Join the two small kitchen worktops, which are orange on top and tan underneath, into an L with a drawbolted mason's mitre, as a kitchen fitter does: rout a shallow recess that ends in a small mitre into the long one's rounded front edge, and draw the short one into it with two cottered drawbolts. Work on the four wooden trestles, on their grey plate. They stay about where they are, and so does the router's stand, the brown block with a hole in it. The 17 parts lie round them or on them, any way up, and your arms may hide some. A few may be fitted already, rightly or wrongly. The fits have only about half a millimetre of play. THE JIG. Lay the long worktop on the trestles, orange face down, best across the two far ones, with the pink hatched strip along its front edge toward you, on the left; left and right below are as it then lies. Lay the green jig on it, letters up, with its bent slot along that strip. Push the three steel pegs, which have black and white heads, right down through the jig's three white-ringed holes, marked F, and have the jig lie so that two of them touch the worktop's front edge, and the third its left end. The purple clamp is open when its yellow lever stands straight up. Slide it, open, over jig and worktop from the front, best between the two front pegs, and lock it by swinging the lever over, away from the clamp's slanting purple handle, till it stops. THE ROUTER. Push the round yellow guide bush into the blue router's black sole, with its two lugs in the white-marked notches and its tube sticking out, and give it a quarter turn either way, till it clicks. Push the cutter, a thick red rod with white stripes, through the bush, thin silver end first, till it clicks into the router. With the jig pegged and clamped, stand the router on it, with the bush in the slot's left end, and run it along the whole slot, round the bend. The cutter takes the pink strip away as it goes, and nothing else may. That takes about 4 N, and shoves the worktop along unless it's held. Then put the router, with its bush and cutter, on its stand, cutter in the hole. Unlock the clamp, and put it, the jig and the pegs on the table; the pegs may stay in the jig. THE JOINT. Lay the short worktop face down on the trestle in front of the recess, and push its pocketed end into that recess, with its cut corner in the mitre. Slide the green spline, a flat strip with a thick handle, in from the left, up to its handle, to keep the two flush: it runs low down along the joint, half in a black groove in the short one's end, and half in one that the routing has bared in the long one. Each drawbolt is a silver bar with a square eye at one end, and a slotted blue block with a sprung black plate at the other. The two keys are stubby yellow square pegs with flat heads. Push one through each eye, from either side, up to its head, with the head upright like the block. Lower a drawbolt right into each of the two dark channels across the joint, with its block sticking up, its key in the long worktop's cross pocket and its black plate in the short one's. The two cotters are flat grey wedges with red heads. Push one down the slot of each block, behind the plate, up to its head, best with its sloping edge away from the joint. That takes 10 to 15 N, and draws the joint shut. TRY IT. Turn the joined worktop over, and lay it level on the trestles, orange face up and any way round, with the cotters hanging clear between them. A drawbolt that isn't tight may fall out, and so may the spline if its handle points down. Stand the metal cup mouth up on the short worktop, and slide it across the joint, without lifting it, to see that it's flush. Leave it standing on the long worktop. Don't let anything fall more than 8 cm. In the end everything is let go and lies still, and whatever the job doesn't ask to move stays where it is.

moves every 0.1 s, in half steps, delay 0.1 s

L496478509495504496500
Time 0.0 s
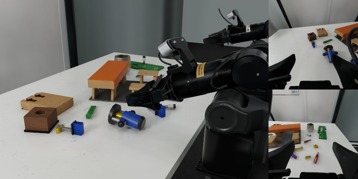C520 R574546516411526538541507591100 L507549388417538540545505589100

L492456515488508490500
L473418535480514484500
L458394549474520480500
L442396574471528479500
L434410589470536478500
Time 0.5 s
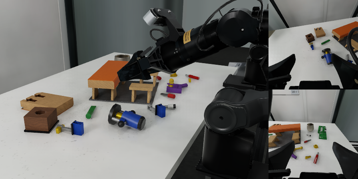C520 R574546516411526538541507591100 L502536393424551541552510585100

L436436609473542478500
L439454623476546476500
L445474634480546479500
L447488639482548480500
L454506643483548482500
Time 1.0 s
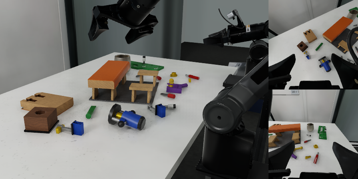C520 R574546516411526538541507591100 L486523417447570548576515563100

L459520644483548482500
L468532644486548482500
L476542642487546484500
L486556639489546483500
L494564637490546485500
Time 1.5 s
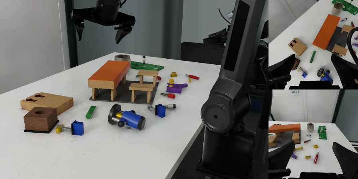C520 R574546516411526538541507591100 L475530446473581552594511533100

L504574631492546484500
L513582627494544485500
L523588619494544485500
L530592615495542487500
L533578591496536488500
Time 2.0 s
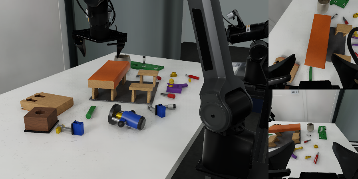C520 R574546516411526538541507591100 L474548472497586550600502503100

L531562570499528489500
L523530540501518493500
L516508521502510495500
L511494512
L509492509
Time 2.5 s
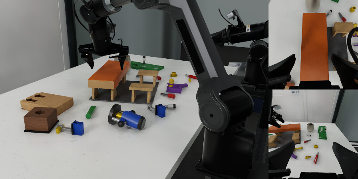C520 R574546516411526538541507591100 L477560482508587548599498488100

L511494508
L510498506
L510498506
L507498505
L504498503
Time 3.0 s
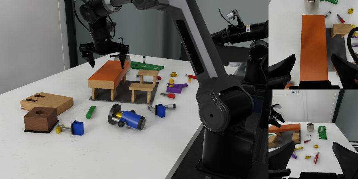C520 R574546516411526538541507591100 L478559483509587548599496487100

hold
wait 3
L501508506
L503518514
L503532523503498501500
L503542530
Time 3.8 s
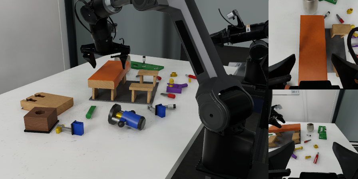C520 R574546516411526538541507591100 L478560484510587548599496486100

L499544532
L499544528
L497532520
L495516516
L495504512
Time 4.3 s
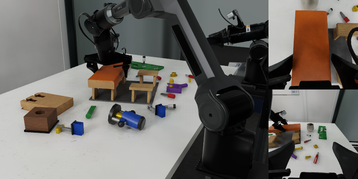C520 R574546516411526538541507591100 L480569489511587548599495487100

L493498508
L494496506
L493496504
L493496504
L493496504
L495496503
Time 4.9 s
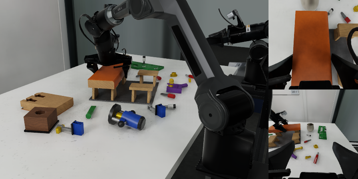C520 R574546516411526538541507591100 L480570490510587549599496487100

L496498502
hold
hold
hold
hold
L500500500500500500475
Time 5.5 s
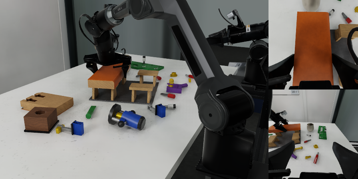C520 R574546516411526538541507591100 L479570490509586549599497488100

L500500500500500500475
L500500500500500500488
L500500500500500500488
L500500500500500500488
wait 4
R494484497487502500500 L500484500
R486466496471502502500 L500470500
R466432491445506502500 L498444501502502512490
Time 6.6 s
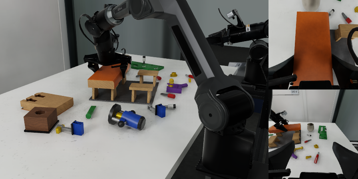C520 R573545516411527537541510590100 L479569490509586550599497487088

R450410491424510502500 L496420500504502525490
R426402489412510502500 L493398504510506544490
R412406488409510499500 L490388507517506557490
R395422486410508496500 L493382508521510566490
R385432484411506495500 L498380508522512567490
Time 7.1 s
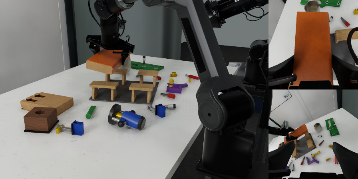C520 R560526515413544524547554570100 L480554491492583554597520484088

R374446481414506492500 L506372506525514568490
R369456475416506491500 L512366505527516567490
R366470470418506487500 L515382503526514557490
R365480468422504485500 L514402501522514545490
R363494464423504482500 L507438501513508529490
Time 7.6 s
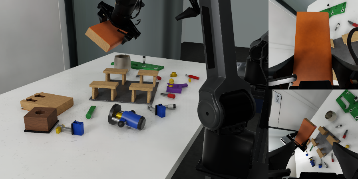C520 R533515512417556498554580525100 L485532492468565569578560480088

R364504462426504481500 L500466500508504516490
R366514458428504480500 L496480500505500509490
R370522456430504479500 L495484498503500505490
R397524460442502481500 L496482500505500504490
R422522465456500485500 L496482500505500504490
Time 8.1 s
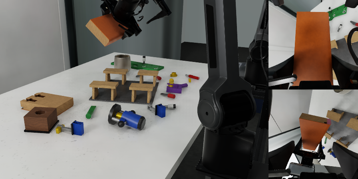C520 R504518506425560472565574483100 L486528492465560572572566480088

R457512475475500491500 L496484500
R481504485486498496500 L497488499
R495498491495498498500 L497494499
R499496494
R500498496
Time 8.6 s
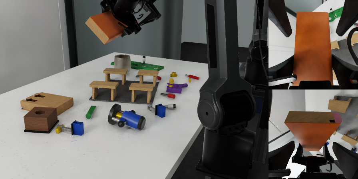C520 R497521503427559464568567472100 L486526492464558573571568481088

R500500496
R500500496
hold
hold
hold
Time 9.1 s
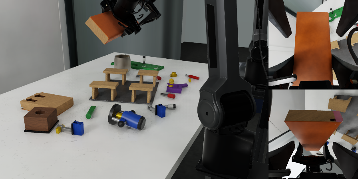C520 R497521503428559464569567472100 L486526492464558573571568481088

R493504495
R485508492499502503500
R473516487
R463522486500504504500
R460524489503504505500
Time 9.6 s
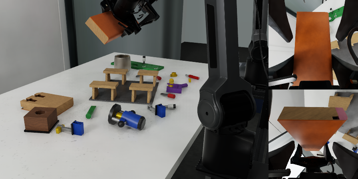C520 R494523501428559462569566471100 L486526492464558573571568481088

R461520491505502504500
R469512496505502504500
R478506501505502504500
R487500505505504504500
R492498506503504505500
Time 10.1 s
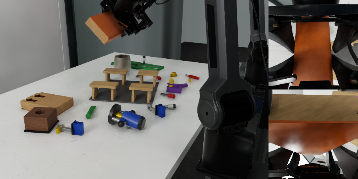C520 R489527498428559462569566471100 L486526492464558573571568481088

R495496507
R497498506
R498500505
R498500505
R500502504
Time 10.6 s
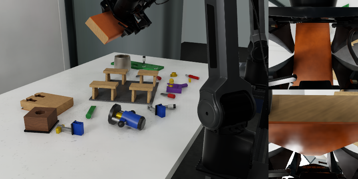C520 R488527498427557463568568471100 L486526492464558573571568481088

R501500502
hold
hold
hold
hold
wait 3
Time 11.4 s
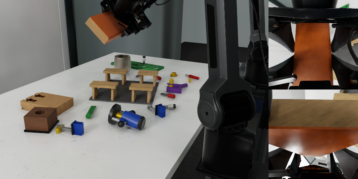C520 R488527498426557464567568471100 L486526492464558573571568481088

hold
R498500501502500499475
R500500500502500499475
R498500501500500500488
R499500503500500500488
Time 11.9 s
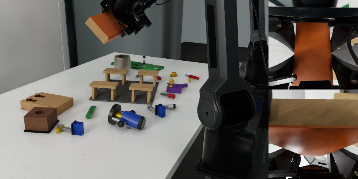C520 R488527498426557464567568471088 L486526492464558573571568481088

R499500503500500500488
R500500500
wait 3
L500500500500500500514
L501500502500500500513
L501500502500500500509
hold
L508490480
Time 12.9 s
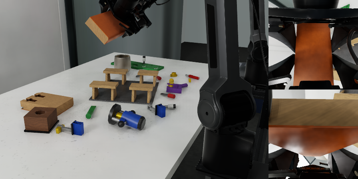C520 R488527498426557464567568471088 L486526492464557573571568482099

L516476462
L525468448
L529468444
L519484460
L508502477494500497500
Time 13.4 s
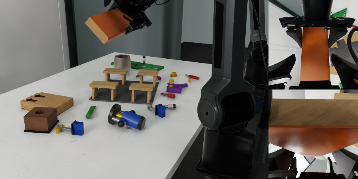C520 R488527498426557464567568471088 L489518485463555575570569483099

L503516489494500497500
L501520493492500498500
L501518493494500497500
L501516493494498497500
L500514496
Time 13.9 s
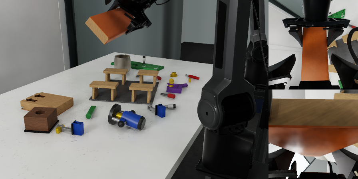C520 R488527498426557464567568471088 L490517483464556574570569482099

L499510498
L500506500
L500504500
hold
hold
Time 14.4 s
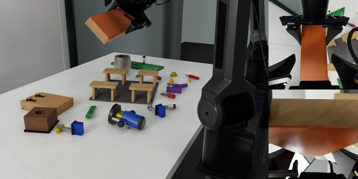C520 R488527498426557464567568471088 L490518483463558573571568481099

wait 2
R504498503511496503490 L500494500505498497500
R506496503520492508490 L501486497508494494500
R514492506538484511490 L501474493516490487500
R519486510551478518490 L499460489522484482500
R522478511559476521490 L499450485527482479500
R523476513562474523490 L498446483529480478500
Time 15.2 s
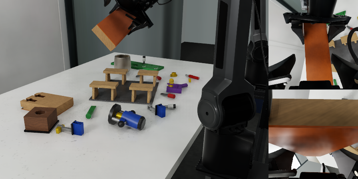C520 R491527499427560468566575493088 L490516481463557574577563489099

R523474513562474523490 L497450481530480475500
R523476513563474521490 L496456480528478472500
R522476511563474521490 L494462476528478467500
R524476510563472521490 L495466473527476465500
R524476507563470521490 L496474471527474461500
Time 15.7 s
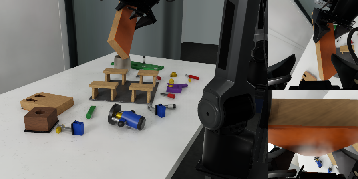C520 R496524499426563477553576538088 L489510477462552576587547511099

R525476505562470519490 L497480470525474457500
R525476500560470520490 L498490467524472451500
R526478498560468520490 L500500466522472448500
R528480494560466520490 L503512464520468440500
R528482489560466518490 L507520462519468433500
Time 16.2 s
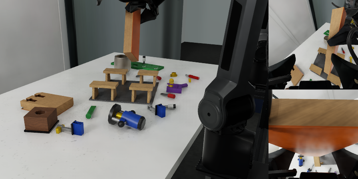C520 R502521498424563484531557576088 L487509470463553576593515535099

R532484483559464516490 L516528462519464424500
R532488479559464516490 L523536463517464418500
R533492473554462516490 L533540469517464414500
R531494470551462516490 L540542474515464410500
R532496467547464516490 L550538480515466410500
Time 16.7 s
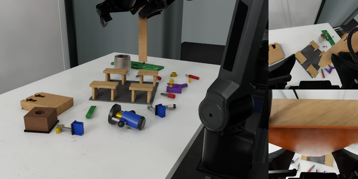C520 R509521493424563486505528596088 L488517463473563573577468556099

R532498467545464517490 L555534484514466408500
R534498466545462517490 L563526491514468408500
R533498464543462518490 L568522495513470409500
R532498462544460519490 L573512502513472409500
R532498462544460519490 L575506505513472409500
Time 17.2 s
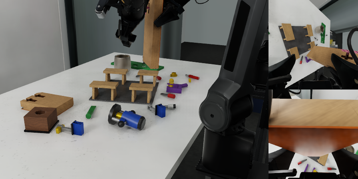C520 R518524483425563482472495596088 L499528459499567574519427566099

R535498463545458521490 L575498510513472409500
R535498463546456523490 L576492511513472409500
R534496466548454526490 L573484513512474412500
R532494467546454527490 L569478515511476415500
R524490473539462527490 L557476513511482431500
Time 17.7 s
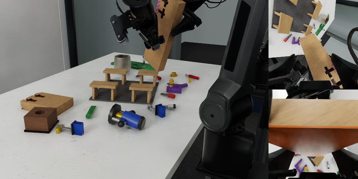C520 R527527474426562476445463575088 L512531460521556580457432559099

R518488479531470524490 L547478511509486445500
R506486490518484517490 L531480506506492469500
R499486498508494511490 L518484504506498486500
R496484500503500510490 L513486502504502495500
R496484500500500509490 L510488502
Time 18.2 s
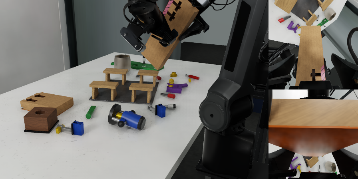C520 R531528471425561473437447557088 L518530461527547584433446552099

R495486503498502508490 L510490502
R495486503498502508490 L510488502
R496488500497502506490 L509490500
R497492499 L505492502
L503496501
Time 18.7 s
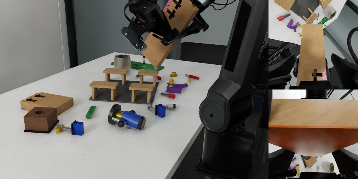C520 R530526471423558474439445557088 L519529461528546584433446552099

hold
hold
hold
L502506508
L507512517501498502500
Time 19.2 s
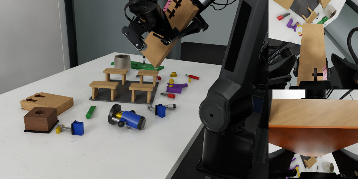C520 R530526471423558474439445557088 L519529461529545584434446552099

L510520531
L507532542499494503500
L504536546497494504500
L502536546496494502500
L499532541
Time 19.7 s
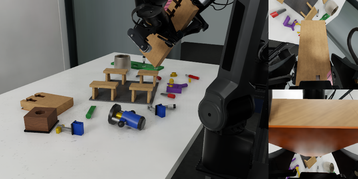C520 R530526471423558474439445558088 L523532468529545585435444551099

L498524539
L495516530
L493512522
L489510513
L489508508
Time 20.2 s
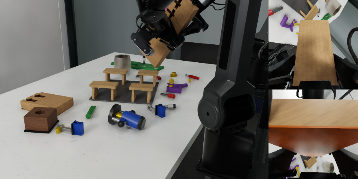C520 R530526471423558474439445558088 L525535473528545585434445551099

L489508506
L489506506
L489506506
L491504505
L495504503
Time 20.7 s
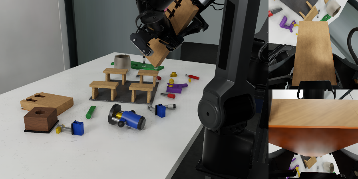C520 R530526471423558474439445558088 L524536474527545585434445551099

hold
hold
hold
hold
L500500500500500500476
L500500500500500500476
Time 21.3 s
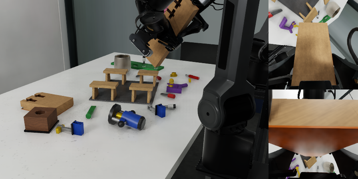C520 R530526471423558474439445558088 L523536474527546585434445551099

L500500500500500500487
L500500500500500500488
L500500500500500500488
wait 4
R500500500500500500514
R500500500500500500513
R500502500500500500509
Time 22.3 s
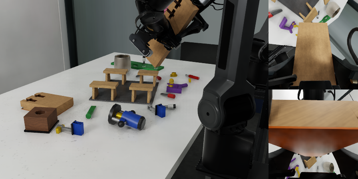C520 R530525471422557474440445558095 L523537474527546585434445551088

R500506500 L502496499
R520492508 L502496499
R540480515 L502496499
R555472518 L502496499
R561472522502500492500 L502496499
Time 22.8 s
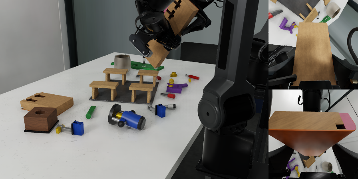C520 R533521472421555473441444558099 L523537474526546585434445551088

R543488518502502492500
R523498513501502493500
R506504508
R503506505
R504504503
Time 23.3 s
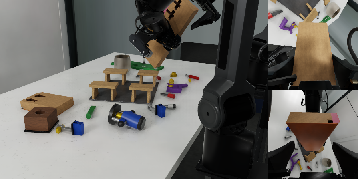C520 R539518474422556473440444558099 L523537474526546585434445551088

R504504503
R504504503
hold
hold
hold
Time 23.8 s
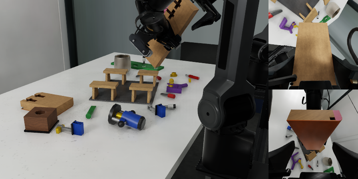C520 R540519474423558474439445558099 L523537474526546585434445551088

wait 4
R498500501 L494502506503506510490
R498500501 L488504511503510519490
L479506520506520537490
L469514528507528551490
L464522531508532557490
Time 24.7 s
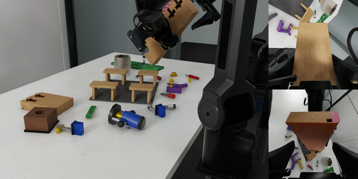C520 R540519474423557473440445558099 L522536476527546584445436553088

L459526529507534560490
L458528527508534562490
L458528527508534562490
L457528525508536562490
L454530525507536560490
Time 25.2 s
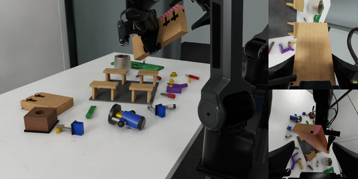C520 R540519474423557473440445558099 L514539483527552581489418556088

L453532523507536560490
L453534523507536560490
L450536522505538561490
L450536520504538559490
L446538518504538559490
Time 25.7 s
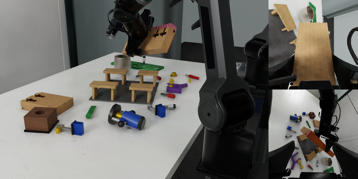C520 R540519474423557473440445558099 L506543489526558577537420548088

L445538516504538559490
R479488507496508505500 L445540516504540559490
R457476516490514507500 L444542514503540557490
R417470544481530515500 L443542512503540557490
R387470569474544519500 L442544511502540558490
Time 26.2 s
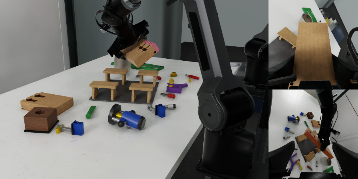C520 R536517476420555476443446562099 L497549493524565572576441528088

R379486592469552519500 L441544509502540558490
R384500605467554520500 L440544507501542556490
R416510593474542514500 L438546506501542556490
R441512572479532511500 L437546504500542555490
R440544621474550511500 L442550502499536548490
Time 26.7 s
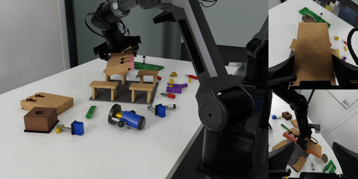C520 R515517494411545495473456586099 L488556496519572567597475500088

R455538599482540509500 L461536498498522530490
R475526563488526507500 L477522499500510516490
R494510519495510503500 L487510500499502507490
R499506503 L488504499
R499506503 L488504499
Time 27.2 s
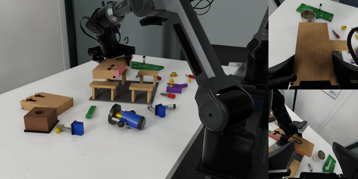C520 R508521507409541508492463593099 L483561496516575564599490487088

R501508502 L491504500
R501508502 L491504500
R501506502 L493504499
L493504499
L496502500
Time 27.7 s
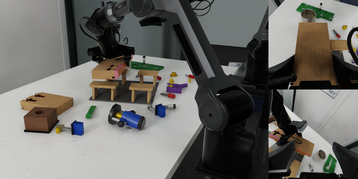C520 R508522507409541509493465593099 L483562496516576564599491487088

hold
hold
hold
R485532560491520505500 L490522503501504506490
R480544577485522506500 L492522502501504506490
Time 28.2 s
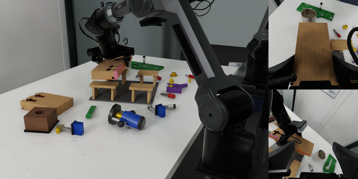C520 R508522507409540509493464593099 L483562496516576563599491487088

R467576638473540512500 L486542503500508509490
R479588643468540513500 L492534502500504504490
R492594642470542512500 L496526502
R511596623472538508500 L499510503
R521594616477538508500 L504502503
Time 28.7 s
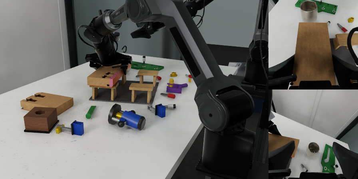C520 R504541535413540529523481596099 L480568496514577563598497482088

R532600610474538507500 L504502500
R539604606476538506500 L504502500
R546610595475536504500 L504502500
R552614588474536502500 L504502500
R547598566479528500500 L504502500
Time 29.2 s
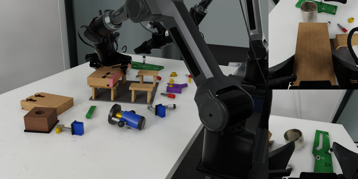C520 R510562555421544542545496589099 L480568497514577563598497482088

R537580548484522500500
R520542525491512500500
R509514513496506502500
R503498505
R502496504
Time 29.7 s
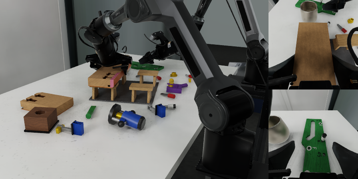C520 R517577564427550547557505582099 L481569496514576563598496483088

hold
hold
hold
R491506505 L498500501500500500514
R481514508 L498500501500500500513
R467524515500500500500 L498500501500500500509
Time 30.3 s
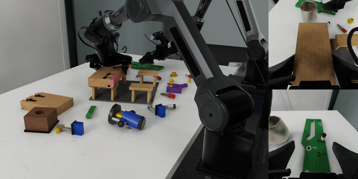C520 R517578564427550547557505582099 L481569497514576563598495483095

R455524522498500501500
R451520524 L496490493
R453520523 L496480484
R465518514 L494460467501502502500
R474514507 L494446451499504503500
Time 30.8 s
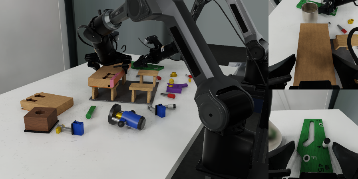C520 R510583569427549548558506581099 L480567496513576564599496484099

R484508500 L509426445496516518500
R489502497 L523412445495528532500
R491500496 L534398441491540555500
R491500496 L539392436488548567500
R491500496 L540390431485550574500
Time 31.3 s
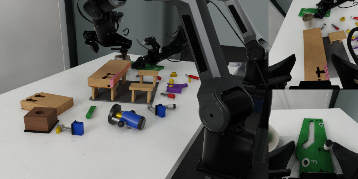C520 R509584570428550548558506581099 L481547486505577563594517471099

R494500497 L538392427483550575500
R496502497 L533398421482544573500
L528402417482540573500
L520424428484532559500
L515444442484524547500
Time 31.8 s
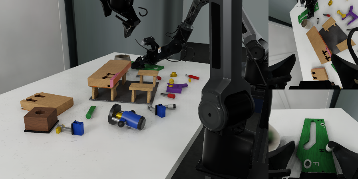C520 R508584569427550547557506582099 L490521472484579560561556443099

L508476464487514527500
L503500480490506512500
L502512490493504504500
L503514494492502502500
L502512495494502501500
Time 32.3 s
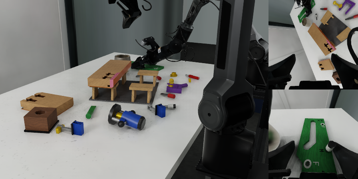C520 R508584569427550547557506582099 L491515467476578559547562437099

L502510495
L503510496
L501508497
L502504499
hold
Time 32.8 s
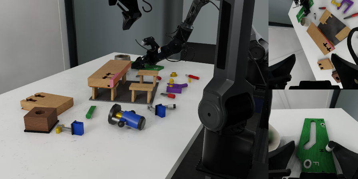C520 R508584569427550547557506582099 L492516466477579557546561435099

hold
hold
hold
R500498500500500500474
R500498500500500500474
R500498500500500500487
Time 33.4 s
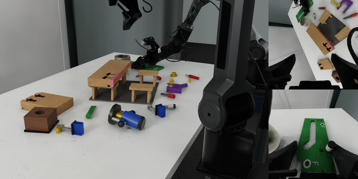C520 R508584569427550547557506582086 L492516466477579557546560435099

R500500500500500500488
R500500500500500500488
R500500500500500500488
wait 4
R500484500 L524500544
R500470500 L549500587
R492434498505498504490 L542500575
R483398493510494510490 L521502539
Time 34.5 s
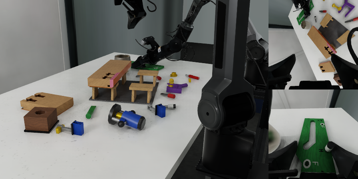C520 R508584569428551547557506582086 L495516472477579557545561434099

R466362479519486519490 L501500511
R455344467527480524490 L492496502
R449340448532472526490 L492494502
R448342437534468525490 L494496501
R451342426536464526490 L496498502
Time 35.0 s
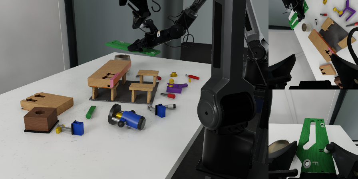C520 R502560565419539545549502587086 L499516477477579557545560434099

R453340421539464527490
R458340409540462528490
R462342403542460527490
R470350389542458527490
R476358379543456525490
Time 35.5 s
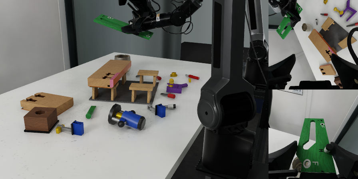C520 R494536549406519529527487595086 L499516478477579557546560435099

R486372367544454524490
R493384359544452522490
R505410348543450518490
R514430340543448513490
R528468340540446508490
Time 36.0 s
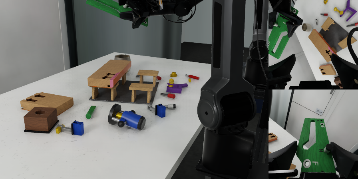C520 R491519526400507505502465594086 L499516478477579557546560435099

R539500343538446503490
R546540357530450493490
R550566373526456486490
R544568408518466486490
R534560436511476487490
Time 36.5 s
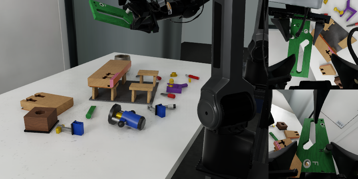C520 R498525496406516471467446577086 L498516478477579557546560435099

R521528464504486495490
R511506478503490501490
R506496486502494504490
R505494488500494504490
R503494489500494504490
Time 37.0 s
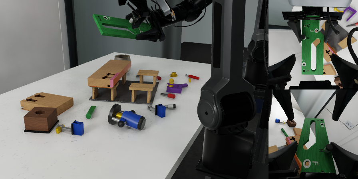C520 R501531491409522466459445573086 L498516478477579557546560435099

R503494489500494504490
R504496491
R503498494
hold
hold
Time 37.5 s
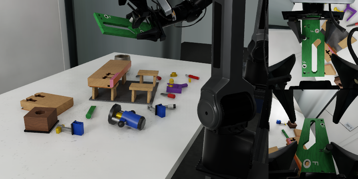C520 R502530490409520463459444572086 L498516478477579557546560435099

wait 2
L496508505
L491518509499498503500
L486530521
L484540529
L486544533
L489542531
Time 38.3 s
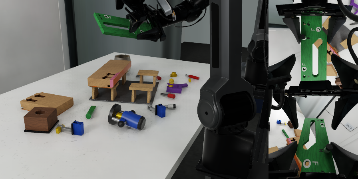C520 R502530490409520463458444572086 L496520480475579556546560435099

L493530522
L497520515
L500510509
L503506505
L504504503
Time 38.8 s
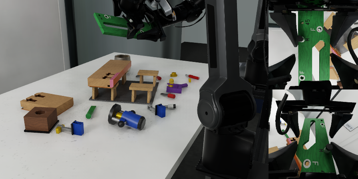C520 R502530490409520463458444572086 L494526484475579556546560435099

L504504503
L504504503
L504504503
L504502503
hold
hold
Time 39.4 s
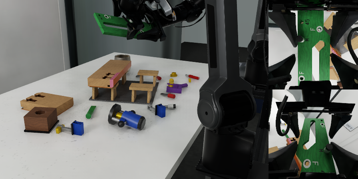C520 R502530490409520463458444572086 L494526484475579556546560435099

hold
hold
L503500501500500500474
L503500501500500500474
L502500499500500500486
L500498500500500500488
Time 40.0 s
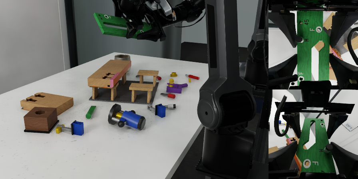C520 R502530490409520463459444572086 L494526484475579556546560435086

L500498500500500500488
L500498500500500500488
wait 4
R500500500500500500515
R499500498500500500515
R499502498500500500510
R498502501
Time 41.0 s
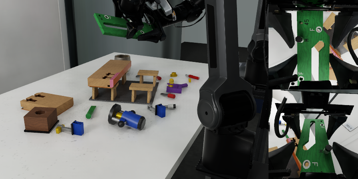C520 R502530490409520463458444572099 L494527484475579555546560435086

R522496511
R544492522
R562492528
R568494529
R545500521
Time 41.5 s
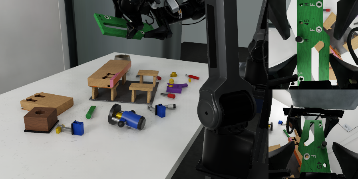C520 R509527492409519463459443571099 L494527484475580555546560434086

R524504510
R508508507
R504510507
R504510507
R503510505
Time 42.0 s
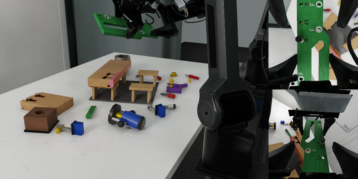C520 R513526494409519462459443571099 L494527484475580555546560434086

R502508504
R501506502
hold
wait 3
R498500501 L493514495499490489490
R499500498 L484530488496482480490
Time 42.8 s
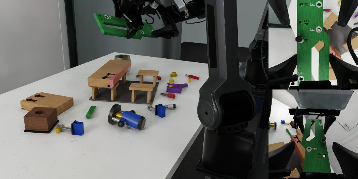C520 R513527494409519463458444572099 L494527484475580555546560435086

L479560477493464461490
L474584468489452445490
R485500524493512495460 L477596462486442435490
R472502549485526492460 L481596460486440431490
R452506593466548484460 L488588461486438431490
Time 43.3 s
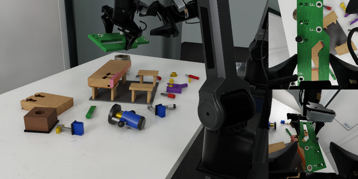C520 R513527495409520464459446574075 L488539479485589544577538449086

R437510629451566481473 L491580462487438432490
R441518647440576477486 L496574471489450445490
R450526649435580476500 L500570479491462457490
R465538639430578476500 L504556491495478473490
R478546628429576477500 L508548494496490484490
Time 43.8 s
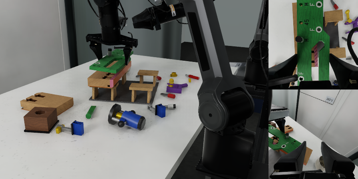C520 R502530519404528500494480598038 L484553473504594534598503481086

R489554610426572481500 L510532497498496492490
R496560599424570481500 L506520499
R504562588425572483500 L504512500
R510564583426572485500 L504510500
R517562575430576488500 L505508502
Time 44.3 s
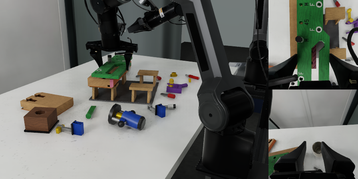C520 R500540538416547526540523589038 L484557472506594533599499484086

R522562570432578491500 L505508502
R529560562434582492500 L504508500
R532560555439582492500 L502506499
R536562537437580488500 L502504499
R536564521435578489500
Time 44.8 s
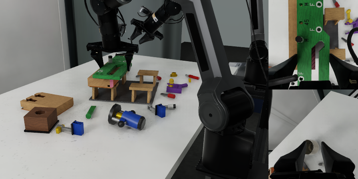C520 R505553552441571539581552528038 L485558472507594533599498484086

R536566499430576488500
R534566484430574488500
R530560463426572485500
R527556449425572483500
R521546432422568481500
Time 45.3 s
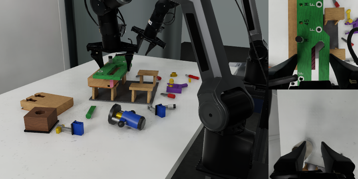C520 R511566551467591525581541458038 L485558472507594533599498484086

R517538421421566479500
R511524426432552482500
R507514437444540485500
R504508461468522490500
R503504480483510493500
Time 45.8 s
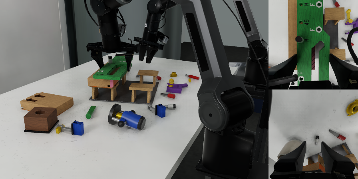C520 R513571538480598491558504419038 L485558472508594533599498484086

R502502492493504495500
hold
hold
R503502496
hold
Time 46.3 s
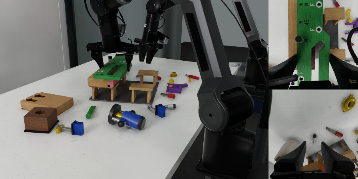C520 R513572537482598488556500417038 L485558472508594533599498484086

hold
hold
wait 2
L500502500
L501504502
L499508503
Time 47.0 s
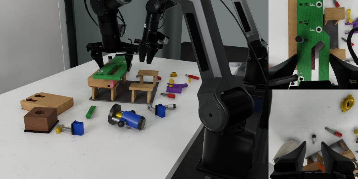C520 R513572537483598487556499417038 L485558472507594533599498484086

L499512503
L501514502
L501514502
L501514502
L501514502
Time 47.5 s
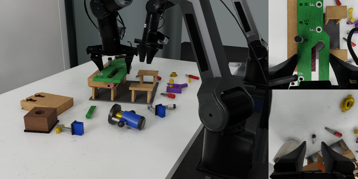C520 R513572537483598487556499417038 L484560472507594533599498485086

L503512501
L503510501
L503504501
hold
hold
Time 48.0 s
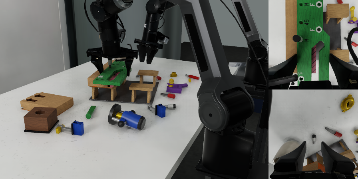C520 R513572537483598487556499417038 L485562472507594533599498485086

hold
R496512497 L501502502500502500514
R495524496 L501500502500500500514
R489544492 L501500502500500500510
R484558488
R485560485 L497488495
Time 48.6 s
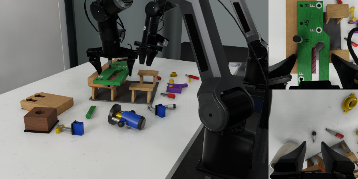C520 R513576537484598486555498417038 L484562472507594533599498485099

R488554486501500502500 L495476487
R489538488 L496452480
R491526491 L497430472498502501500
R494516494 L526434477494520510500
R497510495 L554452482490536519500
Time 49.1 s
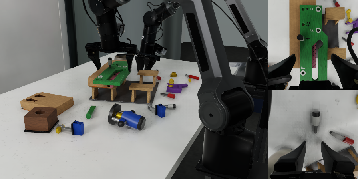C520 R511584535484598486554497416038 L484556471507594534599498484099

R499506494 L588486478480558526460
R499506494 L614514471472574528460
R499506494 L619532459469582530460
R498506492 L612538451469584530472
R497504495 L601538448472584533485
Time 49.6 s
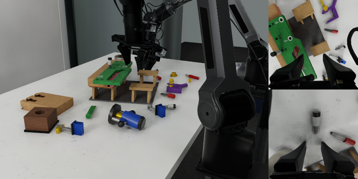C520 R511584535483598487554498416038 L505555467504598519582508443047

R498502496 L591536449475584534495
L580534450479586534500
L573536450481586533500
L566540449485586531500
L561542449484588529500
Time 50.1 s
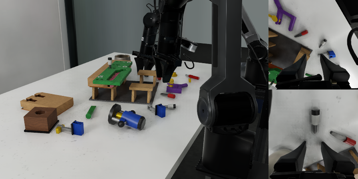C520 R511585534483598487555498416038 L527564457491600505532507406037

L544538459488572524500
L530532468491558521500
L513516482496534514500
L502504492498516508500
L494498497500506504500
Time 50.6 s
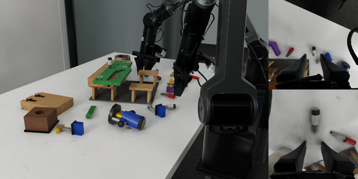C520 R511585534483598487555498416038 L537571449481598503491502400037

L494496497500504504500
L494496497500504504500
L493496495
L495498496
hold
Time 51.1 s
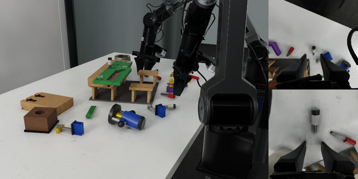C520 R511585534483598487555498416038 L536571449480598504489502401037

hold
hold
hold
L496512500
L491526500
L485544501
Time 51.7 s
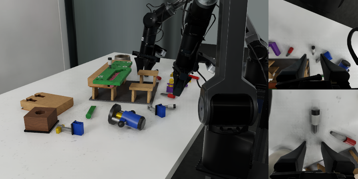C520 R511585534483598487555498416038 L536571448479598504489502401037

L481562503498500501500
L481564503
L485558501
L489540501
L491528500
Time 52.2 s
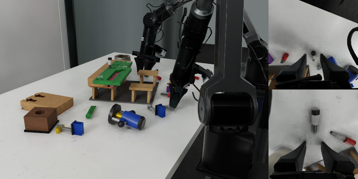C520 R511585534483598487555498416038 L534581449479598505486502401037

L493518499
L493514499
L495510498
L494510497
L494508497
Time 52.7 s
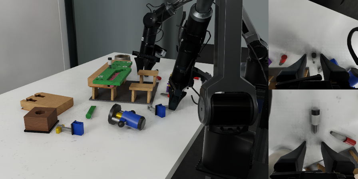C520 R511585534483598487555498416038 L534583449479598505486502401037

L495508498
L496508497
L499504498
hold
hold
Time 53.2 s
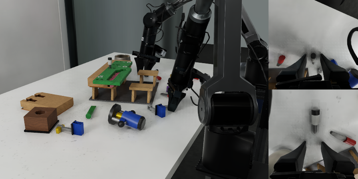C520 R511585534483598487555498416038 L533584449479598504487501401037

hold
R504490503 L500500500500500500463
R505480504 L500500500500500500463
R523466517 L500500500500500500479
R541454530 L500500500500500500489
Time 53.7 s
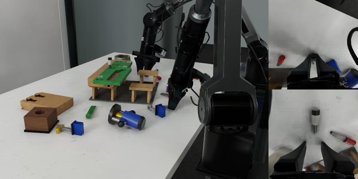C520 R511584535483598487555498416038 L533584449479598504488501401012

R561460542 L500500500500500500489
R570474546 L500500500500500500489
R566496542
R558510537
R534522521
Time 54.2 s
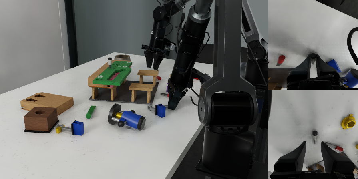C520 R521580543483598487554499416038 L533584449479598504488501401012

R514528509
R499522503
R496520500
R497514499
R499508498
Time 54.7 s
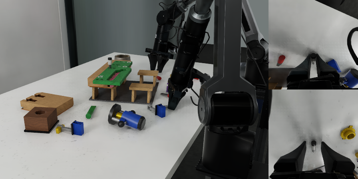C520 R526584545483598487554498416038 L533584449479598504488501401012

R499504498
R501504497
R501504497
R501504497
hold
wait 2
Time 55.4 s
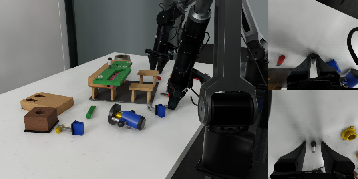C520 R526585545483598487555498416038 L533584449479598504488501401012

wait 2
R499500498500500500462
R500500500500500500462
R500500500500500500479
R500500500500500500489
R500500500500500500489
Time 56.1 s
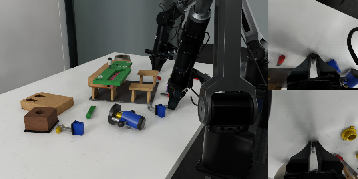C520 R526585545483598486555498416012 L533584449479598504488501401012

R500500500500500500489
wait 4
R500486500 L500486500
R503472501 L500474500
R492450506510492506490 L498440513509496500490
R479426516523484513490 L494408528520494499490
R461420525541464521490 L485382556541482496490
R447424533557448526490 L478372573556474495490
R438430533566438530490 L469368582568464491490
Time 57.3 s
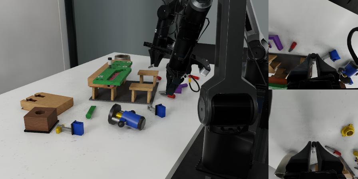C520 R524578546479598493560507421012 L531573453478597513490511401012

R440434528570434529490 L462364586575458487490
R442434515569432527490 L456358583577456484490
R440432507570432526490 L450354577578454481490
R439428492570430526490 L445350568580454475490
R438424481570428526490 L441348559581454473490
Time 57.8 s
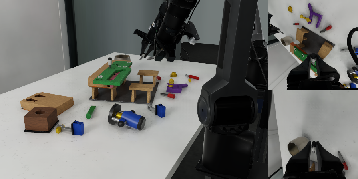C520 R511567548456587521583549473012 L521546468474581552522558421012

R441424466568428525490 L436348546583454469490
R442424456568428525490 L433346536585454468490
R444418430580418527490 L433356522583458465490
R445412409594408531490 L433366511581460461490
R456422417581424529490 L420386491589458450490
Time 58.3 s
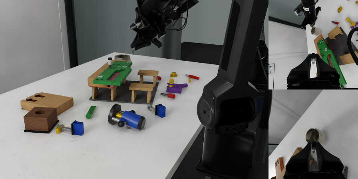C520 R502558540433569527574559533012 L508524474466555576552578466012

R467434438565444524490 L418412478585456450490
R481452469536472517490 L432434475572468452490
R488456456539468518490 L443458474562478455490
R490454430554454521490 L450474470558482455490
R495462401566440526490 L446514463556482447490
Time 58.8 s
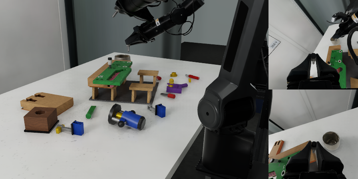C520 R497550526415549519541540581012 L490511470454525585578557526012

R499470383569432527490 L439548458552478440490
R504494398555442523490 L442586459541478437490
R508514417541454517490 L449610464531480438490
R503520451524474510490 L462622471517482448490
R499522478512488505490 L469626476509484454490
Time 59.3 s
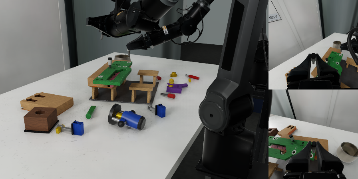C520 R498551508407536500504511599012 L479526461449523583586517548012

R496508493505494504490 L481612485503488467490
R495496496503498505490 L488598490500492475490
R496490497501498506490 L491562496502494487490
R496490497 L493534499506496494490
R496490500 L494506501506498499490
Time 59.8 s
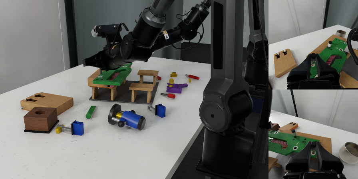C520 R498555505406535496498506600012 L475552457450537578583496555012

R497490499 L495492503505498502490
R497492499 L495488503505498502490
R497494499 L496488502
R498494501 L496488502505498502490
R498496501 L496488502
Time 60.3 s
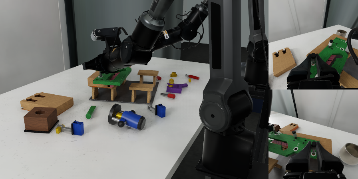C520 R498554505406534496498506600012 L475553457450537578583495555012

L496490502
L496494502
L499496503
L499496503
hold
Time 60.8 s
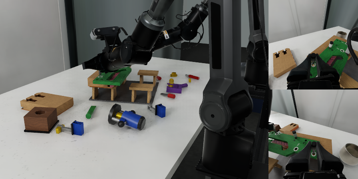C520 R498554505406534496498506600012 L475553457449535579583494556012

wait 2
R499504503 L501504502501502502490
R499510503 L504508503502502504490
R498512501 L504510503
R500516500 L504514500
R500516500 L504518498
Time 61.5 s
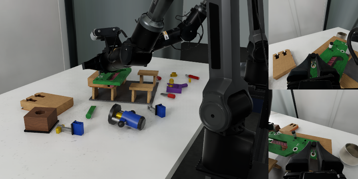C520 R498555505406533496498506600012 L474553457449533579583495556012

R501516502 L504518498
R503514501 L504516498
R503510501 L504510498
R503510501 L504508498
R504510500 L505508497
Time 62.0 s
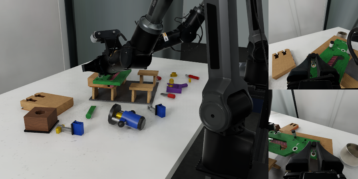C520 R497556505405532495497506600012 L474554457449532579583495556012

R504510500 L505510497
R504510500 L504508498
R503510501 L504508498
R504510500 L504508498
R504508500 L502508499
R504508500 L502506499
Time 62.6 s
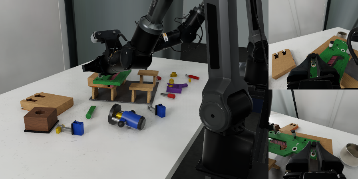C520 R497556505405532496497506600012 L474554457449532579583495556012

R504508498 L502506499
R502508499 L502506499
R502508499 L502506499
R502506499 L502506499
R502506499 L502506499
R502506499 L502504499
R502506499 L502504499
R502506499 L502504499
R503506501 L502504499
R503506501 L502504499
R503506501 L502504499
R502506499 L502504499
R502506499
R503504501
R503504501
R504500500500500496490 L504498498
R509496500 L507494496497500499490
R507494501 L505496497
R504494500 L504494498
R496476500 L494480501
R489466501500500509490 L488472502507498505490
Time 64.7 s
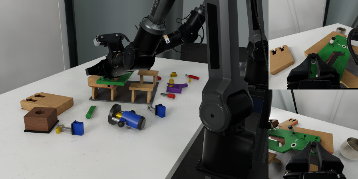C520 R500560505408539496498506600012 L477558457451538578583495555012

R489464501501500511490 L488470502507498505490
R489462501499500512490 L488470502507498505490
R488464502499500512490 L488470502507498505490
R489466501499500512490 L488472502507498505490
R490472503500500509490 L489476501505498504490
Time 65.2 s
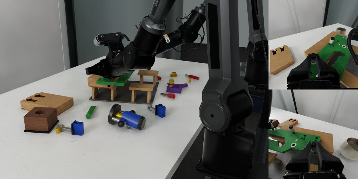C520 R500559505408539496498506600012 L477557457450537578583495555012

R490478503500500509490 L492484502
R493484504 L495490503
R496492502 L499496503
hold
hold
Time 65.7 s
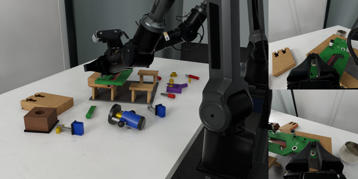C520 R499556505406535496498505600012 L476554457449535579583495556012

hold
hold
R504502498 L503502501501500502490
R506502499499498498490 L507504501
R504508500 L504506500
R504514500 L507512501
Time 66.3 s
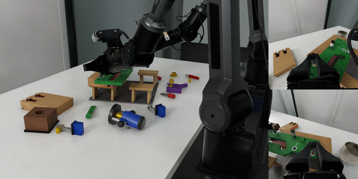C520 R499556505406534496498505600012 L475554457448534578582495557012

R504514498 L507514501
R505516497 L507514501
R506518499 L508516498
R506520499 L508516498
R506520499499500494490 L508516498
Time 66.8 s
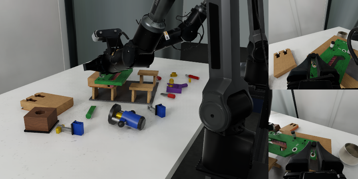C520 R498555505406533495497506600012 L475553457447533578582496557012

R506520499 L506514499
R506518499 L507512501
R505514497 L504510500
R504510498 L504508500
R502508499 L504508498
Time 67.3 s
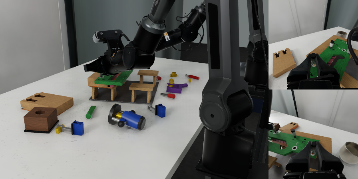C520 R499556505406534495497506600012 L476554457448533579583496556012

R502508499 L502506499
R502506499
R502506499
hold
hold
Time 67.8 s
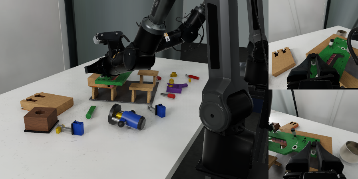C520 R499557505406534495497506600012 L476555457448534579583495556012

R500506500 L500502500501498502490
R502510499501498502490 L500504500
R500512500 L500508500
R500510500 L500510500
R496502502 L500510500
R496500502 L500510500
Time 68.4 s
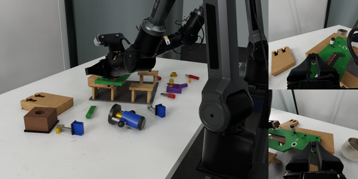C520 R500560505407537495497507600012 L476557457448534578582496557012

R495498503 L500510500
R496498505 L500508500
R496500505 L498504501
R496502505 L497500504
R496502505 L495498503
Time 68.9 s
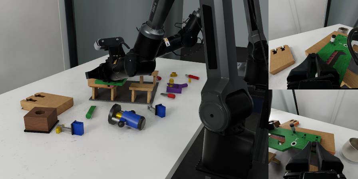C520 R499561505406535494496507600012 L476560457448535578582496557012

R494500506 L492498502503498501490
R492500506 L490498503
R492500506 L490498503
R492500506 L490498503
R492500506 L492498502
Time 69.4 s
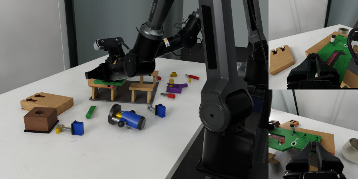C520 R499561505406534494496506600012 L476560457448534578582496557012

R494500506 L495498503
R494500506 L495498503
R496500505 L495498503
R496500502 L496498502
hold
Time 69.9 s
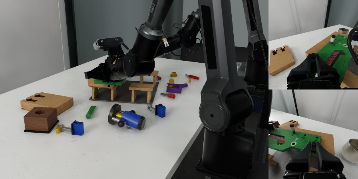C520 R498561505406534494496506600012 L475560457447534578582496557012

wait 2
R500500500
R500498500 L500496500
R500494500 L500496500
R500494500 L500496500
R500494500500500500519 L500494500500500500519
R500492500500500500519 L500494500500500500519
R500492500500500500513 L500494500500500500513
R500488500 L500494500
R497484499 L503488496
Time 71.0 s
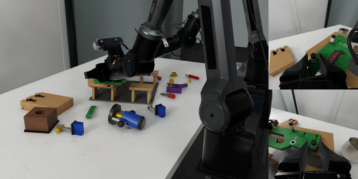C520 R498563506407536495497506600030 L475560457447534578582496557030

R497482499 L505480493
R503478501 L510468485
R507476501 L516464478
R514472501 L520460474
R521472500 L520458474
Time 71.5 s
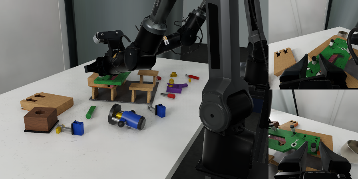C520 R498559506406534494496505600030 L476553456446532578581496558030

R525474500 L501450506489498497500
R525476500 L481444542481496494500
R525464505500502500500 L475454584465496480507
R525452509501502502500 L477466610451494467507
R505430538512512505511 L520496601435496451500
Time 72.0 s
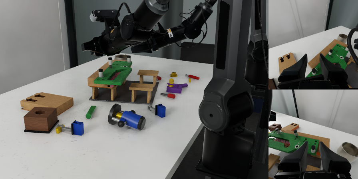C520 R501552506406533495496505600030 L473542461446540574581499559033

R484414563523520508511 L559526580424498439500
R462418599531528499505 L583544540431504444500
R452426623536534490500 L585550511443508453500
R450474615529522466500 L557538497465506473500
R466506589519512460500 L529524496484504486500
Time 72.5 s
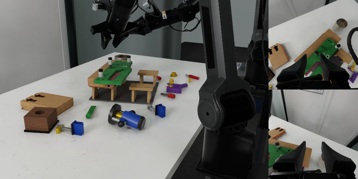C520 R496535522406532515511487599040 L480542479468583545580498560036

R463550592523516445500 L512512498493502495500
R477550571517514455500 L507506501
R491536546508508468500 L505504502
R501520515497496481500 L505506502
R498506501492488493500 L505504502
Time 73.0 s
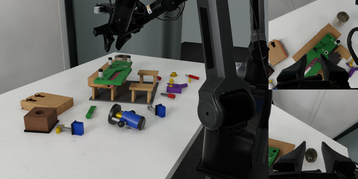C520 R489539536419552527514471595040 L482543479471586541580498560036

R489532501489478474500 L505504502
R481562508488470456500
R479580473480446454500
R484584436469428460500
R484566402461412482500
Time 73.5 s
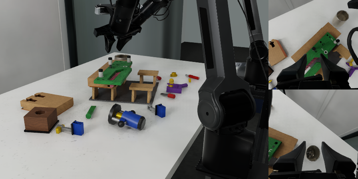C520 R486546536430571506488479597040 L483544479472587541580498559036

R484544386456408499500
R491532403460424510500
R500526423465442512500
R503518455478468510500
R502506478487484505500
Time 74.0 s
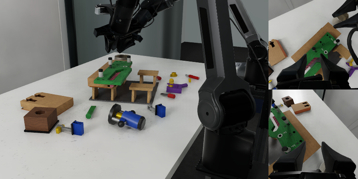C520 R484556520441567454441503580040 L483544479472587541580498559036

R502500490495494503500
R501500493
R500500496
R500500496
R500502496
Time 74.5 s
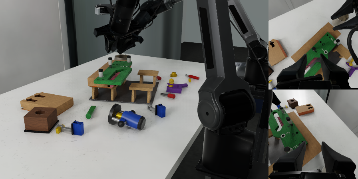C520 R484556519442564450437504578040 L483544479472587541580498559036

R501502497
R501504497
hold
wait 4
L497510506500500500494
L495522512500500500494
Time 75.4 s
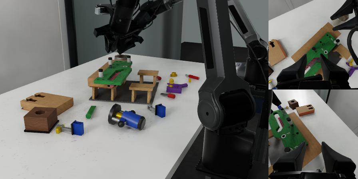C520 R484556518442564450437504578040 L483544479472587541580498559035

L486538521
L481548528
L479544529
L478538527
L482522521505500502500
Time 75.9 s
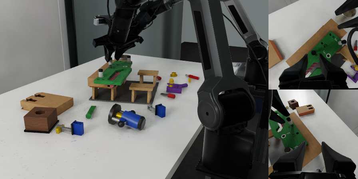C520 R484556518442564450437504578040 L481554483473588539581498559031

L486510516505500502500
L490500512505500502500
L492494506
L493494504
L493494504
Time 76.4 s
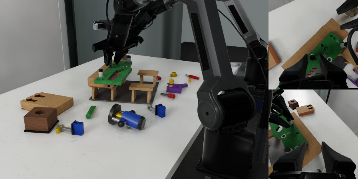C520 R484556518442564450437504578040 L480557485474588540581498559031

L493494504
L492494502
L494494501
L494496501
L496498500
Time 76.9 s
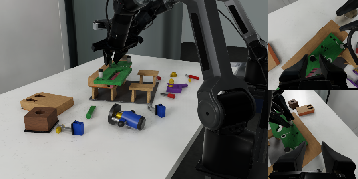C520 R484556518442564449437504578040 L480556485473587541581498559031

hold
hold
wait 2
L500498500500500500469
L500498500500500500469
L500498500500500500485
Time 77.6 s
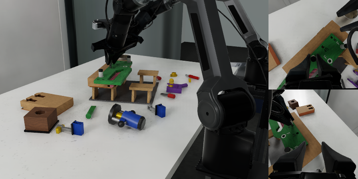C520 R484556518442564449437505578040 L479556485473587541581497559014

L500500500500500500488
L500500500500500500488
L500498500500500500488
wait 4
L500496500
L500492500
L500486500
L502482499
L504474498
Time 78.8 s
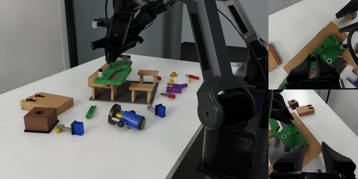C520 R484556518442564449437505578040 L479555485473587541581497559013

L505470497
L524472503500512500490
L542478511500522500490
L560488518498532501490
L571496523498536501490
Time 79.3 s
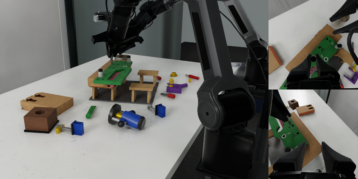C520 R484556518442564449437505578040 L481550487475586544584497554013

L567506519498534501490
L557514513497528499490
L535520506497516499490
L520522503500508500490
L512516501
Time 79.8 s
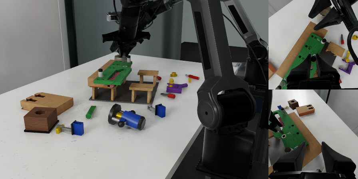C520 R484556518442564449437505578040 L491551490483587547593498537013

L509512500
L507506501
L507504501
L507502501
L507502501
L507502501
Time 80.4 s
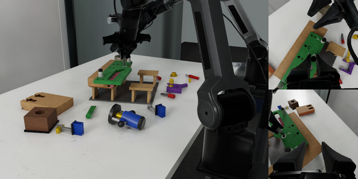C520 R484556518442564449437505578040 L491553490484587547593498537013

L504502500
L503500501
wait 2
L500504500
L500510500
L501514502
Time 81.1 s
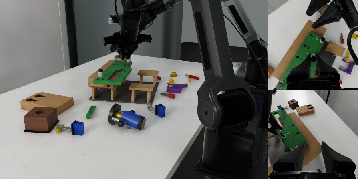C520 R484556518442564449437505578040 L492553490484587547593498536013

L501510502
L501508502
L500508500
L500508500
L500508500
L499508498
L499506498
L500506500
L498506501
L498504501
hold
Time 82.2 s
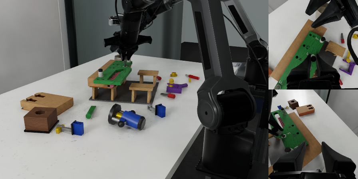C520 R484556518442564449437505578040 L492554490484586548593498536013

hold
hold
R503510501 L497504499
R505520504 L495508498497500499490
R503526505 L495510498
R499528507 L497512499
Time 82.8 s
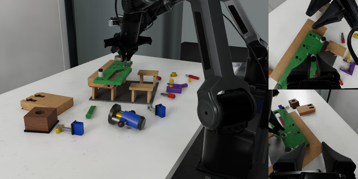C520 R485558517443564448436505577040 L492555490484587547593498536013

R496528509 L499512498
R495528512 L499510498
R495524512 L497510499
R497518511 L497514499
R498516510502504499500 L499512498
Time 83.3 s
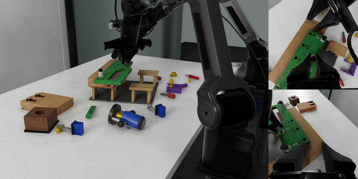C520 R485564517444564448436506577040 L492557490485587546594498535013

R500516509503504496500 L499510498
R500518509 L499506498
R503522510503502496500 L499506498
R505526509504502495500 L499504498
R505532509503502494500 L497504499
R506530511503502494500 L499504498
R506530511503502494500
R505530509503502494500
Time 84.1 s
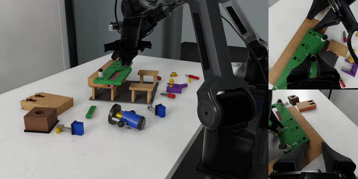C520 R485565517443564448436506577040 L492559490485587546593498535013

R505530509503502494500
R505530509503502494500
R505528509503502494500
R506526506502502495500
R506526506502502495500
R506526506503502494500 L498500501
R506526506503502494500
R506526506502502495500 L496498502
R506526506502502495500 L494498501
R506526506503502494500 L493500504
R506526506503502494500 L493498504
R506526506502502495500 L493498504
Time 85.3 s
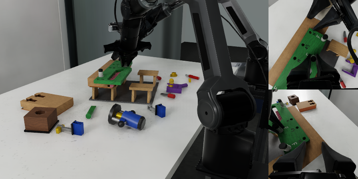C520 R485565517443564448436506577040 L492559490485587546593497536013

R506526506502502495500 L495498503
R506526508503502494500 L495498503
R506526506503502494500 L495498503
R506526506502502495500 L495498503
R506526506502502495500 L495498503
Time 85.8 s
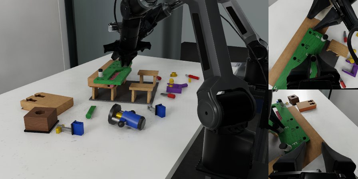C520 R485565517443564448436506577040 L492559491485587546593497535013

R506526506503502494500 L495498503
R506526506503502494500 L495498503
R506526506502502495500 L496498502
R506526506502502495500 L496498502
R506526506503502494500 L496498502
R506526506503502494500 L496498502
R506526506502502495500 L496498502
R506526506502502495500 L496498502
R506526506503502494500
R506526506503502494500
R506526506502502495500
R506526506502502495500
R506526506503502494500
R506526506502502495500 L500498500
R506526506502502495500 L503498501
R506526506503502494500 L505496502
R506526506502502495500 L505496502501500502518
R506526506502502495500 L505496502501500502518
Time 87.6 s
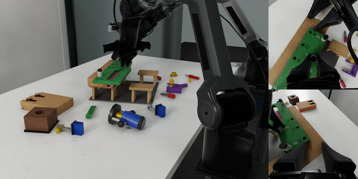C520 R485565517443564448436506577040 L491559491485588546593497536015

R502510504501502497500 L506494499501500502513
R498494501500502500500 L513498491
R497486504 L516488483494500497500
R497480506501504502500 L515476476494500497500
R498454508 L522464473493500495500
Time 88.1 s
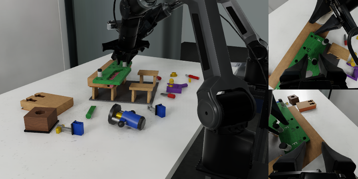C520 R485565517443564448436506577040 L490558492483585549593498536030

R498428508 L530456471492500493500
R516394514495520496500 L532464471492500493500
R533362519489532492500 L532472474490500494500
R560348523481552485490 L568484482482480480500
R583350524476564481490 L605492485474460468500
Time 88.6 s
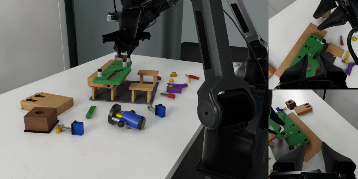C520 R488553520441566454448512584038 L491550490483586549592496539030

R600362521471574479495 L644518484468434461500
R605368523468580483500 L661550482463420461500
R612378519466586487500 L658580477468408470500
R618386516464590492500 L650594474473404478500
R624398511462592497500 L631602466478404493500
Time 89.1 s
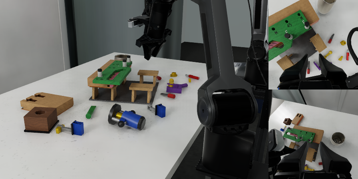C520 R510529523433569473500537593031 L517555492484595529561486578030

R626406507461592503500 L617608456481406503500
R627420505459592508500 L583596444480426509500
R628432502459592513500 L554582435477444512500
R624446499458590520500 L525550441478468510500
R623456498457588525500 L507522453482484509500
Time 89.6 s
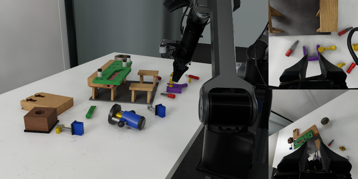C520 R537515523426567500554560560031 L538574488474596511513492599030

R600466496464574526500 L501506463486494508500
R578472497472558524500 L498502467486496508500
R544476501487534518500 L500502466485498506500
R522478502498518513500 L500502466487498505500
R508478502503508510500 L503502471488498504500
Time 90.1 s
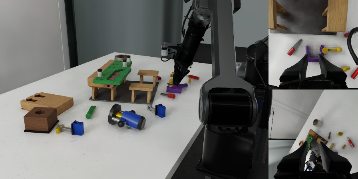C520 R554513522423562518564575519031 L537575486472596507509495599030

R505478502505504509500 L504500482492498502500
R504478498506500508500 L502496492
R504478498506500508500 L501496497
R502480499506500506500 L499496503
R500486500 L499496503
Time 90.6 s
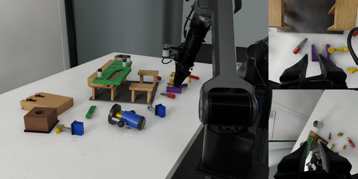C520 R555512522422560521563576518031 L538576483470595502508500600030

R500490500 L499496503
R498492501 L499496503
R498494501 L499496503
R500496500
hold
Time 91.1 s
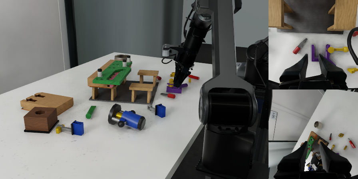C520 R555511522422558521562576518031 L538576483470595502508500600030

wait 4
L493520499
L487538498
L487546500
L485548501
L488538499
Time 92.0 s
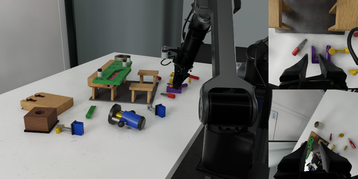C520 R555510522422558521562576518031 L537578483471596503509500600030

L495528498
L496520497
L496518497
L496518497
L496518497
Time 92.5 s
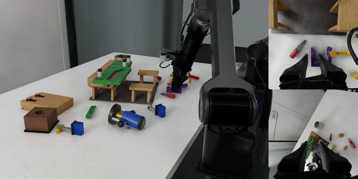C520 R555510522422558522562576518031 L536580483471596503509499600030

L498516496
L499510498
L500504500
hold
hold
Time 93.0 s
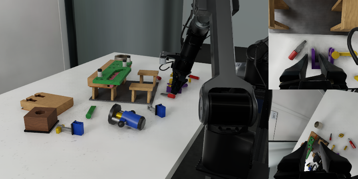C520 R555510522422558522562576518031 L536583483470595503509500600030

hold
L500500500500500500470
L500498500500500500470
L500500500500500500485
L500500500500502500493
L500498500500500500493
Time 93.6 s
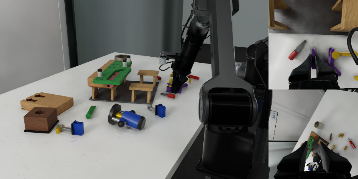C520 R555510522422558522562576518031 L536583483470595503509500600008

L500500500500500500493
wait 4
R491500475500488500500 L500486500
R485500451500478500500 L500474500
R480500408500458500500 L499454480502502499493
R480500377500446500500 L496434463
R489502356500436500500 L496422429507504492493
R499502349497434499500 L497422402510506488493
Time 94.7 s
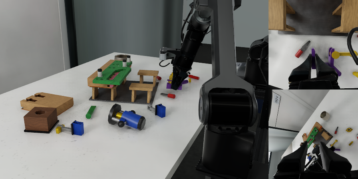C520 R551510507418558501555576534031 L535577479470595503509499600008

R516502351497434499500 L501418391516508483493
R529504351497434499500 L508414396520510478493
R534504377497446499500 L513404405526512477493
R533504405497458499500 L517400409531514477492
R518506449497478499500 L521390421537516476493
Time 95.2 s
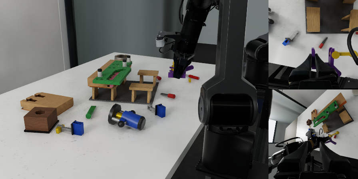C520 R555510478426557464533577555031 L533558455481597515514488598009

R508506480497492499500 L524384430542518477493
R501506497 L521374464555518480492
R500506500 L518368491564518484493
R499506498 L500386543565514490492
R497508499 L488406584562512494492
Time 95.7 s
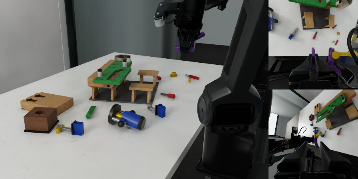C520 R557509474429557459529577557031 L535537443496590543520458589008

R498506501 L484440593546508498492
R498504501 L484458588534504500492
L490474558518502500492
L495482532511500499492
L500484516508500498493
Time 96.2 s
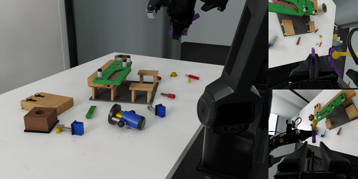C520 R556510474429557459529577556031 L532528457501575566523436573008

L502484512508500498493
L502484512506500499492
L502484512506500499492
L503488510506500499492
L501492506
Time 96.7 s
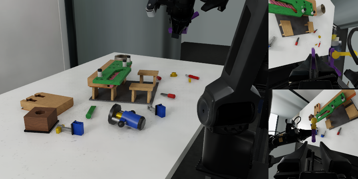C520 R556510474429557459529577556031 L531527458501574567523434572008

L502496504
hold
hold
hold
R493506495
R483514489499498498500
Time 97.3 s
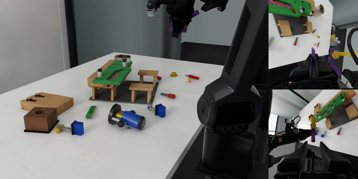C520 R556510473429557459529578556031 L532526458501573568522433571008

R470522482
R458532477
R458534477
R463530481
R473522487
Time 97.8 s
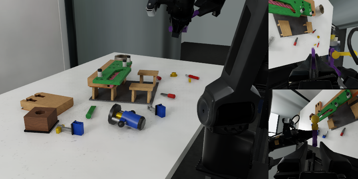C520 R551514469429556457528579555031 L532526458501573568522433571008

R480516492
R489512497
R493508499
R496508500
R496508500
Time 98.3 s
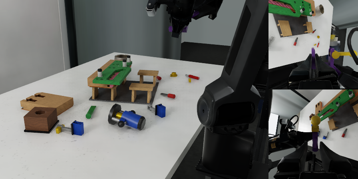C520 R548516468429555457528579555031 L532526458501573568522433571008

R496506500
R497506499
R497506499
hold
hold
hold
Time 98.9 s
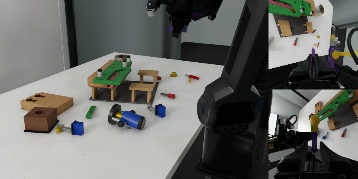C520 R548517468429556458529578556031 L532526458501573568522433571008

R500500500500500500475
R500500500500500500475
R500500500500500500490
R500498500500500500493
R500498500500500500493
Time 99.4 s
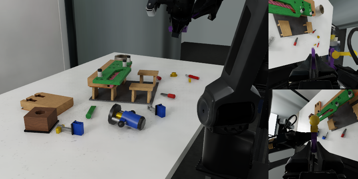C520 R548517468429557458529578556014 L532526458501573568522433571008

R500498500500500500493
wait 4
L500500500500500500515
L500500500500500500515
L500500500500500500510
hold
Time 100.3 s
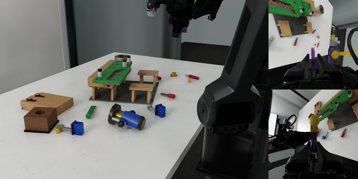C520 R548517468429557458529578556014 L531526458501573569522433571022

L501484481
L501464463
L502452449
L501448443
L501468459
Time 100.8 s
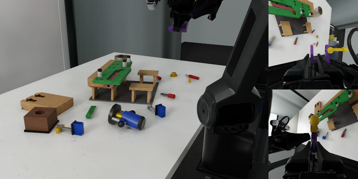C520 R548517468429557458529578556014 L532520454501572570522432570022

L502486474
L501498486
L502502490
L501500493
L501500493
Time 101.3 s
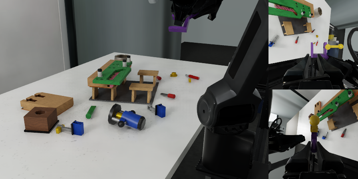C520 R548517468429557458529578556014 L532517451501572569522432570022

L501500493
L500500496
hold
hold
hold
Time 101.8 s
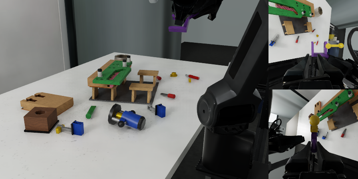C520 R548517468429557458529578556014 L532517450502573569522433571022

R483520511510500497490 L487508514497512511490
R467538522522502495490 L474514528495522521490
R441570543542502489490 L446532552493544538495
R422592562556502486490 L427548571489560547500
R415606575562498485490 L411560575490570553500
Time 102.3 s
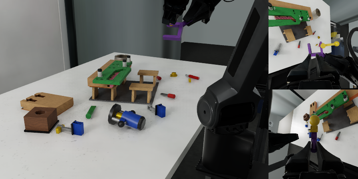C520 R542525471433567467533566567014 L525519455500575567542439568013

R415614579565494486490 L404566574493574554500
R422610583565488486490 L398568564496574552500
R424610583564484484490 L395570558500574550500
R431602578558480485490 L392574549502570546500
R436592571550480487490 L390578541506568545500
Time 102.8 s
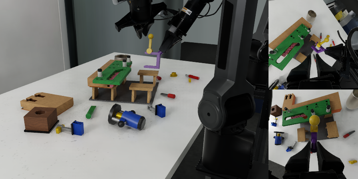C520 R526550486447585498533523591014 L503532470504579562587467536013

R447556549532486492490 L391580529507564544500
R457524530517492498490 L392580524509562543500
R472502515506498503490 L415576516508550532500
R486496508 L440572511508538523500
R494496506 L472554508506520511500
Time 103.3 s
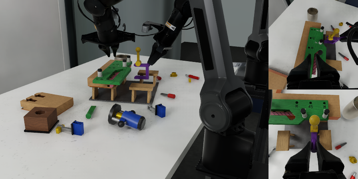C520 R517561493453588510526503597014 L481548474507578562600494495013

R496496505 L493538508504510503500
R496496505 L500522509
R496496505 L503514505
R496498502 L502512504
R498498501 L502510504
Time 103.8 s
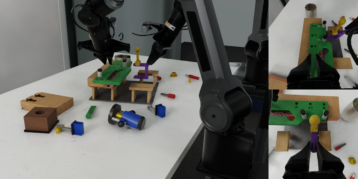C520 R517560493452587510526503597014 L478553475509577563599498487013

L502510504
L502510504
L504510503
L503508501
L503504501
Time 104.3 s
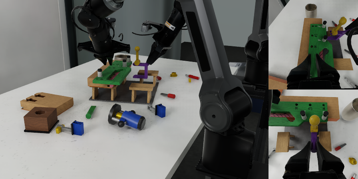C520 R517560493451587510526504596014 L478554475510577563599497488013

hold
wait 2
R496498502 L500510500
R492494502497500499490 L497518499502500499500
R488494502 L497522499
R485496501 L497522499
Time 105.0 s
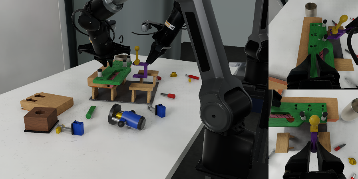C520 R516560494451586510527504596014 L479556475510577563599496488013

R487502500 L496518497
R488504502 L495512498
R489506501 L496510497
R489506501 L498512496
R491506500 L503514496497500499500
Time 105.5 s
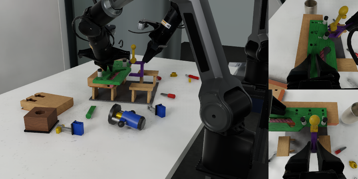C520 R513559494450586509526505596014 L479560475510576564599496488013

R491504500 L505516497496502500500
R496504500 L503512496
R498506501 L503510496
R502506499 L503510496
R502506499 L503510496
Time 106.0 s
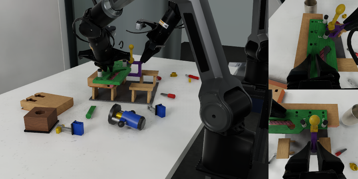C520 R511559495450586509526505596014 L479560475510576564599496488013

R502504499 L500510496
R502504499 L500510496
R502504499 L500510496
R502504499 L501510497
L501508497
L501508497
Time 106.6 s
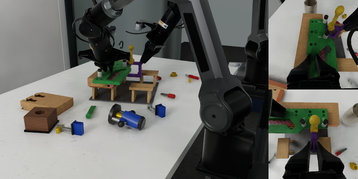C520 R511559495451587509527505596014 L479560475510576564599496488013

L501506497
L501506497
L501506497
R496500502 L501506497
R492500502 L501506497
R488502504 L502506499
R487500505 L502506499
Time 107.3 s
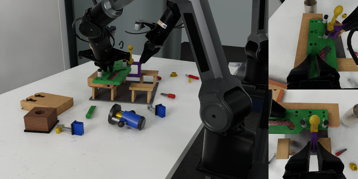C520 R510559495451587509526505596014 L479560475510577563599497488013

R485502506 L501506497
R488502504 L501506497
R488502504 L501504497
R488502504 L502504499
R487502505 L502506499
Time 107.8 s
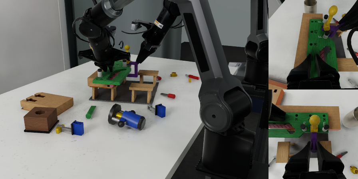C520 R507559495451587509526505596014 L479560475510577563599497488012

R491502505 L501506497
R489502506 L501506497
R488502507 L501506497
R489502506 L502504499
R493502504 L501506497
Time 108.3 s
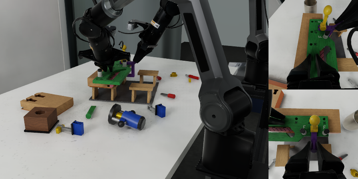C520 R504559496451587509526505596014 L479560475510577563599497488012

R495502503 L501506497
R497502504 L501506497
R499502503 L502506499
L502506499
L501506497
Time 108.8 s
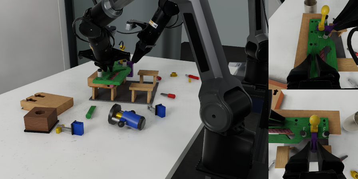C520 R503559496451587509526505596014 L479560475510577563599497488012

L501506497
R501504502 L501504497
R501502502 L502504499
L502506499
L502506499
L501506497
L501506497
L501506497
L501504497
L502506499
L500500500
L498494501501500502500
L498492501
L501492502502500499500
R500500500500500500516 L499490503
R500500500500500500516 L500488504
R500500500500500500511 L500484504504498500500
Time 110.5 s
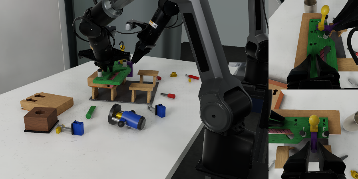C520 R503560496452587509527505596022 L479560475510577563599497488012

R498494496 L498480505
R506480494 L497468504
R512468493 L496454502
R522444490 L493430490504496500500
R527424488 L491406482507492501500
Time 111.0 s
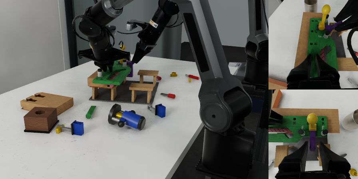C520 R505559497453588509527504596028 L478560474510578562599496489012

R493414495 L481392447512482501540
R454410502502496504500 L473388415516474500540
R435422505505494504512 L474400384519468501533
R436446512504496500512 L484412372518464500514
R462476509504498498506 L497418368522462502500
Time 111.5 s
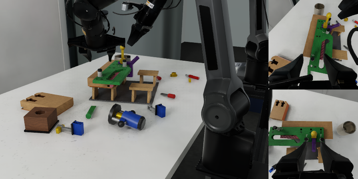C520 R499543497451587510527504596037 L473546457500576565600496505057

R484490504 L504424368522458504500
R496496500 L518434368522456507500
R497496499 L525444369523452508500
R497494499 L538460371522448511500
R497494499 L548474373523446513500
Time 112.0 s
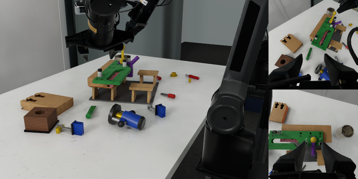C520 R496542498452587510527503596040 L478538426479571568594494535060

R497494499 L545482401520454512500
R497496499 L538486427516462514500
L519482463513478511500
L505478488510490510500
L496474500507496510500
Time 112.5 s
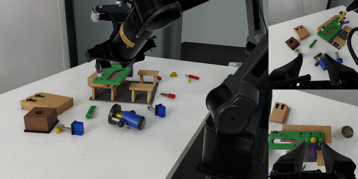C520 R495541498452587510526503596040 L487539408459565564581494558060

L496472505506498508500
L496474505506498508500
L496474505506498508500
L496478505506498506500
L497484504505498504500
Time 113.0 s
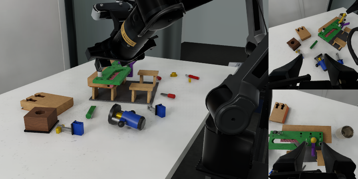C520 R495541498452587510526503596040 L487538408457563564581495559060

L496490502
L498494501
hold
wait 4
R496506500 L511518503489512501500
R492514502 L524536507478522501500
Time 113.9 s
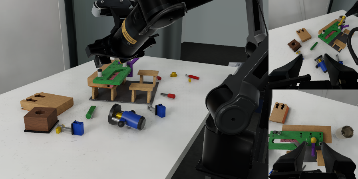C520 R495541498452587510526503596040 L487536408456561565581495559060

R486526503500498500500 L543564509457542505500
R480534504 L557588506442558506500
R480536504 L559596496434568513500
R481536503 L558594489433572515500
R484528504 L551588484435574519500
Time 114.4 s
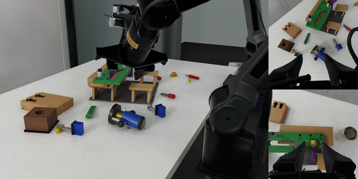C520 R492546498452587510525503597040 L495547411472578556595515527060

R488522504 L546582480438576520500
R493512504 L538572477440576523500
R496506502 L532566479442578524500
R498504501 L524558481446580527500
R498504501 L518552483450582529500
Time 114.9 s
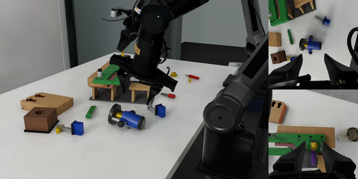C520 R491549498452587510525503597040 L504559411482592534589530466060

R498504501 L514544488453584532500
R499504503 L510538493453584532500
R501504502 L507532501456586533500
R501504502 L503528505459586533500
R503504501 L503524514463588536500
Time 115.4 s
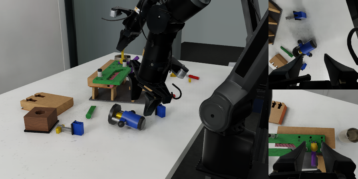C520 R490549498451587510525503597040 L508566411476595519546528416060

R503504501 L504520520464588535500
L506518520472574528500
L506514515476560522500
L506514506484536513500
L504512498489520506500
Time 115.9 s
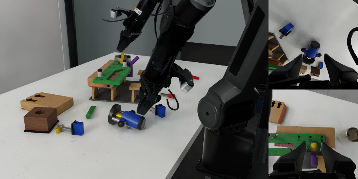C520 R491549499452587510525503597040 L509568415465592517494516401060

L502512495493510504500
L502512492494506501500
L502514492494506501500
L502512492494506501500
L502510495494504501500
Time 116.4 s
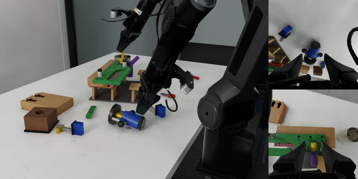C520 R491549499452587510525503597040 L509569415465592517489514402060

L501506497
L501504497
hold
hold
hold
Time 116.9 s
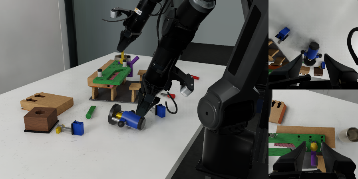C520 R491549499452587510525503597040 L510570415465592516487512402060

hold
R500500500498500501471
R500500500498500501471
R500498500498500501485
R500498500500500500494
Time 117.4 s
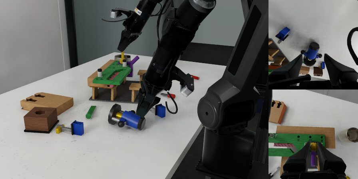C520 R491550499452587510525503597018 L510570415465592516487512402060

R499498498500500500494
R501498497500500500494
R499498498500500500504
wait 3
R493498499
R488500502
R477504503
R467506506
R464514508
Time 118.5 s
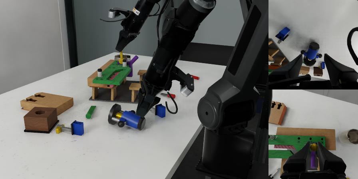C520 R488550499451587510525503597018 L510570415465592516487512402060

R464518510
R469524510
R472530508500500500500
R477534508
R479542507
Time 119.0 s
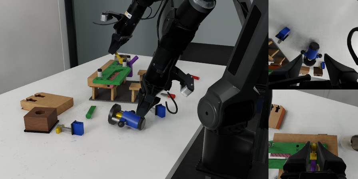C520 R482553500451587510525503597018 L510570415465592516487512402060

R483542507
R487540505
R495530503
R499522503
R501518502
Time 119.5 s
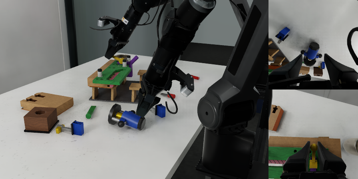C520 R479557501450586509525504597018 L510570415465592516487512402060

R503516501
R503516501
R503514501
R503512501
R504508503
R504504503
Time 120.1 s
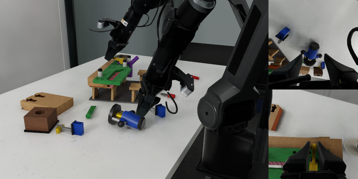C520 R479559501450586509525504597018 L510570415465592516487512402060

R504504503
R503504501
R504502503
R503502501
R503504501
R503502501
hold
R503502501
R501506502
R501508502
R500508500
R501508502
R501508502
R503508501
R503508501
R503506501
R502506499
R502506499
R503506501
R502504499
R502504499
R502504499
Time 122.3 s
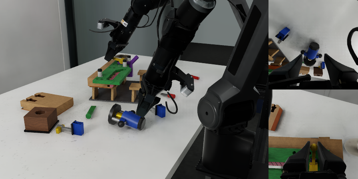C520 R478559501450586509525504597018 L510570415465592516487512402060

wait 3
R500506500
R498508501
R498508501
R500508500
R500508500
R500508500
R500508500
R500508500
R500508500
R500508500
R500504500500500500519 L496508500498504501500
R500500500500500500519 L493516499496510502500
R497494499499500503510 L488530502493520504500
R492474498499500507500 L481540508489528506500
R497462495499500507500 L481544510489528506500
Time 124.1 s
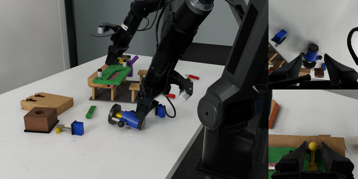C520 R480563501453588510525503597036 L509572414465592515483509402060

R505450493499498507500 L481542510494526506500
R521428498 L482534509496520505500
R533406503500498504500 L485528510497514504500
R549406533505494497500 L489520508501508502500
R557408560508492494500 L491514505
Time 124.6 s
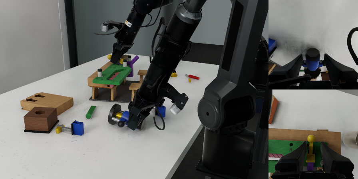C520 R486560502458590510525501597036 L506581416464592514465501406060

R572428584510488488507 L495508503
R586448597509486484507 L498504501
R597466596508486482500
R601476582506484481500
R602486568500482484500
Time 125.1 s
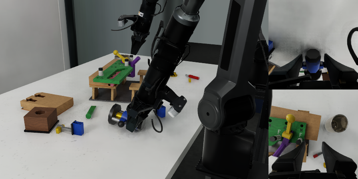C520 R505556519476597511517493598043 L505582416464592515464501407060

R603492561499482485500
R604502551497482486500
R603508545495482487500
R600520535493482490500
R596528528492482493500
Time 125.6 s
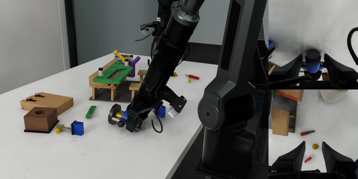C520 R531564531497600504505496600043 L505583416465592516464502407060

R569526520493484499500
R538520516497488504500
R501500515502494512500
R481484515507496517500
R471476513508498519500
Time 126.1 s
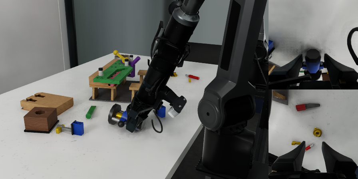C520 R548573532509599495497505600043 L505583416465592516464502407060

R468474513508498519500
R469472514508500516500
R471472513508500516500
R474476511508500514500
R478482510506500511500
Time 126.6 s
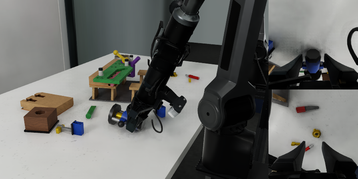C520 R547572533505600496496504600043 L505583416465592516464502407060

R487490505503500505500
R494494501
hold
hold
hold
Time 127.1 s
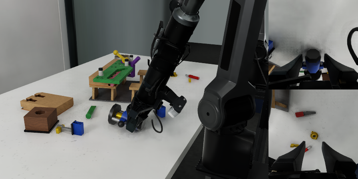C520 R544570534501600498496502600043 L505583416465592516464502407060

hold
R486482499504504503500
R470464498506508503500
R435440494512518510500
R414426487517526511500
R397426478520532516500
R391434470518536517500
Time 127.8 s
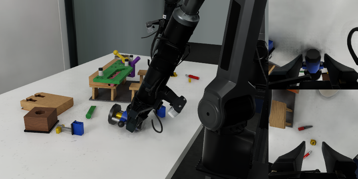C520 R531559532491599506507494600043 L505583416465592516464502407060

R390448459514538522500
R390456452511540526500
R393466439508542528500
R390470430505542531500
R395484418501540536500
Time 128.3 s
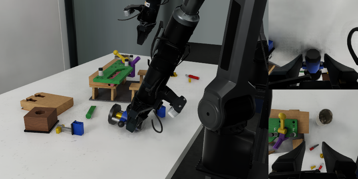C520 R507546521475595519534490593043 L505583416465592516464502407060

R398492412498540539500
R417506426496532534500
R434516445496524527500
R462516475500514516500
R479512495502506508500
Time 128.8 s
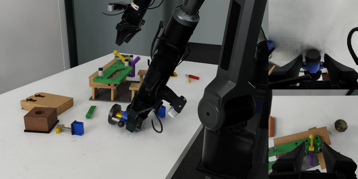C520 R490545503459588524556503583043 L505583416465592516464502407060

R491508505
R495510507
R497510506
R497510506
R498510505
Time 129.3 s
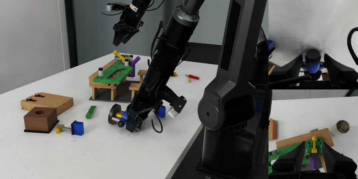C520 R489545503457587525557505582043 L505583416465592516464502407060

R500510504
R501508502
R501504502
hold
hold
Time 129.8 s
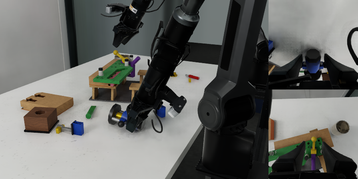C520 R489546503457587526556503582043 L505583416465592516464502407060

hold
R497508504500500500496
R494514506
R488528511
R483536516
R483538516
R485534515
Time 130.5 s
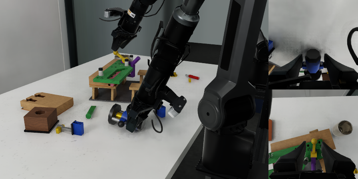C520 R487551504457587526556503583039 L505583416465592516464502407060

R488524511
R490516510
R494508506
R496500505
R497498504
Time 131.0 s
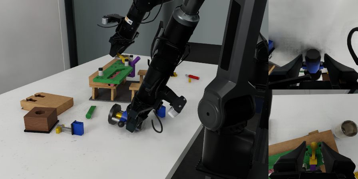C520 R485556506458587526556503583039 L505583416465592516464502407060

R497496504
R497496504
R499496503
R499496503
R498496501
R498496501
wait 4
R500498500500502500472
R500498500500502500472
R500500500500502500486
R501502502499500498494
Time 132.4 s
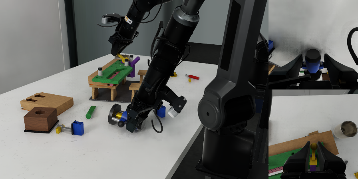C520 R484555506457587526557503582018 L505583416465592516464502407060

R503502501499500498494
R503500501499500498494
R503500501499502498504
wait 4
R499498498500496500500
R496496497501490502500
R495496496501486502500
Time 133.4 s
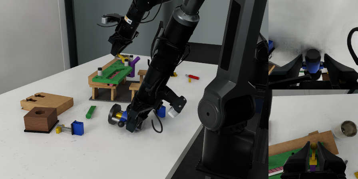C520 R484555506458587526557503582018 L505583416465592516464502407060

R494498494501482502500
R497498495501488502500
R498496496501492502500
R499496498
R499494498
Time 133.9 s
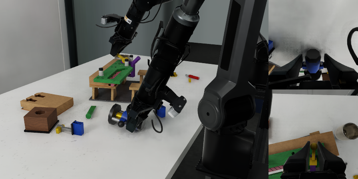C520 R484556506457587523552503586018 L505583416465592516464502407060

R499494498
R499496498
R499496498
hold
hold
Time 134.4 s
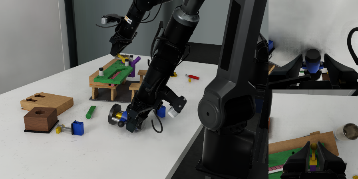C520 R484556506456587523550503586018 L505583416465592516464502407060

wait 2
R498496496499494503500
R497496495499486503500
R494496494499482503500
R494498492499480503500
R493498490499480503500
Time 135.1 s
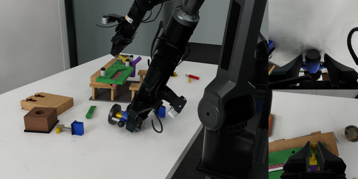C520 R484555505455587520545503589018 L505583416465592516464502407060

R493498490499480503500
R494498489499480503500
R494498489498482501500
R495498491498488501500
R496498493
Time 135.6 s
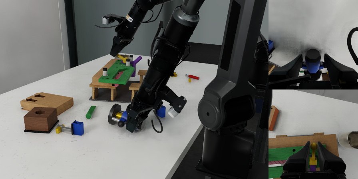C520 R483555504452587513530503595018 L505583416465592516464502407060

R495498496
R496498497
R496498497
R496498497
R496498497
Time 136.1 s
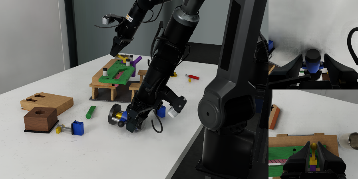C520 R483555504452587512529503596018 L505583416465592516464502407060

R496498497
R496498497
R496498497
R496498497
R498498496
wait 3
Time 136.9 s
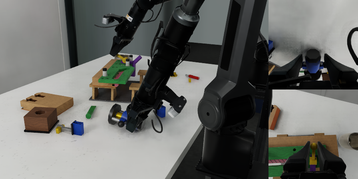C520 R483555504451587512529503596018 L505583416465592516464502407060

R497506499
R495512503
R496512502
R495518503
R495522503
R497520504
R497522504
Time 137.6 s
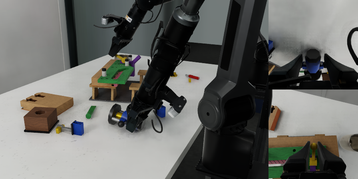C520 R482556504450586511528504596018 L505583416465592516464502407060

R499526503
R500526504
R500526504
R502524504
R505524504
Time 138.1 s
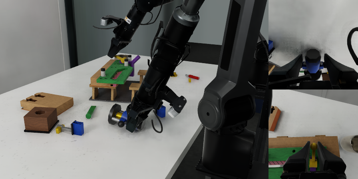C520 R481557503449585511528504596018 L505583416465592516464502407060

R505522504
R505522504
R505522504500502496500
R505520504500502496500
R506518503
R506514503
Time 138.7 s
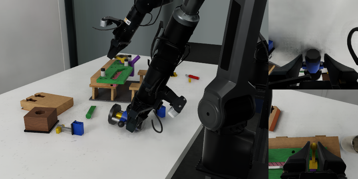C520 R481558504449585511528504596018 L505583416465592516464502407060

R506512503
R508510502
R508510502
R508510502
R508508502
R508508502
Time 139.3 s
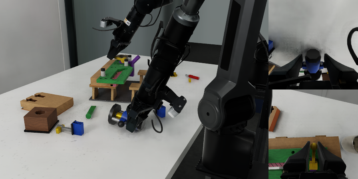C520 R481558504449585511528505596018 L505583416465592516464502407060

R507508501
R505508502
R505508502
R505508502
R505506502
R505506502
R505506502
R503506501
R503504501
R503504501
R503504501
R501500502
R500498500500500500500
R496498497
R494498492
R492498489
R490496485
R490496485
R491496487
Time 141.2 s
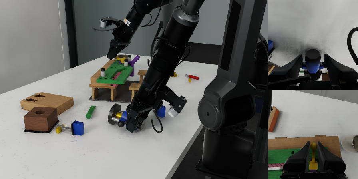C520 R481558504450586511530505595018 L505583416465592516464502407060

R491496487
R489496488
R489496488
R491496487
R490496490
R493498490
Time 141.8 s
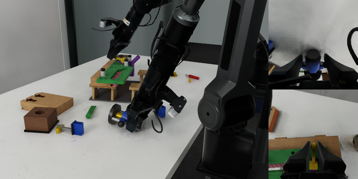C520 R481558504451586512530504595018 L505583416465592516464502407060

R493498490
R493498490499496503527
R493498490499496503527
R492490493500496504516
R491470500500498509500
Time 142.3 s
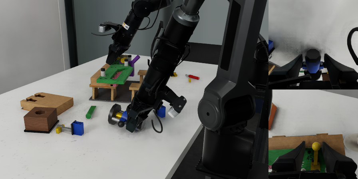C520 R481562502453588511530504595044 L505583416465592516464502407060

R492472502500500509500
R492474502500500509500
R493476499499500507500
R494482501
R496490500
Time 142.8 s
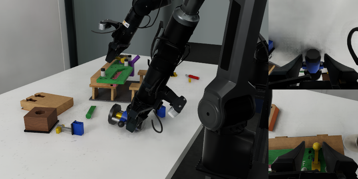C520 R480560502451587511530504595044 L505583416465592516464502407060

R496494500
R496496500
R498496501
hold
R504488503
R510478506
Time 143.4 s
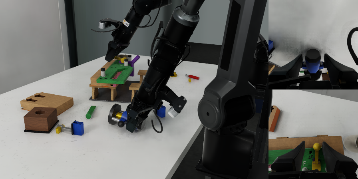C520 R480559502451586511529505595044 L505583416465592516464502407060

R523460508
R536448508
R556448520502500490500
R572456529505498484500
R589492561508494473500
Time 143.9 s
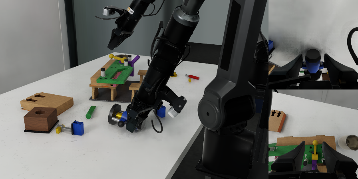C520 R484547503448585510528506596044 L505583416465592516464502407060

R604522588511490462500
R615550600510486456500
R624562600509484454500
R629566585503482455500
R634566576500480457500
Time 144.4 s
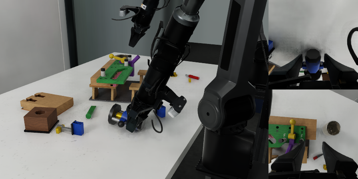C520 R503549520466593513519494598044 L505583416465592516464502407060

R638568562496480459500
R642570553492480459500
R644572541488478461500
R646574531485478463500
R620566517484482470500
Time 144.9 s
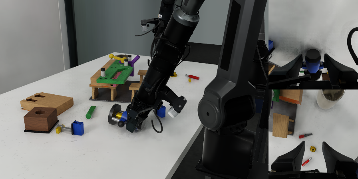C520 R529562533488599507503494600044 L505583416465592516464502407060

R596556505485486476500
R558534498490492485500
R532518496494498492500
R516510496
R512508498
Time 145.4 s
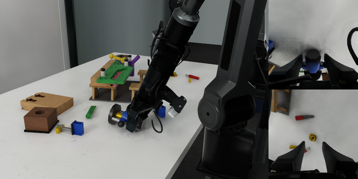C520 R542569535498600500495500600044 L505583416465592516464502407060

R512508498
R514508497
R512508496
R508506498
R504502498
hold
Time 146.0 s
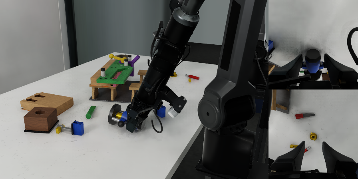C520 R543570534499600499496501600044 L505583416465592516464502407060

hold
R502514499
R500528500
R500548500
R498566501
R498566501
R496560502
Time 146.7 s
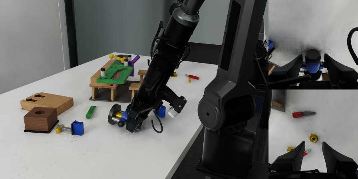C520 R544576534500600499496501600044 L505583416465592516464502407060

R496542502
R496530502
R497518499
R497512499
R498510501
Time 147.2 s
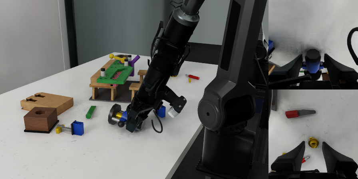C520 R544583534499600499496501600044 L505583416465592516464502407060

R499508498
R499508498
R499508498
R500506500
R500504500
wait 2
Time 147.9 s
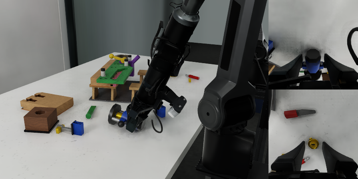C520 R544584534499600499496501600044 L505583416465592516464502407060

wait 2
R499500498502500499464 L500500500498500501463
R499500498502500499464 L500500500498500501463
R500500500502502499479 L500500500500500500478
R500500500500502500490 L500500500500500500488
R500500500500500500490 L500500500500502500488
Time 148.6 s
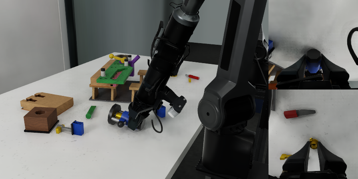C520 R544584534499600499496501600019 L505583416464592516465502406036

R500500500500500500490 L500500500499502498488
hold
hold
hold
hold
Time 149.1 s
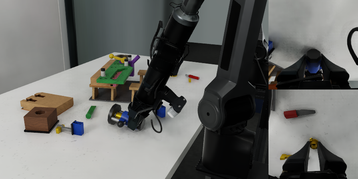C520 R544584534499600499496501600019 L505583416465592516463502407036

hold
R500490500 L505486502502496499490
R498480501 L512474501504492500490
R496468497499504503490 L519450497512474496490
R490458494498510505490 L523428497517458493490
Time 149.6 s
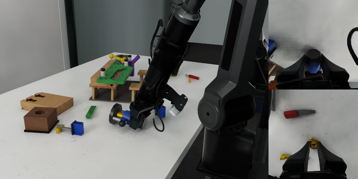C520 R544583534500600499496501600019 L506581415466593515467503406036

R483448489496520509490 L522428507526436484490
R475444484492526511490 L518436517533420478490
R467446472484540513490 L512454530540408472490
R460450463479552516490 L504468541542404468490
R454450457475558518490 L500472550543402466490
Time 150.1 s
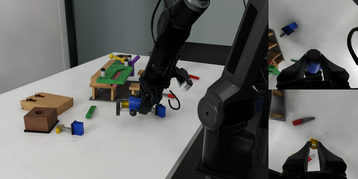C520 R540576532494600495513506599019 L510570418470594516517522404036

R452450453474560519490 L496476552541402462490
R450446454473560517490 L497476554538400461490
R451444456471560518490 L496476556537400460490
R451440456468560517490 L494472560536400458490
R451438456466558516490 L492470561537402455490
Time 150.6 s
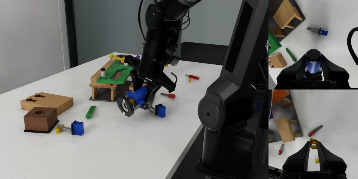C520 R532569523480596483551525582019 L508565429481595524579529446036

R450434457465556514490 L490466562536404453490
R450430457464554513490 L489464565535404452490
R451428456461554512490 L487462568536404449490
R455426454459552513490 L485458569535404447490
R458424455456550512490 L483454570534406445490
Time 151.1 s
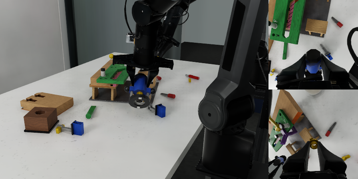C520 R524560515464589472576545546019 L505560441492593536599503513036

R457420457456550510490 L480450569535408443490
R458416459453548509490 L476446570536410440490
R459412458452546508490 L474442570534412436490
R461410457449544507490 L472438571535414434490
R464408458449542507490 L470434571534416432490
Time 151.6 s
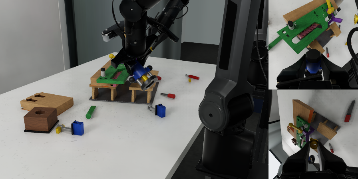C520 R516549508449578463583555501019 L499553453499585553564460565036

R468406458446540506490 L466430568535418429490
R471402459444538505490 L463426567536420427490
R472400460444534505490 L460422565536424424490
R475398461443532503490 L459418563537428421490
R477396462441530504490 L455414560538432418490
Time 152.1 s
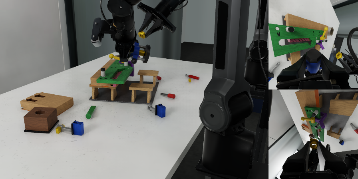C520 R510535501436562455577547457019 L492543465502571571494429571036

R482394462440528503490 L453410557540434417490
R482412466450520504490 L458418545537446428490
R483430468462514505490 L467426536531458440490
R483448473475508504490 L480448522520476465490
R484458479482506505490 L492464511511488483490
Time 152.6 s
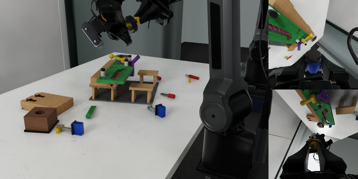C520 R506523494428547448567527431019 L484533474500553585435435540036

R484468486489504506490 L497476504506496494490
R484476491494504506490 L499478503
R488482495496502505490 L499478503
R491484500 L499478503
R494482501 L501482502
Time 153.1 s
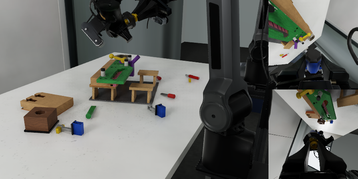C520 R504521491427544447566523428019 L483532475499552586431437537036

R496482500 L500486500
R496482500 L502490499
R496482500 L502492499
R497486499 L502494499
R498492501 L502494499
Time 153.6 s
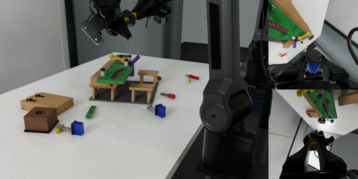C520 R503520491427543447565523428019 L483530475499550586431437536036

R500496500
hold
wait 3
R497498499
R495500496
R493500495499500503490
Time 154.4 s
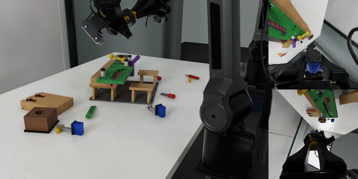C520 R503519491426542447565523428019 L483530475499550587431437536036

R491502491
R492504493
R495506496
R498504496
R498504496
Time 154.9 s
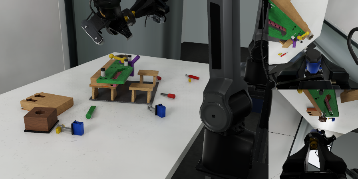C520 R502519490426541447565523427019 L483530475499550587431437536036

R498504496
R499504498
R499504498
R499504498
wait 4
R500502500
R497502499497502499490
R496502497
R494504497
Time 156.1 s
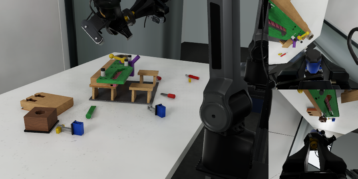C520 R502519490426541447565523427019 L483530475499550587431437536036

R494506497
R493506495
R494502497
R494502497497502499490
R495502496
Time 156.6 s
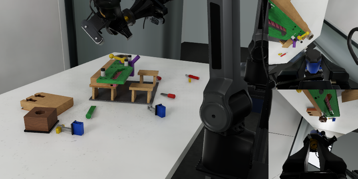C520 R501520489425541447564522427019 L483530475499550587431437536036

hold
R499500498503498501490
R499500498506496503490
R499500498504498503490
R500500500500500500490
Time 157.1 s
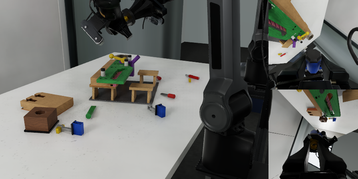C520 R500520489425540448564523427019 L483530475499550587430437535036

hold
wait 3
R499502498513492507490
R499502498527486517490
R499502498547476532490
R502502499562468544490
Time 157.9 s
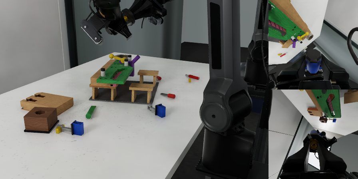C520 R500520489425540447565527429019 L483530475499550587431437535036

R503502501581460554490
R504504500582460556490
R504504500580460557490
R504504500582458556490
R505504502582460556490
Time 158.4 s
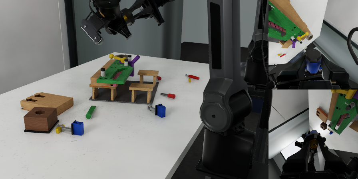C520 R499520489425540447558577476019 L482529475498550587431437535036

R504504500579460555490
R505502502572464550490
R505502502562468544490
R504502503547476534490
R504502503539480527490
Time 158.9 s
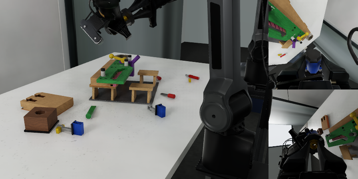C520 R499520488425540447528591530019 L482529475498550587431437535036

R504502503525488516490
R504502503514494509490
R504502503506496503490
R504502503
R504500503
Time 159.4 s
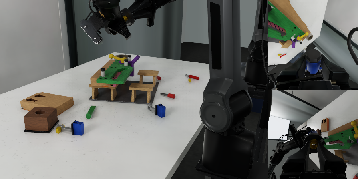C520 R499520488425540447518589542019 L482529475498550587431437535036

R504502503
R504502503
hold
hold
hold
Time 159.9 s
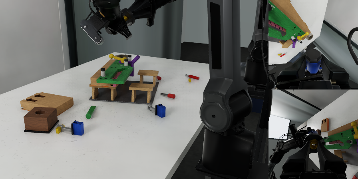C520 R499520488425540447516589543019 L482529475498550587431437535036

hold
R500502500500502500514
R501502502500502500510
R500500500500500500506
L495500498
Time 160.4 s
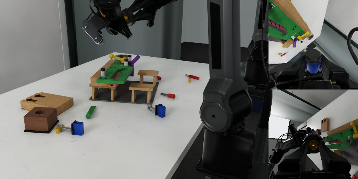C520 R500520489425540447517589543030 L483529475499550587431437536036

L495500498
L496500500
L496500500
L496500500
L496500500
L496500500
hold
L496500500
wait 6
R511494508
R522486516
R543488529502500499500
R560494536503498494500
R573544536510500476508
R579590533515500460508
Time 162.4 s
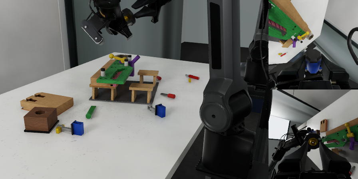C520 R505518494425541449518588545031 L483529475499550587431437536036

R587624535520502448500
R593638539522504443500
R601634546523506442500
R608630549526508443500
R617620553529508444500
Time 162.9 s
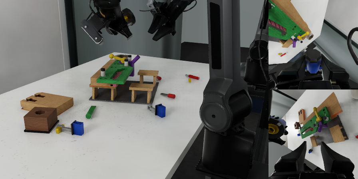C520 R522541502443572459547569556037 L483529475499550587431437536036

R621612558529508444500
R629602563532508445500
R632596565533508446500
R639586569535508447500
R642578571538508448500
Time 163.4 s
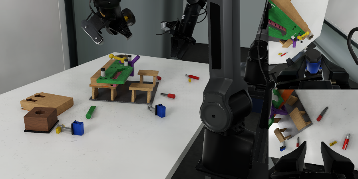C520 R543560511471593477567537564037 L483529475499550587431437536036

R621558565534506457500
R600542555528506467500
R559522534516504480500
R532512517509502491500
R515506508
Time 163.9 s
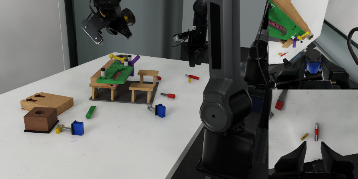C520 R564571522498600498575503567037 L483529475499550587431437536036

R513504502
R513504502
R513504502
R510504502
R505502502
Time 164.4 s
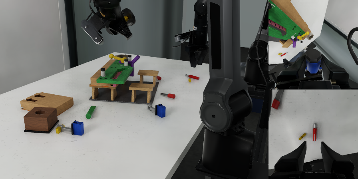C520 R565571523499600499575501567037 L483529475499550587431437536036

hold
hold
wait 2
R500514500
R500528500
R500548500
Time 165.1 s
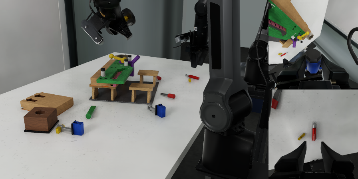C520 R565572523499600500575501566037 L483529475499550587431437536036

R502564499
R502564499
R499556498
R498540496
R498528496
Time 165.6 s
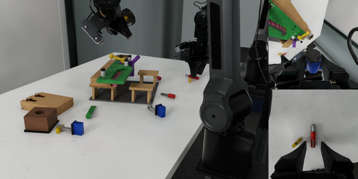C520 R566582523499600500575501566037 L483529475499550587431437536036

R500518496
R502512495
R502508495
R502508495
R502508495
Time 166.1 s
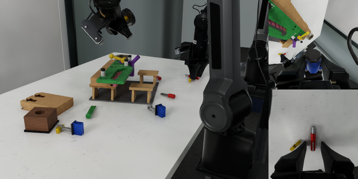C520 R566584524498600501575501566037 L483529475499550587431437536036

R502504495
R500502496
hold
hold
hold
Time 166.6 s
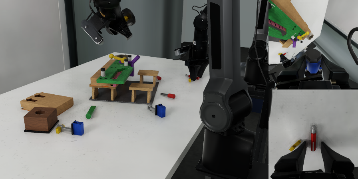C520 R566585523499600500575501566037 L483529475499550587431437536036

hold
R500500500499500498464
R500500500499500498464
R500500500499500498479
R500498500500500500489
R498498501500500500489
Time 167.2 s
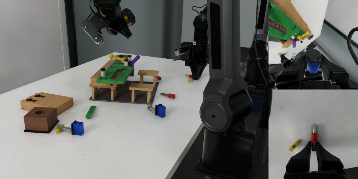C520 R566585523500600499575501566012 L483529475499550587431437536036

R498498501500500500489
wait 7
R500488500 L514498506501510511490
R498476501 L529496512501520522490
R504446491503496505490 L552492517501538545490
R508422480503494510490 L572490520503552557490
R504404452506486520490 L584486521505560568490
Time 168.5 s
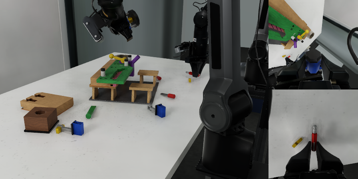C520 R566580522499600499575501567012 L487529477503550587446428543036

R502394431507478526490 L589484518508564570490
R491392416505472536490 L592482514512566573490
R487396407503468539490 L592482510514566572490
R475402402499466544490 L591484508515564571490
R466404398495464546490 L590484504517564570490
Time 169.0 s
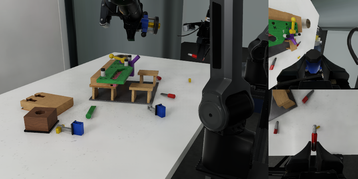C520 R565561509481598501560511579012 L500527482516549586502413550036

R458412391490464549490 L575488501516554560490
R455418386487462548490 L562490497514544547490
R445436384483466548490 L538494495508526528490
R436450385482468546490 L521498493502514512490
R434462415483478536490 L512498493500506504490
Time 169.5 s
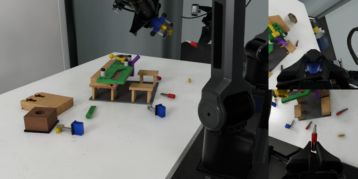C520 R558545484452587484525531592012 L513523485527548583549419531036

R437474445486488525490 L510498493
R449482477491494514490 L510498493
R461480491497498511490 L510498493
R475484500499500507490 L508500494
R481486503499502507490 L507502496
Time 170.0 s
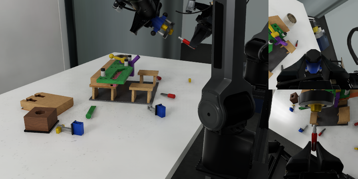C520 R550542474446580473514540591012 L514523484528548583550419530036

R487490505499502507490 L504504498
R488492507501502506490
R488492504499502507490
R488492504498502505490
R490492503
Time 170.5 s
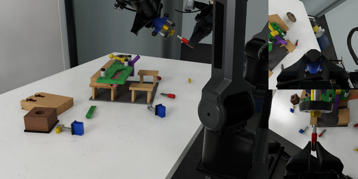C520 R549541475445579474513540591012 L514523484528549583551419530036

R494494501
R496496500
hold
hold
hold
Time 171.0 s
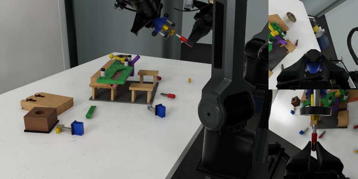C520 R548540475443578473513540590012 L514523484528549583551419530036

hold
R498502501
R496502502
R493500504
R488498504500498500490
R485494506
R485492506
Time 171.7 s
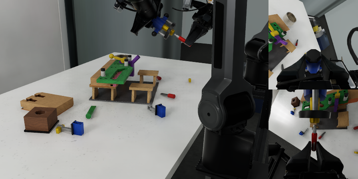C520 R546540476443578473513541590012 L514523484528549583551419530036

R487492505
R490494503
R495498503
R498500501
hold
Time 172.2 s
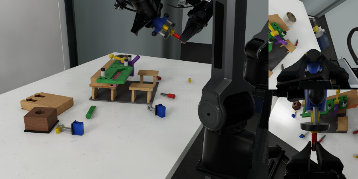C520 R542538477442577473512541590012 L514523484528549583551419530036

R506504499
R507504501
R507504501
R506504499
R504502498
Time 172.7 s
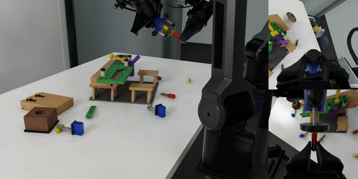C520 R542538477443578473512541590012 L514523484528549583551419530036

hold
hold
R500498500
R498496501500496500490
R495496503
R492496502
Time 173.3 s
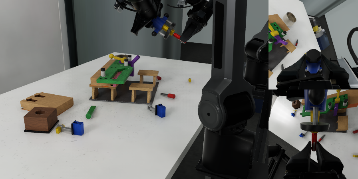C520 R542538477444578473512541591012 L514523484528549583551419530036

R488494504
R487492505
R483490507
R480486509
R477484508
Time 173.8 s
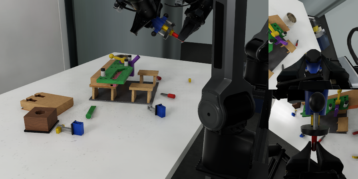C520 R540537478445579472511541591012 L514523484528549583551420530036

R477486508
R480488506
R480488506
R483490507 L504500500
R487490505 L509500500
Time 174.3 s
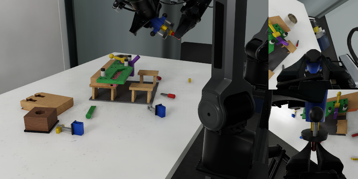C520 R537535479446579471511540591012 L513523484527549583551420531036

R488490504501502506490 L509500500
R488490504501502506490 L509500500
R488490504501504506490 L509500500
R488490504501502506490 L509500500
R488490504501502506490 L509500500
R488490504501502506490 L507500501
R488492504501502506490 L507500501
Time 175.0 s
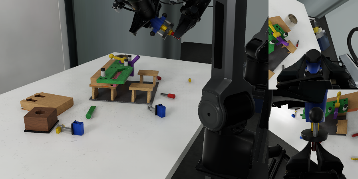C520 R537535479446579471512540591012 L513523484527549583551420531036

R490494503 L506500499
R494498501
R494498501
R500500500
R506502499
R506502499
R506502499
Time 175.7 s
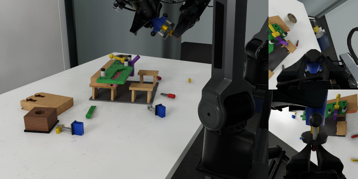C520 R536535479445579472511540591012 L513523484527549583551420530036

R508500498
R508500498
R508500498
R506500499499500503516
R506500499499500503516
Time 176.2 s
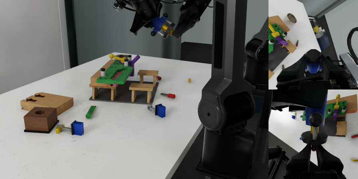C520 R537535479444578472512540591012 L514523484527549583552420530036

R504502500500500500512
R509508500 L485500501
R508508498 L485500501
R508508498 L485500501
R508506498 L487500500
R508506498 L487500500
R506506499 L488500502
R506506499 L489500501
R506506499 L491500500
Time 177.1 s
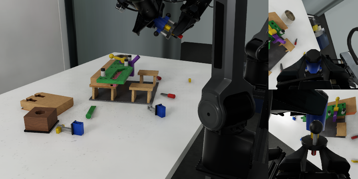C520 R536534479442577473511541591027 L516523484530549582551419530036

R504504500 L491500500
L494500501
L496500502
hold
hold
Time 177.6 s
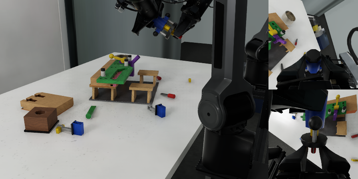C520 R537535479444578472512541591027 L515523484530549582551419530036

R506490503
R515480508
R523462517 L483510502501490511490
R526446523 L467520506501480520490
R492446532505502502500 L441530500502464538490
R461454537510502502500 L426534494502454551490
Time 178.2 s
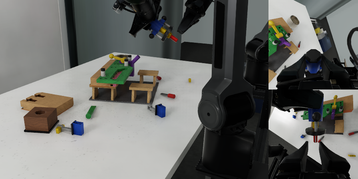C520 R541529481444578472512541590027 L511526484520551584554423534036

R421474547516504500511 L415530473499448562490
R395492554519506497511 L408524456496446568490
R380508560520506496505 L403512434492442574490
R375516562520506496500 L398506419490440583490
R375526567521506498500 L414494415489448576490
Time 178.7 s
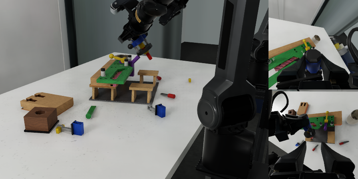C520 R523525490444581482516531594038 L497533475466551579565452559036

R376532569521506498500 L429484418487458568490
R380542573521506498500 L447478422486466559490
R381546575520506499500 L457478423487468557490
R388554578520504499500 L472492443491476543490
R390558579520504499500 L483504464495486530490
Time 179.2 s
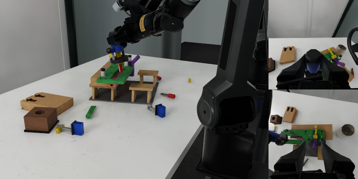C520 R502533501448585494520519596038 L487533460429537560559484579036

R399564579520504499500 L492510486499496519490
R407568577518504500500 L498516501499500512490
R429566563514504501500 L501510506499502507490
R445564550513502502500 L504502507501502506490
R464548531509500504500 L504496507501502506490
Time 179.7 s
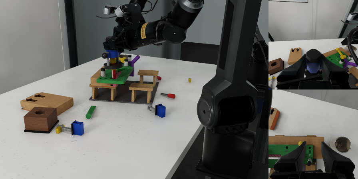C520 R483550515452588506524506597038 L485536455421530554554493584036

R475534518506500506500 L502494508501502506490
R482514514504500507500 L501494506499504507490
R488508511 L501496506499504507490
R491506509 L500496504
R493506508 L501498502
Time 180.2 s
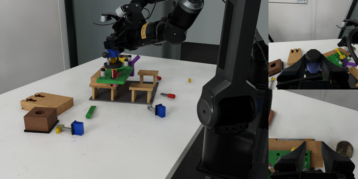C520 R480555517451587508524504597038 L485536455421529555556494583036

R493506508
R493506508
R495504507
R497502506
hold
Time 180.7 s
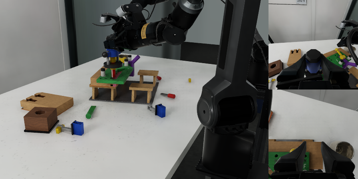C520 R479556518450586509524504597038 L485536455421528555556494583036

hold
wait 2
R503510501 L500502500
R505520502499500498500 L500506500501500502490
R504526503 L500510500
R503528501 L498512501
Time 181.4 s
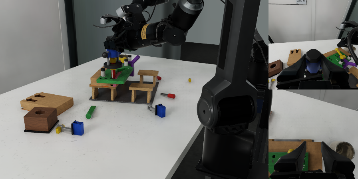C520 R479558519450586509524503597038 L485536455421527555556494583036

R502530499 L499512503
R501532497 L500512500
R501528497499500498500 L500512500
R503524496 L500512500
R509526495498500492500 L500512500
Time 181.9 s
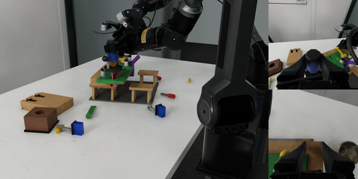C520 R480564519451587509524503597038 L485539456421527555556494583036

R515530494497500490500 L500512500
R517534493498500488500 L500512500
R521540493496500484500 L498510501
R523546492495500482500 L498508501
R523546492496500484500 L499504498
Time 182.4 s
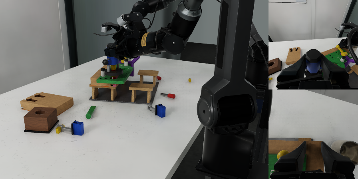C520 R480565519451587509523503597038 L485542456421527555556494583036

R527550490495500482500
R529556491496502480500 L499502498
R531560490495502478500
R534566491494502476500 L497502499
R534566491494500476500
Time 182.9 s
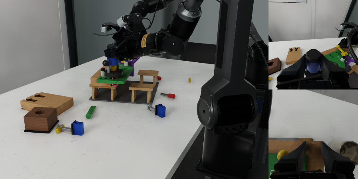C520 R480565519452587509523503597038 L485542456421527555556494583036

R534566491494500476500
R533566489494502476500
R534564491495502478500
R534564491495502478500
R533566489495502478500
R534566491494500476500
R534566491494500476500
R533564489495502478500
R534564491495502478500 L500504500
R533566489495502478500 L500506500
R534566491495500478500 L500508500
R533566489495500478500 L500508500
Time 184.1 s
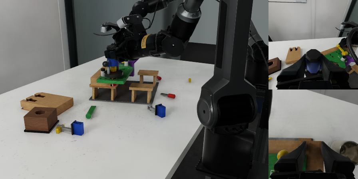C520 R480565519452587509523503597038 L485543456421527555556494583036

R534566491494500476500 L500506500
R534566491494502476500
R534566491494502476500
R534564491495502478500
R534564491495502478500
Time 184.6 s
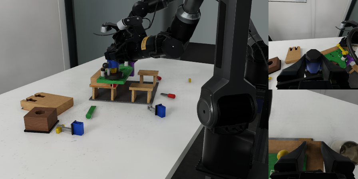C520 R480565519452587509523503597038 L485544456421527555556494583036

R533566489495502478500
R534566491495502478500
R534566491495500478500
R534566491494500476500 L501504497
R536566490494502476500 L500506496
R534566491494502476500 L499508494500498500490
R533564489495502478500 L496508493
R534564491495502478500 L497506495
R534566491495502478500 L498504496
R534566491495500478500 L498502496
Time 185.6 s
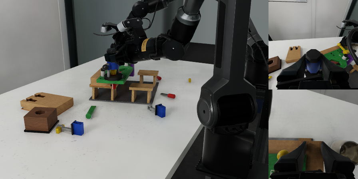C520 R480565519452587509523503597038 L485545455421527555556494583036

R534566491495500478500 L498502496
R534566491494502476500 L496502497
R536566490494502476500 L496504497
R534566491494502476500
R534566491495502478500
R533564489495502478500
R533566489495502478500 L502504504
R534566491494500476500 L504504507
R534566491495500478500 L506506511
R533564489495502478500 L508506514499502498490
R534564491495502478500 L508506519
R534566491494502476500 L508508523
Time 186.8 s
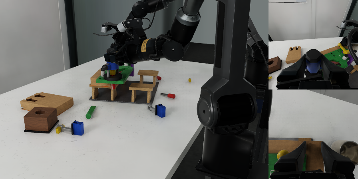C520 R480565519452587509523503597038 L485545455421526555556495583036

R533566489495500478500 L509506525
R533566489495500478500 L510506524
R533564489495502478500 L510506522500502496490
R534566491494502476500 L512504523500504496490
R534566491494502476500 L512504523500504496490
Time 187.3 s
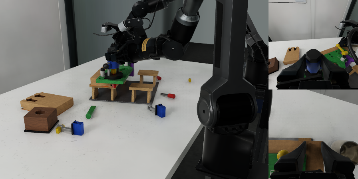C520 R480565519452587509523503597038 L485545458421526555556495583036

R533566489495500478500 L513504525500504496490
R533566489495502478500 L515504528500504496490
R534566491495502478500 L516504534502506495490
R534566491494502476500 L518504538502506495490
R533566489494500476500 L518504538502506495490
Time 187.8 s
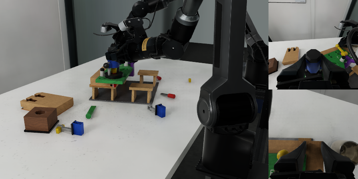C520 R480565519452587509523503597038 L485545460420526555555495583036

R533566489495500478500 L520504542502506495490
R532564487495500478500 L524504544502508495490
R534564487495500478500 L524504541503508494490
R533566485494500476500 L527504542503510494490
R533566485495500478500 L527504542502508492490
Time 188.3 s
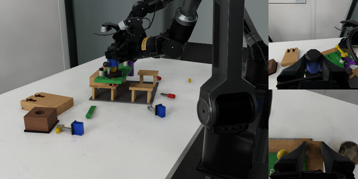C520 R480565520452587509523503597038 L485545463420525554555496584036

R533564485495500478500 L525506534502508492490
R533564485495500478500 L524506532501508493490
R534566484494500476500 L525506530502508492490
R533566485494500476500 L524506528502508492490
R533564485495500478500 L523506526502508492490
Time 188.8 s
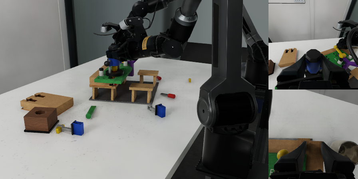C520 R480565520452587509523503597038 L485545465420525554555496583036

R533566485495500478500 L522506524502508492490
R533566485495500478500 L524506524501508493490
R533566485494500476500 L524506524501508493490
R534566484494500476500 L522504520502506495490
R533566485495500478500 L516504514502504495490
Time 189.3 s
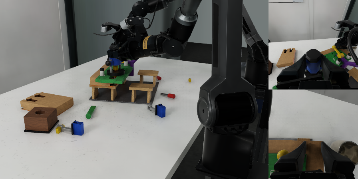C520 R480565520452587509523503597038 L486545467421526555556495583036

R534566484494500476500 L509504509
R534566484494500476500 L505504504
R534566484494500476500 L505504502
R534564484494500476500 L504504503
R534566484494500476500 L504504503
R534566484494500476500 L504504503
R534564484494500476500 L503502501
R534564484494500476500
R534566484494500476500
R534564484494500476500
R539574484493500474500 L502502504
R542582482493500470500 L502502508500500500490
R545588483492500468500 L502502512498498501490
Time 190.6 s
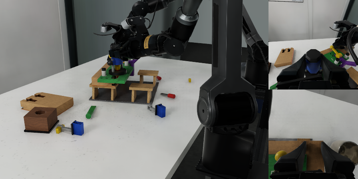C520 R480565520452587509523503597038 L487545468421526556557494582036

R549594481493500465500 L501502515498496501490
R549594481492500468500 L500502516
R547592482492500468500 L500502516
R549592481492500468500 L500504518
R550592483494500467500 L500502518
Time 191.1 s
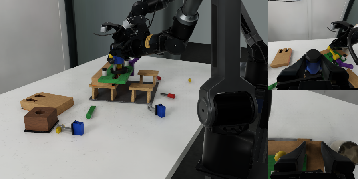C520 R479565520452587509523503597038 L488545472421526556556493583036

R548592483494500467500 L499502519
R549592481492500468500 L497502515
R549592481492502468500 L496502509
R549592481492500468500 L496502509
R547592482492500468500 L496502509
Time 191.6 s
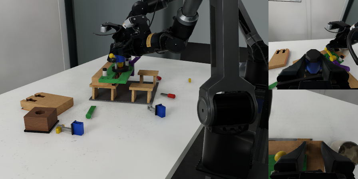C520 R479565520452587509523503597038 L489545477421526556556493583036

R549592481492500468500 L496502509
R550592483494500467500 L497502506
R548592483494500467500 L497502506
R547592482492500468500 L495502503
R549592481492502468500 L492502498
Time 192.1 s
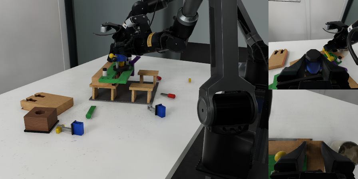C520 R479565520452587509523503597038 L490545479421526556556493582036

R549592481492500468500 L492502493
R549592481492500468500 L493502495
R549592481492500468500 L491502496
R548592483494500467500 L490502494
R548592483494500467500 L493502495
R548592483492500468500 L493502495
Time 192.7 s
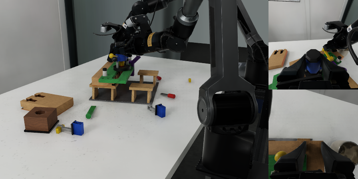C520 R479565520452587509523503597038 L490545480421527556556494583036

R549592481492500468500 L493502495
R549592481492500468500 L494502497
R548592483494500467500 L494502497
R548592483494500467500 L495502496
R549592481492500468500 L495502496
R549592481492500468500 L495502496
R547592482492500468500 L495502496
R548592483492500468500 L495502496
R550592483494500467500 L496502497
R548592483494500467500 L496502497
R547592482492500468500
R549592481492500468500 L500502500
R549592481492500468500 L503502501
R548592483494500467500 L505500504
R548592483494500467500 L507500505
R549592481492500468500 L508500507
R549592481492502468500 L511500508
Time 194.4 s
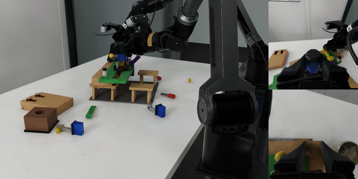C520 R479565520452587509523503597038 L490545480421527555556495583036

R549592481492500468500 L515500510
R547592482492500468500 L516500512
R549592481492500468500 L518500513
R548592483492500468500 L520498516
R548592483494500467500 L522498516
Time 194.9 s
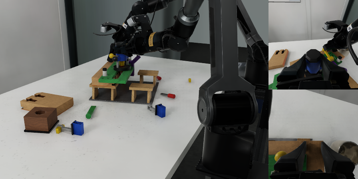C520 R479565520452587509523503597038 L491545480420527554555496584036

R550592483494500467500 L523500517
R548592483492500468500 L520498516
R549592481492502468500 L520498516504504498490
R549592481492500468500 L519498515504504498490
R548592483492500468500 L519498515504504498490
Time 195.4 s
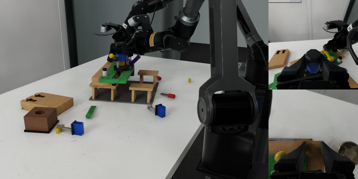C520 R479565520452587509523503597038 L491545480419526552553497585036

R549592481492500468500 L519498515504506498490
R548592483494500467500 L519498515504506498490
R548592483494500467500 L519498515504506498490
R549592481492500468500 L519498515504506498490
R549592481492500468500 L520496516504506498490
R549592481492500468500 L520494516505506497490
R547592482492500468500 L521490518505506497490
R548592483494500467500 L523486522504506498490
R550592483494500467500 L526486523504506498490
R550592483492500468500 L529486525504506498490
R547592482492502468500 L532486526505506497490
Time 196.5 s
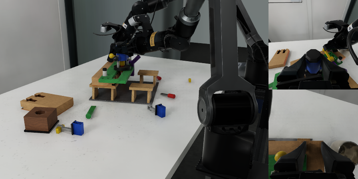C520 R479565520452587509523503597038 L491545481418527551552497585036

R549592481492500468500 L532488526505508497490
R549592481492500468500 L528486523506506499490
R549592481492500468500 L520488516
R548592483492500468500 L520488516
R548592483494500467500 L520488516504504500490
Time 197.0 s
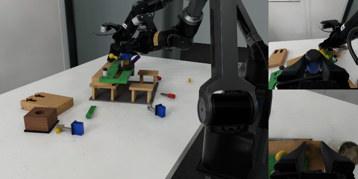C520 R479565520452587509523503597038 L494545483419527552554497584036

R548592483494500467500 L519486515506504499490
R549592481492500468500 L519486515506506499490
R549592481492500468500 L517486516506506499490
R549592481492500468500 L517486516506506499490
R548592483492500468500 L519486515506506499490
R548592483494500467500 L517488516506504499490
R550592483494500467500 L517488516506504499490
R549592481492500468500 L516486514506506499490
R549592481492500468500 L516488514505506497490
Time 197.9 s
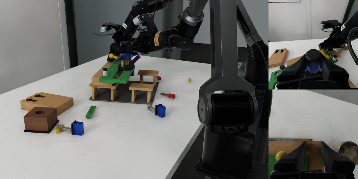C520 R479565520452587509523503597038 L494545483419527551553497585036

R549592481492500468500 L516488514505506497490
R547592482492500468500 L516486512506506499490
R550592483494500467500 L513486511506504499490
R548592483494500467500 L506486506507504501490
R547592482492500468500 L498484501507502501490
R549592481492500468500 L494484497507500501490
R549592481492500468500 L489484492506500503490
R548592483492500468500 L490484494506500503490
R548592483494500467500 L486480491506500503490
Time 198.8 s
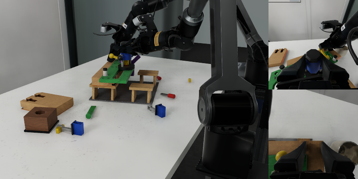C520 R479565520452587509523503597038 L494545483419527552553496585036

R548592483494500467500 L484480491505498504490
R548592483492500468500 L484476491505498504490
R549592481492502468500 L485470490
R549592481492500468500 L486468491
R549592481492500468500 L486468491503498505490
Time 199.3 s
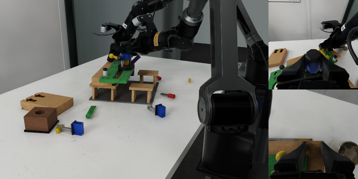C520 R479565520452587509523503597038 L494545483419527553553495584036

R549592481492500468500 L485468490503496505490
R548592483494500467500 L485468490504496507490
R548592483494500467500 L485468490504496507490
R549592481492500468500 L485468490504496507490
R549592481492500468500 L485468490504496507490
R549592481492500468500 L485470490504496507490
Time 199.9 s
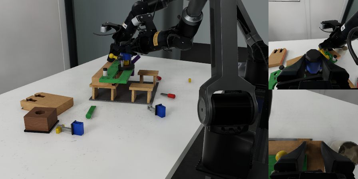C520 R479565520452587509523503597038 L494545483420527553554495584036

R549592481492500468500 L489474492503496505490
R548592483492500468500 L490482494503496505490
R548592483494500467500 L490488494
R548592483494500467500 L493494495
R550592483492500468500 L496496497
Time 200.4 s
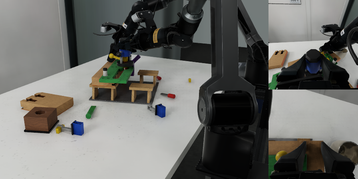C520 R479565520452587509523503597038 L493542482419525553553495585036

R549592481492502468500
R549592481492500468500
R547592482492500468500
R535566488495500478500 L500492500
R521538493497500486500 L498482501
R512518496498500492500 L498466492
R502500499499500498500 L496454484499498498490
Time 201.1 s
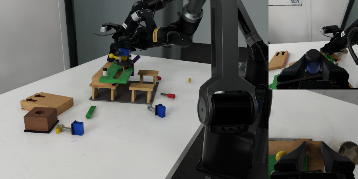C520 R479565520452587509523503597038 L493540482418524553553496585036

R504492500498498501500 L483458443497496499490
R506482499498496501500 L472474406495496498490
R506478499496496502500 L458490375495494498490
R505474497 L450498364497492499490
R509462495497500504500 L447494363503492501490
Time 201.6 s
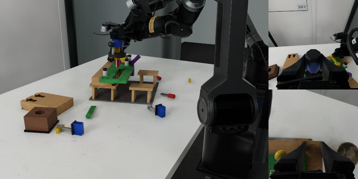C520 R480564521452587509521502598038 L487531465415522548549498587036

R514454492 L445492364506492503490
R520438491 L444492365507492505490
R527432490 L442496366507490505490
R527428488 L433512375504488500490
R527426488 L423528382501486497490
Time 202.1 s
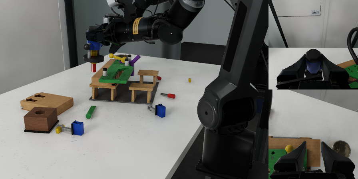C520 R481556520450586508521502598038 L475527438411516542542497591036

R524436476 L406552405497486490490
R520448465 L394570425494488485490
R514468450 L380578458495490482490
R513482439497502499500 L371576478497490481490
R514492433496504497500 L394566498500494487490
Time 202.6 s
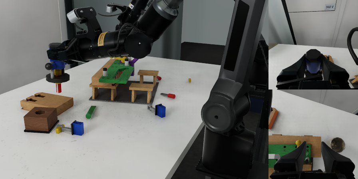C520 R485547516450586508521503598038 L451536417407520530530497595036

R514496433496506497500 L421562506501496493490
R510502442497506499500 L459554508
R508506451 L483544507
R501510468 L494526501
R493508483 L496512502
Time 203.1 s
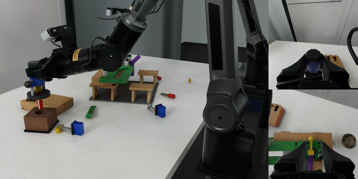C520 R486549505451587509523503597038 L439546418407525528529497596036

R494504492 L498508501
R496504493 L500510500
R498502492 L499510498
R500500491 L499510498
R500500491 L500508500
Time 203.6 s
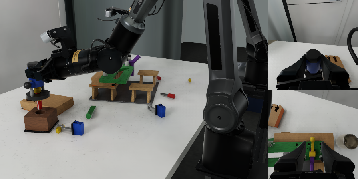C520 R485549504451586509523503597038 L439547418407524528528497596036

R501500493 L500506500
R499500494
R500500496
hold
hold
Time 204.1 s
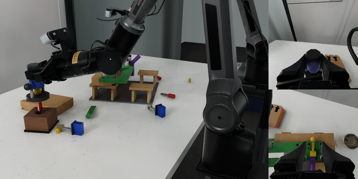C520 R485549504451586509524504597038 L439547418407524528528496596036

hold
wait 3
R496506502 L498504496
R490514503 L497510495
R484526504 L497522495
R479534507 L498530496
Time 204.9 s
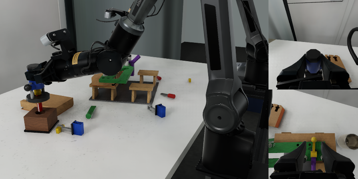C520 R485550503451587509524504597038 L439548418407524528528496596036

R477530508 L500538496
R477524508 L501542497
R480514509 L502536499
R482508509 L503530501
R489502508 L505520502
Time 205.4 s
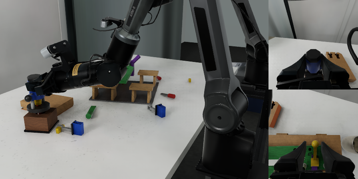C520 R482558503452587508523504597038 L438555418407524527527495596036

R491496509 L505514502
R494494510 L504512500
R496494509 L504510500
R496494509 L504510500
R496494509 L504510500
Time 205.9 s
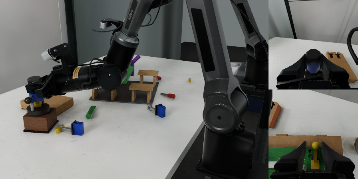C520 R481559503451587508523504597038 L438556418406523527526495596036

R496494509 L504510500
R497496506 L503508501
L503504501
hold
hold
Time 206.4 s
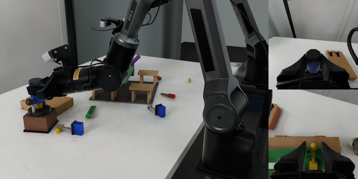C520 R480558504451587509524504597038 L439557418407524528527496596036

hold
hold
R499500498499500498473 L500500500502500499521
R501500497499500498473 L500500500502500499521
R502500499499500498487 L500502500502500499514
R504500498501500497494
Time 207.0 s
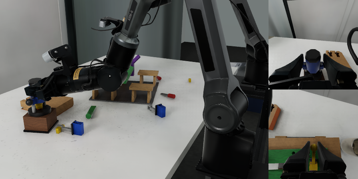C520 R480558504450586509524504597018 L439557418407524528528495596055

R504500498501500497494
R504502498499500498494
R504502498499500498504
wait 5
R501500497 L513498495
R500500496 L526494493
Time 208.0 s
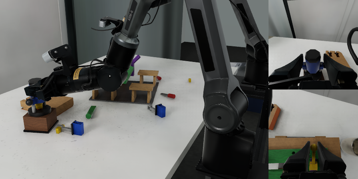C520 R480558504451587509524504597018 L439558418407524528528495596056

R499500494 L552486486
R498500492500502500500 L568476479
R497502490 L558446494506502506500
R495502491 L536420508507502510500
R494502489501504502500 L500402547506508508500
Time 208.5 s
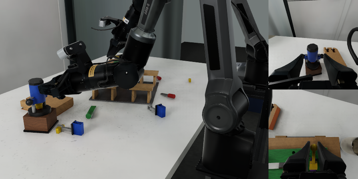C520 R480558504451587509525504597018 L449553416407523530529494595056

R495502487 L473402578503514501500
R494500485 L461420614492524489460
R493500483 L462438633484532479460
R494500480498502501500 L483468643475542470466
R494500480 L499492643470548466485
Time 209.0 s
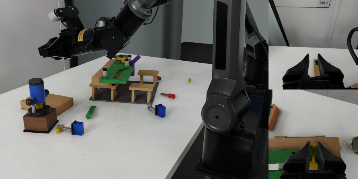C520 R480558504452587511527503596018 L442534434413526542542494590017

R491500480499504503500 L529522648457554457500
R493500483 L530528599468544470500
R492500484 L548534602464552467500
R492498484 L570544597462564463500
R492498486 L597554600458576455500
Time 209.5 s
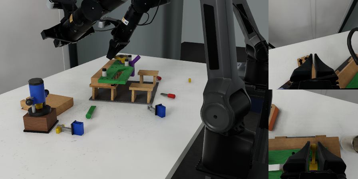C520 R480558503453587512528502596018 L444536459440556557569501572005

R492498486 L623570568456576451500
R492498486 L638584542455574449500
R492498486 L618580514462558459500
R493498490 L595568499470542466500
R495498496 L557536497485524481500
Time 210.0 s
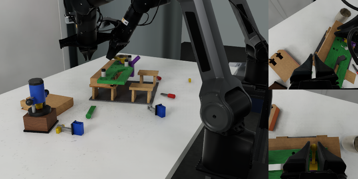C520 R480558502452587512528502596018 L463550470489584554593489536005

R495498498 L530512502494512489500
R496500500 L514498506498508496500
L513494507
L513496507
L512496505
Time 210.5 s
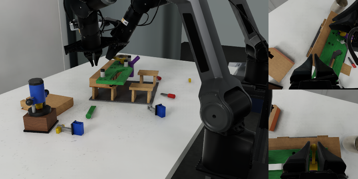C520 R479558501452587512528503596018 L467554470497587550594485531005

L509498504
L506498503
L504500503
hold
hold
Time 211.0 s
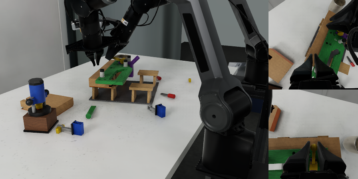C520 R479558501451587512528503596018 L468553470499587549595485529005

hold
R503498501 L501518502502498499500
R504498500500498500500 L500536500
R504498500 L498546501
R504498500 L498548501
R505498502 L497540499
R505498502 L497532499
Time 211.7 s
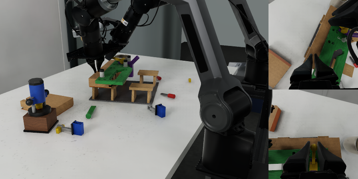C520 R479558501451586511528503596018 L469560470500587550595484528005

R504498500 L500524496499498498500
R504498500 L502524495496498497500
R509494500499500494500 L502518495
R511490499497500490500 L500512496
R515482499496500484500 L500512496
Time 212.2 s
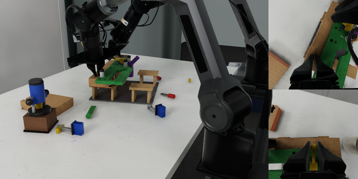C520 R479558501451587511527503596018 L469563470500587549594484528005

R519476497496500480500 L500512496
R520474496495500482500 L500512496
R521476498496500484500 L500512496
R523480497498502492500 L500512496
R524482494 L500512496
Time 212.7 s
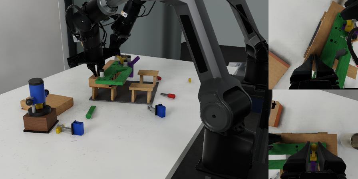C520 R482553500460591509527502596018 L469563470500587549594484528005

R524484494502502512500 L500510496
R523486497507502526500 L500510496
R518490495509500538500 L500510496
R512492498512500539500 L501510497
R507494501510500531500 L501508497
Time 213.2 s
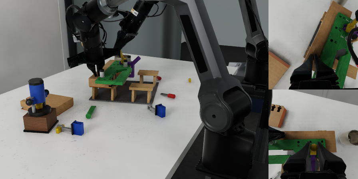C520 R487550499447584511527505596018 L469563470500587550594484528005

R507496501509500529500 L501508497
R510496502509500529500 L501510497
R510496502509500525500 L501510497
R507498501508500519500 L501508497
R505500502508500514500 L501510497
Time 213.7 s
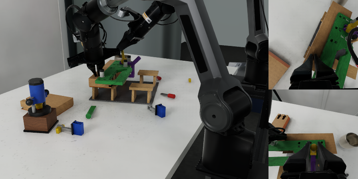C520 R490549498431571515526506596018 L469563470500587550594484529005

R502500504505500509500 L501510497
R502500504 L501508497
R500500504 L500508496
L501510497
L501510497
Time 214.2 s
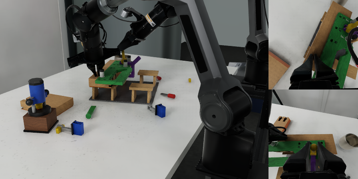C520 R491549498427567515526506596018 L469563470500587550594484529005

L500510496
L501510497
L501510497
L501510497
L501508497
R501500502502500499525 L501508497
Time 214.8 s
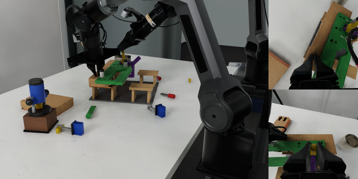C520 R491549498427567516526505596018 L469563470500587550594484529005

R501500502502500499525 L501508497
R501500502502500499514 L500510496
L501510497
L501510497
L501508497
L501510497
L500510496
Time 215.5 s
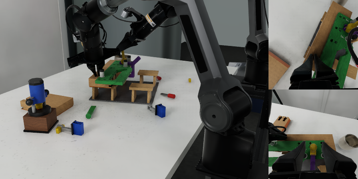C520 R491549498427567516526505596042 L469563470500587550594484529005

L500508496
L501508497
L501510497
L500510496
L501508497
L501508497
R510490497 L501510497
R520482494 L501510497
R542468493499502494500 L500508496
R561458490498502488500 L501508497
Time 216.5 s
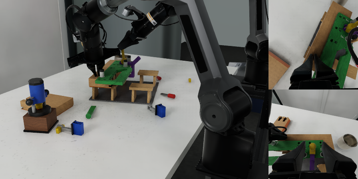C520 R492547498427567517526504596042 L469563470500587550594484529005

R584482487490502469500 L501510497
R600510483485500451500 L501510497
R585538477483496452500 L501510497
R564550475484494461500 L501510497
R533532485489494479500 L501510497
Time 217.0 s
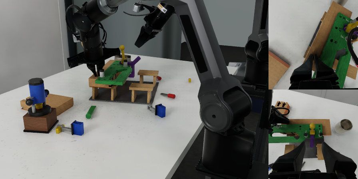C520 R508545495445583512527503596042 L469563470500587550594484529005

R516518496493498490500 L501508497
R507512501 L501508497
R504510503 L501510497
R504508503 L501510497
R504508503 L500510496
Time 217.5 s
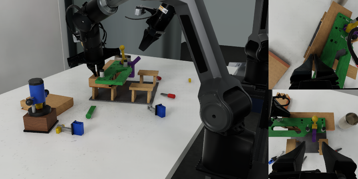C520 R510547493450586508525505597042 L469563470500587550594484529005

R504506503 L501508497
R501504502 L501508497
L501510497
L501510497
L500508496
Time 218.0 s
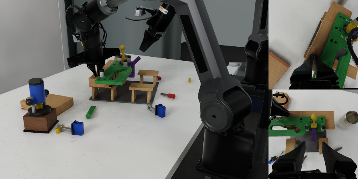C520 R511548494451587508526506596042 L469563470500587550594484529005

R493512499 L501510497
R486522499 L501510497
R476540502501502502500 L501508497
R466552505501504502500 L501510497
R467552506 L500510496
R468546508 L501508497
R476530506 L501508497
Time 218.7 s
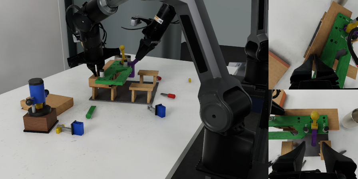C520 R507557494452587508527506596042 L469563470500587550594484529005

R481518503 L501510497
R488508502 L501508497
R489502501 L501508497
R490500503 L501510497
R492500502 L501510497
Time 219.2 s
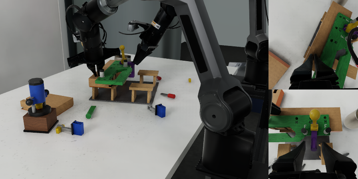C520 R505560494452587509527506596042 L469563470500587550594484529005

R492500502 L501508497
R491498500 L501510497
R494498501 L501510497
R496498500 L501508497
R496498500 L501510497
R497498499 L500510496
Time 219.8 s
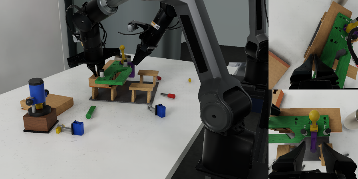C520 R505560495451587509527505596042 L469563470500587550594484529005

L500510496
L501510497
L501510497
R499498498500500500464 L501508497
R499498498500500500464 L501508497
R500500500500500500479 L500510496
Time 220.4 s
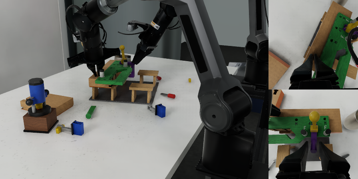C520 R504560495451586509527506596020 L469563470500587550594484529005

R502502499502500499493 L501510497
R500500500502500499493 L501508497
R502500499500500500493 L501510497
L501510497
L501508497
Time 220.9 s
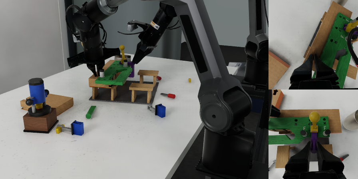C520 R504560495450586510527505596014 L469563470500587550594484529005

L501508497
L501508497
L501510497
L501510497
L501508497
L501508497
R505500497 L501510497
R510498497 L500510496
R520498496 L500510496
R528498494 L501508497
R534498491 L501508497
R535500493 L501510497
R535498493 L501510497
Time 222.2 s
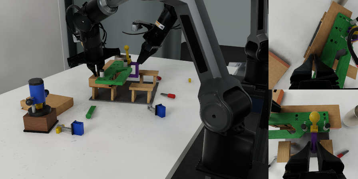C520 R508560494451587509528506596014 L469563470500587550594484529005

R535494493 L501508497
R533476494 L501500497
R529458496 L500492500500498500500
R534438518503504501490 L501486502503498501500
R543432538502508499490 L503480501
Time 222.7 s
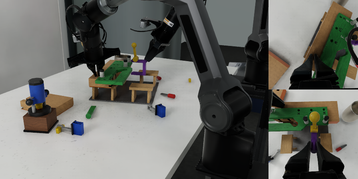C520 R515557492450586509527506596014 L469563470500587550594483529005

R551444579502518495490 L503470501
R555458616501526493490 L503458501
R552480640501532493490 L502438499502500504500
R550496648501534493490 L497416499503500505500
R541514648498534492490 L514418506500512509500
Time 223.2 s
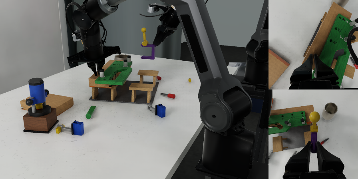C520 R524547511454587517543505590014 L469560470500587549593482531005

R535526649498534492490 L532430513495524512500
R528538646499532494490 L564466522486548516540
R518548644500530496490 L589494527478568523540
R507552644500528500490 L582504522480566522540
R499554643501526502490 L565508515483556518540
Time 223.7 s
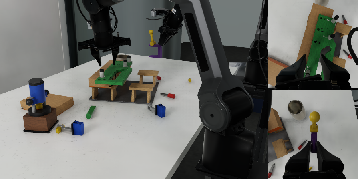C520 R532554542465590526564503577014 L480555474505591541599492507045

R490560626501522502490 L533498507490532512540
R485564608502516504490 L510488502498516508532
R484558568502510504490 L497482499500506504516
R489550538502504504490 L496482500502504504505
R490532519 L496482500
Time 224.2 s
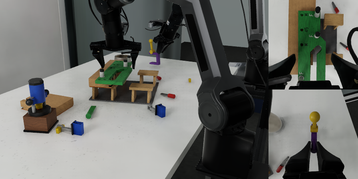C520 R531568562469590530573503568014 L487557476508594534599496488099

R495520512 L496482500
R500512509 L496484500
R502508508 L497486499
R502506508 L497490499
R501506506 L497492499
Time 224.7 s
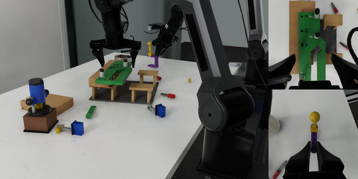C520 R530570563468590530573503568014 L487556476507594534599497487099

R503506505 L497494499
R503504505 L497496499
R502504504
hold
hold
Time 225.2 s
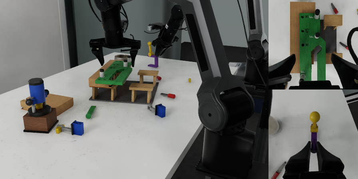C520 R530571564467589531573503568014 L487555476507594534599497487099

hold
R502502499500500500524 L496494497
R502502499500500500524 L492488493498498501500
R502502499500500500516 L496504500
L502522508
L506536515
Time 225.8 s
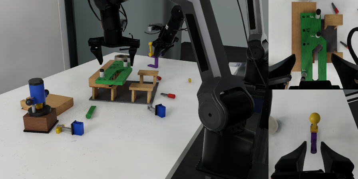C520 R530571564468590531574503568036 L486554476506594534599498487099

L505550518
L507550517
L507544512
L507530510
L506520506
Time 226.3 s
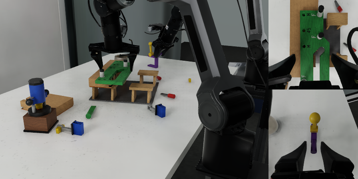C520 R530571564468590531573503568036 L485560477505594534599499487099

L507518505
L507516505
L507516505
L507516505
L506514503
L505510502
L503504501
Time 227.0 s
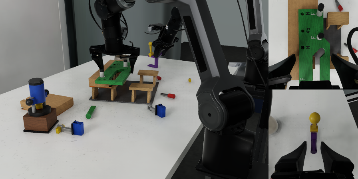C520 R530571564468590531573503568036 L486561478506594533599499487099

hold
hold
hold
L500500500502500499474
L500500500502500499474
L500500500500500500486
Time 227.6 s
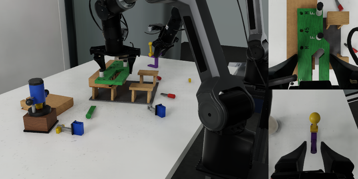C520 R530571564468590531573503568036 L486562478506594533599498487087

L498500501500500500488
L498500501500500500488
L500500500500500500488
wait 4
R504486495 L500492500
R508472489 L500484500
R517454482 L501468497
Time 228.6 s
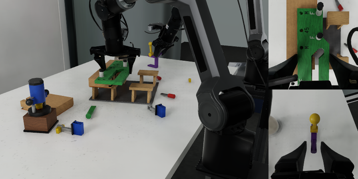C520 R530570564467589531573504568036 L486562478506594533599498487086

R526444472 L503454496
R538448461494492497500 L495430473503486501490
R547456452491484496500 L485412451503472501490
R553468442488474499524 L475404411504448503490
R556474436487468500524 L469408378504428503490
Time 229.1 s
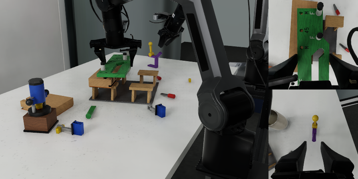C520 R536558558464589529570505572042 L486553474505594534600496496086

R551476430489462506511 L461426355504416503490
R546474425492460511500 L452440351504410503490
R536468424495458516500 L445454350503410505490
R531464422498456522500 L442464349503410505490
R522460422503454528500 L439470347501418506490
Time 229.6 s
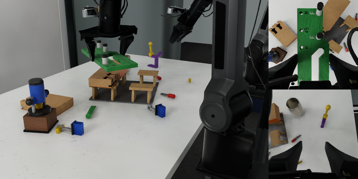C520 R546551545451586515548513587060 L479542444486594531585496553086

R517456421508454532500 L434472347501424506490
R511450424515454537500 L429474350498436505490
R507444424520456542500 L425476352498444505490
R503452437521464539500 L423484355497456504490
R499458451518472534500 L423494355496464502490
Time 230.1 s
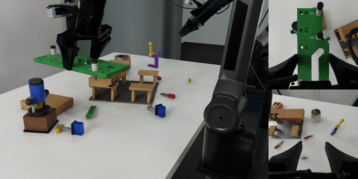C520 R550541531428569506518510598060 L465538414472594520549496587086

R497476470510482519500 L419518369496476502490
R497486481503488510500 L413538383496486502490
R498496488497494504500 L413570410499498503490
R499498489496496502500 L415590430499504507490
R499500489496496500500 L431612455499510507490
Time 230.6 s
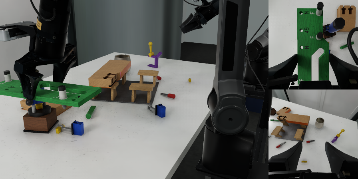C520 R551537528420560505509503600060 L450548388472595514535497594086

R499500489496496500500 L448630471499514507490
R498500492 L470626487498514505490
R497500495 L482614496498512505490
L488578499498506505490
L488550499499504507490
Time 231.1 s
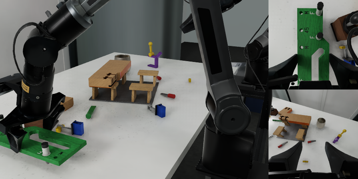C520 R551537526420560503507505600060 L443576384473595516542497590086

L488528499499502507490
L491520500
L495514498
L497512499
L497506499
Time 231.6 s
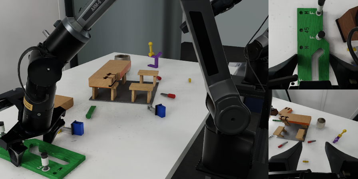C520 R551537526420560503507505600060 L442582384471594516543498590086

hold
hold
hold
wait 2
L500500500500500500515
L500496500499500498515
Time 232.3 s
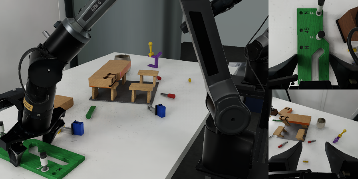C520 R551537526420560503507505600060 L442582384470594516543498590088

L500496500499500498510
L503494501
L502494499
L502494499
L502494499
L502494499
L500494500
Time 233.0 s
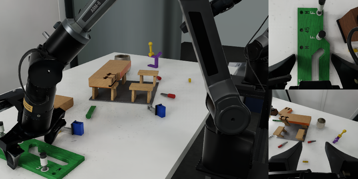C520 R551537526420560503507504600060 L442583384470594516543498590099

L501494502
L499496503
L498496501
L498496501
hold
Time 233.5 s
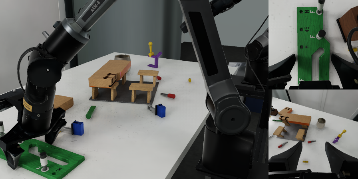C520 R551537526420560503507504600060 L442583384471594516543498590099

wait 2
L504488495
L507480492
L519456492
L528440494500498500500
L550418512504498503500
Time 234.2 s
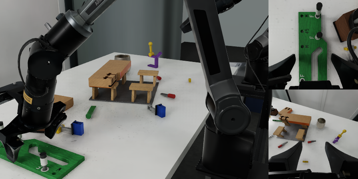C520 R551537526420560503507504600060 L443577384470594517544498590099

L566406530505500504500
L578414565
L582428590504500503500
L578450612504498500500
L570464623504494500500
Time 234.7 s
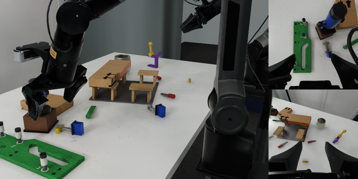C520 R551537526420560503507504600060 L455557395465592519544498590099

L553474633504492500500
L537480637503490501500
L505480640503486505500
L481484642503484505500
L449494629502486504500
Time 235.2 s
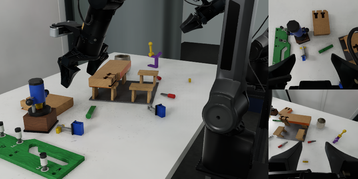C520 R551537526420560503507504600060 L463550425462590520540497592099

L428502620500488500500
L402516598497492495500
L386528579495494491500
L384554555494498489500
L388574537495500487500
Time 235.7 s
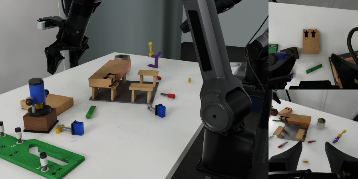C520 R551537526420560503507504600060 L445551448460590516533498594099

L414588521496502488500
L437594509498502492500
L462578505
L473558505
L481530508
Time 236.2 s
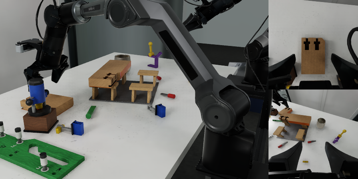C520 R551537526420560503507504600060 L430568451466593513533499594099

L486512508
L489504506
L491504505
L493506504
L493508504
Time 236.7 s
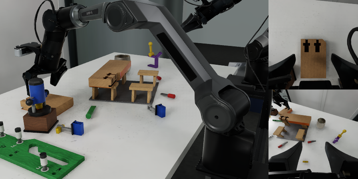C520 R551537526420560503507504600060 L428570452466593514533499594099

L495506503
L496504502
hold
hold
hold
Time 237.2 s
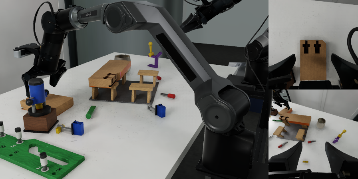C520 R551537526420560503507504600060 L428571452466593515534497594099

hold
L501510502
L502520504
L502538504
L504554500
L506560499
L506556499
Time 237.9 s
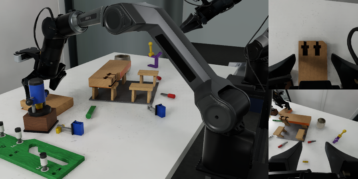C520 R551537526420560503507504600060 L427575453465592516534497594099

L504540500
L504528500
L504516500
L506510499
L506508499
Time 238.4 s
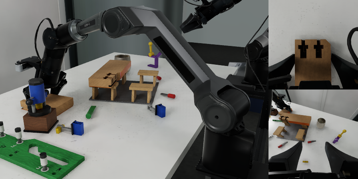C520 R551537526420560503507504600060 L427581453465592516534497594099

L506508499
L506508499
L508508498
L506508499
L504506500
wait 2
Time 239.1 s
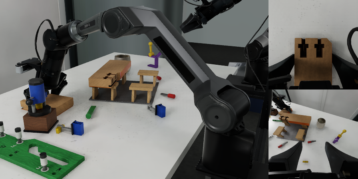C520 R551537526420560503507504600060 L427582452466593515533497594099

L500500500498500501476
L502500499498500501476
L502500499498500501488
L500500500498500501488
L500500500500500500488
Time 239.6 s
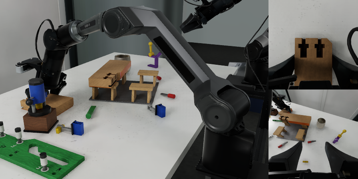C520 R551537526420560503507504600060 L427582452465593515533497594088

hold
hold
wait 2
R481498503494498492511 L500486500
R462496505490496485511 L501474502
R430498508486494474505 L505444504
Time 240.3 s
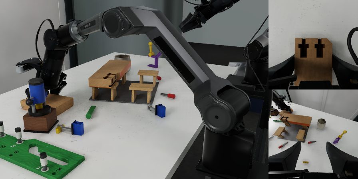C520 R548536526421561501506506600068 L428582452465593515533497594088

R409504512483494464500 L509412509
R397512512487500464500 L529378521501498502490
R396518508493504465500 L548358531
R395524499497506470500 L584370534504494503490
R394524498501508472500 L609390530502492504490
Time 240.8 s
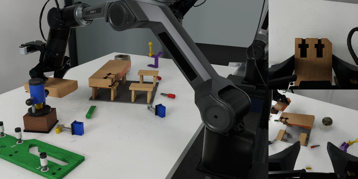C520 R530537527436576490504516599070 L431569455466593513532498595088

R395526490504510478500 L631422525501488502490
R397528485506512481500 L642448519500486500490
R403530475509512486500 L647466517500484500490
R403530470510512488500 L644472516502484499490
R405528462511512492500 L644480518503484501490
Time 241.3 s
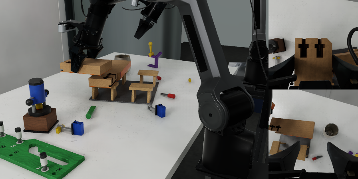C520 R506543524448585494511514598070 L459554461465593510526499596088

R405528458512514496500 L644488518503484501490
R414530453512512498500 L635504514501484502490
R420532452512512501500 L626518512501486502490
R444536467510510502500 L591526506501488502490
R466542482508508502500 L561528504501490502490
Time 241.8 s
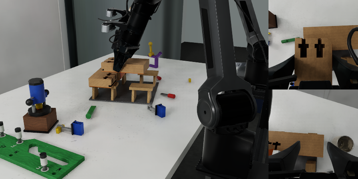C520 R485551513452587503519507598070 L489554466464593507518499598088

R482536500506504503500 L534526504501494502490
R488526507505502504500 L520524503
R495514507 L511524503
R498506505 L506524503
R499500507 L499518503
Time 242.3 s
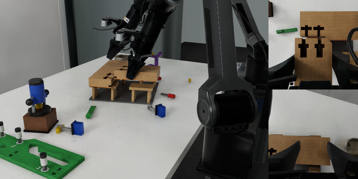C520 R481558510452588507522505597070 L499561466463593505514500599088

R499498507 L494514501501498502490
R501498506 L491512500
R501498506 L491512500
R500498504 L489512501
R499496503 L489512501
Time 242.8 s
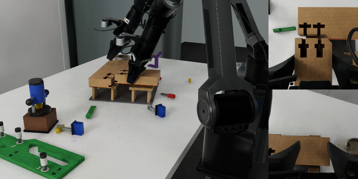C520 R481559510452587507522504598070 L499565466463593506514499599088

R499494503 L491512500
R500494500 L490512498
R500496500 L490510498
R500494500 L488508499
R500494500 L490504498
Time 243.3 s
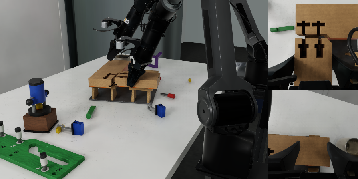C520 R481559510452587508522503598070 L499567467463593506514499599088

R500496500 L490502498
L489500497
L491498496
L491498496
L492498498
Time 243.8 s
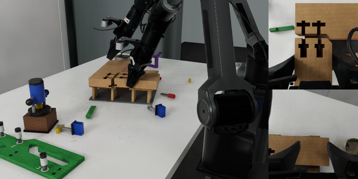C520 R481559510451587508522503598070 L499568467463593506514499599088

L493498499
L496498500
hold
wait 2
R499508503
R498518505501502502500 L499500503503500501490
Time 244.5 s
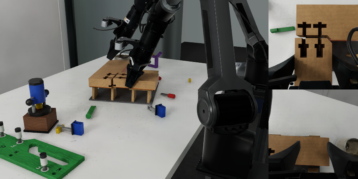C520 R481559510451587508522503598070 L498568466463593506514500599088

R498526505 L497500504
R499530503 L496502502
R499528503 L496504502
R501528502498500496500 L496504502
R507534501498500492500 L496504502
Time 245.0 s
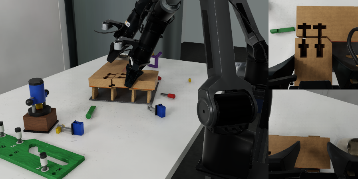C520 R481561511450586509522503597070 L497568467462592506513499599088

R512538501499502489500 L496504502
R514540501498502488500
R512534501499502489500
R512532501499500489500
R514532501499500489500
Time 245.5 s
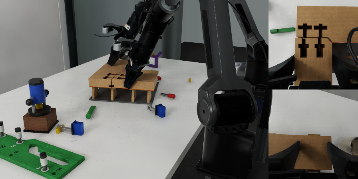C520 R482564511452587508523503597070 L497568466462592506513499599088

R516536500498500488500 L499500503
R520542499497502486500
R521542500499502485500
R521542500499502485500
R521542500499500485500
R520542499499500485500
R520542499499500485500
R518540500497502486500
R516536500498500488500
R516536500498500488500
R516536500498500488500
R516536500498502488500 L498500501
R516536500498502488500 L496502502500502500490
R516536500498502488500 L496500502
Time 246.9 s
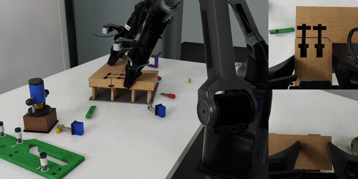C520 R482565511452587508523503597070 L497568467462592507513498599088

R516536500498500488500 L496502502
R516536500498500488500 L496502502
R518536500498502488500 L496500502
R516536500498502488500 L496500502
R516536500498502488500 L496502502
R516536500498500488500
R518536500498500488500
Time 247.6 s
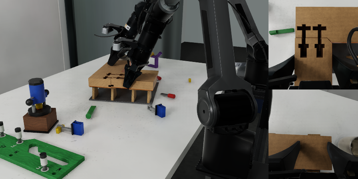C520 R482565511452587508523503597070 L496568467462592507514499599088

R516536500498502488500
R516536500498502488500
R516536500498502488500 L503500501
R516536500498500488500 L507498501
R509514500499500494500 L511496499
R498492501501500502500 L515496499
R500486500 L525496496
R502482499499500503500 L533496494
R503474501 L542498489
R503468501500502504500 L548498488
R500446500 L547496486
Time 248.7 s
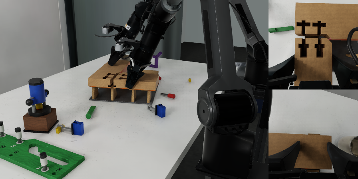C520 R482565511453588509523503597070 L499568467462592507514498599088

R498426501499502507500 L546496484
R504416520500506509500 L542498485
R510412540500510509500 L535498486
R531434579500520509468 L527498488
R551456609502528508468 L523500488
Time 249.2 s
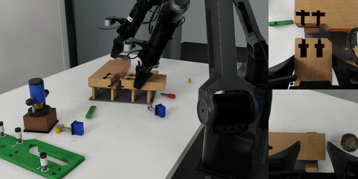C520 R485557514454588510526503596063 L505568466462592508514497599088

R571476621502532508483 L518500488
R579486623502534508500 L516500487
R586488618503534510500 L517498489
R589486611504534512500 L516500487
R596488603504534512500 L516500487
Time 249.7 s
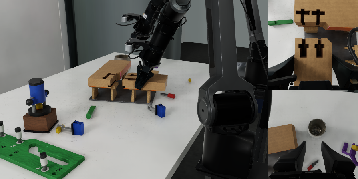C520 R504558537460589520548502588039 L506568466462592508514497599088

R601490596506534511500 L514500488
R607492586506534511500 L511498492
R610496579506534511500 L506498494
R592492562506528511500 L504498495
R571490548506522511500 L500498496
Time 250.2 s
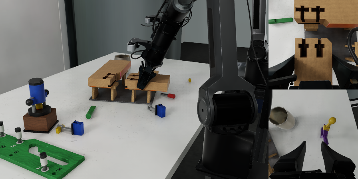C520 R529561554466589529569502573039 L508568465462592508515497599088

R532482530506512511500 L500500496
R506478520507504510500 L498500496
R490474512507500510500
R490474510507500510500
R490474510507500510500
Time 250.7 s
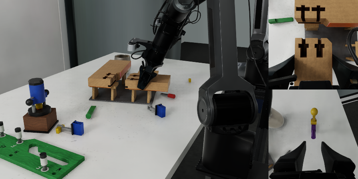C520 R536563558468589532574502568039 L508568465462592508515498599088

R489476508506500508500
R490480507504500507500
R494488506
R496490505
R495492503
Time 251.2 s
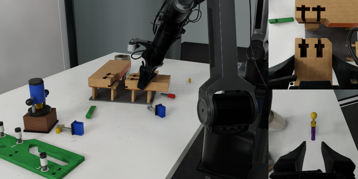C520 R536560559465587534574503568039 L508568465462592508515498599088

R496494502
R496496502
hold
hold
hold
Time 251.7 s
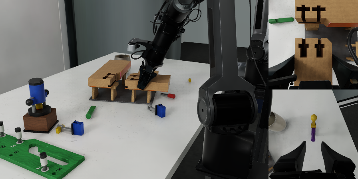C520 R535559559464587534574504568039 L508568465462592508515498599088

hold
R496514502 L500500500499502498514
R490524507 L500500500499502498513
R482544514 L501498502500502500509
R478562518
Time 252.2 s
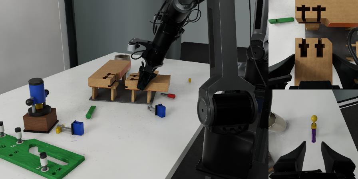C520 R534561560463586535573504568039 L508568465462592507515498599099

R479562520
R484554520
R488538516
R492528511
R497518506
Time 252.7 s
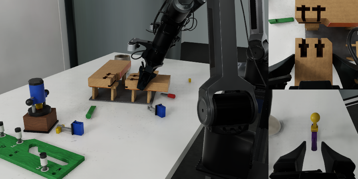C520 R531570563464587534573504568039 L508568465462592507515498599099

R499514503
R501510502
R501510502
R501510502
R501510502
R501508502
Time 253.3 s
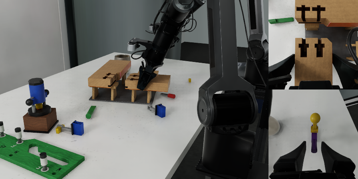C520 R530571563464587534573504568039 L508568465462592507515498599099

R500506500
hold
hold
hold
hold
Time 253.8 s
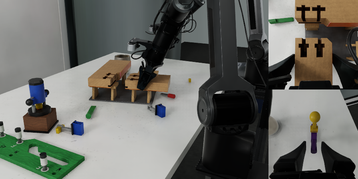C520 R530572563464587534574504568039 L508568465462592507515498599099

R500500500500500500467 L500496500
R500500500500500500467 L500490500
R500500500500500500482 L500480500
R500500500500500500493 L500472500
R500500500500500500493 L499464498
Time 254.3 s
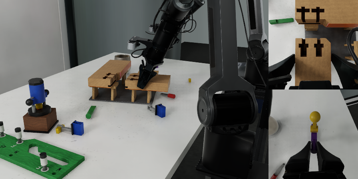C520 R530572563464587534574504568014 L508567465462592508515498599099

R500500500500500500493 L498460496
L498456492
L496452488
L487454459497504499500
L479456432496508497500
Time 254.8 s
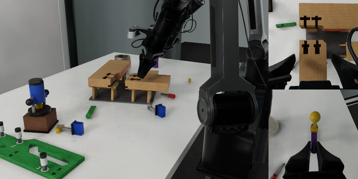C520 R530572563464587534574504568014 L508559465462592509516497599099

L462464395496514497500
L448472373495518498500
L434486368497520499500
L425496372498522501500
L416506377498522501500
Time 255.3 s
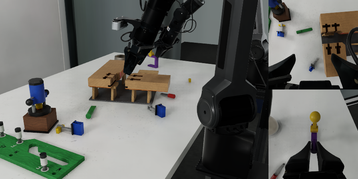C520 R530572563464587534574504568014 L498549441465593511525498597099

L413512379499522503500
L407514382499520503500
L406516384501518502500
L405518385501516502500
L404518384501514502500
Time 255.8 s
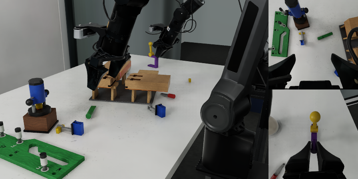C520 R530572563464587534574504568014 L478551414467593514536499593099

L403524386498512501500
L401534387497512499500
L398546398497510499500
L397558405498506501500
L411570432
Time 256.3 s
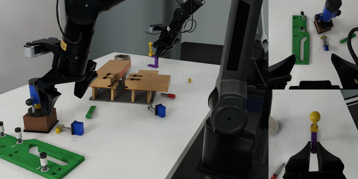C520 R530572563464587534574504568014 L458557390469594516543499590099

L425576454499502498500
L446566475
L460552485
L476532490
L486516494
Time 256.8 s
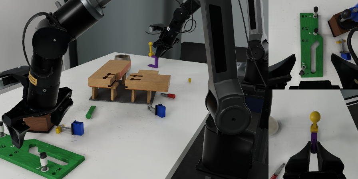C520 R530572563464587534574504568014 L447570383471594516544498590099

L489508497
L492506498
L492506498
L494508497
L495506498
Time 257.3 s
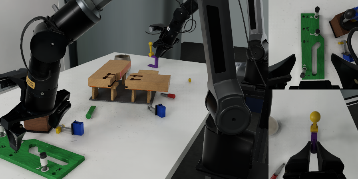C520 R530572563464587534574504568014 L446571382471594516544498590099

L497504499
hold
hold
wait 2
L496510505
L494520510
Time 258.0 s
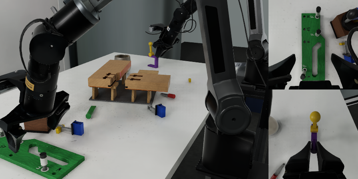C520 R530572563464587534574504568014 L445571382470594516544498590099

L487536514
L483546516
L483546516
L485542515
L488528511
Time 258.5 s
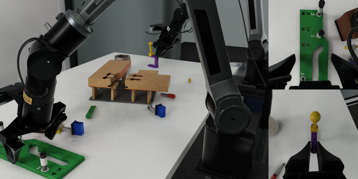C520 R530572563464587534574504568014 L443580383471594516542498591099

L491518509
L496508509
L499502507
L501500506
L501500506
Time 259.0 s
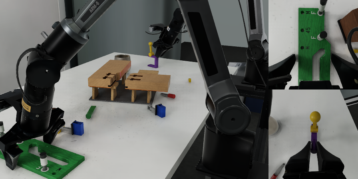C520 R530572563464587534574504568014 L441583384470594516542498591099

L501500506
L501500506
L502500504
hold
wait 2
L501500502500500500474
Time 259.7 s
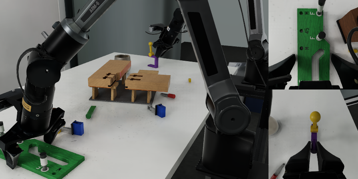C520 R530572563464587534574504568014 L441583384470594516543498590099

L501500502500500500474
L500500500500500500486
L500500500500500500488
L500500500500500500488
L500500500500500500488
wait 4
R500488500 L499488498
R500478500 L499476498
R499460494 L500446496500498500490
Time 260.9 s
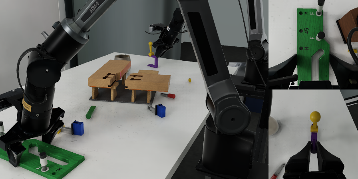C520 R530571564464587534574504568014 L441583385471594516543498590086

R501444488500498500490 L499418494500496500490
R496440468500492500490 L502380492499492503490
R491446448500488500490 L506356490499488503490
R489454433500484500490 L523344501499488503490
R492458425500484500490 L539344513498488501490
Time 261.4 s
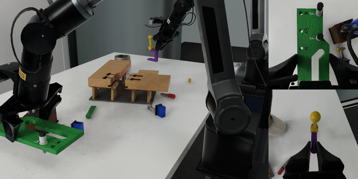C520 R529563560463587534571503570014 L442564385470594516540497592086

R497462422497484499490 L562360535498490501490
R503466421496484497490 L576376557499494498490
R508470421498484496490 L586408581500500500490
R511470419498484496490 L588432596500506500490
R514472420496484497490 L584460611499514503490
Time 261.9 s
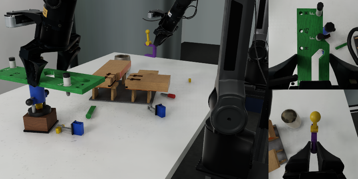C520 R527555546459586530562503578014 L454539397469594515537497593086

R518472423498484496490 L584482619499522503490
R520472423498484496490 L576498625499534503490
R522472422498484496490 L569504629499544503490
R527474424498482496490 L560504633500558504490
R528474426498482496490 L551506638501568506490
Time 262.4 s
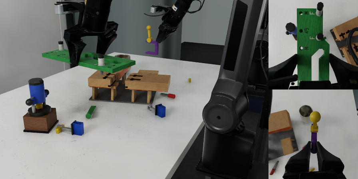C520 R529548532456586525553503585014 L472537424474594522558497581086

R529482439498486496490 L542508643502582508490
R525486450498488496490 L542508650504590507490
R520494469498494496490 L537518650503594505490
R515500481 L538528647502594504490
R512502489 L536546635499588503490
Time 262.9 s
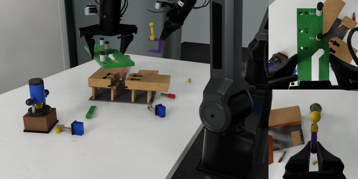C520 R531544522454586521545503589014 L481542455490594534594498534086

R513502491 L536560626497584504490
R512502493 L525560593498562501490
R511502492 L518554563498542501490
R508502494 L510542531500522500490
R506502494 L502532512500510500490
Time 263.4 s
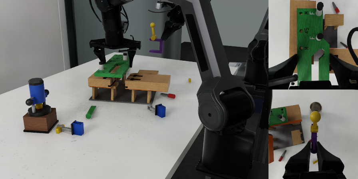C520 R532544522455587520545503589014 L487557477507594533599498486086

R504500498 L498520505
L497516504
L497508504
hold
L498496501
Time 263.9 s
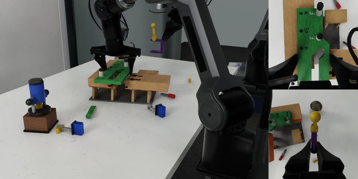C520 R533544521455587520545503589014 L487562478508594532599498484086

L498494501
L498494501
L500496500
L500496500
L500496500
L500496500
L500496500
L500496500
L500496500
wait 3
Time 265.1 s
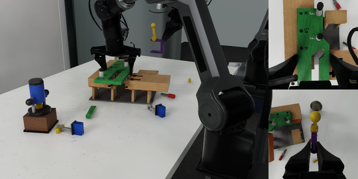C520 R533544521455587520545503589014 L487562478508594533599498484086

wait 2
L496502500500498500490
L492504502500496500490
L490504503
L488502504
L487502505
L487504505
L488506502
L491508500
L494506501
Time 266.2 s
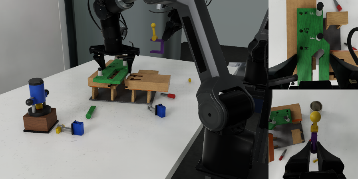C520 R533544521455587520545503589014 L486561479507594534599499484086

L496506500
L496506500
L497506499
L497504499
hold
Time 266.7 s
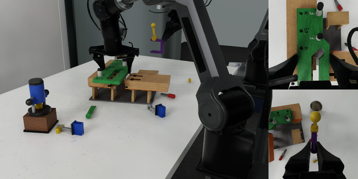C520 R533544521455587520545503589014 L485562479507594533599498485086

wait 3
L499502498
L500504500
L500504500500500500515
L500504500500500500515
L500504500500500500510
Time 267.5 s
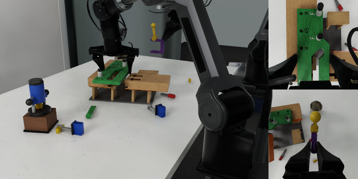C520 R533544521455587520545503589014 L485562479507594533599498485094

hold
L501504502
L503504501
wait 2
L502504499
L502504499
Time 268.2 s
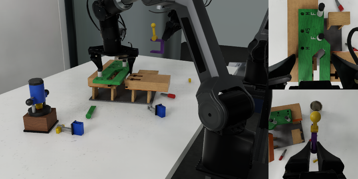C520 R533544521455587520545503589014 L485562479507594534599498485099

L504502498
L502502499
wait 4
L501492497
L499482494
L495454487501500502500
L490428481504498503500
L461404496518486513500
L432390513532474521500
R511488487500498500490 L399398520546454527463
R522476477500496500490 L378408518555440530463
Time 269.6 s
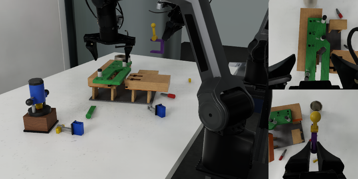C520 R533544521455587520545503589014 L479550478499591542600504493092

R520472444500488500490 L369422493561430529477
R513476418499480498490 L373432470562426526495
R480506407501478497490 L383440438562424523500
R449530409501478497490 L391442415562424523500
R424556421502482499490 L408452388561426524500
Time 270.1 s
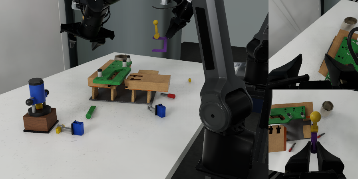C520 R534540507453587514534504594014 L457540472458566562588515544063

R406572430501484502490 L422460380552432525500
R432550457502490504490 L448466407540454519500
R441546470502494504490 L468474402541460521500
R443548478502496504490 L480482386540460524500
R452552487 L491498364538456525500
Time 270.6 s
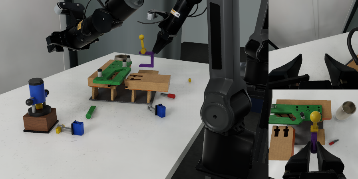C520 R521552495453588510526503596014 L447538449427542553561506579063

R467550493 L497506354535454522500
R479536500 L510524361530458518500
R489532501 L519540370521462514500
R496526502 L514554399513472507500
R499520503 L508564426504480500500
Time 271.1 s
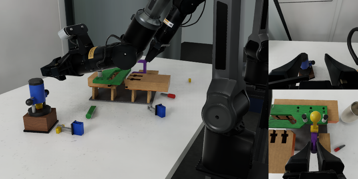C520 R515558493451587509525504597014 L450547421410526535535496594063

R499516503 L493548461502490499500
R501514502 L484528486
R501514502 L484506500
R501514502 L489494506
R501512502 L492486506
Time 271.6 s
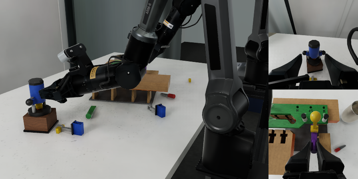C520 R515559494451587510525503597014 L450557414408529528527496596063

R501506502 L492486506
L492486506
L492486506
L496488505
L496494502
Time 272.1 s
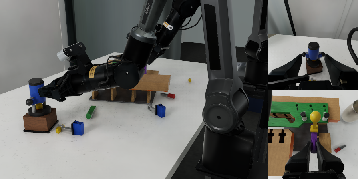C520 R515560494452587510525503597014 L449556414408527528528495596063

hold
hold
hold
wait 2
R498500501 L495502503
L489502506
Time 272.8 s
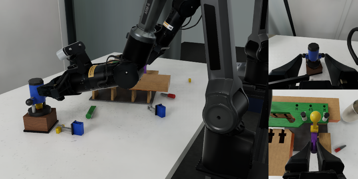C520 R515560494452587510525503597014 L448555415408526529528495596063

R496500502 L489502506
R494500501 L488504504
R490498503 L487506505
R489496501499500498490 L487508505
R485494501 L487508505
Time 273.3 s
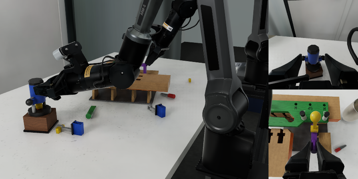C520 R515561494452587510525502597014 L446555416407525529528495596063

R483494502 L487510505
R488496502 L488510504
R487496505 L488510504
R484496504 L490510503
R482496505 L490512503
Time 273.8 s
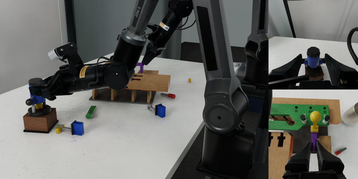C520 R512561494452587510524503597014 L443556417407524529528495596063

R481496503 L491512505
R484498504 L491510505
R484500504 L493510504
R488502504 L495508503
R488500504 L495508503
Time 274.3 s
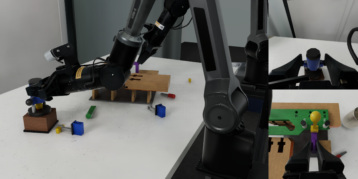C520 R508560495451587510524503597014 L440557417407524529528495596063

R488500504 L495508503
R487500505 L495510503
R490500503 L496510502
R490500503 L496510502
R488500504 L496508502
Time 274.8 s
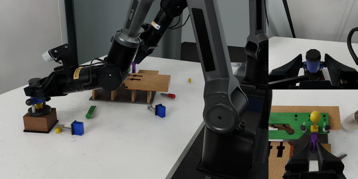C520 R505560496451587510524503597014 L439557418407524529528495596063

R488500504 L496508502
R492500502 L498508501
R495500503 L500508500
L502508499
L502506499
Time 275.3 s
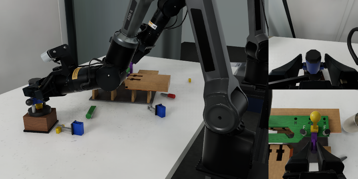C520 R502560496451587510524503597014 L438557418407524529528495596063

L500506500
hold
hold
hold
hold
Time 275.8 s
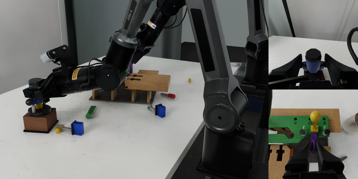C520 R502560496452587509525503597014 L438558418408526529528495596063

hold
hold
R500502500500500500524 L500500500500498500461
R500502500500500500524 L500500500500498500461
R500502500500500500516 L500498500500500500476
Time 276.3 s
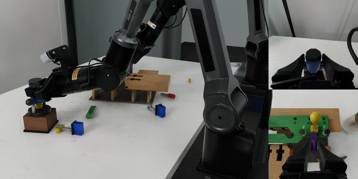C520 R503560496453588509525503597028 L438558418408526529528495596042

L503500501500500500488
L503500501500500500488
L502500499500500500488
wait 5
R505488497
R512476496
R518454495
R524434494501500502500
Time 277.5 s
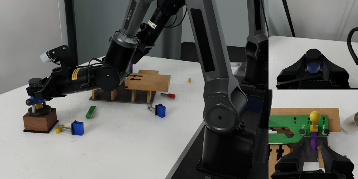C520 R503559497453588510525503597036 L438558418408526529528495596036

R511420494502500508500
R494412497502500512500
R475412500503500519500
R468416504506500524500
R460444506507498530500
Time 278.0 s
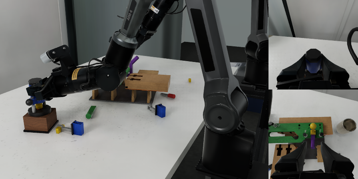C520 R503546497448585511526504596036 L438558418408526529528495596036

R453468505507498535500
R457490500505498531500
R471508497503496523500
R484512495502496512500
R492510493501498506500
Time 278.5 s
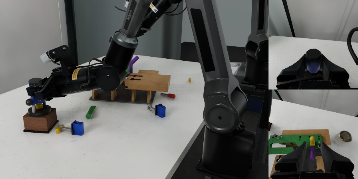C520 R496542499434573514525505597036 L438558418408526529528495596036

R496502493
R496500493
R496500493
R498500492
R499500494
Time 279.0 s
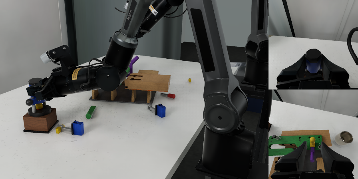C520 R496543499432572514526505597036 L438558418408526529528495596036

hold
hold
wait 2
R483516502
R465532507
R462534509
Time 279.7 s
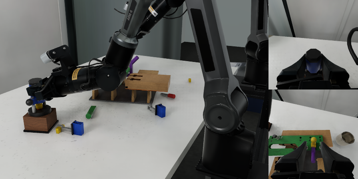C520 R495545498432572514524505597036 L438558418408526529528495596036

R464522510
R476504510
R485492510
R491488509
R493488508
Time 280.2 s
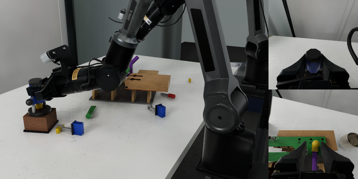C520 R490551498433573513524504597036 L438558418408526529528495596036

R493488508
R493488508
R495490507
R497494504
hold
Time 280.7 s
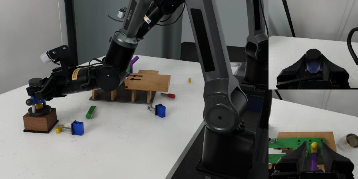C520 R490550499432572513524505597036 L438558418408526529528495596036

hold
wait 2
R500500500500500500475
R500500500500500500475
R500500500500500500488
R500500500500500500494
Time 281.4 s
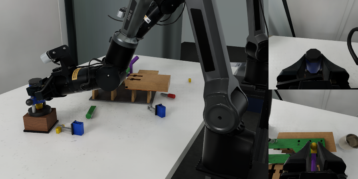C520 R490549499432572513524505597018 L438558418408526529528495596036

R500500500500500500494
R500500500500500500494
R500500500500500500504
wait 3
R496500502498500488500
R491500505497500477500
R489502506495500464500
R490504503492498459500
R490506503492498459500
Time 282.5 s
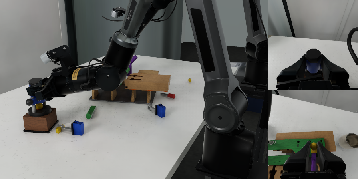C520 R487549500442580513526504596018 L438558418408526529528495596036

R491508500491496462500
R491512500494496472500
R488516499495498482500
R487520500498498492500
R485524501
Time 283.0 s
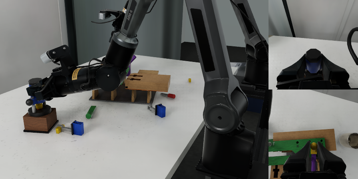C520 R482551501458590509527503596018 L438558418408526529528495596036

R487526498499498503500
R487528498501498506500
R489530497500498509500
R495532496501498506500
R500528496502498504500
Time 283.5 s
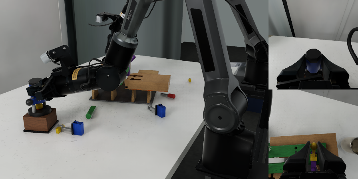C520 R478554502453588509526504597018 L438558418408526529528495596036

R503526494501500502500
R508526494501500502500
R510524493
R511524492
R513520491501498493500
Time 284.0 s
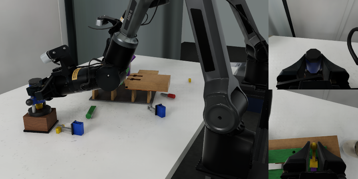C520 R477557502448585510526504596018 L438558418408526529528495596036

R513518491501498493500
R514518492501498493500
R514518492501498493500
R514518492500498491500
R513518491500498491500
R514516492501498493500
R513516495501498493500
R511512494499498494500
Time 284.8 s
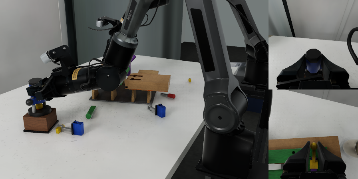C520 R477558502449585510527504596018 L438558418408526529528495596036

R504504495
R503502496
R503500496
hold
R502502499
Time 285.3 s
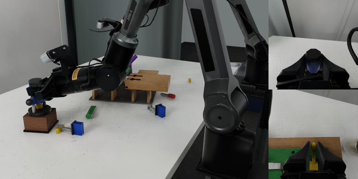C520 R478559502450586510526504596018 L438558418408526529528495596036

R500506500
R500506500
R500504500
R500504500
R500504500
R501504502
R501504502
R500504500
R500504500
R500504500
R501504502
R501504502
R500504500
R501504502
R503504501
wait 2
R503504501
R503504501
hold
R503500501502500499529
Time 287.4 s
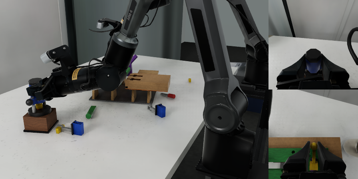C520 R478559502450586510525504597018 L438558418408526529528495596036

R503496501502500499529
R496488500501500502517
R485472501500500509500
R485474501500500509500
R485474501500500509500
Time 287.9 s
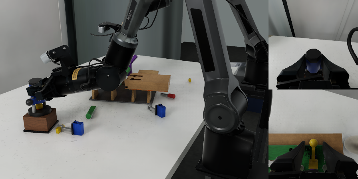C520 R480562502454588510525502597046 L438558418408526529528495596036

R484472500500500509500
R486472499500500509500
R487474500500500509500
R487476500502500508500
R488480499501500506500
R491484500
R495490503
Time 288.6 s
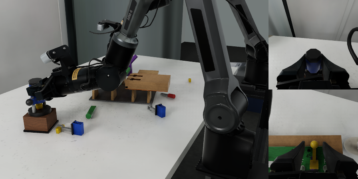C520 R479560501452587510525503597046 L438558418408526529528495596036

R498494501
R498496501
hold
R499496503
hold
R503488501 L500494500
R507480501 L500488500
R513464500 L500472500
R521454500 L498456501
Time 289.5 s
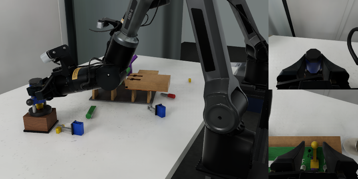C520 R479558501451587510525503597046 L439558418408527529529495596036

R527448499500500500493 L502432504
R530448497499500498493 L501412506501500506490
R525464509 L521394518502502508490
R518480522 L540382533502506508490
R509496534 L566386555502510508490
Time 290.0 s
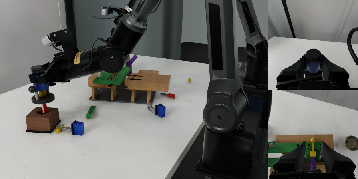C520 R483547502450586511526503597039 L442547419409530529529495595036

R504500546 L580396569504512507490
R500500547499498498500 L589414582503512505490
R500502547 L591430590503514505490
R499504546 L588444600503514505490
R498506547 L584450607503514505490
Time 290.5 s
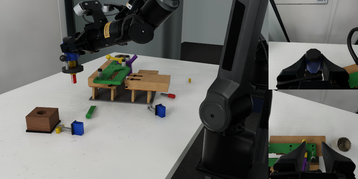C520 R483545510450586511525503597039 L461533435413530539540495592036

R494518540 L576454613504514507490
R492528532 L570460614504512507490
R490542519497498495500 L563476618504512507490
R486548512 L562490621506512506490
R481552508 L556510604506510506490
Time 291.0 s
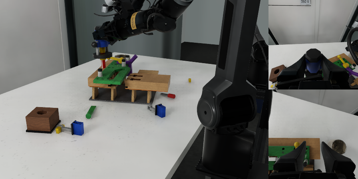C520 R481548517450586510524502597039 L478530459419529551552495585036

R477550508 L550524589505508504490
R479540507 L528522553505504504490
R481532508 L511512528506500506490
R488520507 L499492514508498507490
R492514506 L496484509506498508490
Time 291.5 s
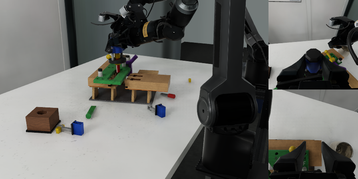C520 R478555517452587510524502597039 L487537472422530555557495582036

R494510506 L495486507505498504490
R496510505 L497486506
R497510506 L498484508503500505490
R497510506 L497484506503500505490
R497510504 L497484506503500505490
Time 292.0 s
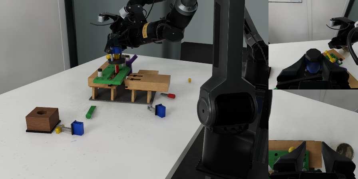C520 R477555517451587510524503597039 L486538472422529555556495582036

R499506503 L498484505
L497488504
L499494503
hold
hold
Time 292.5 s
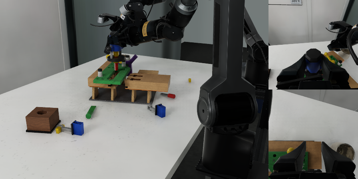C520 R477556518451587509524503597039 L486536473421527556556495582036

hold
R499510498 L502502499
R500520496 L502504499
R500528496 L503510501
R503536496 L502516499
R503538496 L502518499
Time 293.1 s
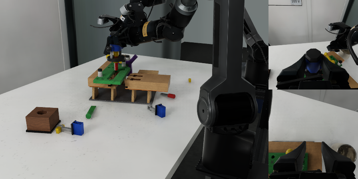C520 R477558518450586509524504597039 L486536473421526556557495582036

R503536496 L503520496
R506534494500500496500 L503522496
R509532495 L502524495
R517540493499500489500 L502524495
R521548493498500483500 L500524496
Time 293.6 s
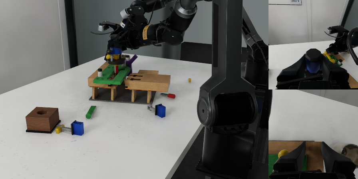C520 R477564518451587509524503597039 L486539474421526556557495582036

R519538492497500486500 L500518496
R525548491498500483500 L499516494
R529558491498500479500 L496514493500498500490
R532566492497500477500 L495514491
R534566491497500477500 L495512491
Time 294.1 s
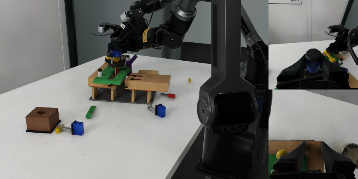C520 R477565518452587509524503597039 L486541474421526556557495582036

R536570490496500475500 L495512491
R538576491497500472500 L496510493
R540580490497500472500 L498512492
R543584491496500471500 L498512492
R544590490495502469500 L497510490
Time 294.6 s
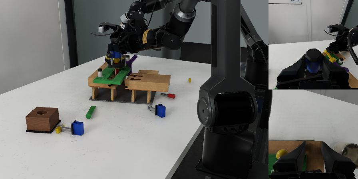C520 R477565518452587509524503597039 L486542474421525556557495582036

R546592489496502468500 L495510491
R546592489496502468500 L495510491
R544592490495500469500 L497508495
R546592489495500469500 L498504496
R546592489495500469500 L498502496
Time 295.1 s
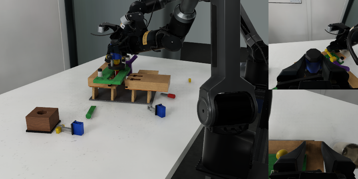C520 R477565518452587509524503597039 L486543474421526556557495582036

R544592490495502469500
R544592490495502469500
R546592489495500469500
R544592490496500468500
R544592490496500468500
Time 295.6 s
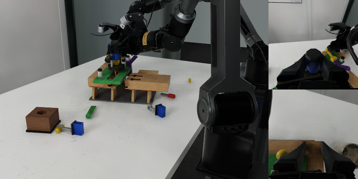C520 R477565518453588509524503597039 L486543473421526556556495582036

R546592489495502469500 L498502501
R546592489496500471500 L498506501
R546592489496500471500 L498508501
R546592489496500471500 L501510502
R546592489495502469500 L501508502
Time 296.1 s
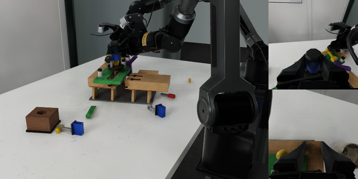C520 R477565518453588509524503597039 L486544473421526556556495582036

R547592491495502469500 L501506502
R547592491496500471500
R546592489496500471500 L500504500
R544592490496500471500
R546592489495502469500
R547592491495502469500
R546592489496502471500
R546592489496500471500 L504502503
R544592490496500471500 L507504505497500499490
R546592489497500470500 L508506507
R547592491495500469500 L506506506
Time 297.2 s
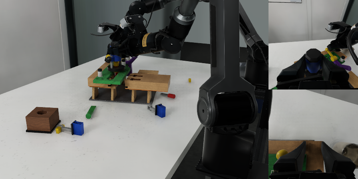C520 R477565518453588509524503597039 L486545474421526556557495582036

R546592489495500469500 L503502505
R546592489496500471500 L503496505
R546592489496502471500 L503496505
R546592489496502471500 L503494505
R547592491495502469500 L503494505
R546592489495500469500 L503496505
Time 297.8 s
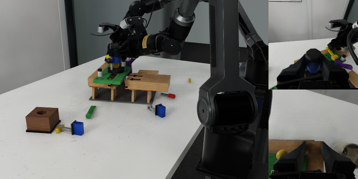C520 R477565518453588509524503597039 L486546474421527555556496583036

R546592489496500471500 L502496504
R546592489496500471500 L504498503
R546592489496502471500
R547592491495502469500
R547592491495502469500
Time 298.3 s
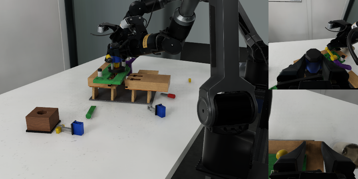C520 R477565518453588509524503597039 L486546474421527555556496583036

R546592489496500471500
R546592489496500471500 L498500501
R546592489496500471500 L496502502
R547592491495502469500 L499504507501502497490
R547592491495502469500 L502506512
R546592489495502469500 L503508514
R546592489496500471500 L503508514
R546592489496500471500 L505506513
R546592489496500471500 L508504514501502497490
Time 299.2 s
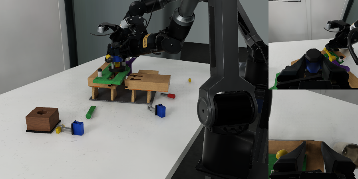C520 R477565518453588509524503597039 L487546476421527556557495582036

R546592489495502469500 L509504513
R547592491495502469500 L512502514501504497490
R546592489496500471500 L513502516501506497490
R546592489496500471500 L516500517502506499490
R546592489496500471500 L516500517504506498490
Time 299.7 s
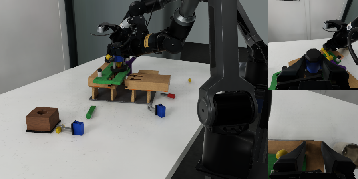C520 R477565518453588509524503597039 L488546478422527556557494582036

R547592491495502469500 L518500520503506496490
R547592491495502469500 L517500518503506496490
R546592489495502469500 L519500519504506498490
R546592489496502471500 L519500519504506498490
R546592489496502471500 L520500521505506497490
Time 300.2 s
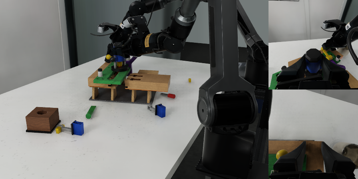C520 R477565518453588509523503597039 L489546479422527557558495582036

R546592489496502471500 L520500521504506495490
R546592489495502469500 L522498520504506495490
R548592488495502469500 L522500520504506495490
R548592488495502469500 L523500522505506497490
R548592488495502469500 L523500522504506498490
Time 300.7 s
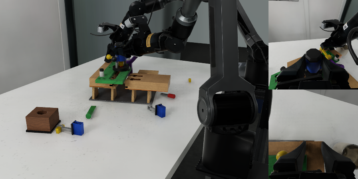C520 R477565518452587509523503597039 L490546480423527557558495581036

R548592488495500469500 L519500519503504496490
R548592488495500469500 L515500515
R548592488495502469500 L515502515
R548592488495502469500 L515502515
R548592488495502469500 L517502516503504496490
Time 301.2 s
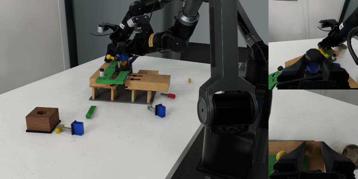C520 R477565518452587509523503597039 L492546481423528557558495581036

R548592488495502469500 L516502517503506496490
R548592488495502469500 L515502515503506496490
R548592488495502469500 L515502515503506496490
R548592488495502469500 L515502515503506496490
R548592488495502469500 L515502515504506498490
R548592488495502469500 L514502513503504496490
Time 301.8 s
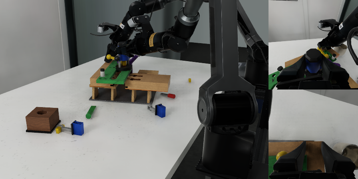C520 R477565518452587509523503597039 L492546481423528557558495581036

R550592487495502469500 L511502512503504496490
R550592487495502469500 L507502510
R552592486495500466500 L504502507
R552592486495500466500 L502502504
R552592486495502466500 L502502504
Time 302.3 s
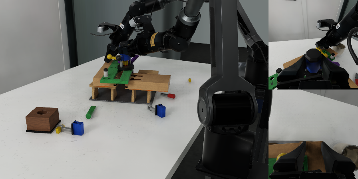C520 R477565518452587509523503597039 L494546482424528558559494580036

R552592486494502467500 L501500502502500499490
R552592486494502467500 L500498500503498501490
R552592486494502467500 L497492495501496502490
R552592486495500466500 L495486491500492504490
R552592486495500466500 L494480489500492504490
R552592486495502466500 L494476489500494504490
R552592486494502467500 L492476489500494504490
R552592486494502467500 L492474489500496504490
R552592486494502467500 L492476489502496504490
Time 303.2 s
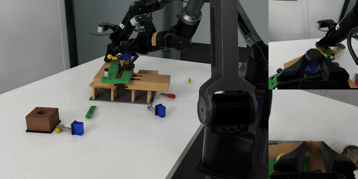C520 R477565518452587509523503597039 L494545482423528557558495581036

R552592486495500466500 L492480489502496504490
R552592486495500466500 L492484489500496504490
R552592486495500466500 L488488486499494503490
R552592486494502467500 L488490486499494503490
R552592486494502467500 L488490486499494503490
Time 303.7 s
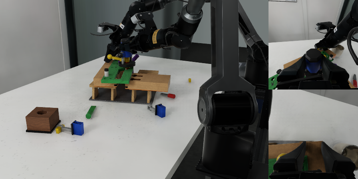C520 R477565518452587509523503597039 L495543483423527558558494581036

R552592486495500466500 L490494490
R552592486495500466500 L491496491
R552592486495500466500 L493500495
R552592486494502467500 L495500496
R552592486494502467500
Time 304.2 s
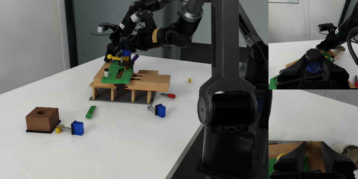C520 R477565518452587509523503597039 L494542482422526556557494582036

R552592486495500466500
R537564489497500477500 L500492500
R524536494497500486500 L500484500
R512518498498500492500 L496466497
R503498501499500498500 L493452495
R504494500 L472448472501496497490
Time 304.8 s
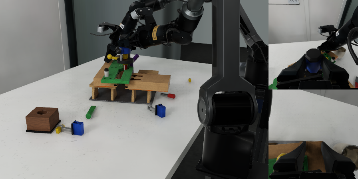C520 R477565518452587509523503597039 L493539481421526555556495583036

R506488499 L453448450501494497490
R508478498499502498500 L433462420499490498490
R511472499 L424480400497488499490
R516454496 L421498390496488497490
R522436495 L422508392497490499490
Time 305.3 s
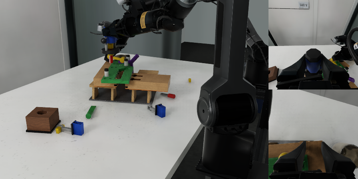C520 R477563519452587509524503597039 L480528466416525547548494588036

R525424496 L421512395497490499490
R527420495 L420516397497490499490
R530432484499500498500 L415518400499490498490
R532442476499498498500 L411520402499492498490
R540464456500496496500 L407524407499492498490
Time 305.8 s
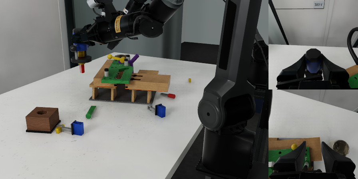C520 R481550518452587509524503597039 L461530441410525537537495593036

R547484436499492494500 L406530410499492498490
R553502422498492492500 L410548417499492498490
R555506421500492491500 L415570421498492496490
R550504423501492493500 L437588441497494495490
R547500427501492497500 L457592457
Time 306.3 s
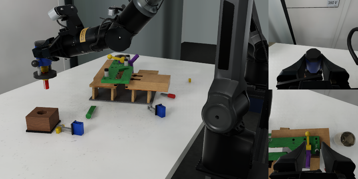C520 R490548505455589505519504598039 L442536422407525528528495596036

R540498440501492497500 L478572480
R531496452 L493550495
R520494474 L498528501
R511494487 L500516500
R507494496 L500512500
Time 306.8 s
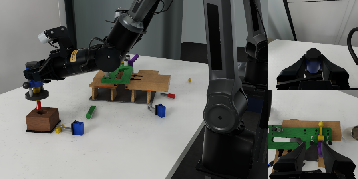C520 R496549495457590503515504599039 L438547418407526528527496596036

R505494497 L500512500
R505494497 L500512500
R505494497 L500512500
R504494498 L500510500
R504498498 L500506500
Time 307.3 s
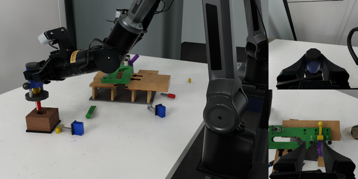C520 R496548495457590503515504599039 L438548418407526528528495596036

hold
hold
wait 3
R489500506 L503500501
R480500513501500502500 L505500504
R459500524501500506500 L509502504
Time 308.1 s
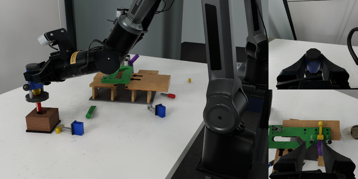C520 R496548495456590504515503599039 L438548418408526528527495596036

R443504537500500509500 L511500503
R436510541500500509500 L511500503
R438514537500500509500 L512498505
R451524524 L509502504
R462532514 L504508503
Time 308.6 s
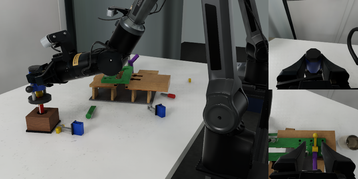C520 R486549501451587505515503599039 L440550418408527528528496596036

R471536509 L501514502
R472536508 L501524502
R480524506 L502520504
R482520505 L502520504
R485518506 L503520505
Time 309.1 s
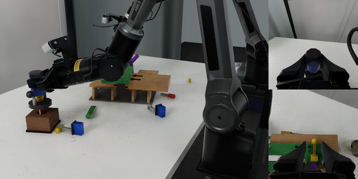C520 R482555502451587505515503599039 L440553417407526527527496596036

R485518506 L503520505
R487516505 L504516507
R487514505 L504514507
R488512507 L504514507
R488512507 L504514507
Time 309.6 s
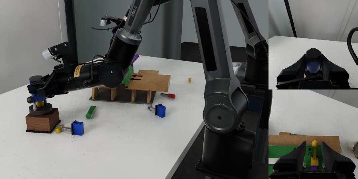C520 R480557502451587505515503599039 L440556417407526526526495596036

R489510506 L504514507
R492508506 L503516505
R494506506 L505514504
R494506506 L504508503
R494506506 L504504503
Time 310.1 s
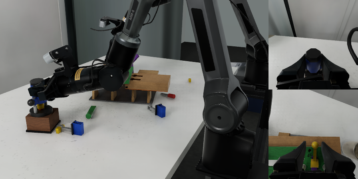C520 R480558502450587505515503599039 L440558417407526527527495596036

R496504505 L505504504
R496502502 L505504504
L502504504
L502504504
L502504504
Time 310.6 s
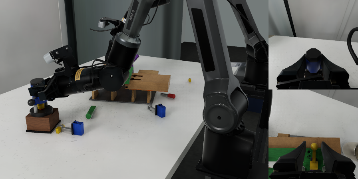C520 R479558503450587504515504599039 L440558418407525527527495596036

L501502502
hold
hold
hold
R502500499500500500472 L500502500502500499525
R502500499500500500472 L500502500500500500525
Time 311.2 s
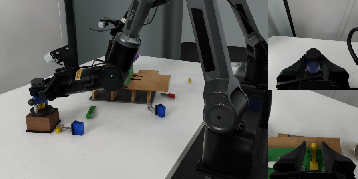C520 R479558503450587504515504599039 L440558418407525527527495596036

R503500501500500500486 L500502500500500500516
R503500501500500500494
R502500499500500500494
R502502499500500500494
R503502501500500500504
R503502501
R500500500
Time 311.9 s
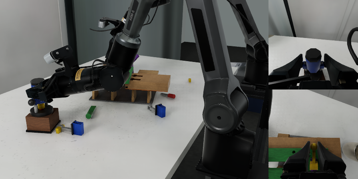C520 R479558503450587504515504599018 L440558418407525527527495596059

R502502499
R503500501
R502500499 L510496497
R501500497 L518492495
R501500497500504500500 L536480490
R503500496 L546466484
R502500495500506500500 L559452482
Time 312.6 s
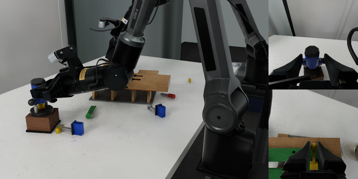C520 R479558503450586504515504599018 L444557418408526529529496596059

R501500493500506500500 L564446479500500500500
R502500492499508498500 L564442509501508497500
R502500492499508498500 L564444539500514496500
R502500492499508498500 L545470576493524488500
R503500489499508498500 L527494597486528478500
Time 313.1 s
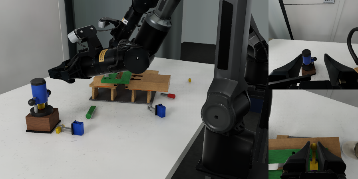C520 R479558503450586507519504598018 L456545421410525535535495593059

R502500487499508498500 L506522617478534464460
R502500487499506498500 L496538629472540456460
R503500485499506498500 L506552639463554447463
R503500485499506498500 L515556612457550450482
R502500483 L527542592465548460495
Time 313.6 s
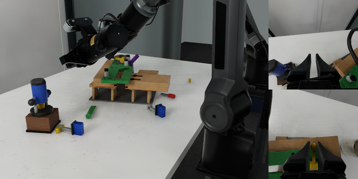C520 R479558503450586509524503597018 L456549447432552552560497580009

R503500485499504498500 L537532578469548462500
R502500487499504498500 L547522588472558460500
R502502490 L567510587472570456500
R502502492499504498500 L577504568469574455500
R501500493 L574502540472564465500
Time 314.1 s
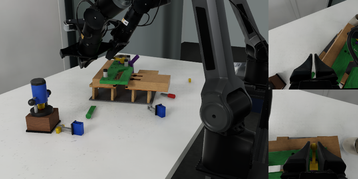C520 R479558502451586511526503596018 L460554466471578556585494553006

R501500493 L563498521478554471500
R500500496 L541498505486532482500
L525498500493518490500
L514496497497508495500
L509496500
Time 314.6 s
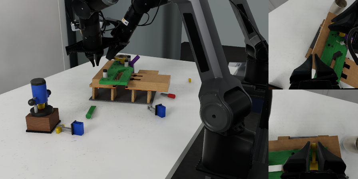C520 R480558501452587511527503596018 L468554470497586551594485531006

L508494498
L506494499
L506496499
L503496501
hold
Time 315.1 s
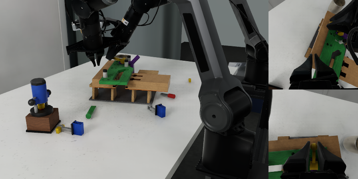C520 R480558501452587511527503596018 L468554470499587550594484529006

hold
hold
hold
L506518494500490500500
L511536487500480500500
L510530490500482500500
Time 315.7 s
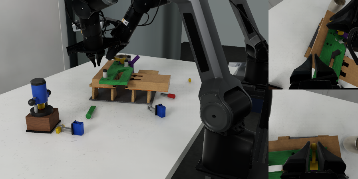C520 R480558501452587511527503596018 L469554470499587550594484529006

L507524496503488501500
L503520501504494503500
L501514502
L501512502
L501514502
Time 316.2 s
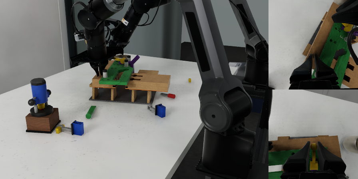C520 R480558501452587511527503596018 L471562468496587549592484536006

L502516499500498500500
L504516495497500499500
L505512497
L499510498
L492510498
L490510498
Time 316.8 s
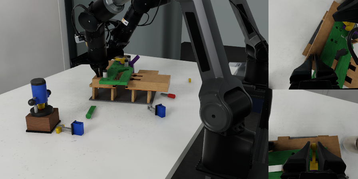C520 R480558501452587511527503596018 L471563468496587549592484536006

L491510500
L491510500
L490510498
L493510495
L494510494
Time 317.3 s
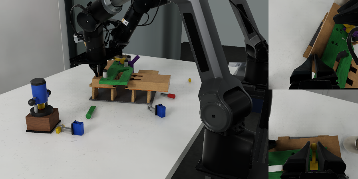C520 R480558501452587511527503596018 L470563470496587550592484535005

L494510494
L496510493
L496510493
L496510493
L496508493
L496508493
L497508495
L498506496
L500506496
L500506496
L499506498
L501506497
L501504497
L499504498
L501504497
L501504497
L499504498
L499504498
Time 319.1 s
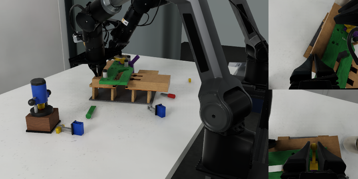C520 R479558501452587511527503596018 L469563469496587550592484535005

hold
R502496499500496496500 L505502497
R506490499498492492500 L514502497
R512482498497492486500 L512504498
R519474497495494482500 L512504498
R525472496495498482500 L512502498
R528472497496500484500 L513502500
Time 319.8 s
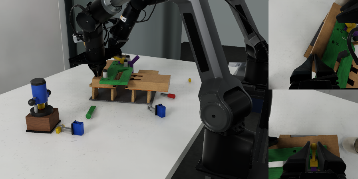C520 R480556500456590508524502597018 L469563469495587550592484536005

R526472498497500490500 L513504500
R525474496498500496500 L513504500
R528476497499500512500 L513502500
R531476495502500526500 L513502500
R529480496506502537500 L512504498
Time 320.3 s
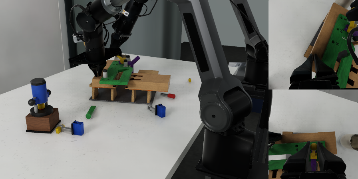C520 R483552500456589508523503597018 L469563469495587550592484536005

R526486498507502539500 L512502498
R520490499506502528500 L513502500
R518490500504500525500 L513504500
R520490499504502525500 L512504498
R521492500504502525500 L512502498
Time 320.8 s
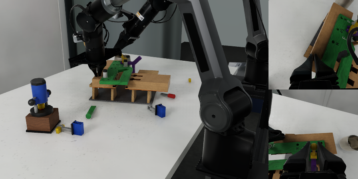C520 R487550499436576512522504597018 L469563469495587550592484536005

R521494500504502520500 L513502500
R521496500503502514500 L513504500
R517496502501502506500 L513504500
R514498504 L513502500
R512498505 L513502500
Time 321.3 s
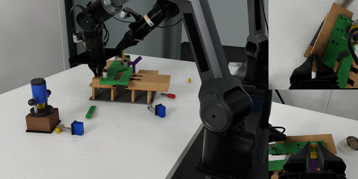C520 R489549499427567513522505597018 L469563469495587550592484536005

R512498505 L513504500
R512498505 L513502500
R512498505 L513502500
R509500504 L513504500
R506500503 L513504500
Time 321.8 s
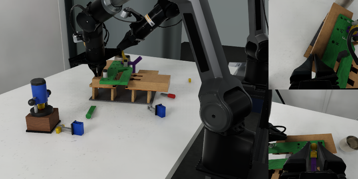C520 R490549498427567513522505597018 L469563469495587550592484536005

R504500503 L513502500
R502500504 L512502498
R502500504 L513504500
L513504500
L513502500
L513502500
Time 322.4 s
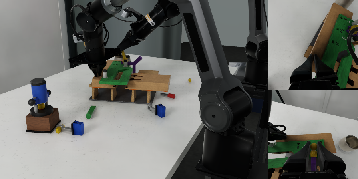C520 R491549498427567513522505597018 L469563469495587550592484536005

L513504500
L513504500
R498500501500500500525 L513502500
R498500501500500500525 L513502500
R498500501500500500514 L513504500
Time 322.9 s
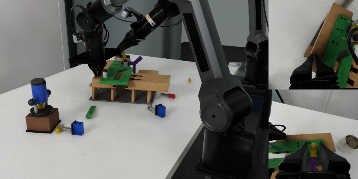C520 R491549499427567514523505597034 L469563469495587550592484536005

L513504500
L513502500
L513502500
L513504500
L513504500
L513502500
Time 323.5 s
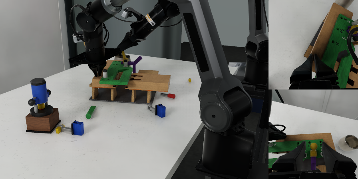C520 R491549499428568514523504597042 L469563469495587550592484536005

L513502500
L513504500
L513502500
L513502500
L513504500
R510492497 L513502500
R520482496 L513502500
R543476491499500494500 L513502500
R561476488499498489500 L513504500
R577502484496498475500 L513504500
R584526483494496463500 L513502500
R580546484493496456500 L513502500
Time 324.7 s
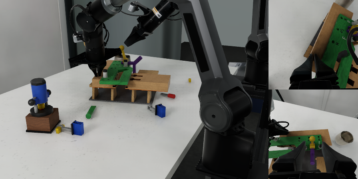C520 R499545498432572513523504597042 L469563469495587550592484536005

R575556483492494455500 L513504500
R544558488495496466500 L513504500
R514560497498498479500 L513502500
R492558502499500489500 L513504500
R484552504 L513504500
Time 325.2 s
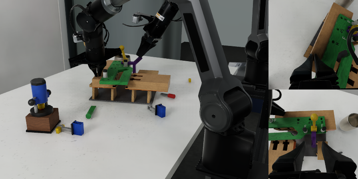C520 R508555496451587508522503598042 L469563469495587550592484536005

R483534502 L513502500
R484520500 L513502500
R490510498 L513502500
R493506499 L513504500
R496502500 L513504500
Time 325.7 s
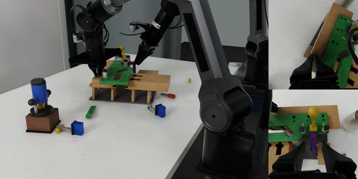C520 R506561496452588508522503597042 L469563469495587550592484536005

R496502500 L513502500
R496502500 L513504500
R496502500 L513504500
L513502500
L513504500
L513502500
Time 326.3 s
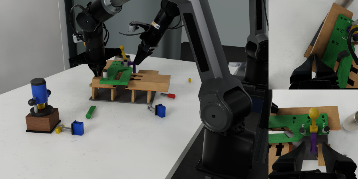C520 R505561496451587508522504597042 L469563469495587550592484536005

L513502500
L513504500
R502500499500500500464 L513504500
R502500499500500500464 L513502500
R502500499500498500479 L513502500
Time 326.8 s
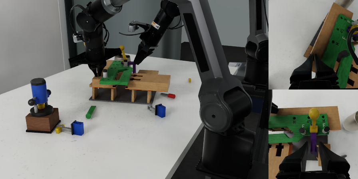C520 R505561496451587508522504597020 L469563469495587550592484536005

R500500500500498500493 L513502500
R500500500500500500493 L513502500
R502500499500500500493 L513504500
L512504498
L513502500
L513502500
L513504500
L513504500
L513502500
L513502500
L513502500
R508500498 L513504500
R513500495 L513504500
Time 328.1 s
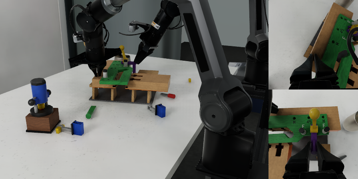C520 R505561497451587508522504598014 L469563469495587550592484536005

R524500494 L513502500
R533500494 L513502500
R537500494 L513504500
R539500493 L513504500
R541498492 L513502500
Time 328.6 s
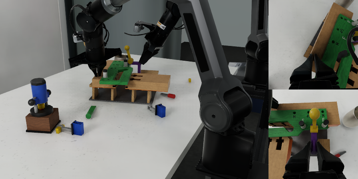C520 R511561496451587508522504597014 L469563469495587550592484536005

R543498491 L513502500
R536480492 L506486499
R532462492 L502470499500500500500
R529438503 L514446504497508504500
R530424513501504502490 L529424512497516504500
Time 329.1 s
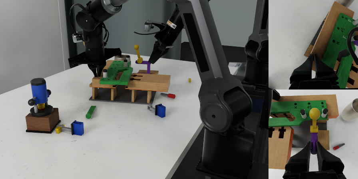C520 R519559495451587508522504598014 L469563468496588548592485536005

R543430554500514500490 L566416526490542512540
R547438593499524498490 L600414539485564519540
R546460628499534498490 L606422541486566521540
R544482642501538497490 L594432531490560519540
R535506647499540498490 L557444522498536513540
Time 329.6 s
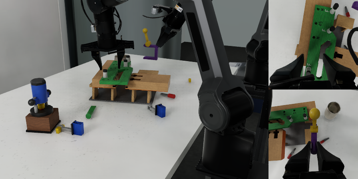C520 R527547510452587515536504593014 L482556471504594534600493507060

R529520648499540498490 L529450516505518509531
R517534647500538500490 L516454517510508506515
R508544646500536500490 L512456518512506505505
R500554645501534502490 L512454518512504505500
R495556643502532504490 L512454518512504505500
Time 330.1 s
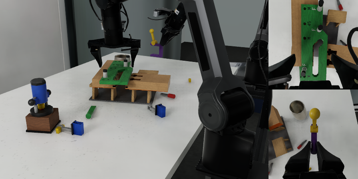C520 R533554541461588528561502579014 L486555472504595530600496497099

R484558627501526506490 L511462517511504503500
R478560612503520505490 L511476512507502501500
R477554571503510505490 L508490507
R481548540503504505490 L505496504
R485530519
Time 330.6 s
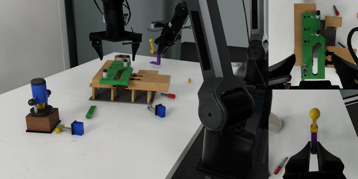C520 R532569561466588533573503568014 L487549473503594534600499495099

R490518512
R498508508
R499504507
R499502507
R499500507
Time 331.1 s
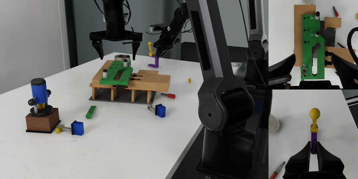C520 R531572563464587534572504569014 L487549473503594534600498495099

R499502507
R499502507
R499500507
R498498505
R497498504
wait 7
R500498500500500500516 L502514504
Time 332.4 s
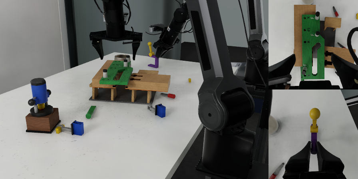C520 R531572563464587534573503568014 L487549473503594534600498495099

R500498500500500500516 L503526510
R500500500500500500511 L502544517
L503562523
L503566523
L502564521
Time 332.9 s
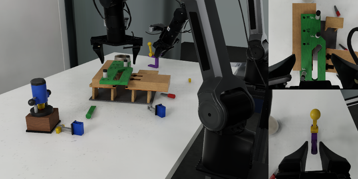C520 R530572564464587534573503568028 L487554476503594534600498496099

L501546515
L501534511
L501520506
L502514504
L502512504
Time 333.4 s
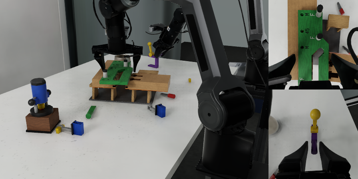C520 R530572564464587534573503568028 L487561478503594534600498496099

L501512502
L501512502
L501512502
L503510501
L503508501
hold
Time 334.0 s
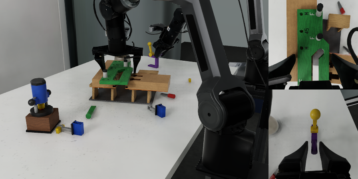C520 R530572564464587534573503568028 L488562478503594534600498496099

hold
hold
hold
L500500500500500500474
L500500500500500500474
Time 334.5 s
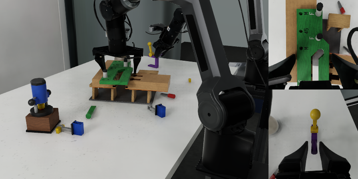C520 R530572564464587534573503568028 L488562478503594534600498496093

L500500500500500500486
L500500500500500500488
L500500500500500500488
L500500500500500500488
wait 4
R504490495 L500492500
R507480492 L502484499
R510468485 L501470497
R515456481 L503454496
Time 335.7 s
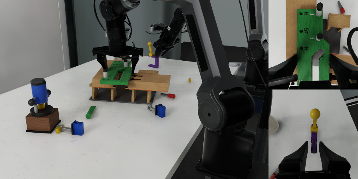C520 R531571563464587534573503568028 L488562478503594534600498495086

R519450476 L492432477503490501490
R519448472 L479412457504480503490
R508450468497496499500 L467402420505462502490
R498452467497494499500 L456404383504446503490
R470460466497488499540 L451422361503430501490
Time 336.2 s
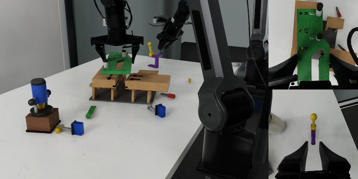C520 R534562560464587535573503568028 L487551471501594535600496507086

R447462465498484501540 L450436352501420502490
R423466462501480502526 L447448349502414504490
R412478459500478500507 L444456349503412505490
R407488452499476498500 L439462349503416505490
R405492449497476499500 L436464351501420506490
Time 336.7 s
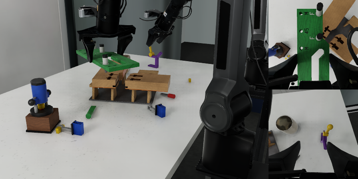C520 R522556554459586531564503577070 L478541440484594529581496559086

R406494444497476499500 L430466352501430506490
R408494438497476499500 L428468353500438504490
R411496432497476499500 L423476353497452504490
R414496428499474498500 L423482355497460504490
R417498424499474498500 L418498363497472504490
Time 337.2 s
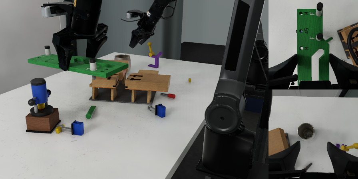C520 R502555543455586524550503586070 L464537409472594518546497589086

R419498421497474499500 L411512375497482504490
R426500417496476497500 L410546399499492503490
R430500412496476497500 L408570418
R440500417497478499500 L420596443501506506490
R446500420497478499500 L430614463500508509490
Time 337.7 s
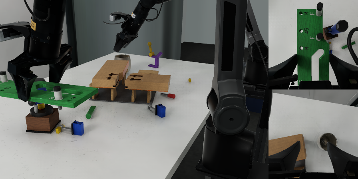C520 R488556530452586516537503593070 L450546388473595514536497593086

R456500431497482499500 L456626485499512507490
R465500439497484499500 L473632501499512507490
R479498461499490498500 L484608504499508507490
R490496476 L486584503499504507490
R497496486 L485552501499502507490
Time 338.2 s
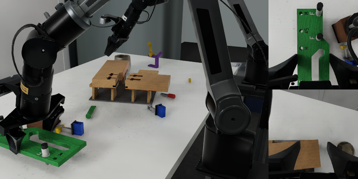C520 R479557518450586510525503597070 L443576384474595516543497590086

R499496489 L485532501499500507490
R499496489 L489518501
R500496491 L491512500
R499496494 L496506500
R500498496 L497504499
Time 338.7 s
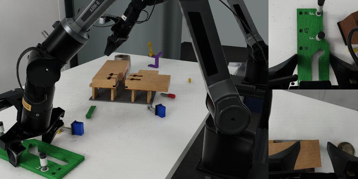C520 R478557517451587510525503597070 L441583384470594516544498590086

hold
hold
hold
hold
hold
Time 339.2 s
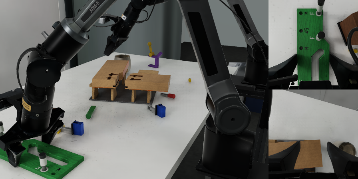C520 R478556516451587509524503597070 L441583384470594516544498590086

L500502500500500500514
L500500500500500500514
L500500500500500500510
hold
L504484495
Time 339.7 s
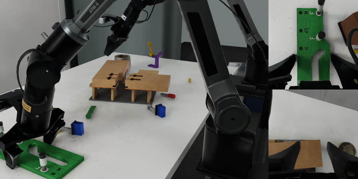C520 R478556516451587509524503597070 L441583384470594516543498590099

L509470491
L519442490
L529420491
L548412517499496498500
L563414546501494497500
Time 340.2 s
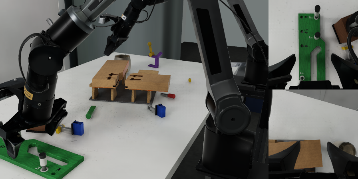C520 R478556516451587509524503597070 L443577384470594517544498590099

L578424578501490497500
L588434600501488497500
L591448610502486499500
L589456611500484500500
L587464612500484500500
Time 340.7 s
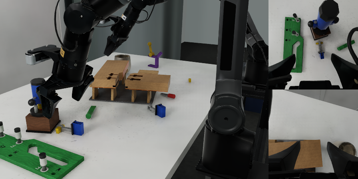C520 R478556516451587509524503597070 L459561404469594516538497593099

L587468612500482500500
L588474609500482500500
L586474610498482501500
L584472611499482503500
L584476611499484503500
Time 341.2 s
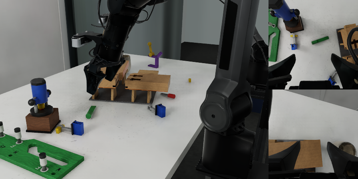C520 R478556516451587509524503597070 L479556429468594513529497596099

L585488609499484503500
L586494606499484503500
L588502605500482504500
L587506603498482505500
L572504584498486505500
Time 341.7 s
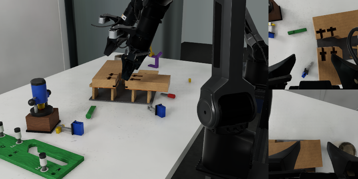C520 R478556516451587509524503597070 L499556454467594511521496598099

L554502562498488505500
L524496532498492505500
L503492510498494505500
L490490498498496505500
L489488497498496505500
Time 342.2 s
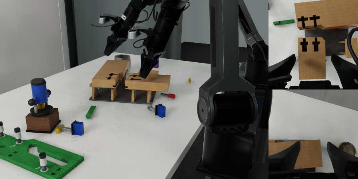C520 R478556516451587509524503597070 L510559465466594509517497598099

L487488498498496505500
L486490496500496504500
L489492497
L495494498
L497496499
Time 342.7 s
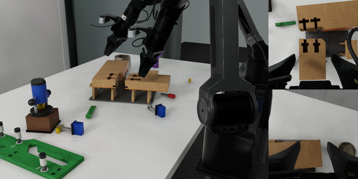C520 R478556516451587509524503597070 L509558465465593508516498599099

hold
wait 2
L496508497
L494520497498498501500
L494536497
L494552497
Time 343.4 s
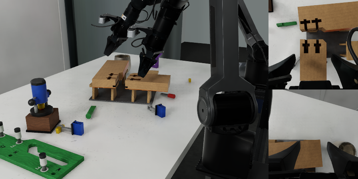C520 R478556516451587509524503597070 L508558465464593507515498599099

L497558499
L498556501
L500542500
L500530500
L500520500
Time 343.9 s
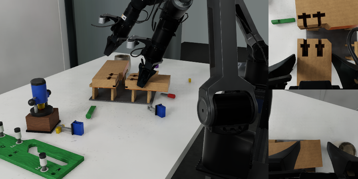C520 R478556516451587509524503597070 L508566464463593506514499599099

L500514500
L501512497
L501512497
L501512497
L502510499
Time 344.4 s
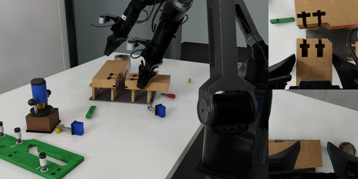C520 R478556516451587509524503597070 L508568464463593507515499599099

L500506500
hold
hold
hold
hold
L500500500500500500476
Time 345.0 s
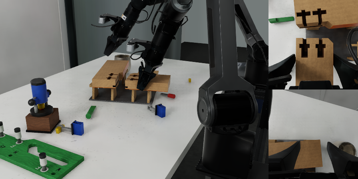C520 R478556516451587509524503597070 L508568464464593506515499599099

L500500500500500500476
L500500500500500500488
L500500500500500500488
L500500500500500500488
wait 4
R501498502 L496500500
R499498503 L490498503
L478498505
L468498508
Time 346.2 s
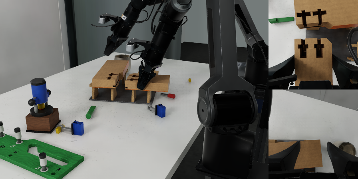C520 R478556516451587509524503597070 L507568464464593506514499599088

R501498497 L464498510
R502500492 L465496512
R502502487 L473498510
R504504482 L480498509500500500490
R505504475498498501500 L484498508
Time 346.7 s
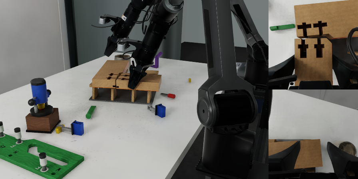C520 R479557516452587509524503597070 L500568465463593506514499599088

R504502473499496503500 L487498509
R501498472500496504500 L486498508
R499496473501496506500 L485498506
R498504479 L488498504
R495512487 L491498505502498499490
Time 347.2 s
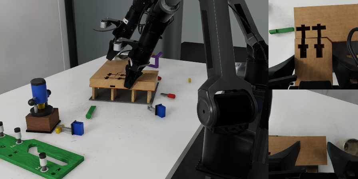C520 R481560512453588508523504597070 L497568467462592506515499599088

R494516492 L496498505
R494518497
R494518497501500502500
R496518497
R503522496503500496500
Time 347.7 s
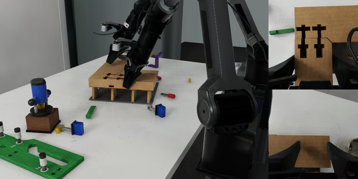C520 R481563511452587507522504597070 L496568467462592506514499599088

R504526495502500495500
R507528496501500493500
R506522494
R508528494501498493500
R511532494500498491500
R515538494501498488500
R517542493500500487500
R517544493500500487500
R517542493500500487500
R517542493500498487500
R517542493500498487500
R517542493500500487500
R517542493500500487500
R515540494501500488500
R515540494501500488500
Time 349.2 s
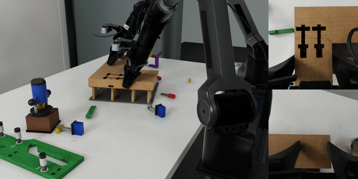C520 R481565511453588508522503597070 L496568467463593506513499599088

R514540497499500489500
R516540496498500488500
R515540494498500488500
R515540494498500488500 L500500500500500500514
R515540494499500489500 L500500500500500500513
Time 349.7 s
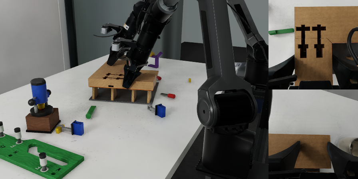C520 R481565511453588508522503597070 L496568467463593506514499599088

R515540494499500489500 L500500500500500500509
R515540494499500489500
R515540494498500488500
R515540494498500488500
R515540494498500488500
R515540494499500489500
R515540494499500489500
R515540494499500489500
R515540494498500488500
R515540494498500488500
R515540494498500488500
R515540494499500489500
R515540494499500489500 L508484498
R515540494499500489500 L514470497
R515540494498500488500 L523442492
R515540494498500488500 L530420488
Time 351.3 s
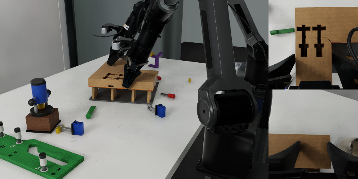C520 R481565511453588508522503597070 L497567467463593506513499599099

R516540496498500488500 L510418456502502504500
R515540494499500489500 L486424423501504506500
R515540494499500489500 L459456390499506507460
R515540494499500489500 L437486366498508508460
R515540494498500488500 L426514361499510507460
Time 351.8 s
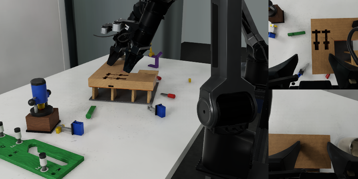C520 R481565511453588508522503597070 L497552457461592508515498599085

R515540494498500488500 L423526364500512509472
R515540494498500488500 L426536370502514508486
R515540494499500489500 L427540371502514508500
R515540494499500489500 L430548374501512506500
R515540494499500489500 L434552377502510504500
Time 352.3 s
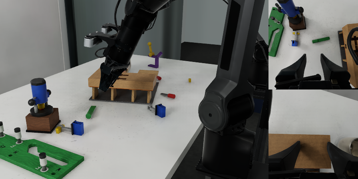C520 R481565511453588508522503597070 L480559424458590509521500598039

R515540494498500488500 L446546399502508504500
R515540494498500488500 L459538422504508503500
R515540494498500488500 L476522459504504503500
R515540494499500489500 L490512485
R515540494499500489500 L498508496
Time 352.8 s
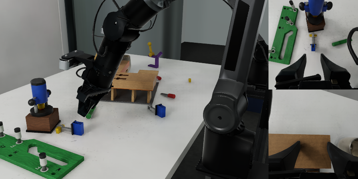C520 R481565511453588508522503597070 L471566406458590512525499597039

R515540494499500489500 L502508499
R515540494498500488500 L502508499
R515540494498500488500 L502508499
R515540494498500488500 L502506499
R515540494499500489500
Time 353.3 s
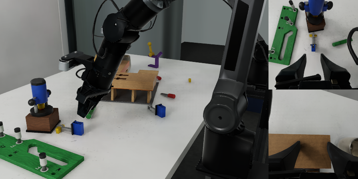C520 R481565511453588508522503597070 L471567406458590513526498597039

R515540494499500489500
R515540494499500489500
R515540494498500488500
R515540494498500488500 L494510501500500500491
R515540494498500488500 L490520503500500500491
R515540494499500489500 L480534506
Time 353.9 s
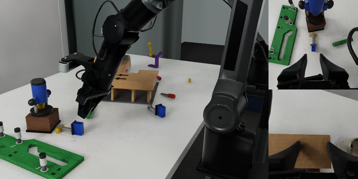C520 R481565511453588508522503597070 L470568406458590513526498597033

R515540494499500489500 L475544509
R515540494499500489500 L475544509
R515540494498500488500 L475536509
R515540494498500488500 L480522506
R515540494498500488500 L484510504
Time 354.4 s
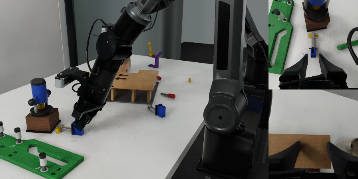C520 R481565511453588508522503597070 L467577407460591513525498597030

R515540494499500489500 L487500505
R515540494499500489500 L488496504
R515540494499500489500 L490494503
R515540494498500488500 L490492503
R515540494498500488500 L490492503
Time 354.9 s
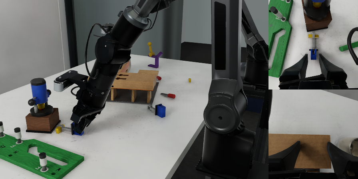C520 R481565511453588508522503597070 L466579407460591513525498597030

R515540494498500488500 L490492503
R515540494499500489500 L493494504
R515540494499500489500 L496496502
R515540494499500489500
R515540494498500488500
R515540494498500488500
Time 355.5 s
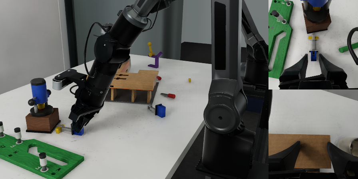C520 R481565511453588508522503597070 L465578408459590513525498597030

R515540494498500488500 L500500500500500500475
R515540494499500489500 L500500500500500500475
R515540494499500489500 L500500500500500500489
R515540494499500489500 L500500500500500500493
R515540494498500488500 L500500500500500500493
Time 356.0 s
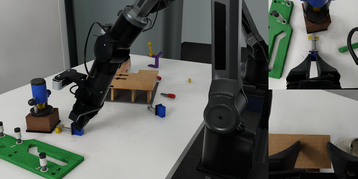C520 R481565511453588508522503597070 L465578408459590513525498597014

R515540494498500488500 L500500500500500500493
R515540494498500488500
R515540494499500489500
R515540494499500489500
R515540494499500489500
R515540494498500488500
R515540494498500488500
R517540493498500488500
R515540494499500489500
R515540494499500489500 L506486499
R515540494499500489500 L512474498
R515540494498500488500 L526448511
R517540493498500488500 L541426526
R515540494498500488500 L555414561
R515540494499500489500 L561408588504496498490
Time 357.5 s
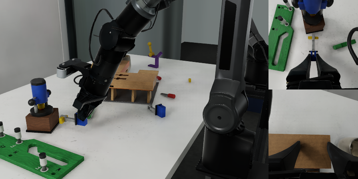C520 R481565511453588508522503597070 L469570410458590513526499597014

R515540494499500489500 L562416607502492499490
R515540494499500489500 L560422613500490500490
R515540494498500488500 L559434618500488500490
R515540494498500488500 L556444622500486500490
R515540494498500488500 L554464626497486499490
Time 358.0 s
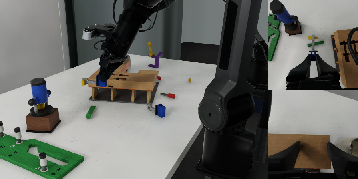C520 R481565511453588508522503597070 L481553436457589514522496597014

R515540494499500489500 L553478628496486497490
R515540494499500489500 L551494629496486497490
R515540494499500489500 L550506627495488496490
R515540494498500488500 L538522597495490496490
R515540494498500488500 L529532566495492496490
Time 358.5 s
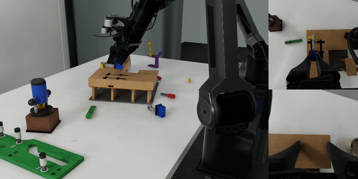C520 R481565511453588508522503597070 L491550466457590511515495599014

R517540493498500488500 L516534530495496498490
R515540494499500489500 L508530507
R515540494499500489500 L504516495
R515540494498500488500 L502506492
R515540494498500488500 L502504495
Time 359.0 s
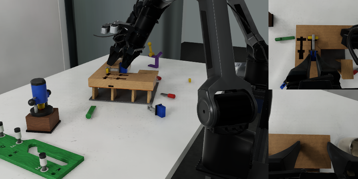C520 R481565511453588508522503597070 L493556472458590508512496599014

R515540494500500487500 L503504494
R515540494499500489500 L502502495
R515540494499500489500 L503502496
R515540494499500489500 L503502496
R515540494498500488500 L503502496
R515540494498500488500
R517540493498500488500
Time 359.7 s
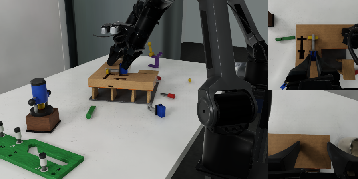C520 R481565511453588508522503597070 L493557472457590508512498599014

R515540494499500489500
R515540494499500489500
R515540494499500489500 L498502496
R515540494498500488500 L496506497
R515540494498500488500 L496506497
R517540493498500488500 L497502499
R515540494499500489500
R515540494499500489500 L496500502
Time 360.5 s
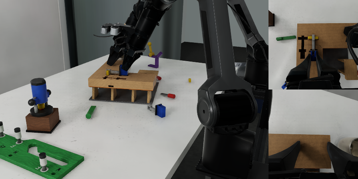C520 R481565511453588508522503597070 L493558471458590506513499599014

R515540494499500489500 L495498503
R515540494498500488500 L496498505
R515540494498500488500 L497498504
R515540494499500489500
R515540494499500489500
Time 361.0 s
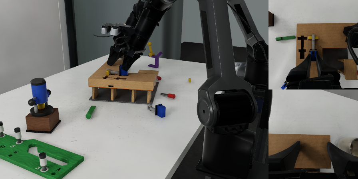C520 R481565511453588508522503597070 L493558471458590507513498599014

R515540494499500489500
R515540494498500488500
R515540494498500488500 L498500501502498499490
R517540493498500488500
R515540494499500489500 L498502501
R515540494499500489500 L497504499
R515540494499500489500 L497504499
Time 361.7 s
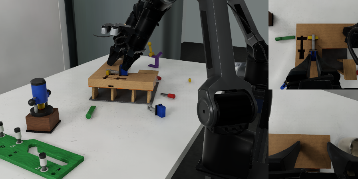C520 R481565511453588508522503597070 L493558471457590508513498599014

R515540494498500488500 L499504498
R515540494498500488500 L499504498
R517540493498500488500 L501506497
R515540494499500489500 L501504497
R515540494499500489500 L501504497
R515540494499500489500
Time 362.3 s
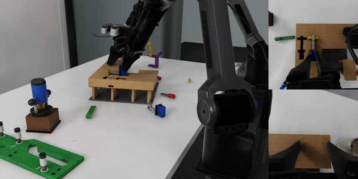C520 R481565511453588508522503597070 L493558471458590508512497599014

R515540494498500488500
R515540494498500488500
R515540494498500488500
R515540494499500489500
R515540494499500489500 L501502502
R515540494499500489500 L501504502
R515540494498500488500 L503508501
R515540494498500488500 L504514503
R515540494498500488500 L504516503
R515540494499500489500 L504516503
R515540494499500489500 L503516501
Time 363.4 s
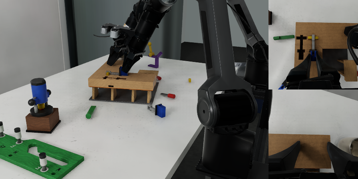C520 R481565511453588508522503597070 L493559471458590508511497599014

R515540494499500489500 L501514502
R515540494498500488500 L501512502
R515540494498500488500 L501510502
R515540494498500488500 L501506502
R515540494499500489500 L501504502
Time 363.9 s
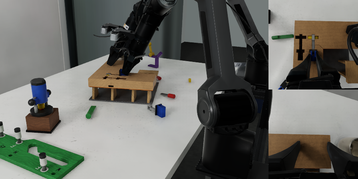C520 R481565511453588508522503597070 L493562471458590508511497599014

R515540494499500489500
R515540494499500489500
R515540494498500488500
R515540494498500488500
R515540494498500488500
R515540494499500489500
R515540494499500489500 L500500500500500500517
R515540494499500489500 L500500500500500500517
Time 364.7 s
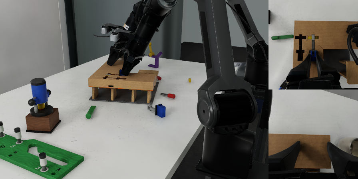C520 R481565511453588508522503597070 L493562471458590508512497599016

R515540494498500488500 L500500500500500500511
R515540494498500488500
R517540493498500488500 L509486500
R515540494499500489500 L515472499
R515540494499500489500 L523446497502502499500
R515540494499500489500 L527420495502506499500
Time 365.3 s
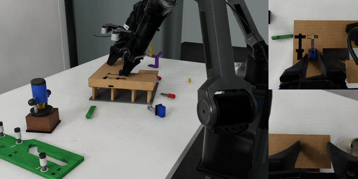C520 R481565511453588508522503597070 L494561472457590508512497599029

R515540494498500488500 L498424483494528494500
R515540494498500488500 L468440474484550488500
R515540494498500488500 L440474448473572483511
R515540494499500489500 L425500424466582482511
R515540494499500489500 L428520404465590478506
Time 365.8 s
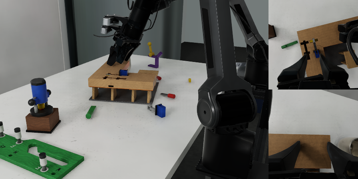C520 R481565511453588508522503597070 L488550468465593511540504592037

R515540494499500489500 L440534392468592474500
R515540494498500488500 L451546388477596474500
R515540494498500488500 L458554388485598472500
R517540493498500488500 L456564397500598479500
R515540494499500489500 L449572405513598486500
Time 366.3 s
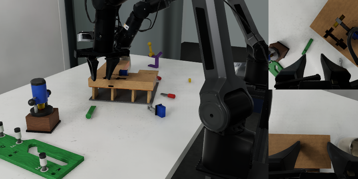C520 R481565511453588508522503597070 L474560445490599506588506547040

R515540494499500489500 L458570430518578495500
R515540494499500489500 L467562452518558500500
R515540494498500488500 L484540479513532500500
R515540494498500488500 L496518497509514500500
R517540493498500488500 L500504504506504499500
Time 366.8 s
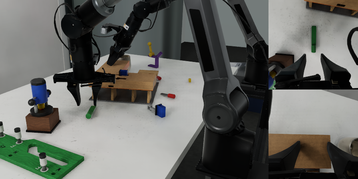C520 R481565511453588508522503597070 L467572431500599516600500503040

R515540494499500489500 L502500504
R513540495499500489500 L502500504
R515540494499500489500 L502500504
R515540494498500488500
R515540494498500488500
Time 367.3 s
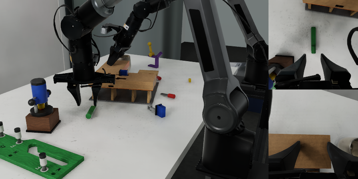C520 R481565511453588508522503597070 L467572432500598518600499502040

R515540494498500488500
R515540494499500489500
R515540494499500489500
R515540494499500489500
R515540494498500488500 L502510504500500500492
R515540494498500488500 L504520507500500500492
R515540494498500488500 L503536510
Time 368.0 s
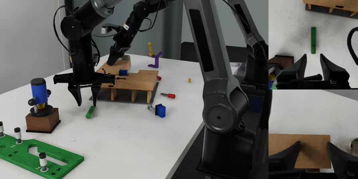C520 R481565511453588508522503597070 L467572432500598519600499503037

R515540494499500489500 L502550512
R515540494499500489500 L502550512
R515540494499500489500 L503544514
R515540494498500488500 L504528512
R515540494498500488500 L503518510
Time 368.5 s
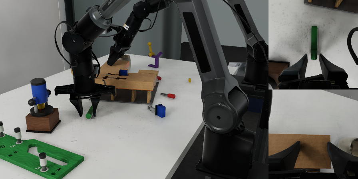C520 R481565511453588508522503597070 L467581433500598519600499504033

R515540494498500488500 L504510507
R515540494499500489500 L506506506
R515540494499500489500 L505504504
R515540494499500489500 L505502504
R515540494498500488500 L505502504
R515540494498500488500 L505502504
R515540494498500488500 L505502504
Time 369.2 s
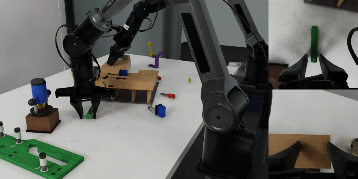C520 R481565511453588508522503597070 L467583434500598519600499504033

R515540494499500489500 L504502503
R515540494499500489500
R515540494499500489500
R515540494498500488500
R515540494498500488500 L500500500500500500474
R516540496499500489500 L500500500500500500474
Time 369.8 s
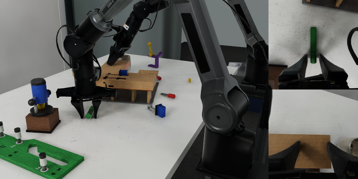C520 R481565511453588508522503597070 L468583434500598519600499503026

R515540494499500489500 L500500500500500500488
R515540494499500489500 L500500500500500500492
R515540494498500488500 L500500500500500500492
R515540494498500488500 L500500500500500500492
R515540494499500489500
R515540494499500489500
R515540494499500489500
R515540494498500488500
R515540494498500488500
R515540494498500488500
R515540494499500489500
R515540494499500489500
R515540494499500489500 L500490500
R515540494498500488500 L503482501
R515540494498500488500 L512462505502506499490
R515540494498500488500 L520442508504510500490
R515540494499500489500 L533434512509516500490
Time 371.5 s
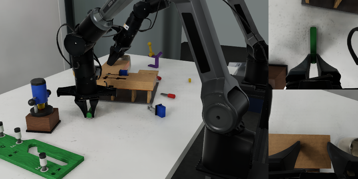C520 R481565511453588508522503597070 L468581434501598519600499502015

R515540494499500489500 L545434517513520500490
R515540494499500489500 L547452520513520500490
R515540494498500488500 L547468520512518498490
R515540494498500488500 L533480519508512498490
R515540494498500488500 L519486515504506498490
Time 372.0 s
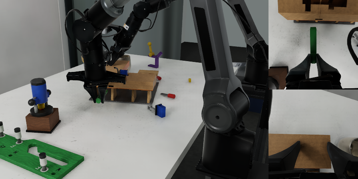C520 R481565511453588508522503597070 L476572438503596527600499490015

R515540494499500489500 L509490509
R515538494499500489500 L505490504
R515540494499500489500 L503490501
R515540494498500488500 L501490502
R515540494498500488500 L501490502
R515540494499500489500 L503490501
R515540494499500489500 L501490502
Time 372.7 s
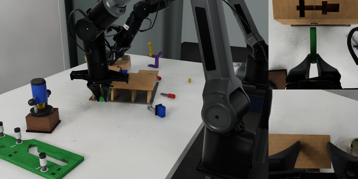C520 R481565511453588508522503597070 L478572439504596527599499488015

R515540494499500489500 L498490501
R515540494498500488500 L498494501
R515540494498500488500 L498496501
R515540494498500488500
R515540494499500489500
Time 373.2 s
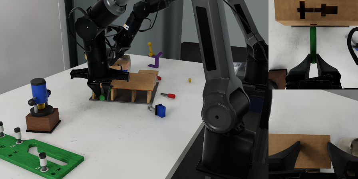C520 R481565511453588508522503597070 L478571439505596528599499488016

R515540494499500489500
R515540494499500489500
R515540494498500488500 L501500502
R515540494498500488500 L503500505
R515540494498500488500 L502500508
R515540494499500489500 L503500510
R515540494499500489500 L502502508
R515540494499500489500 L502504508
R515540494498500488500 L501504506
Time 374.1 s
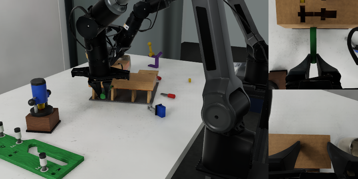C520 R481565511453588508522503597070 L478570441504596528599499488016

R515540494498500488500 L500504504
R515540494498500488500 L500504504
R515540494499500489500 L500504504
R515540494499500489500 L500504504
R515540494499500489500 L500504504
R515540494498500488500 L500504504
R515540494498500488500
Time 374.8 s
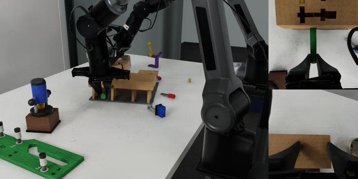C520 R481565511453588508522503597070 L478570441505596528599499488016

R515540494499500489500
R515540494499500489500
R515540494499500489500
R515540494498500488500 L500502504500500500509
R517540493498500488500 L501502511
R515540494498500488500 L504500520
R515540494499500489500 L505500527
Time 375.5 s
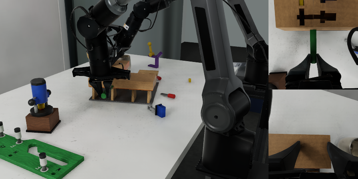C520 R481565511453588508522503597070 L479570443505596528599499488016

R515540494499500489500 L507500530
R515540494499500489500 L505500531
R515540494498500488500 L504498529
R515540494498500488500 L504498529
R518540495498500488500 L502500517
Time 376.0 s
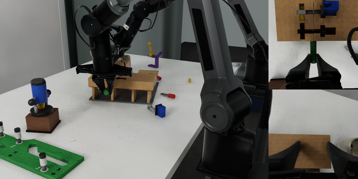C520 R481565511453588508522503597070 L480570450504596528599499488016

R515540494499500489500 L502500517
R515540494499500489500 L501500515
R515540494499500489500 L502500517
R515540494498500488500 L501500511
R515540494498500488500 L500500509
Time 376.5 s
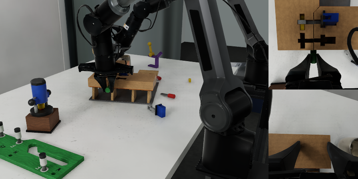C520 R481565511453588508522503597070 L481570454504596528599499488016

R517540493498500488500 L501500511
R515540494499500489500 L501500511
R515540494499500489500 L500500509
R515540494499500489500 L500500504
R515540494498500488500
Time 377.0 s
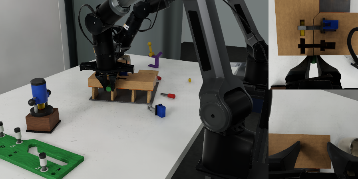C520 R481565511453588508522503597070 L481570457505596528599499488016

R515540494498500488500
R515540494498500488500
R515540494499500489500
R515540494499500489500
R515540494499500489500
R515540494498500488500
R515540494498500488500
R515540494498500488500 L500500500500500500518
R515540494499500489500 L500500500500500500518
R515540494499500489500 L499500498500500500510
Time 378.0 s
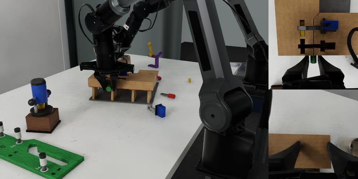C520 R481565511453588508522503597070 L481570457504596527599499488028

R515540494499500489500
R515540494498500488500 L496486493
R515540494498500488500 L495470487
R518540495498500488500 L499440480
R515540494499500489500 L499412473499502503500
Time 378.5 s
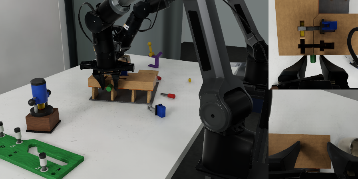C520 R481565511453588508522503597070 L481568457505596527599498487034

R515540494499500489500 L516394480493518517500
R515540494499500489500 L535390486487536530500
R515540494498500488500 L553410497480556543505
R517540493498500488500 L561428504477570551505
R517540493498500488500 L564452505474580553500
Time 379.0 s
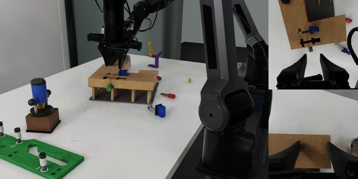C520 R481565511453588508522503597070 L486551455496598521595510471036

R515540494499500489500 L563466503474584553500
R515540494499500489500 L566486492466586547500
R516540496499500489500 L565498486463586545500
R515540494498500488500 L565510490465586546500
R517540493498500488500 L564516497469588544500
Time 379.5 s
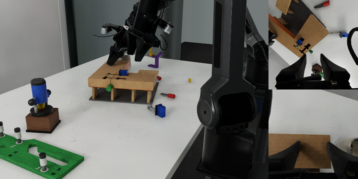C520 R481565511453588508522503597070 L505545456471595511548525416038

R516540496498500488500 L567526514478590544500
R515540494499500489500 L571532530486594542500
R515540494499500489500 L582546543489596540500
R515540494499500489500 L589556548490598537500
R515540494498500488500 L597576546493594533500
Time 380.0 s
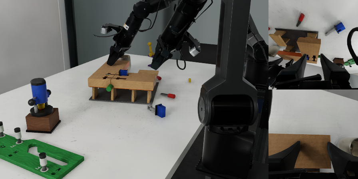C520 R481565511453588508522503597070 L522554459455586522481515403038

R517540493498500488500 L601594544494590531500
R517540493498500488500 L581594534494568523500
R515540494499500489500 L559582525497548515500
R515540494499500489500 L530548513499526507500
R515540494499500489500 L511524503499512503500
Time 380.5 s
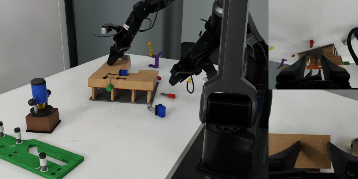C520 R481565511453588508522503597070 L539571464457580542434505425038

R515540494498500488500 L504510498
R515540494498500488500 L501508497
R516540496498500488500 L500508496
R515540494499500489500 L500506496
R515540494499500489500 L500506496
R515540494499500489500 L501504497
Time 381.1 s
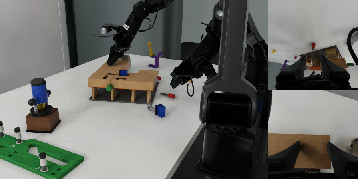C520 R481565511453588508522503597070 L540573465458580544432504427038

R515540494498500488500
R515540494498500488500
R517540493498500488500
R515540494499500489500 L495510503500500500492
R515540494499500489500 L489520506501498502492
R515540494499500489500 L484534513
R515540494498500488500 L480546518
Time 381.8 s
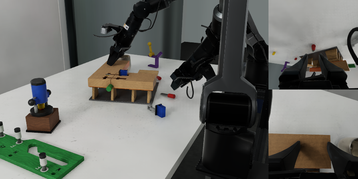C520 R481565511453588508522503597070 L539575465458580544431503428031

R515540494498500488500 L478544518
R516540496498500488500 L480538518
R515540494499500489500 L485524515
R515540494499500489500 L490512512
R515540494499500489500 L494502510
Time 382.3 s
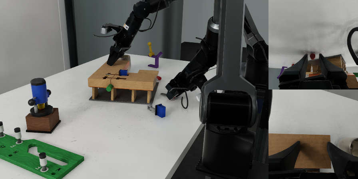C520 R481565511453588508522503597070 L537584467458580543431502428031

R515540494498500488500 L496498509
R515540494498500488500 L495496507
R516540496498500488500 L495496507
R515540494499500489500 L495498507
R515540494499500489500 L495498507
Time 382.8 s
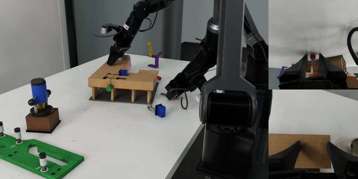C520 R481565511453588508522503597070 L536584468458580543431503428031

R515540494499500489500 L496498505
R515540494498500488500 L499498503
R517540493498500488500
R517540493498500488500
R515540494499500489500 L500498500500500500470
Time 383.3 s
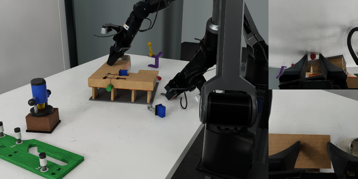C520 R481565511453588508522503597070 L536584468458580544431503427031

R515540494499500489500 L500498500500500500470
R516540496499500489500 L500498500500500500485
R515540494498500488500 L500498500500500500488
R515540494498500488500 L500498500500500500488
R517540493498500488500 L500498500500500500488
R515540494499500489500
R515540494499500489500
R515540494499500489500
R515540494498500488500
R515540494498500488500
R517540493498500488500
R515540494499500489500
R515540494499500489500
R515540494499500489500 L504486495
R515540494498500488500 L508474494
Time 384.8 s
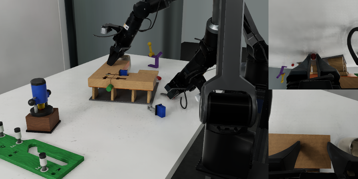C520 R481565511453588508522503597070 L536584468458580544431503427013

R517540493498500488500 L512446484502492492490
R517540493498500488500 L516424475506484486490
R515540494499500489500 L516406471510466468490
R515540494499500489500 L514398467515450451490
R515540494499500489500 L504402466515440440490
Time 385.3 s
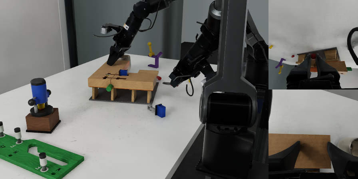C520 R481565511453588508522503597070 L538570466462582543442515420013

R515540494498500488500 L492408464515434435490
R517540493498500488500 L478418467517434434490
R517540493498500488500 L471426470517434434490
R515540494499500489500 L461434478519434433490
R515540494499500489500 L456438485519436433490
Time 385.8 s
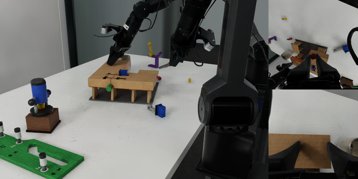C520 R481565511453588508522503597070 L534552461479589540491540409014

R515540494499500489500 L448446492519436433490
R515540494498500488500 L442452497521436432490
R517540493498500488500 L433460506521434432490
R517540493498500488500 L427466512521434432490
R515540494499500489500 L420478525521436432490
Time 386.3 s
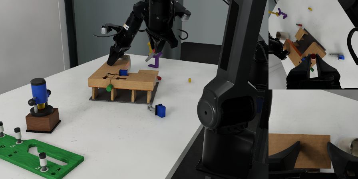C520 R481565511453588508522503597070 L518539460500587550559540430014

R515540494499500489500 L417492531520436431490
R516540496499500489500 L412510543521434430490
R515540494498500488500 L408522549521432430490
R515540494498500488500 L423536548518444440490
R518540495498500488500 L438544545514454454490
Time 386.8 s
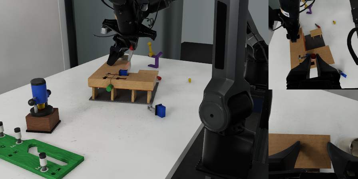C520 R481565511453588508522503597070 L499538466511577563593514467014

R515540494499500489500 L461538530508472473490
R515540494499500489500 L482528517504486486490
R515540494498500488500 L493516508503494494490
R515540494498500488500 L497508504
R516540496499500489500 L498508501
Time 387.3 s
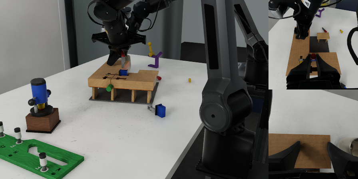C520 R481565511453588508522503597070 L491545471513571570599497485014

R515540494499500489500 L497510499
R515540494499500489500 L497512499
R516540496498500488500 L500512500
R515540494498500488500 L500510500
R518540495498500488500 L500506500
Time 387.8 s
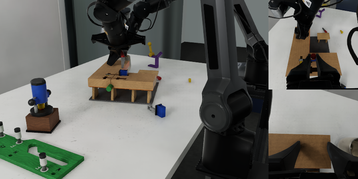C520 R481565511453588508522503597070 L491546471513570570599496486014

R515540494499500489500
R515540494499500489500
R516540496498500488500
R515540494498500488500 L501504502498498501490
R516540496498500488500 L502510504498496501490
R515540494499500489500 L502512504
R515540494499500489500 L504510503
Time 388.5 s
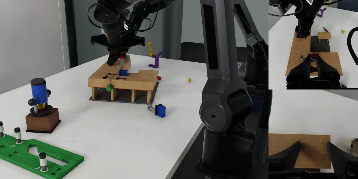C520 R481565511453588508522503597070 L490547471511571570599496488014

R515540494499500489500 L506508503
R515540494498500488500 L505510502
R515540494498500488500 L505508502
R517540493498500488500 L504504503
R515540494499500489500 L504502503
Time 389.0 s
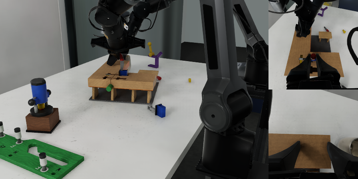C520 R481565511453588508522503597070 L490548471510571570599496490014

R515540494499500489500 L505502502
R515540494499500489500 L505500502
R515540494498500488500 L504502503
R517540493498500488500 L503500501
R517540493498500488500
R515540494499500489500
R515540494499500489500
R515540494499500489500 L500504500
R515540494498500488500 L498508501499502503490
R517540493498500488500 L496514500
R515540494498500488500 L493520499
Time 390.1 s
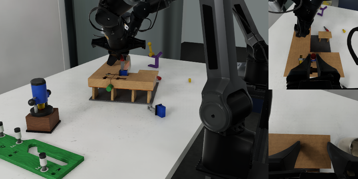C520 R481565511453588508522503597070 L490549471511571570599497488014

R515540494499500489500 L495524498
R515540494499500489500 L495526498
R515540494499500489500 L494526497498500496490
R515540494498500488500 L495526496
R515540494498500488500 L495526496496500497490
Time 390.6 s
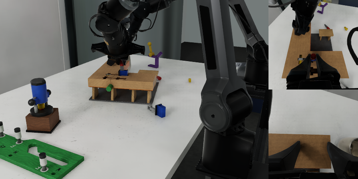C520 R481565511453588508522503597070 L490553472511571569599497487014

R518540495498500488500 L496532493
R515540494499500489500 L495536491495500498490
R515540494499500489500 L497544490492500498490
R516540496498500488500 L499550489491500496490
R515540494498500488500 L500552487489500497490
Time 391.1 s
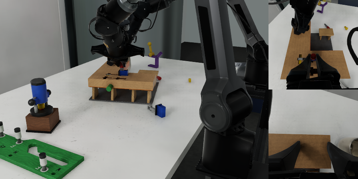C520 R481565511453588508522503597070 L490555471512571569599497487014

R515540494498500488500 L499548485490500498490
R515540494499500489500 L499550485489500497490
R515540494499500489500 L500552484489500497490
R515540494499500489500 L503550485489502497490
R516540496498500488500 L503550485489502497490
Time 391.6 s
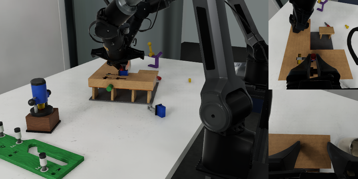C520 R481565511453588508522503597070 L490557471512572569599497486014

R516540496498500488500 L502552483489500497490
R517540493498500488500 L502556483487500498490
R515540494499500489500 L501556481487500498490
R515540494499500489500 L501556481487500498490
R516540496498500488500 L501556481487500498490
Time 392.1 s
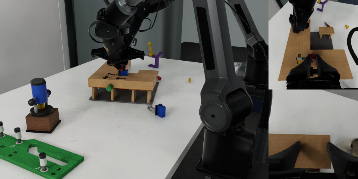C520 R481565511453588508522503597070 L490557471512572569599497486014

R515540494498500488500 L501556481487500498490
R516540496498500488500 L501556481486500496490
R515540494499500489500 L501556481486500496490
R515540494499500489500 L501556481486500496490
R515540494499502489500 L501556481487500498490
R518540495498500488500 L502562478485500497490
R517540493498500488500 L501568477484502495490
R517540493498500488500 L503572476482502496490
R515540494499500489500 L502576474482500496490
R515540494499500489500 L501580472481500494490
R516540496498500488500 L502582470479500495490
R518540495498500488500 L503582471481500494490
R516540496498500488500 L503580471481500494490
R515540494499500489500 L503580471481500494490
R516540496499500489500 L503582471481500494490
R516540496498500488500 L503580471481500494490
R517540493498500488500 L503580471481500494490
R516540496498500488500 L503580471481500494490
R515540494499502489500 L503580471481500494490
R515540494499500489500 L501576472481500494490
R515540494498500488500 L500570475484500495490
R517540493498500488500 L500552482488500495490
R518540495498500488500 L500536487492498498490
R515540494499500489500 L498524492495498498490
R515540494499500489500 L497512495499498498490
R516540496498500488500 L496508497
R516540496498500488500 L495502498500498500490
R516540496498500488500 L495504498
R515540494499502489500 L495504498
R515540494499500489500 L495504498
R515540494499500489500 L495504498
R516540496498500488500 L495504498
R517540493498500488500 L495504498
R517540493498500488500 L495504498
R516540496499500489500 L497504499
R516540496499500489500 L497504499
R510506497499500494500 L501500497500498500521
R502472499500500500500 L503498496500500500521
R509450495501498497500 L503498496500500500516
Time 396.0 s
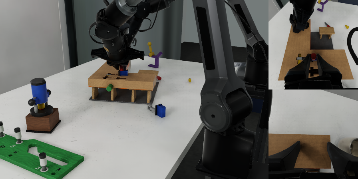C520 R481565511453588508522503597070 L489558471511572569599497487025

R513424491503496496500 L504494500
R539428475514480488500 L503482494
R564438459523462479500 L502472490
R595470449534444466460 L503452476
R618498448541436458460 L506434465500502500500
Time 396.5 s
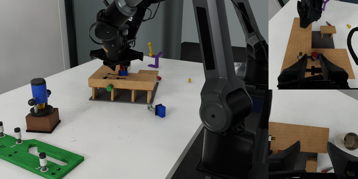C520 R489557507464593509511494599062 L489558470510572569599497489034

R629516461543432454476 L521430446495492498500
R632518470543430452495 L535440429489482497500
R627516482542428455500 L555462412483468493500
R624514490541426458500 L565480402477458492500
R617514499540424460500 L574504401474448494500
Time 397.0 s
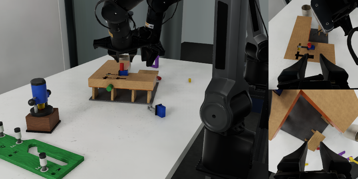C520 R516563498490597524457474587031 L494547458503576565600494502034

R612516506538422461500 L581518405472444494500
R608516515537422460500 L583540413472444494500
R607518522536424458500 L581552418475444495500
R606520532539428454500 L574564431478446496500
R604520542541432453500 L567570439480450497500
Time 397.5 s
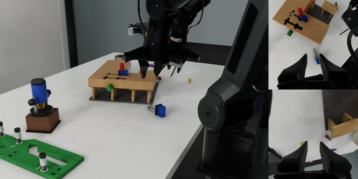C520 R541569499502589546412479544031 L513555440487589544591494540034

R584516543537448460500 L551560455486460499500
R565510540530462468500 L537550467489468501500
R534500525518478483500 L517526484496482502500
R514496513510488493500 L504510495499492503500
R501494506504494498500
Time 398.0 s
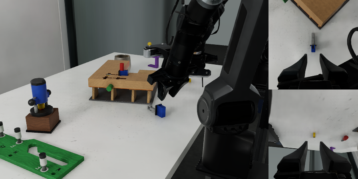C520 R557574506506577564401497513031 L523567431480593530578497562034

R499494503 L498496501
R499494503 L498496501
R499494503 L497496499
R499494503 L497496499
R498494501
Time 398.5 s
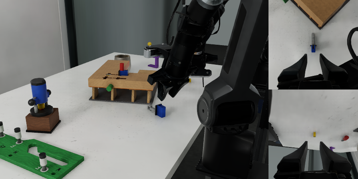C520 R557574506506576565401498512031 L523567432479593530579498561034

R500496500
hold
hold
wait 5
R500510504 L496512502
R498522510 L494522506
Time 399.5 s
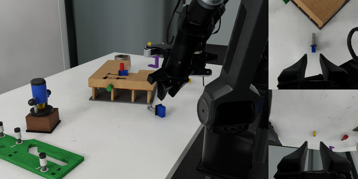C520 R557573506506576565401498511031 L523567432478593530579499561034

R497540515 L490540512500498500500
R494556519499500503500 L491554516
R496558518 L491554516
R497552515 L490548515
R497540511 L492536511
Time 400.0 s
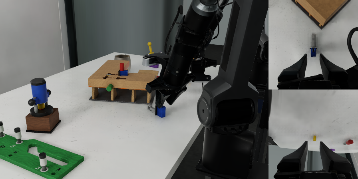C520 R557580509505575566400498509031 L521574434478593529579499561034

R497530506 L495526507
R497520504 L497516504
R499514503 L498510501
R500512500 L498508501
R500512500 L497508499
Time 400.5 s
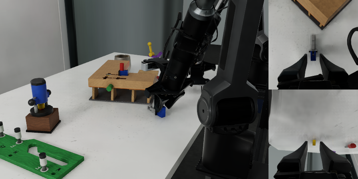C520 R557583511504575566400497509031 L521577435478593530579499561034

R500512500 L497508499
R500512500 L500506500
R500508500
R500506500
hold
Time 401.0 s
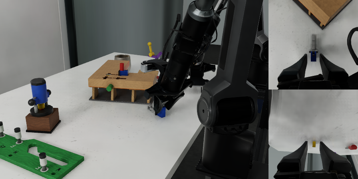C520 R557584511504576565401497510031 L521578435478593530579499562034

hold
hold
hold
R500500500500500500470 L500500500500500500472
R500500500500500500470 L500500500500500500472
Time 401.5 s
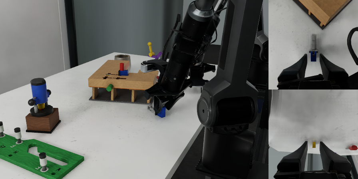C520 R557584511505576565401497510023 L521578435478593530579499562027

R500500500500500500485 L500500500500500500485
R500500500500500500494 L500500500500500500493
R500500500500500500494 L500500500500500500493
R500500500500500500494 L500500500500500500493
hold
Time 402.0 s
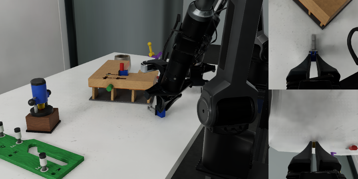C520 R557584511505576565401497510007 L521578435478593530579499562014

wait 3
R500486500 L501492497
R500472500 L503482494
R505456493492520511494 L506466490
R510446485486540521494 L507454487503500501490
R513458470476572536494 L508438485
R516474458468596547494 L509428486506500499490
R510484447465614553494 L507412496511500499490
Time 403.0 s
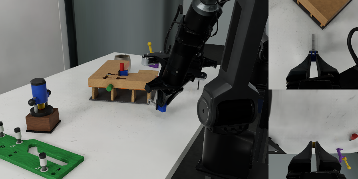C520 R559578508509582557407487534007 L521571432477592531579499562014

R502486440463620554494 L507402505512500498490
R485484433462622552494 L502402524515498499490
R472482431462622552494 L499406537515498499490
R461476430462624548494 L494414553515498499490
R453470432461626546494 L493418563514500497490
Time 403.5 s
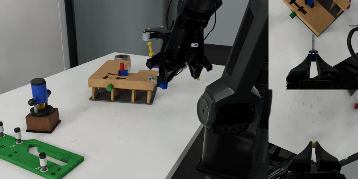C520 R559576499514596525472479594007 L521554435477590538578494562014

R443462435458626541494 L488430575514500497490
R435456437457626539494 L485444583512500498490
R425448445455626535494 L485462590512500498490
R421442449453626532494 L482470594512500498490
R415434459450626529494 L482478589511500499490
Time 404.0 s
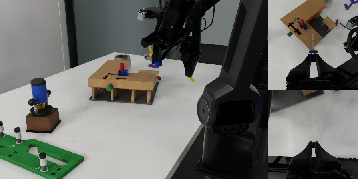C520 R550570490499600494559506581007 L518544451477586545578488562014

R411428466448624526494 L484478588513500500490
R408418477442622524494 L486480576513500500490
R407414484439622521494 L487482564511500499490
R408406497435620519494 L493484542509500500490
R410402505431618519494 L497484524508500498490
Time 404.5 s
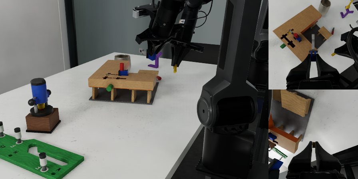C520 R537560486471592473596529499007 L515543465477585548578486561014

R413400515428612518494 L500484513506500499490
R416400520426608519494 L501484511506500499490
R425420513443582517494 L501484511506500499490
R436438503457558514494 L500484509
R449458493477530512494 L500486509
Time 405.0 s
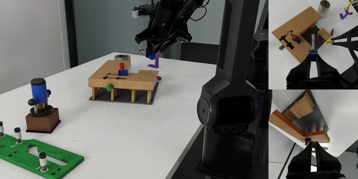C520 R523548489443576468564517425007 L514543467478584549577485561014

R460472485489512508494 L500490504
R472480486495504507494 L499494503
R483482489497502506494
R487482493497500506494
R487480493497500506494
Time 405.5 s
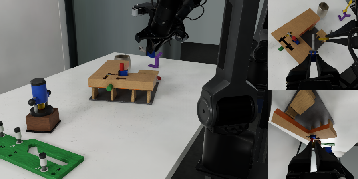C520 R519546488439573469557513419007 L514542467478583551577483561014

R487482493498500505494
R489482492499500507494
R491484496
R494490497
R496492497
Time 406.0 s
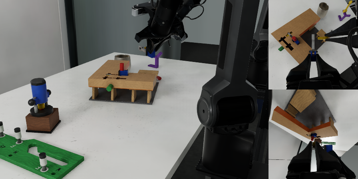C520 R517544487437571469556513418007 L514542467478583551577483561014

R497494499
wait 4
R497498499
R494498497500498500494
R493500495
R492504493
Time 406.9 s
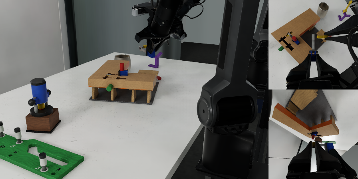C520 R516543487436570469556515418007 L514542467478583551577483561014

R492510493
R493512495
R493510495
R493510495
R494510497
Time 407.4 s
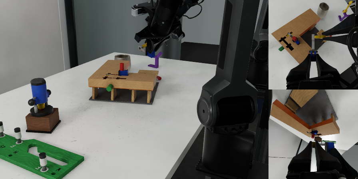C520 R515543486436570468557515419007 L514542467478583551577483561014

R496508497
R499508498
R500510500
R500510500
R500510500
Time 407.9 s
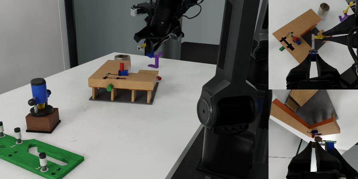C520 R514543486436570468557515419007 L513542467477583551577483562014

R500508500
R500508500
R502504499
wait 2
R496500497
R493498495
R489498492
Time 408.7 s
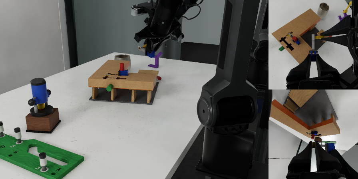C520 R514544485437570468557514419007 L514542467478583551577483561014

R487500493
R487500493
R487500493
R490500494
R490500494
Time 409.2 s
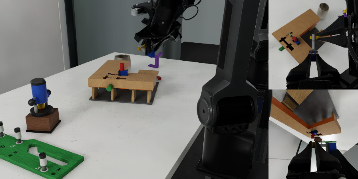C520 R512544484437571468557514419007 L514542467478583551577483561014

R491500496
R493500495
R495500498
hold
hold
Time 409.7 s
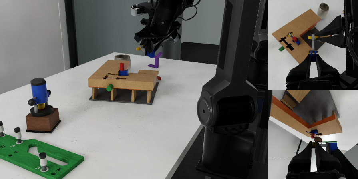C520 R511544483437571468557514419007 L514542467478583551577483561014

hold
R499498503501500502520
R503498505501500502520
R502498504501500502513
R504498503
R503498501
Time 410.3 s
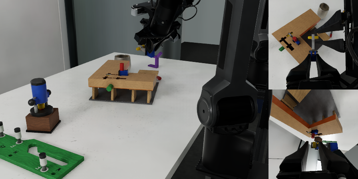C520 R510544483437571468557515419026 L514542467478583551577483561014

R503498501
R504498503
R504498503
hold
hold
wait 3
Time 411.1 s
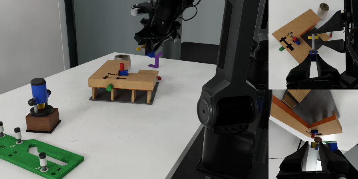C520 R511544483437571468557515419026 L514542467478583551577483561014

hold
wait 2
R508502507
R516504514
R527506524502496499500
R533506528505494497500
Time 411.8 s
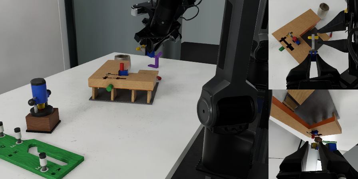C520 R512544485436570469557515419026 L514542467478583551577483561014

R535510531513482495500 L493498490497492499490
R532516535519472492500 L484496479495484498490
R523528542531454486509 L464496463488464495490
R513536550542442482509 L447494451486450494490
R508552562550432478500 L428500450481436494490
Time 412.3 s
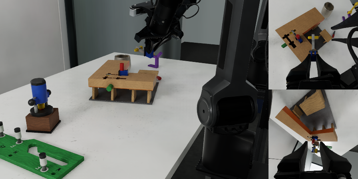C520 R517546494443576468568523431032 L512541465475585546570483569014

R509568572551426473500 L415510452477428492490
R517578582547426468500 L411530470475428491490
R522582588541428467500 L414546483475430491490
R530582590537434467500 L427560496478442493490
R534580593534436466500 L442568502482452496490
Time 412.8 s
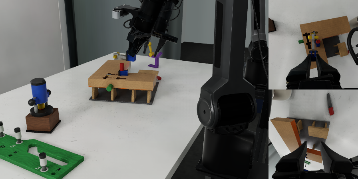C520 R517558509471592474595524479034 L498544461465591521531491595014

R536576588528444467500 L462562502486468499490
R536570585526448468500 L478554498489482501490
R532560569519460472500 L486536494492490502490
R527550556515468476500 L489526492495494503490
R518532534508482485500 L489518492
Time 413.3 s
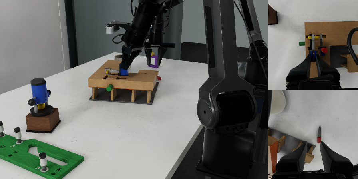C520 R522572525496599485598506516034 L493555463465593509515496599014

R511516517503490489500 L491512491
R506508508501494493500 L493510490
R505504504502496495500 L492510489
R507506505502498495500 L492510489
R506506503502498495500 L492510489
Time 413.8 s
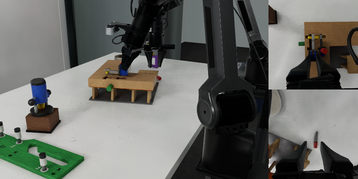C520 R523574528500599487598503522034 L493555464464593509514496599014

R506504503 L493508490
R503504501 L496506493
L498504496
hold
hold
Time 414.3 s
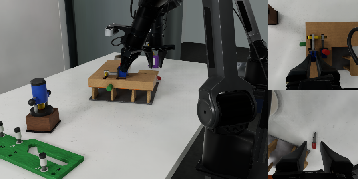C520 R524575528503599488597500523034 L492557463463593507514498599014

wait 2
R501508497499500498494 L495500496
R503518496499500498494 L492502493500496500490
R503532494 L493504495
R504544491 L494504497
R503548489 L496504497
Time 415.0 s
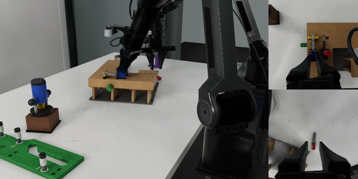C520 R525577528504599487597499523029 L491557462463593506512498599014

R500546491 L497504499
R498532492
R496522493
R497514495
R499510494
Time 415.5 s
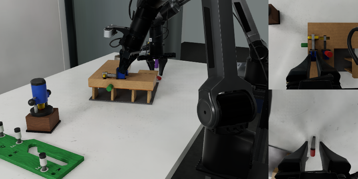C520 R525584527505599487597498523029 L491557462463593506512499599014

R499508494
R499506494
R499506494
R499506494
R498504496
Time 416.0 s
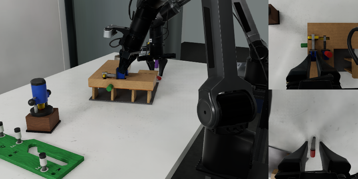C520 R525584527505599488597498523029 L491557462463593506512498599014

R498502496
hold
hold
hold
hold
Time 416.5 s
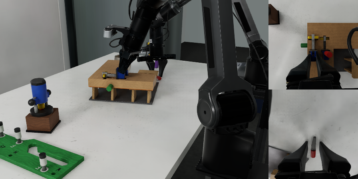C520 R525585527504599487597499523029 L491557462463593506512498599014

hold
hold
R500500500500500500472
R500500500500500500472 L502502499
R500500500500500500487 L503504501
R500500500500500500490 L504504503
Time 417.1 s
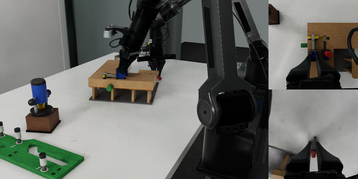C520 R525585527504599487597499523011 L491558462463593506512498599014

R500500500500500500490 L505502504
R500500500500500500490 L505504502
L505502502
L503502501
hold
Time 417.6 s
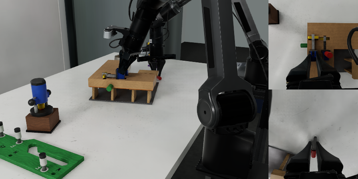C520 R525585527504599487597499523012 L491558462463593506512498599014

L504502500
hold
hold
hold
L503500501499502498490
L504500500
L504500500
L504500500
L503502501
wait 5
L500502500
L499504498
L497508499
L497512499
L497514499
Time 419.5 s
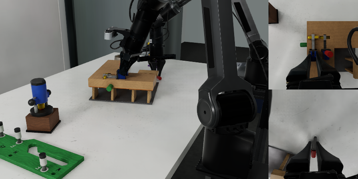C520 R525585527504599487597499523012 L491559462464593506512498599014

L497514499
L497512499
L497512499
L496512500
L496512500
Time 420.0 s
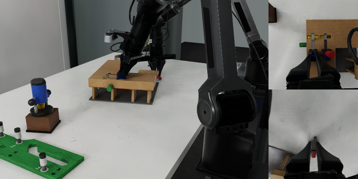C520 R525585527504599487597499523012 L491561462464593507513498599014

L496508500
L496504500
L496504500
L496504500
L496504500
L496504500
L497504499
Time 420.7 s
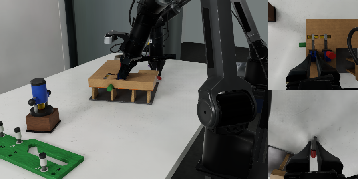C520 R525585527504599487597499523012 L491562462464593507512498599014

hold
hold
hold
hold
R500488500 L503498501502500499514
R502476499 L506496499501500497513
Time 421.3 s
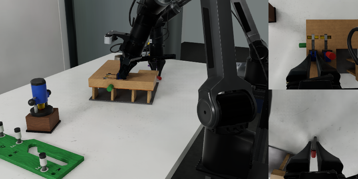C520 R525585527504599487597499523012 L491562462463593507512498599015

R502450495499502503490 L504496500499500498509
R499424489498506505490 L504492500
R489400479495514512490 L511474499
R481386469492520515490 L515458499
R467384454489526522490 L522432499508494494500
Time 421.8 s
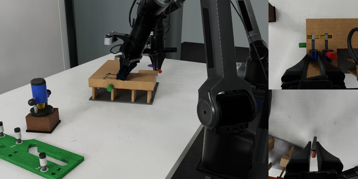C520 R525575525500599486598503520012 L491563462464593506512498599026

R458386443487530523490 L528406497515488490500
R445396432485534526490 L517400502532470476507
R438404427485536526490 L505406504546452464507
R428418421484536529490 L490422512560438452500
R420426418484536529490 L484432517567430446500
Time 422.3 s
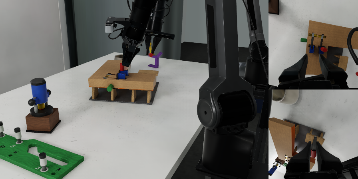C520 R516556513482596480598518498012 L493550461474595515493482598032

R408438418485536531490 L481438533572426443500
R404446418487536532490 L479444541575426444500
R401460421487536530490 L478450544575426444500
R403472425487534527490 L477454546575426444500
R419484441491526521490 L478456544566438453500
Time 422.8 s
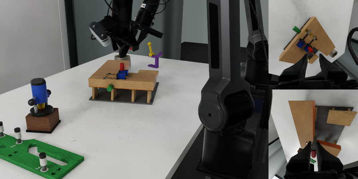C520 R499548494460589478590534474012 L488545465493586550435458563032

R434488458493520517490 L480458538554448462500
R459488483498514513490 L487462523536470478500
R476486497499508507490 L495464512520486491500
R485486506501504506490 L498466505511496499500
R489486506 L500470504508498502500
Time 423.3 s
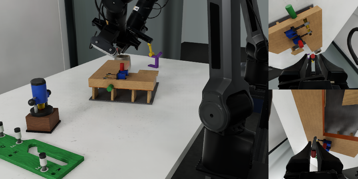C520 R490549486451585479584539463012 L485544469492573568412463530032

R492488506 L502470504508498502500
R492488506 L502470504508500502500
R493488504 L502476504
R495490503 L501486502
R497494504 L500492500
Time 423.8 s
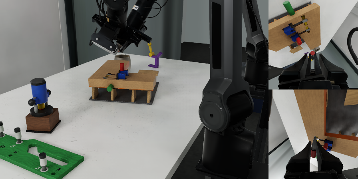C520 R489548487450584480584540463012 L486542469491571570412461528032

R498496501 L500496500
hold
hold
hold
hold
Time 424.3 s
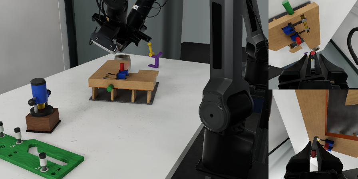C520 R489547487450584480583541463011 L485541469491570570413460528032

L502508508
L503514514
L501526527499502498500
L497538538
L497540538
L497536533
L497524524
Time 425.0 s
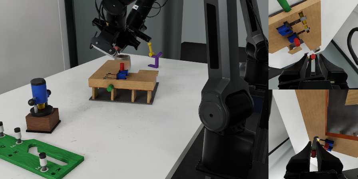C520 R489547487450584480583541463011 L485545474492571570412462529032

L499518519
L499512514
L500510509
L499510507
L499510507
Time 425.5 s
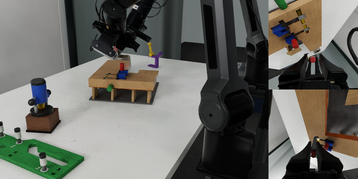C520 R489547487450584480583541463011 L485547476492571570412461529032

L501510506
L501510506
L500508504
L499504503
hold
hold
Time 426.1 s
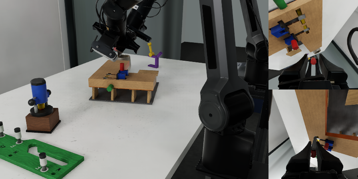C520 R489547487450584480583541463011 L485548476492571570412461529032

hold
L500500500500500500468
L500500500500500500468
L500500500500500500483
L500500500500500500488
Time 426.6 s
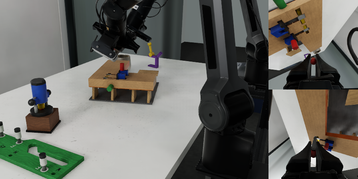C520 R489547487450584480583541463011 L485548477492571570413461529013

L500500500500500500488
L500500500500500500488
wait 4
R500500500500500500520
R500500500500500500520
R500500500500500500514
hold
R507488505
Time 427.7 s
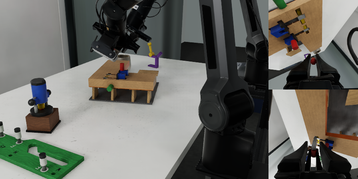C520 R489547487450584480583541463030 L485548477492571570413461529013

R514474509
R531458515504494500500
R544452519511490499500
R555464527530468500540 L501496493499516512490
R561482533546450501540 L500494487499530523490
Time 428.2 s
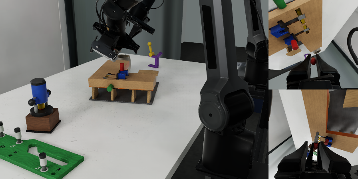C520 R492538489447583481583545467038 L485548477492571570413461530013

R564502539557436501540 L504488478497558545490
R565510540564430502535 L506484469494578557490
R565512540567428503522 L510482463494590569490
R562512539568428504507 L514478463495596571490
R557512538567426507500 L513474466496598573490
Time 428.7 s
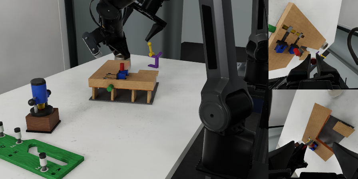C520 R504535496449586491582551524099 L484547473501571570452439563013

R551512536567426507500 L513474466496598573490
R548514535568426509500 L512482464497598574490
R547516534568426509500 L514490463495600575490
R547518532566426510500 L516494466495600575490
R543518529566428510500 L516498471493600576490
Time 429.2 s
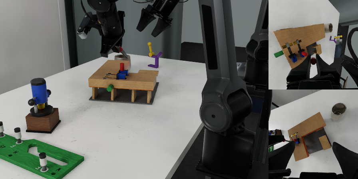C520 R515536502445583502551532580099 L485543469512575565534435569013

R534516525556440507500 L514502472493598576490
R526512520546452505500 L514504475492598574490
R516510512527472504500 L515508476492598574490
R508510507514486501500 L516508478494600574490
R502508504506494499500 L515516481495584562490
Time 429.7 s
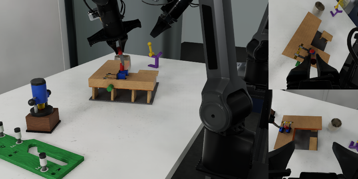C520 R521537505439579507518506598099 L487543467512583554593472523013

R502508504 L512520484494566548490
R502508504 L509522486494538528490
R502508504 L504524491496518514490
R501508502 L501516493498506505490
R503508501 L501510493
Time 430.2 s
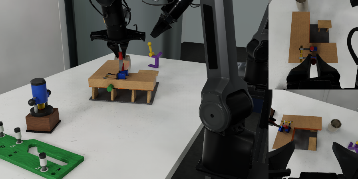C520 R521537506438579507517504599099 L490546466509587549599496488013

R500506500 L501506493
R500504500 L503504494
L503504494
L503504494
L502502495
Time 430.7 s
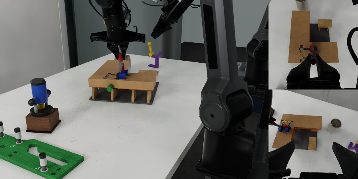C520 R521537506439579507516504599099 L490547465509587549599497488013

hold
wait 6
L499502498
L499504498501500502490
L497504499
L498506501
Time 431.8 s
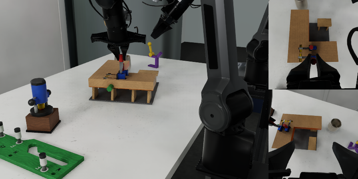C520 R521538506439579507516504599099 L490548465509587549599497487013

L498506501
L499506503
L499506503
L499508503
L501508502
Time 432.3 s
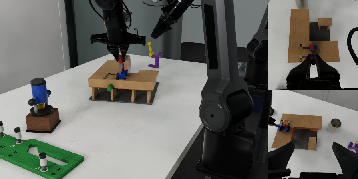C520 R521538506439579507516504599099 L490548465508587549599498487013

L501506502
L501504502
L501504502
L502504504
L504504503
L504504503
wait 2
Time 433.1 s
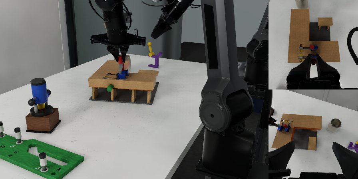C520 R521538506439579507516504599099 L490549465508587549599499487013

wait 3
L497506499
L495512498
L493518499
L495524498497500499490
L495526498
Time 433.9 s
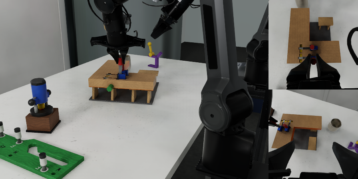C520 R521538506439579507516504599099 L490551465508587549599498487013

L495528496
L499528494496502497490
L501530493494502497490
L502530490494502497490
L505536488491502496490
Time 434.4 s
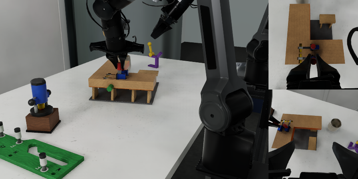C520 R521538506439579507516504599099 L489554465508587549599498488013

L506544486491504496490
L507550483488504495490
L509556479486504494490
L510558476485504492490
L510554476485504492490
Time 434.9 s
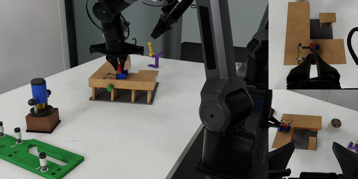C520 R521538506439579507516504599099 L489556465509587548599497487013

L512554476485504492490
L512554476486504494490
L514558475483506493490
L515560474483506493490
L516564471482506492490
L515568469482506492490
L515566469482506492490
L513564470482504492490
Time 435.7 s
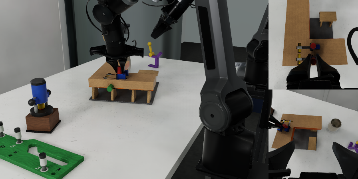C520 R521538506439579507516504599099 L489558465509587548599497487013

L514564472482504492490
L514564472482504492490
L514564472482504492490
L513564470482504492490
L513564470482504492490
L513564470482504492490
L508544480488502495490
L501524488494500497490
L497510495497498499490
L496498500503498501490
L497498499503498501524
L497498499501498502524
L496496497501498502517
L496494497
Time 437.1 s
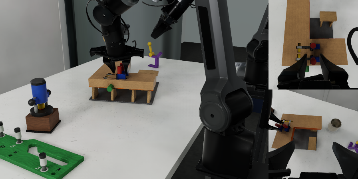C520 R521538506439579507516504599099 L489558465509587548599497487035

L496494497
L497492499
L496492500
L496492500
L496492500
L496492500
L497492499
L497494499
L497496499
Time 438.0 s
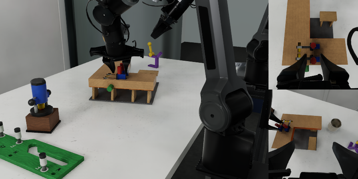C520 R521538506439579507516504599099 L489558465509587549599497488036

hold
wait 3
L498488492
L499474485
L498454471499498498500
L499440460497496495500
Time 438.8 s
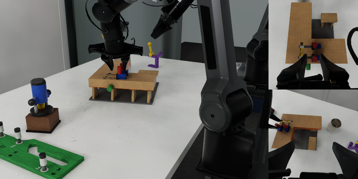C520 R521538506439579507516504599099 L488555464507586550599499489036

L501444459499470478500
L503454464503446462500
R494504480 L505468470505422445540
R490508460 L509476475508410434540
R479514427498502501500 L510480476509404427540
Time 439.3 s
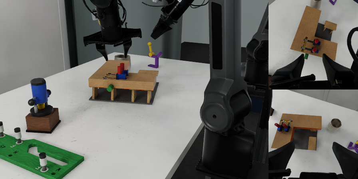C520 R521538505439579507516503599099 L486544456506584554596480520060

R471516404 L509480479511404426530
R463522393498504505500 L506480481511404426517
R456524392499506507500 L503480480512404425506
R449534400499506507500 L500478479513406423500
R444544408499506507500 L499478480513406423500
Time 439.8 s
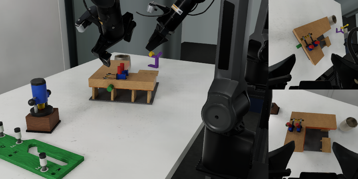C520 R515545485440579509517503598099 L486540450505577563542441569099

R440556417499506507500 L499478480515408422500
R437562425498506508500 L499480480517410421500
R446552441497504506500 L497480481518412420500
R456540456498502505500 L497480481519414417500
R472516474 L498484483517428430500
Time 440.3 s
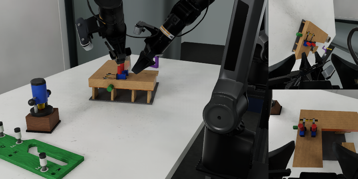C520 R506558470439578511521503598099 L486537444500570572467432566099

R485498485 L498488488515442442500
R491490491 L499494494509466466500
R494488494 L499498498505484484500
R494488494 L500502500502494495500
R494490494 L503504501
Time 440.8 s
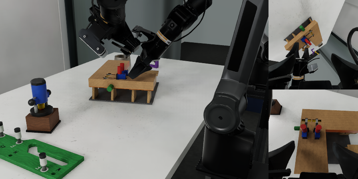C520 R503562468438578511521502598099 L486535441495564576426447541099

R496490497 L503504501
R497494499 L503504501
hold
hold
hold
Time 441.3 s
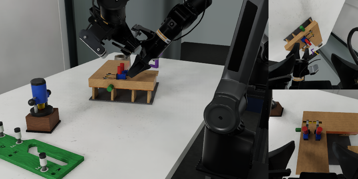C520 R502560467437577511521503598099 L486535441495564576425447540099

hold
R495510503
R486518503498502501500
R473534505
R463544504
R461544507
R464540508
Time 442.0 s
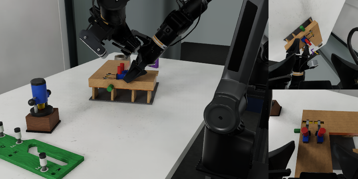C520 R499565467437577511521503598099 L486535441495564576425447540099

R472528508
R480518506
R488510504
R493504504
R496502505
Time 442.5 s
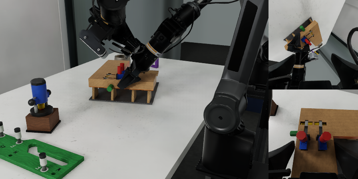C520 R494570468437577511521503598099 L486535441495564576425447540099

R496502505
R496502505
R496502505
R497502504
hold
hold
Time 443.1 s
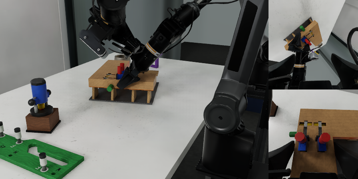C520 R494570468437577511521504598099 L486535441495564576425447540099

hold
hold
R500502500500500500476
R500502500500500500476
R500500500500500500488
R500500500500500500489
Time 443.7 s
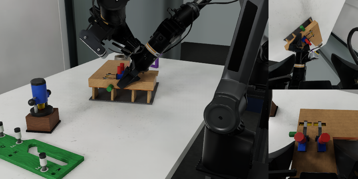C520 R494571468437577510521504598088 L486535441495564576425447540099

R500502500500500500488
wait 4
R500488500 L485498490500496500500
R500476500 L471498479502490499500
R500454500 L468496479503488496500
R501430502 L474494485504490495500
R497408499495500507490 L482492496506492494500
R488386499488500516490 L488488502508494494500
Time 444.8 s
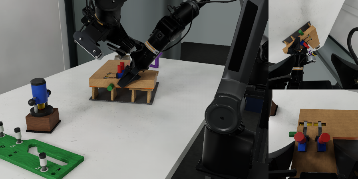C520 R495569468439579511522504598088 L482535438490563577422447534099

R478370496477500528490 L494484510510498493500
R472362494466498539490 L496480514511500492500
R475360491458496545490 L504478520512502489500
R483364489454496545490 L510476527514504488500
R492374486456494541490 L514474531514506488500
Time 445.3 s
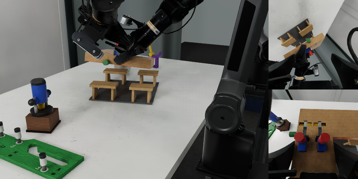C520 R492551469428569499522524594088 L481533439491559580418450528099

R500380487458494541490 L518472534516508487500
R516368483449490545490 L523472538516510487500
R531354481439488551490 L525470539518510486500
R535362481445486550490 L528470540518510486500
R534376479453486543490 L528468540516510487500
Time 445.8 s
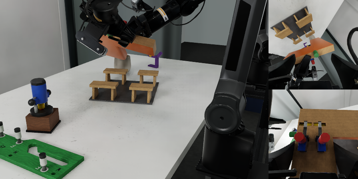C520 R494538469416551481514554583088 L483530445497552585415454525099

R544388481454486541490 L531468540516512487500
R556394481452484537490 L532468539516512487500
R568394484448484539490 L531470538516514487500
R574394485447484540490 L533470537516514487500
R583396490447484542490 L532470535515512490500
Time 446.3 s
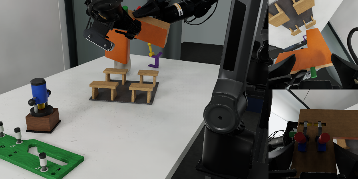C520 R503526468411526463498580560088 L487525452505543590412459525099

R588396496447484542490 L533470532515512490500
R577404500455488538490 L531470529513512491500
R564412502464490535490 L530472527511512492500
R540424503477496528490 L528476523510512493500
R522434504485498524490 L527480522510512493500
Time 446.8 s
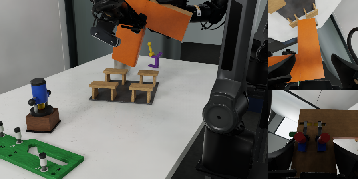C520 R519518467413499451482593531088 L492521459513534593411463526099

R511440503492500520490 L525482516508510494500
R509444504494500519490 L521484514507510496500
R508446502495500521490 L516488509504508498500
R510446502497500520490 L513490507502506499500
R507454501498500517490 L509490504503506501500
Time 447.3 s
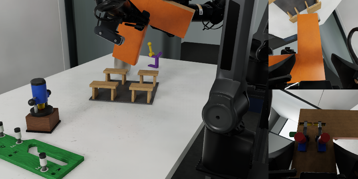C520 R520516467413494451479594527088 L495520461517531594410466528099

R504468500499502512490 L508492502503506501500
R500482500499502507490 L508492502
R500492500 L508492502
R499496498 L506494503
R500498496 L505496502
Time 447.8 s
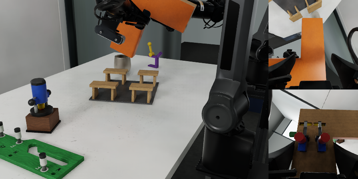C520 R521511468413489452473593527088 L495519461518530594410466529099

R500500496
hold
hold
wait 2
L500504509
L502510517
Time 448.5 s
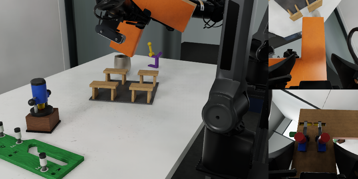C520 R521511467413488451472592526088 L496519462520530593411466530099

L505516534
L502520546
L500518550
L500516550
L499512544
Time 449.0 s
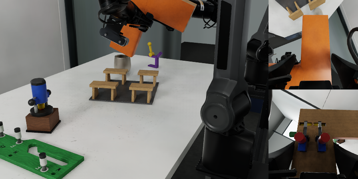C520 R521511467413488451472592526088 L498522469522530593411466532099

L498512539
L494508528
L494506519
L491502509
L491502505
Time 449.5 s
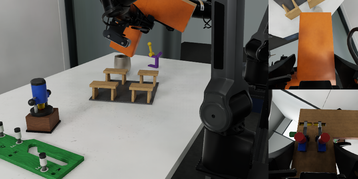C520 R521511467413488451472592526088 L500524476521530593411466531099

L492500502
L492500502
L491500500
L491500500
L494500501
L496500500
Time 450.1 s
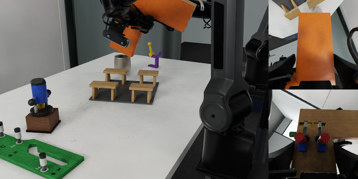C520 R521511467413488451472592526088 L499524476520530593411466531099

hold
hold
hold
L500500500500502500476
L500500500500502500476
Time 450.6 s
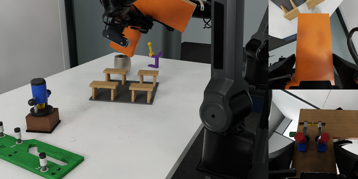C520 R521511467413488451472592526088 L499524476520530593411466530094

L500500500500502500487
L502500499500502500488
L502500499500502500488
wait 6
R500500500500498500514
R500500500500498500513
R502502499499498498509
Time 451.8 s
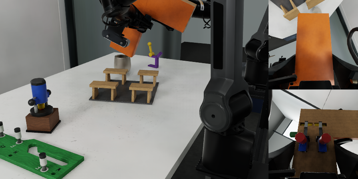C520 R521510467413488452472592526091 L499525477520530593411465530088

R501506502 L502496499
R499506503 L500496500
R499506503 L500496500
R499504503 L500496500
R499504503
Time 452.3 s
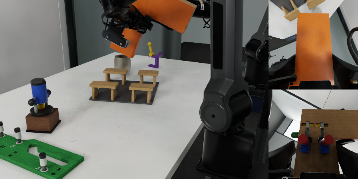C520 R521510467414487451472592525100 L499525476521531593412465531088

R499504503
R498504501
R498504501
R500504500
R500504500
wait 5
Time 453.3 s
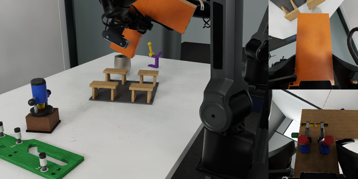C520 R521510467414487451472593525100 L499525476521531593412465531088

R507506505 L498496501
R515508510 L498496501
R536514524 L498496501
R554518533 L498496501
R570522537 L498496501
R574522537 L498496501
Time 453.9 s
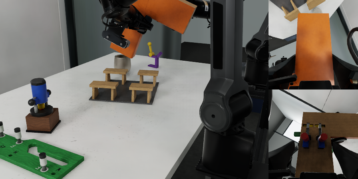C520 R527511472413487452472592526100 L499525476521531593412465531088

R563520546501502497500
R549516553504508498500 L500496500
R507512578511524499500 L506500503500504509490
R471508599518536500500 L512502505500510521490
R447506617524548498500 L516504509501520540490
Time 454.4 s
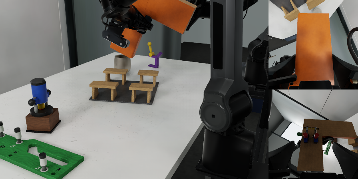C520 R535512484409488459473591533100 L499525476521531593412464532088

R433506629531554495500 L524506512500528555490
R430512640533556489500 L525508514500532564490
R432516645533558485500 L525514514498532564490
R440522646534556479500 L523518513498532564490
R445528647534556475500 L520520512500532564490
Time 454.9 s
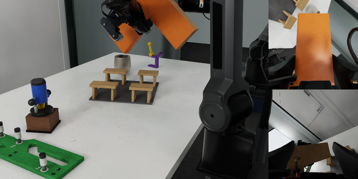C520 R524511506401494488488581557100 L502524479525538589436438544088

R452538648534552466500 L516520509501534565490
R457544648535550459500 L515522510501534565490
R460560642533544446500 L512524510501534565490
R463574635532540437500 L512526510500536564490
R468598626527528420500 L511530508500538564490
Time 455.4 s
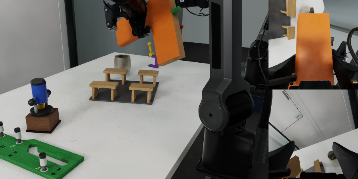C520 R513515537405516528532558575100 L506525481528549582485417554088

R474610613525522412500 L511534508499538562490
R488590579512512430500 L507528505499526544490
R498584556508500434500 L506530503499528544490
R498582539504492435500 L506534503497532549490
R494590514496478429500 L508540502496540556490
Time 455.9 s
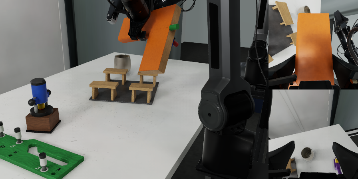C520 R507530555426553542560522577100 L509528483529559576526419553088

R494598492492468425500 L507546501495546559490
R496586475487464437500 L506552499495548559490
R498570467485466451500 L505554497495548559490
R500546475488478473500 L504556498493550558490
R502526487492490486500 L501558497493550558490
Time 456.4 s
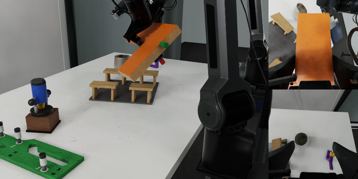C520 R504543553447581525547503588100 L511535484527571566567438539088

R504516495496498493500 L495558498494552560490
R504512498 L491558500495552559490
R503514501 L485556506496552561490
R502514499 L480554509499550562490
R502512499 L475550513500548559490
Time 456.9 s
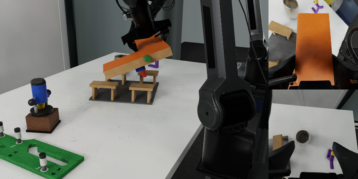C520 R504545552449583522544503590100 L513545484522582553594467512088

R502508499 L472546515501546556490
L475544513502534542490
L479542511503522530490
L484536508504512520490
L487534505501508515490
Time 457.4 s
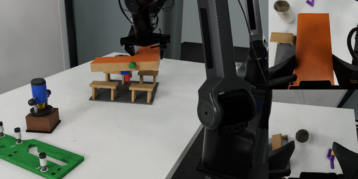C520 R504546552450584522544503590100 L512553486514586549599490490088

L490526503502506512490
L490516503501504511490
L490510503501504511490
L491506505503504510490
L491506505503504510490
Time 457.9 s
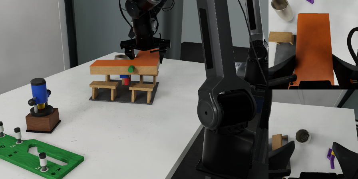C520 R504546552450584522545503589100 L512556486513586549599492488088

L490508503503504510490
L492506502500504509490
L496506500498504505490
L497504499
hold
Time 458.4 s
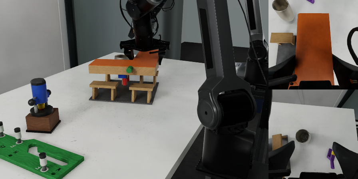C520 R504546552450584522545503589100 L511557486511586549599495487088

hold
hold
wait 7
L500508500
L500518500
L497534499
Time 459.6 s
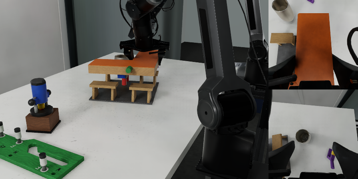C520 R504546552450584522545503589100 L511557486510586549599496486088

L497546499501500502490
L500552500
L501552502
L501542502
L501532502
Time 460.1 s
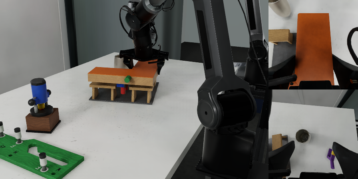C520 R504546552450584522545503589100 L510565486510587548599497484088

L501522502
L501516502
L503510501
L502508499
L504508498
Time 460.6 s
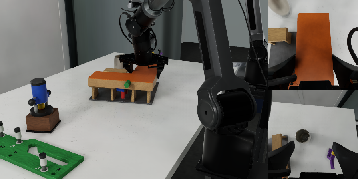C520 R504546552450584522545503589100 L510569487510587549599498484088

L504506498
L504508498
L502508499
L502506499
L502506499
L502506499
L502506499
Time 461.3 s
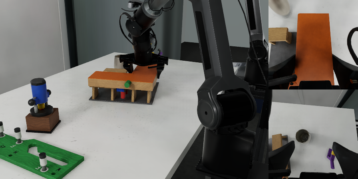C520 R504546552450584522545503589100 L510569487510586550599498485088

L502506499
L504504498
L502504499
L502504499
L502504499
L502504499
L502504499
L502504499
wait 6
R496506493 L502502499500500500514
R495514487500498500500 L502502499500500500513
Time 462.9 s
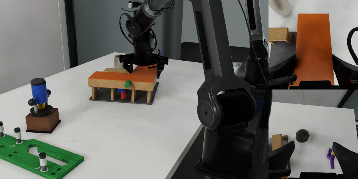C520 R504546552450584522545503589100 L510569487509586550599498486089

R488526473500494500500 L500500500500500500509
R479536461500492500500 L497496499
R475540457501492502500 L495494498
R475542457499492503500 L496494497
R474542468499494503500 L495482496
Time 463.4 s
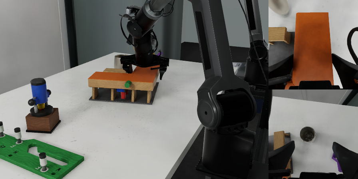C520 R502552545450585519540503591100 L511570487509586550599498485099

R473542478 L495468491
R471544493 L493446483
R471546502 L490426478
R473544510 L484416470
R472542511 L479416466501496502500
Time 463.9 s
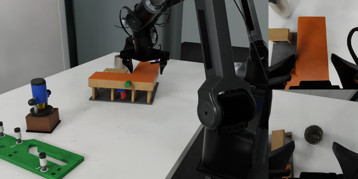C520 R497562541451585517538503592100 L511563485511586550599496485099

R470536512503500505500 L456428444501488502500
R467532511504500507500 L436440427500482500500
R465530512502500508500 L421454408498474501500
R465530512501500506500 L418464394497472499500
R467528511501500506500 L425468386497468499500
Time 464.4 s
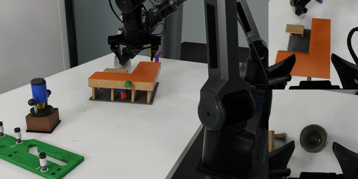C520 R493573543451586517538503592100 L500549472504585552600497497099

R469526510501500506500 L430470381497468499500
R474514507501500506500 L439472378500468500500
R479506507501500506500 L446472374500466500500
R484496504502500508500 L458476371500466500500
R486490503502500508500 L467476370502466499500
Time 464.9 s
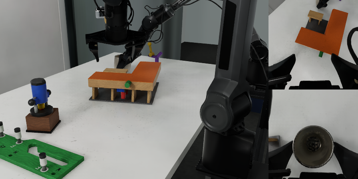C520 R490579544452586517538503592100 L486544450493585552598496520099

R488490502501500506500 L479480368502464499500
R489492501 L487484366501462497500
R491492500 L496490391501468497500
R491490500 L502494415502476499500
R491490500 L504496452502486499500
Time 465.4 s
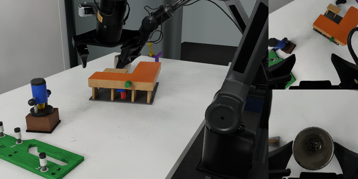C520 R490579545451585518538503592100 L481540423479585549589496546099

R492492502 L507496478
R494494501 L505498493
L505498497
L505500497
L505500497
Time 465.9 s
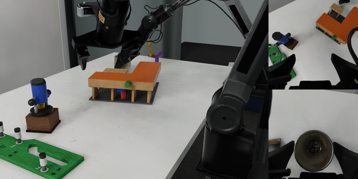C520 R489578545449584518538504592100 L481539417476584548586496551099

L504498498
hold
hold
hold
hold
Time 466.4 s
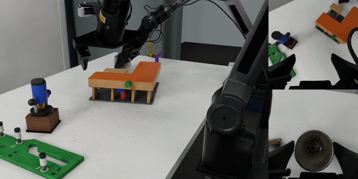C520 R488578545449584518538504592100 L482539417477585548586495551099

R503500501500500500462
R502502499500500500462
R500500500500500500477
R503502501500500500488
R503500501500500500488
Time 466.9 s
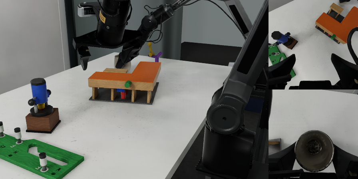C520 R488578545449584518538504592075 L482539417477585548586495551099

R503500501500500500488
R503502501
R503502501
R503500501
hold
R504486500
R505470497
R512440489500498500490
R515410481
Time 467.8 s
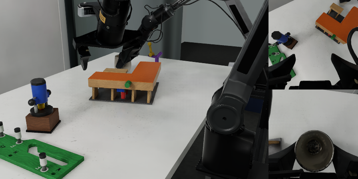C520 R489577544449584517538504592075 L482539417477585548586495551099

R513388452501488502490
R512378425501482502490
R506390392500474500490
R501402370500470500490
R495424355500466500490
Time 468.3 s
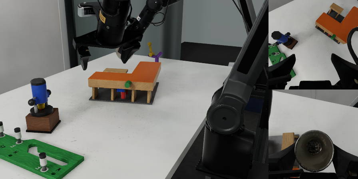C520 R491557532448584512529504596075 L482539417477585548586495551099

R490438349501466502490
R488454346501466502490
R486466346501468502490
R486476346501468502490
R484482347502468504490
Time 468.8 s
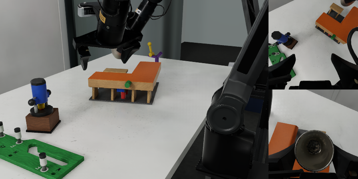C520 R490550503447585499506504600075 L482539417477585548586495551099

R484498352501468502490
R487512357503468501490
R490528396502478499490
R493536436503486501490
R490530473502494504490
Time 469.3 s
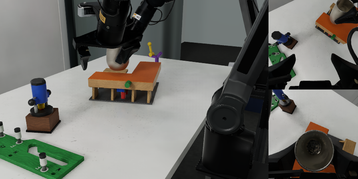C520 R488553471449585487482505598075 L482539417477585548586495551099

R489524492
R491516500
R493508499
R496504500
R496504500
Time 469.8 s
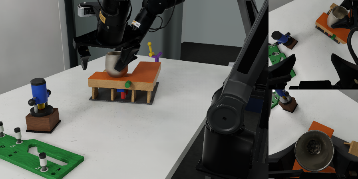C520 R487557469448584486481504598075 L482539417477585548586495551099

R497504499
hold
hold
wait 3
R502502499
R506502499
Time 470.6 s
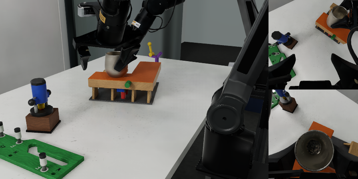C520 R487557469447584486480504598075 L482539417477585548586495551099

R514502497
R525504496
R537504496
R545504494
R548506492
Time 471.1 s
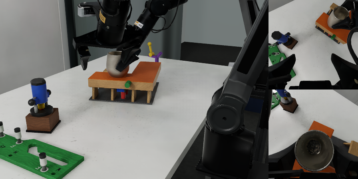C520 R489557469445582486480503598075 L482539417477585548586495551099

R548506492499502494490
R548506492
R549506494
R551506493
R551506493
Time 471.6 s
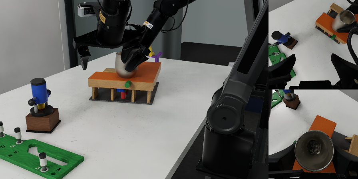C520 R496557467445582486480503598075 L482539417477585548586495551099

R549506494
R546506493
R537506496
R533506498
R533506498
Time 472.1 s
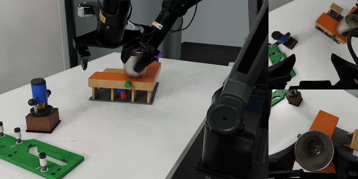C520 R502557466445582486480503598075 L482539417477585548586495551099

R533504498
R533504498
R531506499
R531506499
R525504500
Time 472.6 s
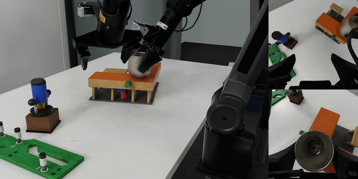C520 R506557465445582486480503598075 L482539417477585548586495551099

R521504500
R517504502
R517504502
R516504500
R514504501
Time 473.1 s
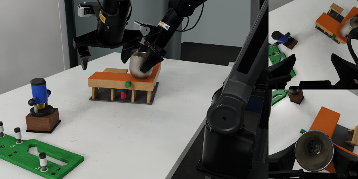C520 R507557465445582486480503598075 L482539417477585548586495551099

R513504502
R511504503
R508504502
R505504502
R503504501
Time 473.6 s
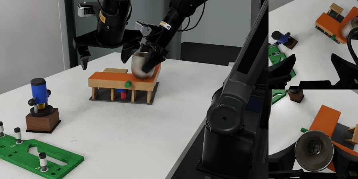C520 R509557465446583486481504598075 L482539417477585548586495551099

hold
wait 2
R500502500500500500527
R500502500500500500527
R497498499500500500517
R489490497
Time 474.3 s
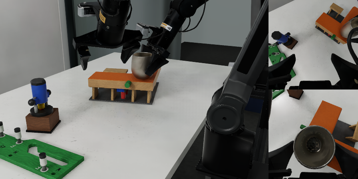C520 R510559465449585487481503598099 L482539417477585548586495551099

R489488497
R489490497
R495480498
R503472501
R515452503
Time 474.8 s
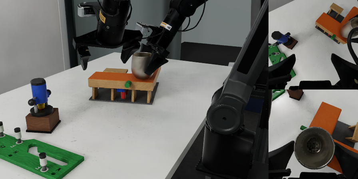C520 R510558465448584487481503598099 L482539417477585548586495551099

R528434506
R533420507
R536418508
R535426520498502501500
R532432530496506502500
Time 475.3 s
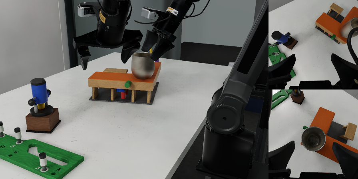C520 R515546467447584487482503598099 L482539417477585548586495551099

R527450558493514504500
R518462588491522505500
R519476608489528506500
R525486614488530504500
R531486613488532507500
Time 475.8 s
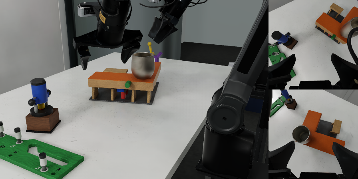C520 R519537481444582490495508600099 L482539417477585548586495551099

R531484613490532510500
R535482608490534515500
R539482606491534516500
R535486586494530514500
R527488567495524512500
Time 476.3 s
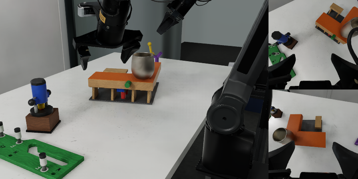C520 R527535504438578499519517597099 L482539417477585548586495551099

R515490537498512508500
R508492519499506507500
R502494508
R501496506
R501496506
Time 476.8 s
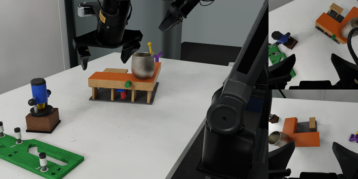C520 R529534510436577502526519595099 L482539417477585548586495551099

R500496504
R502496504
hold
hold
hold
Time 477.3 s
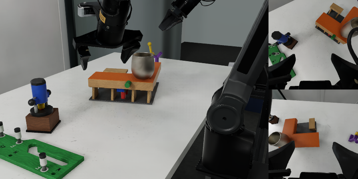C520 R530533510434575502526519595099 L482539417477585548586495551099

hold
hold
hold
hold
hold
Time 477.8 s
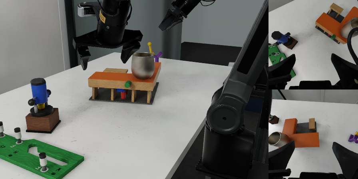C520 R530533510434575502526519595099 L482539417477585548586495551099

hold
hold
hold
hold
hold
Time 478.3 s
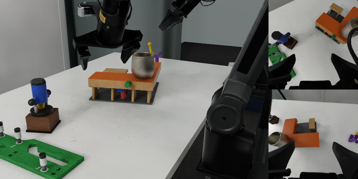C520 R530533510434575502526519595099 L482539417477585548586495551099

hold
hold
hold
hold
hold
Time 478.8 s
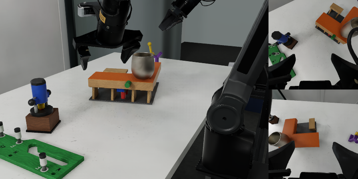C520 R530533510434575502526519595099 L482539417477585548586495551099

done
